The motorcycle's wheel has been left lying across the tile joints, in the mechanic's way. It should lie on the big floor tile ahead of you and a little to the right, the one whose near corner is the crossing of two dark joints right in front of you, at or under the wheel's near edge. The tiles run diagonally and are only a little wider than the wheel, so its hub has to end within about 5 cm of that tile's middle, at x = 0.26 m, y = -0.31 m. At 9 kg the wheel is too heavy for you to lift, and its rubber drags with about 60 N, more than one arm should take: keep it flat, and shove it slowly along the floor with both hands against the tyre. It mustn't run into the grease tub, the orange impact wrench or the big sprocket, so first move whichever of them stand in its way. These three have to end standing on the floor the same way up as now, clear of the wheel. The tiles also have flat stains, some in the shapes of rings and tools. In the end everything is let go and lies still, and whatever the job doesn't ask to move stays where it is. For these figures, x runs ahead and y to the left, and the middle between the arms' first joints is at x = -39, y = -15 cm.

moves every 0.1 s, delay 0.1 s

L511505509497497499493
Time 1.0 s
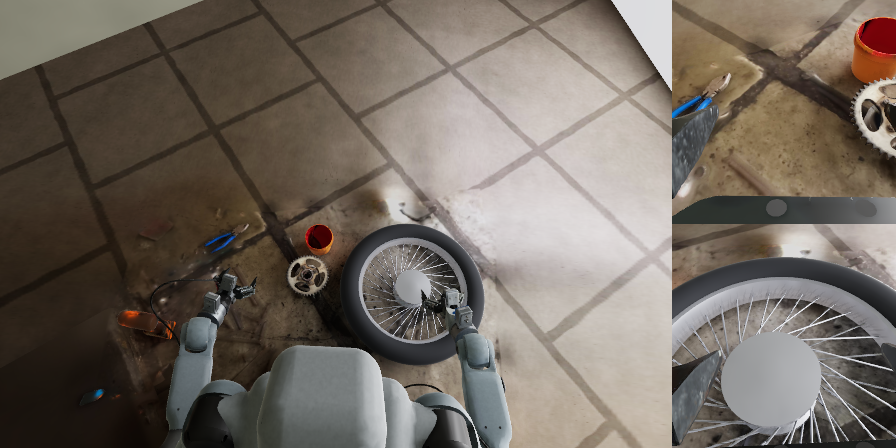C565 R587827345484559579598499520102e596762196 L418822357523554581595504470101e405771208

L521510518494494498493
L522505516497496498495
L521504517497496499489
L522510520495494499490
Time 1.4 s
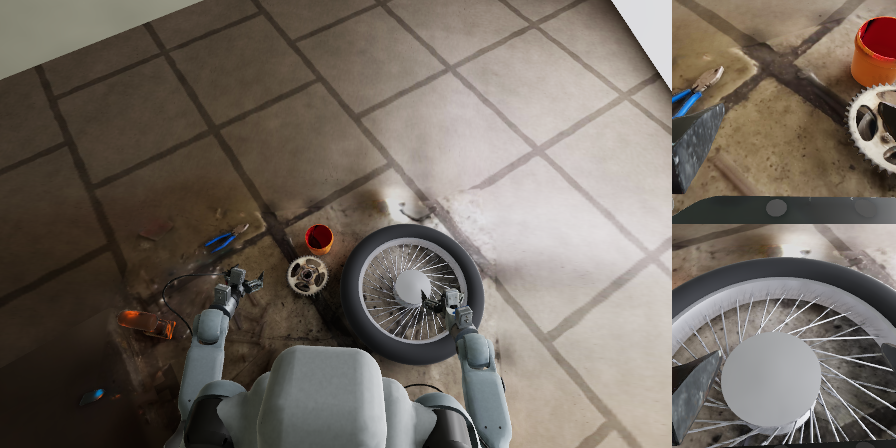C565 R587827345484559579598499520102e596762196 L424827363517560578597501478093e410776214

L531510525495494497492e518519531
L520507516496496498500e507510521
L520508516496496498490
L522512519494493498490
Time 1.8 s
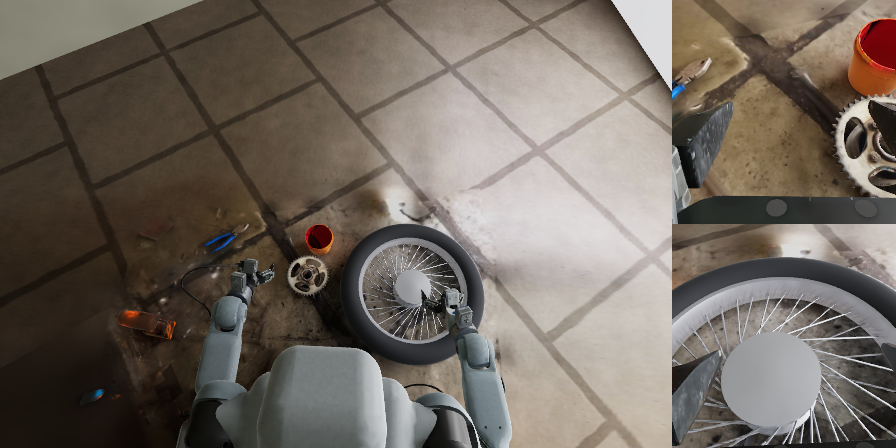C565 R587827345484559579598499520102e596762196 L432830370512564575599498485083e414781224

L531512523494493497492
L520507516496497499500
L518509515495497500490e479496533
L521513518494494499490e488498541
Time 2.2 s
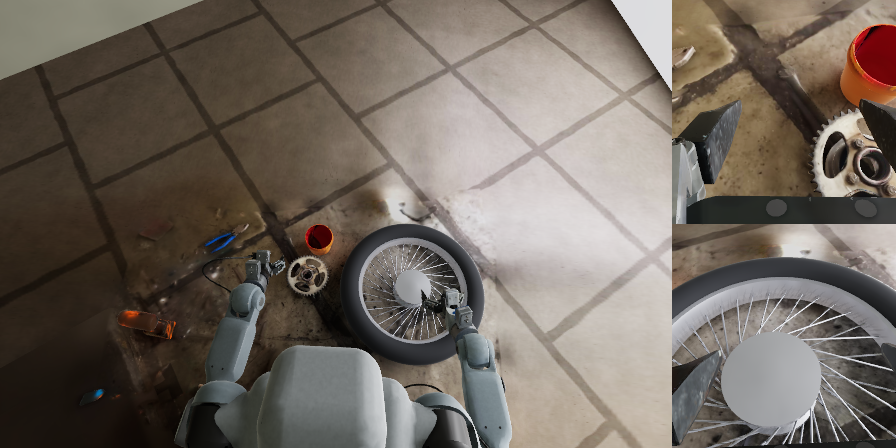C565 R587827345484559579598499520102e596762196 L441833377509569572600494494075e413782235

L528512523494494499493
L519509515496496499500
L520508516496496499489e508502531
L521513519493494499489e512501538
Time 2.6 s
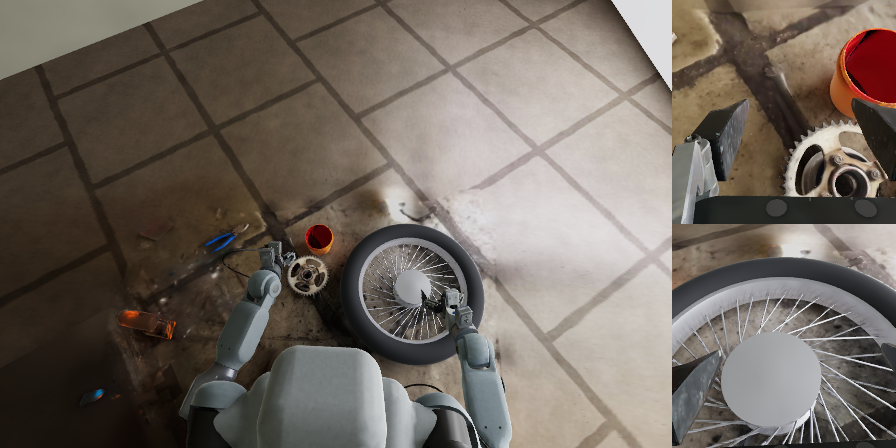C565 R587827345484559579598499520102e596762196 L449837384504574567600492503065e414783249

L528511524493494499492
L519508516496496499500
L519510515496496498490
L520514518494493498490e519496535
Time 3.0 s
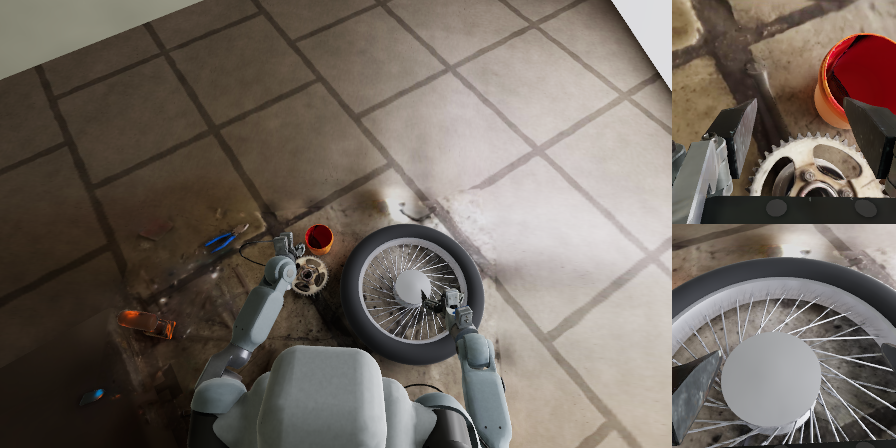C565 R587827345484559579598499520102e596762196 L458842391500579561599491512054e422783264

L527513521493493497493e520493541
L516509516495496500500
L510513511496496500495
L506517508496495499495e504493521
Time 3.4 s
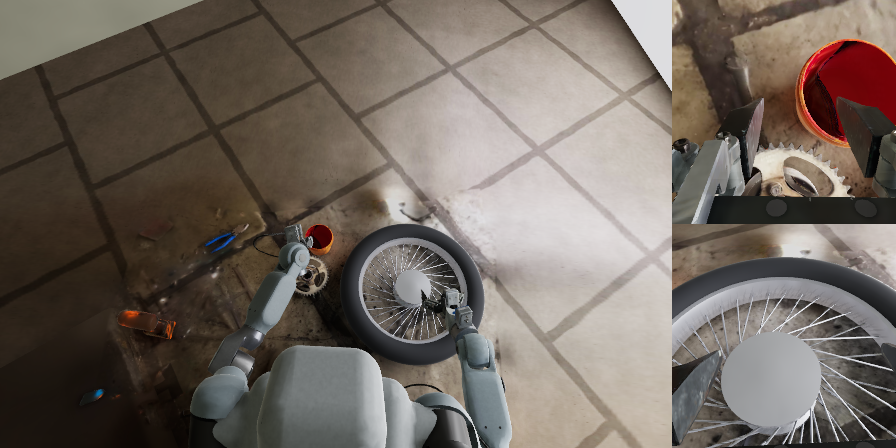C565 R587827345484559579598499520102e596762196 L465845398498583555598490520047e428782274

L505517506496496499500e498491521
L500513506497497501500
L500511504497498500500
L503509503498498499500e495492514
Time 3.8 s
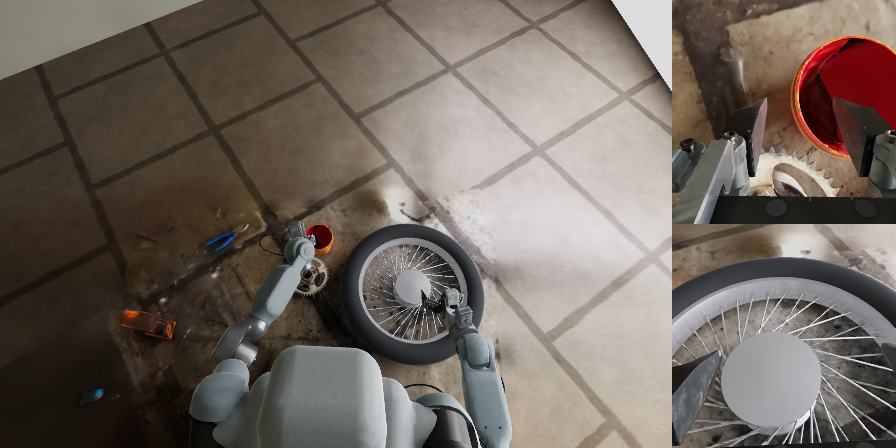C565 R587827345484559579598499520102e596762196 L467851400496586551596490525043e430779281

L503507503498498499500e491490516
L499507504
L500507504498498501500
L502508502
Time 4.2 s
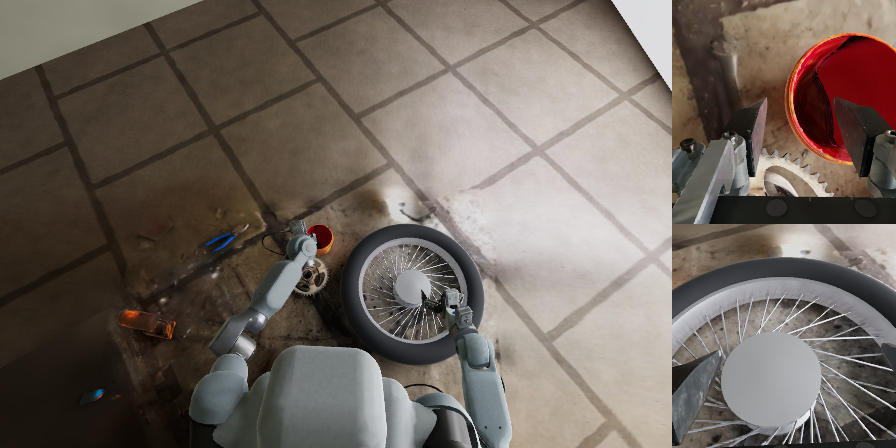C565 R587827345484559579598499520102e596762196 L468854402495587549595490528043e429777286

L503504502e494493510
Le490494508
L496499501
hold
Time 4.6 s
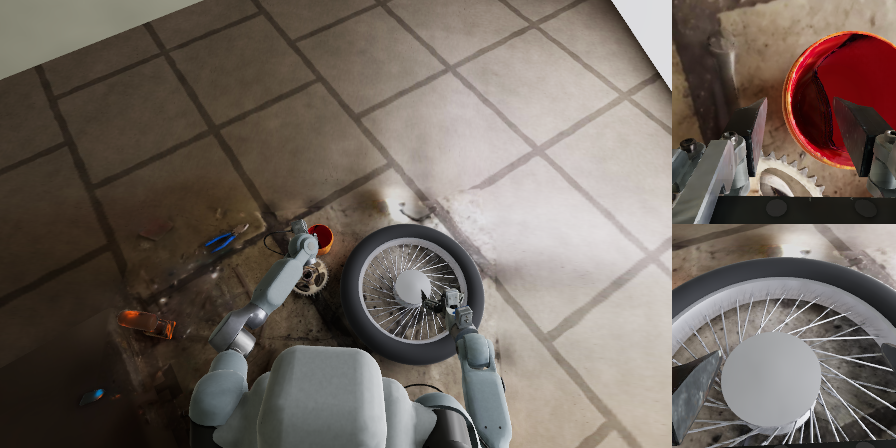C565 R587827345484559579598499520102e596762196 L469855402495588548595490529043e428775288

hold
hold
hold
L499509504
L497517508
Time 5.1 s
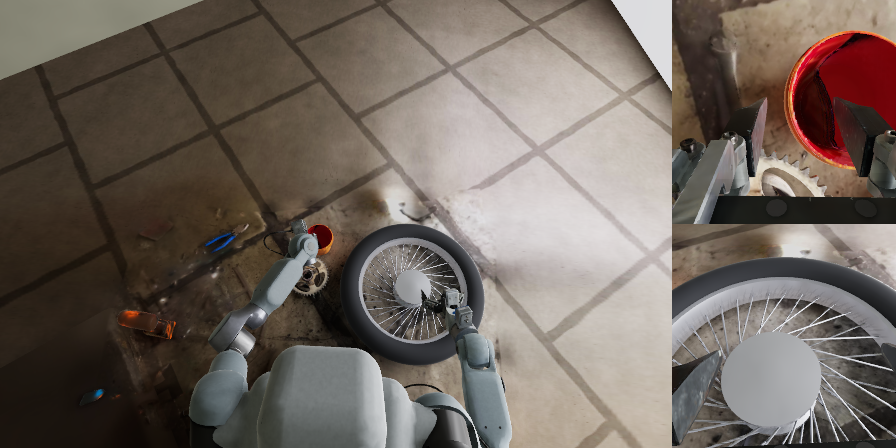C565 R587827345484559579598499520102e596762196 L469856402495588548595490529043e428775289

L496514505
L497513503e496492511
L499513505e496490513
L494510504
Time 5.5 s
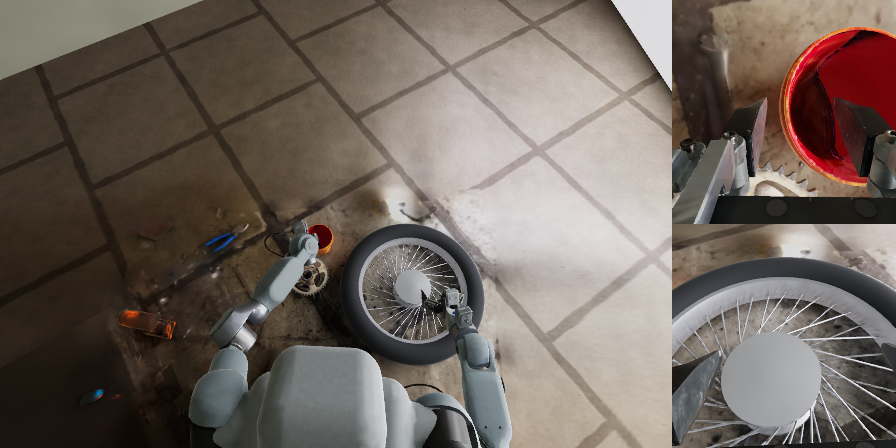C565 R587827345484559579598499520102e596762196 L469861404496588548595489529043e429773292

L493510502
L496510503
L498510502
L500508501e499494507
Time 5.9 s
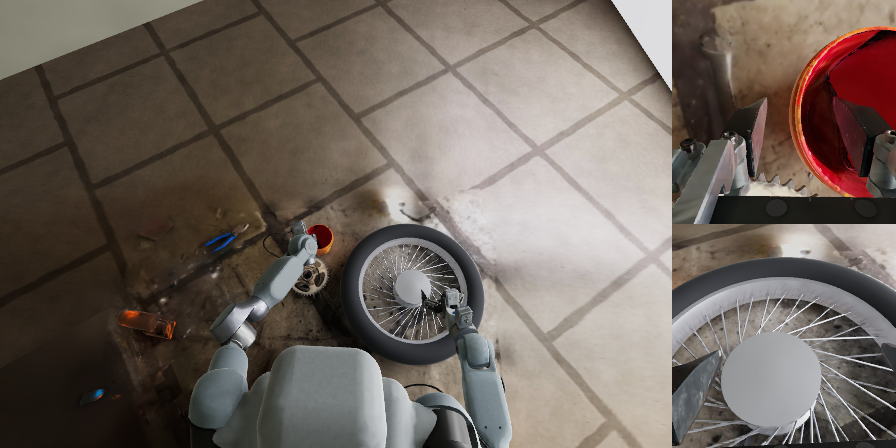C565 R587827345484559579598499520102e596762196 L467866406495588548595490529043e429771294

L500507502e498494508
L496506503
L495508502
L498506501
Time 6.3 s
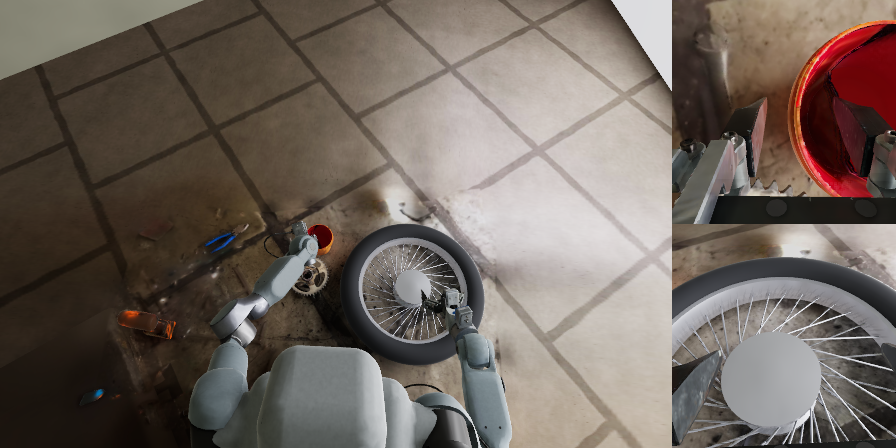C565 R587827345484559579598499520102e596762196 L467868406495588548595490529043e430770296

L500502501500500500460
L500500502500500500460
L500500501500500500468
L500500501500500500488
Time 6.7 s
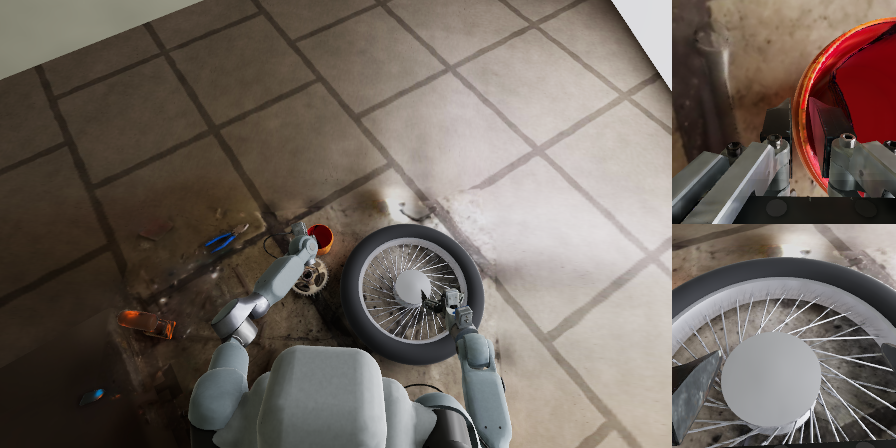C565 R587827345484559579598499520102e596762196 L467869406495588548595490529006e430770296

L500500500500500500495
L500501500500500500495
L500501500500500500495
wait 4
L495491500
L490482500
L479477503
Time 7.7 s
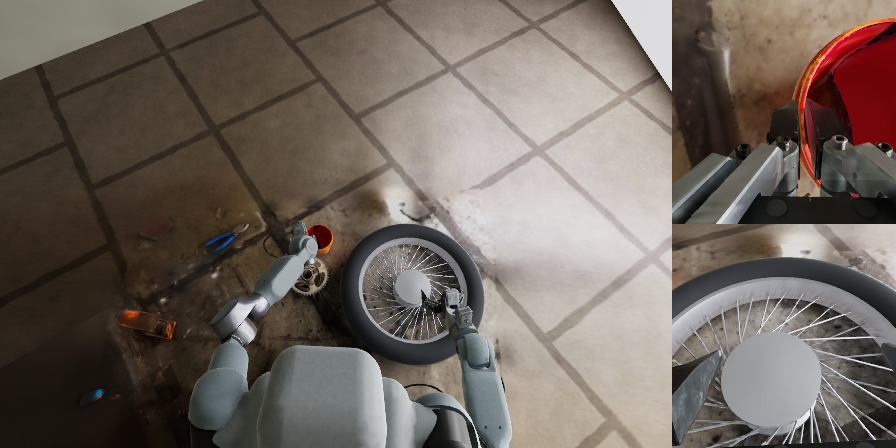C565 R587827345484559579598499520102e596762196 L465867405494588547595491529006e427770296

L473475506
L477482504
L475489504
L472494503e477491499
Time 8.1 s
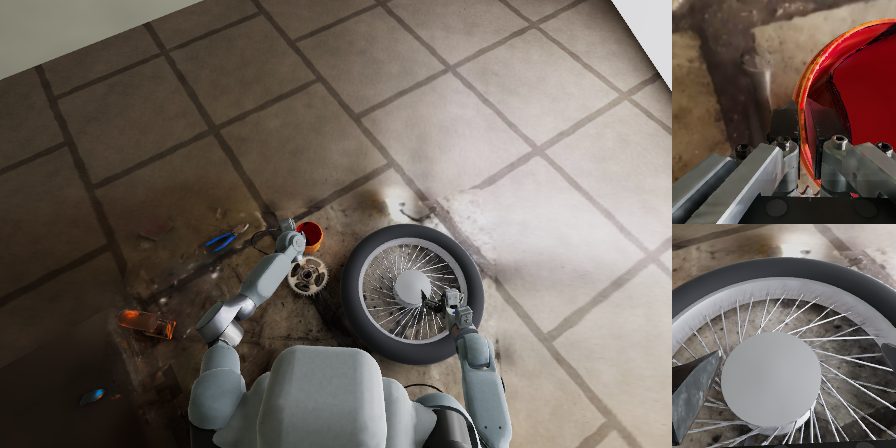C565 R587827345484559579598499520102e596762196 L456861406495588547595490529006e419768294

L470495504e478491500
L468494505
L471494505
L472495504
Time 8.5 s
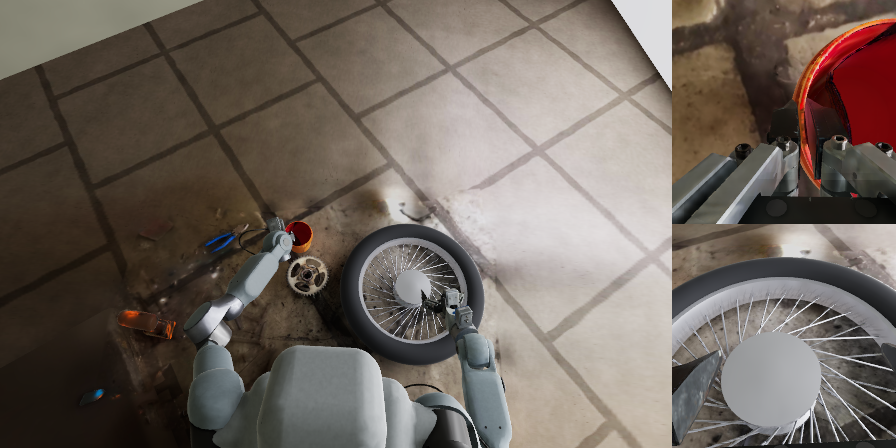C565 R587827345484559579598499520102e596762196 L443861407495588547595490529006e412766293

L470497504
L475499504
L472499504
L479503504
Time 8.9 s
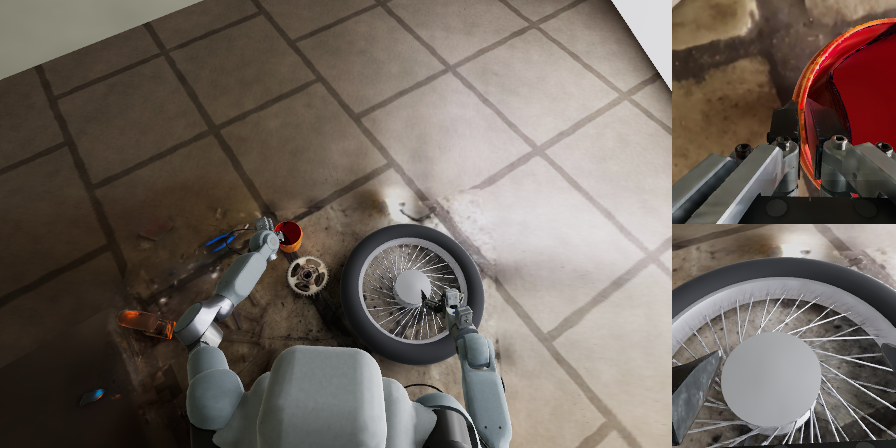C565 R587827345484559579598499520102e596762196 L434862407495588547595490529006e407764292

L488506504e496493505
L492508503e497493506
L493503503
L494501503
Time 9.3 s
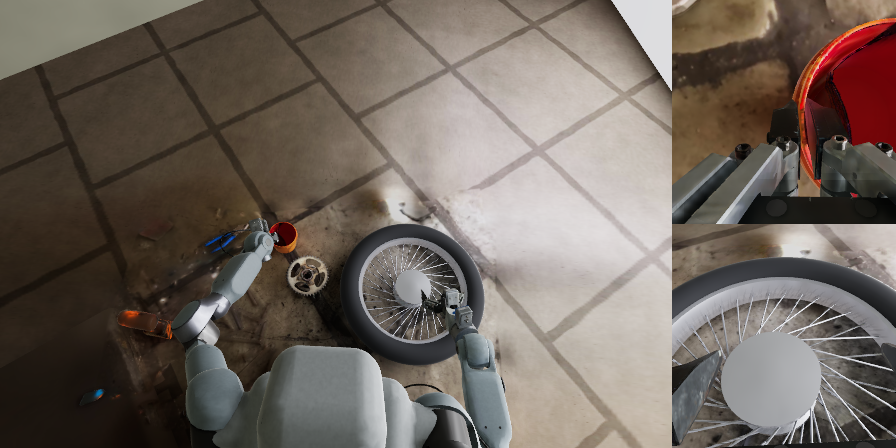C565 R587827345484559579598499520102e596762196 L429866407494588547595490529006e406762293

L496502504
L496503504
L498503503
L501503504
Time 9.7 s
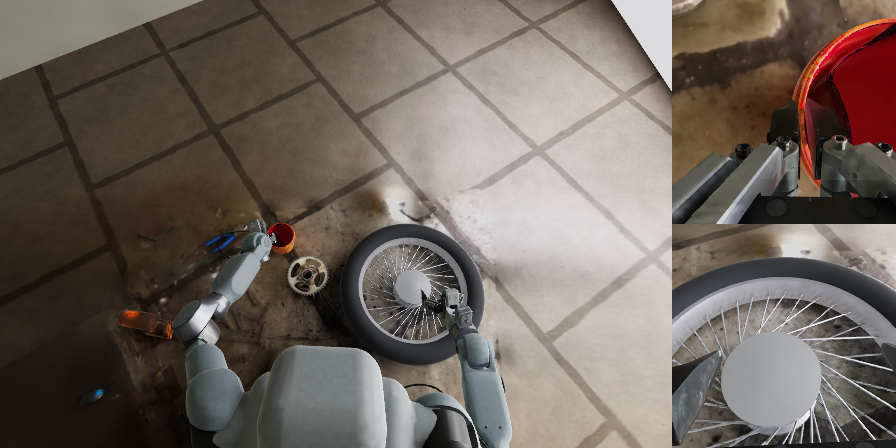C565 R587827345484559579598499520102e596762196 L427868407494588547595491529006e406762294

L502503504
L502501503
hold
hold
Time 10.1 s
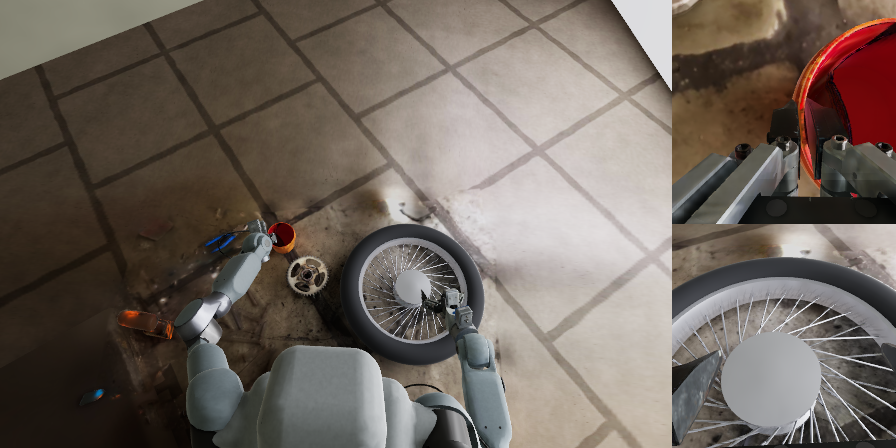C565 R587827345484559579598499520102e596762196 L427869408495588548595490529006e407762295

hold
L500500501500500500530
L500500500500500500530
L501499501500500500524
L501499501500500499508
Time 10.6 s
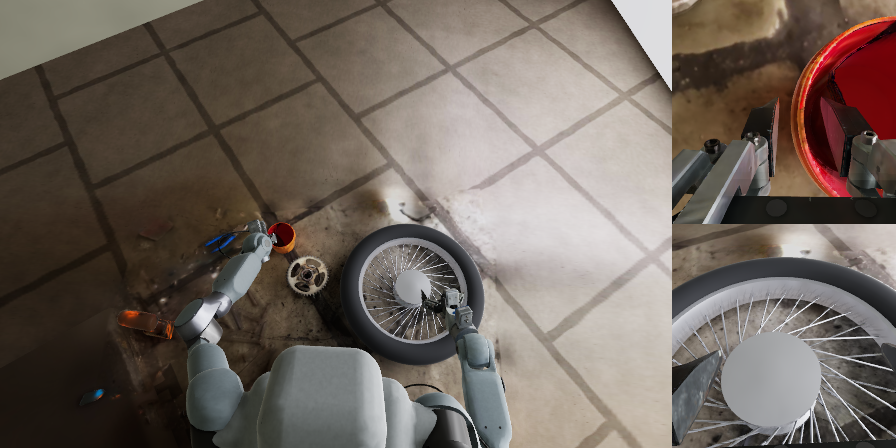C565 R587827345484559579598499520102e596762196 L427869408494588548595490529033e408762295

hold
hold
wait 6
L499484498
L499469497
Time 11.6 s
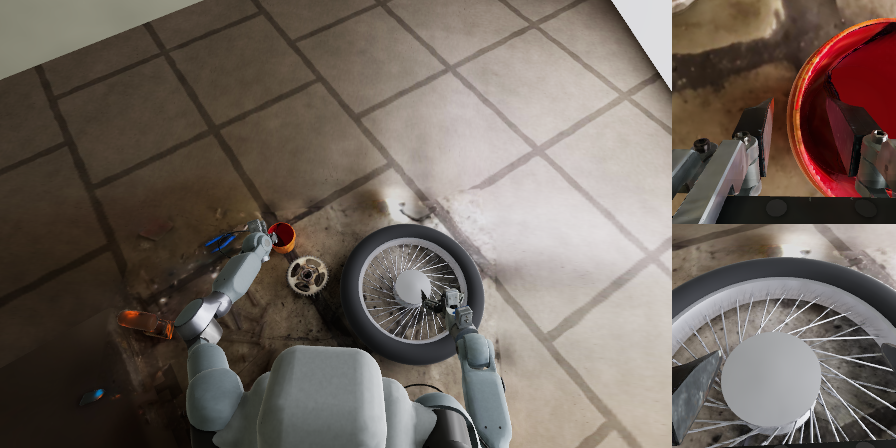C565 R587827345484559579598499520102e596762196 L427867408495588547595490530034e405762293

L511461490501504501500
L525463481500508501500
L534480474498511501511
L533492475498512501511
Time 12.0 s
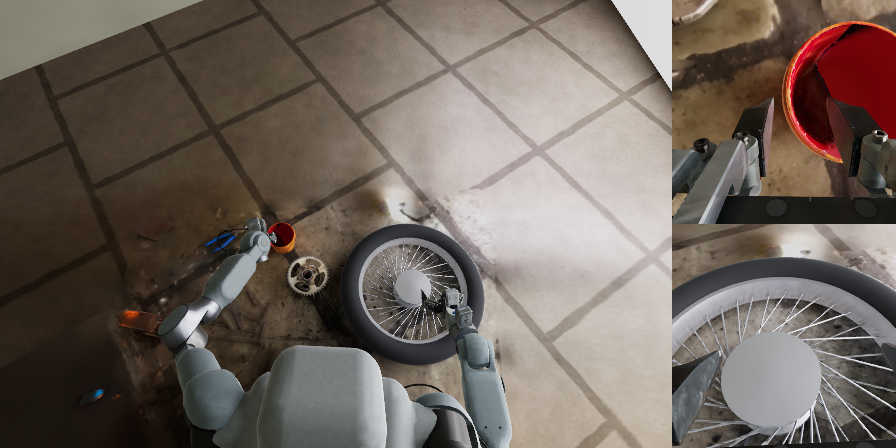C565 R587827345484559579598499520102e596762196 L432854402497588546597492522037e398760289

L531502472498512501508e488493496
L518502482499507501500e489491500
L518501483499507502508
L523500479498509502508
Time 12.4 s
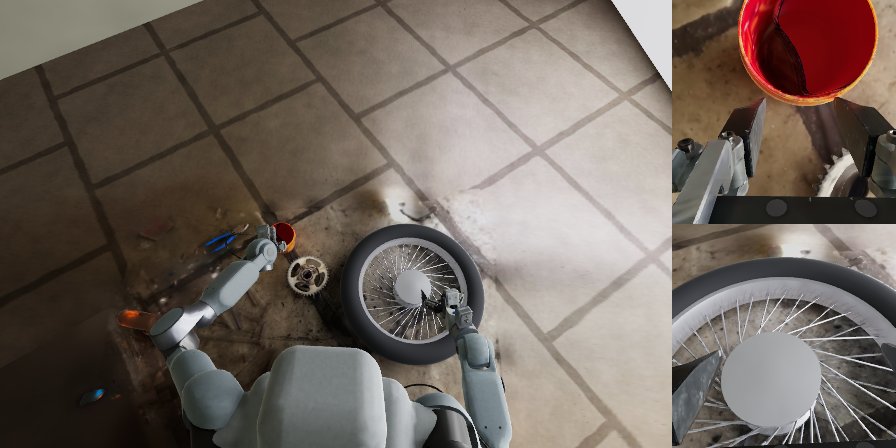C565 R587827345484559579598499520102e596762196 L441855393501590545599494511047e394758287

L529502472498512502506
L518502482499508501500e493492502
L518502481498507501508e494490505
L521500479498509502508
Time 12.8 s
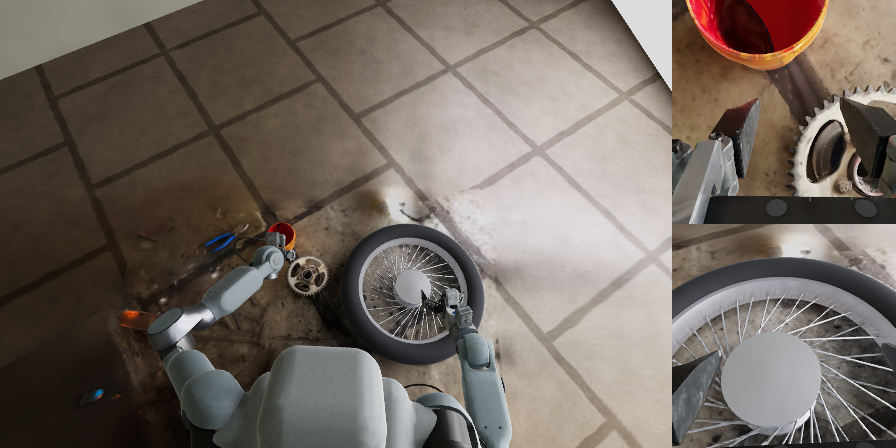C565 R587827345484559579598499520102e596762196 L449856385504591542600495500053e392757287

L530501473498511502505
L519502482499508501500
L519502481499508501508e497492506
L521502478498509502508e497490509
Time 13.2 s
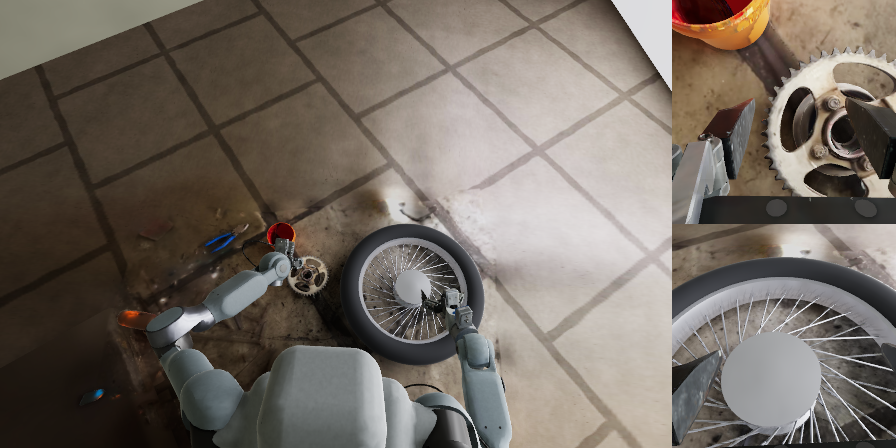C565 R587827345484559579598499520102e596762196 L457856378507592539599497488060e391755288

L524501477498509502506
L520501482499507501500
L517506487499507501500
L513510490498507501500e504492513
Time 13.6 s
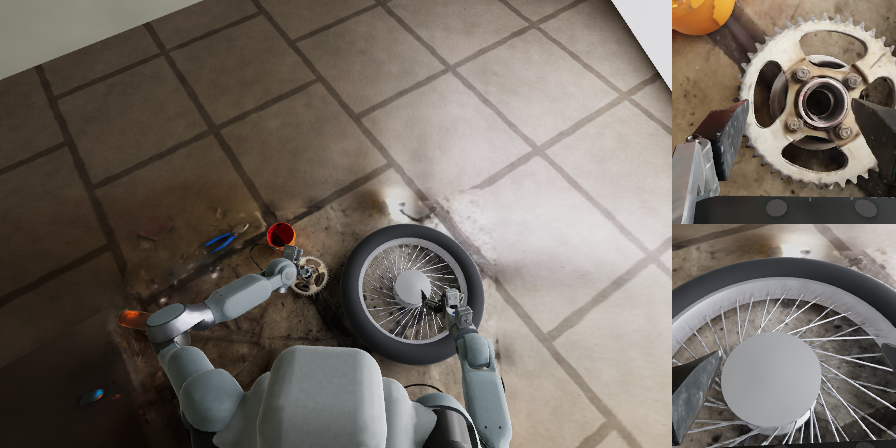C565 R587827345484559579598499520102e596762196 L464857370509593536597499477066e391752291

L510511493498506501500e504489516
L505508498500505501500
L506508497500504501500
L505507496499504501500
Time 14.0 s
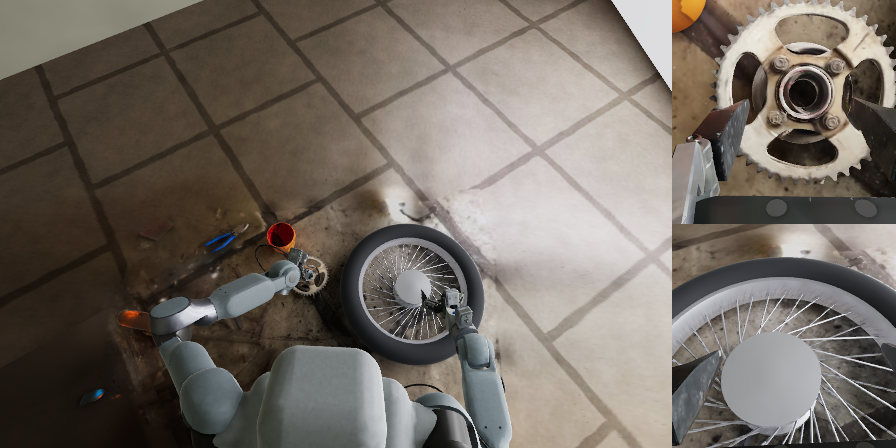C565 R587827345484559579598499520102e596762196 L467861368511593534595500470066e393750295

L506506497499504500500e504491512
L505506498499503501500e504489514
L504506498500503501500
L504503498
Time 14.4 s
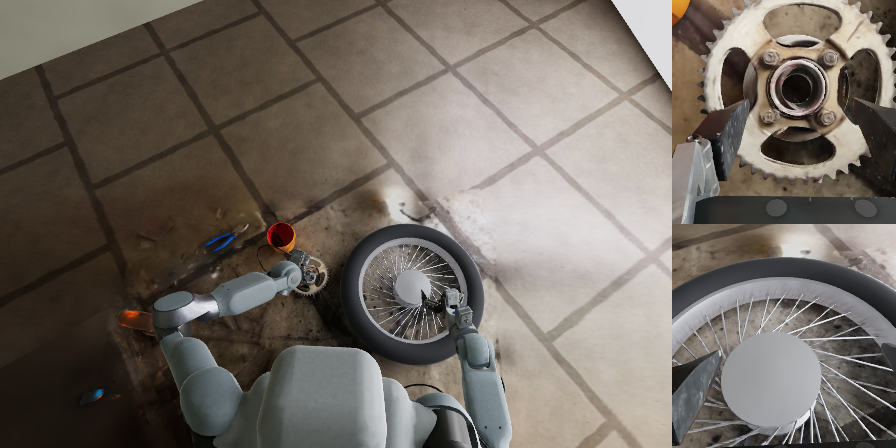C565 R587827345484559579598499520102e596762196 L469863367512594532594500466066e394748298

L501502498
hold
hold
L500509503500501501500
L500516507500502501500
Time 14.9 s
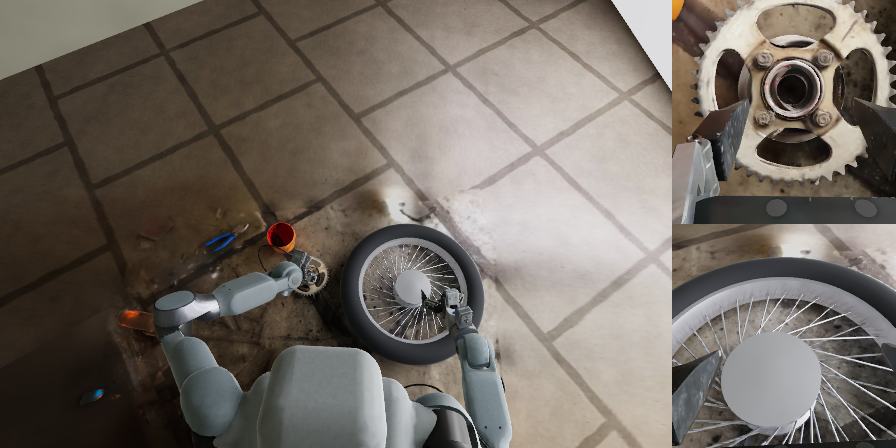C565 R587827345484559579598499520102e596762196 L469864367512594533594500465066e395748298

L500514506
L498512504e507497509
L500511503e507496510
L501510503
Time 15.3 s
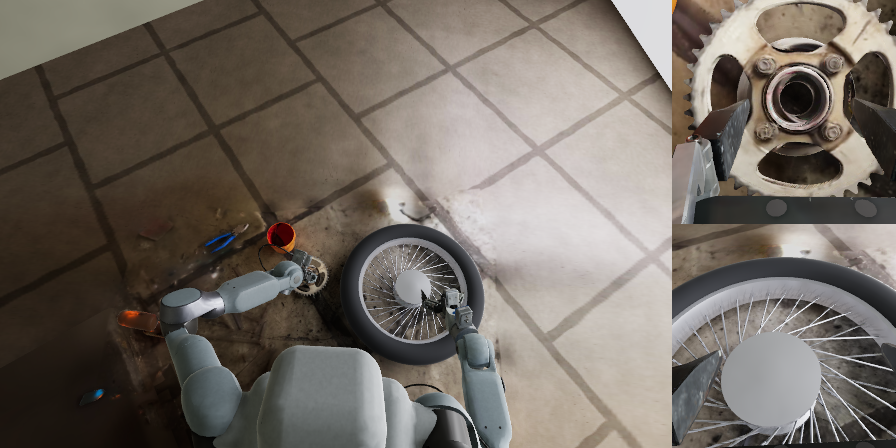C565 R587827345484559579598499520102e596762196 L469869369512594532593500464066e398749300

L501508503
L501507502
L501508501
L501509500e506497507
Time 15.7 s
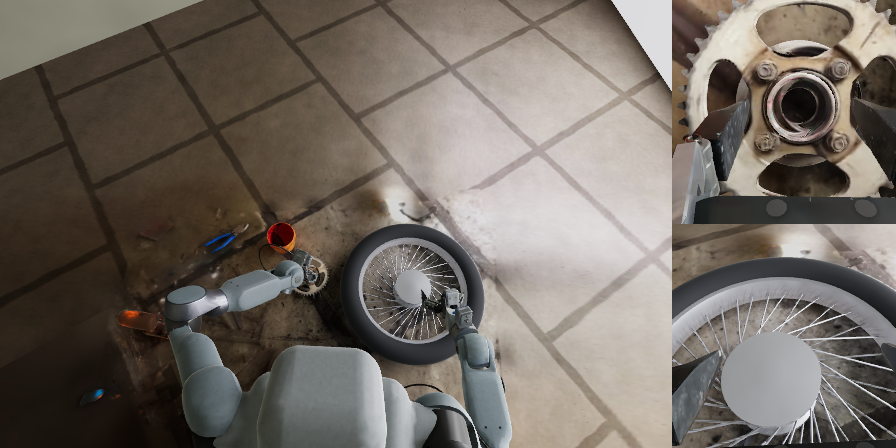C565 R587827345484559579598499520102e596762196 L469872370512594532593500464066e400749302

L502508500e506496508
L500504501500501500460
L501501501500500500460
L499501500500500500460
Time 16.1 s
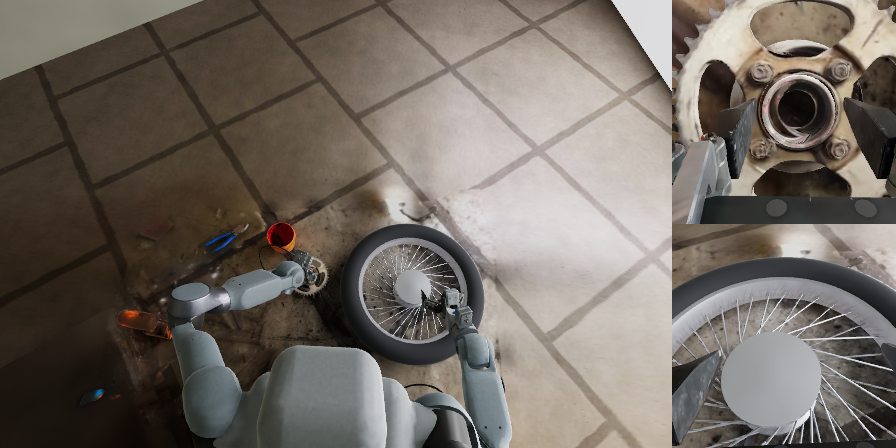C565 R587827345484559579598499520102e596762196 L470873371513594532593500464047e401748304

L500501498500500500460
L500501498500500500460
L500501498500500500460
L500501498
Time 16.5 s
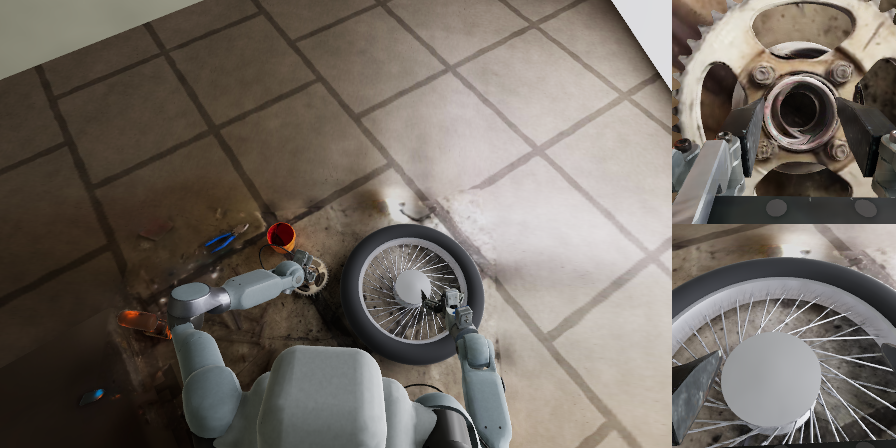C565 R587827345484559579598499520102e596762196 L470873371513594533593500464047e401748304

L500501498
L500501498
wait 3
L497492496
L493483493
L485476488
L483469491
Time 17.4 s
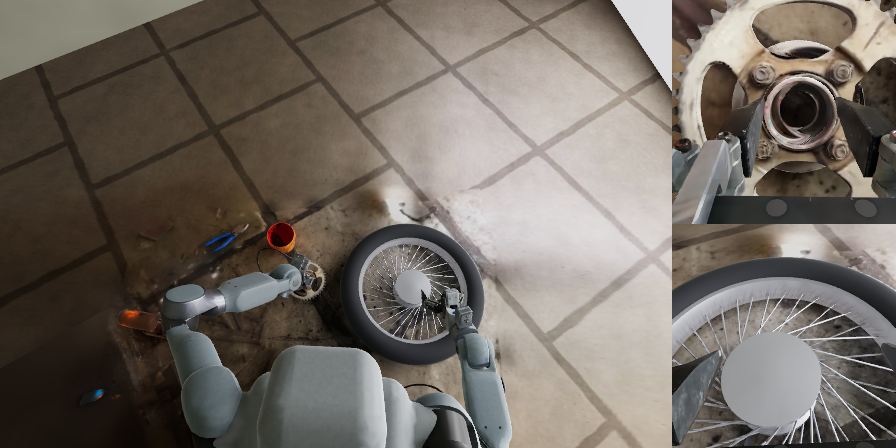C565 R587827345484559579598499520102e596762196 L464872364511595530593501464047e395746301

L482475490
L483483488
L489489492
L490493492
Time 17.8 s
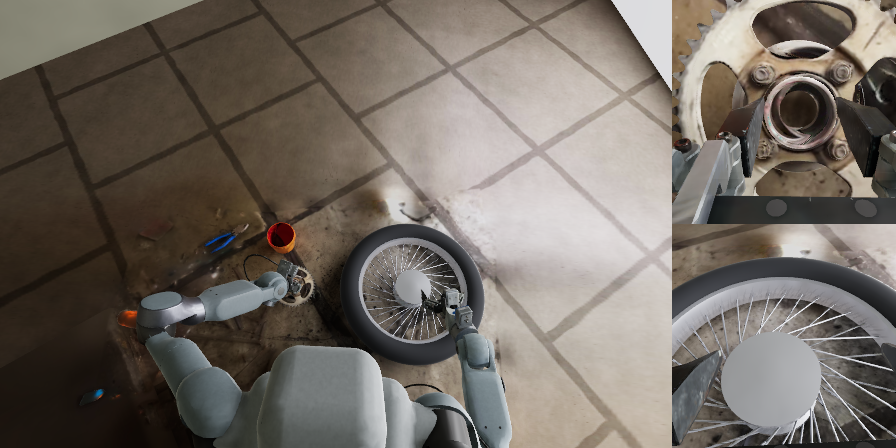C565 R587827345484559579598499520102e596762196 L455868357511595530593501464047e386741296

L491493495e489490494
L491494497e491491495
L494499502
L500500508
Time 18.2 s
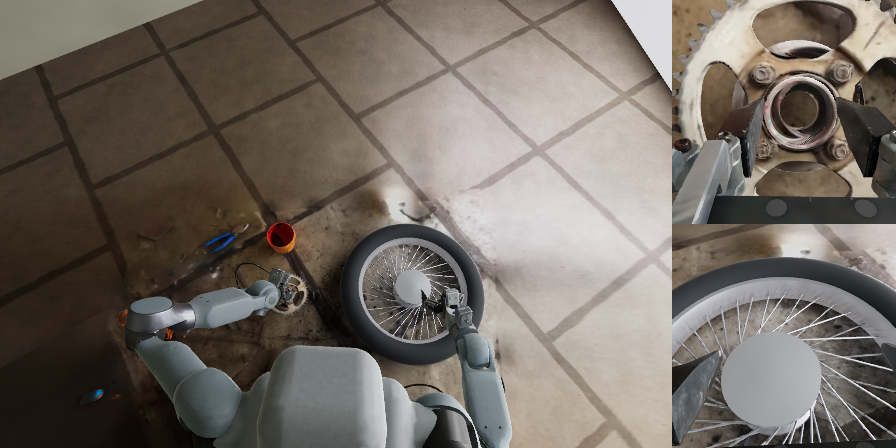C565 R587827345484559579598499520102e596762196 L449869350511595530593501463047e382739292

L501501509
L501499509
L503498511
L505498513
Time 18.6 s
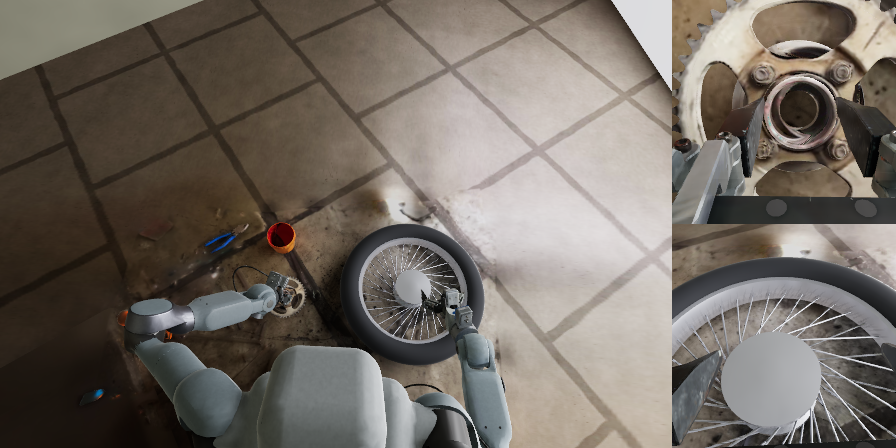C565 R587827345484559579598499520102e596762196 L448872348511595530593500464047e381739291

L504499512
L503498512
L503499511
L503502510
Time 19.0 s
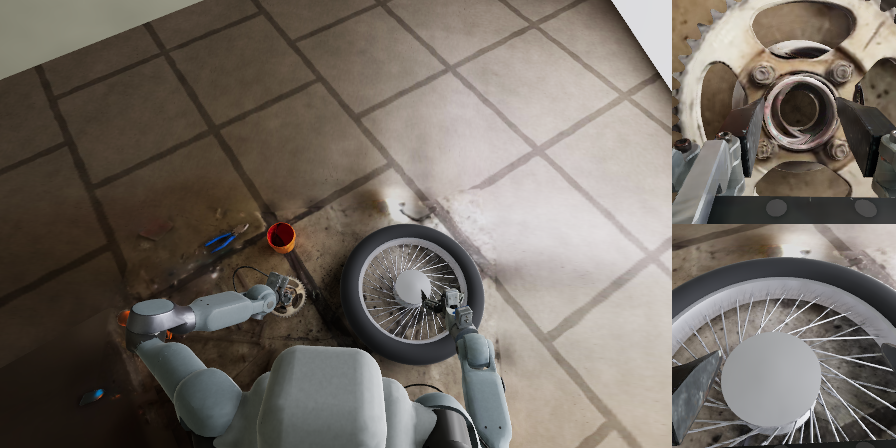C565 R587827345484559579598499520102e596762196 L448873349512594531593500463047e382740291

L502501508
L501501505
L500501503
L500501503
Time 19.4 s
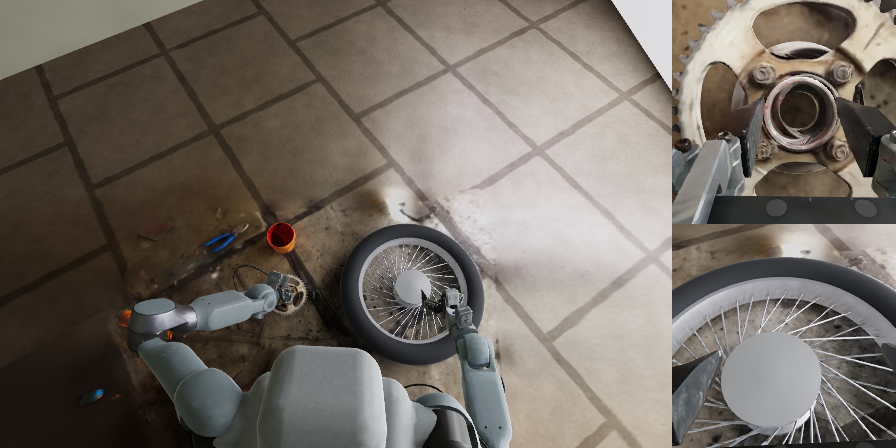C565 R587827345484559579598499520102e596762196 L449873351513594532593500464047e383740292

L500501503
L500501503
L500501503
L500501503
L500501503500500500517
L500501503500500500517
L500501503500500500515
L499500503500500501505
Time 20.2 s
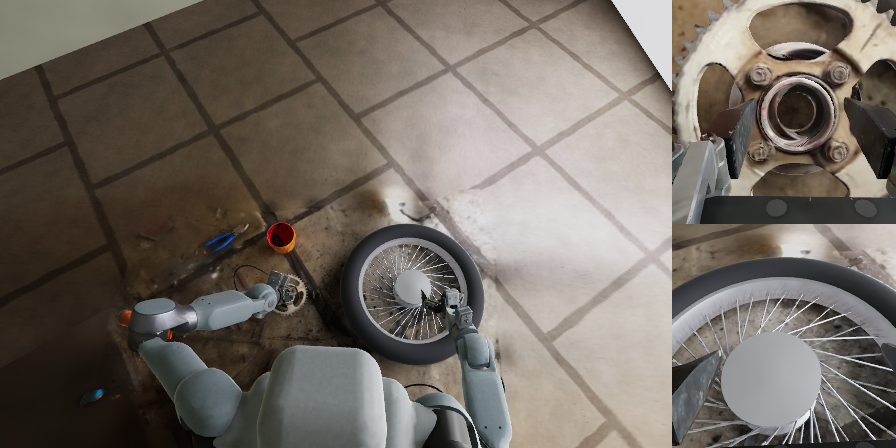C565 R587827345484559579598499520102e596762196 L449874351513594532593499463061e383741292

L499500503
L499500503
L499499503
L499499503
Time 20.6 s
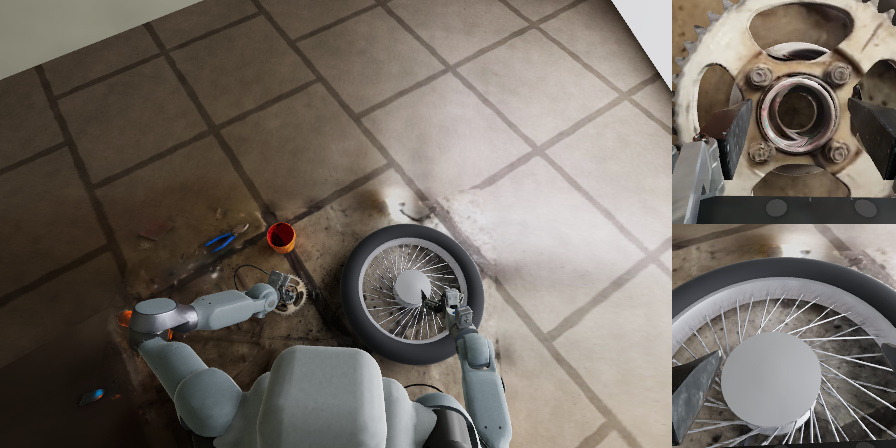C565 R587827345484559579598499520102e596762196 L449874351513594532593500463062e382740292

L499500503
L499500503
L499499502
L499499502
L499499502
L499499502
L499499502
R507505495497502503494 L499486501
R513509490494504505494 L499472499
R520513486492506506489 L511465495503503498500
R521514485491506507492 L524467490505507497500
R516510489494504505495e510492500 L522479490503506497500
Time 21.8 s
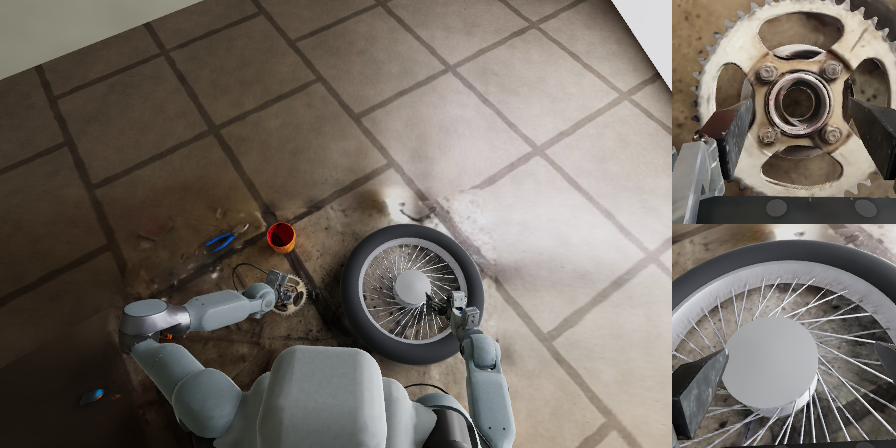C565 R591830341483564575599509514092e596761196 L450865349513594533592501461062e379737290

R514508491495504504491e513490500 L524489488503507497493
R514511489494504504492 L528494486505509498493
R516513487493504504494 L533497479505511497495e501510494
R517511488494504505491 L535498478505511496494e502511494
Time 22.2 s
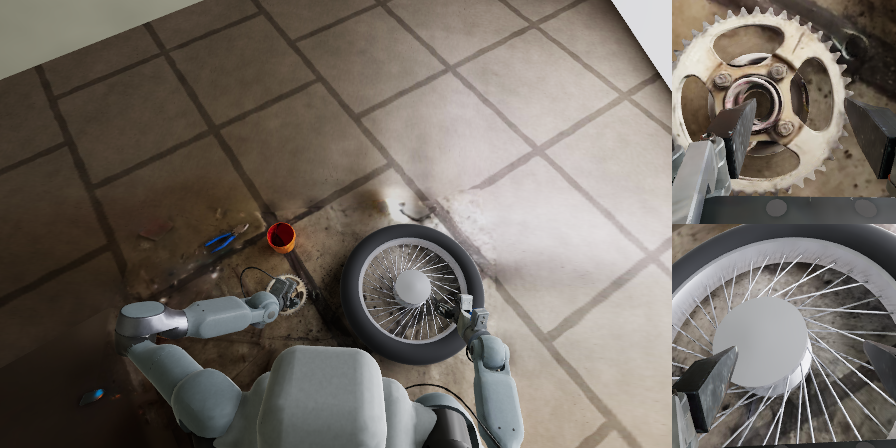C565 R597835336483569570598518507082e600758196 L460861342520591537586502448057e378737289

R517510489494504505492e516487503 L535498479505510496495
R517511488493505505494e520483504 L536497480505511497500
R517512487493504504491 L536498479505511497494
R514514486493504505492 L535497480505511496495
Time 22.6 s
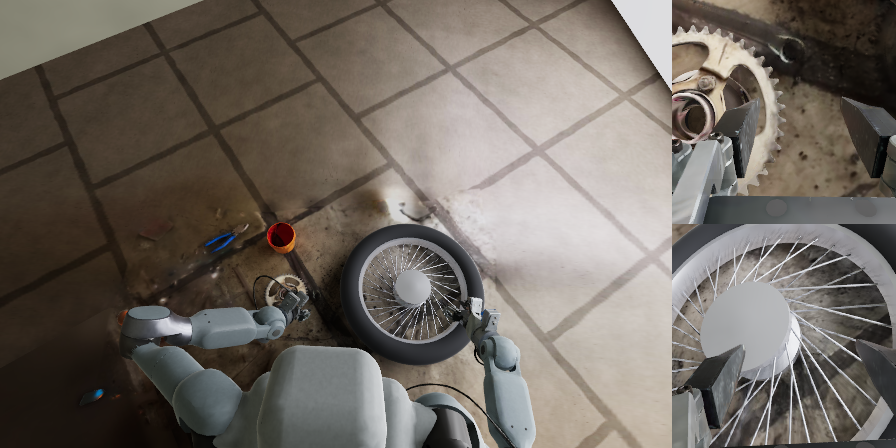C565 R603838332481573565597526499072e606754198 L473861334530587540577503436051e380741288

R516512487493505505495e516486505 L534498479505511497500
R517510489493505505491e521481507 L534498479505511497494e506513497
R518512488493504504492 L535498478505511496494e507515496
R515514486493504505495 L534498479504511496500
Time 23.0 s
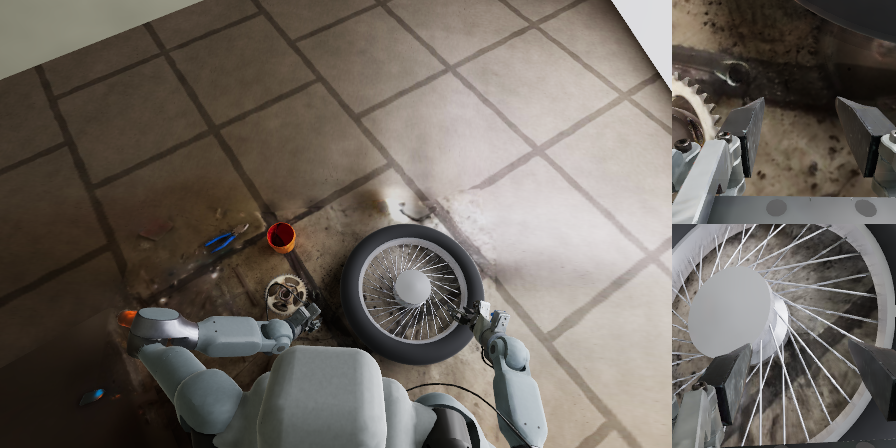C565 R609842328479578560594533490061e611749200 L485862325539583540566505425044e383745288

R515512487493504506491e516484508 L535497480504511497494
R517509490494504505492e521480511 L534497480505511497495
R519512487493504503494 L534497480505511497500
R516514485493505505491 L532498480505510497494e511514498
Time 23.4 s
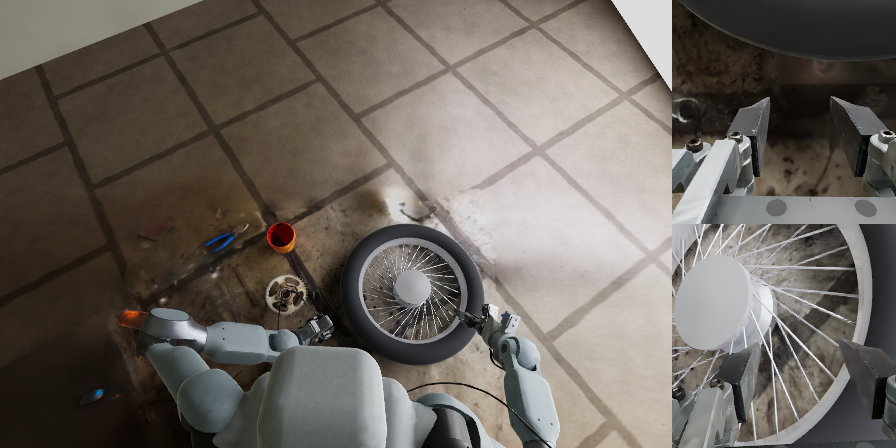C565 R614845324476580555591539483053e616745203 L497861317547579539555508417039e387749289

R516512488493505505493e515485512 L532498481506510497495e511515497
R517510490494504505495e519480516 L531500480505510497500
R518511487493503504491 L532499481505511497494
R516513486493505505492 L532499481505511497495
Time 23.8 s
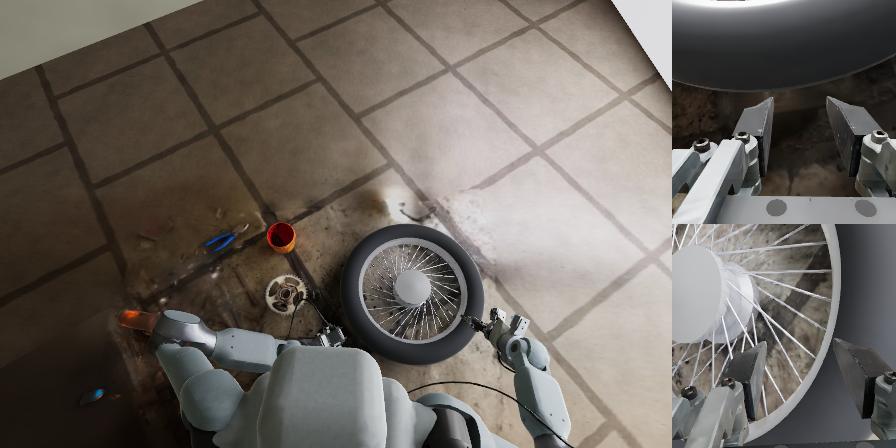C565 R619849319473583549586544474045e621740207 L509861309556574537542513410034e392755289

R516510490493505505495e512488516 L532499480505511497500
R516510490494504505491e515483519 L532499480505511497494
R519511488493504504492 L532499481505511498495e516513499
R517512486493505505494 L532499481505510498500e516513498
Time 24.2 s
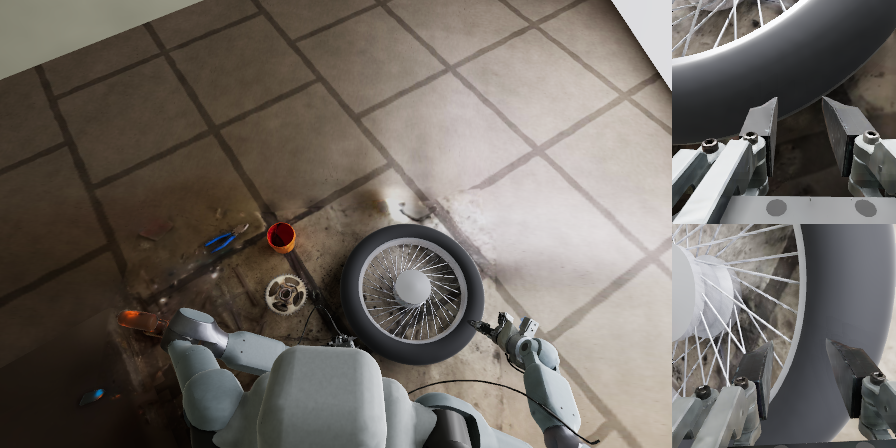C565 R625854314468585542579548463033e625736213 L523861299565569532526519405026e400760291

R517510489494505505491e509491519 L532498482505510497494
R517510490494504505492e513485525 L531499482505511497494
R518510489493503504495 L528500483504510497500
R512508491495503502500 L519499491503506498500
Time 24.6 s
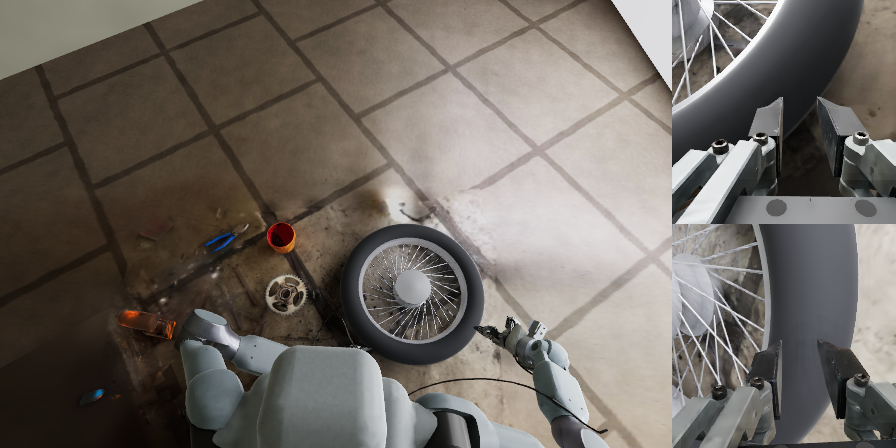C565 R630857310464585538574551455025e628733219 L534861291571565527514524404021e406764292

R510506494497502502492 L515498493503505499495
R508505494497502503492e506492516 L515498493503505499495
R511505494497502502494 L516498492503505498500e508506498
R509504495497501501500 L513499495502504499500e506505497
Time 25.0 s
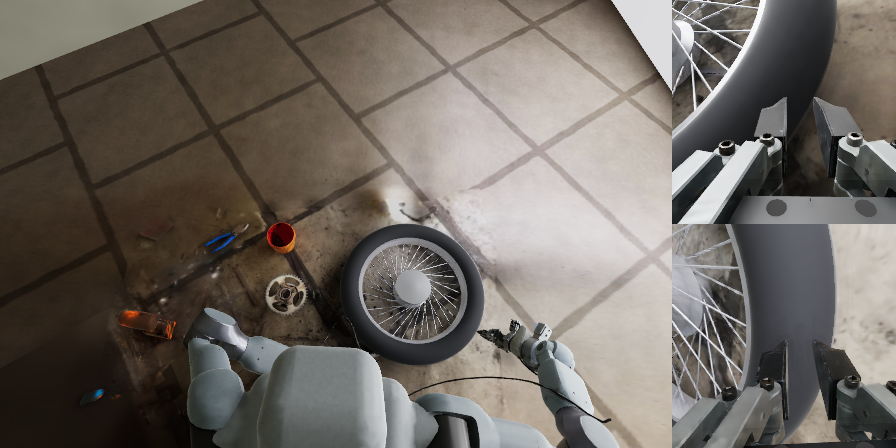C565 R633859308462585535570552450017e630731225 L541861287575562523506528404017e411766293

R506503496 L510499496501503499500
R506502497498501500500 L510497499502502499500
R505502498498502501500 L508498499502502499500
R505502498 L508498497501502499500
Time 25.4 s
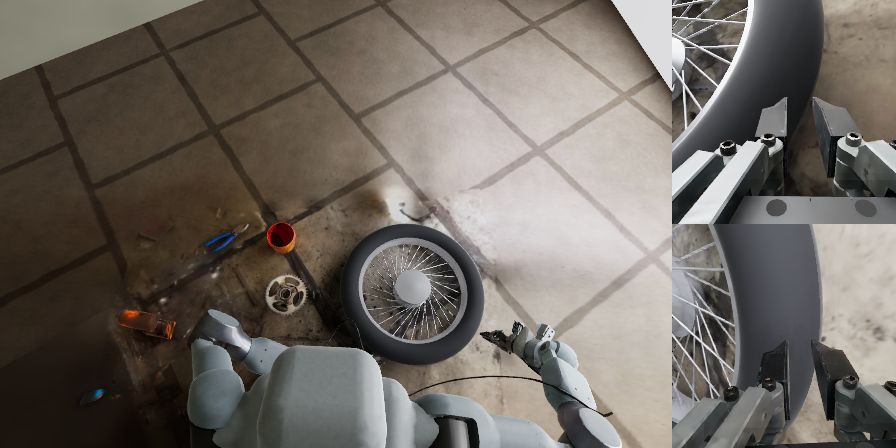C565 R634861306460586533568552447017e631730229 L544861285576561522503530405016e413767292

R505502497499501501500 L508498497501502499500
R505502497 L509498497501503499500
R504501498 L506498499
R503500500e502496505 L503498502
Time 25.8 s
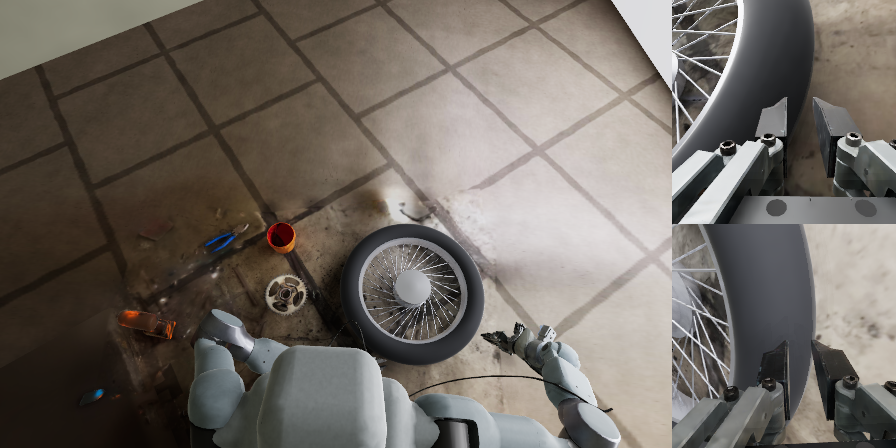C565 R636861305460585533567552446017e632730231 L546861283577561520501530405016e414768292

Re502496505 L502497503
L502497502
L502497502
L502497502
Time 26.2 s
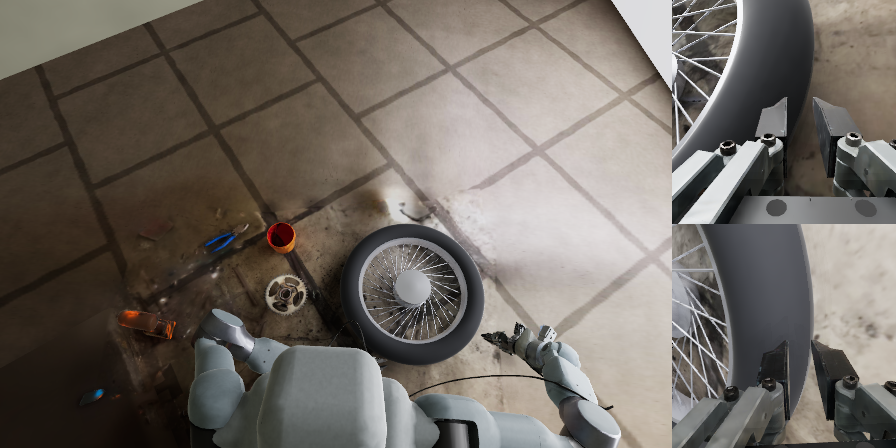C565 R636861306460585533567552446017e632729232 L546861283577561520501531405016e415768293

L502498501
L501498501
hold
hold
hold
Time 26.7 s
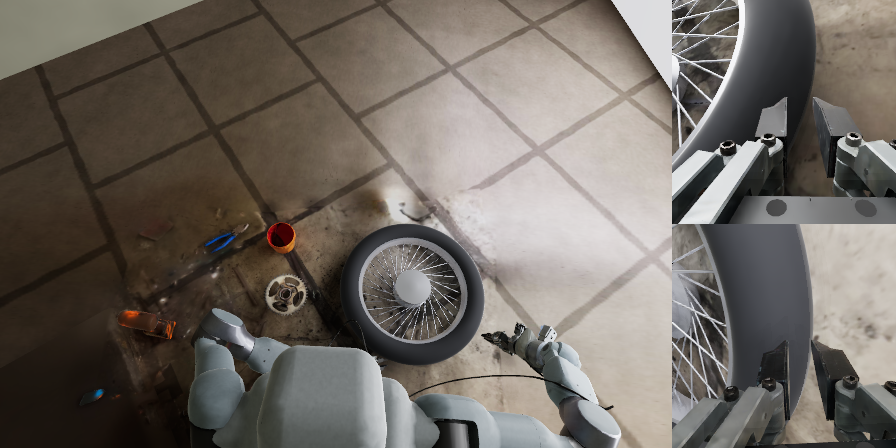C565 R636861305460586533567552446017e632729232 L546861283577561520500531405016e415768293

hold
R499510501 L501510501
R498520501 L501520502
R496527501 L499529503
R497528501 L498532503
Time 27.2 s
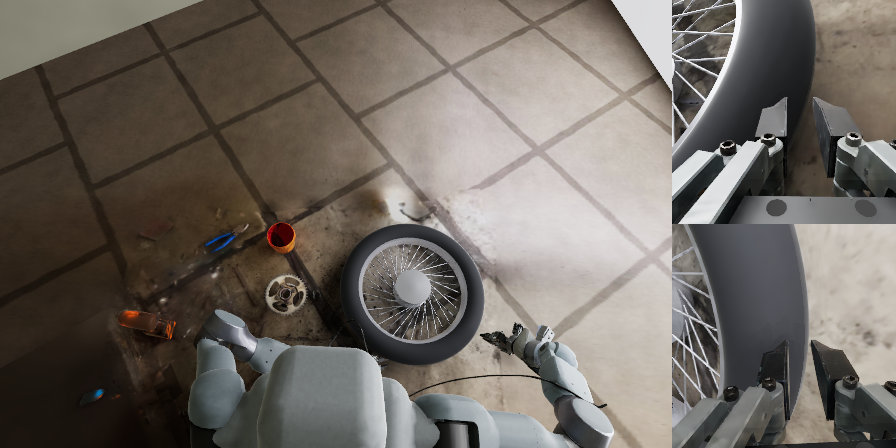C565 R636866306460586533567552447017e630734233 L547865284578560520501531405016e417769292

R499528502e490522517 L498533502
R499529501e489522520 L498533502e510513485
R500527500 L498530502e508513484
R500525500 L498528503
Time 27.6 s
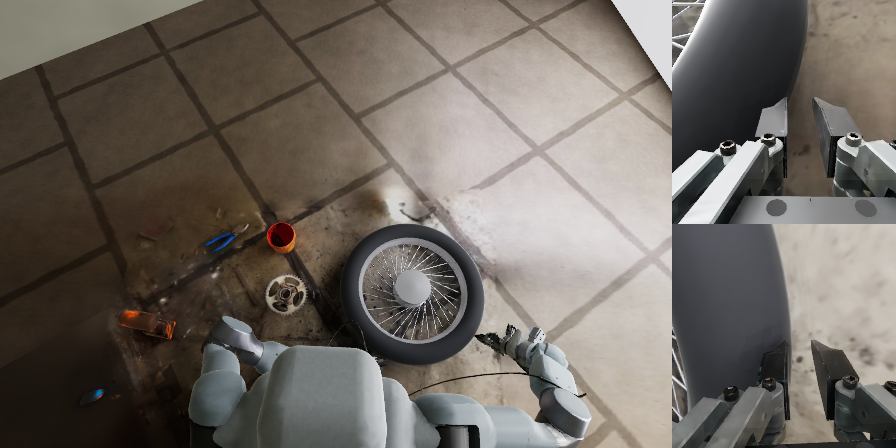C565 R634879307460585533567552447017e626744239 L547877285578560519500531405016e421773288

R499517502 L500520506
R497512503 L500514507
R495505504 L500506508
R493502504e502496507 L501502506
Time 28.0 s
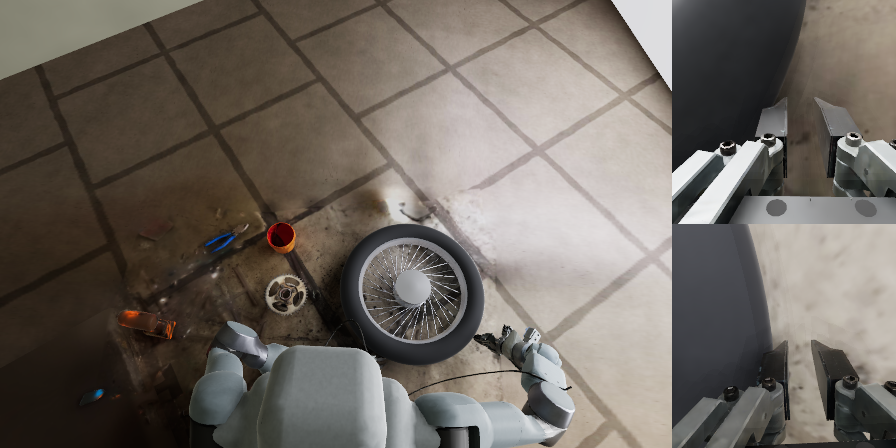C565 R634884308460586533567552446017e623748243 L548883287577560520500531405016e424776285

R493500504e503494507 L501501505e499502495
R494500501 L501500506e498502495
R493500503 L501500507
R493500504 L501500509
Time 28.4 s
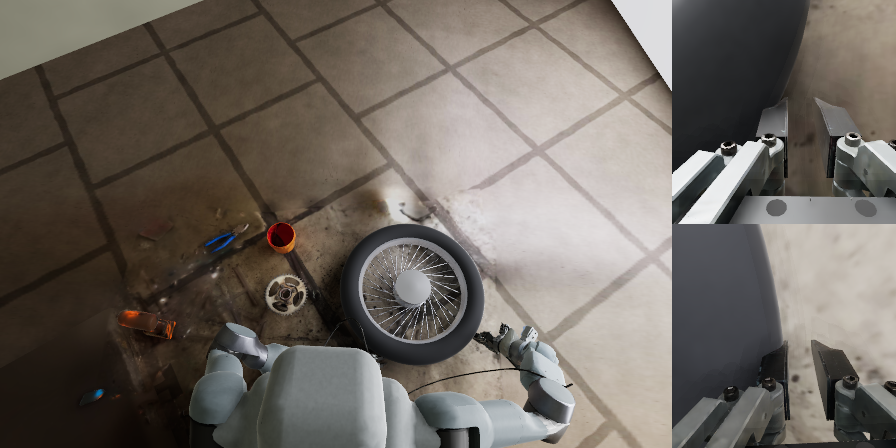C565 R632884309460586533567552446017e623747244 L548883287577561519500530405015e423776285

R491498507 L501498513
R488495511 L501496516
R484494514e505491505 L502494520
R480492518e504491507 L503493524502498499500
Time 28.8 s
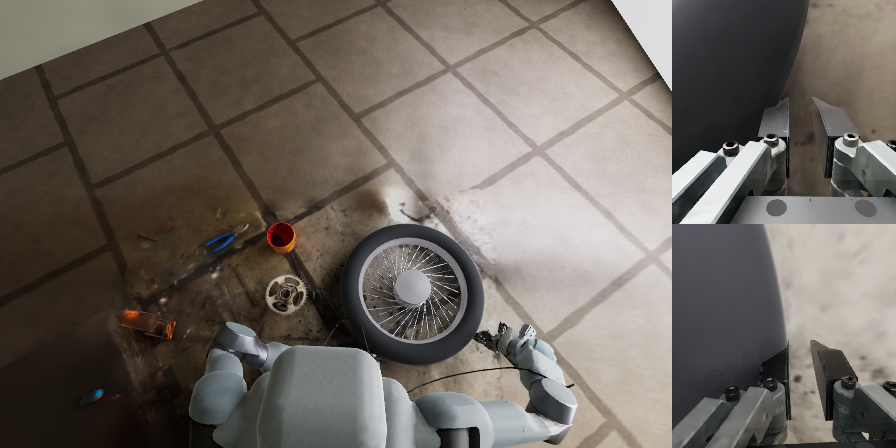C565 R632884309462587531568549445015e624746244 L548883287577561517498529404014e423776285

R479488519501499503500 L503490526503497499500e496498501
R477484522502499504500 L503486528503497499500e494498501
R475482525504500504500 L503483530503496498500
R474481527505500504500 L504481532503496498500
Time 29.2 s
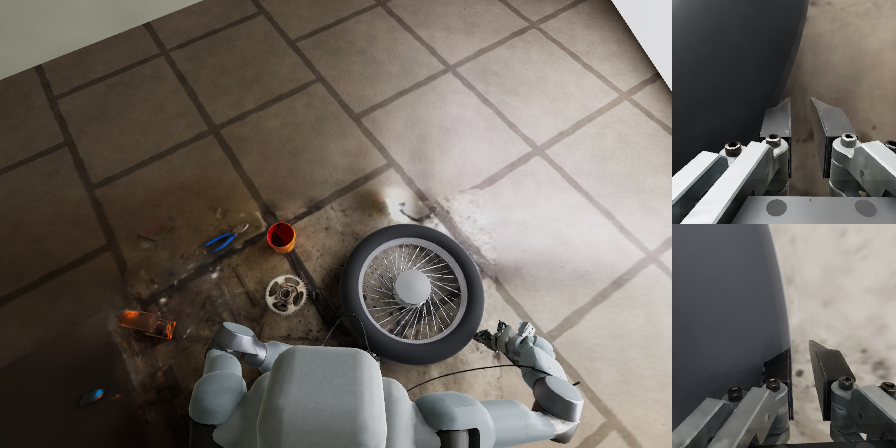C565 R631882309464589528569545444013e626742245 L548882287577562515497528404013e422775285

R472480530505500505500 L505480534504497498500
R470479531506500506500 L506479536504496498500
R470482530506500506500e503493507 L505482536504496498500
R471486529506501507500e501497508 L506485534504496497500
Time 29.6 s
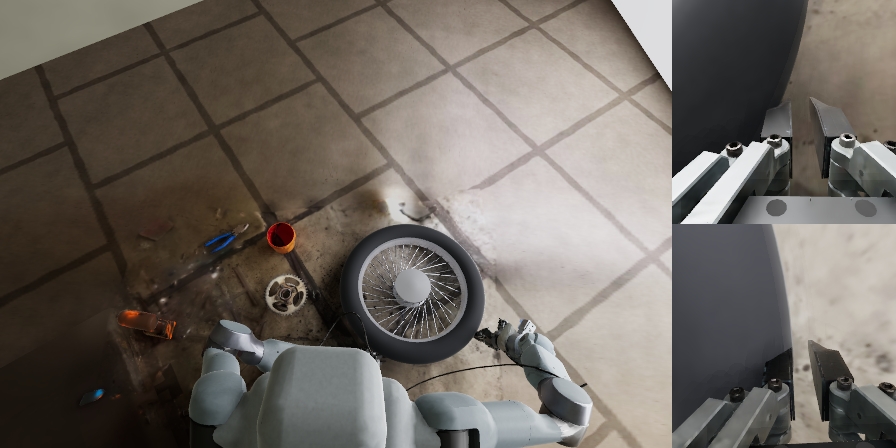C565 R631879310466590527570544443012e628738244 L548879288576563514496527404012e420774286

R471489528506500507500 L505487534505495497500
R471489528506500507500 L505488534505495498500
R471489528506500507500 L505488534505495498500
R471489528506500507500 L505488534505495498500
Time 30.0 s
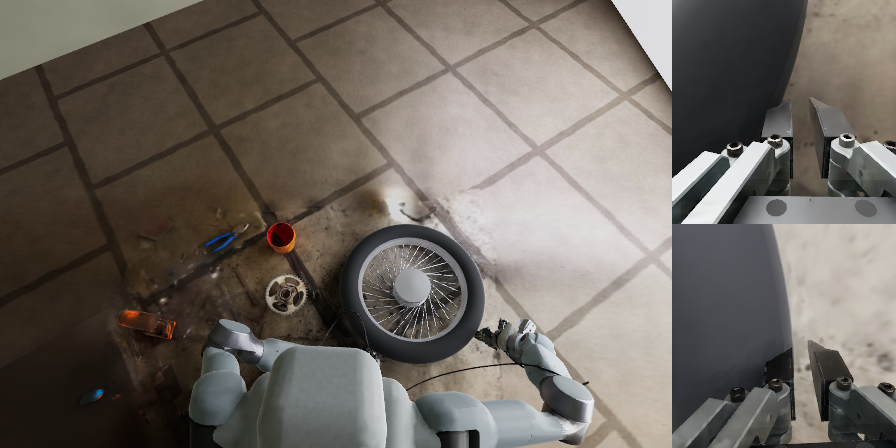C565 R631878310466590527570544443012e629737245 L548879288576563514496526404012e420774287

R471489528506500507500 L506488534505495497500
R472489528506500507500 L506488534505495497500
R468486531506500506500 L505487537505495498500
R465484534506500506500 L504486539505495498500
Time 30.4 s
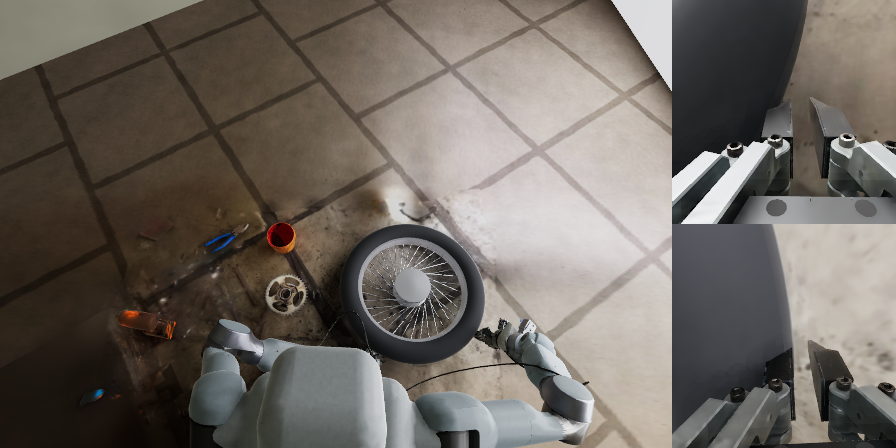C565 R631878310466590526570543443012e629736245 L547879288576563514496526404012e420774287

R461483538507500507500 L505485542505495497500
R458482541507500508500 L505484544505495497500
R455481543507500508505 L505485547505495498500
R452479546508500509505e500497511 L505484549506495498500
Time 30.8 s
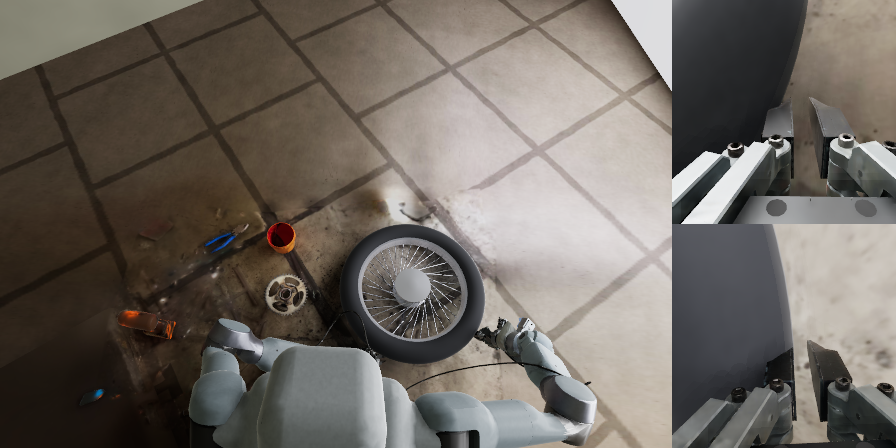C565 R631878309468592525571540442011e630735244 L547879288576563513495525403011e420773287

R449478549509500510505e500497512 L504483551506494497505
R450479547509500510505 L504483551506494497505
R444478553511500511500e498501510 L503484550507494497505
R451479551511500511500 L507482549507494497505e498498503
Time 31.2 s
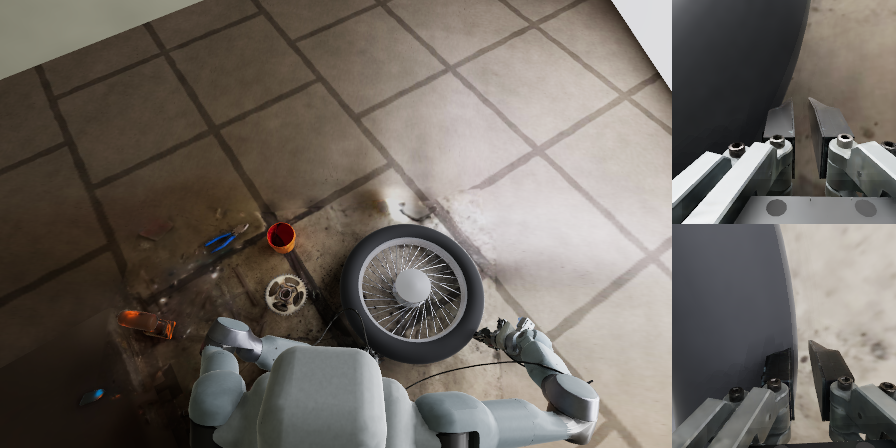C565 R631877308469592522571538441013e630733245 L546880289576564511494524403010e419773288

R446478559513500512500e498502513 L510479548507494496505
R453480551511500510500e499500512 L511478547507493496505
R450479552511500510505 L511478550507493496505
R446476559513501511500e499500510 L512477549507493495505
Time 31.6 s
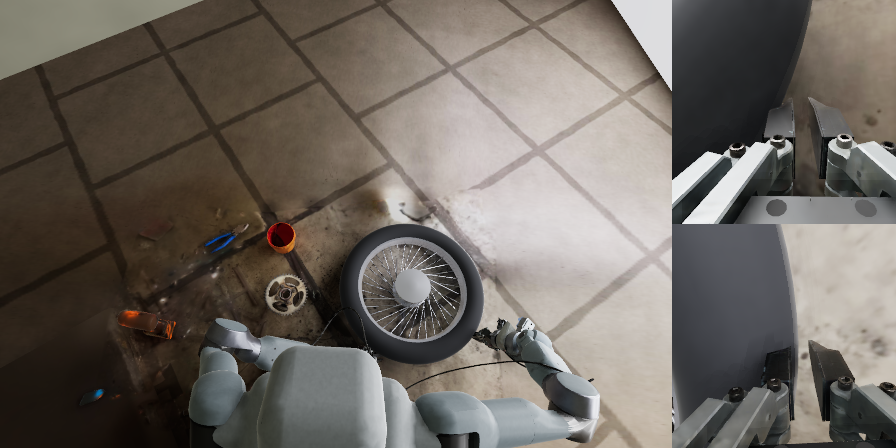C565 R631877308469592522572538441013e631732246 L544880289575565511493524403010e418773287

R452478553512501510500 L513476548507494495505
R455477549511500510506 L512477548507494495506
R449474555512500512500e499499509 L512477548507494495506
R453477551511500511500 L510476550507494495506
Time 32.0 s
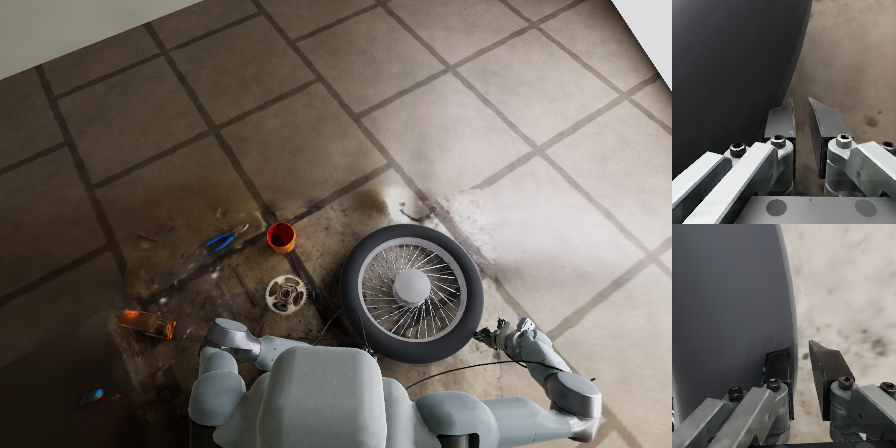C565 R631876309469592523571538441012e631731246 L545880289575565511494524403010e418773287

R452479549510500511505 L506479553507493496506
R446478553511500512500e498503510 L504481553507493497506
R451480551510500511500 L504480554507493497506
R452481550510500511505 L504481554507493497506
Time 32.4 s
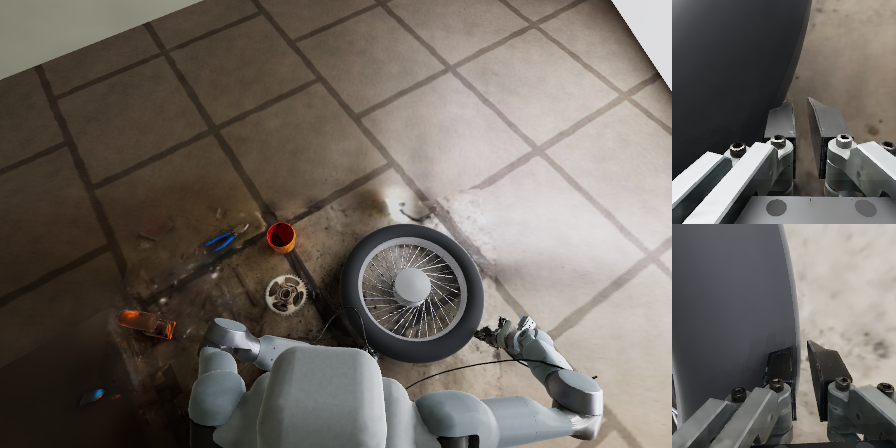C565 R631875309469592523571538441013e632729248 L545878290576564511494524403010e417772287

R447479556512500512500e497504511 L505481553507493497506
R454481551511500510500 L507480552507494497506
R455479551511500510505 L505480555507494497506
R450476558513501511500e498501509 L507479554507493496506
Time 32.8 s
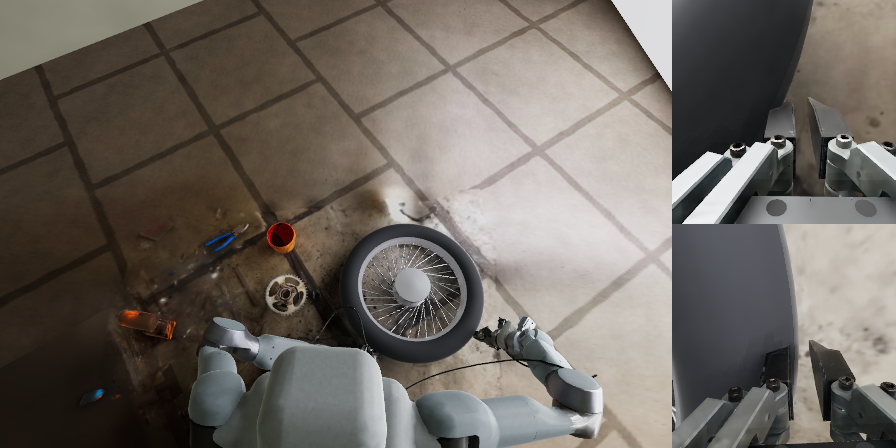C565 R631875308468592522571538442014e632729248 L544879290576565510493524403009e417772288

R456478552511501510500 L508478554507493496506
R457478552511500510505 L506479556508493496506
R451475558512500511500e498501510 L506479556508493496506
R456477554511501510500 L505478558508493496506
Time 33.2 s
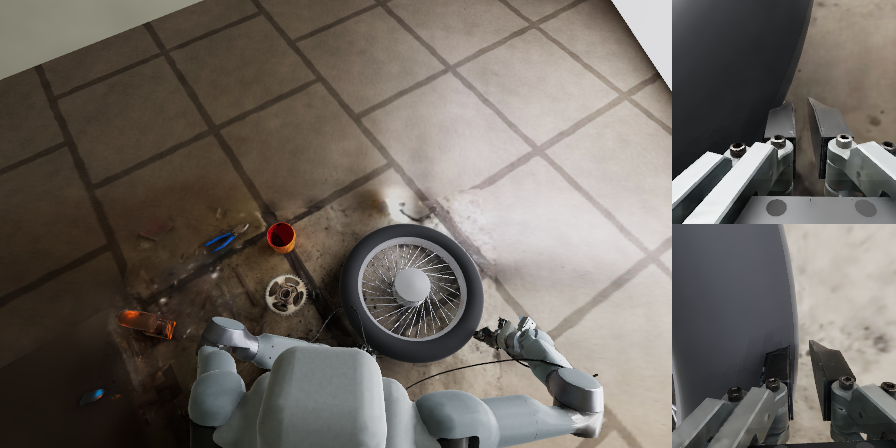C565 R631874309468592522572539442011e632728249 L544878290576564510493524403009e416772288

R456477554511501510505 L503479560508493497506
R451475560512501511500e498501510 L504479559508493497506
R458477555512501510500 L506479557508492497506
R459477554511501509505 L503479560508492497506
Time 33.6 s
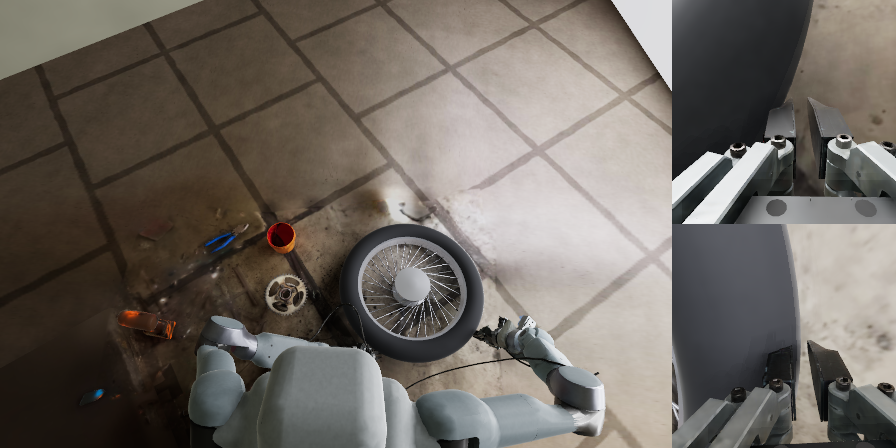C565 R630873309468592522571539441011e632727249 L544877291576564509492523403009e416771288

R458478553511501509505 L503480560508492497506
R458476555511501509505 L502480562508492497506
R459475553511501510505 L500482561508492497506
R458474555511500510506 L498481563508492498506
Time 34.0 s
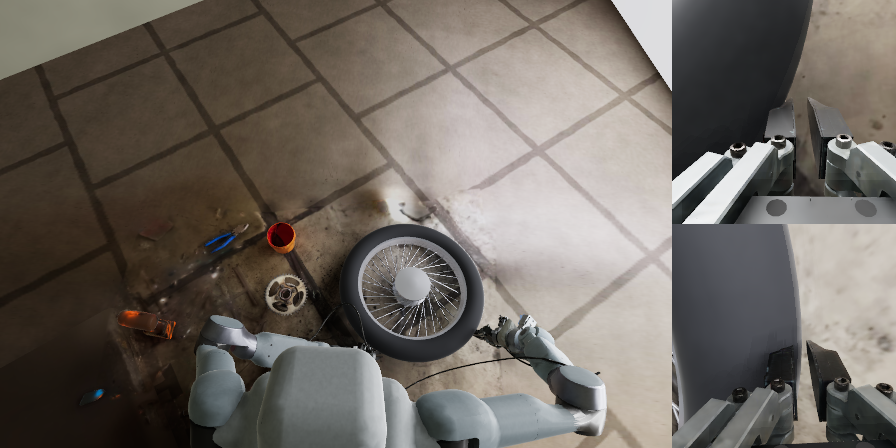C565 R631872310468592522571538441010e632726249 L544875291577563509493523403009e415771289

R458474553511500510506 L496483563508492499506
R458474554511500509506 L495484565508492499506e494494504
R458475553511500509506e499497511 L495486564508491499506e495495503
R458475555511501509506e499498512 L495486566508490498506
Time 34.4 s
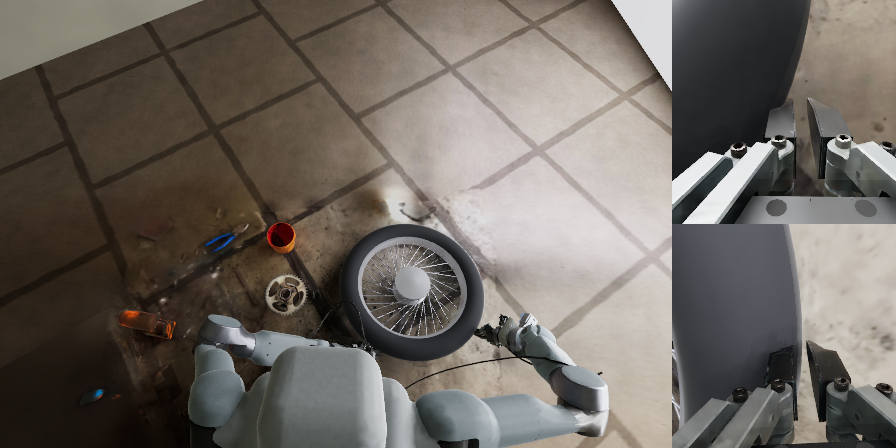C565 R630871310468592522571539441010e633725249 L544874292577563508491523403009e414770289

R460475554512501509506 L496486564509491498506
R460474555512501509506 L495486566509491499506
R461475555511501509506 L496486565509491499506
R460475556511500509506 L494486568508491499507
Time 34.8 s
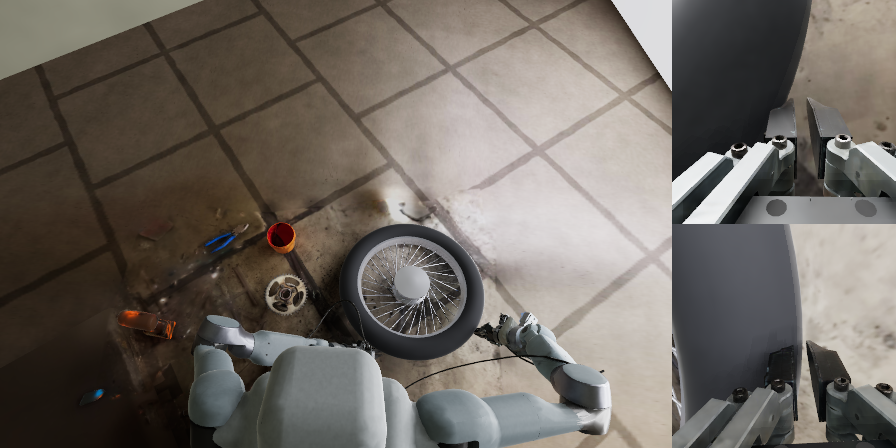C565 R630869311468592522571539441010e633723250 L544874292578562508492523403008e414770289

R461475555511500509506 L494486567508491499507
R462474554512501509506 L494486567509490499507
R463472555512501509506 L493485568509490499507
R462472557512501509506e499497511 L492484570509491499507
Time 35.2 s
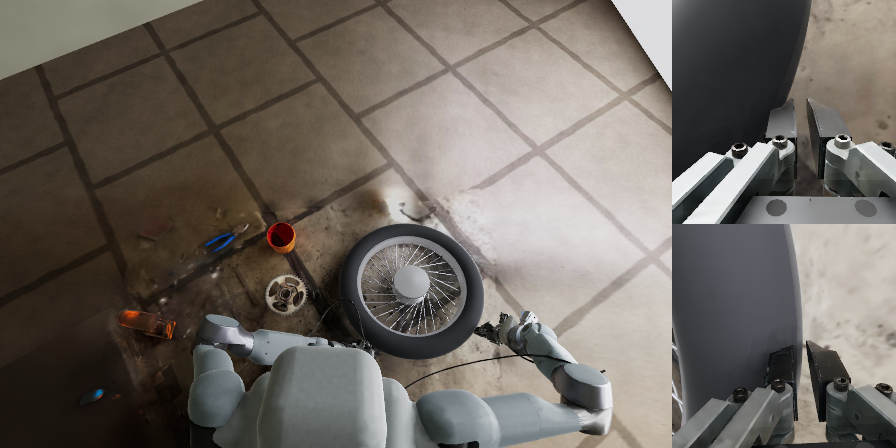C565 R629868311467592522571539441010e633722250 L543874293578563508492522403008e413770289

R463475556511501508506e498499512 L495485567509491499507
R456473566513501510500e497500515 L500481575510490497506e499494509
R450471573514502511500e497499517 L507472583512490495500e499493510
R463479551510499507500 L508474571510491496500e500494509
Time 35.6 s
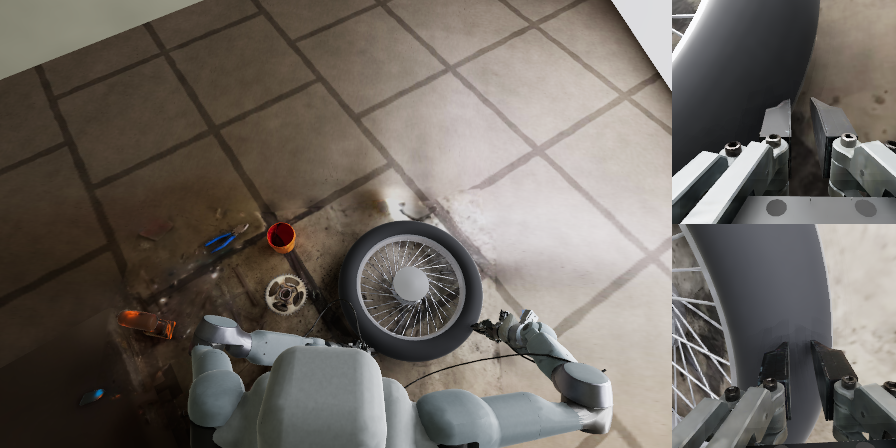C565 R629865317467591526570542442018e633722252 L539877291576565506490520403014e412769289

R456484545509500509500e497502512 L510471589512488495500e502493511
R466487535506499506500e498500513 L508474587513488496500e501493511
R497503497 L505480571511490497500
R500504497 L507477578512489496500e502495509
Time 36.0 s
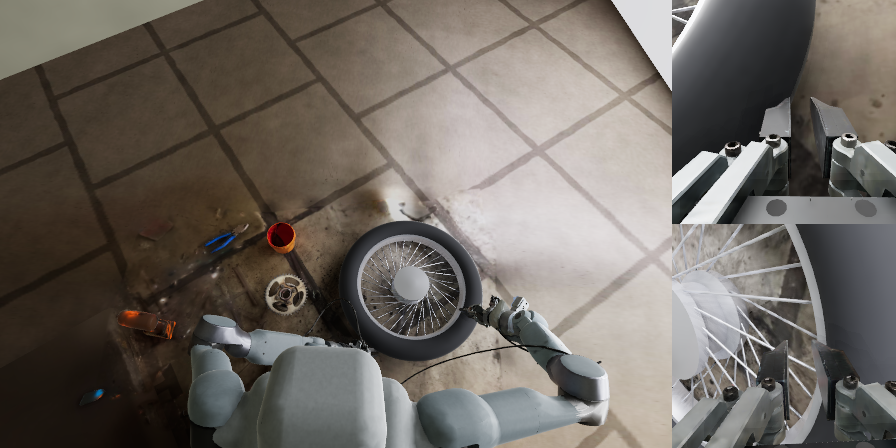C565 R619861328460586533566552446017e633722255 L540875293576565507491521403013e412769289

R497504502 L506479569511491496500
R495504505 L504478570510491496505
R496504503 L504475577511489496500e499494508
R497504502 L503478569510490497500
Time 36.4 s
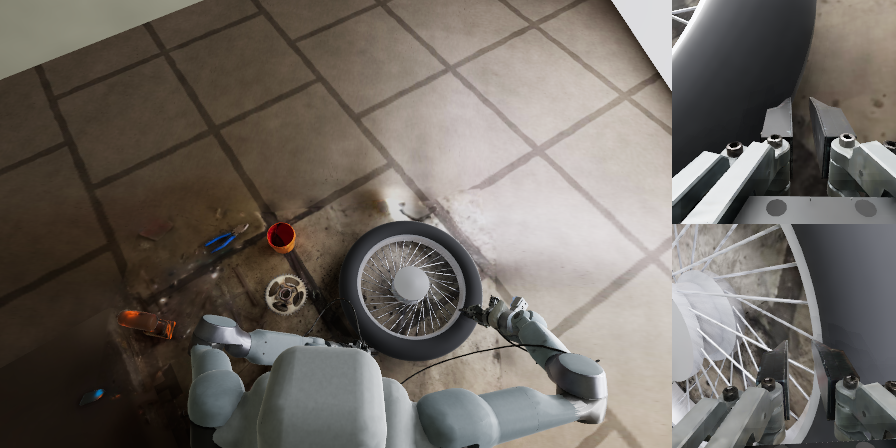C565 R618862329460586532566551446017e632723256 L539875293576564507491521403009e411769289

R496504504 L503477569510491497506
R495504504 L505474575511490496506e498494508
R496504502 L504477567510491496500
R497504504e498500509 L504477568510491496506
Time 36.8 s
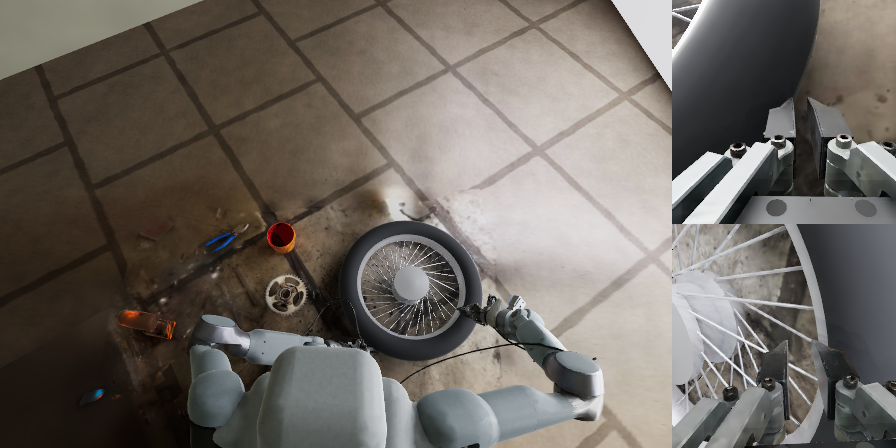C565 R617864330460586532566551446017e632724257 L538875294576565507491522403011e411769289

R496504504e497500510 L507473574511489495500e499494508
R494503505 L504476569510491496500
R496503504 L505476567509491496505
R496504505 L505476568509491496506
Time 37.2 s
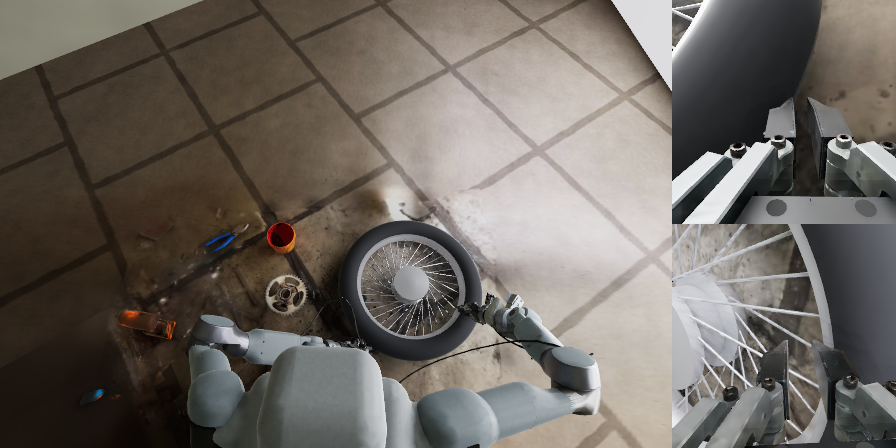C565 R616865332460586532566552446017e631724259 L537875295576565508491522403010e410768289

R496504504 L506472575511490496506e499493508
R496504502 L505475567510491496500
R496504504 L506475567510491496506
R496502507 L507474568509492496506
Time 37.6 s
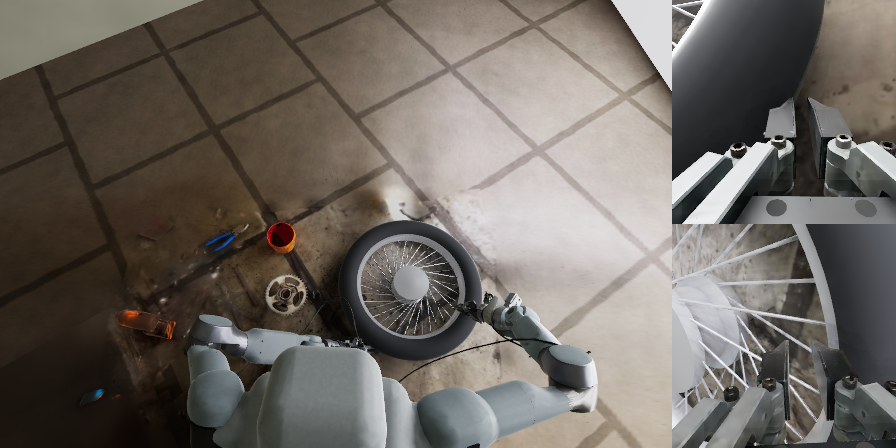C565 R615865333460586532566551445016e630725261 L536875296575565508492522403009e409768289

R497500506 L506474567509492496506
R498497505e500495506 L506473567510491495506
R497497507e499495507 L505472568510491495506
R495498503 L506472567510492495506
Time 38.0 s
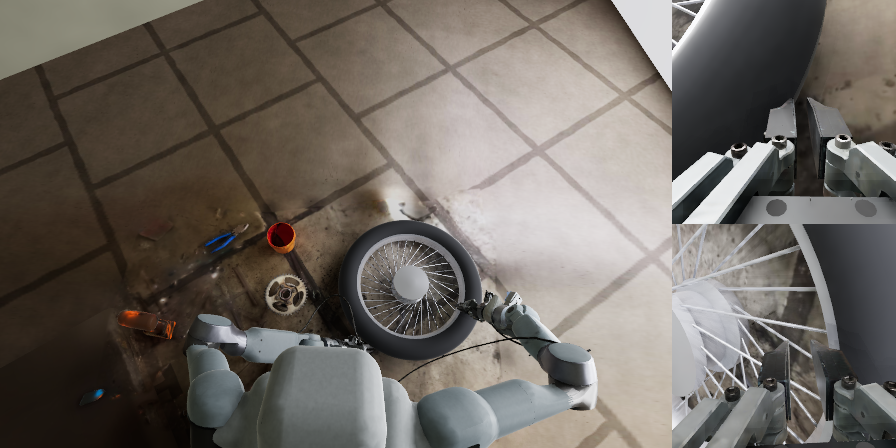C565 R616864335461586533566551445016e630725262 L535875297575565508492521403009e408767289

R494502501 L507471564510492495506
R494504501 L508470562510492495507
R495504501 L509469561509492495507
R500500500 L500500500500500500507
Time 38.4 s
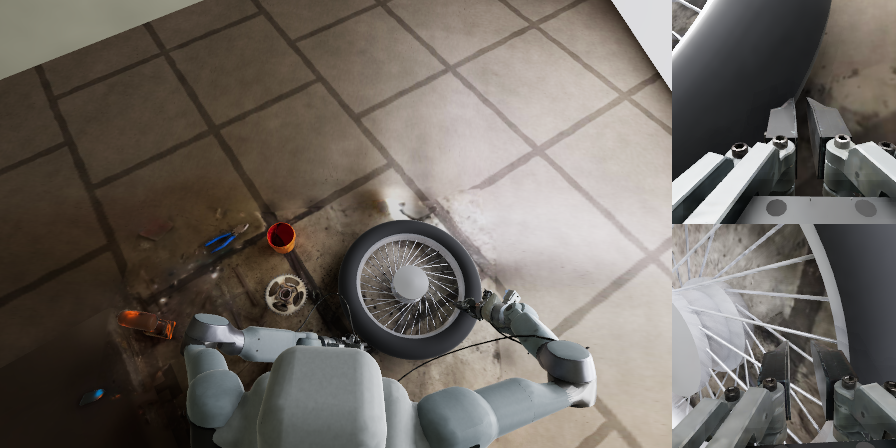C565 R614865336460586533566552446016e630724263 L532875299574566509492522403008e407766289

R500500500 L500500500500500500507
L502496506501499499506
L502495507
L501495507
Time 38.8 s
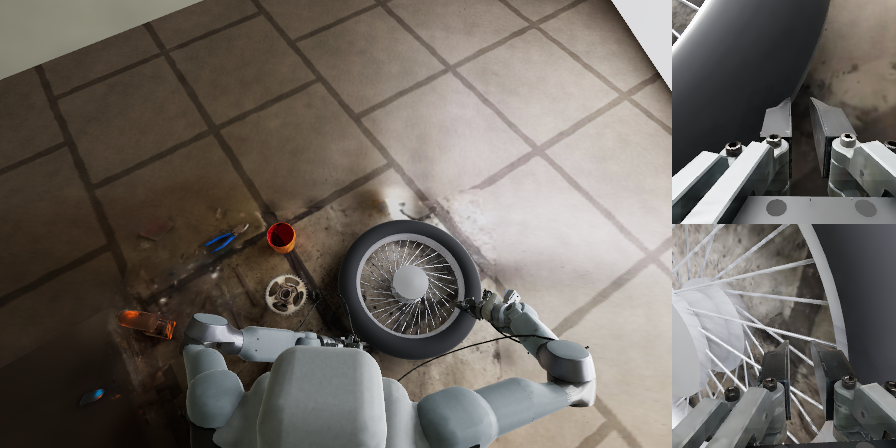C565 R615865336460586533566551446016e630725263 L532875298574566509492522403013e407766289

L501495507
L502496507
L502497507
L502497507
L502497507
L502497507
L502497507
L502497507
L502497507
R502491499 L499498503
R504482497 L497499499
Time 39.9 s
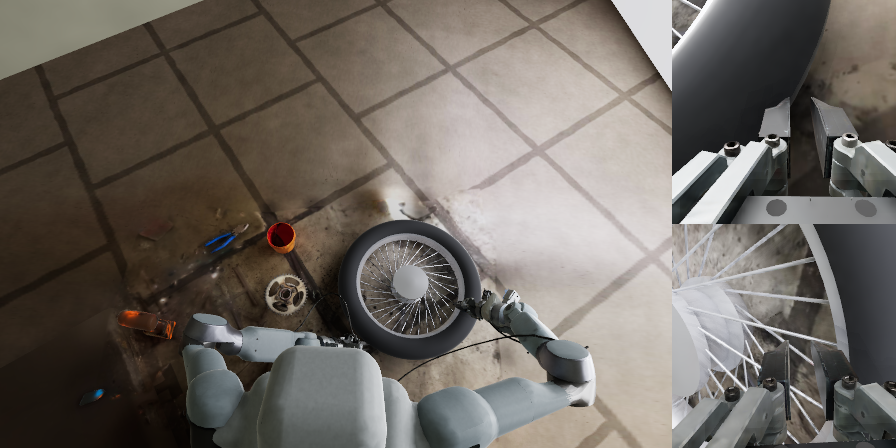C565 R614865335460586532567551446016e630724263 L532875298575566509492522403014e406766289

R517485491 L496501495
R525494484 L495504490
R533501480 L501508486500498500500
R537503477 L508510484501497499500
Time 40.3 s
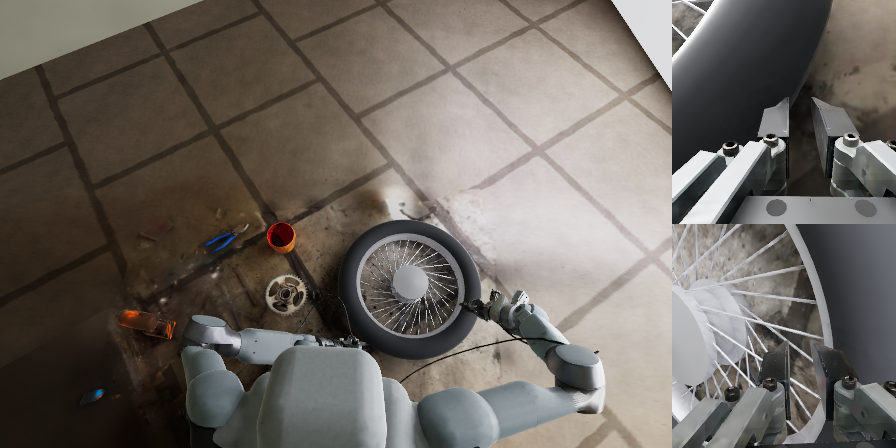C565 R622860331459585533566552447016e632721259 L531875298575564513495524403015e407767287

R537502478 L516511483501497499500
R537502478 L517512484501497499500
R536505477500501499500 L517512487501496499500
R534508477501500499500 L516511488501496499500
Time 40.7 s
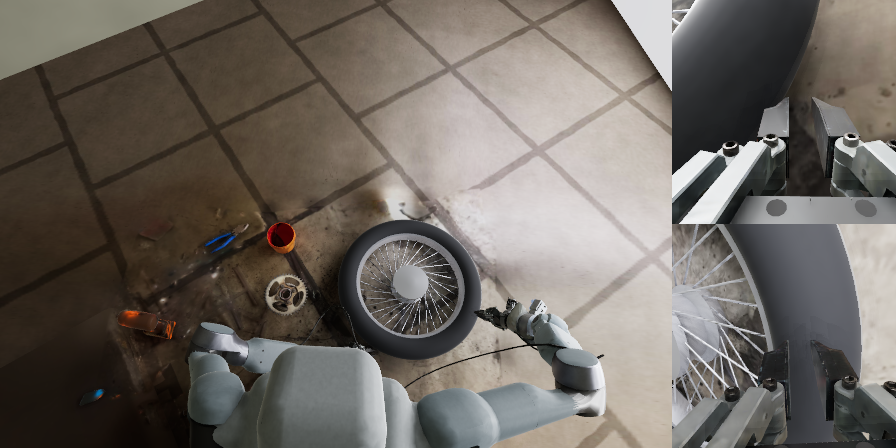C565 R634860325459585533566553447016e632723258 L538877293576562517500527404015e411772283

R517522482506498497500 L516510490501497499500
R503533487511497495500 L516510491501497499500
R494525488506497498500 L509508495e509509487
R493525489506497498500 L509507494500498500500e508509486
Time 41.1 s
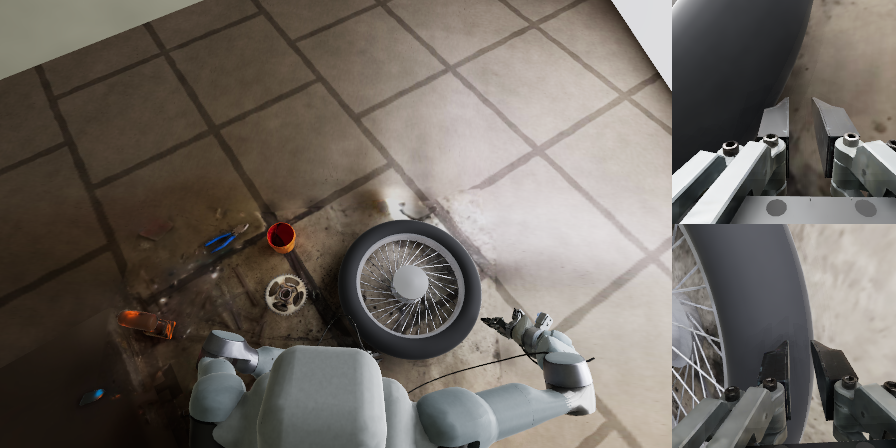C565 R638868320461583541570555454016e629729258 L545880290577560522505528404015e417777279

R497528494511497496500 L511508495501497499500
R492526488506498498500 L510506493
R495523490505498498500 L507507494500498500500
R494525496509497498500 L507507497
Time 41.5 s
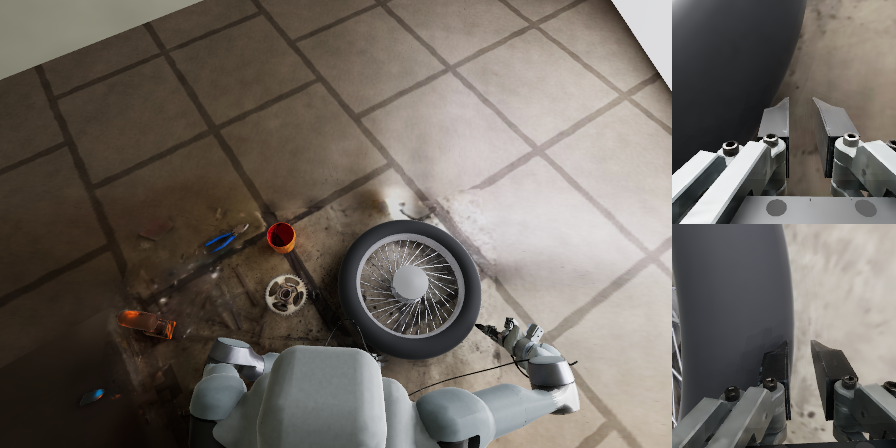C565 R636877318463579549573557463016e626739258 L549881289577558525509530405015e421780275

R492522495505498498500 L508507497
R494513496 L503508502
R497501503 L498507505
R495500503 L499504504
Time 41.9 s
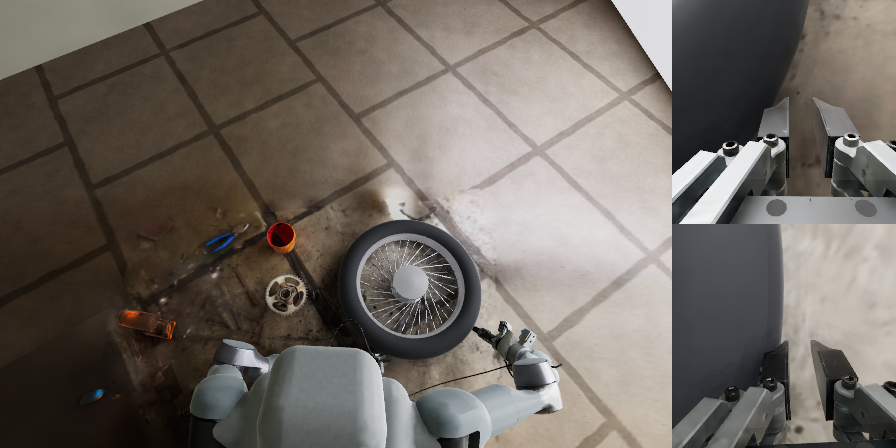C565 R634884318464577552575557468016e621747258 L552883290577558526510530405015e424781274

R493499503 L500501503e500501496
R492499504 L500501502e500502495
R491499505 L499502502
R489498506 L498503502
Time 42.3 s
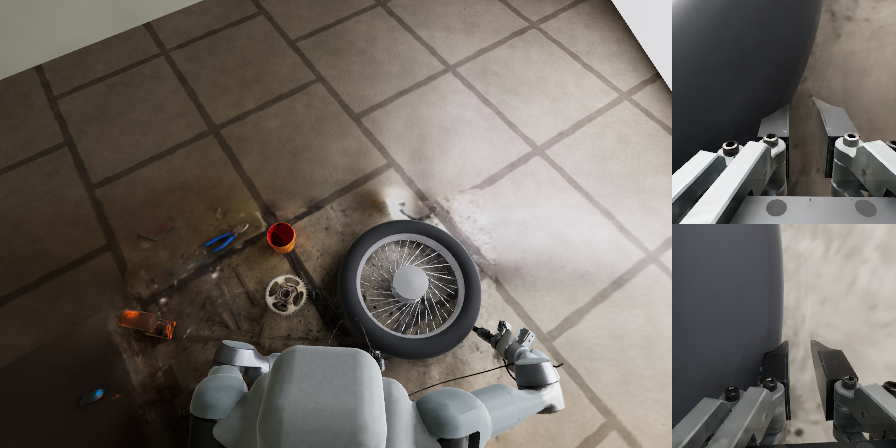C565 R634884318465578552576556467016e622745258 L553882292577558526510530405015e424781274

R484497509 L498501506
R479496511 L498499510
R474494514502499503500 L499497514
R470493517503499504500 L499495518
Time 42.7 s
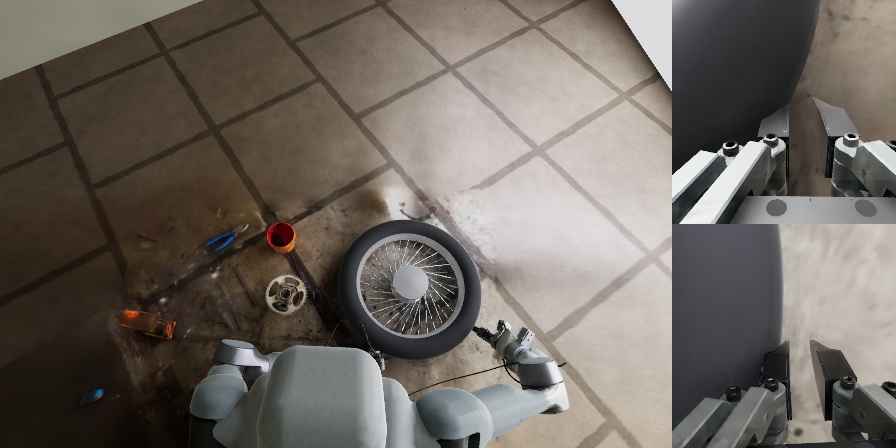C565 R634884318468580551577553466014e624743258 L553883291577559524508528404014e424781274

R467490519503499505500 L499492520
R465487520503499506500 L499490522502497499500
R463484523504499506500 L500487525503497499500
R461484525505498507500 L501486527503497499500
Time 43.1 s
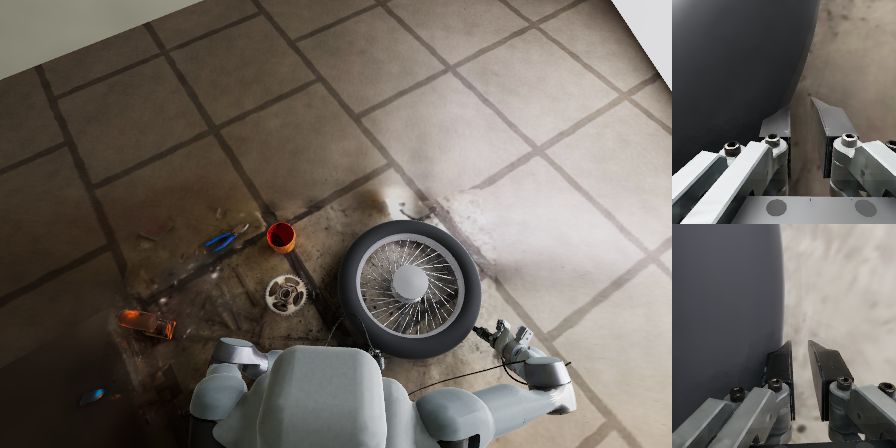C565 R634882318470582549578551464012e626739258 L552882292577560523507527404013e423780275

R458483527505498507500 L501485528503497499500
R456483528505498508500e503493499 L501484530503497499500
R457485528505498508505 L502485530503497498500
R458487528506499509505 L503487529503497498500e498499501
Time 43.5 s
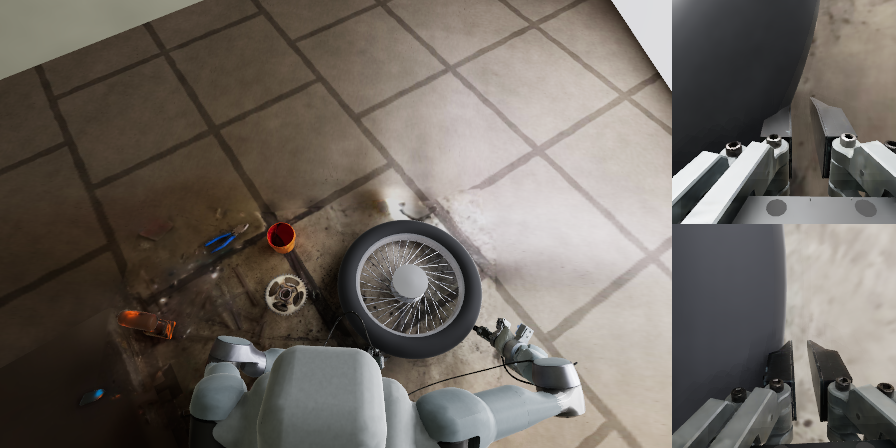C565 R633880318471583548579549464011e628735257 L552880292577561522506526404012e421779276

R458489527506499509505 L503489529504496498500e499500499
R458489527506499509505 L503489529504495498500
R458489528506499509505 L503489529504496498500
R458489527506498509505 L503489529504496498500
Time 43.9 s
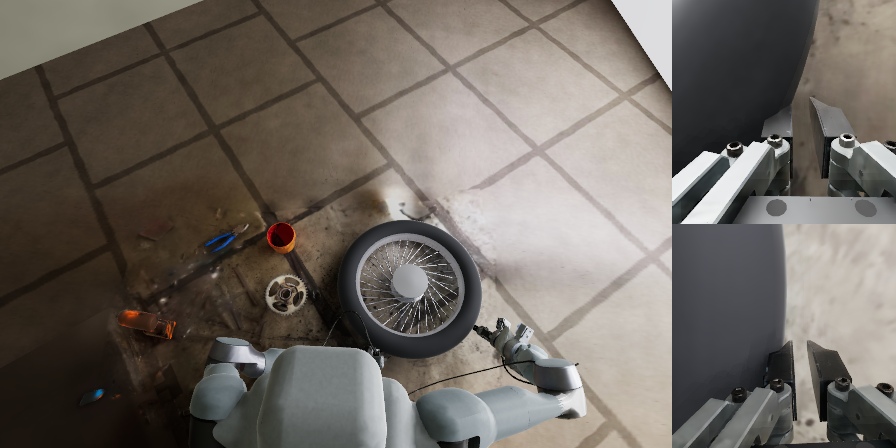C565 R633880318471583548579549463010e628735256 L552880292577561521506526404012e421779275

R459489527506498509505 L503489529504496498500
R459489527506498509505 L503489529504496498500
R456488529506498508506 L501487531504496498500
R453487531506498508506 L499485534504496498500
R450486532506499509506 L501485537504496498500
R450484537507499509506 L505485539504496498500
R449482540508498509506 L507484542504496498500
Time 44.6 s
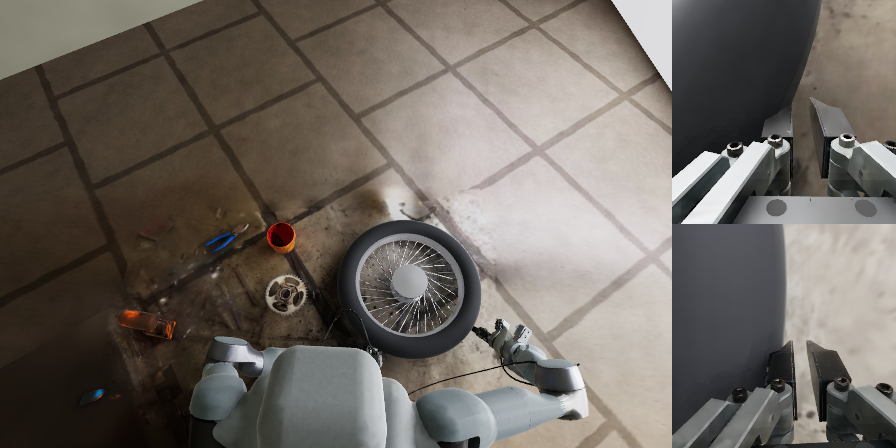C565 R632880317472584547579548462010e629733256 L550880293576561520505525403011e420779276

R446481541508498510506 L507484544505495497500
R444482542508498510506 L505483547506495497500
R442484541508497511506 L501484549506494498505
R442483539508497511506 L500485549506494498505
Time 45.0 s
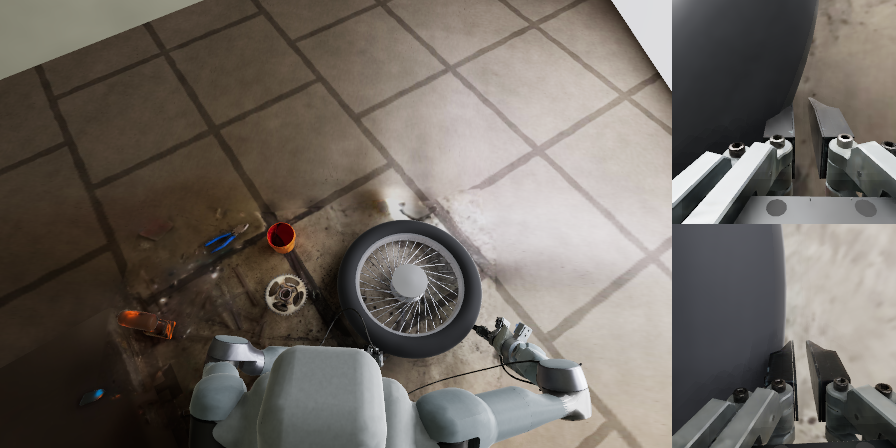C565 R633879318474584547580546461009e629732255 L551880292577561518504524403010e420779277

R444482538508497511507 L500485548506494498505
R443481540508497512507 L499484551506494498505
R443481539508497512507 L498485551506494498506
R442482540508497511507 L497485553506493498506
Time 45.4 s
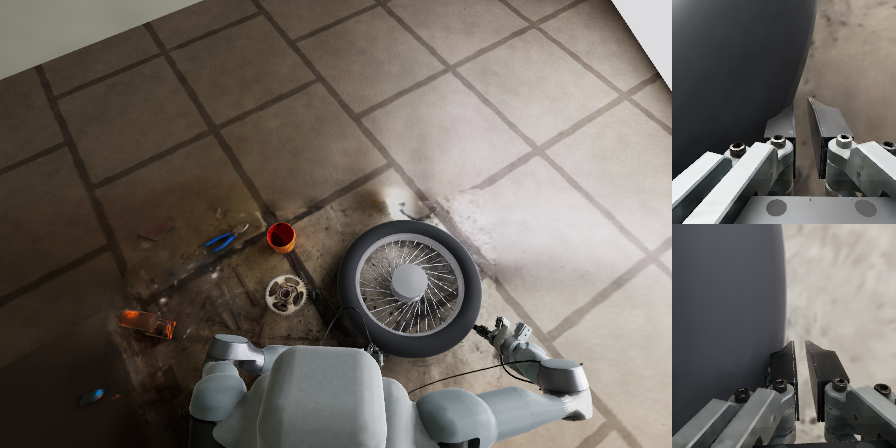C565 R633878318474584547580546461009e629731255 L551879292577561517503523403010e420779277

R443481539508497511507 L497485553507493499506
R444480538508497511507 L497486553507493499506
R443481540509497511507 L496486555507493499506
R443482538508497511507 L495487555507493499506
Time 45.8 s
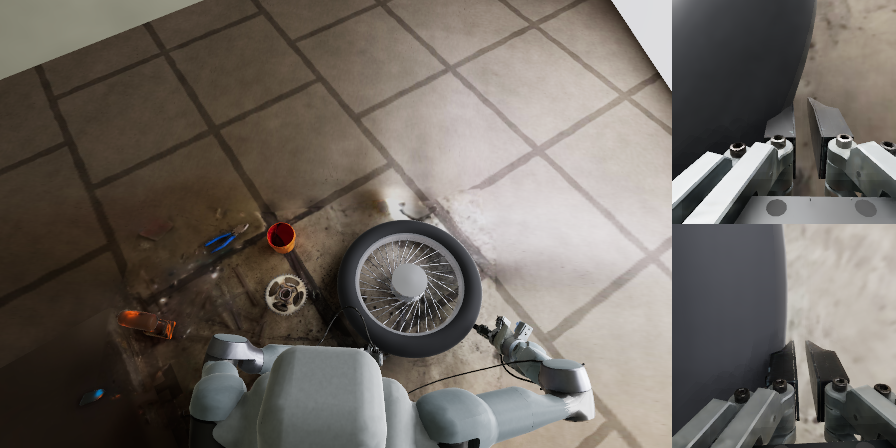C565 R633877319474584547580546461009e630730255 L551879293578561517503523403009e420778277

R442482539508497512507 L492487557507492499506e496497504
R443481538508497512507 L492487557507492499506e496497504
R442481540508497511507 L491487559507492499506
R444479540509497511507 L493487558507492499506
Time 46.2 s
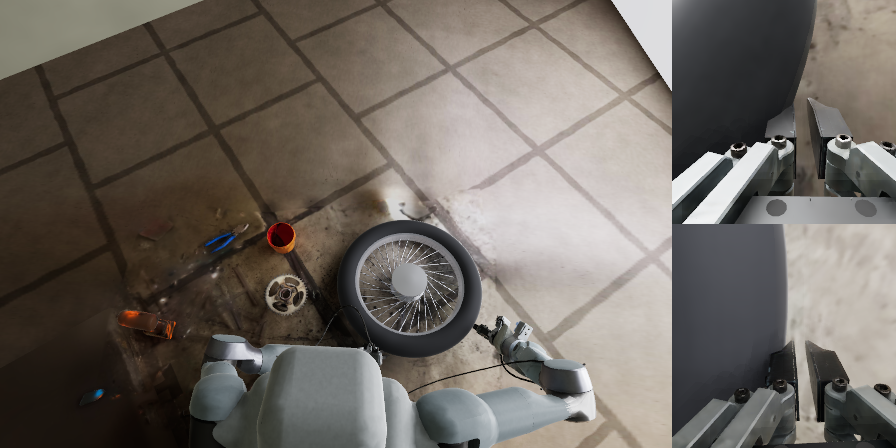C565 R632877319474584547580546461008e630730255 L551878293578560516502523403009e419778277

R443480542509497511507 L491487560507492500506
R444479541508497511507 L490487559507492500506
R445478539508497511507 L491487559507492499506
R446477542509497511507 L491487561507492499506
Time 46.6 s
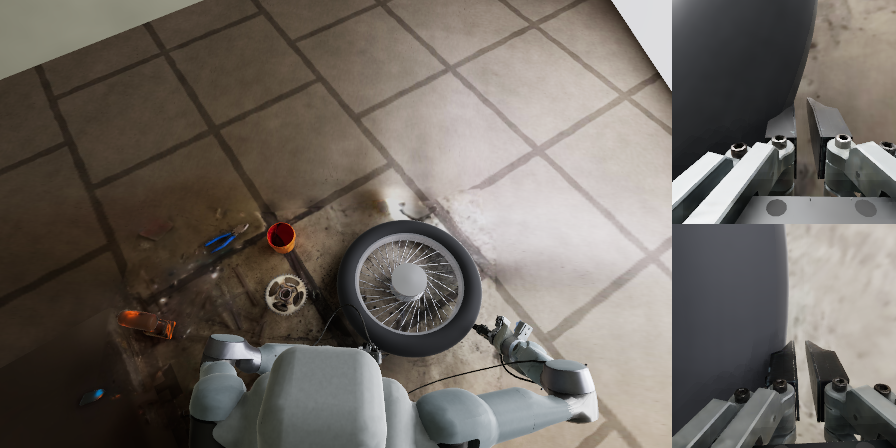C565 R632875318474585546580546461008e631729254 L550877293578560515502523403009e418778277

R445479544509497511507 L489487563507491500506
R446479542509497511507 L489488562508491500507
R446477543509497511507 L488488564508491500507
R437475552511497513505e497504505 L491486563508492499507
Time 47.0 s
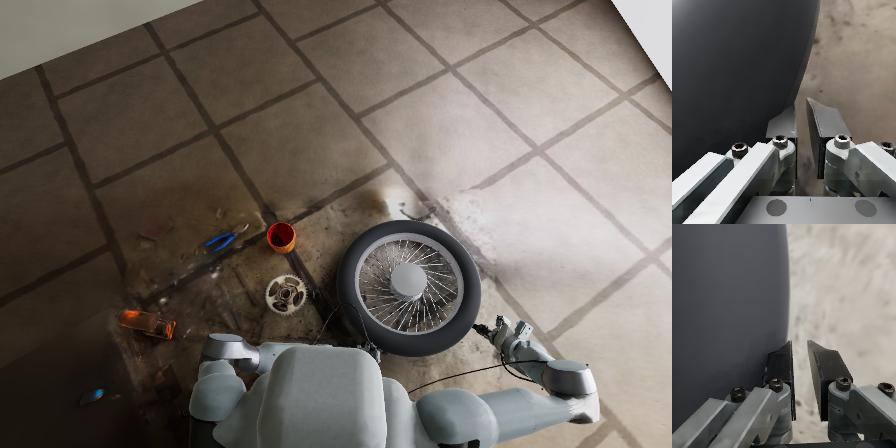C565 R631876317473585545580546461012e631728254 L547879295577562516502522402008e417777278

R446476550511498511500 L498482560508492498507
R449477549511498511506 L500480559508492498507
R443475555512498512500e497506506 L500479558508492497507
R450476551511499511500 L502478557508492497507
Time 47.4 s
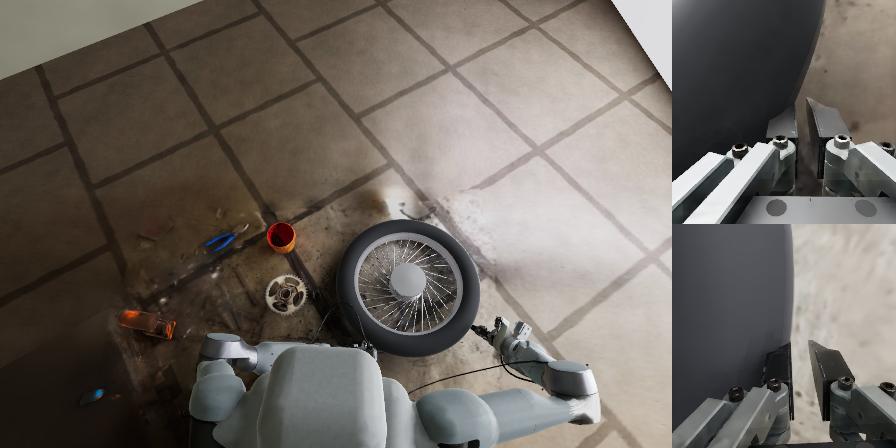C565 R630876317473585544580546461012e631728254 L545879295576562516502522402008e416777278

R452475548511499511505 L502479557508492497507
R447472555513499512500e498504505 L505478557508493497507
R453474549512499511500 L507477556508493496507
R453476551511499510505 L505477559508493496507
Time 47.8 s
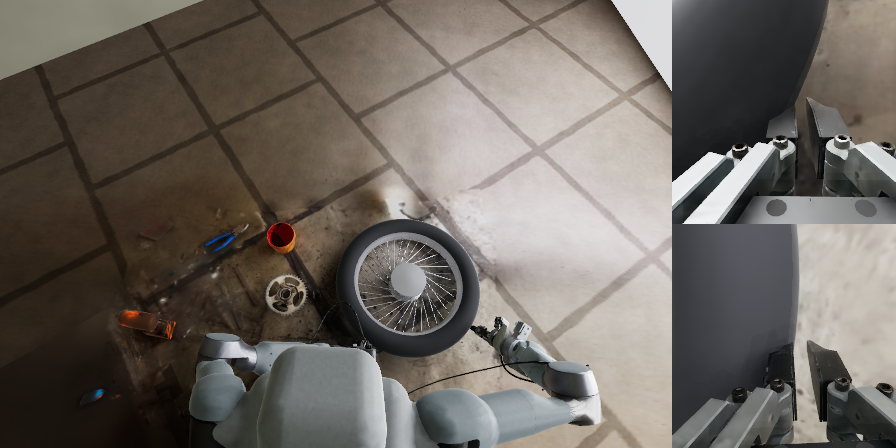C565 R630875316472586544580546461013e631728253 L544880296576563516502522403008e415776278

R447473556513499512500e497505506 L504476558508493496507
R453475550512499511500 L504476557508493496507
R452477551511499511506 L502477560508492497507
R446474555513499512500e497505507 L502477559508492497507
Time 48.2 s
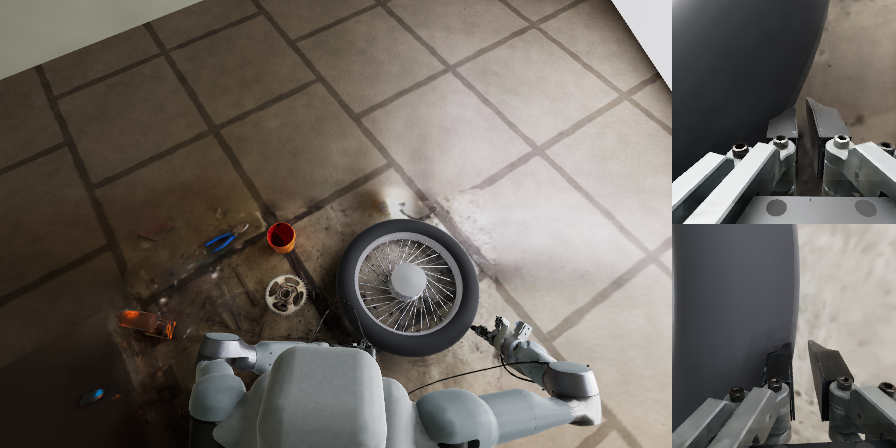C565 R631875316473586544580546461013e631727253 L544880296576563516502522403008e415776278

R452476550512499511500 L505476558508493496507
R454475548511499510505 L505477558508493496507
R448472554513499512500e498504505 L505477558508493496507
R452475551511499511500 L503476560508492497507
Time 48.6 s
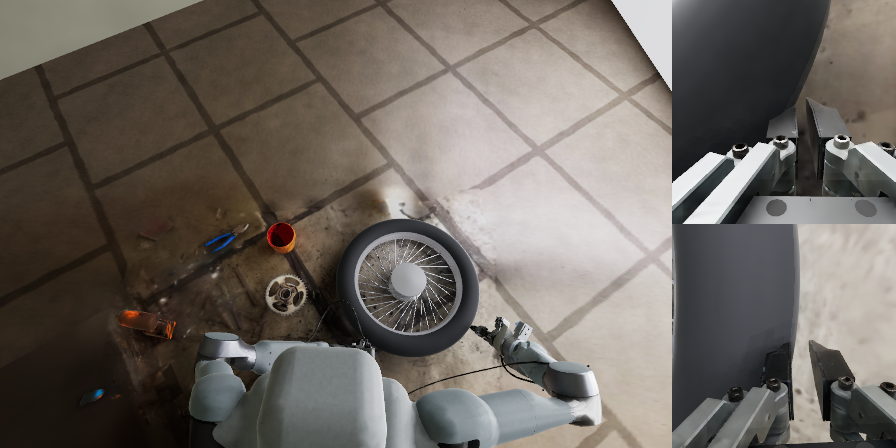C565 R630875317472585544580546461011e631727253 L544879297576562516502522402008e414776278

R454476548511498510505 L502477560508492497507
R449473553512498512500e498504505 L504476559508492496507
R454475551511499510500 L505474560508493496507
R454475551511499510505 L503474563508493496507
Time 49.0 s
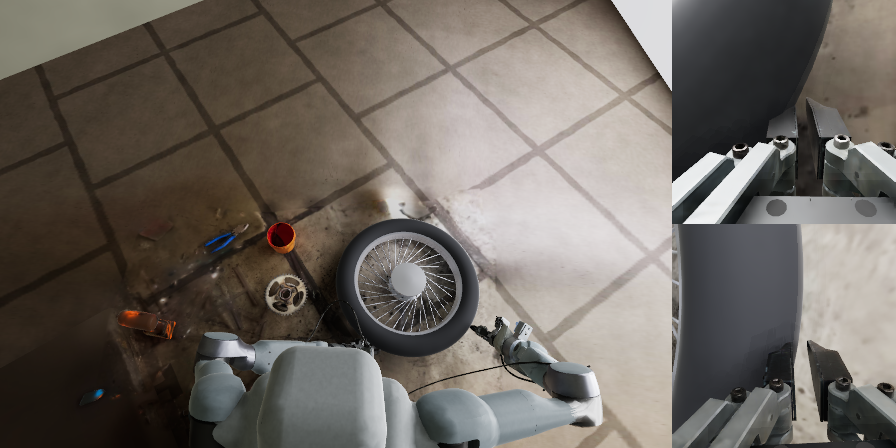C565 R630874317472585544580547461010e631727253 L543879297576563516502522402008e414776278

R454477549511499510505 L502476563508492496507
R448475557513499511500e496506508 L503476561509492496507
R454477552511499510500 L504475561509492496507
R449475557513499511500e497506508 L505474560508492496508
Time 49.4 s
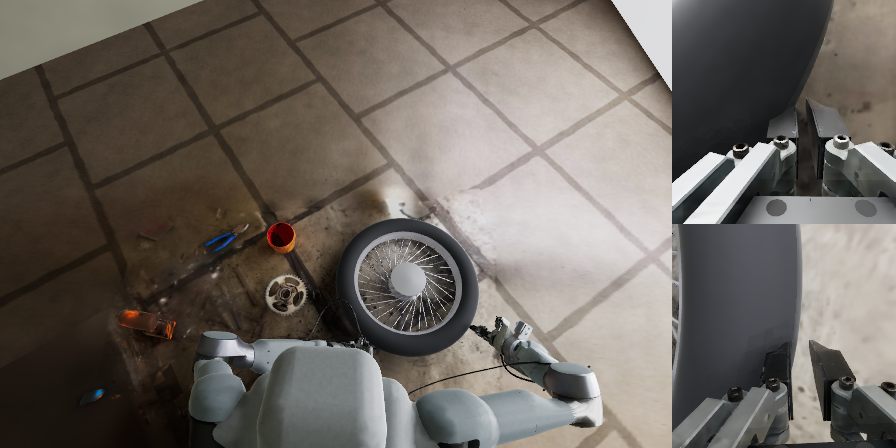C565 R630874316471585544580547461013e631727253 L541880298576563515502522402008e413775279

R455477553512499510500 L505473561508492496508
R449476559513499511500e496507508 L505472561509492496507
R456478552512499509500 L506472560509493496507
R456478553511499509505 L505473562509493496508
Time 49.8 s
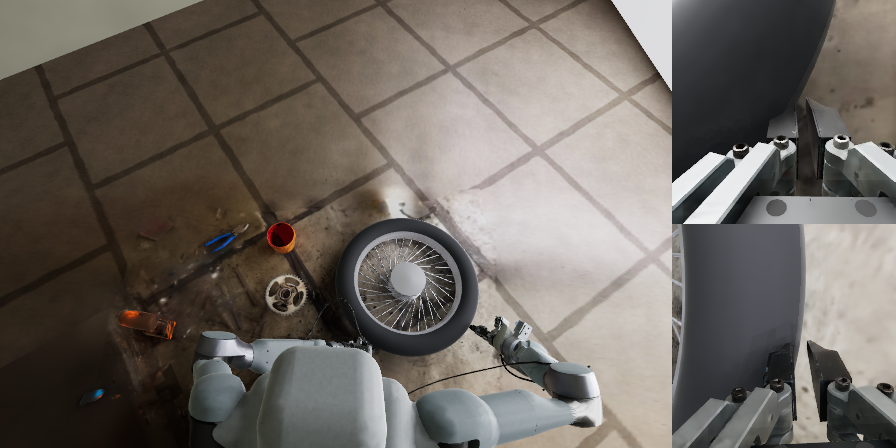C565 R629874316471585544579547462012e631727253 L541879299576563516502522402007e413775279

R452475557513499510500e497506508 L505473561508493496508
R456477554512500509500 L504472563508493495507
R452475559513500510500e497506507 L505472563509492495507
R449474563514500511500e496507508 L507472561509492496508
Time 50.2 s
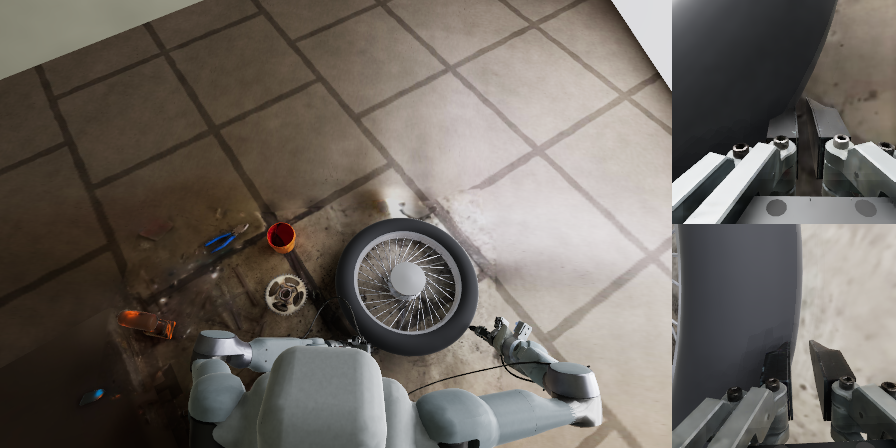C565 R629874317471585544579548462015e631727253 L538880300575564515502522402007e412774279

R455480553511499509500 L508469561509492495508
R454476556512499510500e497506508 L510466559508493494508
R459477552511500508500 L510465560508493494508
R459475553511500508500 L509467562509493494508e499496507
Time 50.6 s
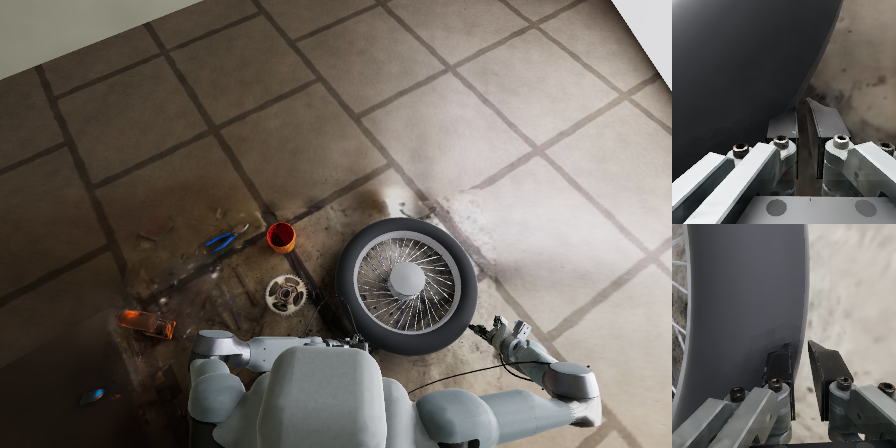C565 R628874317470585544579548462011e631727253 L537880301575565516502522402007e410774279

R459475555511500508505 L508467563509493494508e499496506
R454472564513500509500e497504508 L510466560508493494508
R461474556512500508500 L513463556508493493508
R500500500500500500500 L500500500500500500508
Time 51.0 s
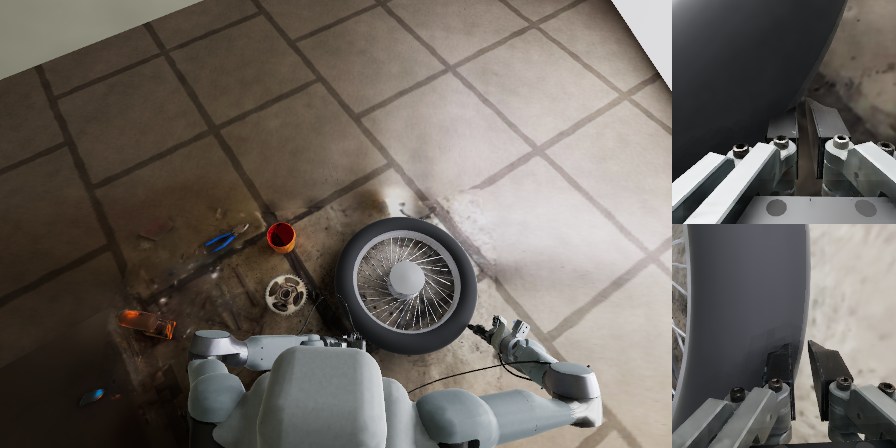C565 R627874317470585543579548461014e631727253 L534880304574565516502522402007e409773279

R500500500500500500500 L500500500500500500508
L505495504501500498507
L506491507
L506492508
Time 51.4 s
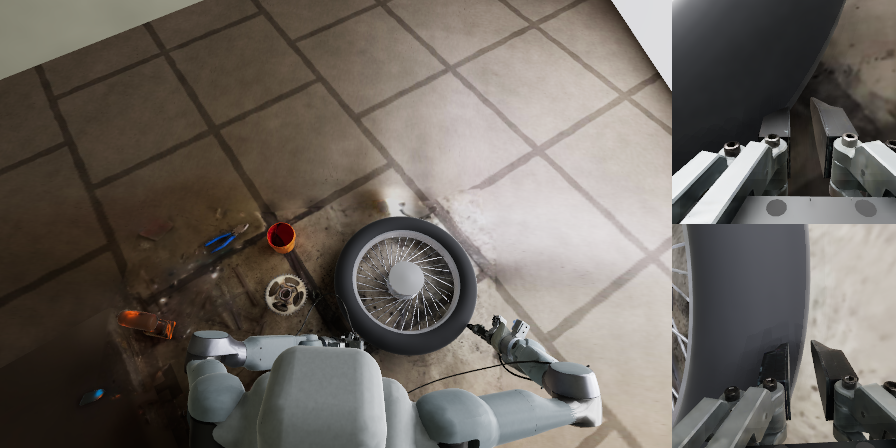C565 R627874317470585543579548461016e631727253 L532882303573566516502522402014e408773279

L506493507
L506493506
L505494506
L505494505
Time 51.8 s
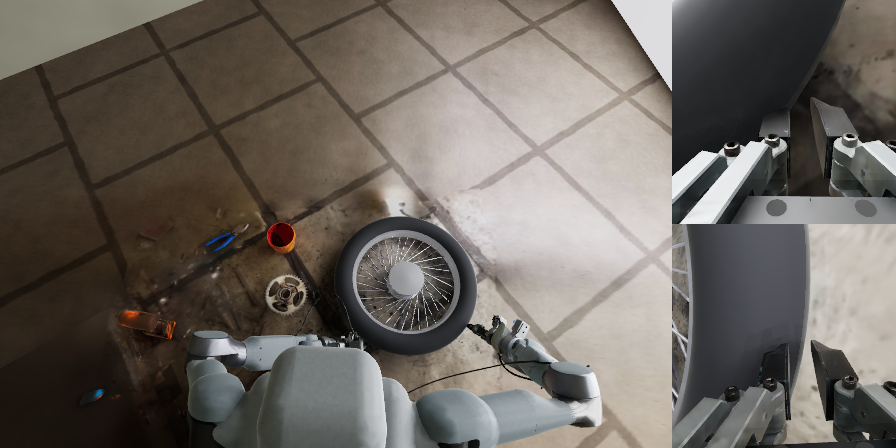C565 R627874317470585543579548461016e631727253 L532882303573566516502522402014e408773279

L504495505
L503495504
L503496504
L503496504
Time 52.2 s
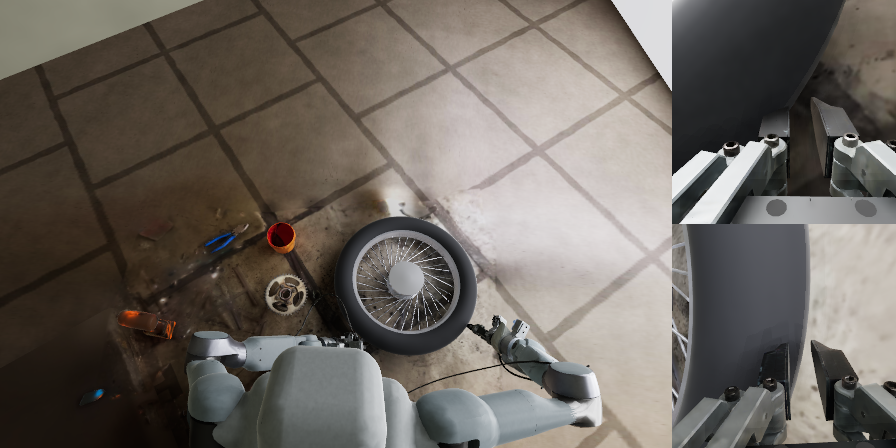C565 R627874317470585543579548461016e631727253 L532882303574565517502522403014e408773278

L503496504
L503496504
R504500497 L498497497
R507500494 L493499490
R510503491 L497502483501498499500
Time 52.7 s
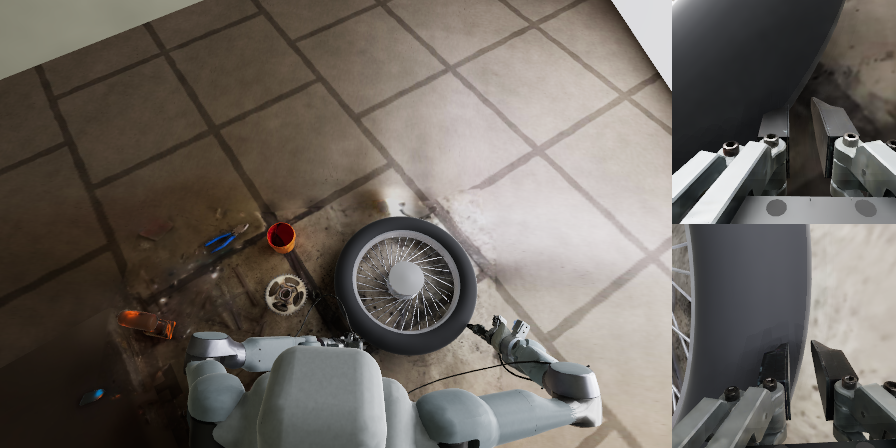C565 R627874317469584544579549462016e631728253 L532880303575564518504524403015e408774277

R512505489499501500500 L501506477
R507509492499503503500 L517506475501497499500
R500513496499504507500 L530504480502495498500
R499511497499503505500 L525504483501497499500
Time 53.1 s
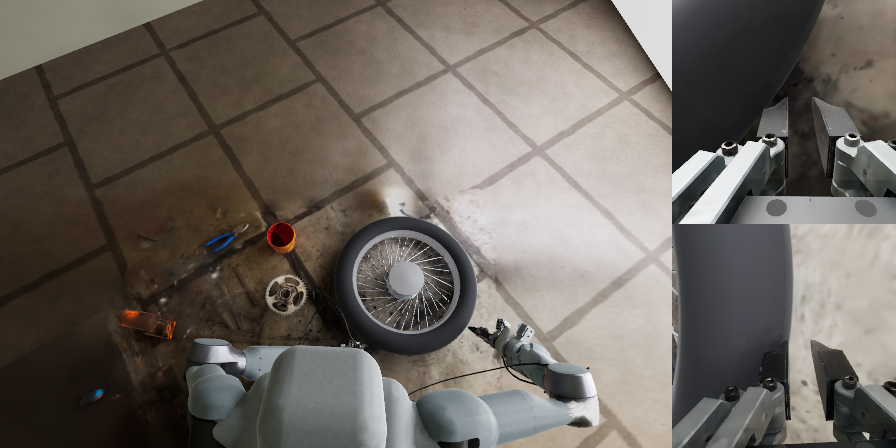C565 R628876315465582544574554459016e630731253 L538881296575561524509526404015e410776273

R503512498499504504500 L521506489501497499500
R500513499499505506500 L525506493502496499500
R497516498499505507500 L532504488502496498500e527515480
R500514498499504506500 L529504490502496499500e526513480
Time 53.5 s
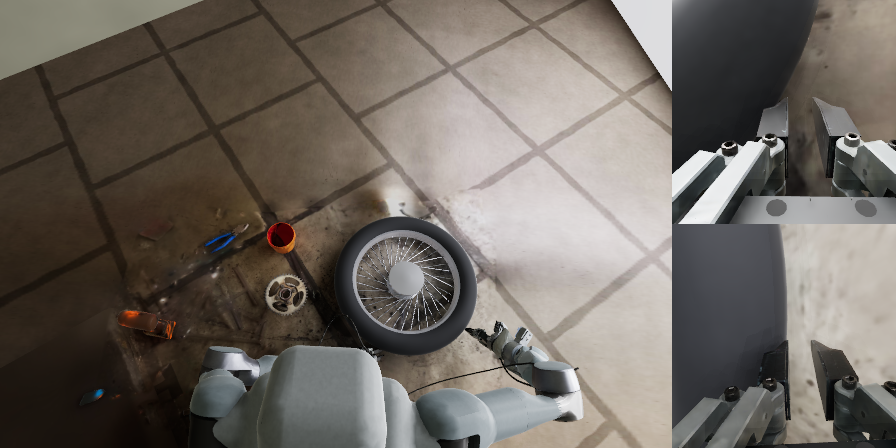C565 R626881315460579546566560455016e626738255 L550881293576558530515529406015e419781268

R502510500499502502500 L512509498500497501500
R501507502 L504508503
R499503504 L497507506
R497502504 L499504504
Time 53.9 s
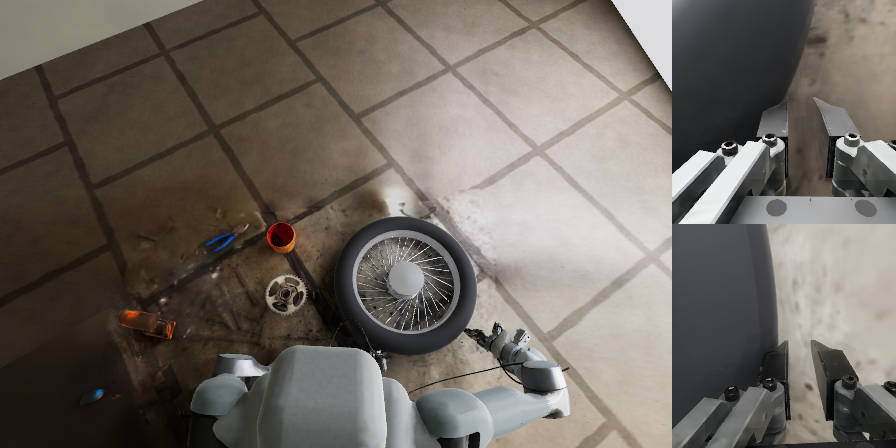C565 R625884315459578546564561454016e624743256 L553883293575558532517530406015e424784265

R497500505 L500502505
R496499506 L500501507
R496499505 L500500508
R497499505 L500499510
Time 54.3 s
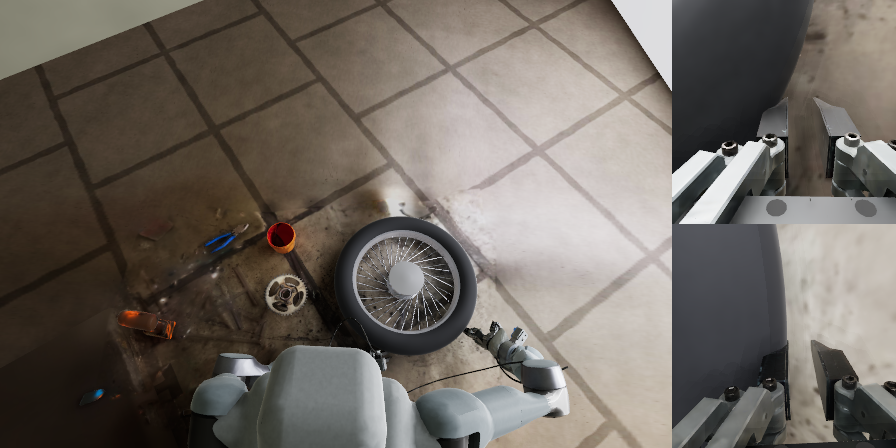C565 R623884316459579546564561454016e624743256 L553883293575559531516529406015e425784266

R494497507 L500497514
R490495510 L500495518
R486494514 L500492522
R482492517 L501490525502498499500
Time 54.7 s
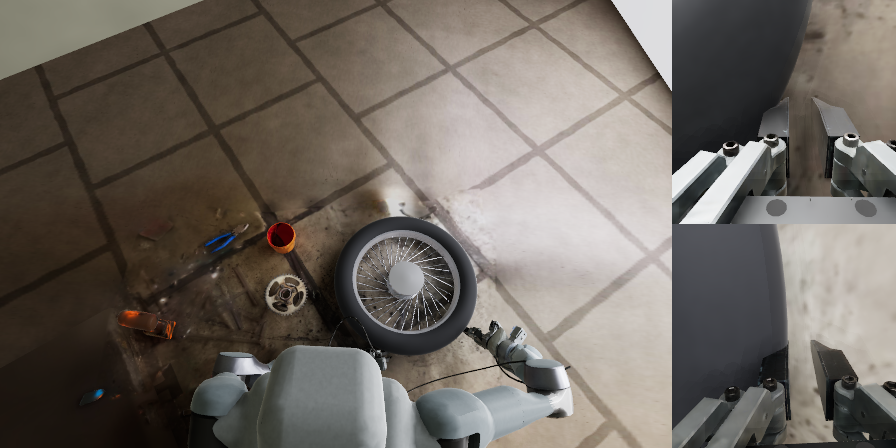C565 R624884316461580545565559452015e625741256 L553884293575560529515528405014e425784266

R481488519502500502500 L501487528503497499500
R478485521503500503500 L500484530503497499500
R476482523504500504500 L500481532503497499500
R474482525504500505500 L501480534504497499500
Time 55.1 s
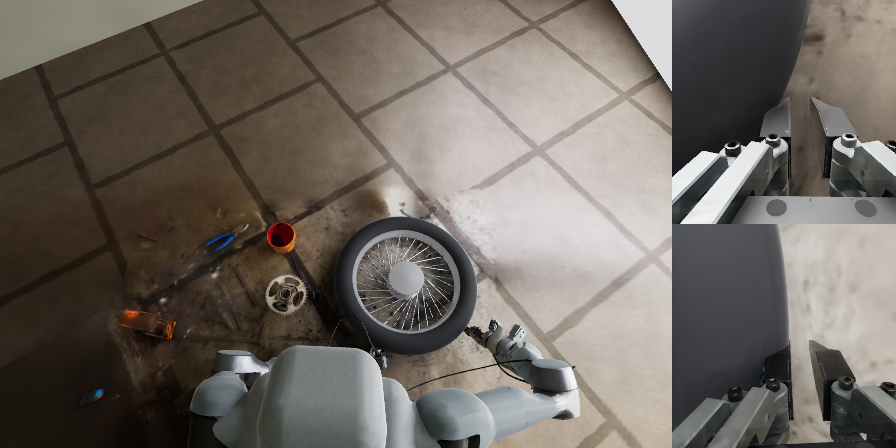C565 R624882316463582543567556451013e627737256 L553882293575561527513526404013e423783268

R472481527504500505500 L501479536504496498500e495497504
R470481528504500505500e503494497 L501478538504496498500e496498504
R471483528505500506500e501498498 L501481538505495498500
R471486527505501507500 L501484537505495498500
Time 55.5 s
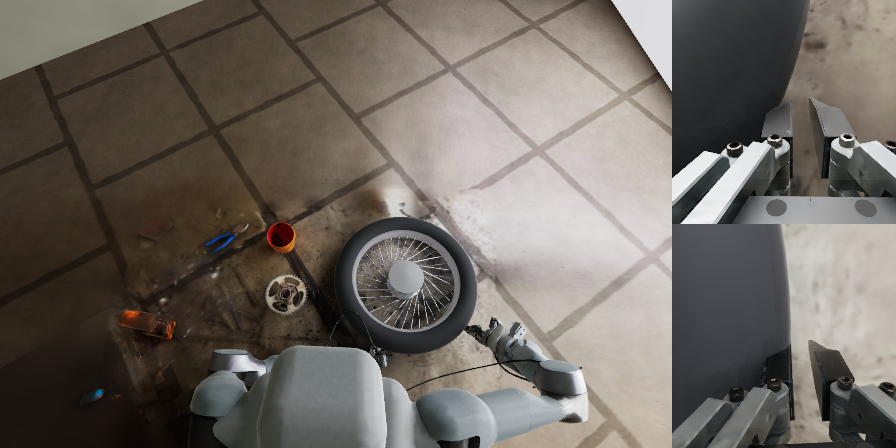C565 R623879317464583542568554450012e629734254 L553879294575561525512525404012e421782268

R472488526505500506500 L501486536505495498500
R472489526505500506500 L501486536505495498500
R472489526505500506500 L501486536505495498500
R472489526505500506500 L501486536505495498500
R472489526505500506500 L501486536505495498500
R472489526505500506500 L501486536505495498500
R469484529505500506500 L497482537505495498500
R466481531505500506500 L494478538505495498500
R463480536506500506500 L496478540505495498500
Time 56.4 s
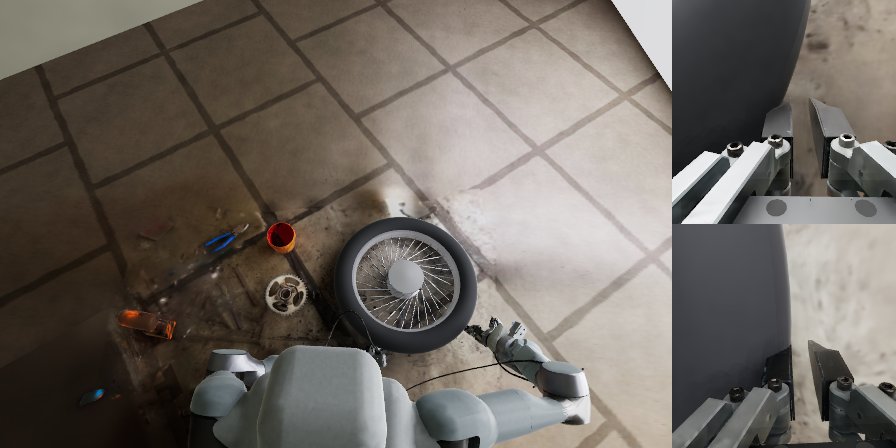C565 R622878316464584541567554449012e629732253 L551878294574562526512525404011e420782268

R463480542507500506500 L501479541505496497500
R463478547508500506500 L505478542505496497500
R456475555509501507500e498501507 L505477544505495497500
R455477555509501507500 L506477547506495497500
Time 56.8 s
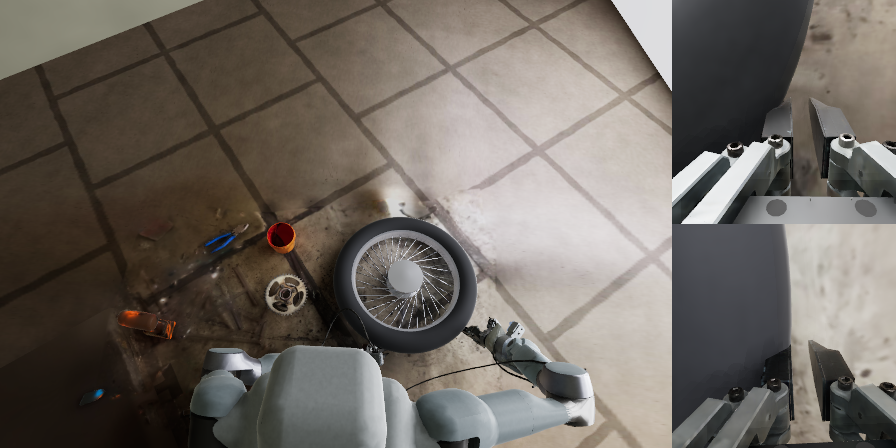C565 R621878315465586538569551448012e630731253 L550878295574563524511524404011e418781269

R456478554510500508505 L507479547507495496500
R452475559511501509500e497505508 L509480547507495496500
R457476552510501509500 L509480548507494496505
R453475556511501510505 L510475556508493496505e506499509
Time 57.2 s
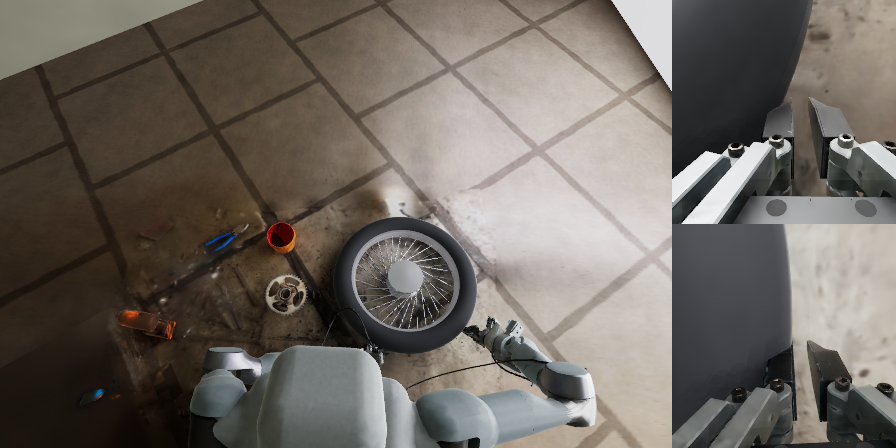C565 R621878314467587537570549448013e630730253 L550879294574563523510524403012e418781269

R449472561512501511500e497505507 L511477551507494496500
R454474555511500510500 L512474556508493495500e506500508
R456474553511500510506 L511478550507494496500
R449472557512500512500e497504506 L509479550507493496505
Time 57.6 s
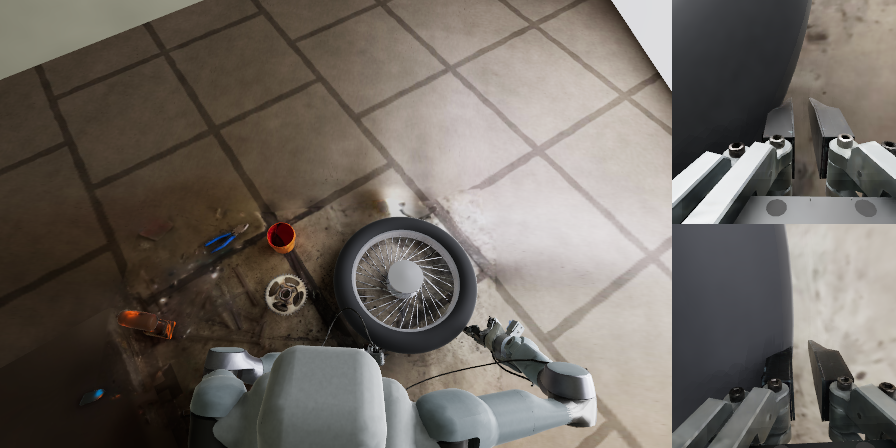C565 R622878315468587538570549447012e631730253 L551879294574563523509523403012e419781269

R454475550511500510500 L509476554508492496500e505500506
R452478553510500510506 L504478552507493496500
R448482547509499511507 L499482551507493497505
R449482547509499511507 L499483550507493498505
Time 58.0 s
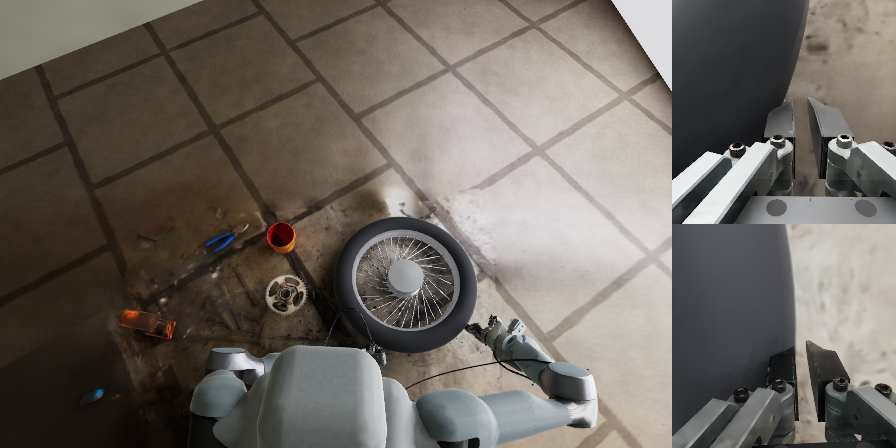C565 R623877317468586539569549447009e631729252 L552878294575562523510523403010e420782269

R450480546509499510507 L501483549507493498506
R450480550510500510507 L499482553507493498506
R450478550510500510507 L500483553507493497506
R451477549510499510507 L501483553507493497506
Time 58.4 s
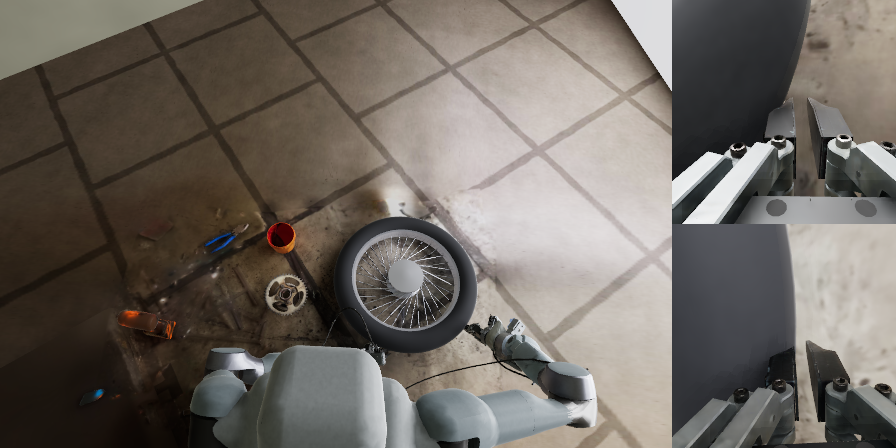C565 R623877317468587538569549447009e631730253 L552879294575562523510523403009e420782269

R451476548510499510507 L502484554507493498506
R452475548510500510507 L502484553507493498506
R451475547510500511507 L501483553507493498506
R449477544509499511507 L498484553507493499506
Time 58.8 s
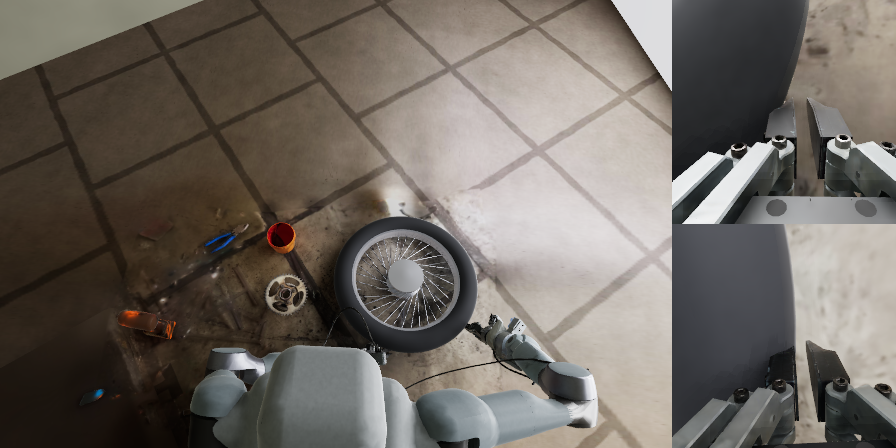C565 R624876318469586540570549447009e631729252 L553878294576561522510523403009e421782269

R445481547508498511507 L494485557507493499506
R445481547508498511507 L494485556507493499506
R445481546509498511507 L494485556507492499507
R446480546509499511507 L494486556507492499507
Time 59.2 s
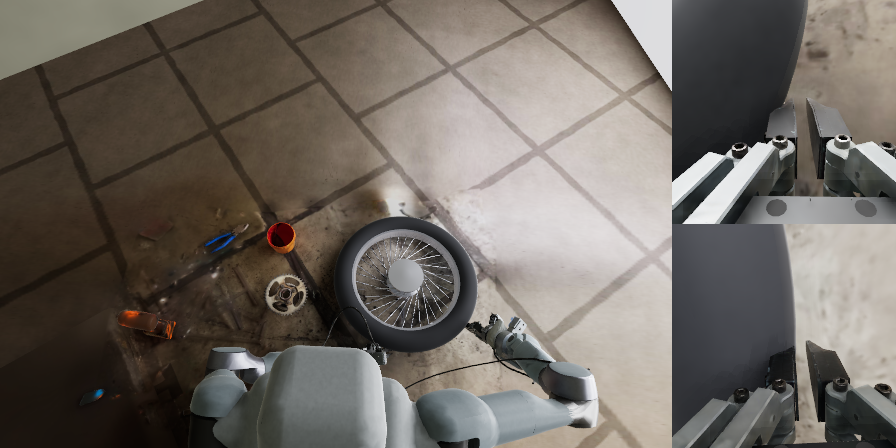C565 R624876318469587539570549447009e631729252 L554878294576561522509523403008e421782269

R446479545509499511507 L494486556508492499507
R447478545509499511507 L495486556508492499507
R447478544509499511507 L495486556508492499507
R448477544509499511507 L495486556507492499507
R448476544509499512507 L495486556507492499507
R448477544509499512507 L494486556508492499507
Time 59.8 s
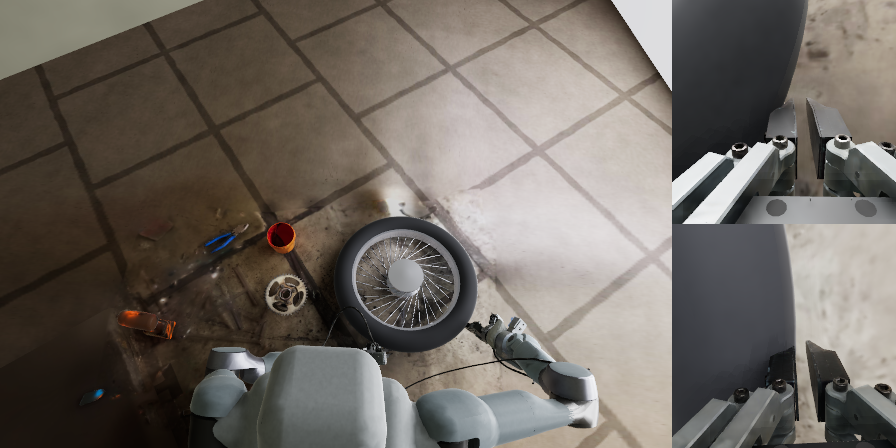C565 R624876318469587539570549447009e631729252 L554878295576561522510523403008e420782269

R448478544509499511507 L494486556508492499507
R447478544509499511507 L493486555507492499507
R447478543509499511507 L493486555507492499507
R447478543509498512507 L493486555507492499507
R500500500500500500507 L500500500500500500507
R500500500500500500507 L500500500500500500507
R494499505501500501506 L499499506501499500506
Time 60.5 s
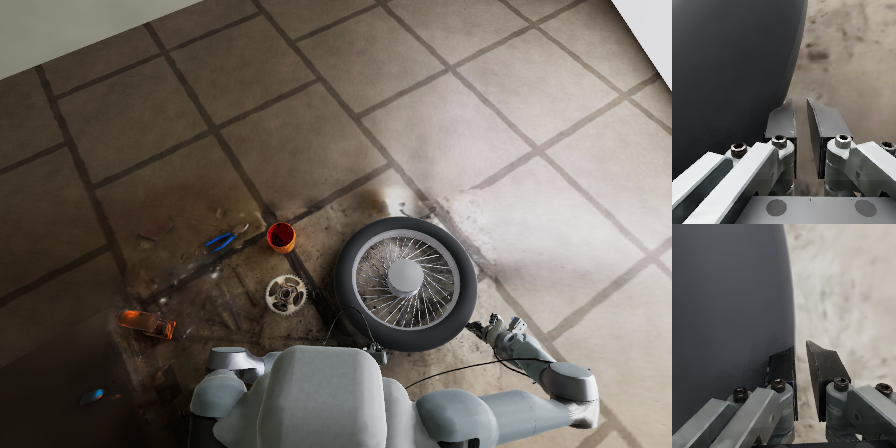C565 R624876318469587539570549447011e631729252 L554878294576561522509522403010e420782269

R493498507 L500497508
R494498507 L500498508
R494499507 L501498507
R495499508 L501498507
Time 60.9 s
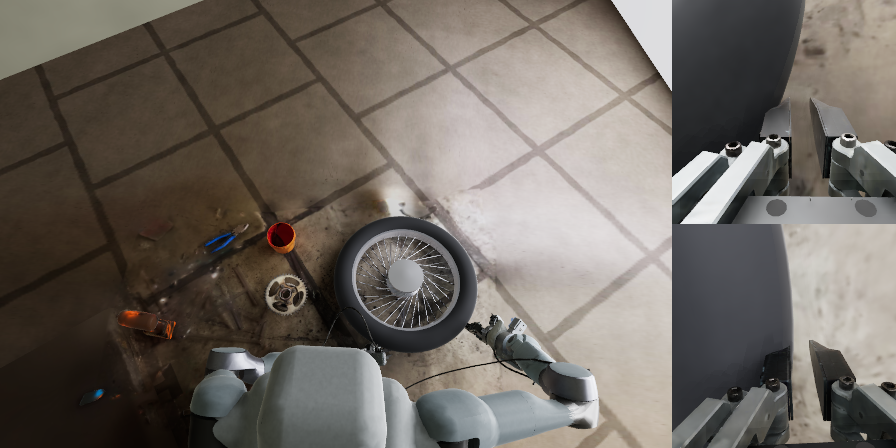C565 R624876318470587539570548447014e631729252 L553878294576561521509522403013e420782269

R494499508 L502498507
R494498508 L502497507
R493497509502500503500 L502496507
R493497511502500503500 L503496507
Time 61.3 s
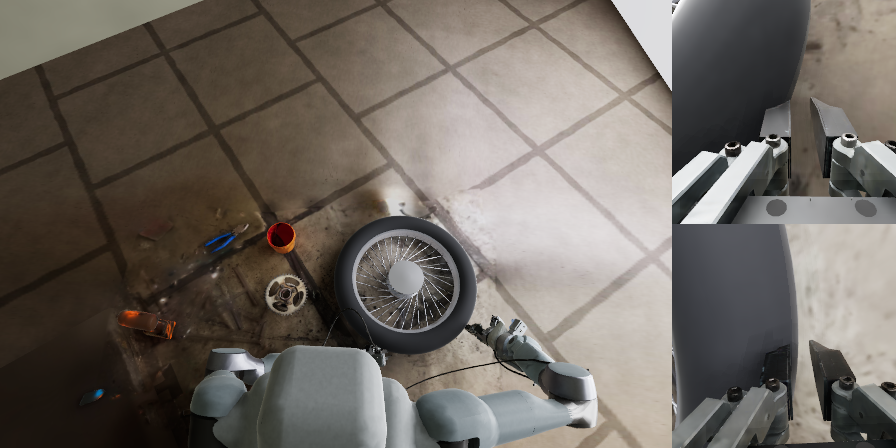C565 R625877316469587538570548447014e631730252 L553879293576562522509522403013e420782269

R493498510502500502500 L503496506
R494498509 L503496506
R494498509 L503496506
R494498509 L503496506
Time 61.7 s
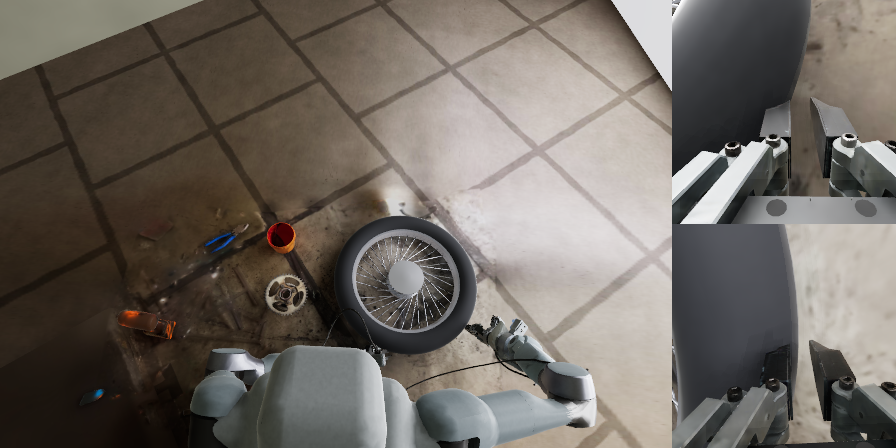C565 R625878316469587538570548447014e630730253 L553879293576562522510523403013e420782268

R494498509 L503496506
R499499503 L502497503
R505500497 L501498500
R509502495503500501500 L500500497
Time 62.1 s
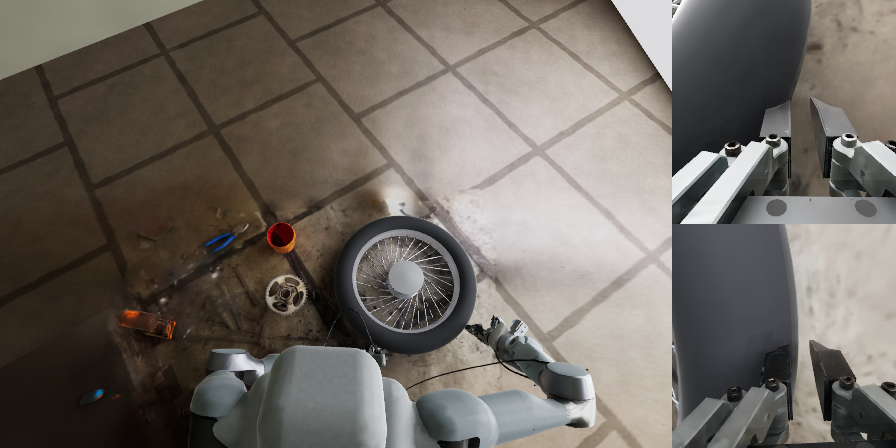C565 R625877316467586540569550448015e630731253 L553879293576561523510523403013e420782268

R513505493504499500500 L499501494
R511511499507496499500 L498505494501498499500
R509514507511494499500 L498509494502497498500
R507515512513494500500 L499513495503496498500
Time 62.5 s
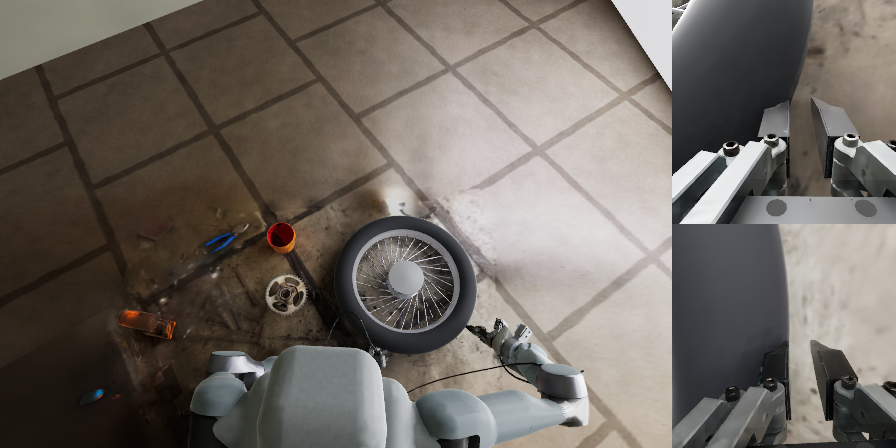C565 R627879319464579549571558459016e627738253 L553879293577558527514526404014e421783266

R511516510512494499500 L499514496503496498500
R509512507506497498500 L499512498
R506508505 L499511501
R503502503 L500505504
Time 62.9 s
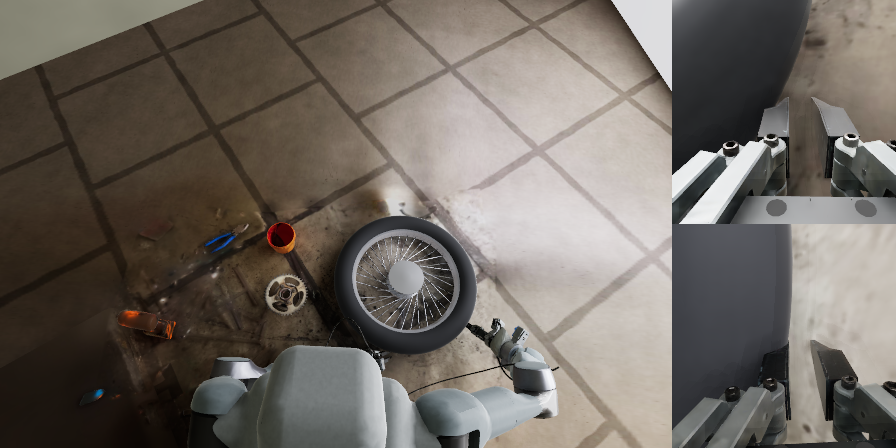C565 R628884322461574555573561469016e620749256 L553883293577555531518528406014e423784263

R498501503 L500502504
R496500504 L500502503
R497499505 L500501505
R497499505 L500501507
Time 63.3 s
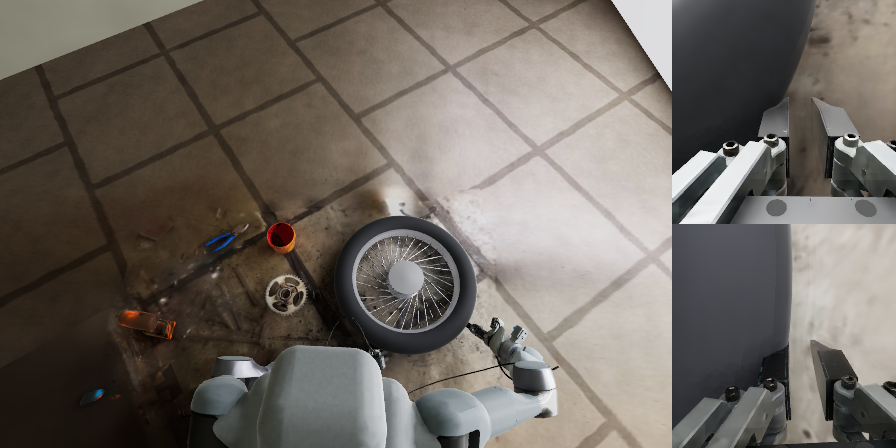C565 R627884322461575554573561469016e621749256 L553883294577556530517527405014e424784264

R497499505 L500500508
R493497507 L500497513
R489495510 L500495517
R485494512 L500492521
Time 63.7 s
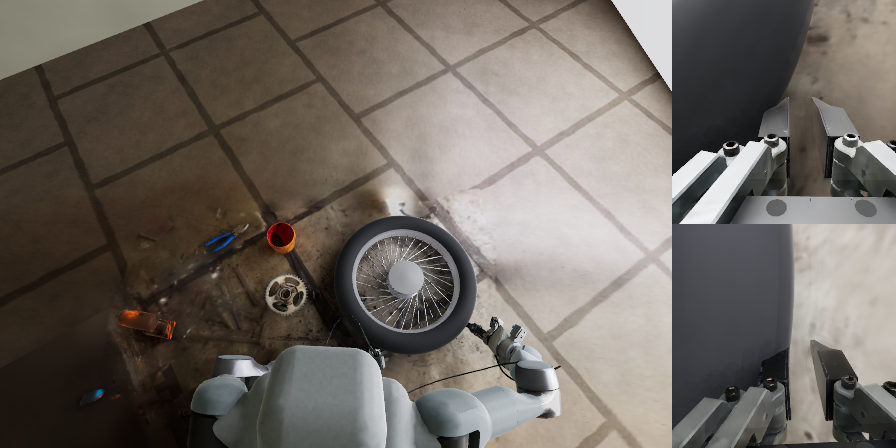C565 R627884323463576553574559467015e622746256 L553883294577557528516526405014e424784265

R481492515 L501490525
R479489516503500502500 L501487527503498499500
R477486518503499503500 L501483530503497499500
R475484520503499505500 L501480532503497499500
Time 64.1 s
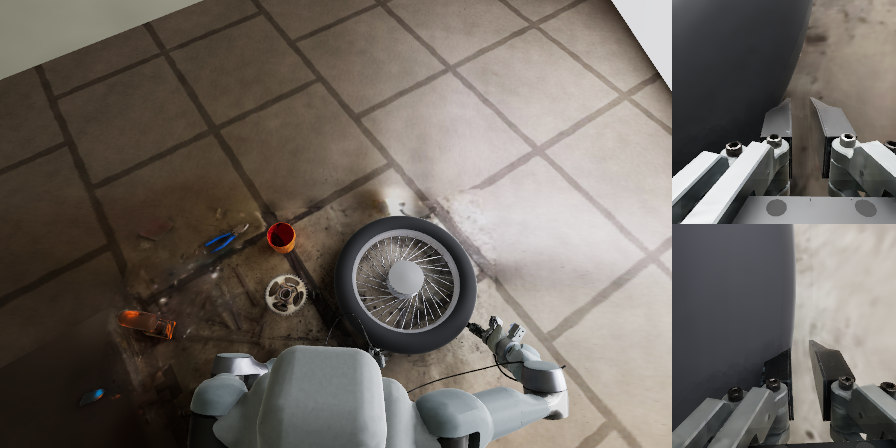C565 R627883323466578552576556466013e624743255 L553883294577558526514525404012e423783266

R474483521503499505500e504493497 L501479534504497498500
R471483522504499505500e504493496 L501479537504496498500e496498504
R469482524504500505500 L501478539504496498500e496498504
R470485523504500506500 L501481538504495498500
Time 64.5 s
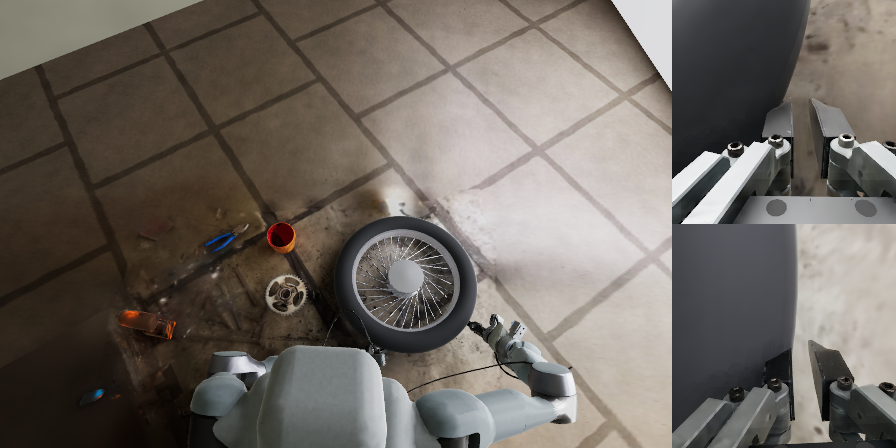C565 R627880323467579551576555466012e626740254 L553880294577559524512524404011e421783266

R470488523505499506500 L501483537505494498505
R470489522505499506500 L501485537505494498505
R470489522505499506500 L501485537505495498505
R470490522505499507500 L501485537505495498505
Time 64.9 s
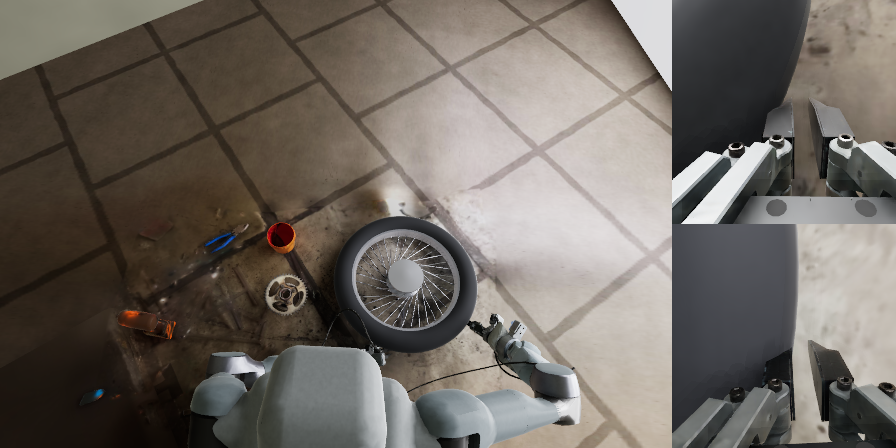C565 R627879323468579552577554465012e627738253 L553879295577559524512524404010e421783266

R470490522504499507500 L501486537505495498505
R471490522504499507500 L501486537505495498505
R471490522505499506500 L501486537505495498505
R471490522505499506500 L501486537505495498505
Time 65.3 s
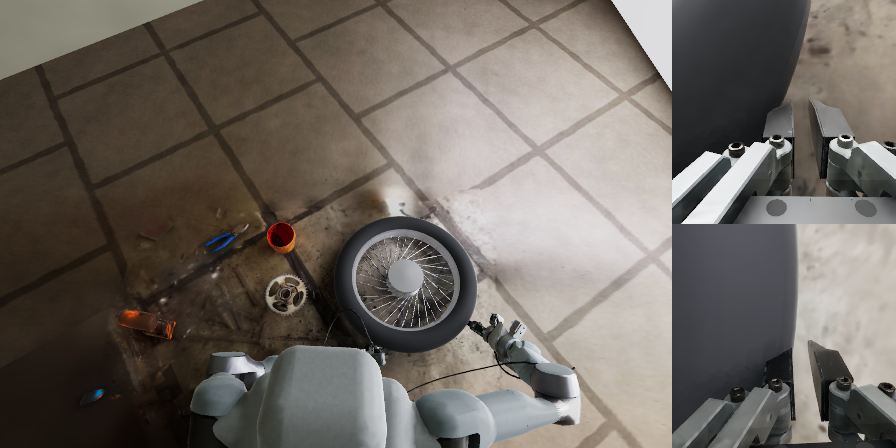C565 R626879323467579551576554465012e627738253 L553879295577559524512524404010e421783266

R471490522505499506500 L501486537505495498505
R465481525505499506500 L500480543505495498505
R460474529505499506500 L501476550505495498505
R453474535505499507500 L502474555505495498505
R447480539505498508500 L501475559506494498505
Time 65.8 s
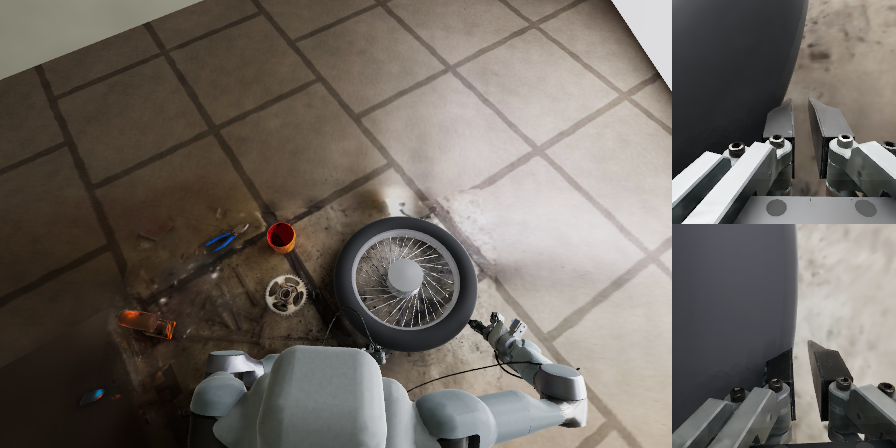C565 R627877324470580551577552464011e629735252 L553877295578559522511522403010e420782267

R443482539506498510505 L500476561507493498505
R443483539507497510506 L501476568508491497500e502497512
R438481544508497512500e495507507 L501478561508492497500
R441479543508498511500 L503474570509491497500e503498511
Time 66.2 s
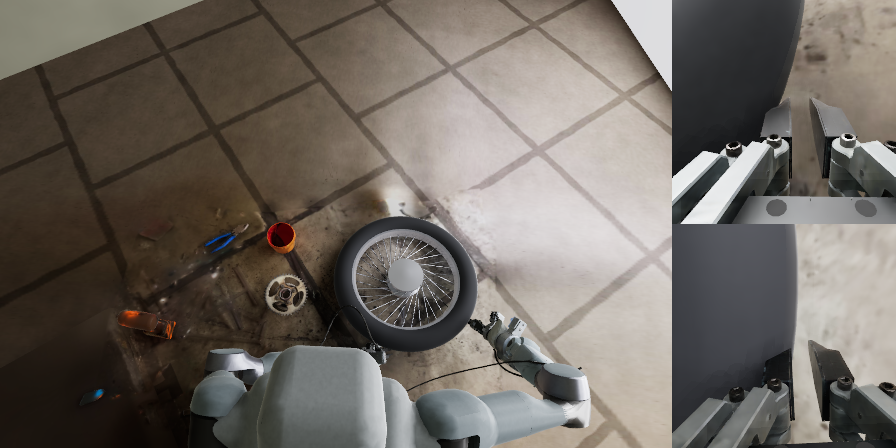C565 R627877324472583549578549462010e629733252 L553877294577560520509521403012e420782268

R443479542508498511506 L505478563508492497500
R443479541508498511506 L505480561508492497506
R433478549510498513500e495508509 L505478561508492496507
R440479545509498512500 L506472569510490495505e504498511
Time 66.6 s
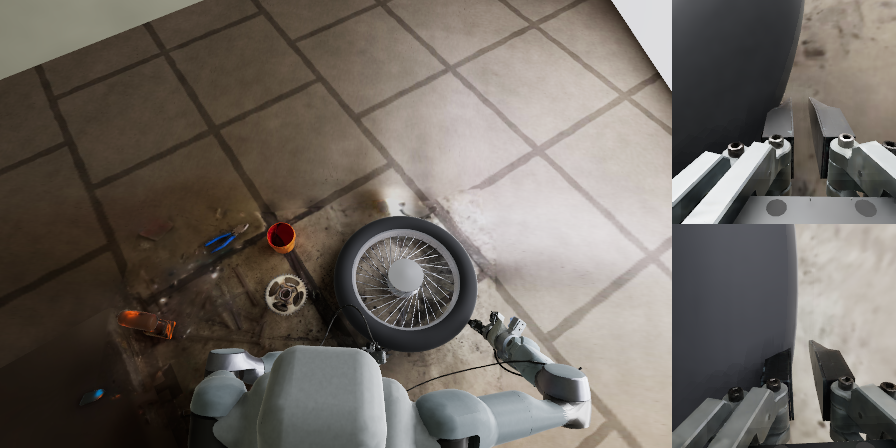C565 R627877324472583548579548461010e629733252 L554878294577561519508520402011e420782268

R442479544509497512506 L504475562509491496500
R435478548510497513500e494509509 L503476560508491497506
R442480543509497512500 L503473568510490496500e502498509
R442482542509497512506 L502476560509491497500
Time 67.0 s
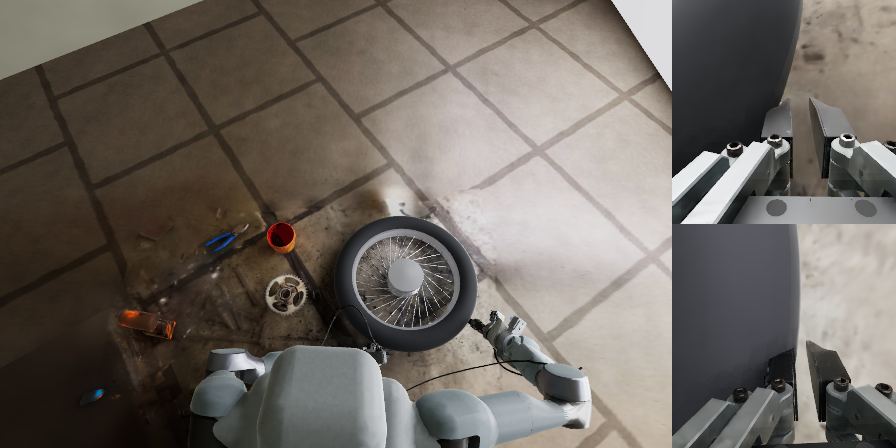C565 R628877324473583549579548462011e630733252 L554878294577561519508520402010e421782268

R435480547510497514500e494510509 L501477558508491497506
R442481542509498512500 L501474565509490496500e500498508
R444480540509498512506 L501476557508491496500
R442482543509497511506 L499478559508491496506
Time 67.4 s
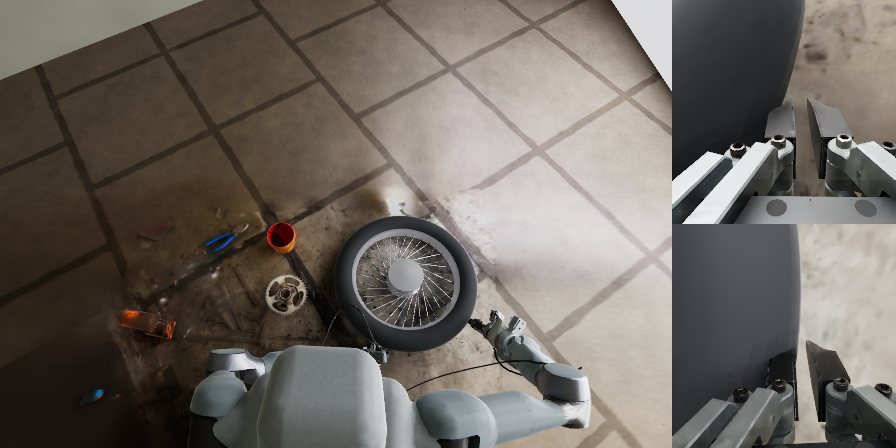C565 R627877324472583549578549462009e629733252 L554878295577561520508521403009e421782268

R443480542509497511506 L499478559508491496506
R444479541509498511506 L501480558508492497506
R445478540509498511507 L502481559508492497506
R445477539509498512507 L503481559508491497507
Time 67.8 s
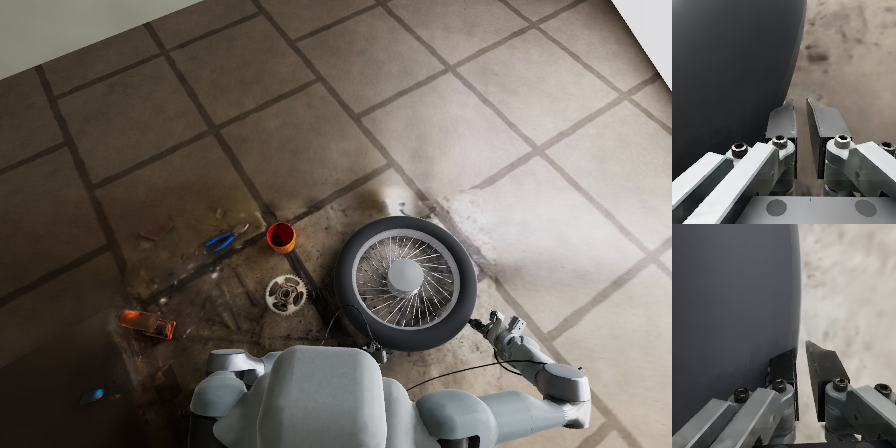C565 R627877325473583549579549462009e629733252 L554877295578560520509521403008e421782268

R443479541508497512507 L499481562508491498507
R441482538507496512507 L495483562508491499507
R440484536507496512507 L493484561508491499507
R440484536507497512507 L492484560508491499507
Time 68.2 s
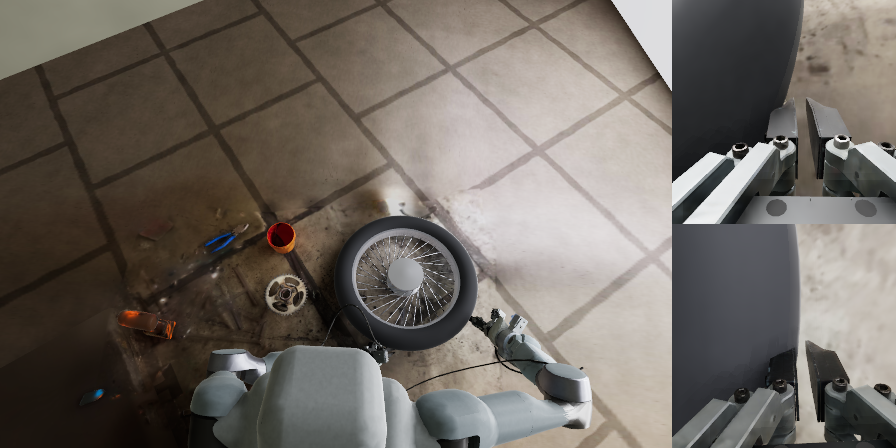C565 R628875327473582550578549462009e630733252 L556876295578559520509521403008e421782268

R439485536507497512507 L492484560508491499507
R439485536507497512507 L492485560508492499507
R439485536507497512507 L493485560508492499507
R440485536508497512507 L493486560508491499507
R440485536508497512507 L493486560508491499507
R440484536508497511507 L494486560508492499507
R440483536508497512507 L494486560508492499508
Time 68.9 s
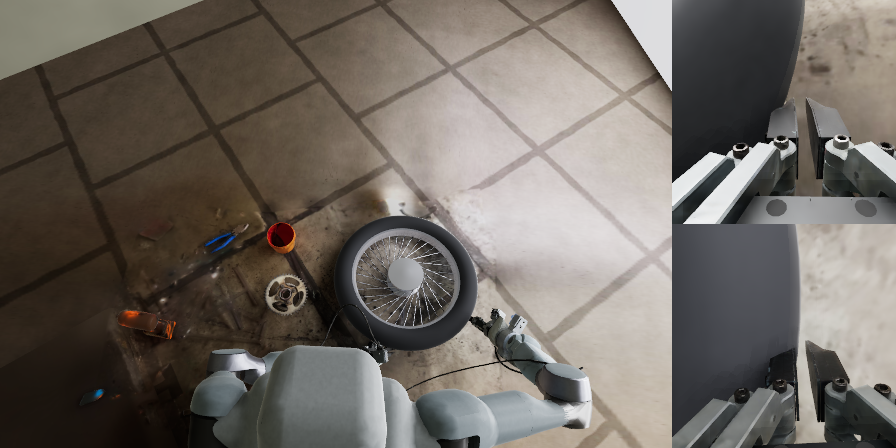C565 R628876326473582550578549462009e630733252 L556876295579559520509521403007e421782268

R440483535507496512507 L494486560508491499508
R438484539507496512507 L492487564508491499508
R438484539507497512507 L492486564508491499508
R439484538508497512507 L491486563508491499508
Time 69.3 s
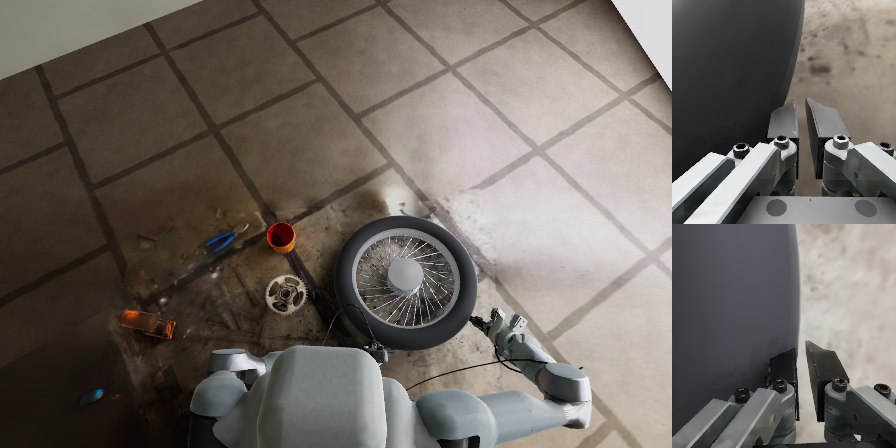C565 R628876327473583549578549462008e630733252 L556876295579558520509521403007e421782268

R439484538508497512507 L491485563508491500508
R439483538508497512507 L492485563508491500508
R439483538508497512507 L493485563508491499508
R440482537508497512507 L493486563508492499508
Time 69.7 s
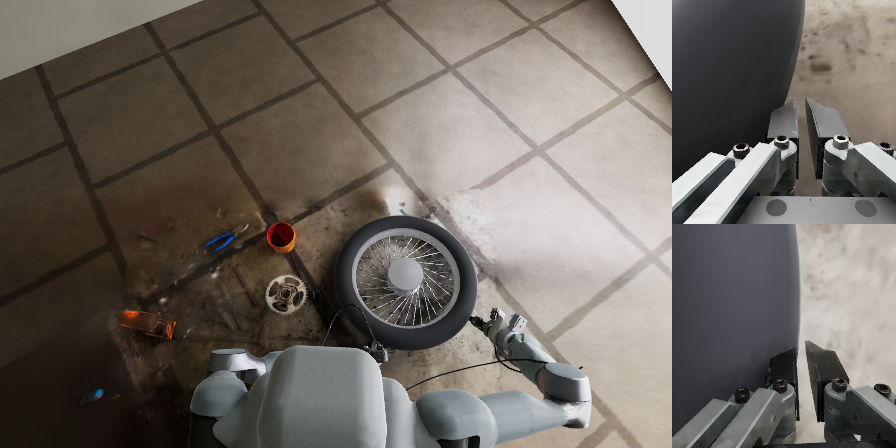C565 R628876327473583549578549462008e630733252 L556876295579558520509521403007e421782268

R440482537508497512507 L493486563508492499508
R440482537508497512507 L493486563508491499508
R439483537508497512507 L492486563508491499508
R439483537508497512507 L492485563508491500508
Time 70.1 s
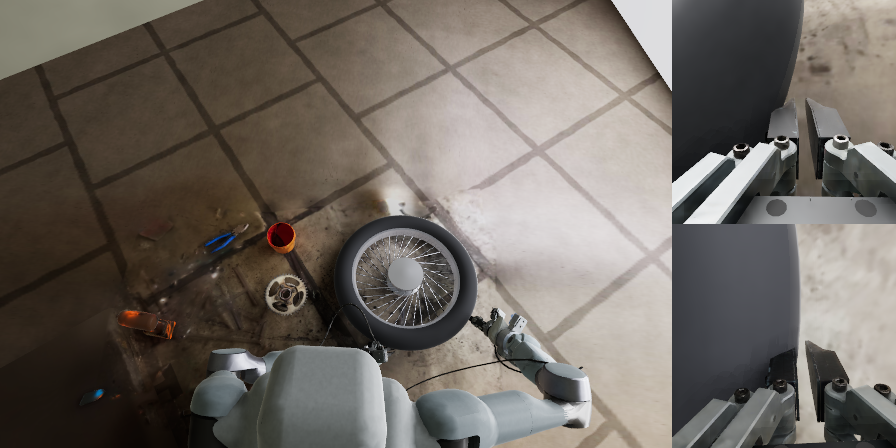C565 R628876327473582550578549461008e630733252 L556876295579558519509521403007e421782268

R439484537508496512507 L491485563508491500508
R439484537508496512507 L492486563508491499508
R439483537508497512507 L492486563508491499508
R500500500500500500507 L500500500500500500508
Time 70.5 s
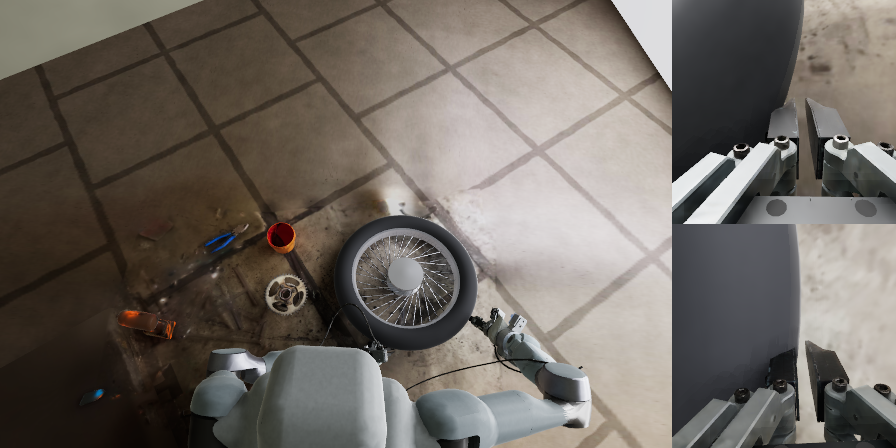C565 R628876327473583550579549462008e629733252 L556876295579558519509521403007e421782268

R500500500500500500507 L500500500500500500508
R494499504501500501507 L499498507501499500508
R492498507 L500497509
R493498507 L500497509
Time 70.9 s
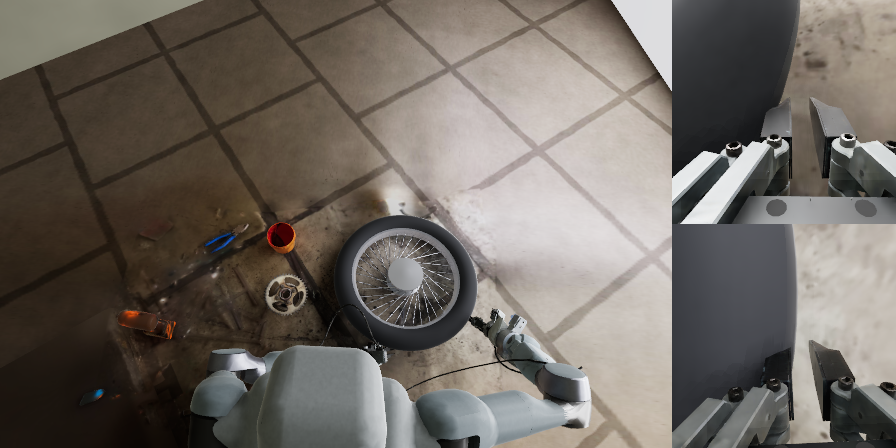C565 R629876326473583549579548461014e629733252 L555877294579559519508520402013e421782268

R493499507 L500497508
R493499507 L501497508
R494499507 L501498508
R494498508502500502500 L502498508
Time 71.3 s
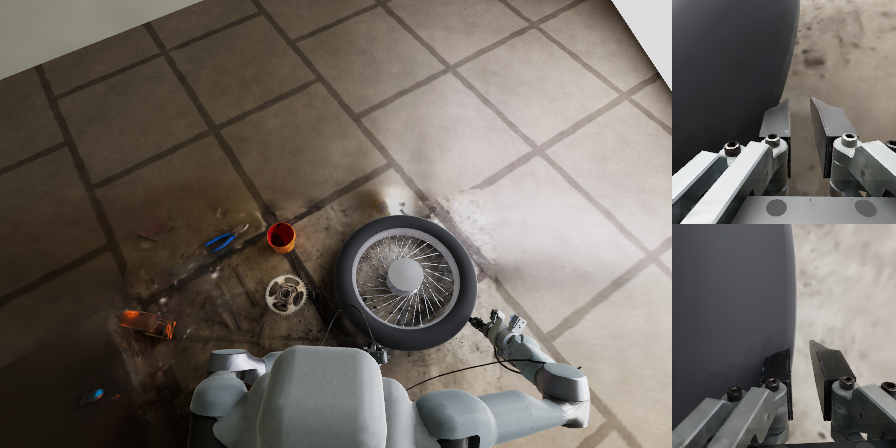C565 R628877325473583549579548461014e629734252 L555878294578559519508520402013e421782268

R495498508 L502498507
R495498508 L503497507
R496498508 L503497507
R496498508 L503496506
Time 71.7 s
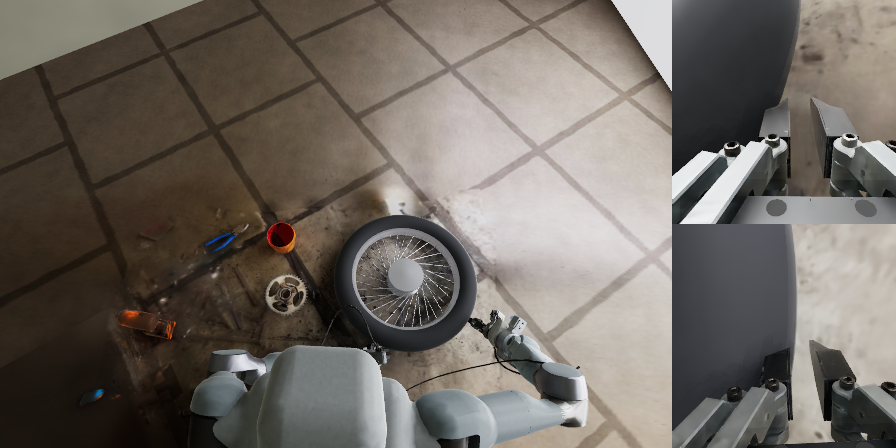C565 R629878325473583549579548461014e629735253 L555879294578559519508520402014e421782267

R495498509 L503497506
R493497510502500502500 L503496507
R493497510 L503496507
R493497510 L503496507
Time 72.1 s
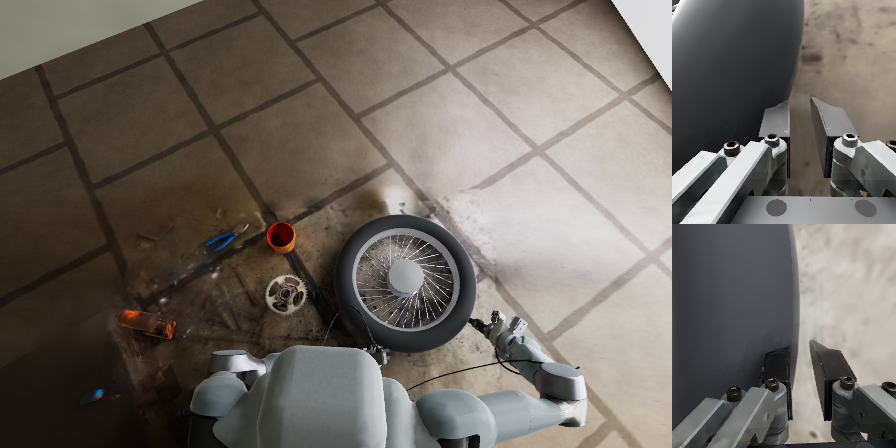C565 R630879324473583549579548461014e628735253 L555879294579559519508520402014e422783267

R492497510 L503496507
R498497506 L501499502
R504498501 L500501497
R503501498504500503500 L498504493502498500500
R501506495504501504500 L496508489
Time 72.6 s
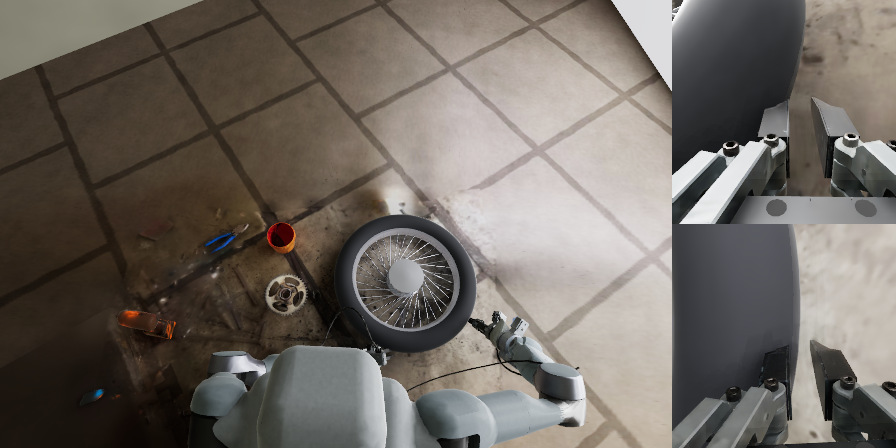C565 R630878324471581550578551463015e628737253 L555879294579558521510522403015e422783266

R494512494505501506500 L493515491504496502500
R488515494505501506500 L492520497507493504500
R489513497502501503500 L496517496503496503500
R490508502 L499511499
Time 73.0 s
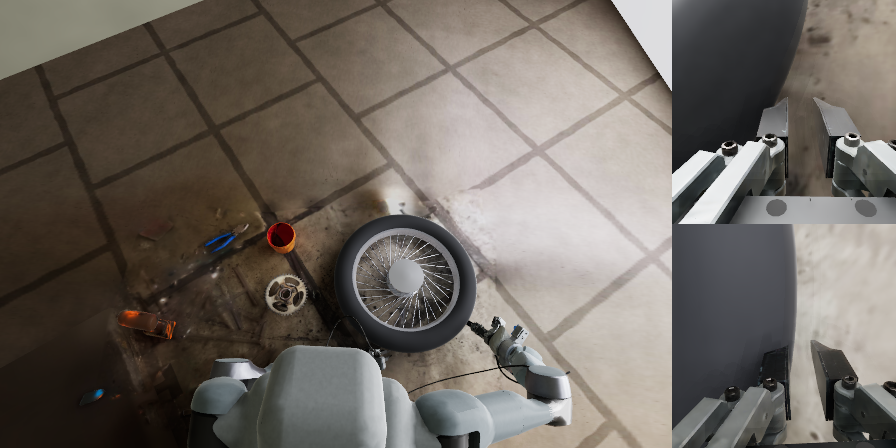C565 R627882323466576556574558466016e625743252 L553883293576557531516529406015e423784262

R493502506501500501500 L499506504
R492501506 L500503504500499501500
R490499507502500502500 L501501502500499500500
R489499508502499503500 L500501502501499500500
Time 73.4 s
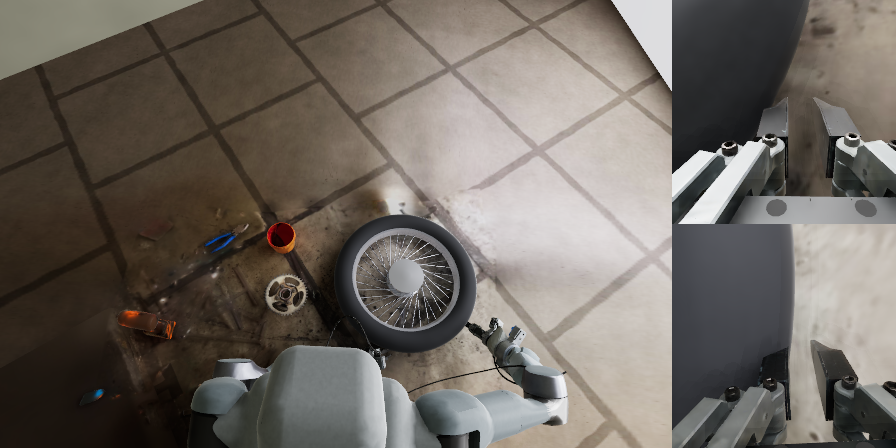C565 R627883323466575556574558466016e623745253 L553884295575558532517530406015e425785262

R487499509502499503500 L499502502
R486498510502500503500 L500502504501499501500
R481496513504499505500 L500499508502497500500
R477494516505498507500 L500496512503495500500
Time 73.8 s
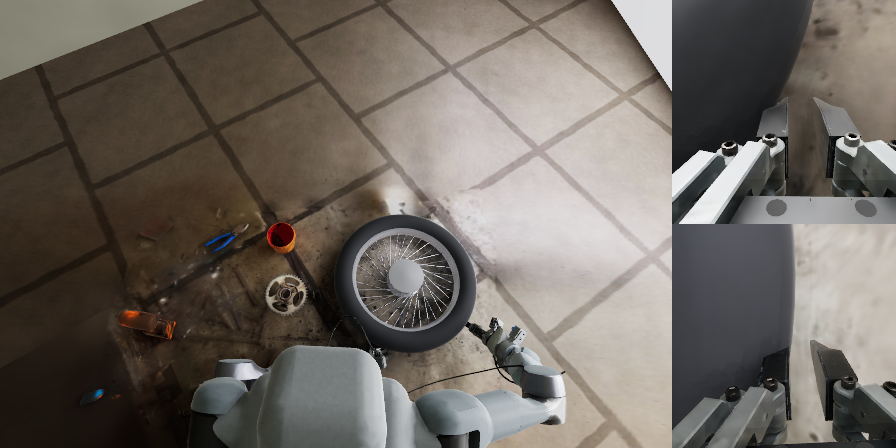C565 R626883323465574557573560467015e622747253 L553884296575557534518531407015e426785261

R474492518506497509500 L501493516504495499500
R470490521507497510500 L501490520505495499500
R469486523507498509500 L502487522505495499500
R468483525507498509500 L502483524504494499500
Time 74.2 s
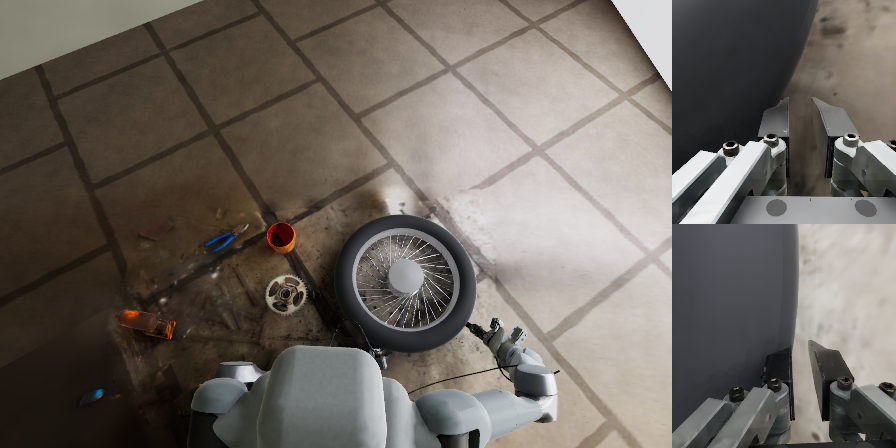C565 R626883323461572557572563470012e621749254 L553884296573557537521534408014e426785260

R465479527507498510500 L503479526504494498500
R464477529508498510500 L504476528505495497500
R462476531508498510500 L505475530506495497500
R460475533509498511500 L505473532506494497500
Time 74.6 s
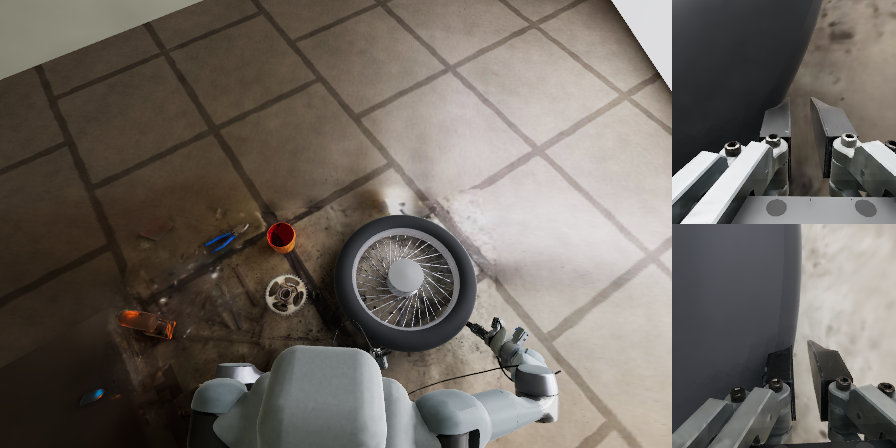C565 R626880323458570558570565472011e621749254 L553882297572557540523535409013e425785259

R460478532508498510500 L505476531505495497500
R460482531507498510505 L505480530505496497500
R460484530507499509505 L504482529505496497500
R460485530507499509505 L504483529505496497500
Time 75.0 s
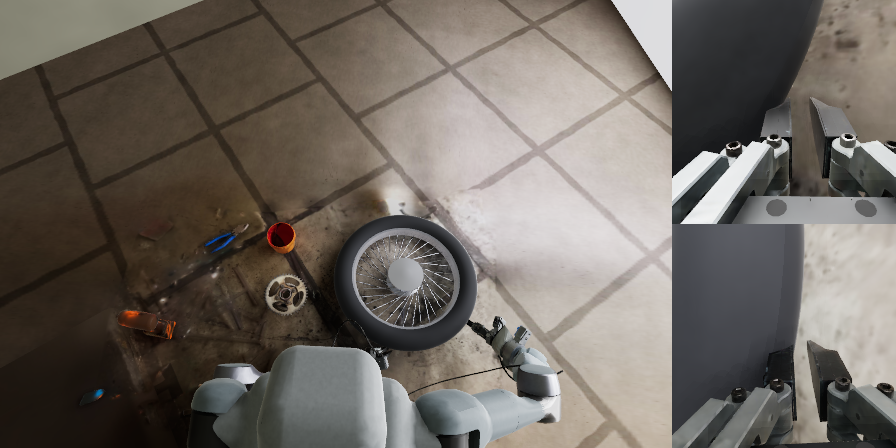C565 R626878324457569559570566473011e621748254 L553880298571557542524536410012e425785259

R460486529507499509505 L504483529504496497500
R460486529506499509505 L503483529504496497500
R460486529506499509505 L503483529504496497500
R460486529507499509505 L503484529504496497500
R457486534507499509505 L503478532504496497500
R455485538507499509505 L503474536505496498500
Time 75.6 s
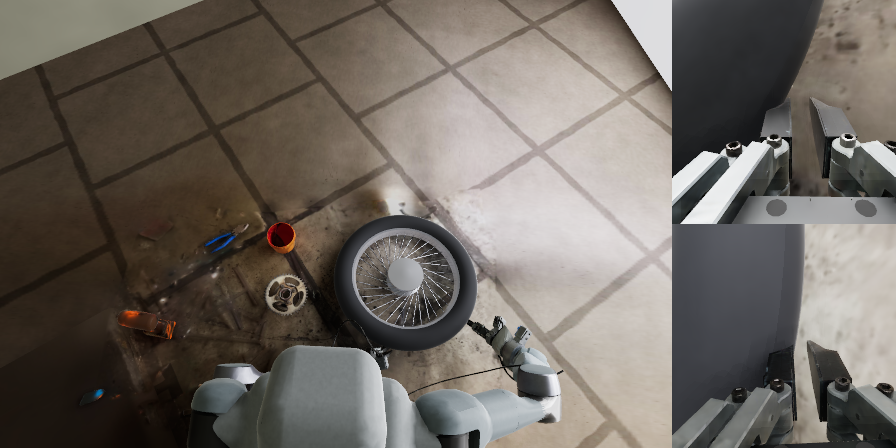C565 R626878324457569559570567473011e622748253 L553879298571557541525535410012e425785259

R448481546508499510505e495503511 L506472541505496497500
R454480544507499509500 L510472544505496496500
R440476557509499512500e495502513 L509474544506496496500
R438476559510499513500e495503514 L511471550507494495500e507499511
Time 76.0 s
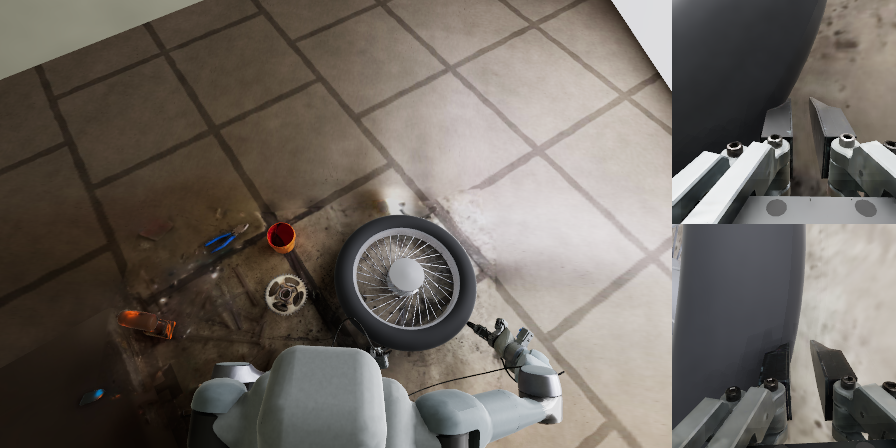C565 R627878322458570557571565472015e622747253 L552880297570559540523534409012e424785260

R500500500500500500500 L500500500500500500500
R500500500 L500500500
L504497510
R504500500 L502500502
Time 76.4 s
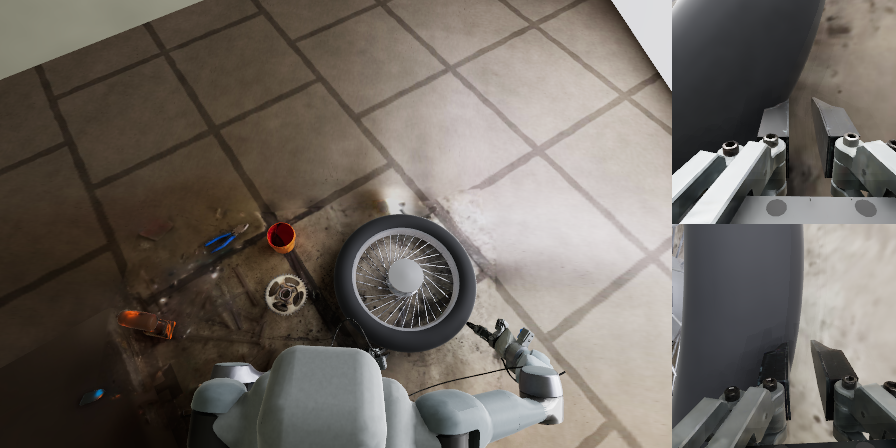C565 R628878321457570557571565472016e622747253 L551881296570560539522534409015e423785259

R502501499 L501499502
R502501499 L500498502
L500498502
R505502495499501499500 L500499499502503499500
R507503491497501499500 L500499497504506498500
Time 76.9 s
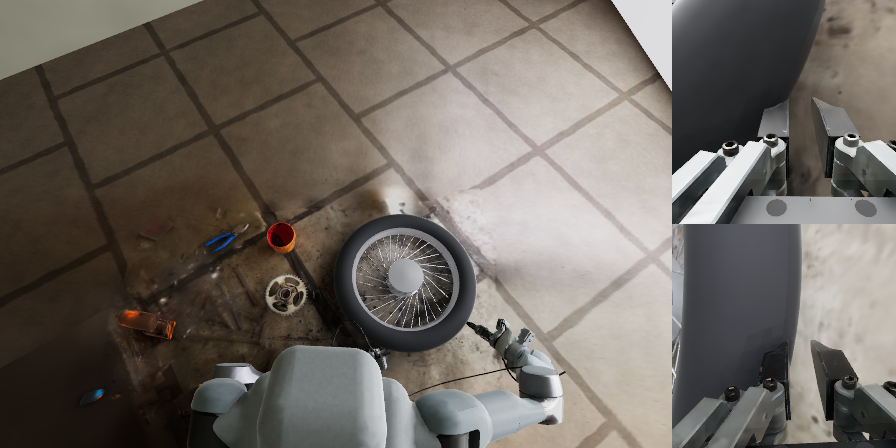C565 R629878321458571557571565472016e623746252 L552881296571558539522535409015e424785260

R502505489492504500500 L499501496505508498500
R494507490488507501500 L498503495504508498500
R485506494488507502500 L500505493503506499500
R481506495488506503500 L501507492503505500500
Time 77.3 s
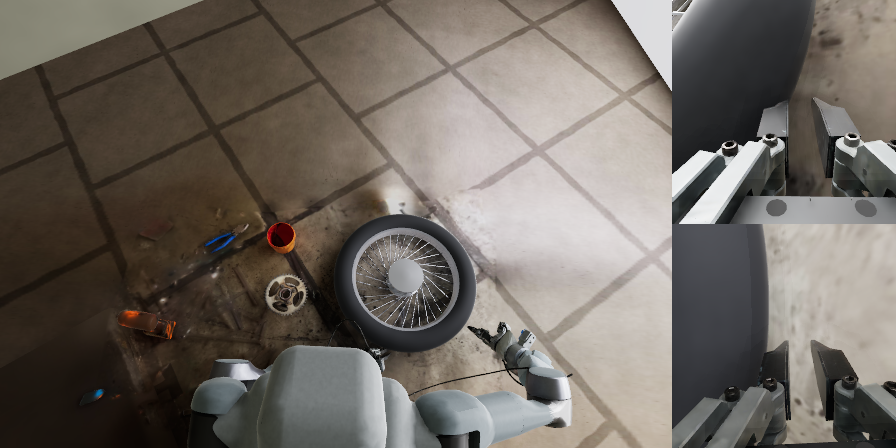C565 R630881316462578550569560459016e625743252 L552880295577553536515540409015e423784262

R483505495488507502500 L506507491502505500500
R485505496488507502500 L509506492502505499500
R486503501494503502500 L505506498501503500500
R490501506 L500508502
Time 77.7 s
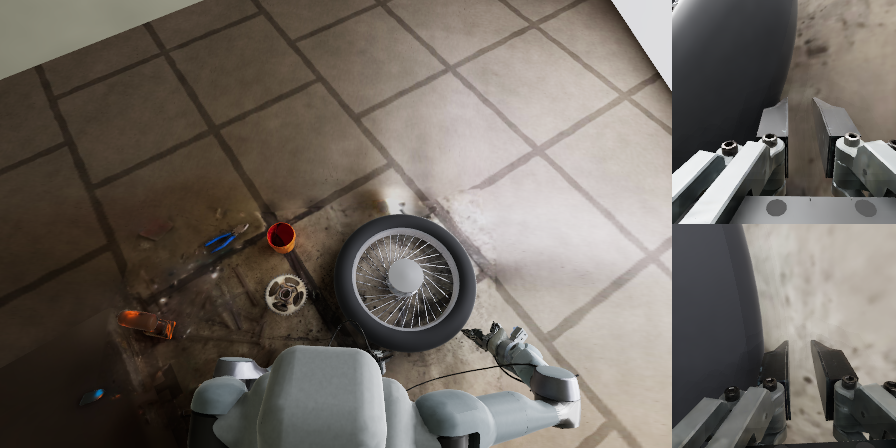C565 R623884314464584540562554443016e627739252 L555882293580551533510543410015e425785263

R494501506 L499505504
R495500506 L500503503500499500500
R495499506 L500502503
R495499506 L500502502501499500500
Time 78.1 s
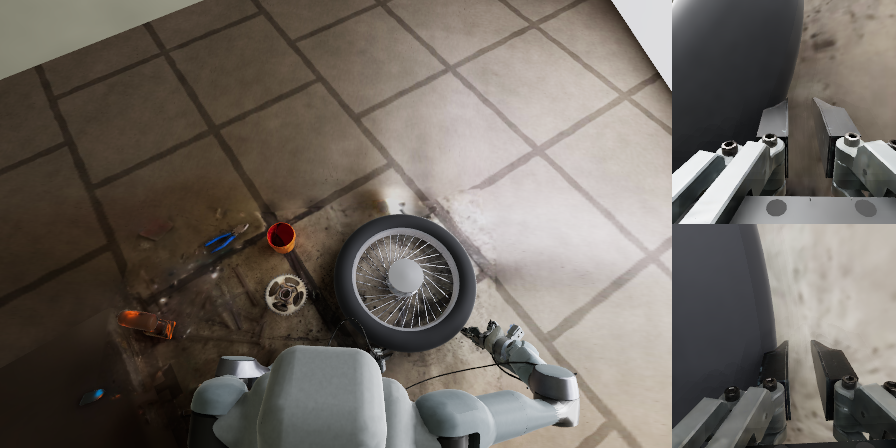C565 R622884315464584540562554443016e627739252 L555883296579551534511543410015e426785264

R495498506 L500501503
R493497507501500502500 L500501505501499500500
R490495511502500503500 L500499510502497499500
R487493515503500503500 L500496514504495499500
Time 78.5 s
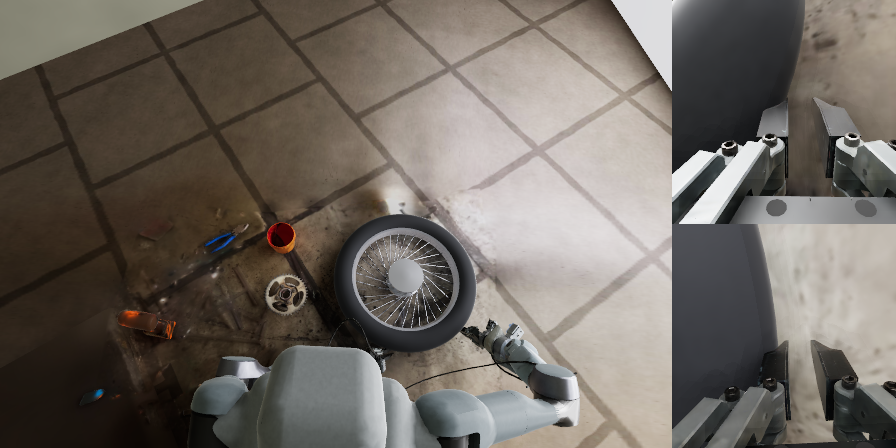C565 R622884315464585539563553443016e627739252 L555883296579550535511544411015e427785263

R484491518504500504500 L499494518505494498500
R481489522505500504500 L499491522505493498500
R480486524505500505500 L499488524505493498500
R479482526505500505500 L499484527505494498500
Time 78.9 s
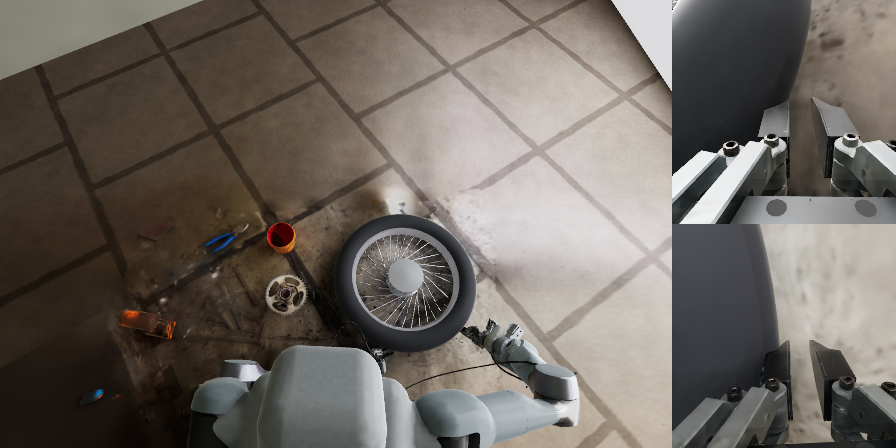C565 R622884315464585539563553443014e627738252 L555882296578548540516547413014e428786261

R478480528505500505500 L500481529505494498500
R476479530506500506500 L500479532505493497500e498500498
R474478532506501507500 L499478534505493497500e498500498
R472477533506500507500 L498476536505492497500
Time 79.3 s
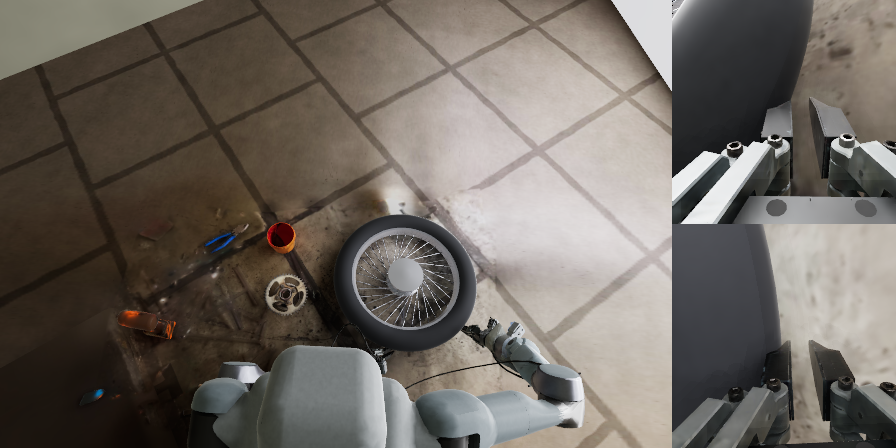C565 R622881316463584539562554443013e628736252 L556879297578546542517549414010e427786260

R472480532506500506500 L498479535505492497505
R473484531506500506500 L498483534505493498505
R472485530506500506500 L497482537505492497500
R472485530506500506500 L498484533505492497500
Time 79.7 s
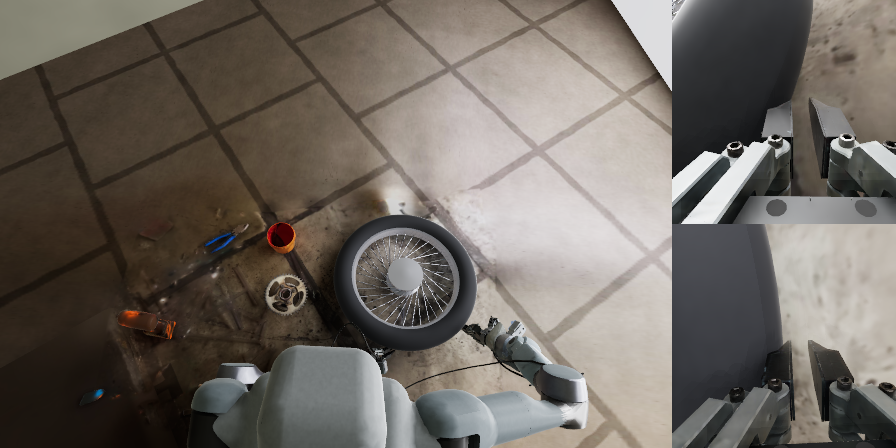C565 R622879317464584539563553443012e629735252 L556878297578546542518549415010e427786259

R473486530506500506500 L498485532505493498505
R472486530506501507500 L497485531504493498506
R473486530506501507500 L498485531504493498506
R473486530506500506500 L498486531504493498507
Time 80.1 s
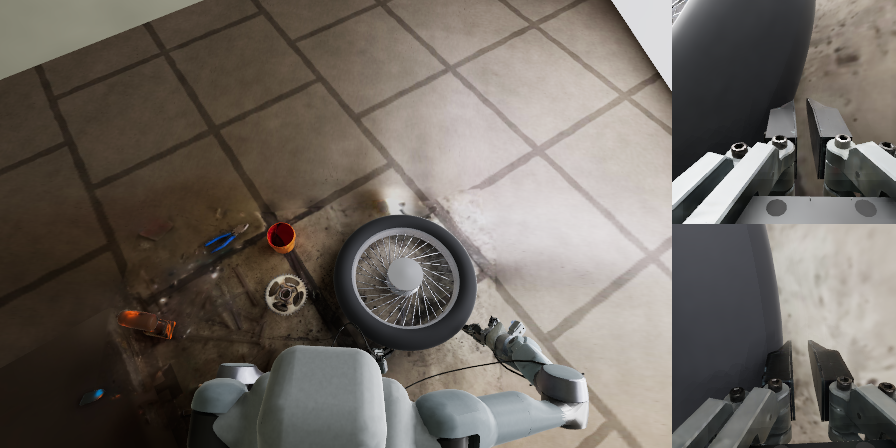C565 R622879317463584539562553443012e629735252 L556878298578546543518549415008e427786259

R473487530506500506500 L500500500500500500507
R473487530506500506500 L500500500500500500507
R473487530506500506500 L500498504501499500506
R473487529506500506500 L499498505
R472487529506500506500 L499498506
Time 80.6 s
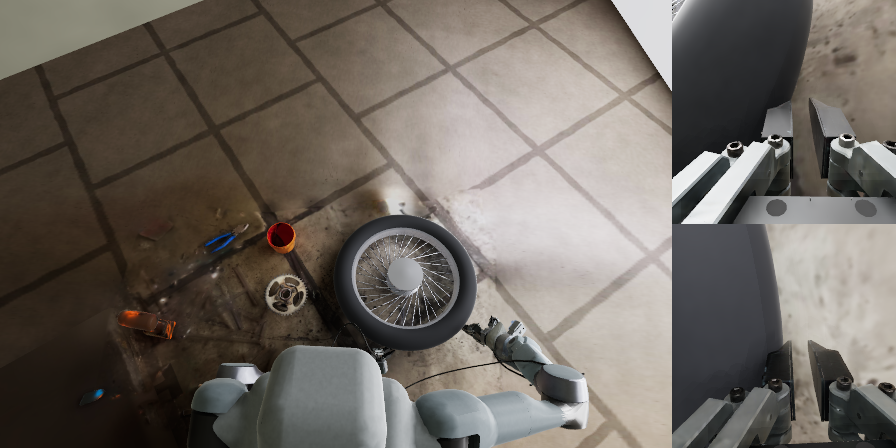C565 R622879317464584539562553443012e629734252 L556878297578546542518549414012e427786259

R472482532507500507500 L499492512
R471479535507500507500 L501488519502497499500
R469478539507500507500 L504485526502496498500
R467478542507500507500 L506484533503495498500
R464479543508500507500 L507483538504495498500
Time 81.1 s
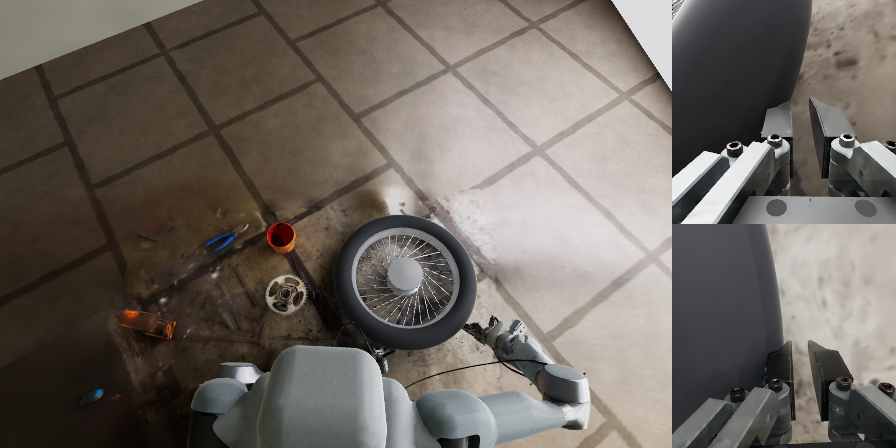C565 R623878318464585539563553443011e629734252 L557877297578547542518548414012e426786260

R461478544508500508505 L505480543505494498500
R458478541507500509505 L502480545505494498500
R456478541507500510505 L501478552506492498500e503499509
R455478543508499510505 L500480550505493498500
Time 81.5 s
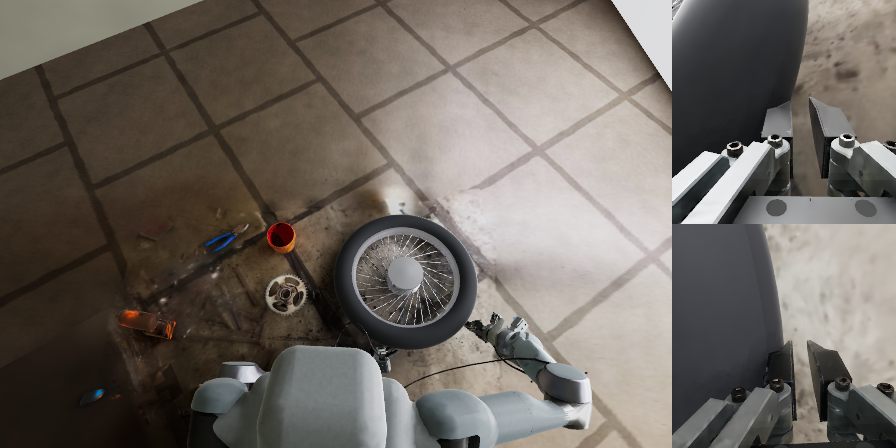C565 R624877320466585539563552442011e630733252 L559876297578546541517547414012e427786260

R454479544508499510505 L498480556506492498500e503499510
R450478547509499511506e496504510 L498482550506493498500
R453480545509499510505 L497481557507492498500e504499510
R453481547509500510506 L497483554506493498500
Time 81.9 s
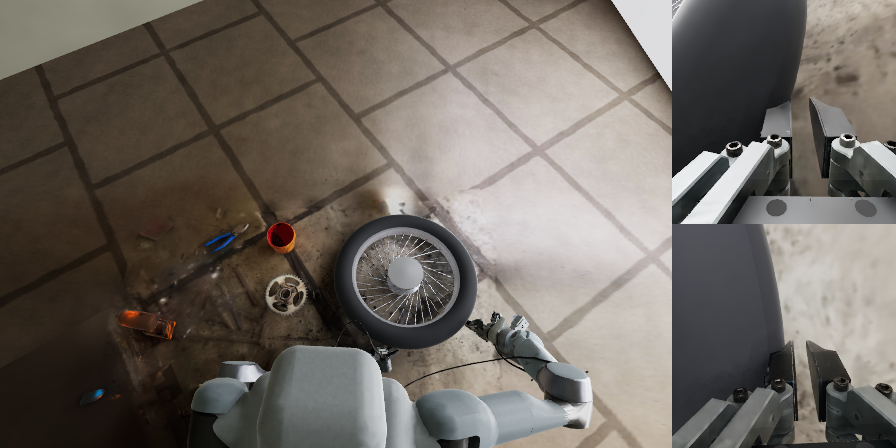C565 R625877320466586538564551442012e630732252 L559876297578547540517547413012e428786261

R447478553510500512500e495506512 L498480559507492497500e505499510
R452479550509500510500 L499481556507492498500
R452479547509499510506 L494482556506492498506
R450479548509499510506 L492480564507490498500e501498511
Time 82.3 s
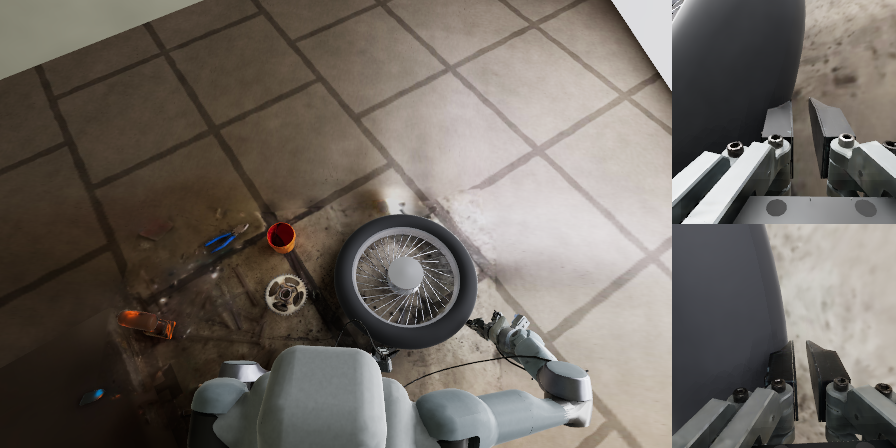C565 R625876321466586538563551442009e630732253 L560876297579547539516546413012e428786261

R451477547509499510506 L492481557506491498500
R452476546509499510507 L493481563507490498500e503498511
R452474547509499511507 L494483559507491498500
R452473547510499511507 L494483564508490498500e505499511
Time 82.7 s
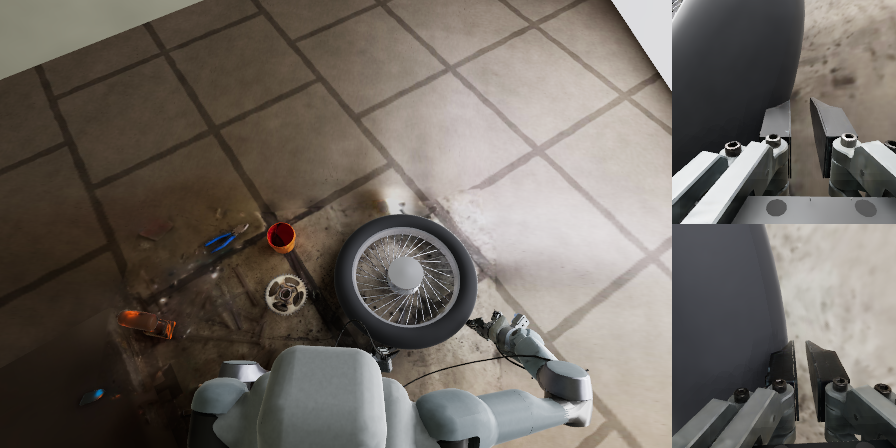C565 R626876322467586538564550442009e630732253 L561876297580546539516546413013e428786261

R451474547510499511507 L493486559507491499500
R451475544509499511507 L492486565508490499500e505499511
R450475546509499511507 L491487560507491500500
R449475544509499511507 L491486566508490500500e504498511
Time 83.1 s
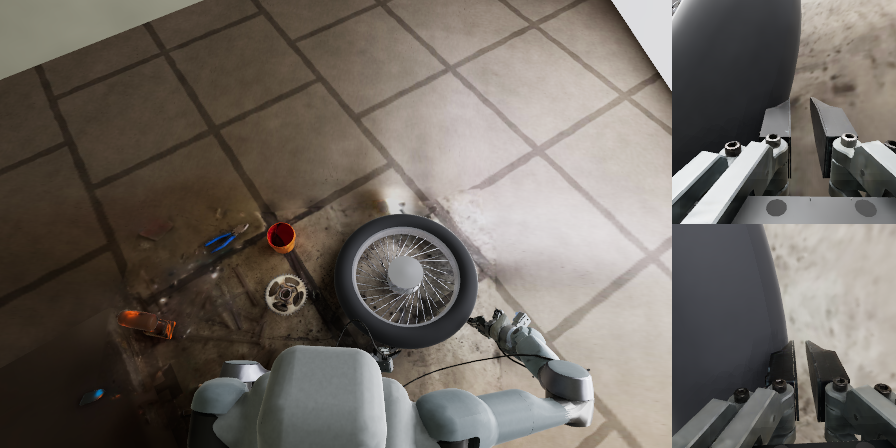C565 R626875323467586538564550442009e630731253 L562876297580546539516546413013e429786261

R449475546509499511507 L490487561507491500500
R448476546509499511507 L490486567508490499500e504498512
R448476546509499511507 L491487559507491499500
R439475551510499514507e496503514 L487483562508490499505e498498510
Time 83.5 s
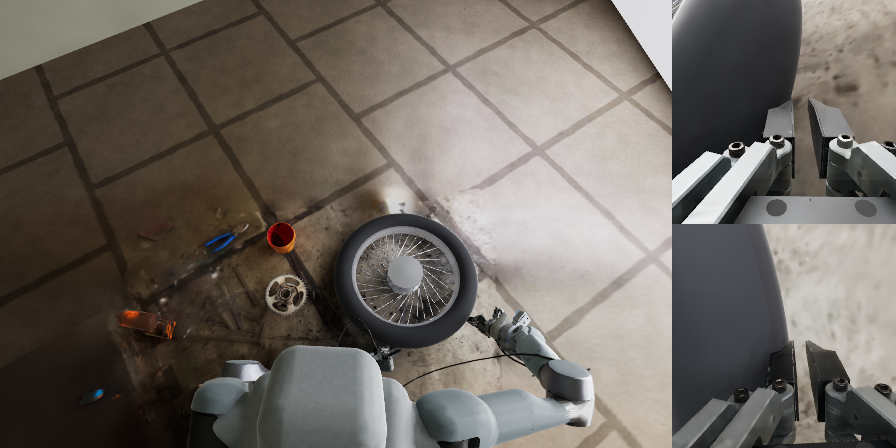C565 R627874323468587538564550442010e630731253 L562876298580546539516546413011e430786261

R444477547509499513505e496503514 L488485555507491500500
R444479544509498512506 L487487554506491500505
R438476551511498514500e495505513 L485485560507490500500e497498509
R445477547510499513500 L487484553507491499500
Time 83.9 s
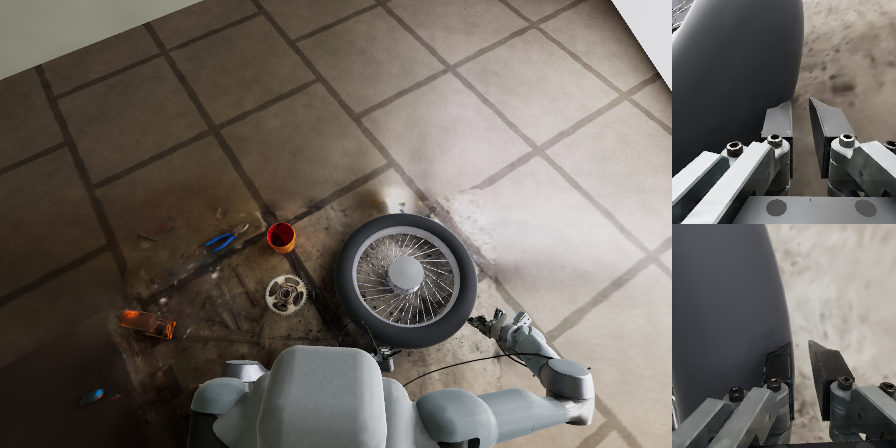C565 R627875323468587538565549441011e630730254 L562876297580546539516546413012e430786261

R446478545510499513506 L488484560508489499500e500498509
R441475552511499514500e495505512 L492486554507491499500
R448477546510499512500 L492487552506491499505
R449478545510499512505 L490485557507490499500e502499508
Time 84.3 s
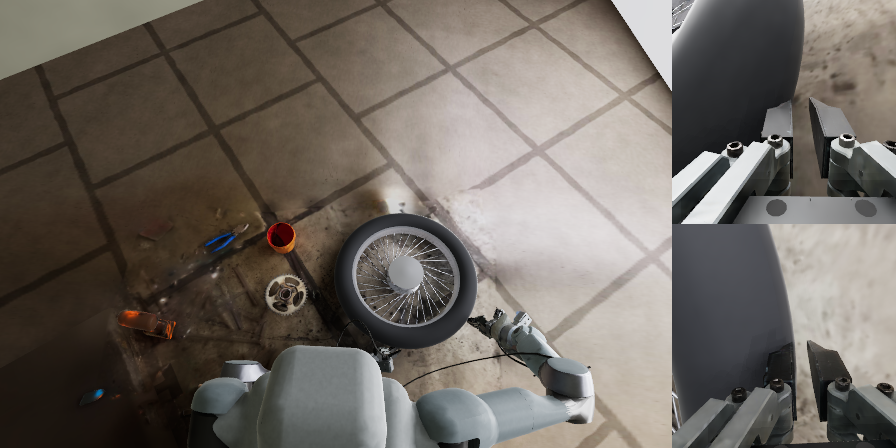C565 R627875322468587538564549442012e630730255 L561876297580546539516546413012e429786261

R443476551511499514500e496505511 L491485551507491499500
R449477546510500512500 L492484557507490499500e504499508
R500500500500500500505 L500500500500500500500
R500500500500500500506 L500500500500500500500
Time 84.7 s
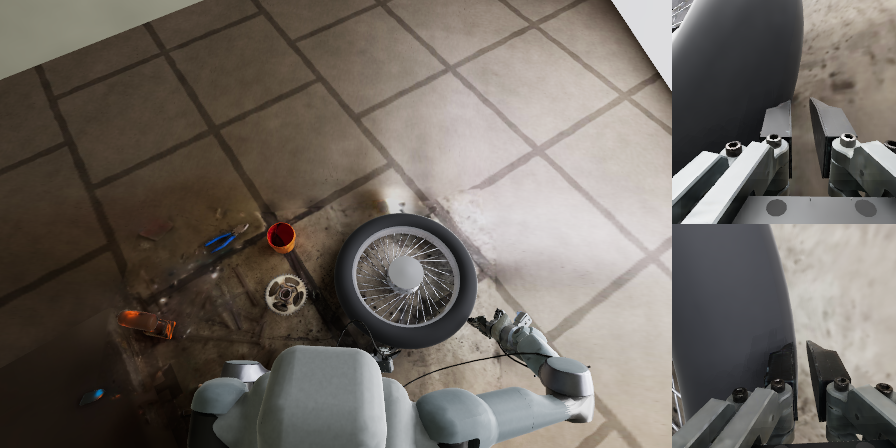C565 R627874323467586538564550442010e630730255 L561877297580546539515547413013e430786261

R495498505501500501506 L500501499
R494497508 L501498501
R493497509502500503500 L501497503
R492497510502500503500 L502496504
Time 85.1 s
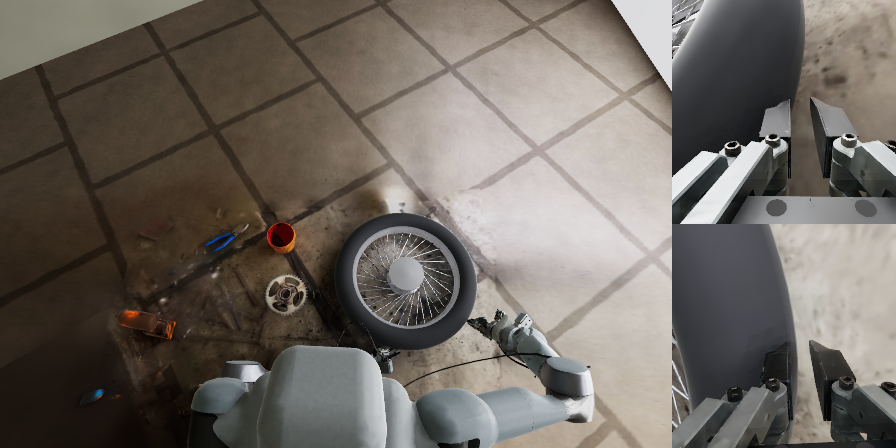C565 R628875321468587537564549441014e630730255 L561878296579547538515546412013e430786261

R492497509502500502500 L502497504
R492497509503500502500 L502497504
R493498509502500502500 L502497504
R493498509 L502497504
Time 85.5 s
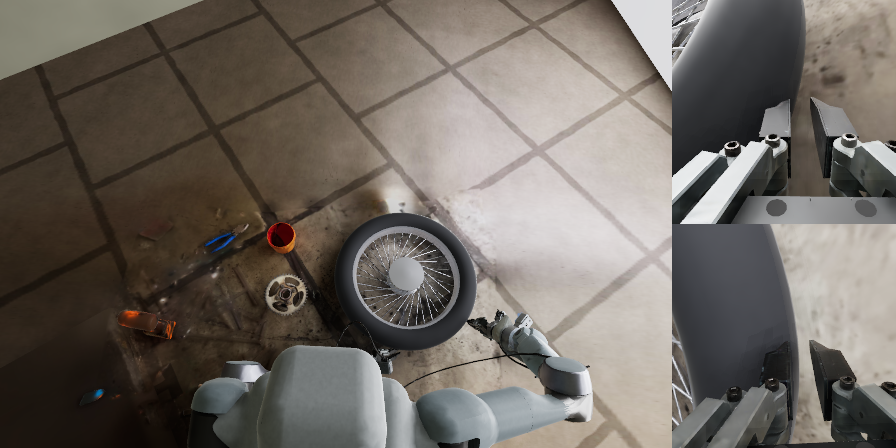C565 R628876321467587537564550442015e630731255 L561878296580547538515546412013e430786261

R492498509 L502497504
R492498509 L502497504
R492498509 L502497504
R497498505 L496486502500500501500
R501499501 L490475500499501503500
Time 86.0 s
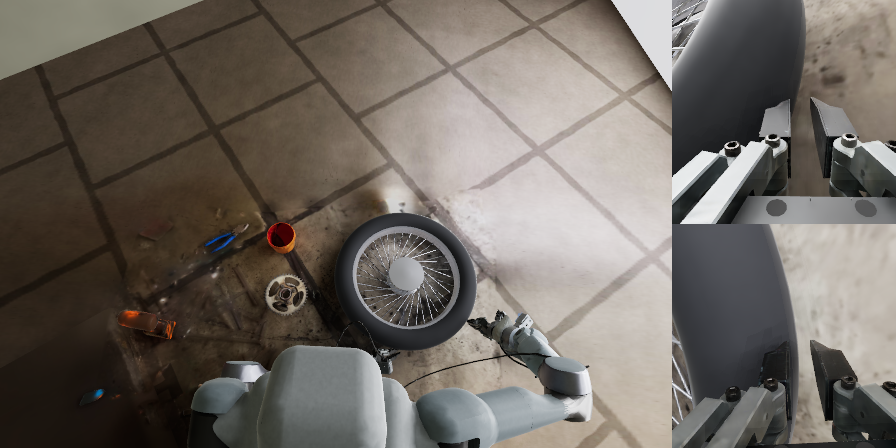C565 R628876321467587537564550442015e630731255 L560877295579548538514546412013e427785261

R503500495502501502500 L484469501498502504500
R503502489501502502500 L482468503498502505500
R499504485499504503500 L476476504497502505507
R495504485499505504500 L471482505497502505506
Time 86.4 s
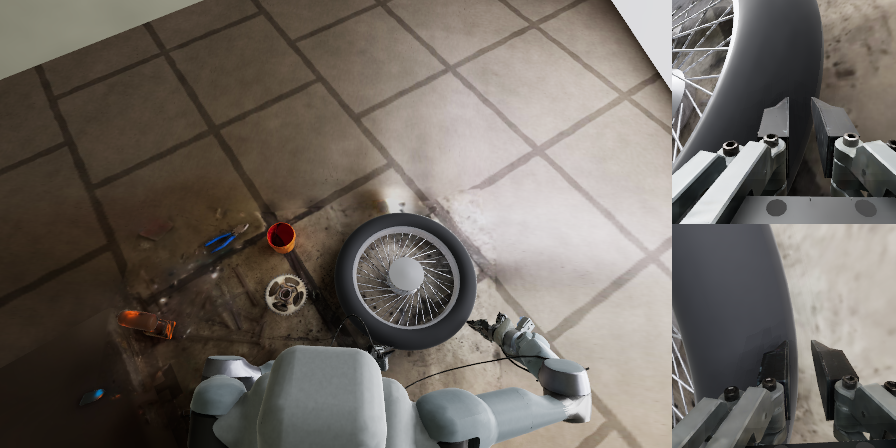C565 R628876319465585540561553441016e630732254 L553868297576554535509545411015e417782264

R492503485499505504500 L469488507497502506500
R490503486499505504500 L469489508497503505507
R489503487499505505500 L469489509497503505506
R489503486500504505500 L465492511497502506505e473484503
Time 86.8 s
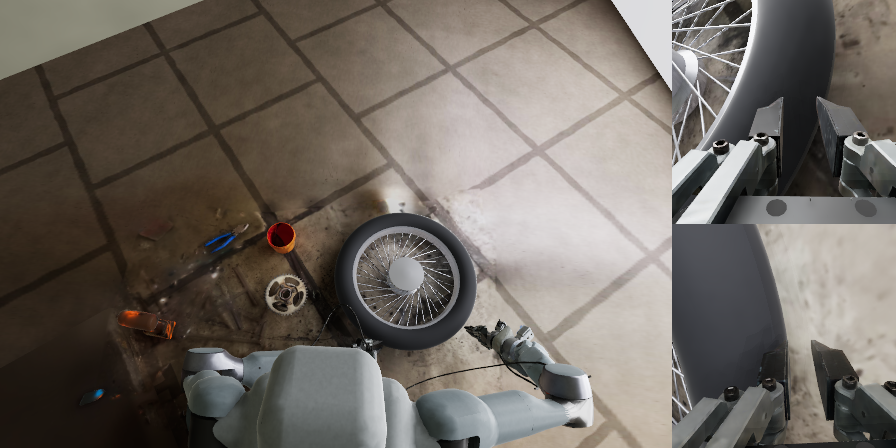C565 R625877314462582542552557436016e630732252 L539863301572563530502541409024e404775269

R493502490500503503500 L479494506498501504500e484491499
R492502491499503503500 L478495506498501504506
R491502490499504503500 L472495505497503505506
R489503486499505504500 L463495513497502507500
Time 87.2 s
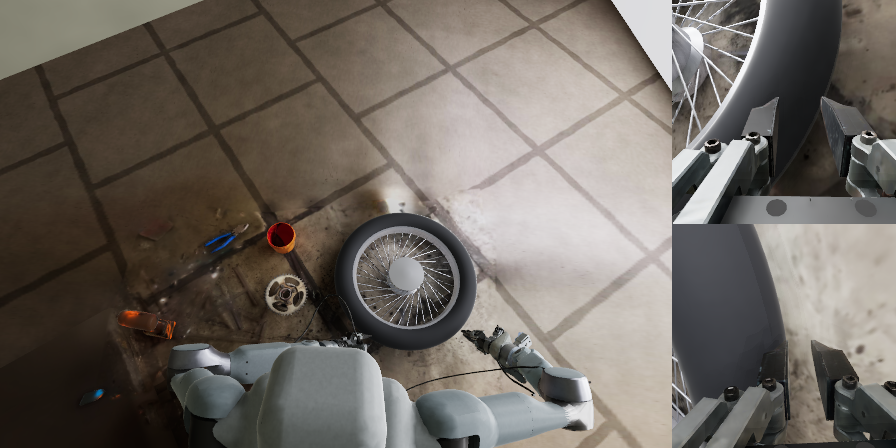C565 R621878310461581544546559433016e630733250 L528860305569568526497538408030e397770270

R492502490499503503500 L477496508498501504500
R492502492500503503500 L479495507498502504506
R490502492500504504500 L472497507496503505505
R487503487499505505500 L464496515497502507500
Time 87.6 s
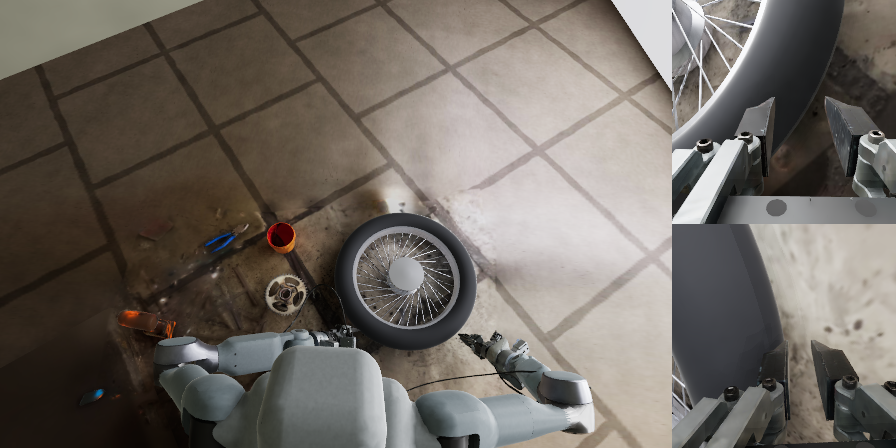C565 R618878307460579546539561431016e630733249 L518858309564573521492535407035e390763273

R490502492499503503500 L477498510499501504500e489490500
R489502493499503503500 L479498509498501504506e490491499
R489502493500504504500 L471500508496502506506
R486503489499504504500 L463499517497502507505
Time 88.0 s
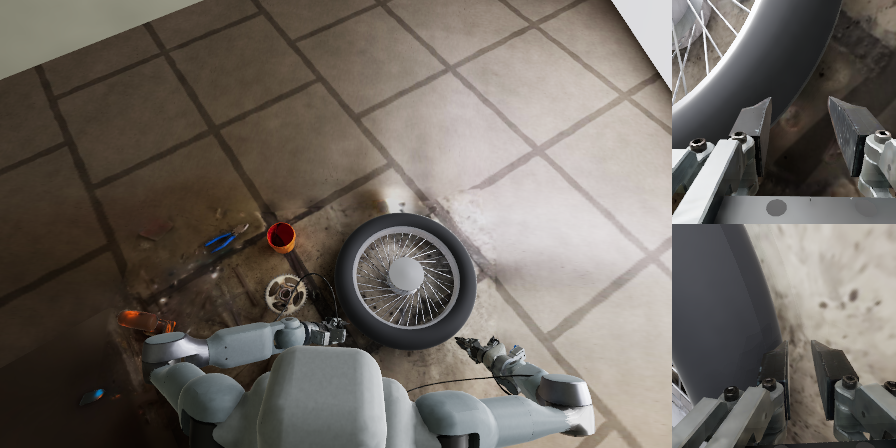C565 R615879305458577548533562429016e630734248 L509857313560578518488532406038e386759275

R490503493499503503500 L477499512498501504500
R489501495499503503500e500503491 L478500511498501504506
R489501495500504503500e500504489 L471502511497502506506
R486501492500504504500 L463502519497502507500
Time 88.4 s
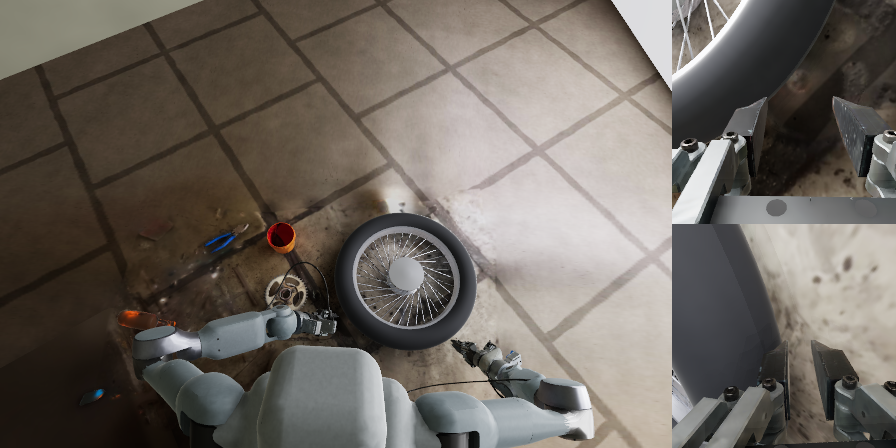C565 R610879302457575550526563427016e630735245 L497856320555583514483527405045e382753277

R491501494499503503500 L476502512498501504500
R490502496499503503500 L476503514498501505506
R487502496500503504500 L471504513497502506506
R484502494499504504500 L463503521497501507500e495491503
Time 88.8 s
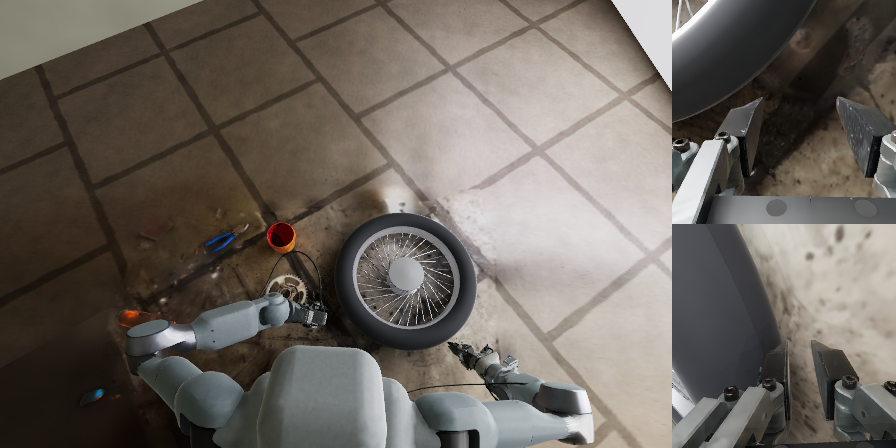C565 R606880300456574552520564426016e629736243 L488856326549586510478523405051e380748280

R489501495499503503500e499504489 L474504513498501505500e497496500
R489501496500502503496e499504487 L476503514498501504505
R489501496500504503500 L471503513497502506505
R485502496499504504500 L463503520497501507500
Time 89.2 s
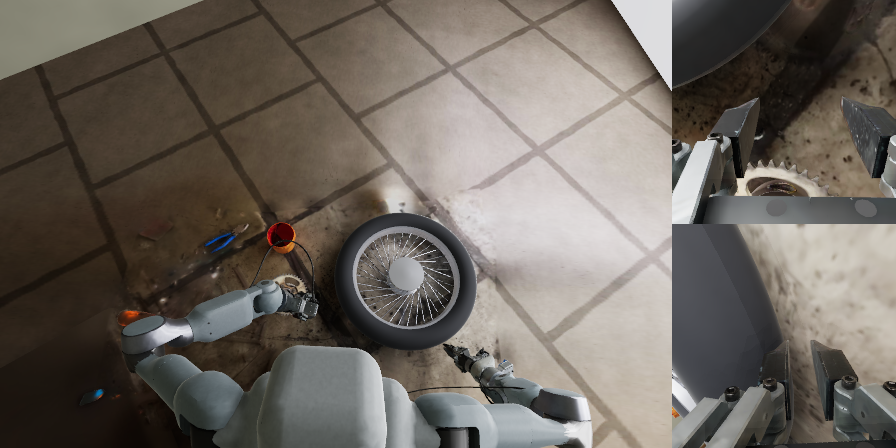C565 R602880299456572554513564425014e629737240 L478856332544590506474519405055e379746282

R488501497499503503500 L475503512498500505500
R489501497500503503500 L473504512498500505506
R487501496500503504500e498505488 L469504512496502506506
R484502495499504504500e497506486 L463503520497502507505
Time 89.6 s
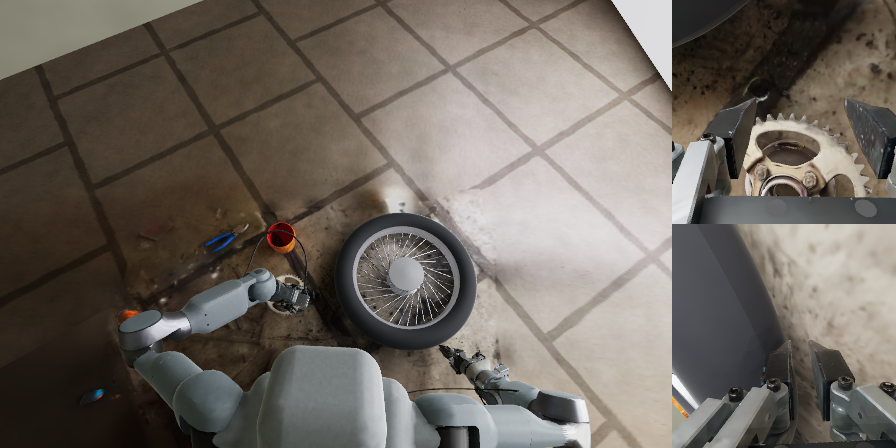C565 R599880298455570555508565424013e628738239 L469856337539592503471515405059e379743284

R490501497499503503500 L475503514498501505500
R490501497500503503500 L477504512498501505506
R490501498500503503500 L474504511497502505506
R489503496499503503500 L470503516497501506500
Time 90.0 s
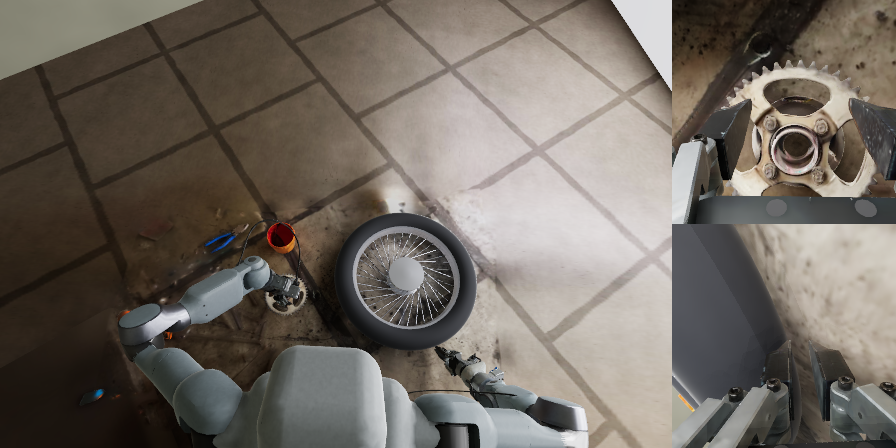C565 R595881297455569557501565424013e627740235 L459856343532595499468510406064e380741287

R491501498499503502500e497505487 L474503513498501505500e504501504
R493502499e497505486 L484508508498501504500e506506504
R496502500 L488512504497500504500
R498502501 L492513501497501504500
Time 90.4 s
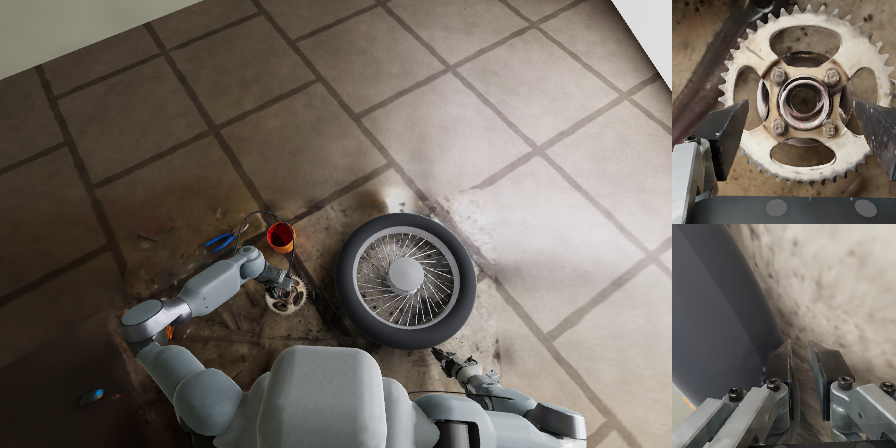C565 R591882297455568558497564423013e626742232 L451858349525597496466505406067e382741290

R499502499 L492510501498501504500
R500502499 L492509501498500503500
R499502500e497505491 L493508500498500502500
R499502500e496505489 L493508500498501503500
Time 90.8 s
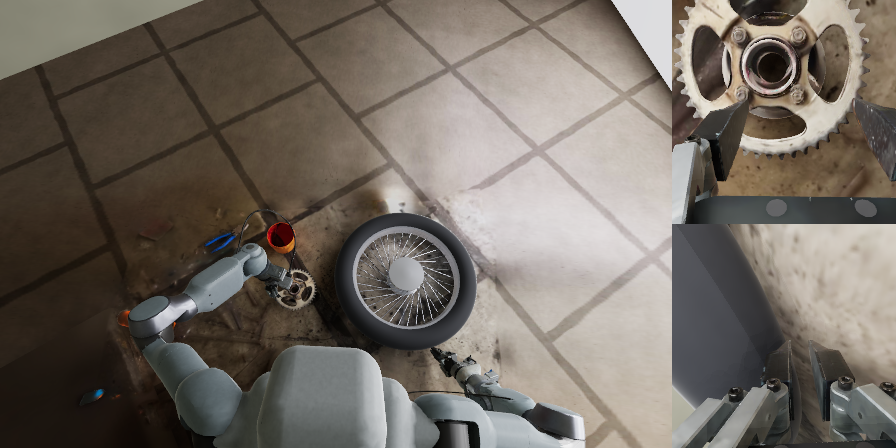C565 R591882297455568558498564423013e626743231 L448861351522597494465502406067e384743292

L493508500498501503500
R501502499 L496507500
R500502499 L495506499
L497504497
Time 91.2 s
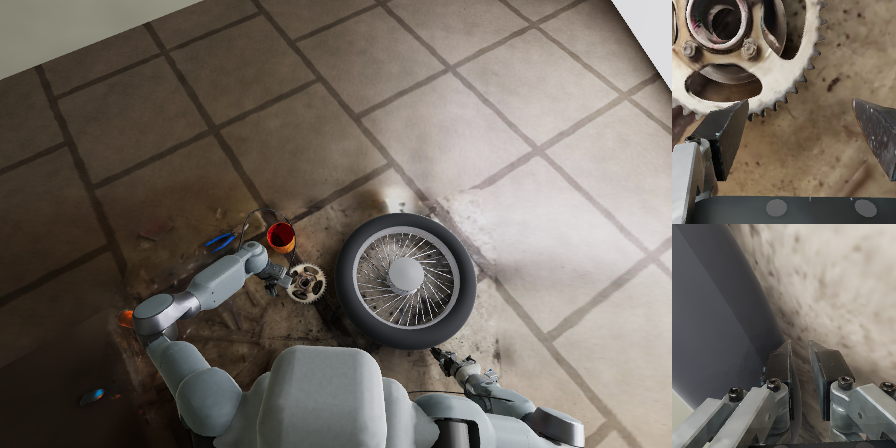C565 R591882297455568558497564423013e625744229 L447863352520598493464501407067e386743294

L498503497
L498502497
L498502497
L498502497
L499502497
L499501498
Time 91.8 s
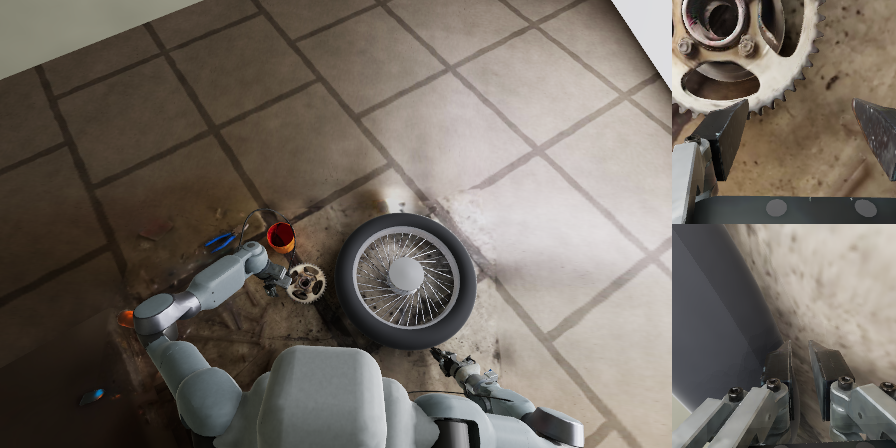C565 R591883297455568558497564423013e625744229 L447863351520598493464500407067e387744294

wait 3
L509501504
L517500509
L527499514500501500500
L525499515
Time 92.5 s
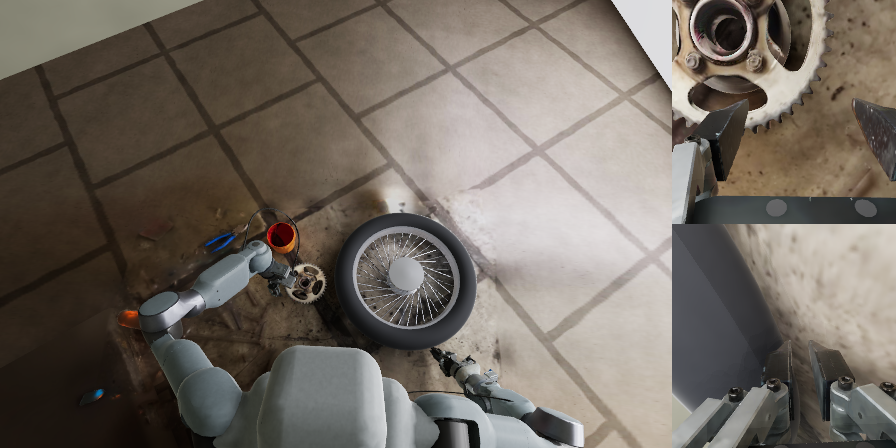C565 R591883297455568558497564423013e625744229 L453864353519598492463499407067e390745296

L522499514
L510499508
L508499507501501500500
L509500507
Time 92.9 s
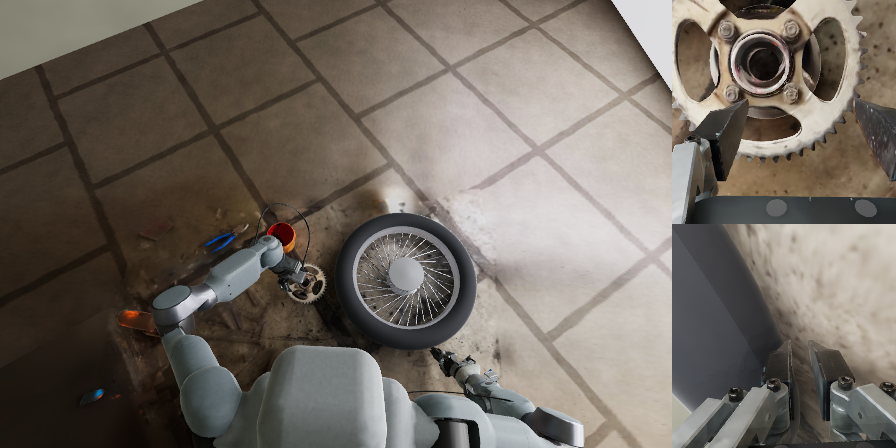C565 R591883297455568558497564423013e625744229 L459864356519598492463500407067e395747300

L513499507
L510499506
L506500506
L506500505
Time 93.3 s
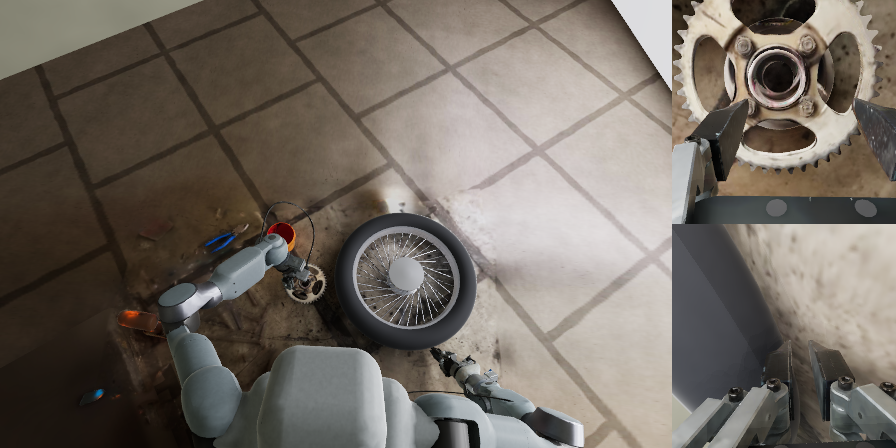C565 R591883297455568558497564423013e625744229 L463864359519598492462500407067e398747302

L506499505
L507499505
L506499505
L503499503
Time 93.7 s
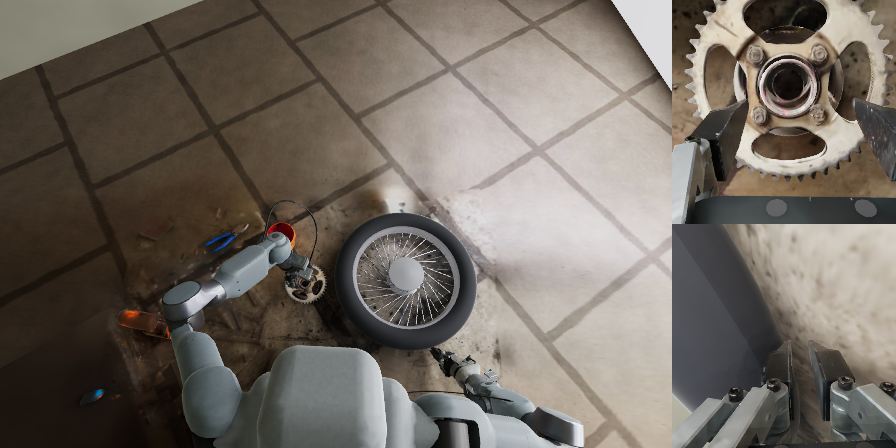C565 R591883297455568558497564423013e625744229 L466864360519598492462500407067e400748303

L500499502
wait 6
L501509501
L502516502
L502515500500499500500
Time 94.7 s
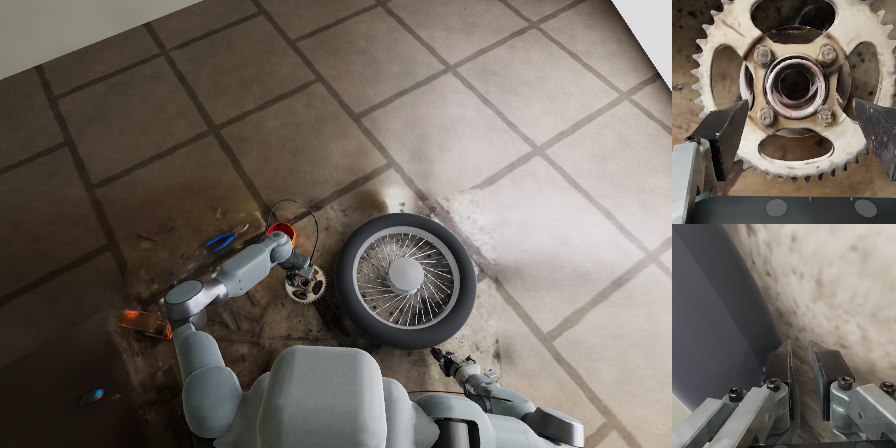C565 R591883297455568558497564423013e625744229 L466865361519598493462500407067e402748304

L501512499
L502511500
L504511499
L502508498
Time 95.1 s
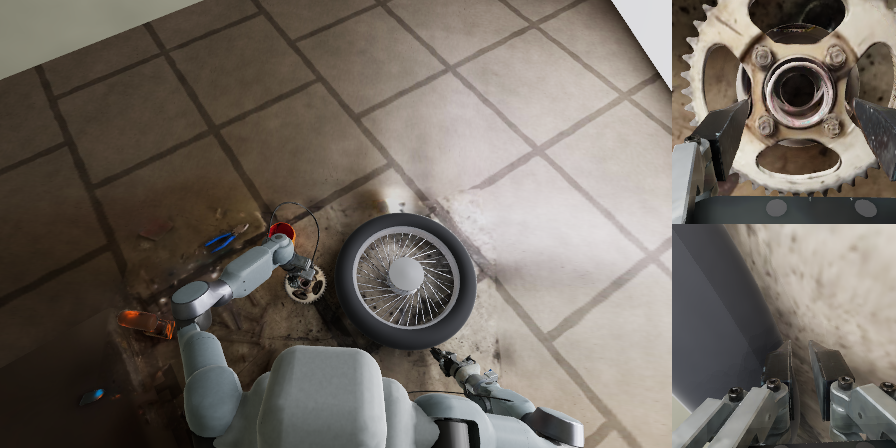C565 R591883297455568558497564423013e625744229 L467870361519598493463500407067e405751304

L501507498
L502508499
L504509499
L503508499
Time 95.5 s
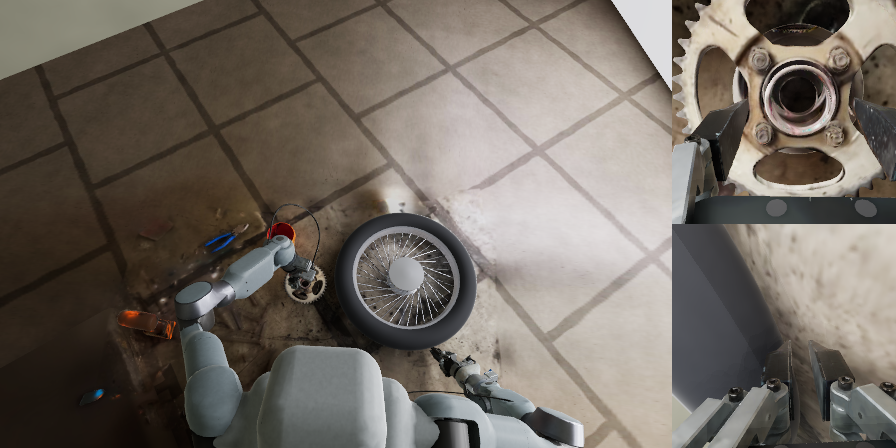C565 R591883297455568558497564423013e625744229 L468873361519598493463500407067e406752304

L502504499500500500460
L501502499500500500460
L501499498500500500460
L500500499500500500460
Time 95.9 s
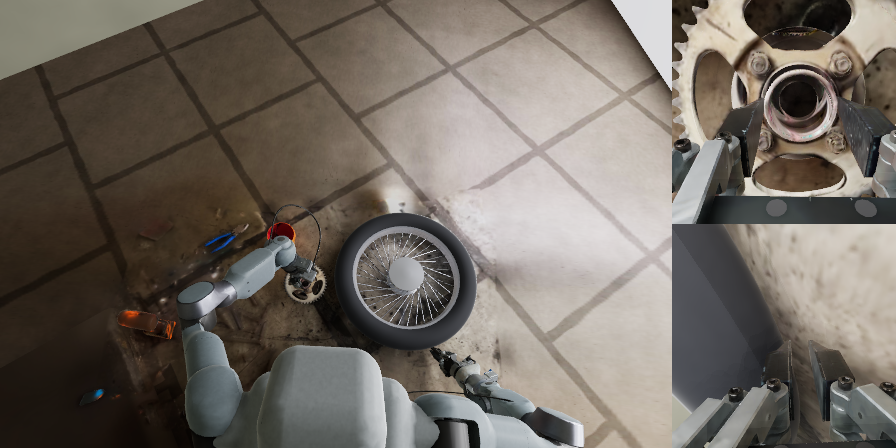C565 R591883297455568558497564423013e625744229 L468873361519598493463500407047e407752304

L500500499500500500460
L500500499500500500460
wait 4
L496491497500501500490
L493482494500502500490
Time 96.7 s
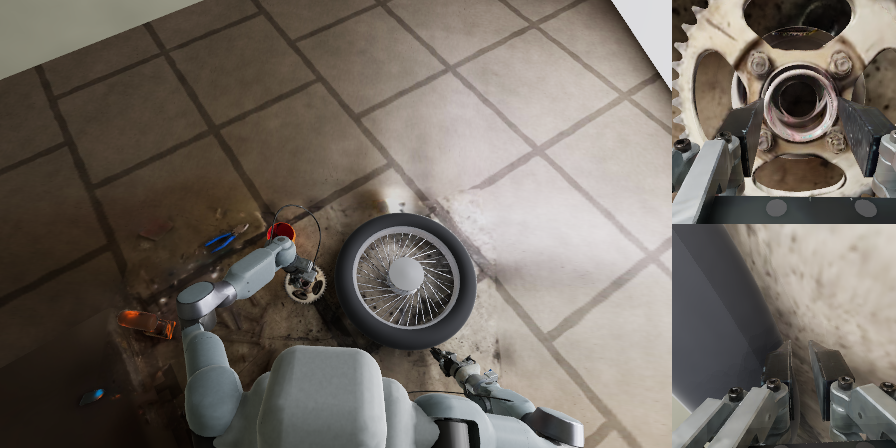C565 R591883297455568558497564423013e625744229 L467873359518598492463500407047e405751303

L485476491500503499490
L484474492501503498490
L489479494501502498490
L487487491501502498490
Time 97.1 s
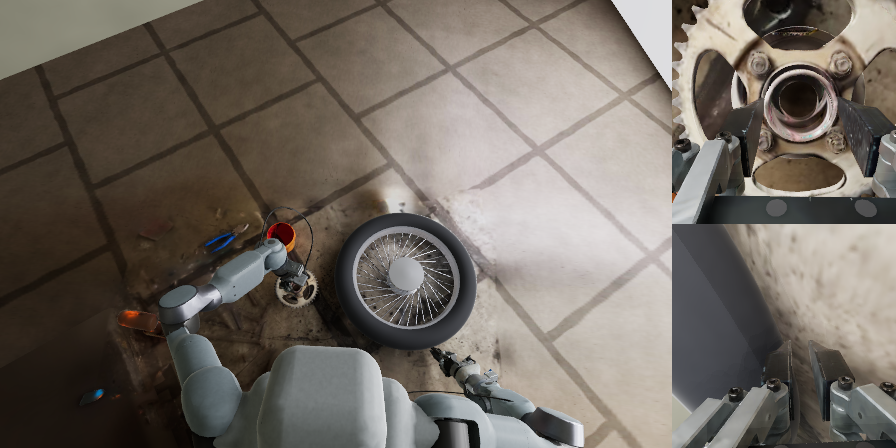C565 R591883297455568558497564423013e625744229 L457867353517598490460498408047e395748299

L484491488502503498490
L483494488
L480496487500502499490
L481494486501503498490
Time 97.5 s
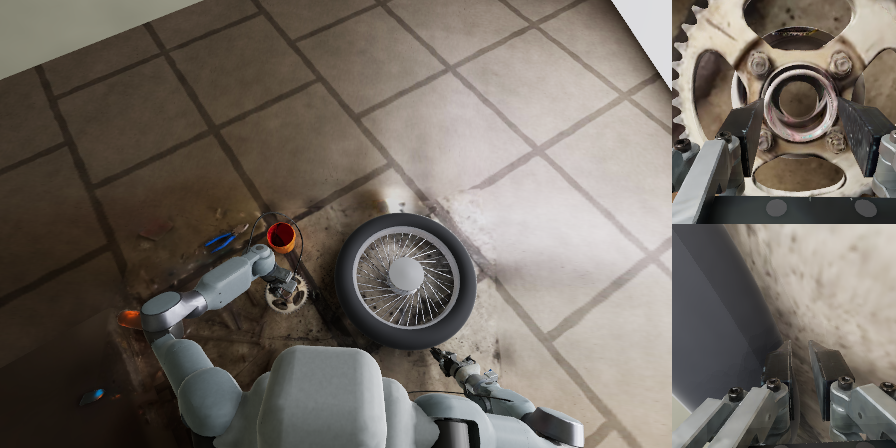C565 R591883297455568558497564423013e625744229 L449866348517598490458498409047e388745295

L484494489
L481496488501502499490
L480495487501503498490
L483495489
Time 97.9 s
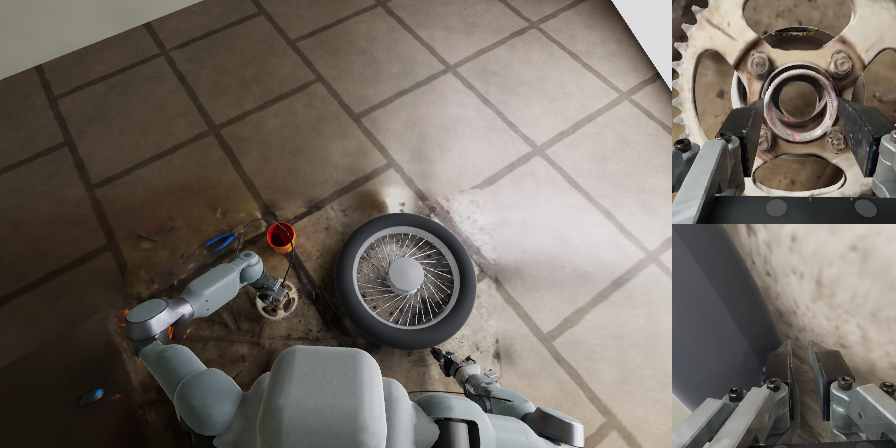C565 R591883297455568558497564423013e625744229 L439866340518598490454499411047e381741288

L479496488501502500490e486495483
L479495486501503499490e485494481
L484494489
L482497491
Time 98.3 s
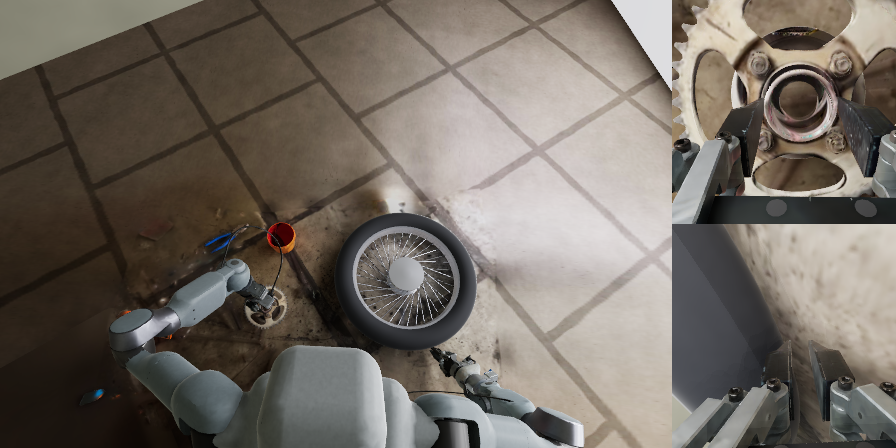C565 R591883297455568558497564423013e625744229 L428866333516598488452498412047e375738282

L484498493502502498490
L485498492
L489504495
L495507499
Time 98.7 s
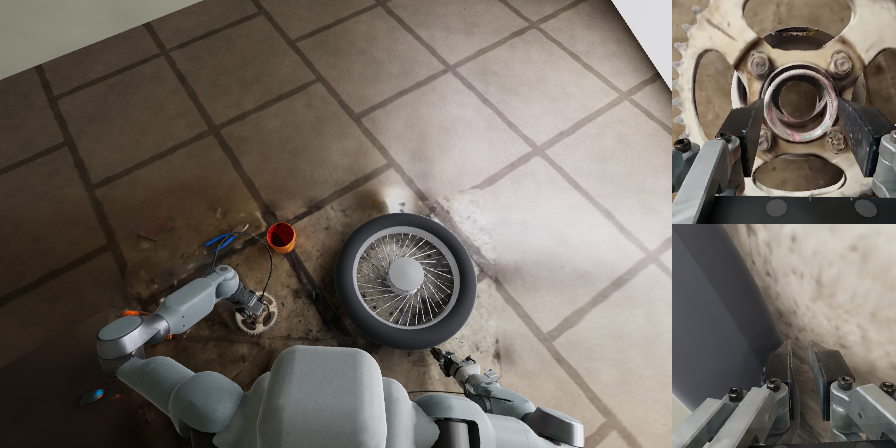C565 R591883297455568558497564423013e625744229 L421867328517598489451499413047e372736278

L498507501
L499503502
L501503504
L502504505
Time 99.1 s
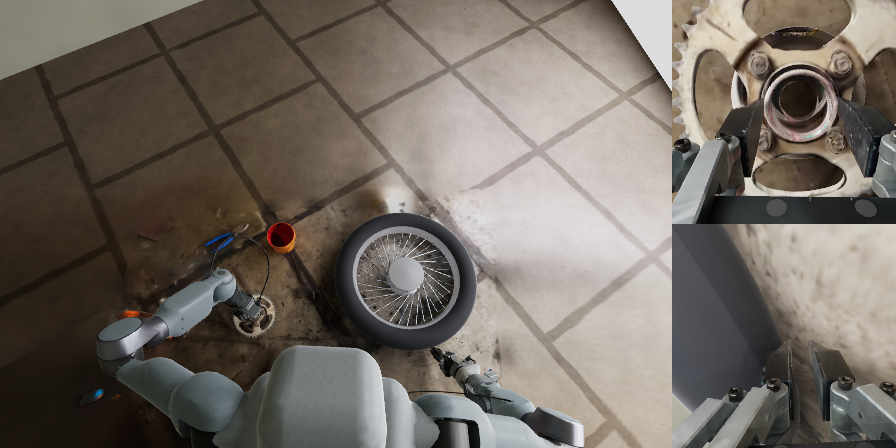C565 R591883297455568558497564423013e625744229 L420870327517598489451499413047e372737277

L501505505
L501504504
L502504505
L503504505
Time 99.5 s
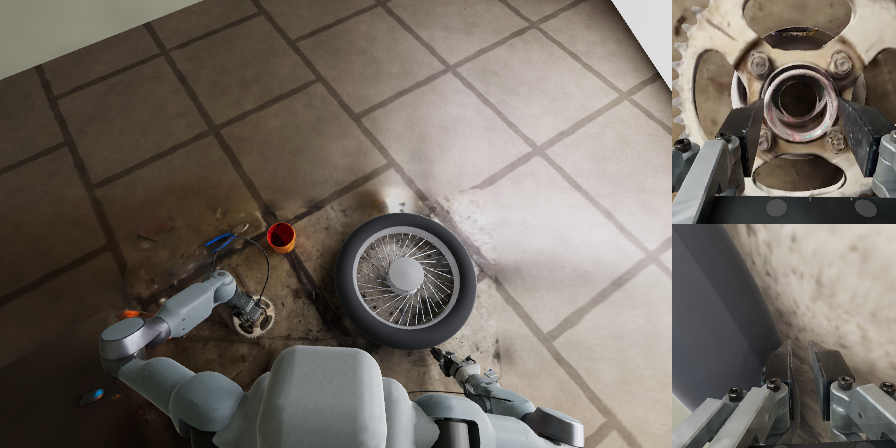C565 R591883297455568558497564423013e625744229 L419873327517598489451499413047e372738277

L504501505
L503500505
L503500504
L503500504
L503500504
L503500504
L503500503
L502500503
L502500503500500500516
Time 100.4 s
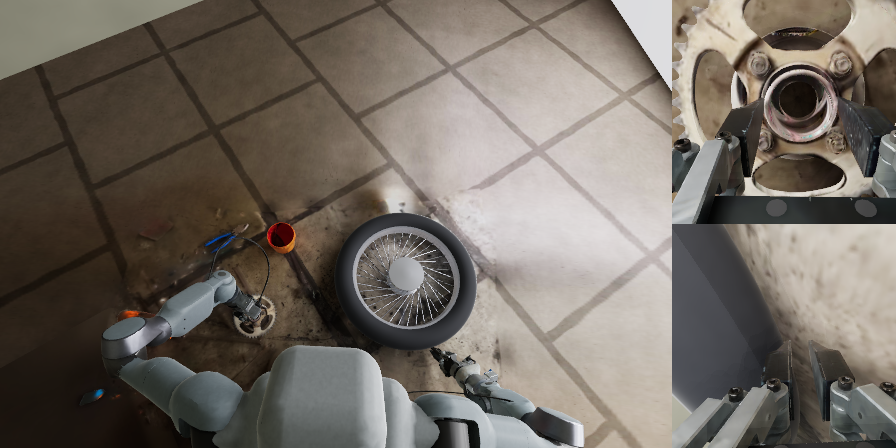C565 R591883297455568558497564423013e625744229 L419873327518598489451499413047e373738278

L502500503500500500516
L502500502500500500514
L501500501500500500507
hold
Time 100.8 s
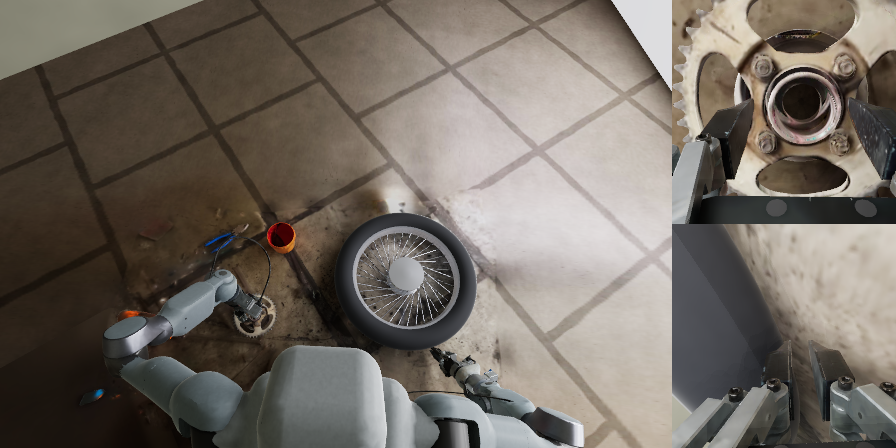C565 R591883297455568558497564423013e625744229 L420873328518598490451500413061e373738278

hold
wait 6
L500486500
L500473500
L510469503504502498500
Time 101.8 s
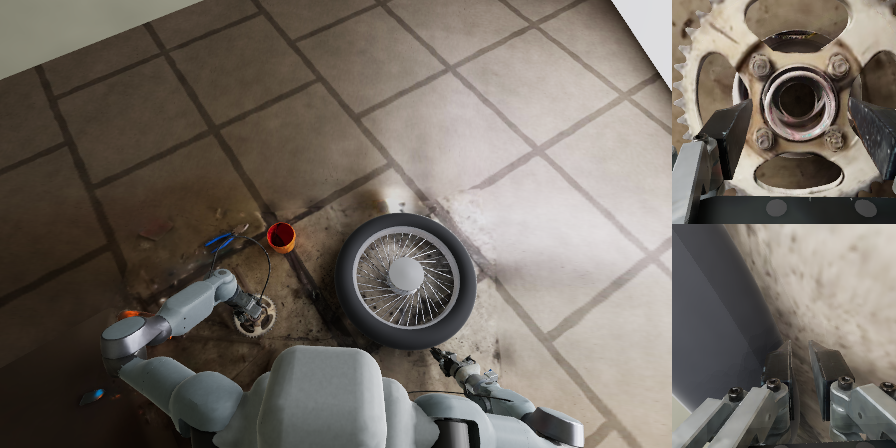C565 R591883297455568558497564423013e625744229 L419869328517598489451499413062e372736277

L522473503507503495500
L534487499509504493491
L537498499510505493491
L532503495508505494493
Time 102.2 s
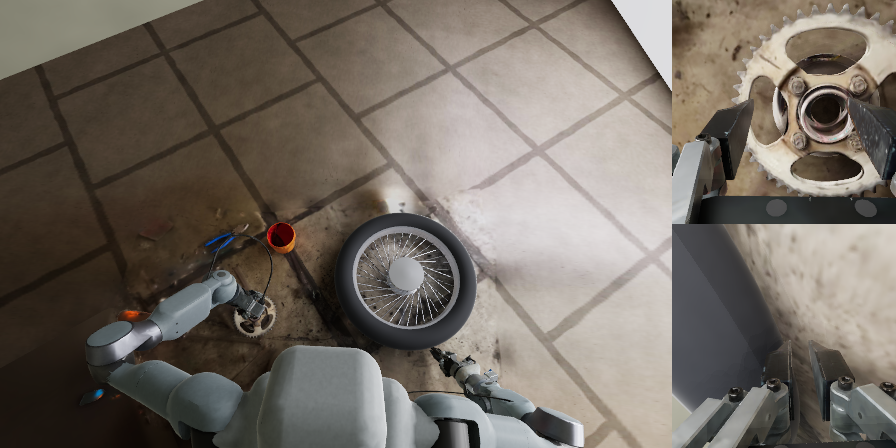C565 R591883297455568558497564423013e625744229 L430862330525597500447514416056e368733274

L531505496508504494492
L535506497509504493493
L534506494508505494495
L535506495508505494492e504513493
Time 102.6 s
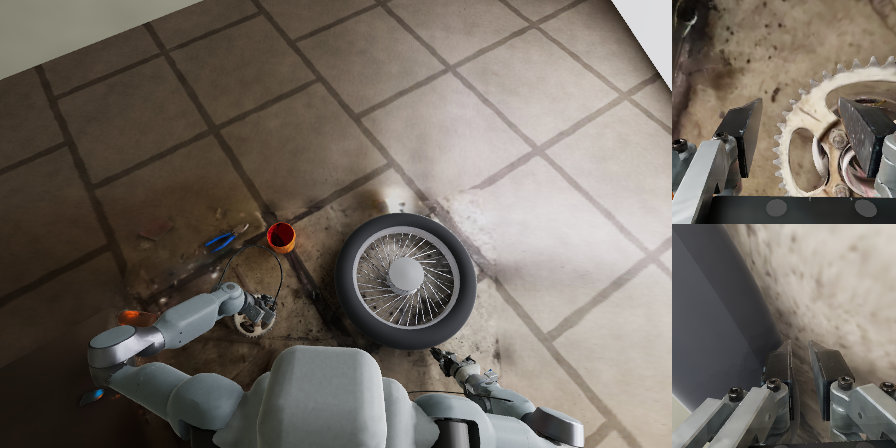C565 R591883297455568558497564423013e625744229 L443864330533594511444529422048e369736272

L537506497510505493493e505516492
L535505497509504493495
L534505496508504493492
L536506498509504493493
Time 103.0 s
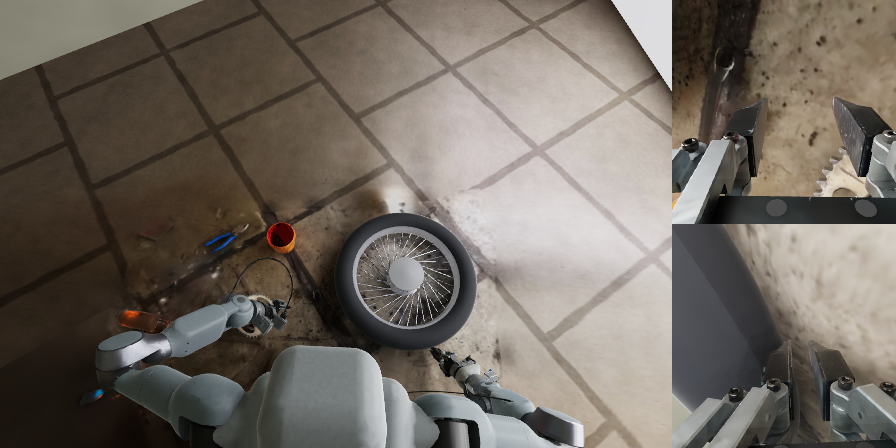C565 R591883297455568558497564423013e625744229 L455866330542589520443543430041e371740270

L533507495508504494495
L531508495508504494492
L533507498509504493493
L531508496508504494495
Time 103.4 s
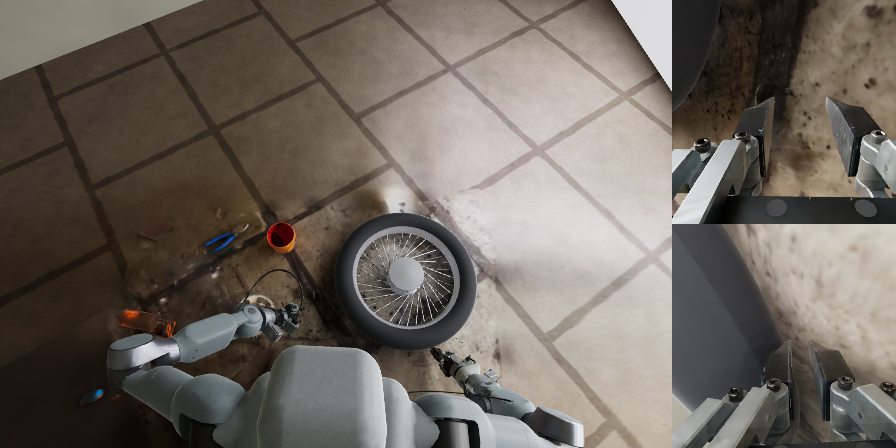C565 R591883297455568558497564423013e625744229 L471868330553579530444559441031e375747270

L530508496508504495493
L532508498509504494493
L531507497508504494495e515521495
L530508497508504494492e516522494
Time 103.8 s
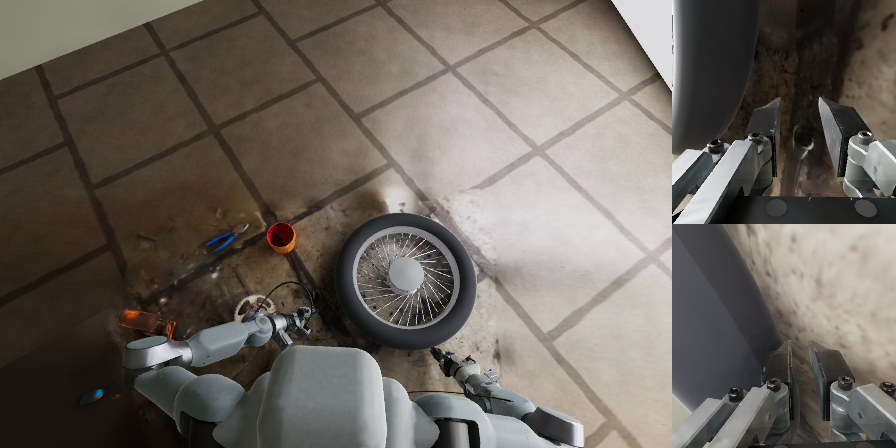C565 R591883297455568558497564423013e625744229 L484870329561570536446570453024e380755270

L530507499509503494493
L529507498508503494495
L516506497504502497500
L511506498503502498493
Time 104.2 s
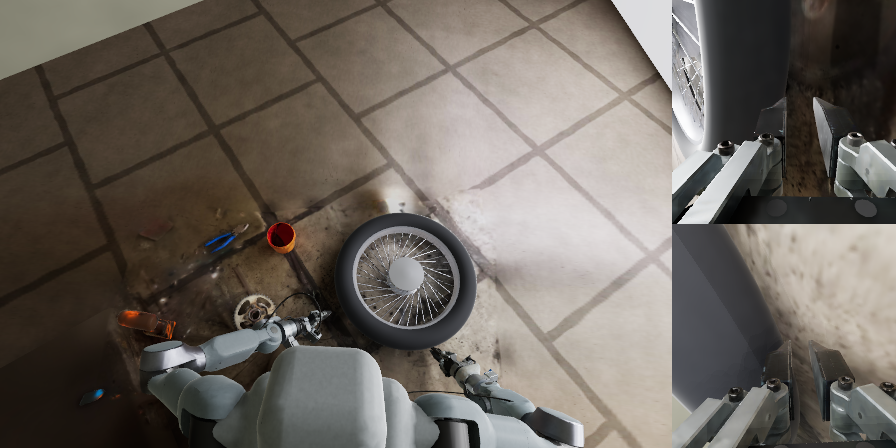C565 R591883297455568558497564423013e625744229 L494872329568562540451579463018e386761269

L513504500505502497493
L515504497504502497495
L511505496503502498500
L508503499503501499500
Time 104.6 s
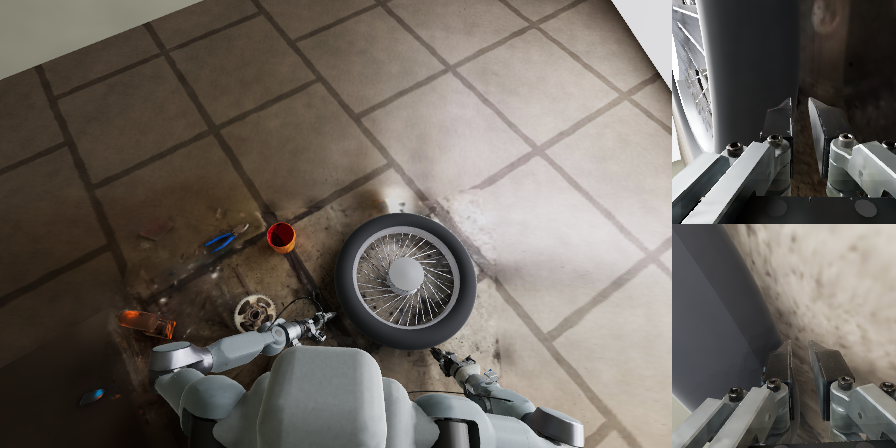C565 R591883297455568558497564423013e625744229 L500873329572556542453583469011e390765269

L508503499502501499500
L508502497502501498500
L508502498
L507503497502501499500
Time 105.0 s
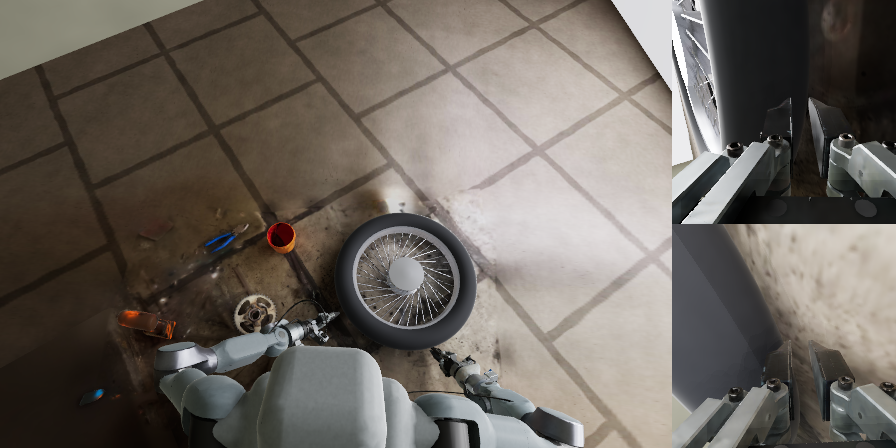C565 R591883297455568558497564423013e625744229 L503873330573554543454584472011e392767269

L506502498
L502502497
L500501498
hold
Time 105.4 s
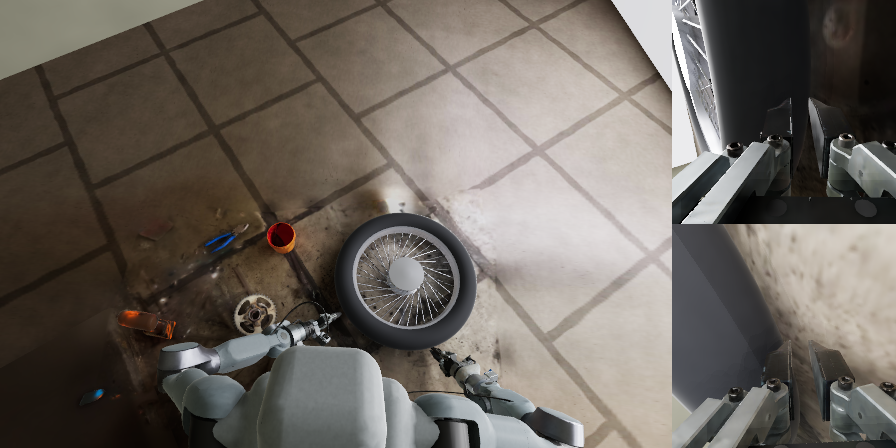C565 R591883297455568558497564423013e625744229 L504874329573552543455585474011e394768269

hold
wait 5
R501500498 L503507501
R502500497 L505514503
R503501496 L506518503
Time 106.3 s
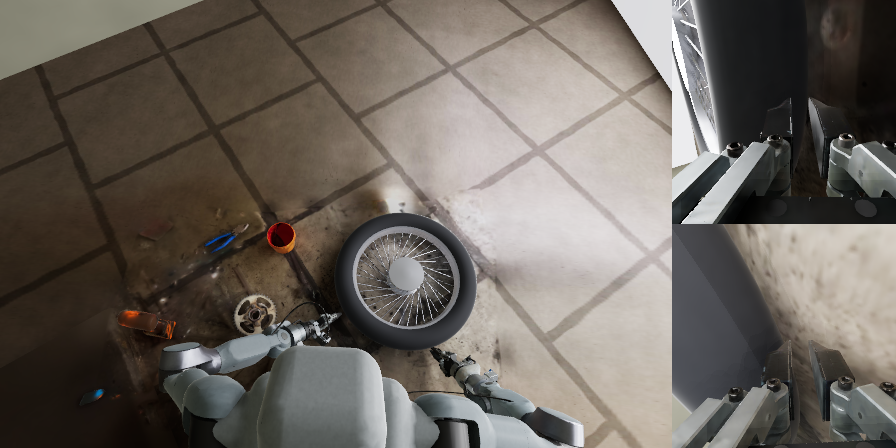C565 R591883297455568558497564423013e625744229 L506876330574552543455585474011e396769269

R503501496 L504518504
R502501498 L503516503
R500500499e497503492 L502512502
R498500503e497504492 L503507503
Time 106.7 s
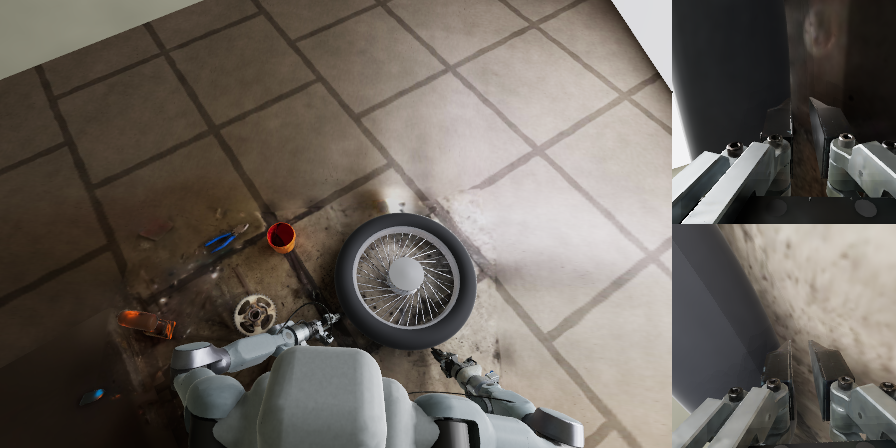C565 R592883296455568558498564423013e625744229 L507882331574552543455585474011e400772270

R498500506 L505503504
R497499508 L507499504
R497498508 L507498505
R497496510501499501500 L506497505
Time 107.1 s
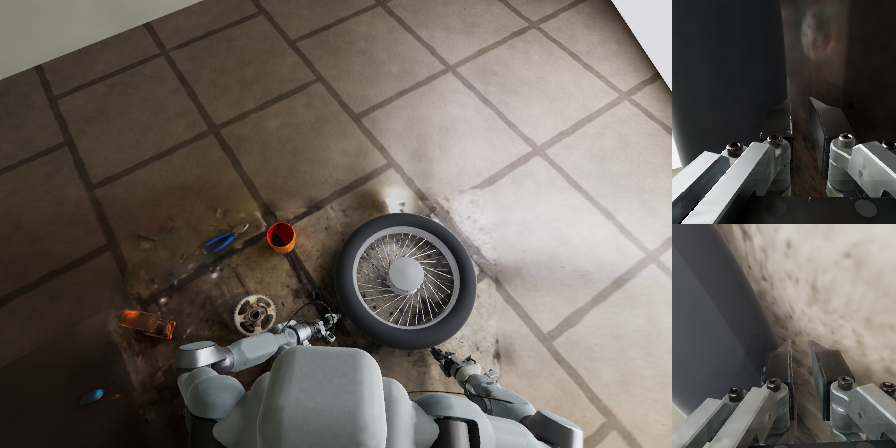C565 R591883298455569558498563423013e624745227 L509883331574552543455585474011e403773271

R497496510 L507495505500500499500
R499495511502501501500e498503494 L507492505501500498500
R499492513503501501500e498502492 L509489506
R499487517504502501500 L511485506501500497500
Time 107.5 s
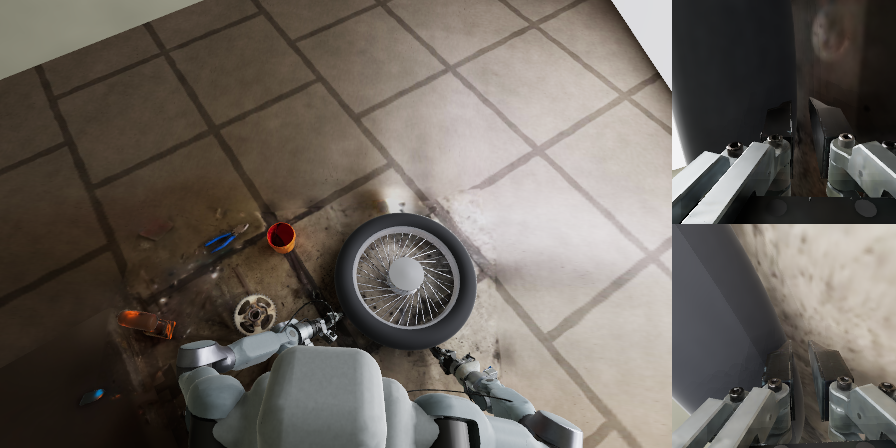C565 R590883299454568557498564423012e624745226 L511882332574552543455585474011e403773271

R498482520504502501500 L514480507502500496500
R497478524505502502500 L516475509502500495500
R496476527506502503500 L519472511502500495500
R495476530506502503500 L520470512503500495500
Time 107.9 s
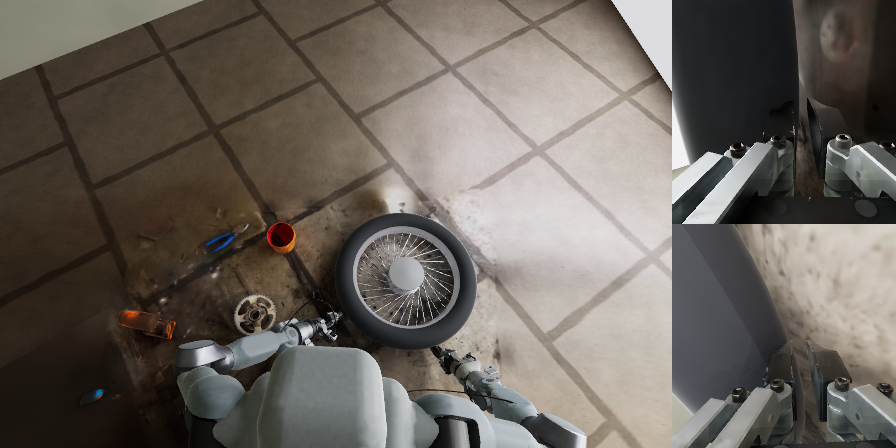C565 R591881299455568558498564423010e625744225 L511880332574552543455585474009e402773271

R495474532507502503500 L522468513503500494500
R494475533507502503500e499500494 L523469514503501493500
R494476535508503504500e497503493 L524469514504501493500
R495478534508503504500 L524471514504500493500
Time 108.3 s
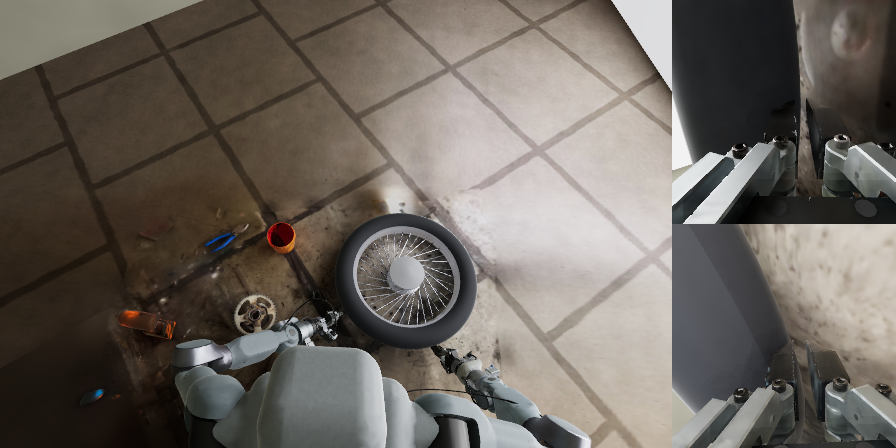C565 R591879300455568557498564423009e625742224 L511878333574552542455585474007e401772272

R494479533507503503500 L524472514504500493500
R494479533507503503500 L523472513504500493500
R494479533507502503500 L523472513504500493500
R495479533508502503500 L524472513504500493500
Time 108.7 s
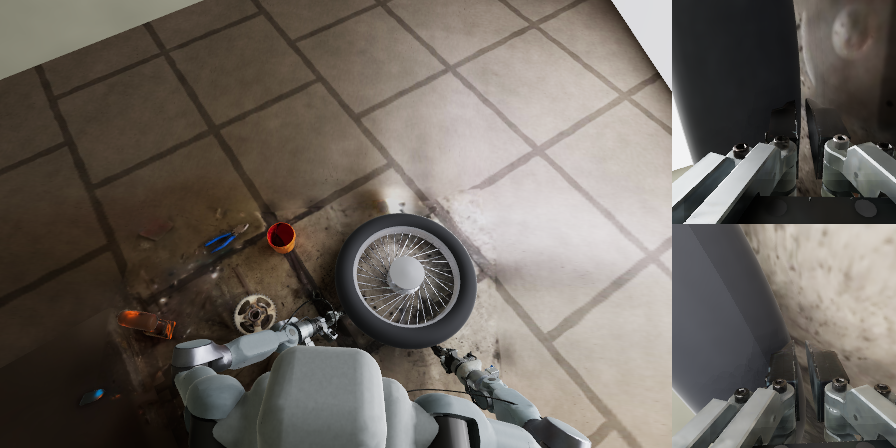C565 R591879300455569557498563423008e625743223 L511878333574552543455585474007e401772272

R495479533508502503500 L524472513503500494500
R495479533508503504500 L524472513503500494500
R495479533507503504500 L524472513504500493500
R495479533507503503500 L523473513504500493500
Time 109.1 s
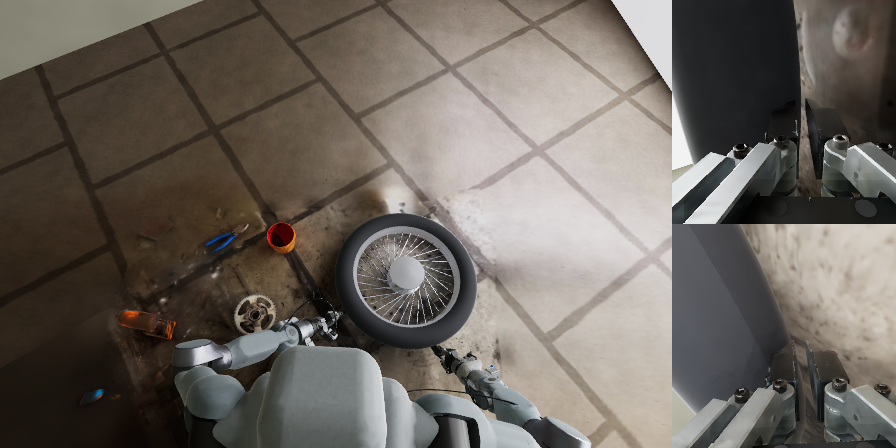C565 R591879300455568557498564423008e625743223 L511878333574552543455585474007e401772272

R495479533507502503500 L523473513504500493500
R494479535508502503500 L526473514504500493500
R494479536508502503500 L528473516504500493500
R494479537508503503500 L530474517504500493500
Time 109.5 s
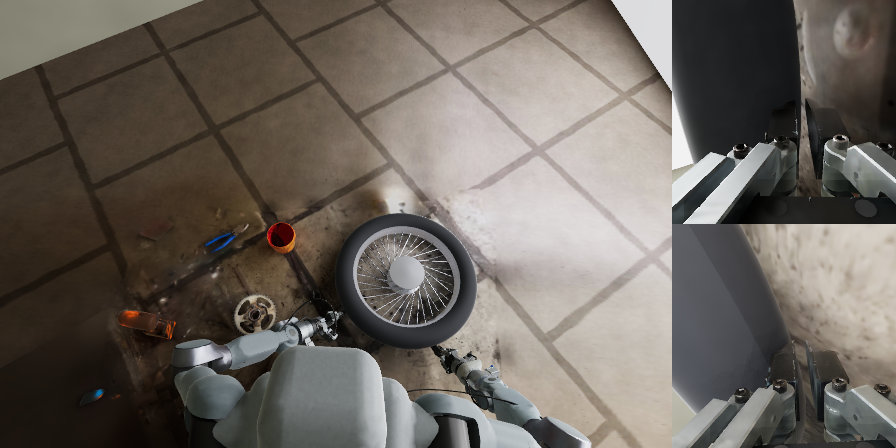C565 R591879300455568557498564423008e625743223 L511878333574552543455585474007e401772272

R493478538508503504500 L532473518504500493500
R493477539508503504500 L534471519504500492500
R493476540509503504500 L535469520504500492500
R493476540509502504500e497505498 L537468521505500492500
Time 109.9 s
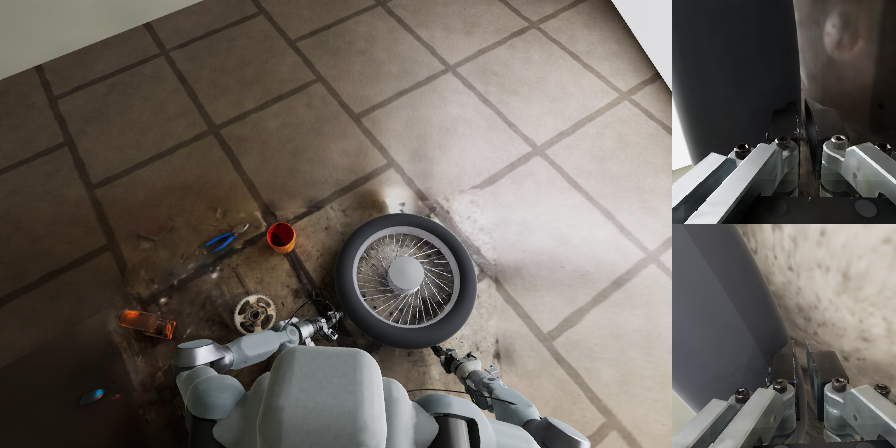C565 R591879300455569557498563423008e624743223 L511880333573553542454585473006e402773272

R493475541509502504500e497505498 L538466522505500491505
R493474542509504504500 L538464522505500491505
R500500500500500500500 L500500500500500500500
R500500500500500500500 L500500500500500500500
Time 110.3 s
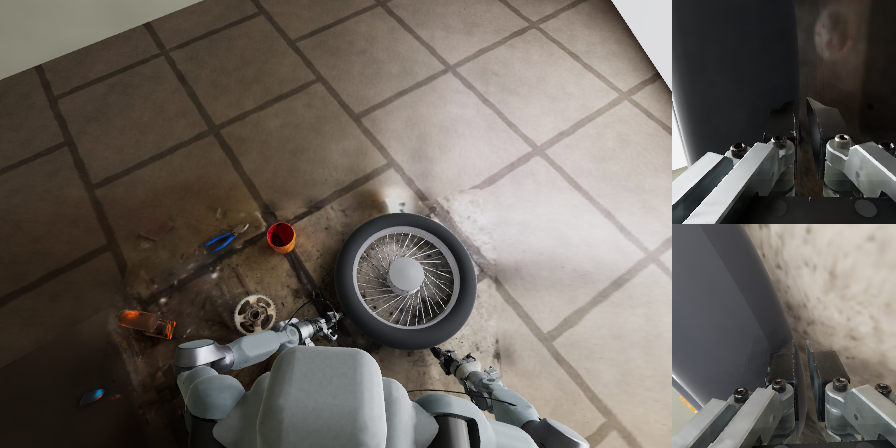C565 R590880298455569556499562422009e624744222 L511881332573554542453584473008e402773272

R500497504 L503496502
R499496505 L503495502
R499496505 L504495502
R500497503 L497497500501497499500
R500497501 L490500497501495499500
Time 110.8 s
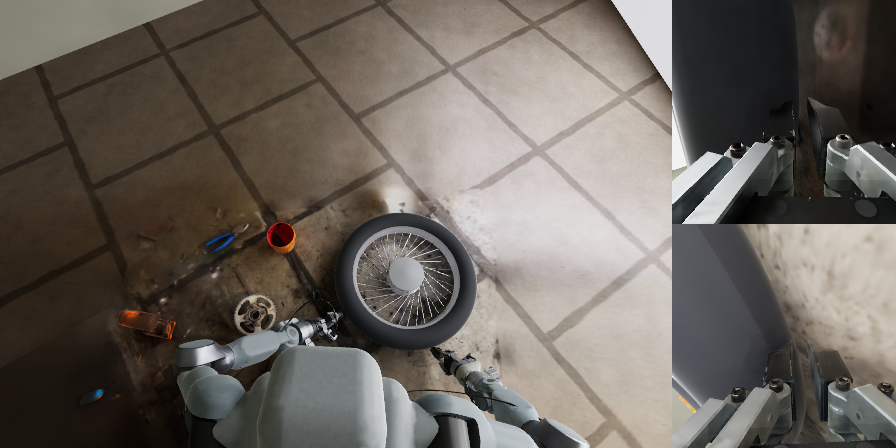C565 R590880298455569556499562422011e624744222 L510881332573554543454584473009e402773271

R501498499502501501500 L496502488500493499500
R501499497 L504504480500491500500
R501500497 L509501482499495499500
R501501497501501500500 L514500486499496499500
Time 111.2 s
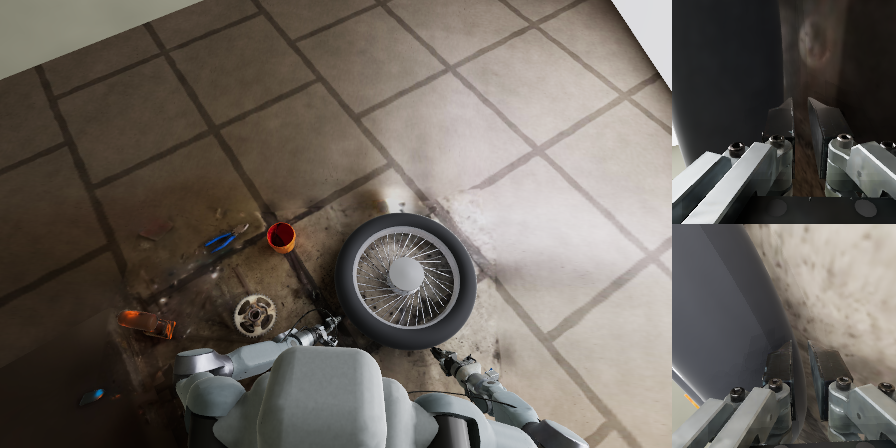C565 R590880297455568558498564423012e624744222 L509883327569553550457585470010e402775266

R501502497 L511501493500494500500
R500503496 L516501487499495499500
R501501497 L511500492
R500501498500501500500e497502493 L507500497500497500500
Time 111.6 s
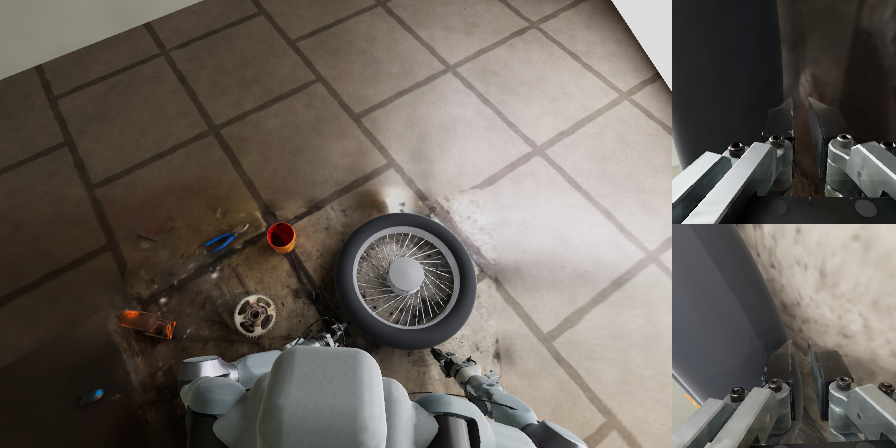C565 R590880296455567559497564424012e623745221 L514883322566553554459585467010e405778262

R500502499e496503493 L507501499500497500500
R499502500 L509501495499498500500
R500502500 L506502498500497501500
R500502499 L506501498
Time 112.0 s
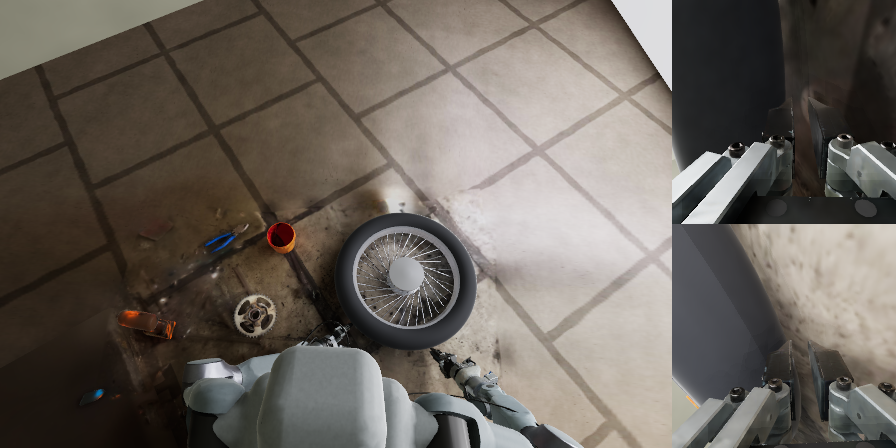C565 R590881296456567559496564424012e622746219 L516884322563553557460585465010e408779260

R500502500 L509500496499498499500
R500501500501501500500 L504501498
L502501499
hold
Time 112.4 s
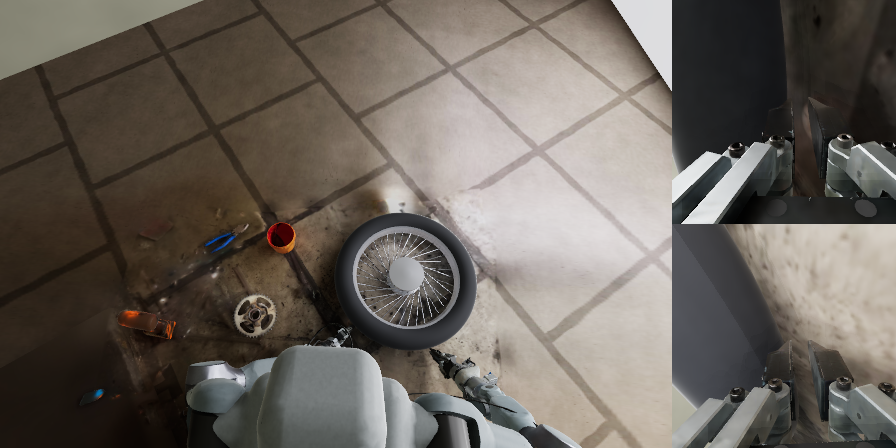C565 R590882296456567560496565424012e622746219 L519884320563553557461585464010e409780259

hold
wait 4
R500501501 L501502501500499500496
R500503502 L502503501
R499503503 L503503500
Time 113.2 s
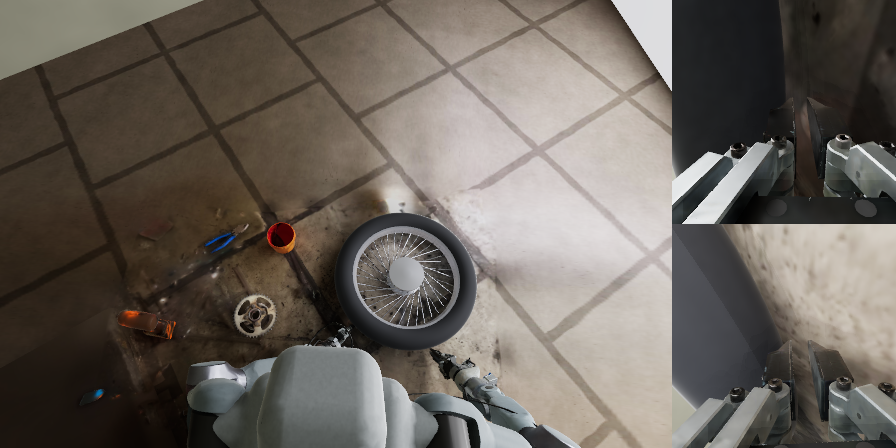C565 R590882296456567560496565424012e621747219 L519885321562553558461585464005e410780259

R498502504 L502502501
R498501504 L503501503
R497501506 L505499504
R497500507 L505498505
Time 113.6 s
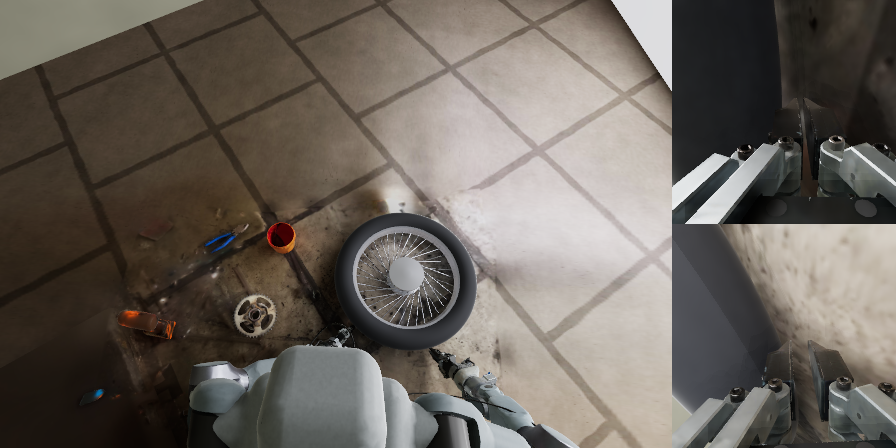C565 R590883297456567560496565424012e621747219 L520885321562553558461585464004e412781259

R497499508 L505498505
R497497508 L504498505
R497496509 L505496505
R497494511502500501500 L505493505501500499500
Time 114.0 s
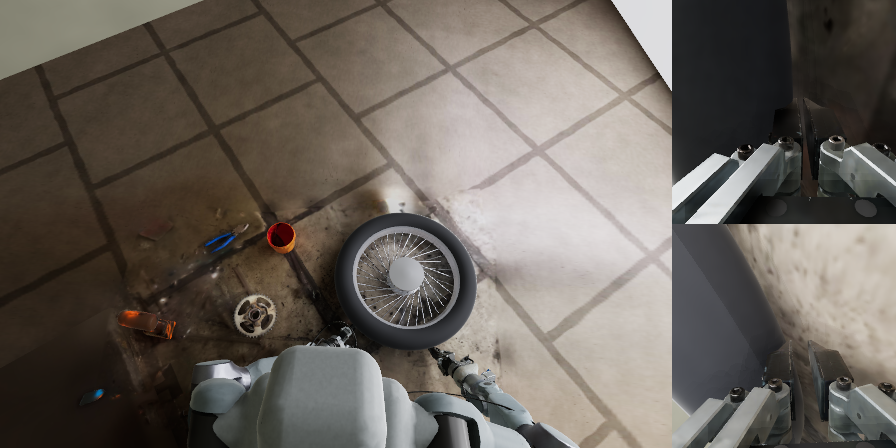C565 R589883299456567560496565424012e621748220 L522885323562553558461585464004e412781260

R498493513 L507490506502500498500
R498489517503501501500 L510486508503500497500
R497485521504501501500 L513481510503500497500
R496479525505502502500 L516475513503500496500
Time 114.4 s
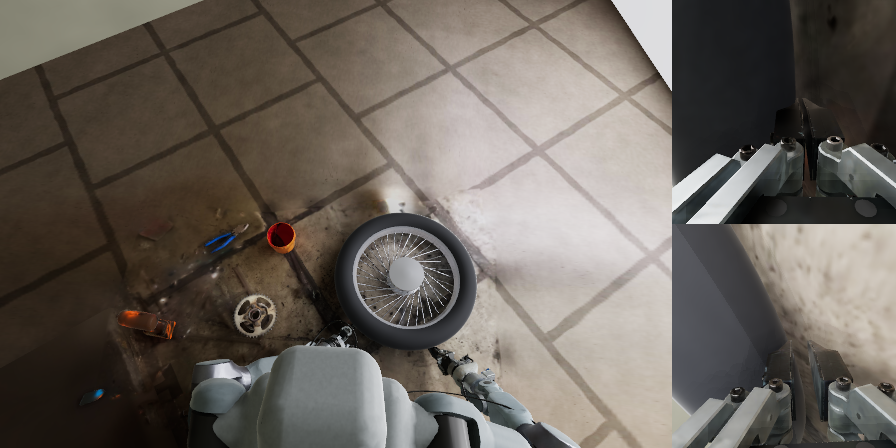C565 R589883299456568559496564423011e621747220 L522885323561554558461584463002e412781260

R496475529506502503500 L520469515504501494500
R494473533507502503500 L523465518505501494500
R492471537507502504500e500499497 L525462522506500493505
R491472537508502504500e499501497 L525462523506500493505
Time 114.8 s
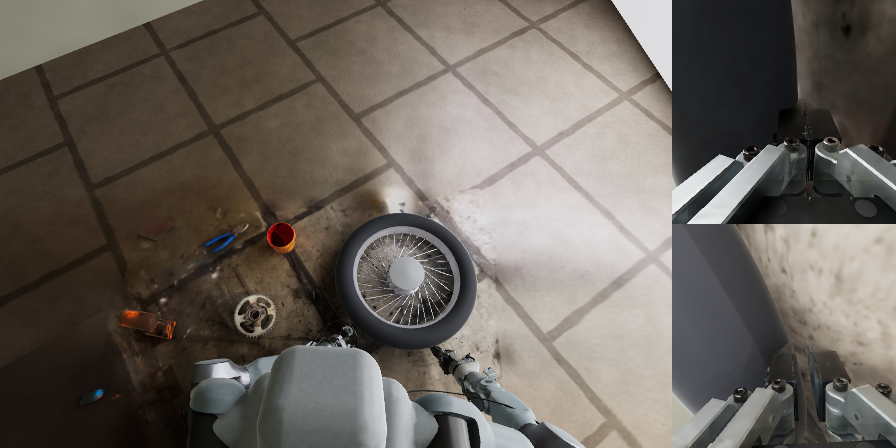C565 R591880300457569559497564423009e622745220 L523883323561554558461584463000e412781261

R490472538509502504500 L527458526507500492506e504500506
R490473539509503504500 L527459524507500492506
R500500500500500500500 L500500500500500500505
R500500500 L500500500500500500505
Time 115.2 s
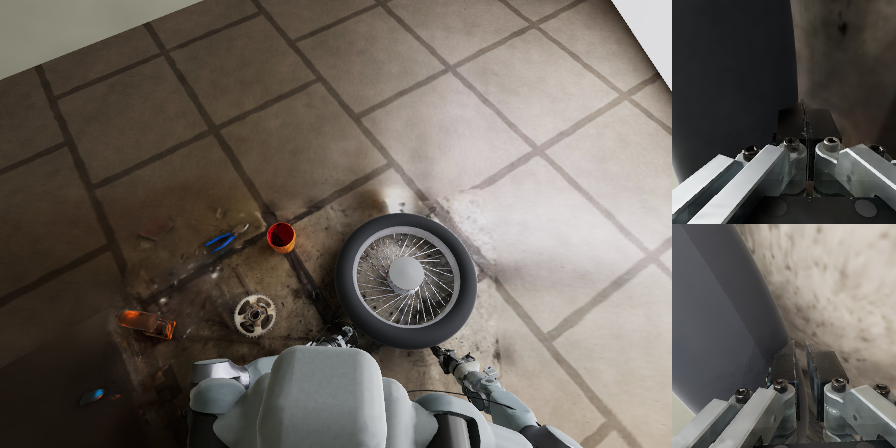C565 R590880300457569559497564423008e622745219 L522883322561555558461584462000e411781261

R498498504 L500500501501500499506
R497495509 L502497502501500499506
R497495509 L502497503501500499505
R497495509 L503496503501500499505
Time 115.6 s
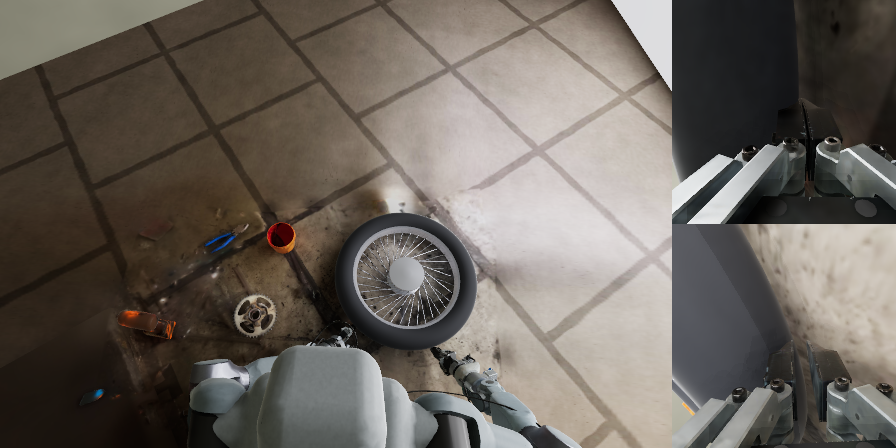C565 R591881298458570558498563422010e622745218 L522884322561555558461584462001e411781260

R497495509 L503496503501500499505
R497495509 L503496503501500499505
R497495509 L503496503
R499497503502500502500 L500498500500501500500
R500500496502499503500 L497499497500502501500
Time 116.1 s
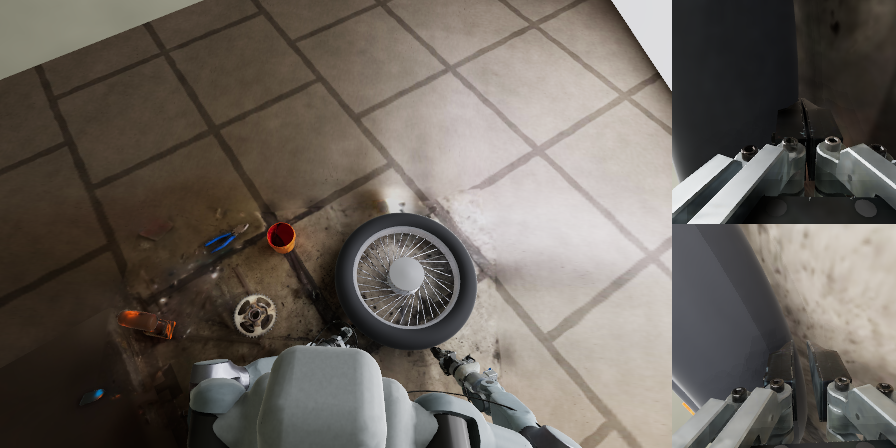C565 R591881298457569558497564423011e622746218 L522884322561555558461584462001e411781260

R500505497 L497503496
R499511498 L497507495
R498508501 L498507496
R499504503 L499506497
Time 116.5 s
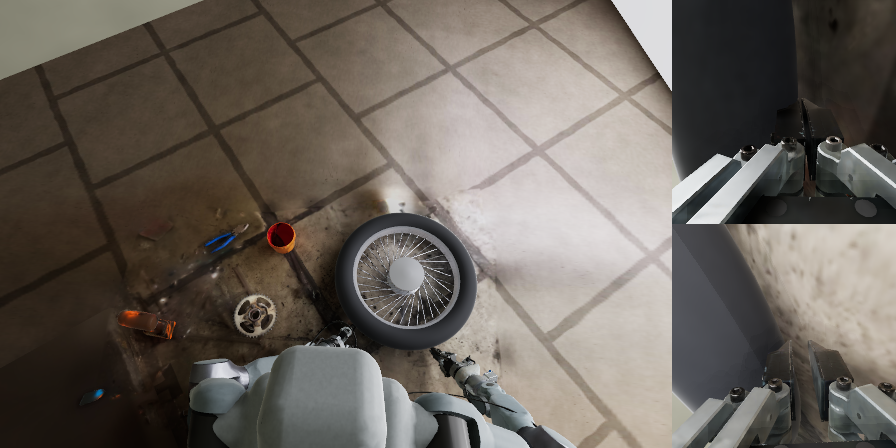C565 R590883297455567559496564424012e621748218 L521884322562554557460584463002e411781261

R499501505 L500505499
R497500505 L501504500
R497500506 L501503501
R497499507 L501502501
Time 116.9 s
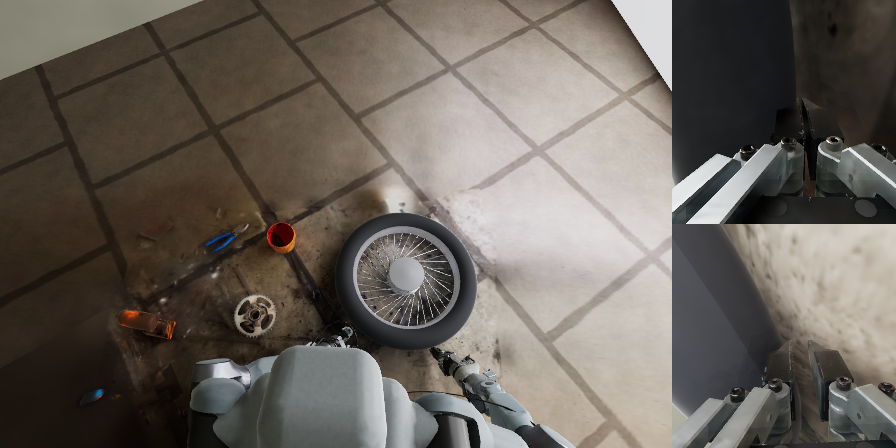C565 R590883299456568559497564424012e620749219 L522884322562554557460584463002e412781261

R496497508 L502500502
R496496507501501501500 L503498502
R497494509 L504495503501500499500
R497492512503501501500 L506491504
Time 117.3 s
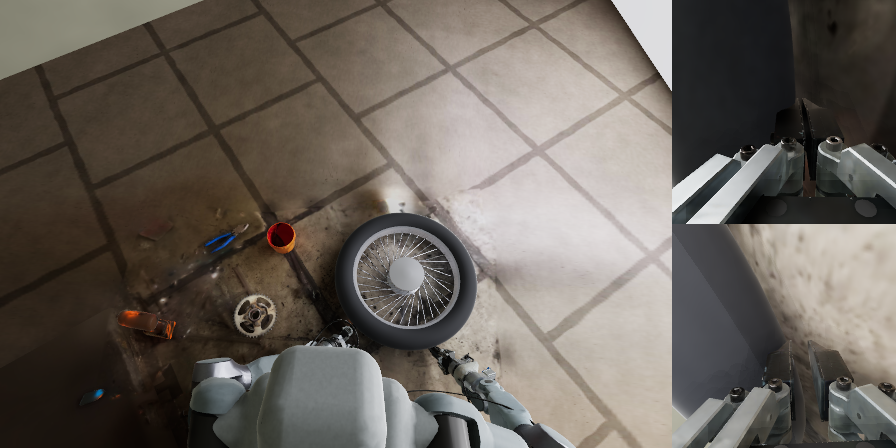C565 R590884299456568559496564423012e620749219 L522885323561555557459583463002e412781261

R497488515503500501500 L507487506501500498500
R496484518504501502500 L509482507502500497500
R496480521504501502500 L511477509503500496500
R496478524505502502500 L513474511503500496500
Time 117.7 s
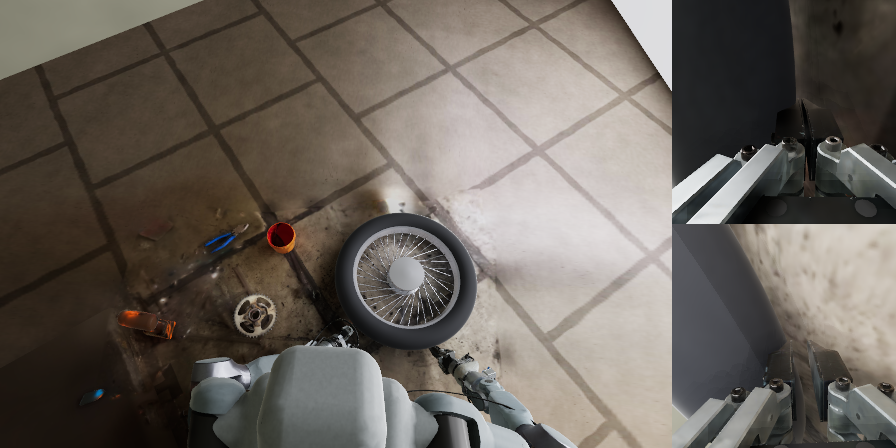C565 R590882300456568558497564423011e621748219 L523884323561555557459583462001e412781262

R495477525505501502500 L514474511503501496500
R495477527505502503500 L515473512503501496505
R495479527506502503500 L515474513504500496505
R495480528506502503500 L516475513504500496505
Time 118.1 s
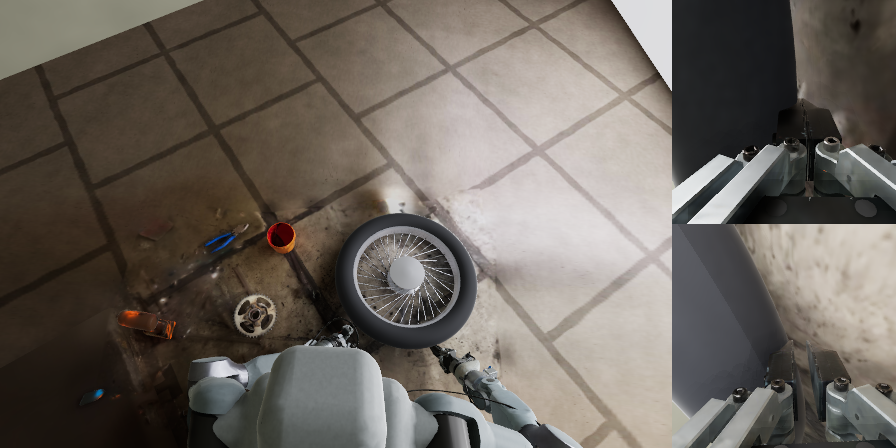C565 R590880300456568558497564423010e622745219 L523881323561556557459583462000e410780262

R495481527506502502500 L516477512504501496506
R495482527506502502500 L515478512504501495506
R495482527506501503500 L515479512504501495506
R495482527506501503500 L515479512504500496506
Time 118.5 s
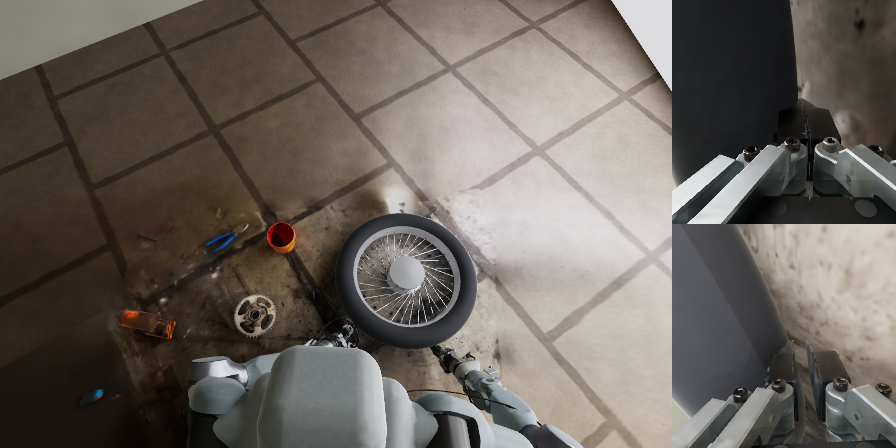C565 R590879300456568558497564423009e623745219 L523880323561555557459583462000e410780262

R495483527506502503500 L515479512504500496506
R495483527506502503500 L515479512503500496506
R495483527506502502500 L515480512503500496506
R495483527506502502500 L515480512504500495506
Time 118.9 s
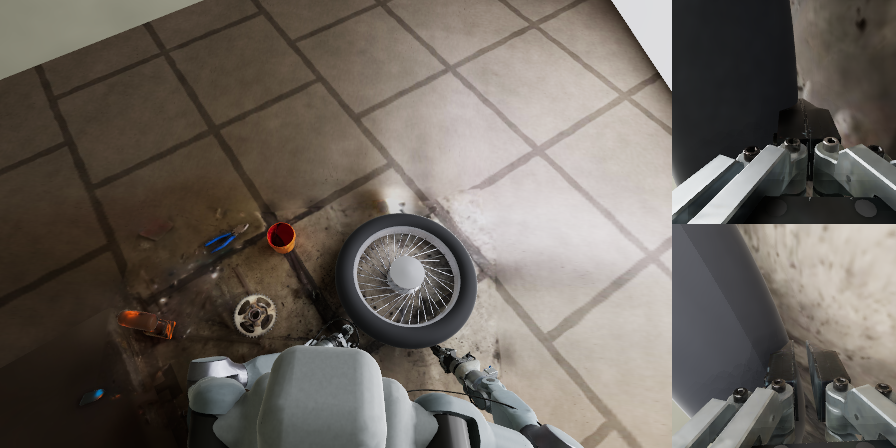C565 R590879300456568558497564423009e623745219 L523880323561556557459583462000e410780262

R495483527506502503500 L515479512504501495506
R495483527506501503500 L515479512504500496506
R495483527506501503500 L515480512503500496506
R495483527506502503500 L516480512503500496506
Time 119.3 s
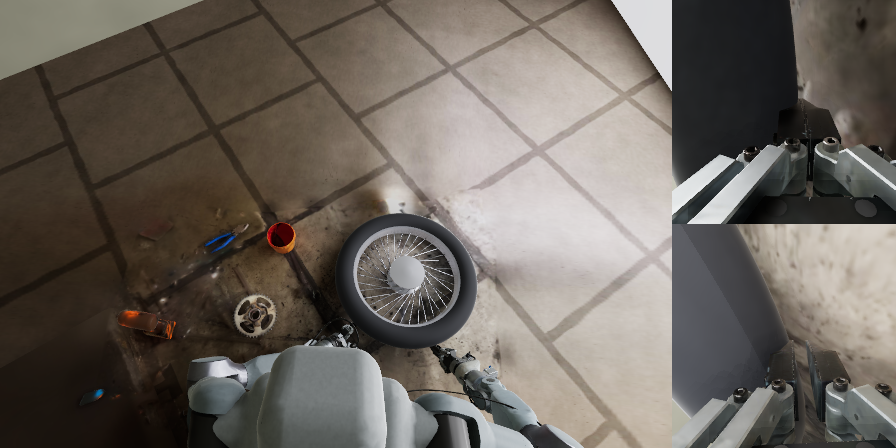C565 R590879300456568558497564423009e623745219 L523880323561555557459583462000e410780262

R495483527506502503500 L515480512503501496506
R495483527506502502500 L515480512503501496506
R495483527506502502500 L515480512504500495506
R495483526506502503500 L515479512504500495506
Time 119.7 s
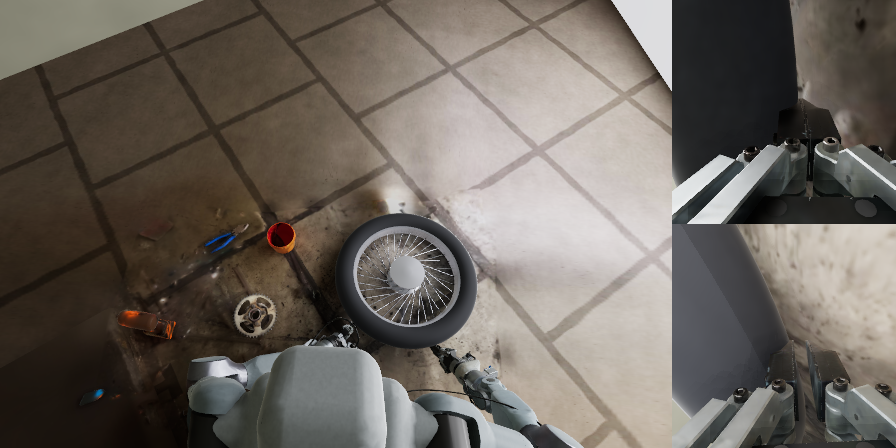C565 R590879300456568558497564423009e623745219 L523880323561556556459583462000e410780262

R495483527506502503500 L515479512504500496506
R495483527506502503500 L515480512503500496506
R495483527506502503500 L515480512503500496506
R495483527506502503500 L515480512504500496506
R495483526506502503500 L515480512504500496506
R492481529506502503500 L516476516504500495506
R488479533507502504500 L517473521505500495506
R484477537507502505500 L517470527506500495506
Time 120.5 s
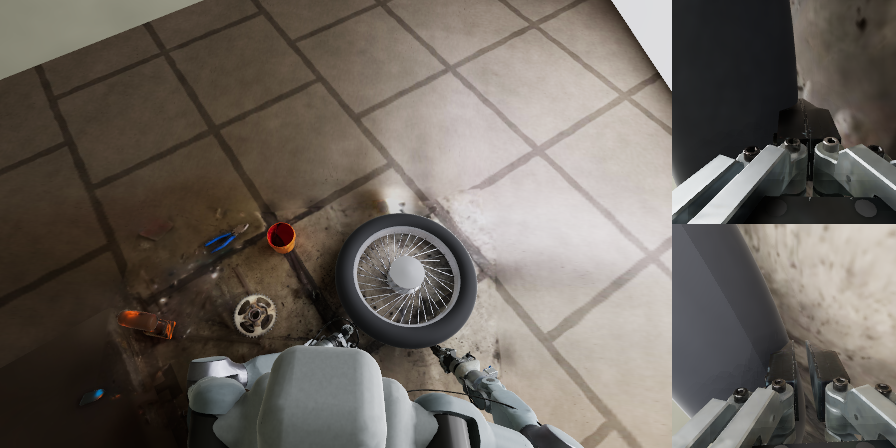C565 R590879300456568558497564423009e623745219 L523880323561556557459583462000e409779262

R480475540508503505500 L517467531507501495506
R474472544509504506500 L514462536508501495506
R472469546509504507500 L513457538509501494506
R474465548510505507500 L514452538510502494506
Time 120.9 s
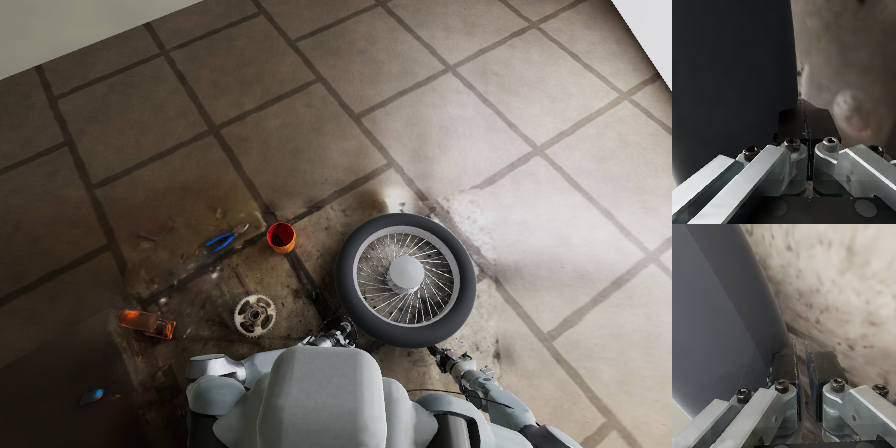C565 R584879300454568558495563422007e622745218 L518880328560556557457583464000e408778264

R475460559511508507500e494508494 L519451536510503493506
R475464554510507506500e491510492 L519455535510504493506
R478463559511509506500e490512491 L520459530509505493506
R477465555511508506500 L519460529509506494506
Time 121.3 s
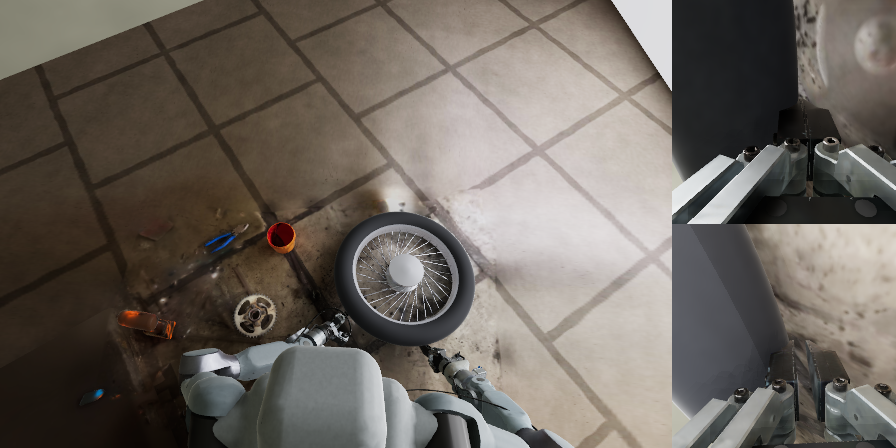C565 R577878301455568559490561422007e620747215 L513877336560554559454583469000e404775267

R481466554511507505500 L521462525508506494506
R478462560511509506500e489513493 L520462527509506494506
R475464555511508507500e486515490 L518463531510505494506
R480461558512508506500e487514492 L522464526509506493506
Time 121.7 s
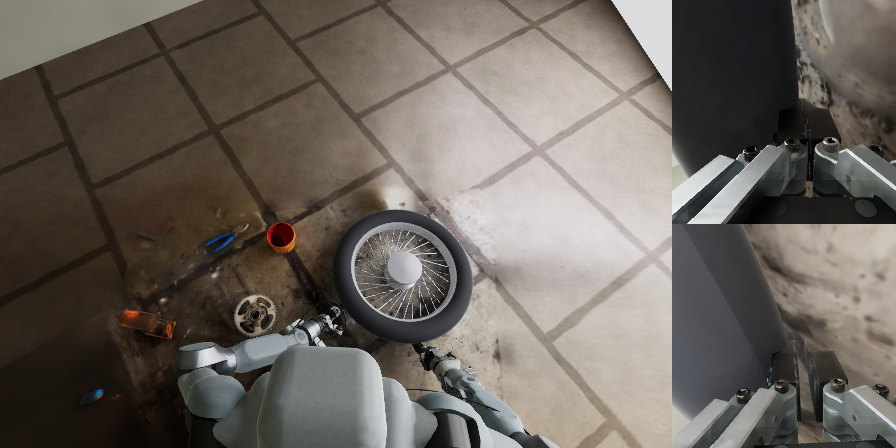C565 R572878302456567561486561422009e617749212 L510877341562554557450583474000e403773271

R483462560512508505500e486515492 L527465522508504493506
R477464552511506506500 L524466527508504494506
R479459555512506507500e486513492 L527466523507503493506
R480463550511506506500e484515489 L524465525507504493506
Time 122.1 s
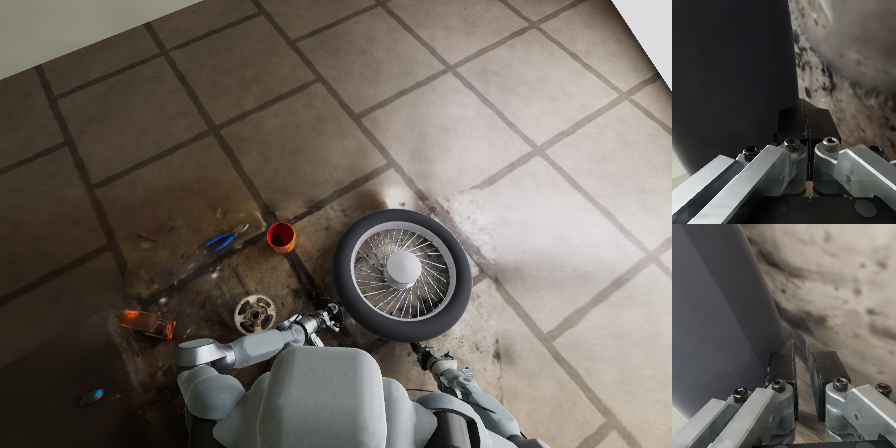C565 R567877304458566562481561423007e615751210 L506876347562554558448583479000e402772273

R490465545510507504500 L529466517507506493506
R492469545509507503500 L537460518508510491505e506499511
R488468548509507504500 L530465522507508493506e506498512
R484467550510506505500e483516495 L530464525508508493506
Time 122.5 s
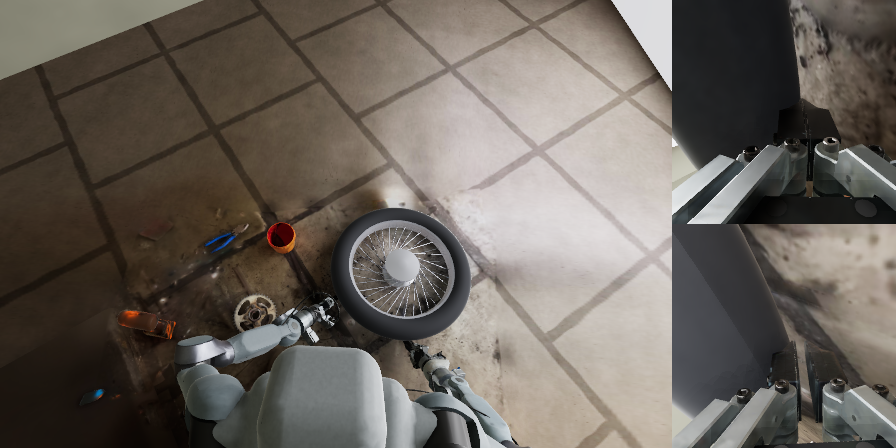C565 R564877305460566564477560423007e611754206 L504877350563553557446582482000e402772274

R484465553511506505500e481517495 L535460528509508492506e509498517
R488463554511507504500 L530463528508508493506
R493463555511507503505 L539458528509509492505e510498517
R498459566513508502500e486514502 L536462524508506492505
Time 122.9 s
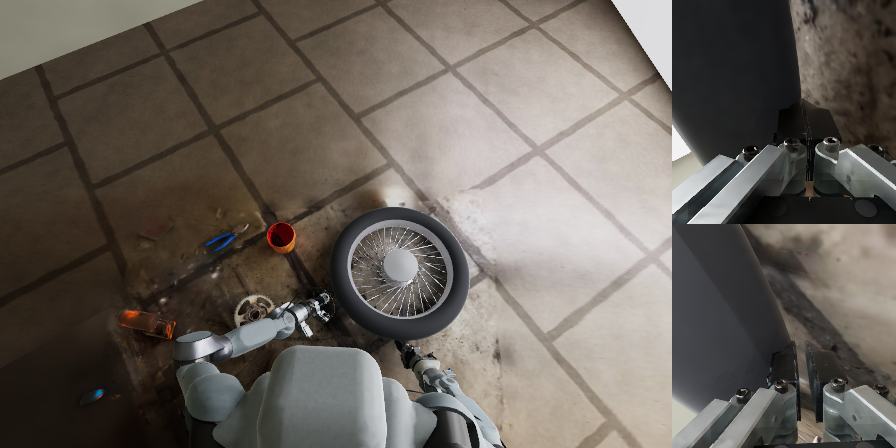C565 R557880304461567563473557423008e605758202 L498879354563555555442580485000e401770276

R497457562513506503500e487513501 L548453526509507489505e513501515
R500500500500500500505 L500500500500500500506
R500500500500500500506 L500500500500500500506
R500497506501501500506 L523486502502503496505
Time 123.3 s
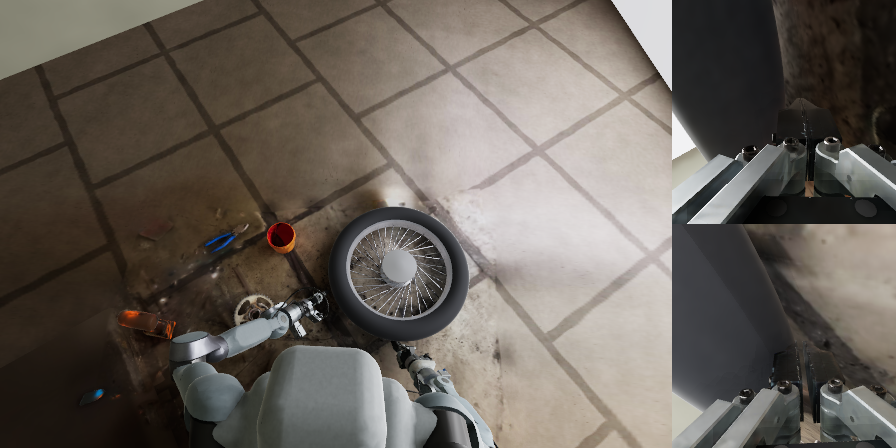C565 R553880304461567563472556422007e602760201 L495880355563555555441580487001e400769276

R499494510 L508493500501501499505
R499493511 L508493500501501498505
R499493511 L508493501501501498505
R499493511 L507493501501501498505
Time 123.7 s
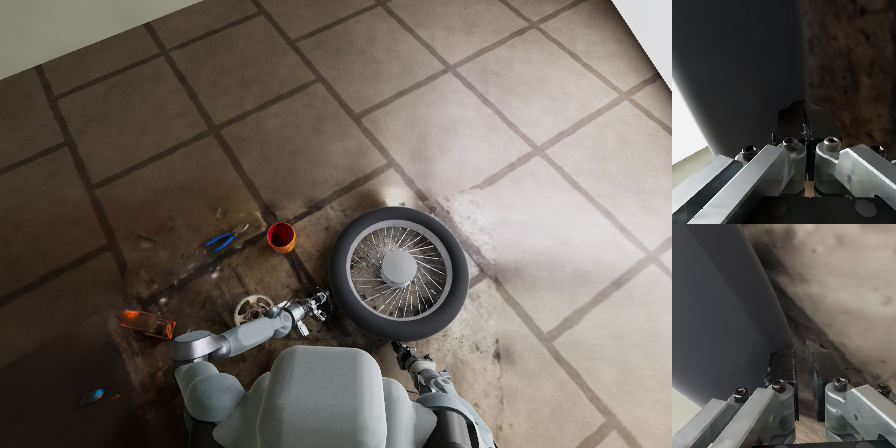C565 R554881304461568563472556422009e602759201 L497879355564554555442580488001e400770276

R499493511 L507493501501501498505
R499493511 L508493501501501498505
R500493501502498499500 L501497494499499496505
R501493491502495497500 L494500488497497495505
R515494489501492494500 L498504474493495494505
R527498488499490493500 L502508463491493494505
R520499494499493495500 L502509470493496496505
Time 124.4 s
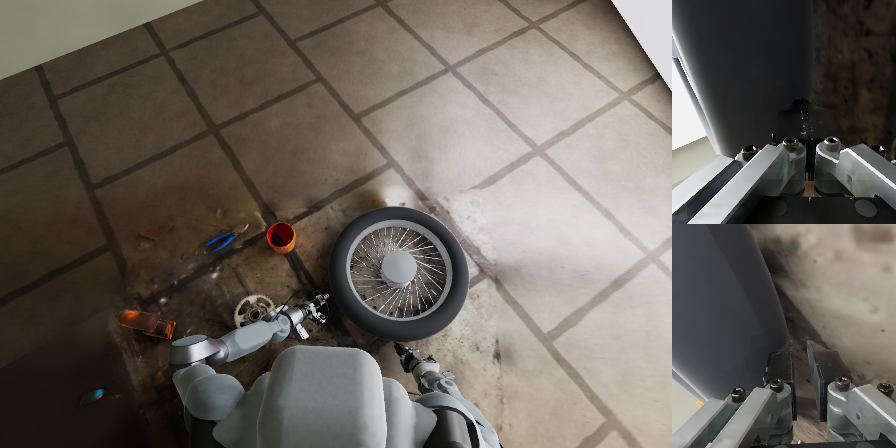C565 R559879300460570559484559420011e606756201 L497878348565552556451584479001e399771272

R522499498500494495500 L505508471493496497505
R528500497499491494500 L504508471492494496505
R529501499499493494500 L506509469493495496500
R529500504499493494500e508494507 L508509470493495497500
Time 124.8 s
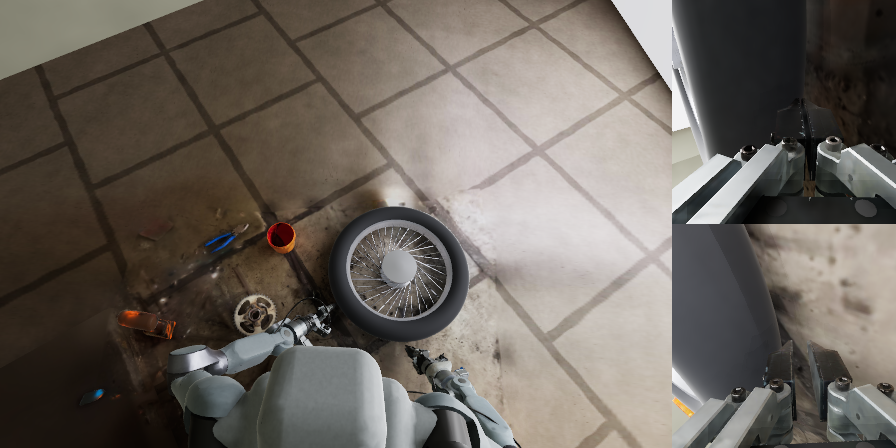C565 R570879299460574555496558419011e612751204 L501879337565552555458585468002e399773266

R530500504499491494500e509494509 L513507470492494495500
R531500508500493494500 L513507472492495496500
R530500510500493493500 L513509473492495496500
R530501510499491493500 L517508474492494495500
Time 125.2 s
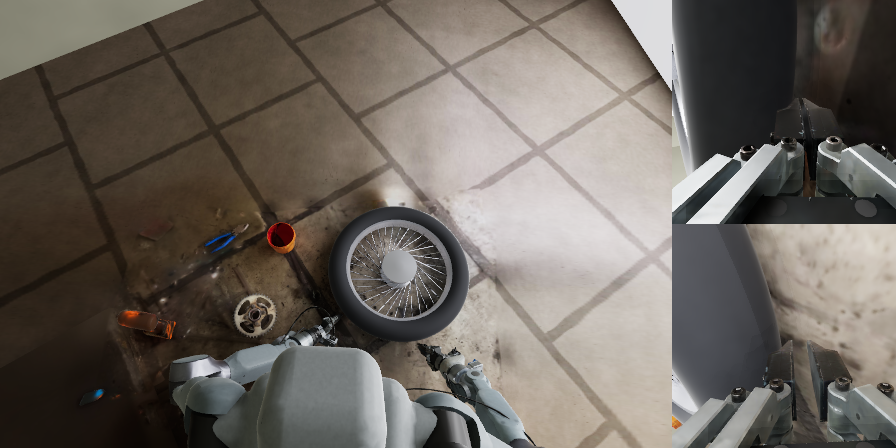C565 R580879300460577549510557419011e616749208 L507880329564553556467584457002e401775261

R527500510499493494500 L516508475493495496500
R524500512499494495500 L515508480493496497500
R519501510499493495500 L512508486494496498500
R521501512500494495500 L513508486494496498500
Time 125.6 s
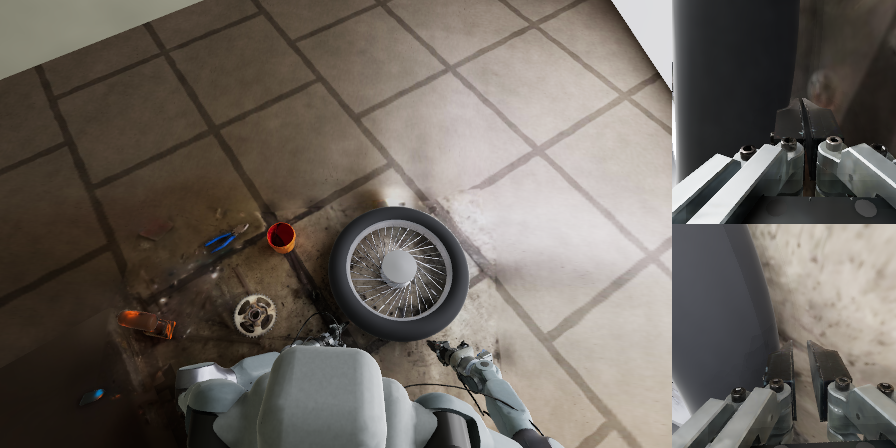C565 R591879304462581544523555420011e619748213 L515881322564553556476583449002e405778257

R516501509500496496500 L508510486495497499500
R512502507499496497500 L505510490496498499500
R509501507499497498500e506497513 L504510493496498499500
R508501507500498498500e506496513 L503509495496498500500e507504492
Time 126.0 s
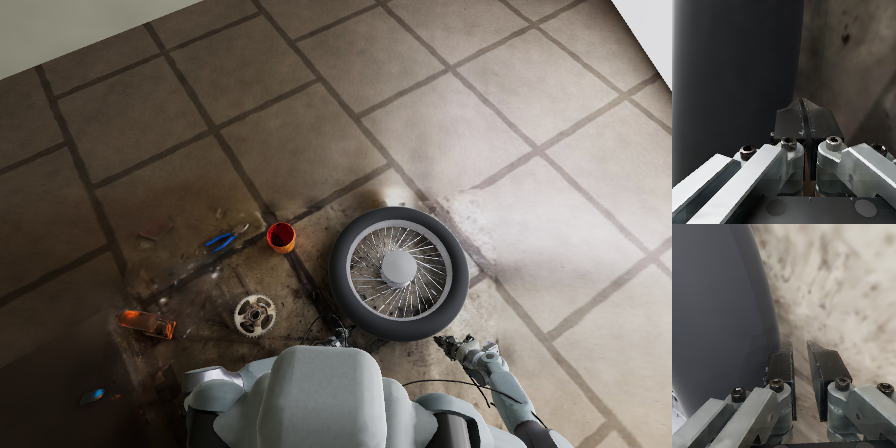C565 R595880307463583542529553421011e620747216 L520882320564553556481581444002e408780255

R507501505500497498500 L502508494497499500500e506504492
R505501504499497498500 L502508494497499500500
R506501506 L502509494497499500500
R506501506500498499500 L503509494497498500500
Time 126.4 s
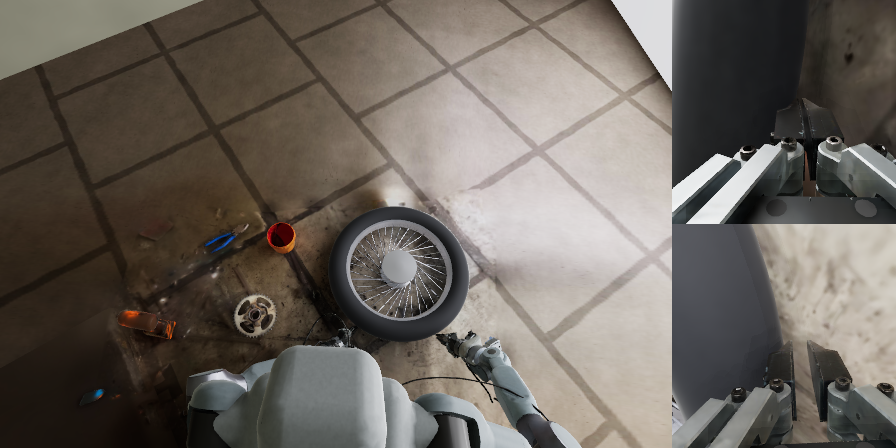C565 R598880309464584540533552421011e622747220 L523882319564553556484580442002e411782253

R504501503 L499509494
Re503497506 L496508494
Re503496505 L494507496
L494507495
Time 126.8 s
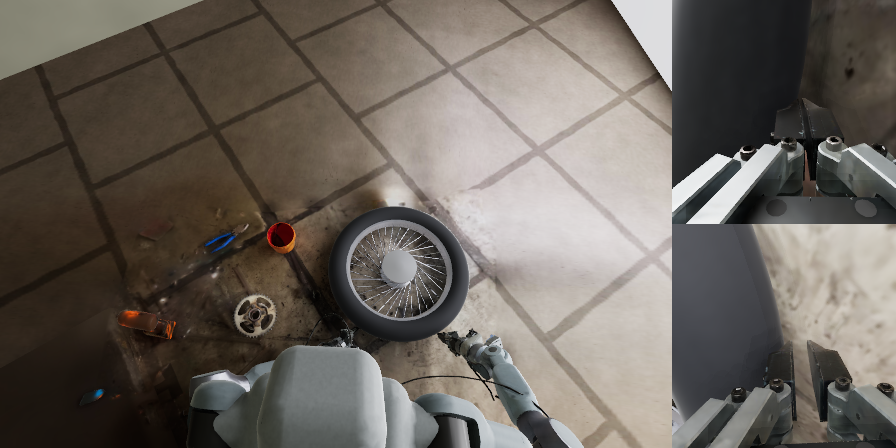C565 R599880310464584540535552422011e622747222 L524883319564553556485579441002e412782252

L495506496
L496504497
L498502498
hold
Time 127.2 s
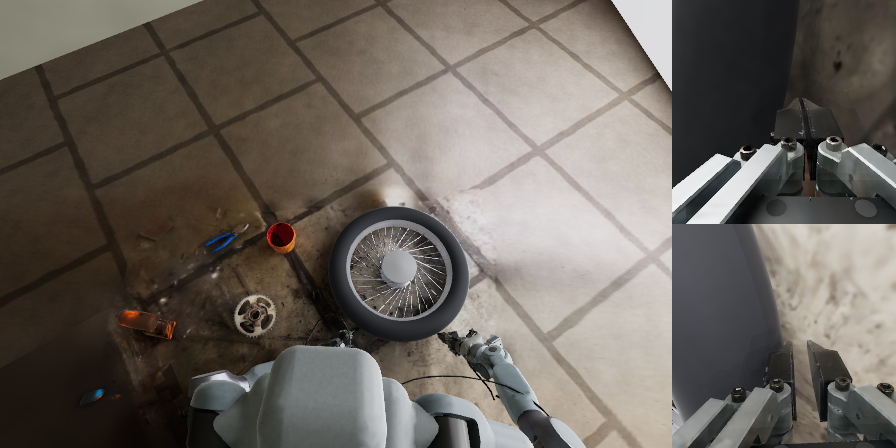C565 R599880310464584540535552422011e622746222 L523884318563554555485579440002e412782252

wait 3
R500502500499500499500 L500501502
R501503500 L500502504
R500502501 L501502506
R499502501 L502501507
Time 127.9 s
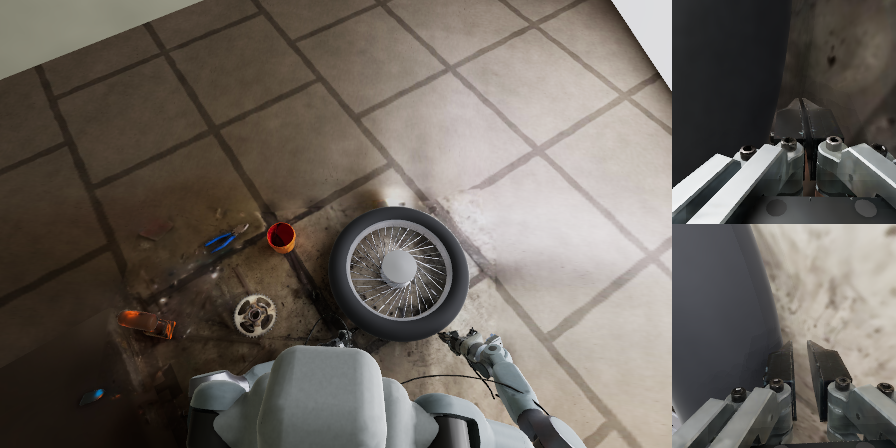C565 R600881310465585539535551422011e622746223 L522885318563555555484578440002e412782253

R498502501 L504499506
R497502503e502498506 L504499506
R496501503e503497507 L505498507
R497499504 L505498507
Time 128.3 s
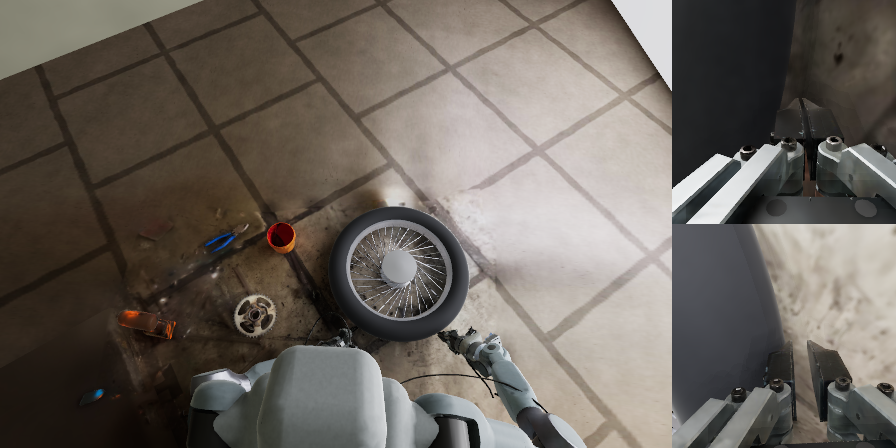C565 R599881311465585539535551421011e623747224 L523885320563555555484578440002e413783254

R497498505 L505496507
R495497505 L505494507
R494496506501500500500 L506490509501500498500
R494495507502500501500 L507488510502499498500
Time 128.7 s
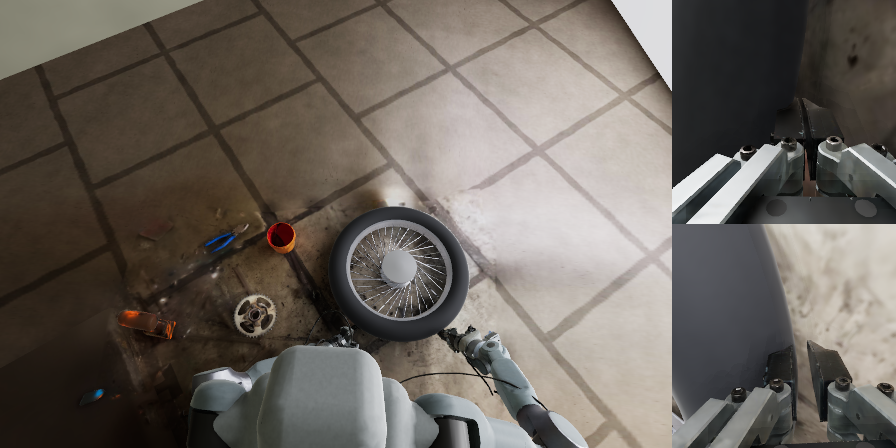C565 R599881312465585539535550421011e623746225 L525884322563555555484578439002e414783254

R494493509 L508484512503499498500
R493490511503500502500 L510478515503499497500
R492488512503500502500e505493505 L512473517504499496500
R492487513503500502500e505493506 L514471519504499495500
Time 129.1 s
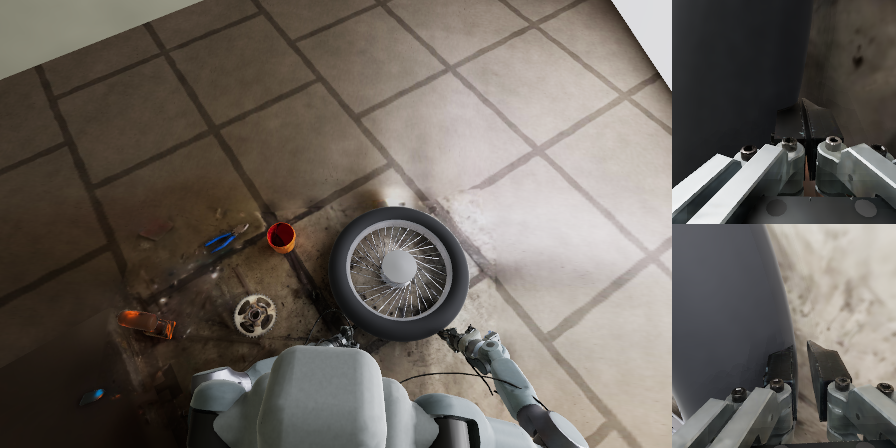C565 R599880313465585539535551421011e623746225 L524884322562556555484578439002e413782254

R491488514503500502500 L516470520504499495500
R492490514503500502500 L516472519505500495505
R492490515503500502500 L516471520505500495505
R491489516503500502500 L517469521505499494505
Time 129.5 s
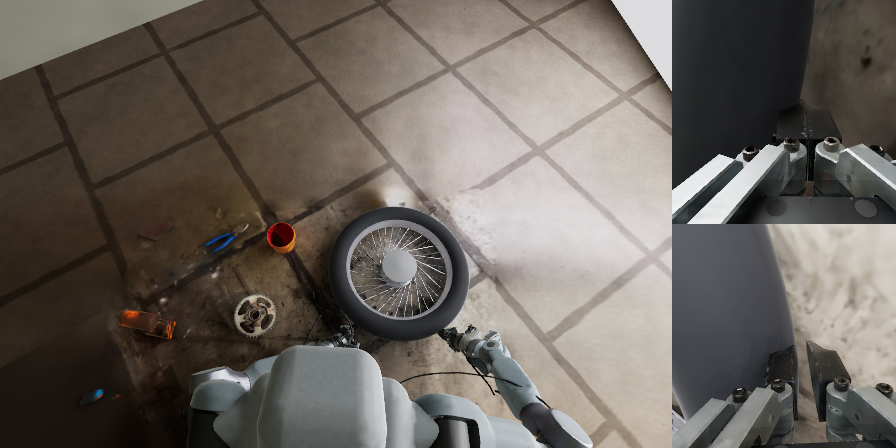C565 R598879313465585539536551421010e625744226 L524882322562556554484577439000e412782255

R491488516504501502500 L518468522506499494506
R491488517504501502500 L519468522506499494506
R491488517504501502500 L519466523506499494506
R491487518504500503500 L520465524506499494506
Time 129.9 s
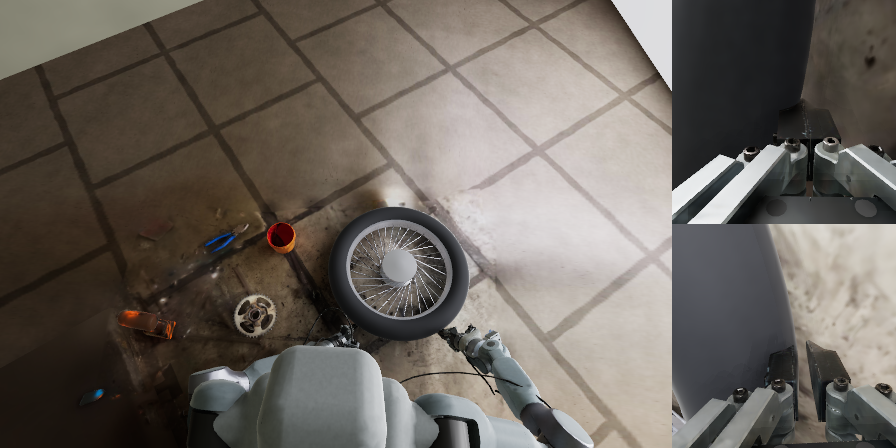C565 R598879313465585539536550421009e625743226 L524881322562556555484577439000e412782255

R491488518504500503500e502497505 L520466524506499493506
R491488518504500502500e502498505 L520467524506499493506
R491489517504501502500 L520467524506500493506
R490489517504501502500 L520467524506499494506
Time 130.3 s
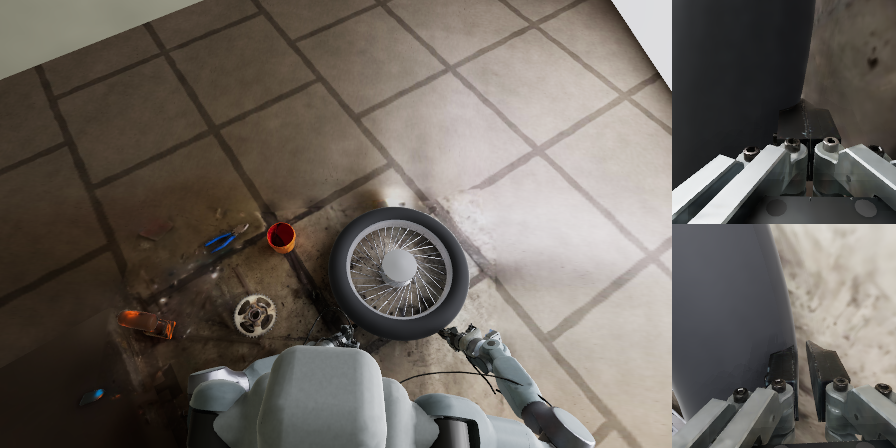C565 R598878313465585539536550421009e626742227 L524881322562556554484577439000e411782255

R490490517504501503500 L519468524506499494506
R490490517504500503500 L519468524506499494506
R490490517504500503500 L519468524506499493506
R490490517504501502500 L519468524506499493506
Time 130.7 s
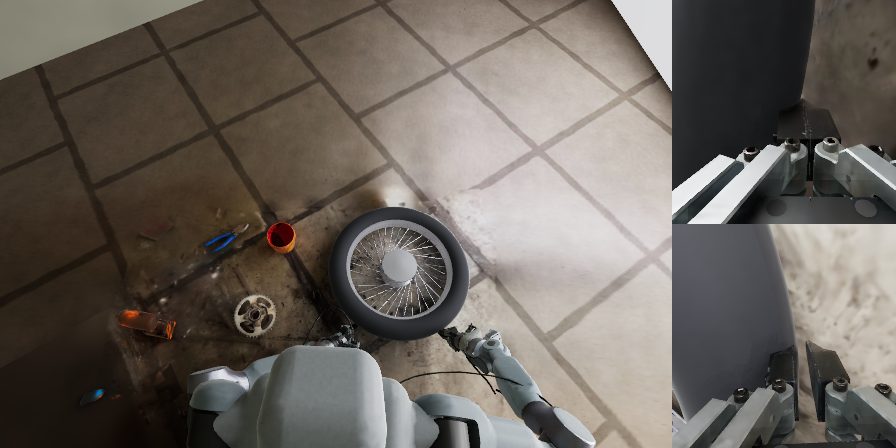C565 R598878313465585539536550421009e626742227 L524881322562557554484577438000e411782255

R490490517504501502500 L519468524506499494506
R490490517504501503500 L519468524506499494506
R490489517504501503500 L519468524506499494506
R490489517504500503500 L519468524506499494506
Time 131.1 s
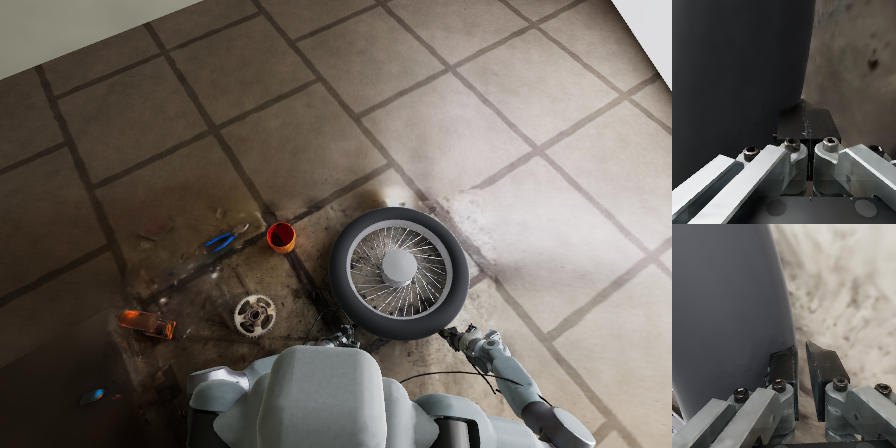C565 R598878313465585539536550421009e626742227 L524881322562557554483577439000e411781255

R488489517504501503500 L518467526507500494506
R486489517504502503500 L517467527507500495506
R482489516504503504500 L513466530508502496506
R477488515504504505500 L510466533509503497506
R472487514503506506500 L506466537511505499506
R469487514503507506500 L505466539511506500506
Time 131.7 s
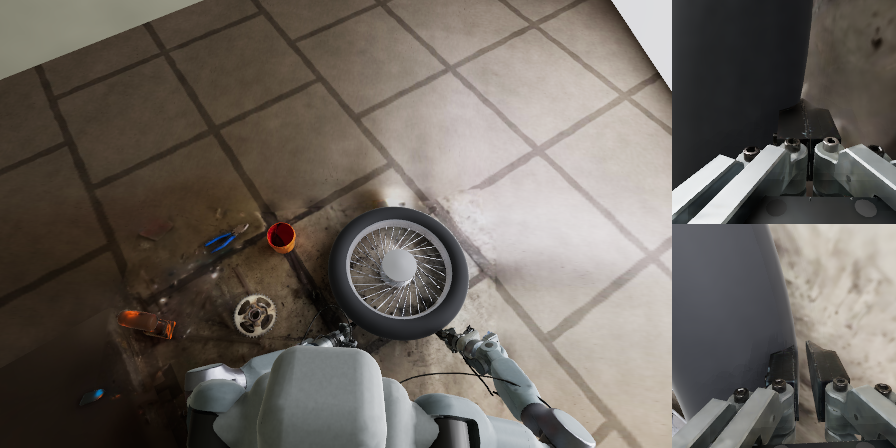C565 R596878312465585540531550419009e625742226 L522881324562557553478578442000e409780257

R467487514503508506500 L504465541512507501506
R466487515503509506500 L505464541513507501506
R467486516504509506500 L506464542513508501506
R468485517504509506500 L508465541513508500506
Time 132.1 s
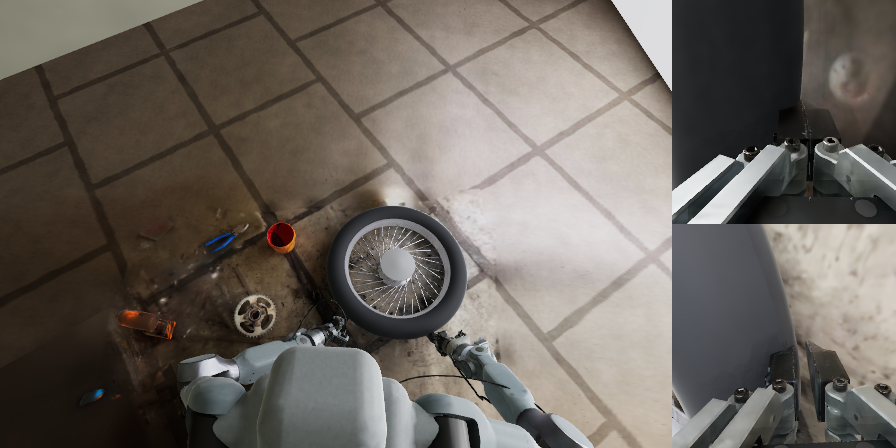C565 R585878309466584542518549415009e624744223 L513881331562560550462579453000e404776264

R468485519504509506500 L510465541513508500506
R468485520504509506500 L511466540513509500506
R468485521504509506500e486516485 L513466541513509500506
R469484522505509506500e483519483 L514466541514509499506
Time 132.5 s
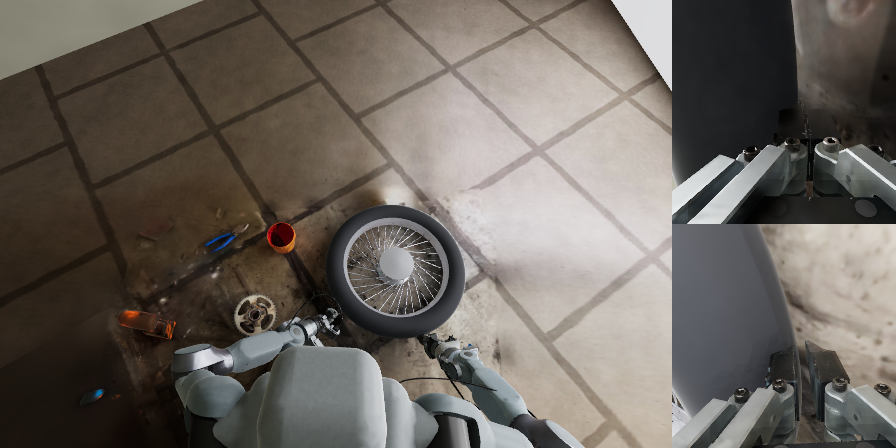C565 R577879308468584544507548413009e622746220 L507880338562561549450579464000e401773269

R470484524505510506500 L516466539514509499506
R500500500500500500500 L500500500500500500505
R500500500500500500500 L500500500500500500506
R502500504 L508495502500499498505
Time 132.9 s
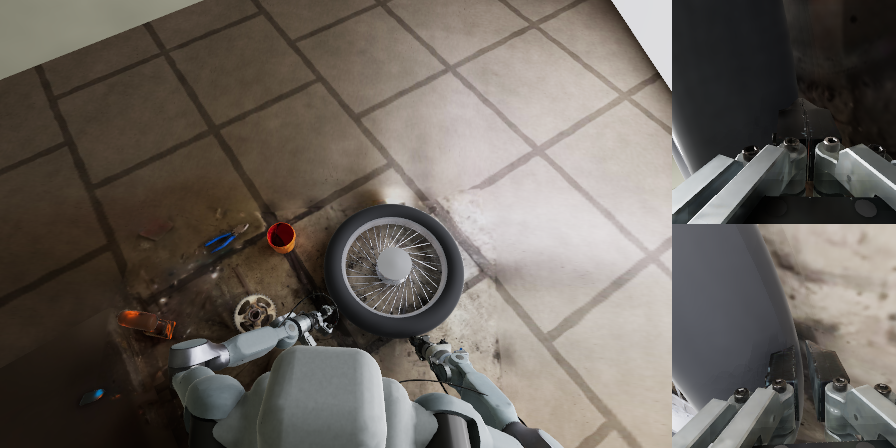C565 R571879307468583545500547412009e618750215 L502882340561563548443577471001e399771271

R496499504 L508495504501500498505
R497497503 L505496503
R497497503 L505496503
R496497503 L505496502
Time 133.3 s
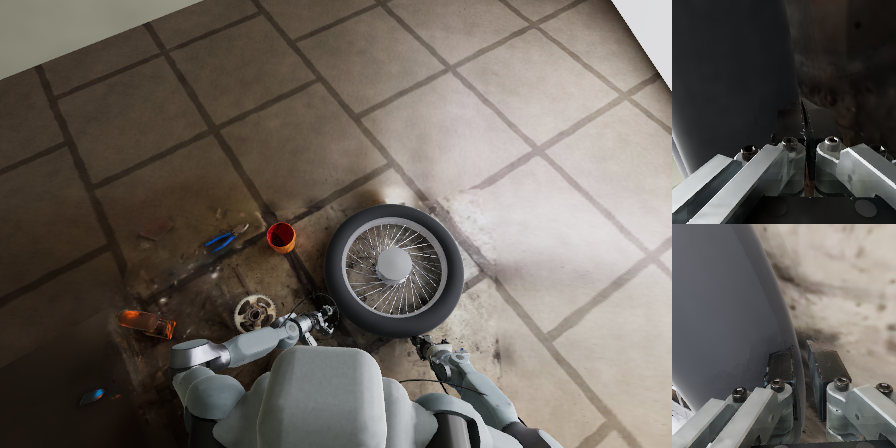C565 R572880308469584545499547412010e618750215 L502882340562563548444577471001e399771271

R497497503 L505496502
R497498503 L505496503
R498498499 L502497500506499505507
R499498496501499502500 L498498497510497510507
R500499496 L500498494506498507505
R503501495500498501500 L501499493505499506506
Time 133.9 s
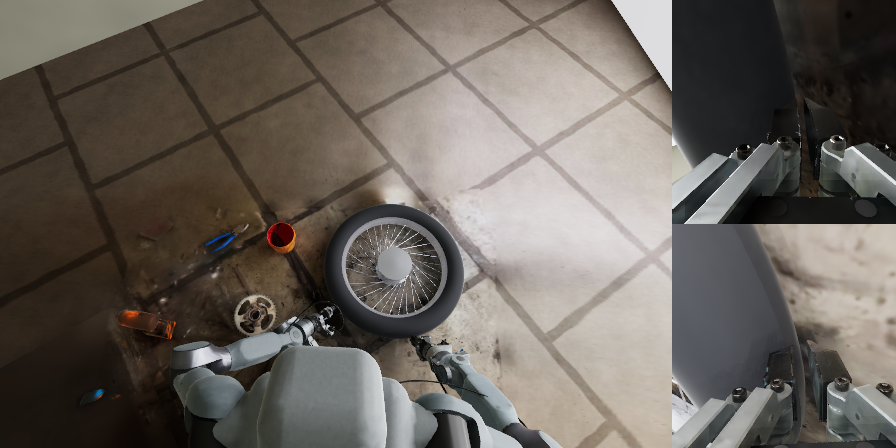C565 R571879307467582546498548413010e617750214 L501882340554563555437574476005e400772270

R505502494e496501491 L498500494507499509505
R506502492e495502489 L497501492507498509500
R506505492500499500500 L499503492508498511506
R506508491500498501500 L501506491510498513505
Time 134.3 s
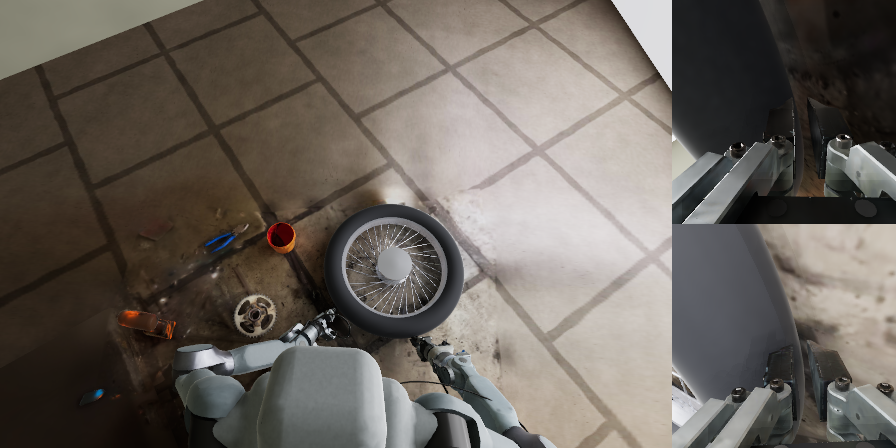C565 R571878307465581547499550413011e617751212 L500881339545563563430569482010e402774269

R507509492 L503506491506499508500e513512486
R506507493 L502506492501500503500e505507486
R503505495 L496504498
R502504495 L495503500
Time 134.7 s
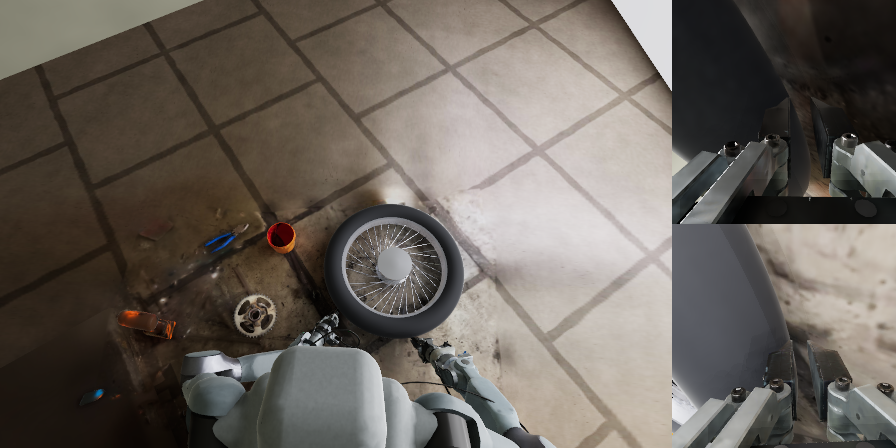C565 R572879306464580547500550414011e616751212 L502882337539561569424564487014e406777266

R502504495 L495503499
R503504495 L495503499
R503504496 L496503499
R502503497 L497502499
R501501499 L498501499
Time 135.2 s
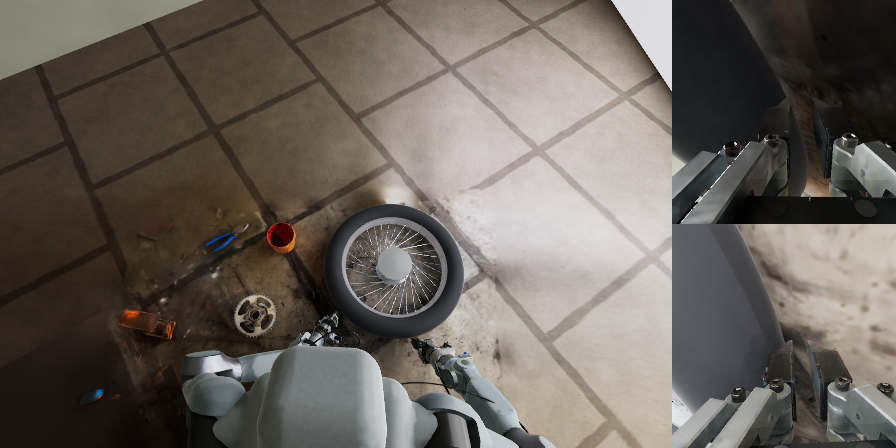C565 R573880305464581546500550413011e616751212 L501883337539562569424563486014e406777265

hold
hold
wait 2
R500502501 L500502500
R500503501499499499500 L501503501499500500500
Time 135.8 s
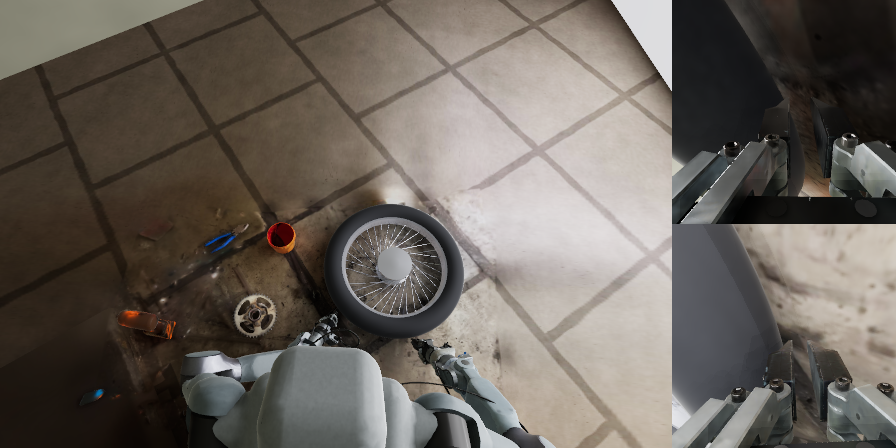C565 R573881305464581546500550413011e616751212 L500883337538562569423563486014e406777265

R500503501 L501503501
R500502502 L503501502e503504489
R499502503 L504500503e504505487
R498501504e494506497 L504501503
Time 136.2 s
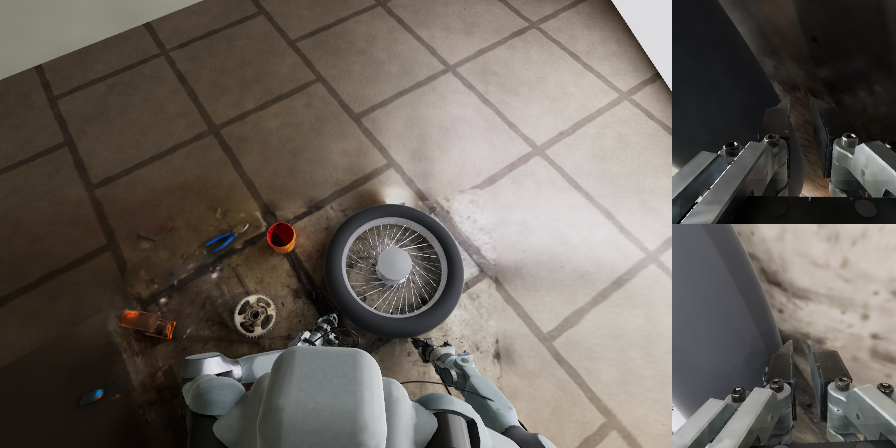C565 R573881305465582545501549413011e616752213 L501884337539562568423562486014e406777264

R498500506e494506497 L505500504
R500498506 L507498504
R500498505501500501500 L507496505e504504492
R500496508 L508494505501501499500e504504490
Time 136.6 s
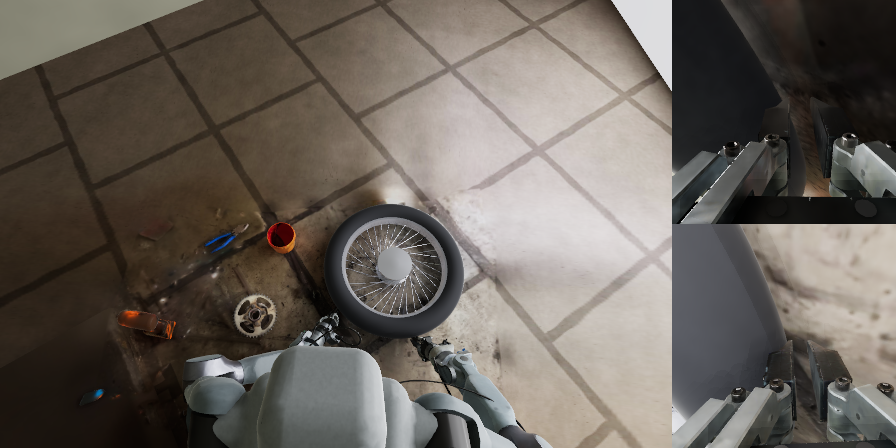C565 R572881307464582545501549413011e615753213 L502884338538563568423562486014e407778262

R500495509502501500500 L509491505
R500493510 L513487507502500497500
R499490513503501501500 L516482509503501496500
R499487516504501501500e497502497 L520476511503501495500
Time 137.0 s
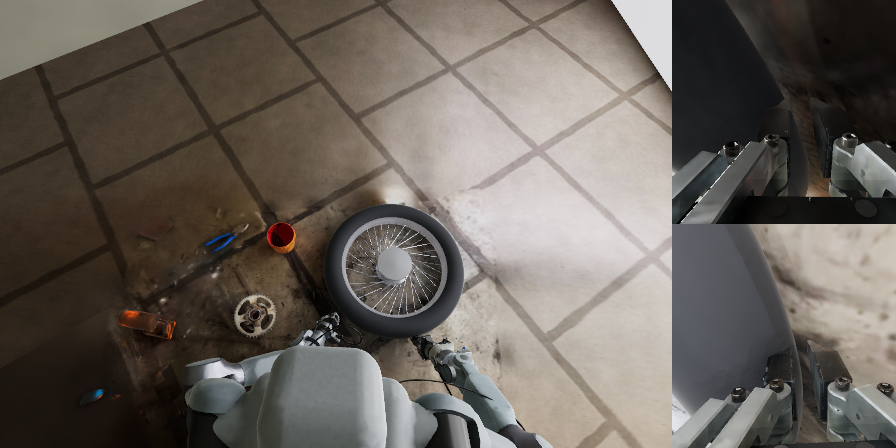C565 R572881308465582545501549413011e614753213 L502884338538563568423562486013e408779259

R499484518504501501500e498501496 L522471513504501495500e503502494
R499483519504501501500 L524469515504501495500e504503493
R498483520505501502500 L525468516505501494500
R498485520505501502500 L526470515505501494500
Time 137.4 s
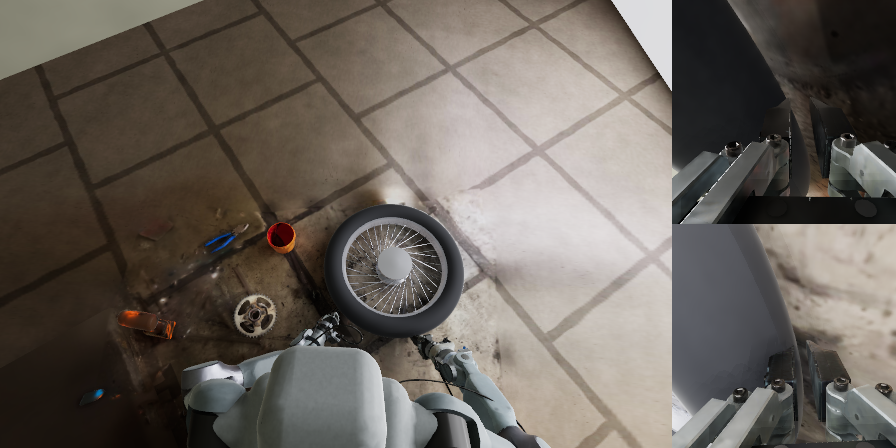C565 R572880308464582545501549413010e614753212 L502882338537564567422561485012e407779258

R499483522505501501500 L528467516506502494500
R499481524505502501500 L530463518506502493500
R498481525505502501500 L531462518506502493500e506503498
R498481526506501502500 L532463519506502493500e507504497
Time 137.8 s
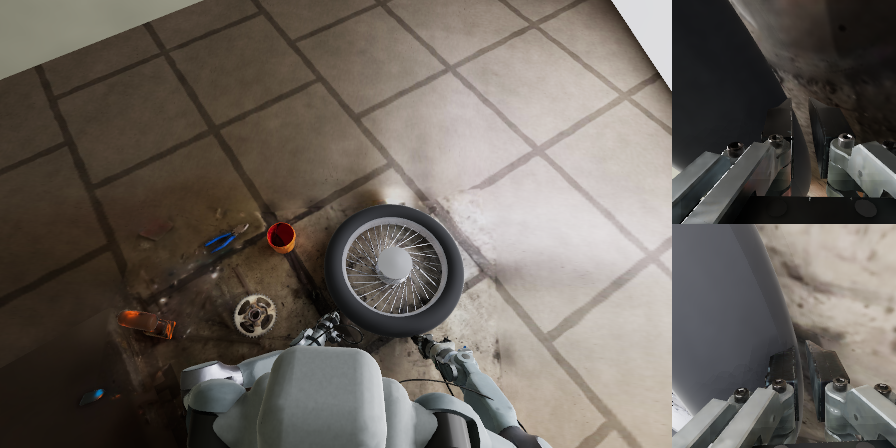C565 R572878309465582545501548412009e614753211 L502881338537564567422561485011e407779257

R499482525506501502500e496504498 L531465518506501492500
R500483525506502501500e496504498 L532467516506502492500
R501485525506502501500 L533467515506502492500
R501484525506502501500 L533467516506502492500
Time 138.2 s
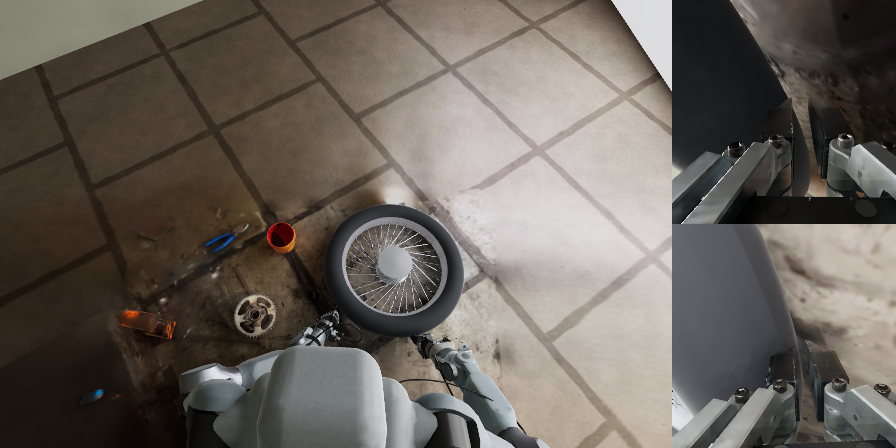C565 R572878309464582545501548413008e614753211 L502880339537564567422561485011e407780256

R501484525506502501500 L533467516506502492500
R501485525506502501500 L533467515506502492500
R501485525506502501500 L533467515506502492500
R501485525506502501500 L533467516506502493500
R500485524506502501500 L532466517507503493500
R498484524506503501500 L532466520507503492500
R494483523506504501500 L531465524507504492500
R490483523506505502500 L529465528507505493500
R484483523506505503500 L526462533508507493505
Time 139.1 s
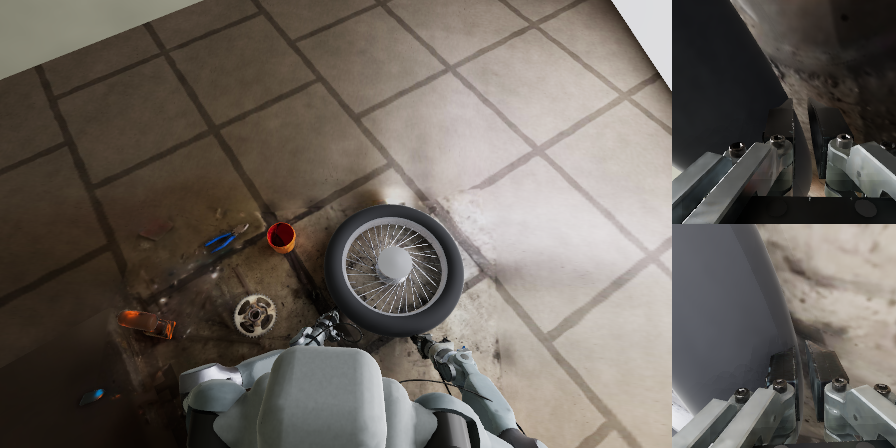C565 R571878309466582546499548412008e613754210 L502880339538565566422561486009e406779257

R480482524506506504500 L523460536509508492505
R477482525506507504500 L521458537509508492505
R479483525506508503500e482514490 L522460535508509493505
R480482525506508503500e481514489 L523463533508509493505
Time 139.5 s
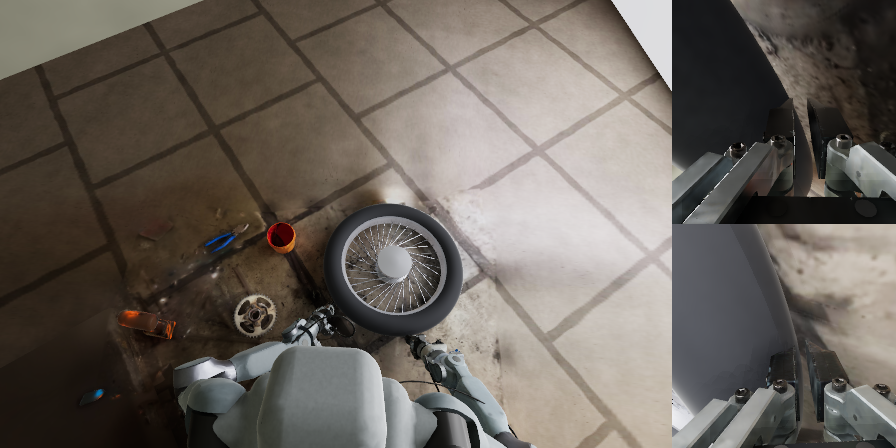C565 R564878309468581548491548413008e609757207 L497878346544563564421561494009e402776261

R481480525506509503500 L524465532508509493505
R483481525506508502500 L526467531507510493505
R483481525506508502500 L526467531506510493505
R483482525506508503500 L527467531506510492505
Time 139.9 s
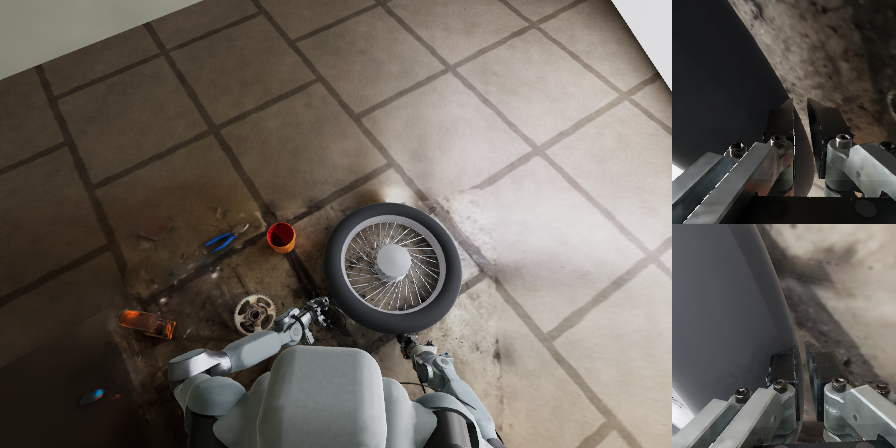C565 R556877310471581552481548414008e602761203 L494878354549563560420560503009e400774266

R483483526506508503500 L528467530507509492505
R484484526506508502500 L529468530507509493505
R485484526506508501500 L530469528506510493505
R485484527506508501500 L531469529506511492505
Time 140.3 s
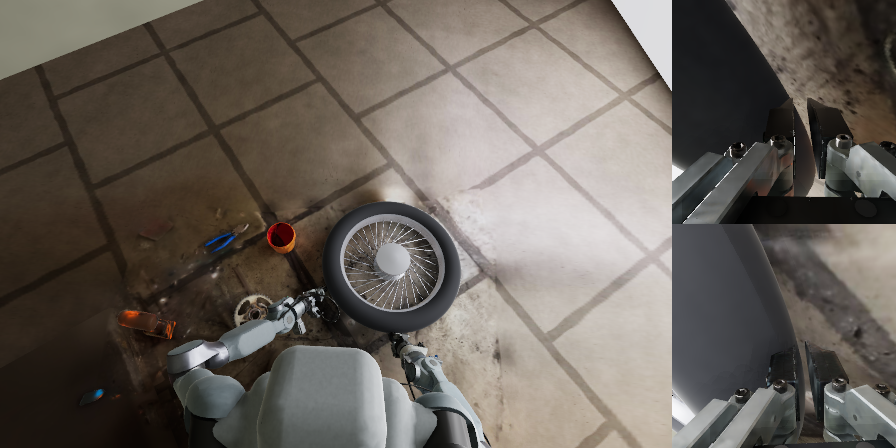C565 R549876312474580555471548417008e596765201 L491878361554562557420559511009e400771271

R485484527506508502500 L532469529506510492505
R485484527506508502500 L533470529506510492505
R487485528505508501500 L535472527505510493505
R487486528505508501500 L536473526505510493505
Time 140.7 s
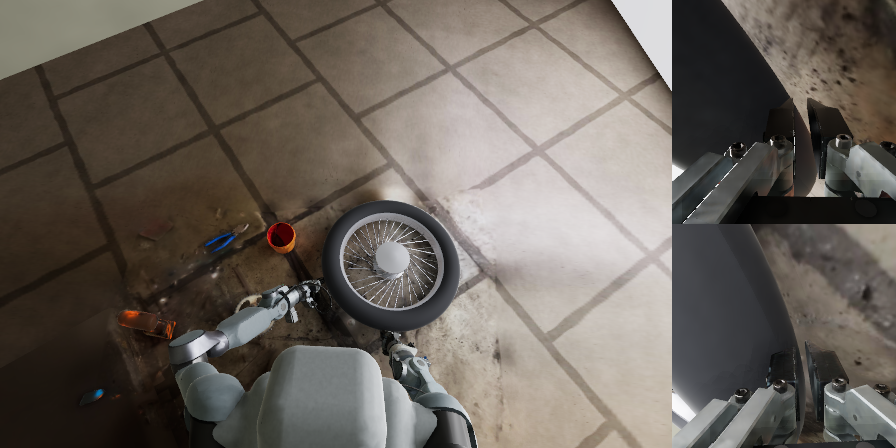C565 R541876315478579557462547420008e588769200 L488877369560561552422559521009e401770278

R487486529506508501500e474514500 L538473527505510492505
R488485529506508501500e474513500 L539473526505511492505
R490485528506509501500 L540474524505511492505
R494487527506508500500 L542475521504510492505
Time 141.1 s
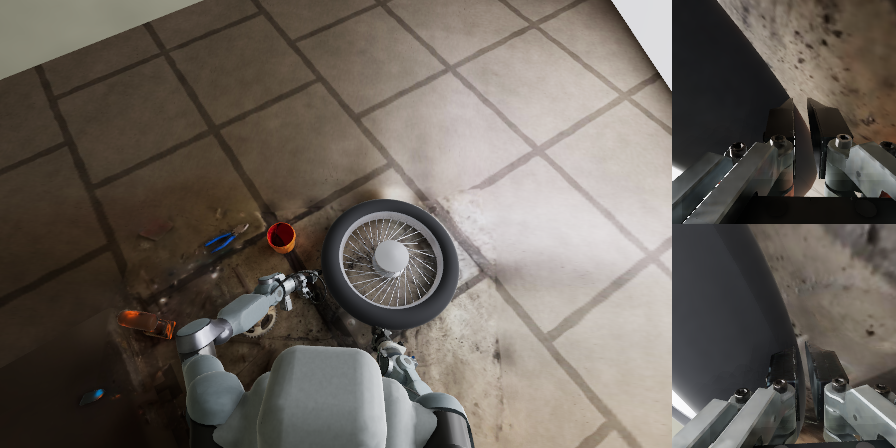C565 R535875318481578560455547424008e580773199 L487877377563560549423558529009e405769284

R496488526505507500500 L542476518503509492505
R498488525505506500500 L543474515504508492505
R502487524506504500500 L542472509504506491505
R504488524506503499500e502504509 L542472507503506491505
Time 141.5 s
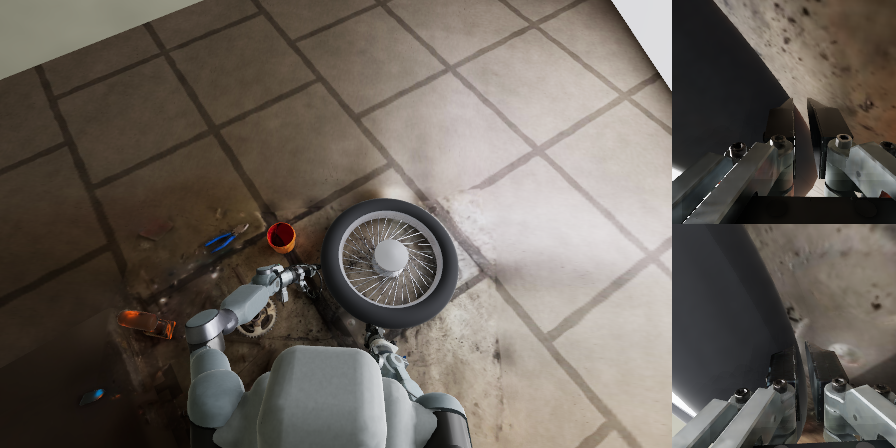C565 R529875320484577562448547428008e574776200 L486877383566560545425557534009e411768290

R504488523505503499500e503504510 L543474507503507491505
R503486523505503499500 L543477509503507492505
R503485523505504499500 L544478509503507492505
R503486523505505499500 L544477509502507492505
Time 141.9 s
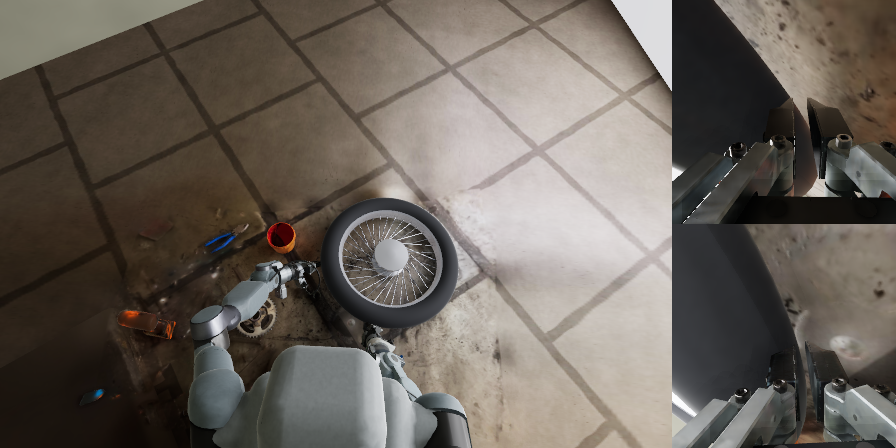C565 R528876322486577562446546430008e573777201 L486878385568559543427557537009e414767292

R505486523506504499500 L544475508502506492505
R506486522506502499500e504502508 L544474506503505492505
R509488521505501499500e507501508 L543474502503505492505
R510489521505501498500 L543474500503505492505
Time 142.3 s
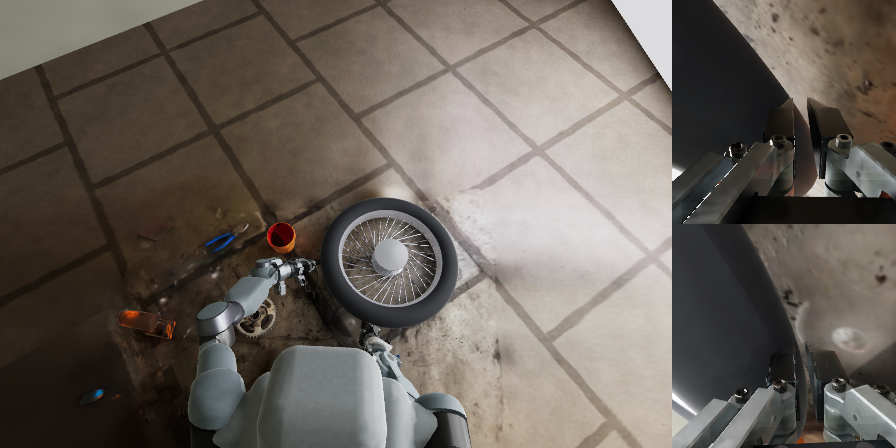C565 R526875322487577562444546431008e571777202 L485877387569559542427557538009e417767294

R510488520505502498500 L543474500502505492505
R500500500500500500500 L500500500500500500505
L500500500500500500505
R501498503 L505497501
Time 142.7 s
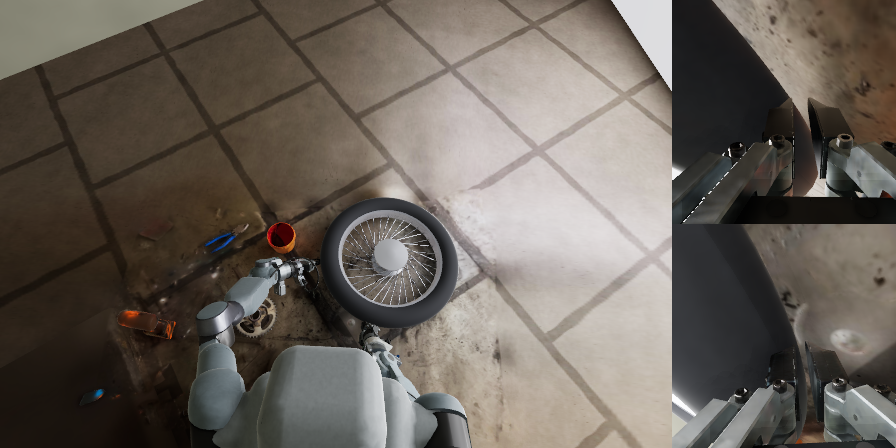C565 R526876322487578562445546430009e572778202 L484878387568560542427556538011e417767294

R502496505 L511491504501501497500
R502494508 L515488505502501496500
R502496507 L515489505502501497500
R502496506 L515490505501501497500
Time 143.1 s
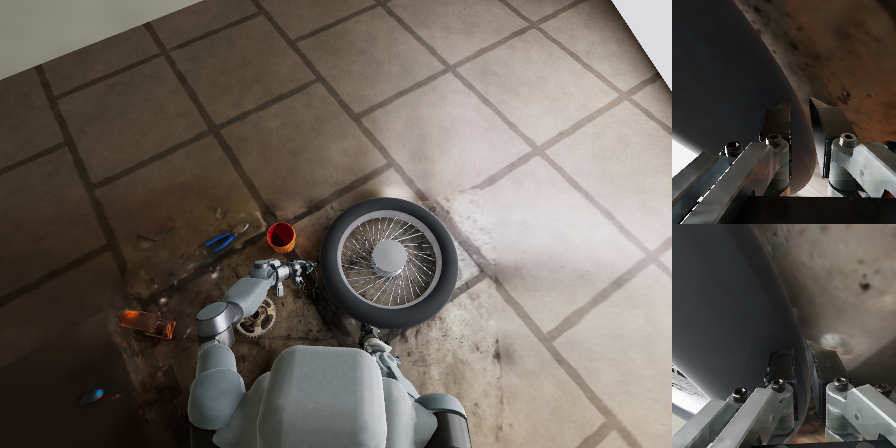C565 R526877321486578561445545430010e572777202 L483880386567561541426556538012e416767294

R502496505 L514491504501501497500
R502496504 L513491504501501497500
R502496504 L512492504502501497500
R502497504 L511492503502501497500
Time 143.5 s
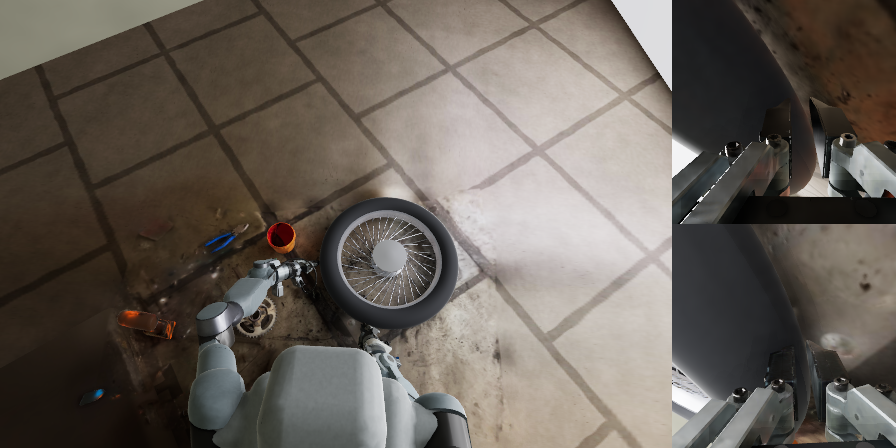C565 R526877321486578561445545430010e572777202 L483880386568561541426556538012e417767294

R501497504 L511493503
R501497504 L510493502
R502497504 L510494502
R502497504 L510494502
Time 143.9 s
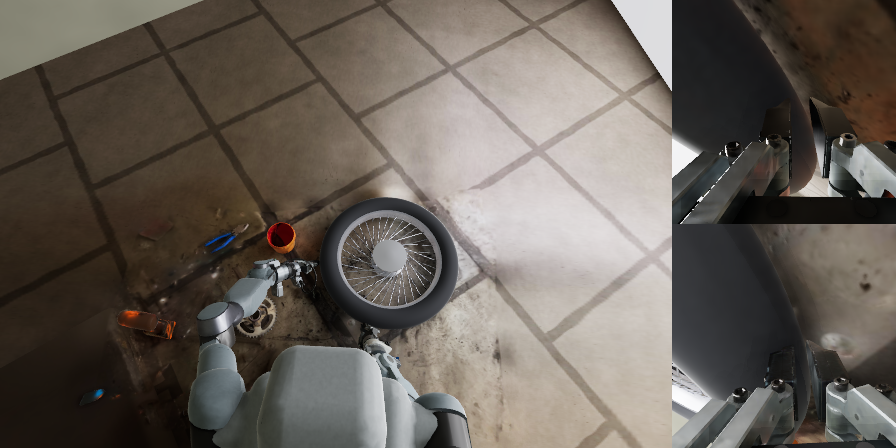C565 R526877321486578562445546430010e572777202 L483880386568560542427556538012e417768294

R501497504 L510494502
R501497504 L510494502
R502497504 L510494502
R502497504 L510494502
R501497504 L510494502
R501497504 L510494502
R501497504 L510494502
R501500494501497499500 L500498498500496497500
R500503483501493498500 L491501493499492497500
R512504478500489497500 L492502479497490498500
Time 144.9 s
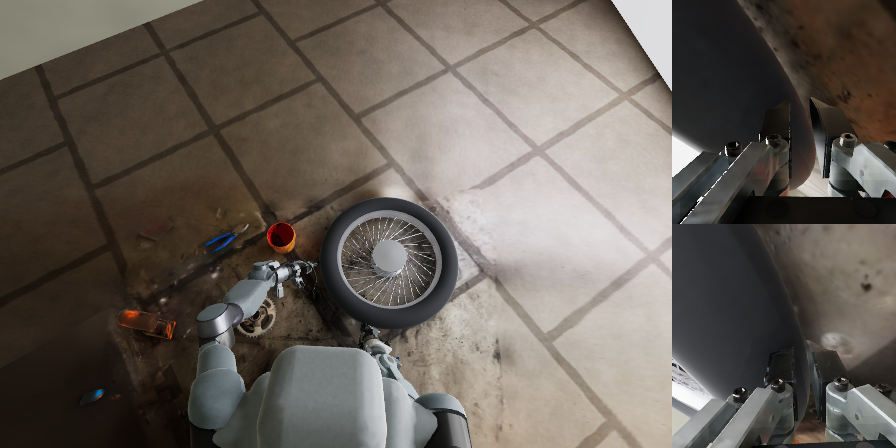C565 R526876320485576563448548429010e575776201 L482879386568558545427558534013e414768291

R523506476498487497500 L495505466496488499500
R524506482498491497500 L502503467497492498500
R524505486498491497500 L510501466497492497500
R526504484498489498500 L505500467497489498500
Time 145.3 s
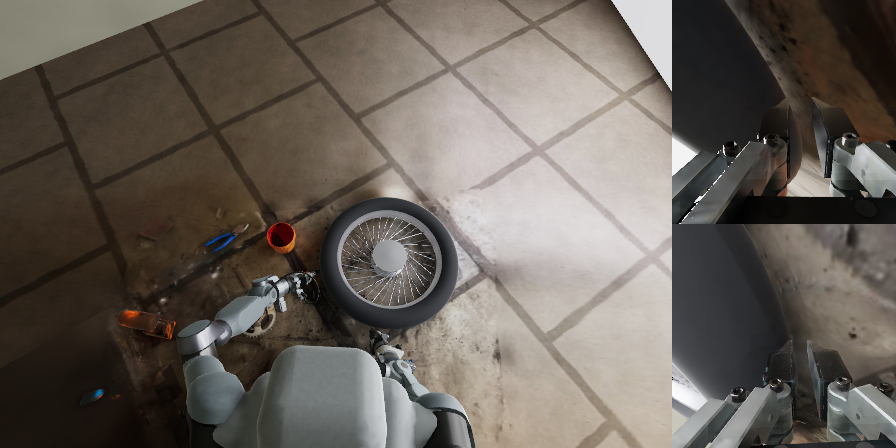C565 R534877314479577560460550423011e585771200 L481880376562559552423560522014e405770281

R531505485498490497500 L504503463496490499500
R531505487498490497500 L509503464497490498500
R532506489498488497500 L512501466497489498500
R534507491498490496500 L511504465496491499500
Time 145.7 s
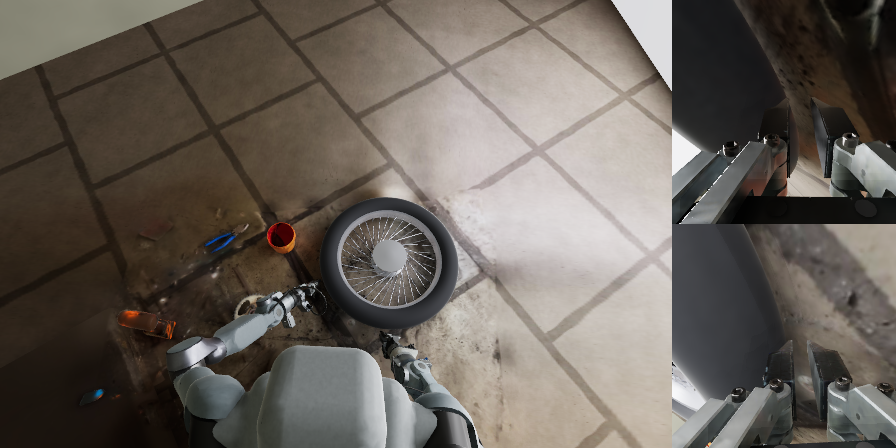C565 R544877311472578556475551418011e596765202 L483880364554560559422563508014e399772270

R534506494498490496500e518488506 L513502467496490498500
R533505495498489497500e518488508 L512502468497488499500
R536506497499491496500 L515504467497490499500
R535506500499491496500 L521503468496491498500
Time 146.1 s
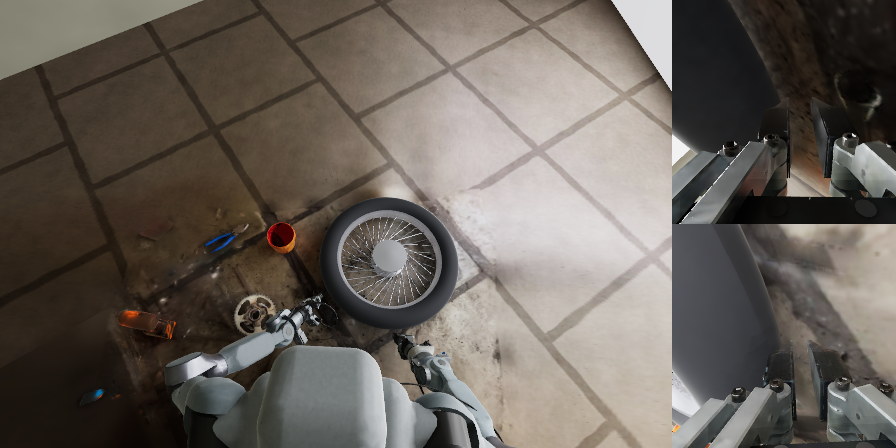C565 R559878310468580551492551415011e606759206 L488881350545562565424564491014e400775260

R534506501498489496500 L521503471496489498500
R534506502498490496500 L521503473497490498500
R531507503498491496500 L522504474497491498500
R527508502498491497500 L517505479497491499500
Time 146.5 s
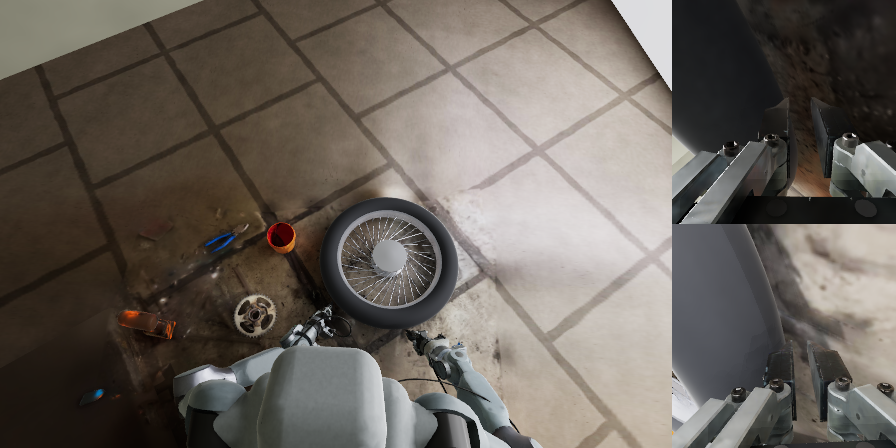C565 R570879312463581546506551414011e612756212 L496881341536563569428566478014e405779253

R526507503498493497500 L518504481497493499500
R521506501498495497500 L513504486497495500500
R515506499498496498500 L509504489498496500500e516508482
R513506499499496499500 L509504491499496500500e517507481
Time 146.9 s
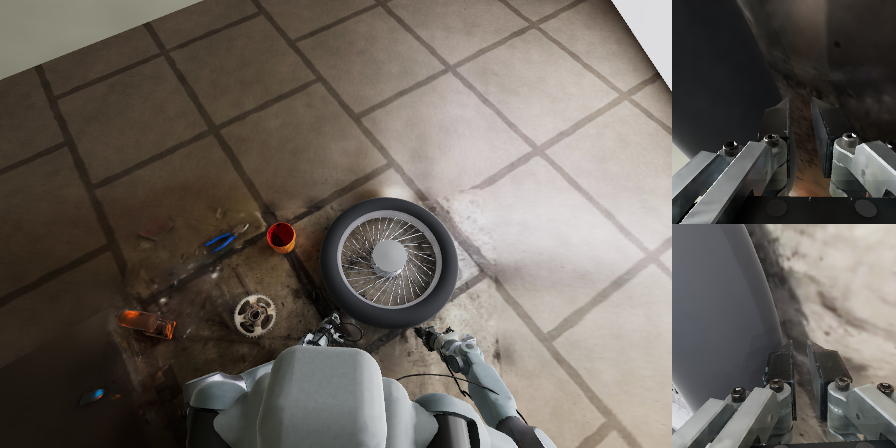C565 R577879315462582542515551415011e614755217 L502881336531564570431566471014e411782249

R513506499499497498500 L506507490498496500500
R512506499498498498500 L503507493498497501500
R509505499498498499500 L502506495498497501500
R509505499499498499500 L504505494498497500500e512504487
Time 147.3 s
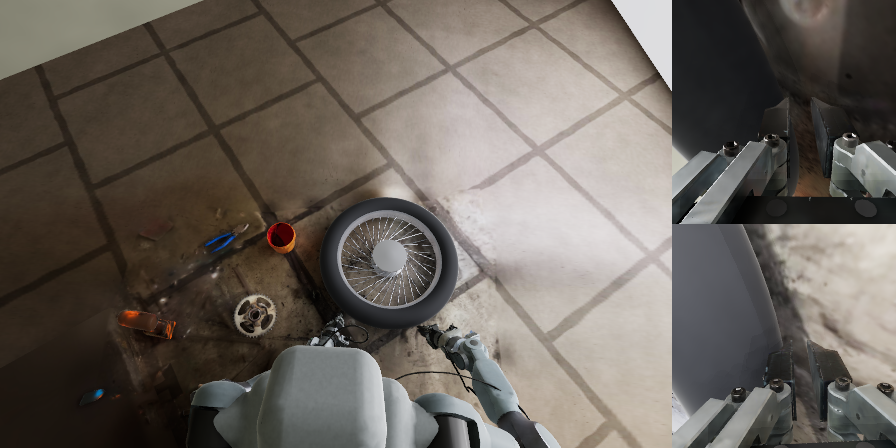C565 R580880317461583541519551416011e615756220 L506882334528565570433566466014e416784244

R510505498499497498500 L504505494e513504485
R508505497498498499500 L501506493498498501500
R506504497 L498506495
R504504495 L499504497
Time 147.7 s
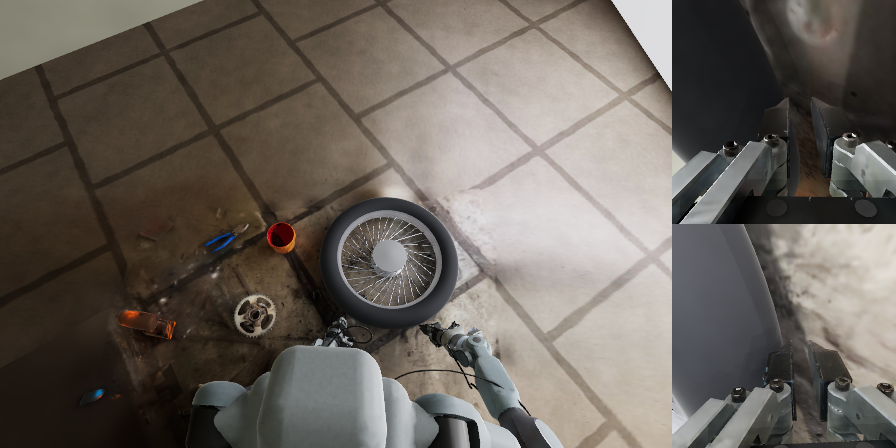C565 R583881318460583540522550416011e615756221 L507882332527566570434566464014e420785241

R502504494 L498504498
R502504494 L497504498
R502503496 L497504497
R502502497 L497504497
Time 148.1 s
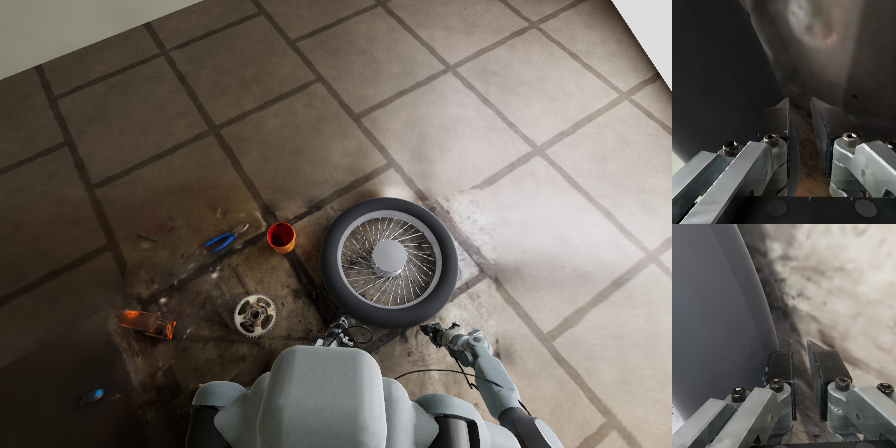C565 R583881317460583539522549416011e615756222 L507883332527566570434566464014e420785241

R501501498 L498503498
L499502499
hold
hold
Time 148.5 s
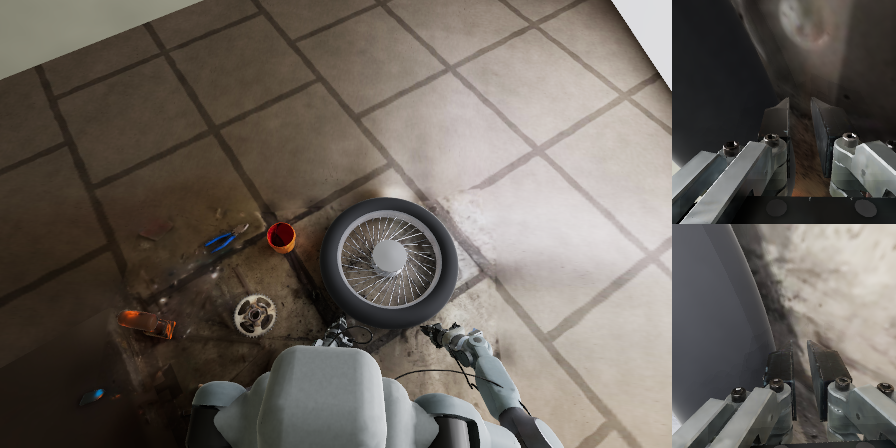C565 R583881316461584538522549416011e615756222 L507883332526566570433565463014e420785241

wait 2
R500501502501500499500 L501501501501500500500
R500501504 L501502502
R498500506 L501501502
R497499507 L502500503
R497498508 L503499505e507502495
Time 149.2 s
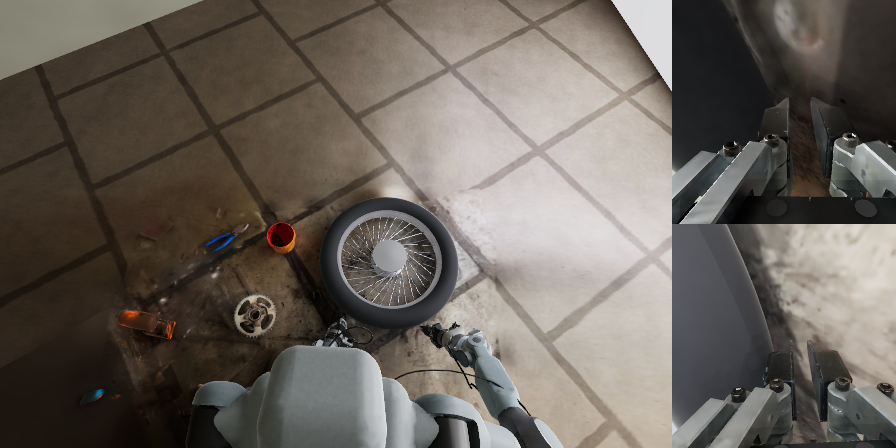C565 R583882317462584539522549416011e615756222 L507884332526566570433565464014e421786241

R497499507 L504499506e508502494
R496499507e502499507 L503500504
R496498508501500501500e503498507 L503499504501500499500
R497496509 L504496505
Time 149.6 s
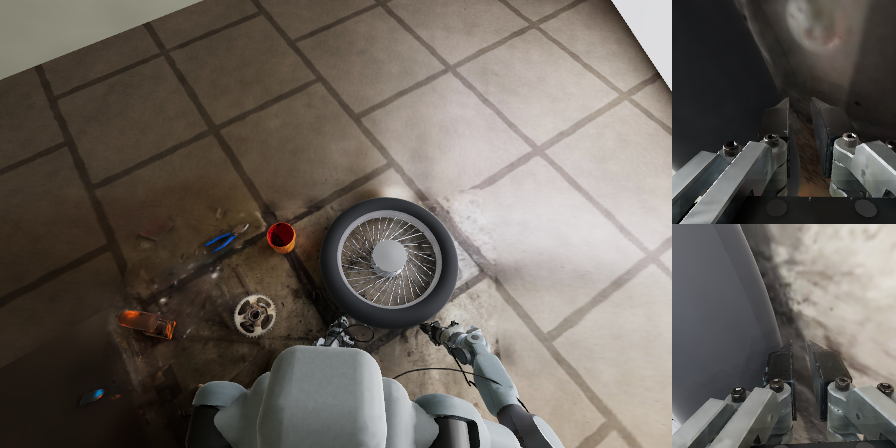C565 R582882319461584539522549416011e615756223 L509884334526566571434566464014e423786240

R498495509502500501500 L504494506
R497494509 L507491507502500498500
R496492511503500501500 L509488508502500498500
R495488514503500501500 L511483511503501497500
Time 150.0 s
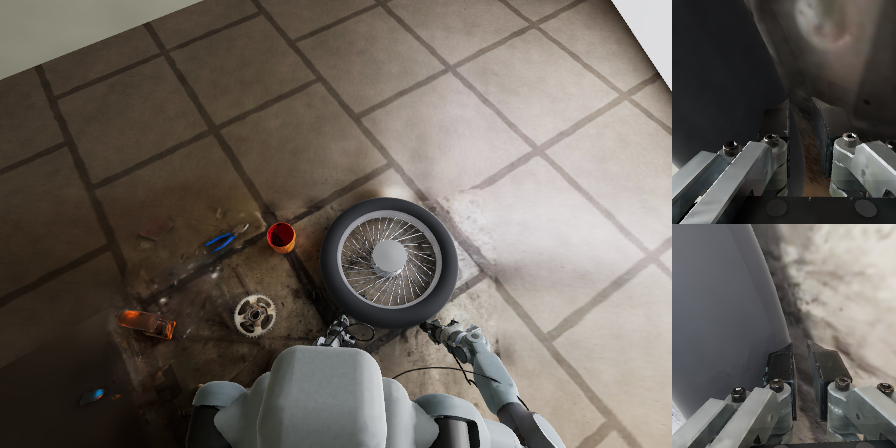C565 R582881320461583539522550416011e616756224 L509883335526566571434566464014e423786240

R495485517504500501500 L514477513504501497500
R494482519504501502500 L516472516505501496500
R493482520504501502500 L518470517505501496500
R493482521505501502500e505495506 L519469518506501496500
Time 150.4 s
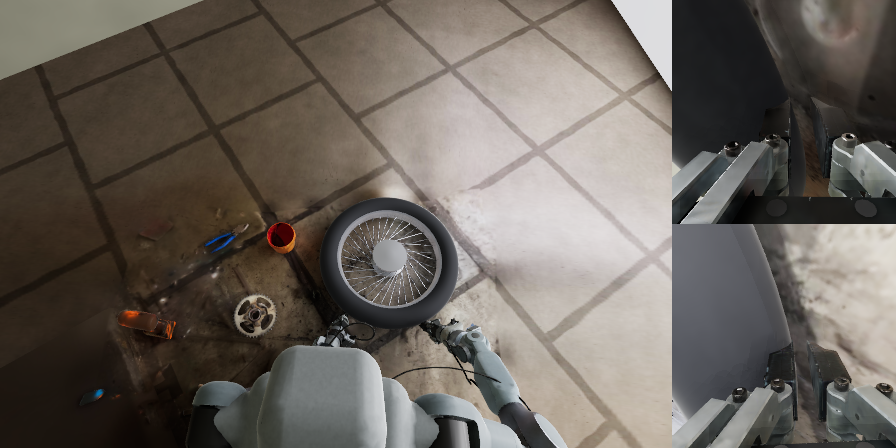C565 R582880320461584539522549416010e617755224 L509882335526566570434565463013e423786240

R493484521505501502500e504496506 L519471518506501496500e505501499
R492483522505500502500 L520468520507501495500e505501500
R492481524505500503500 L522464522507501494500
R492480525506500503500 L523463522507501494500
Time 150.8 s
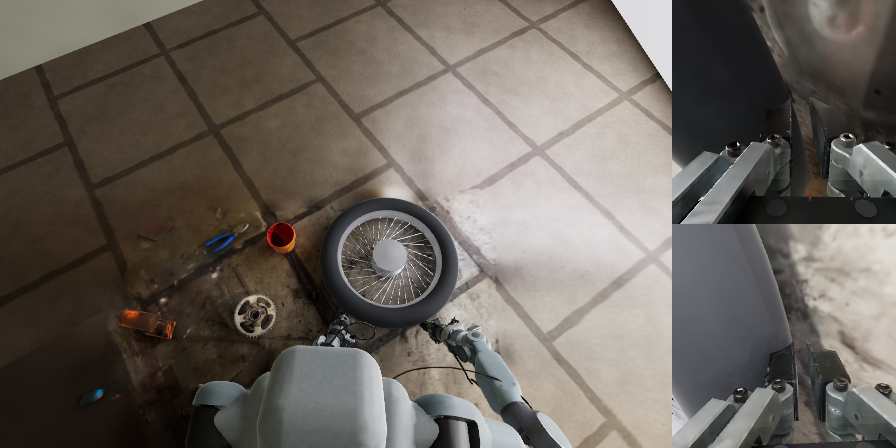C565 R582879321461584539522549416009e618754225 L509881335526566570433565463012e423786240

R491480526506501502500 L523463523507501494500
R491482525506501502500 L523465522507501495500
R491483525506501503500 L522466522508501495500
R491483524506501503500 L522467522508502494500
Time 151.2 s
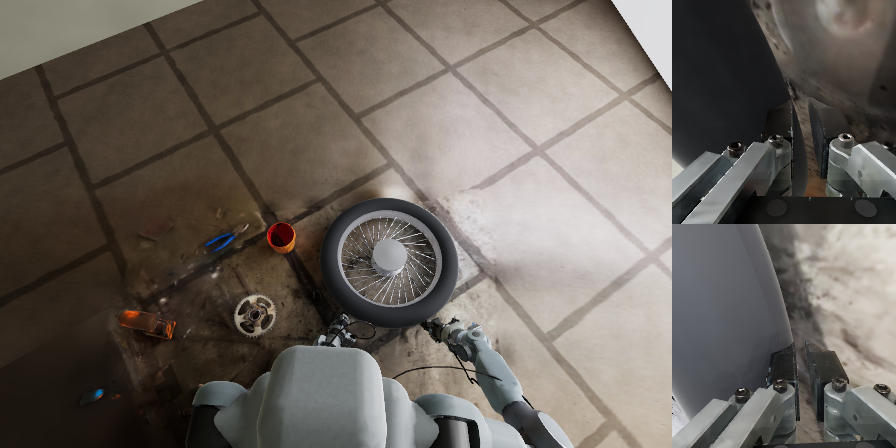C565 R582878321461584539523549416008e618753225 L509880335525567570434565463011e422786240

R492483524506501503500 L523467522508502494500
R492484524506501503500 L523467521507502494500
R492484525506501503500 L523467521507502495500
R492484524506501503500 L523467521507501495500
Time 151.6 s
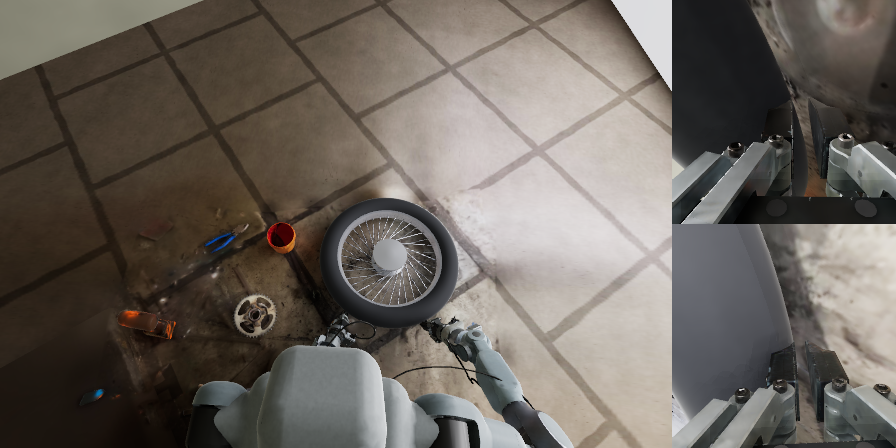C565 R582878321461583539523550416008e618753225 L509879335526567570434565463011e422786240

R492484524505501502500 L523468521508501494500
R492484524505502502500 L523468521508502494500
R492484525506501502500 L523468521507502494500
R492484525506501503500 L523468521507502494500
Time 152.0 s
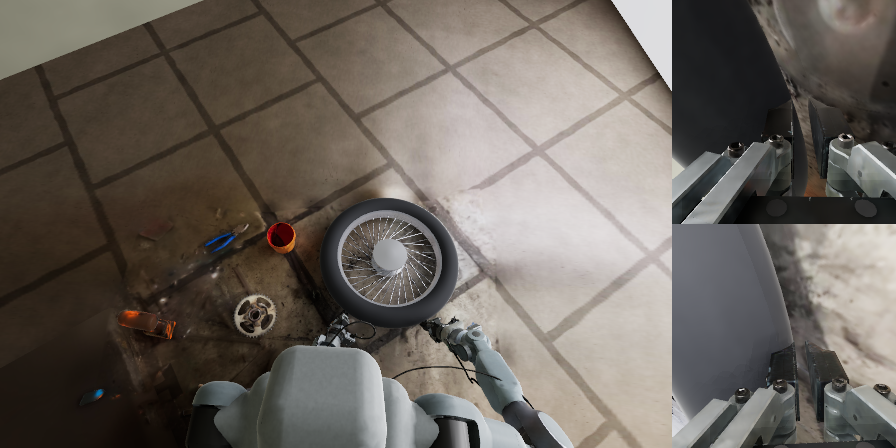C565 R582878321461584539523549416008e618753225 L509879335525566570434565463011e422786240

R492484524506501503500 L523468521508501494500
R492484524506501503500 L523468521508501495500
R490484524506502503500 L522467523508502495500
R490483523505502503500 L522467525508503495500
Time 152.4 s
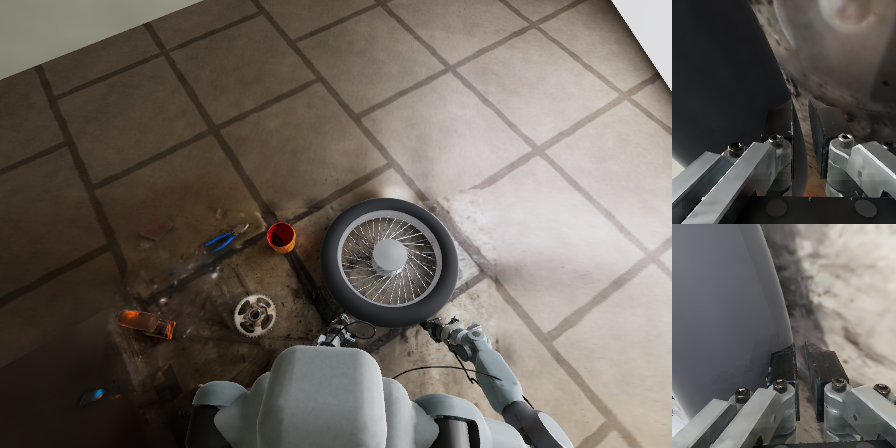C565 R582878321461584539523549416008e618753225 L509879335525566571434565463011e422786240

R486482521505504503500 L519467529508504495500
R482482520505504504500 L516466533509505495500
R475482519505505505500 L512463537509506495500
R469484519505506505500 L507460540510506496500
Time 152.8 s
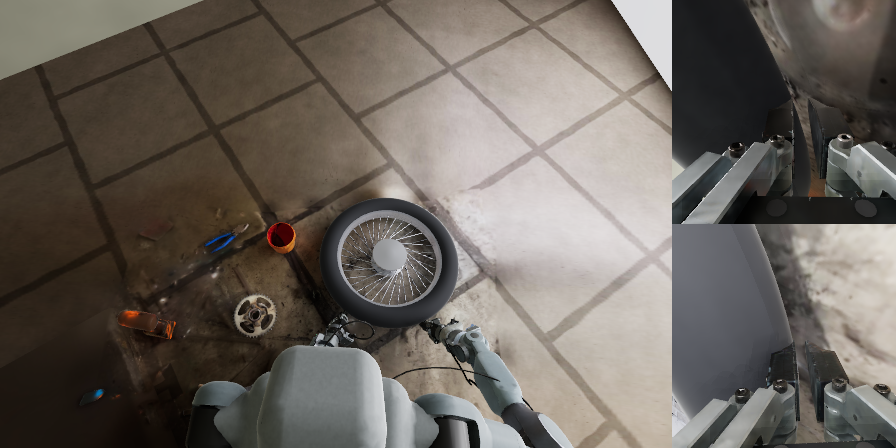C565 R580878320464584540518549415008e617754223 L508880336529567568431564467010e419785242

R465484521505507505500 L504457542510507496500
R466483521505508505500 L505458541510508495500
R471481522506508505500 L510462539510509495500
R474480523506508505500 L513466537509509495500
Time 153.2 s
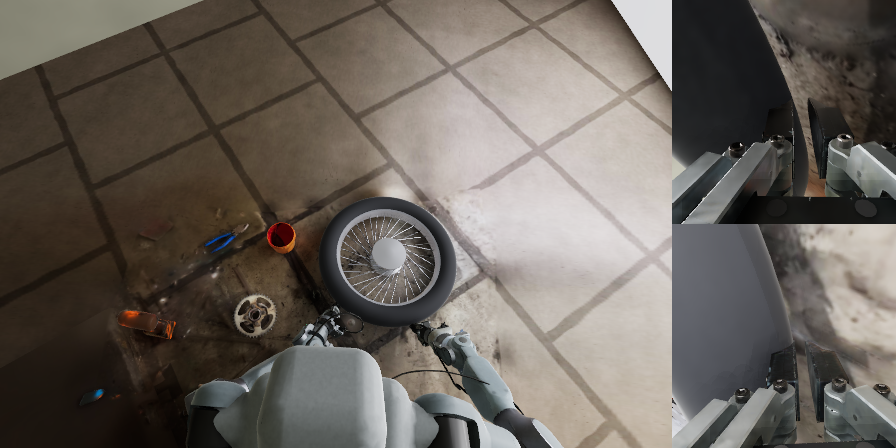C565 R570878319464583543508548413008e615756220 L500877344533565568427563475010e412783246

R475481524506509504500 L514467537509509495500
R474481524506509504500 L514466538509509495500
R474481524506508504500e483514490 L516465539509510495500
R476481525506508504500e482515490 L517465538509510494500
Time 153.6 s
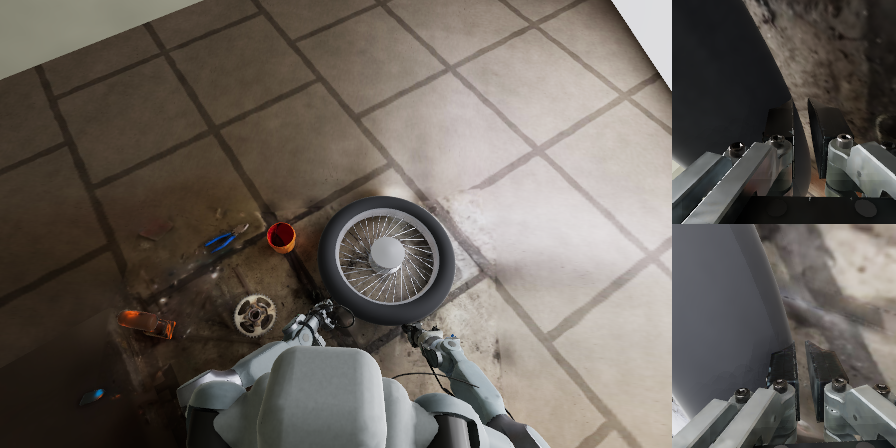C565 R561878319467582547498549413008e610760216 L494878351539565565423562484010e407780252

R478481525506509504500 L519465537509510494500
R480481525506509503500 L521466535508510494500
R481482525506509503500 L523466534508510494500
R481482526506509503500 L524465535508510494500
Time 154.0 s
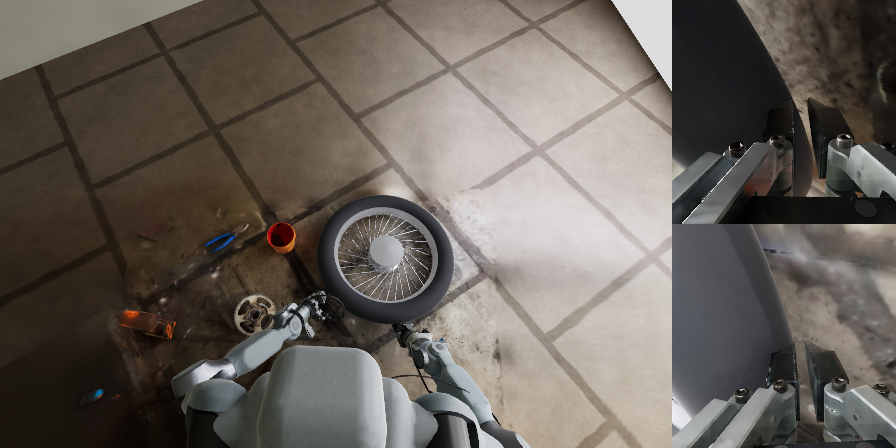C565 R554877319469581550488548413008e605764213 L490878358543564563421561492010e404778257

R482483526506509503500 L525466534508510494500
R482483526506509502500 L526466534508511493500
R483483526506509502500 L527466533508511493500
R484482526506509502500e477514495 L527466533508511493505
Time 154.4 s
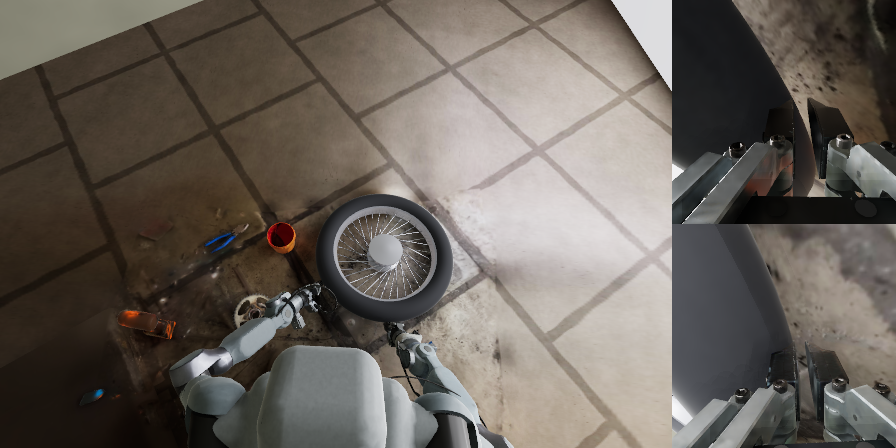C565 R545876321473580554476548416008e597769210 L486878367550564559420559504010e403776264

R484482526506509502500e476514496 L529466533508510493505
R483482529506509503500 L538461542509516491500e511494536
R479481533507508503500 L533460546509512492500
R500500500500500500500 L500500500500500500500
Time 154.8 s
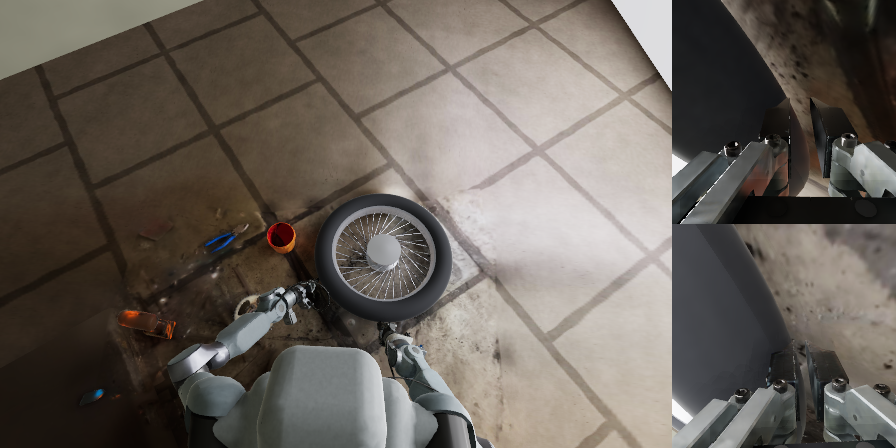C565 R540878322478581555467546418008e590772208 L482880368552565555419558509013e402774266

R500500500500500500500 L500500500500500500500
R504498505 L530488504502508495500
R496495507 L508487508503504497500
R498494507 L516484504503506496500
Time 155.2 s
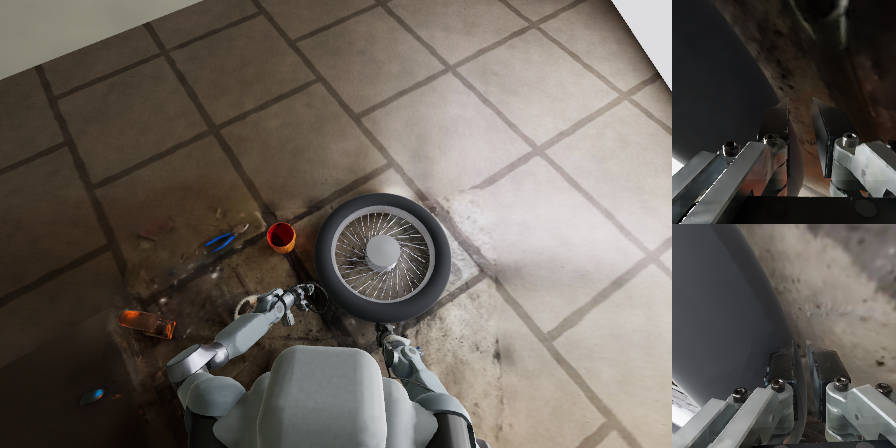C565 R539879320479581554466545418010e589773208 L482881365554565554419558510014e401774266

R498494508 L506490505502502499500e499498503
R498494508 L507492503
R498494508 L508493503
R498495507 L508493503
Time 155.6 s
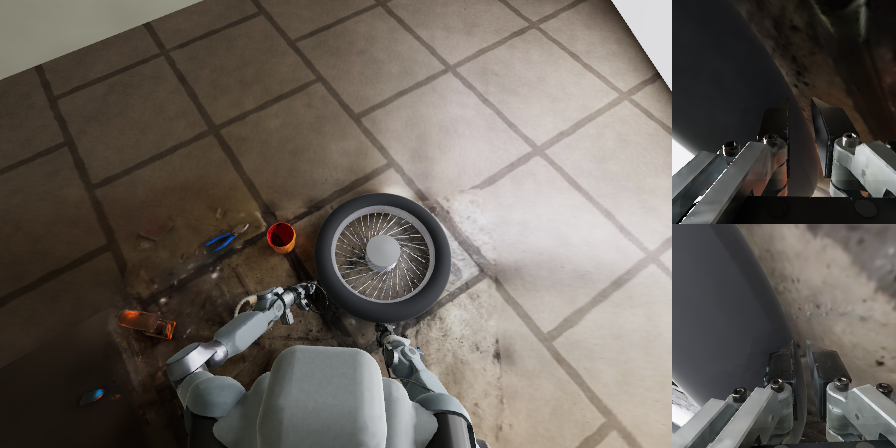C565 R539879320479581554466545418010e589773207 L481880366554565554419558511014e400773267

R498496499 L500495500
R497498492 L491497497
R497490485501500500516 L485491494501500498512
R498483480500500500515 L480487492500500500512
R498468480500500500538 L478472491500500500536
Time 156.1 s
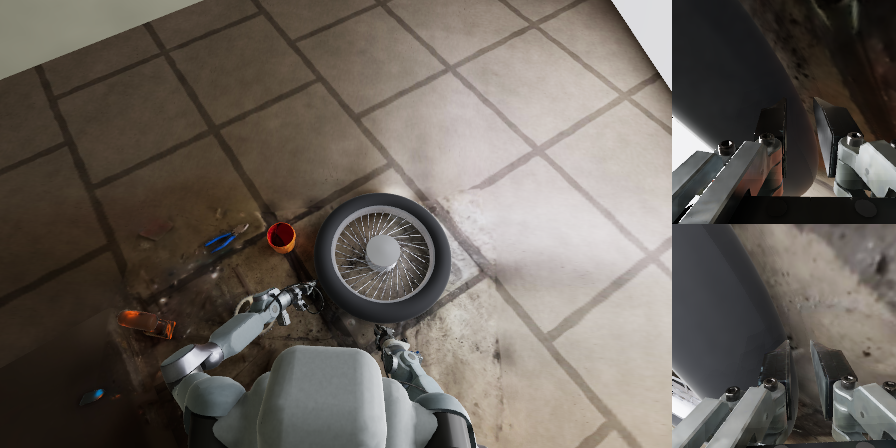C565 R538875315479580555465547419023e590770203 L477876364555563554420559513024e395770264

R498459480500500500530 L479459491500500500530
R496453480501500501540 L479453491500500500540
R496453479501500501533e509475473 L482452490500500500532
R497471487500499501523e503485482 L491471493501501500522
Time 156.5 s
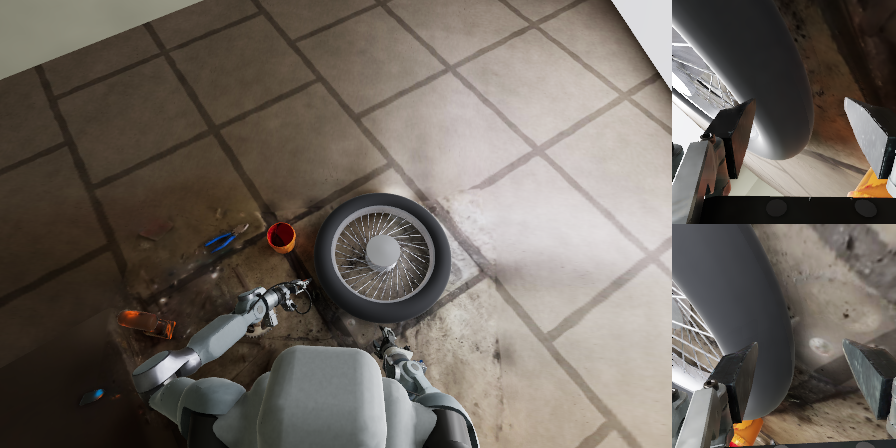C565 R537861308479580556465547419065e594763196 L469862361555564554420559512065e385763260

R498489496500500500509 L499489497501501499509
L501501497
L498502499
L498502499
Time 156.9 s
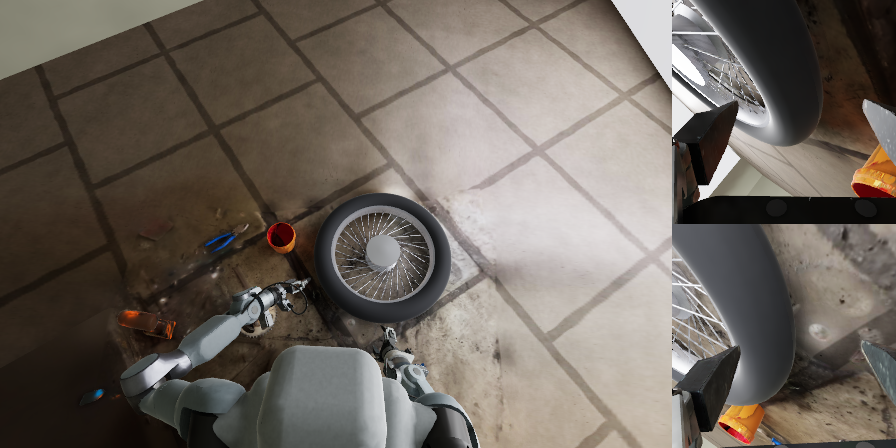C565 R537856306479580556465547419081e594760192 L468856360556563554421559513080e380759258

L498502499
L498502500
hold
hold
hold
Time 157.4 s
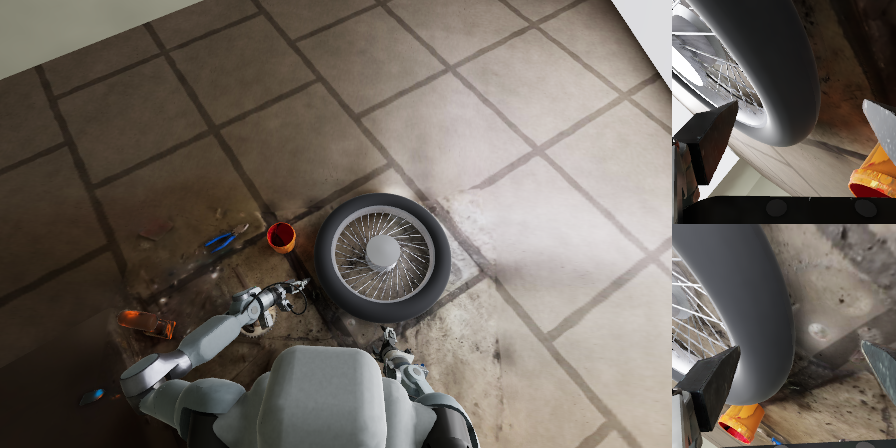C565 R537856306479580556465547419081e594760191 L467857360556563554420559513080e380759258

hold
hold
hold
hold
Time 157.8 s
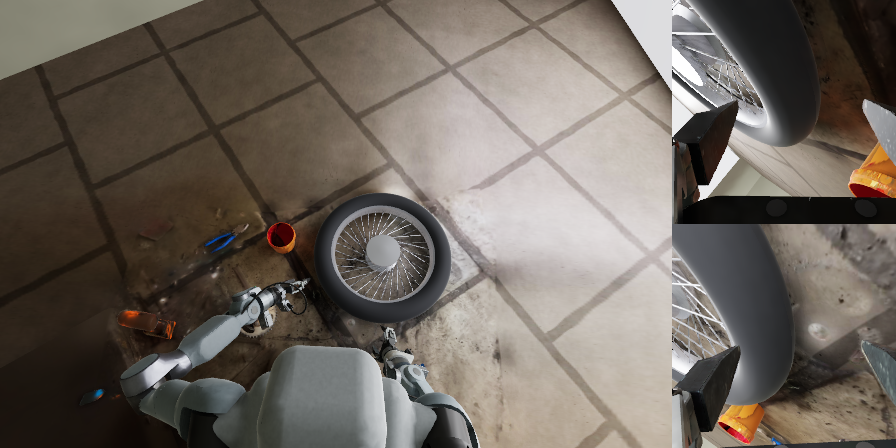C565 R537856306479580556465547419081e594760191 L467857360556563554420559513080e380759258

hold
hold
hold
hold
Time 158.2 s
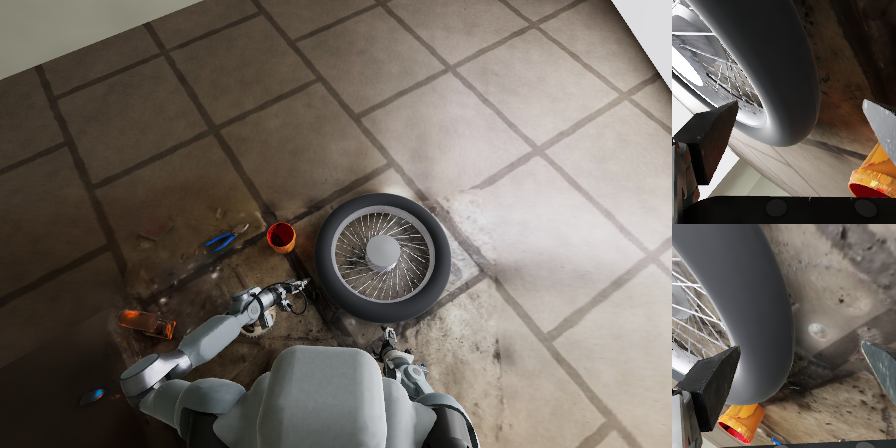C565 R537856306479580556465547419081e594760191 L467857360556563554420559513080e380759258

hold
hold
hold
hold
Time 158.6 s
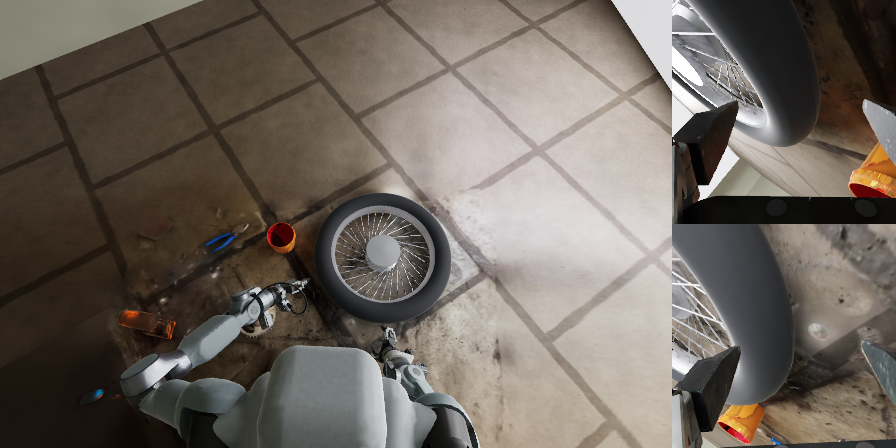C565 R537856306479580556465547419081e594760191 L467857360556563554420559513080e380759258

done
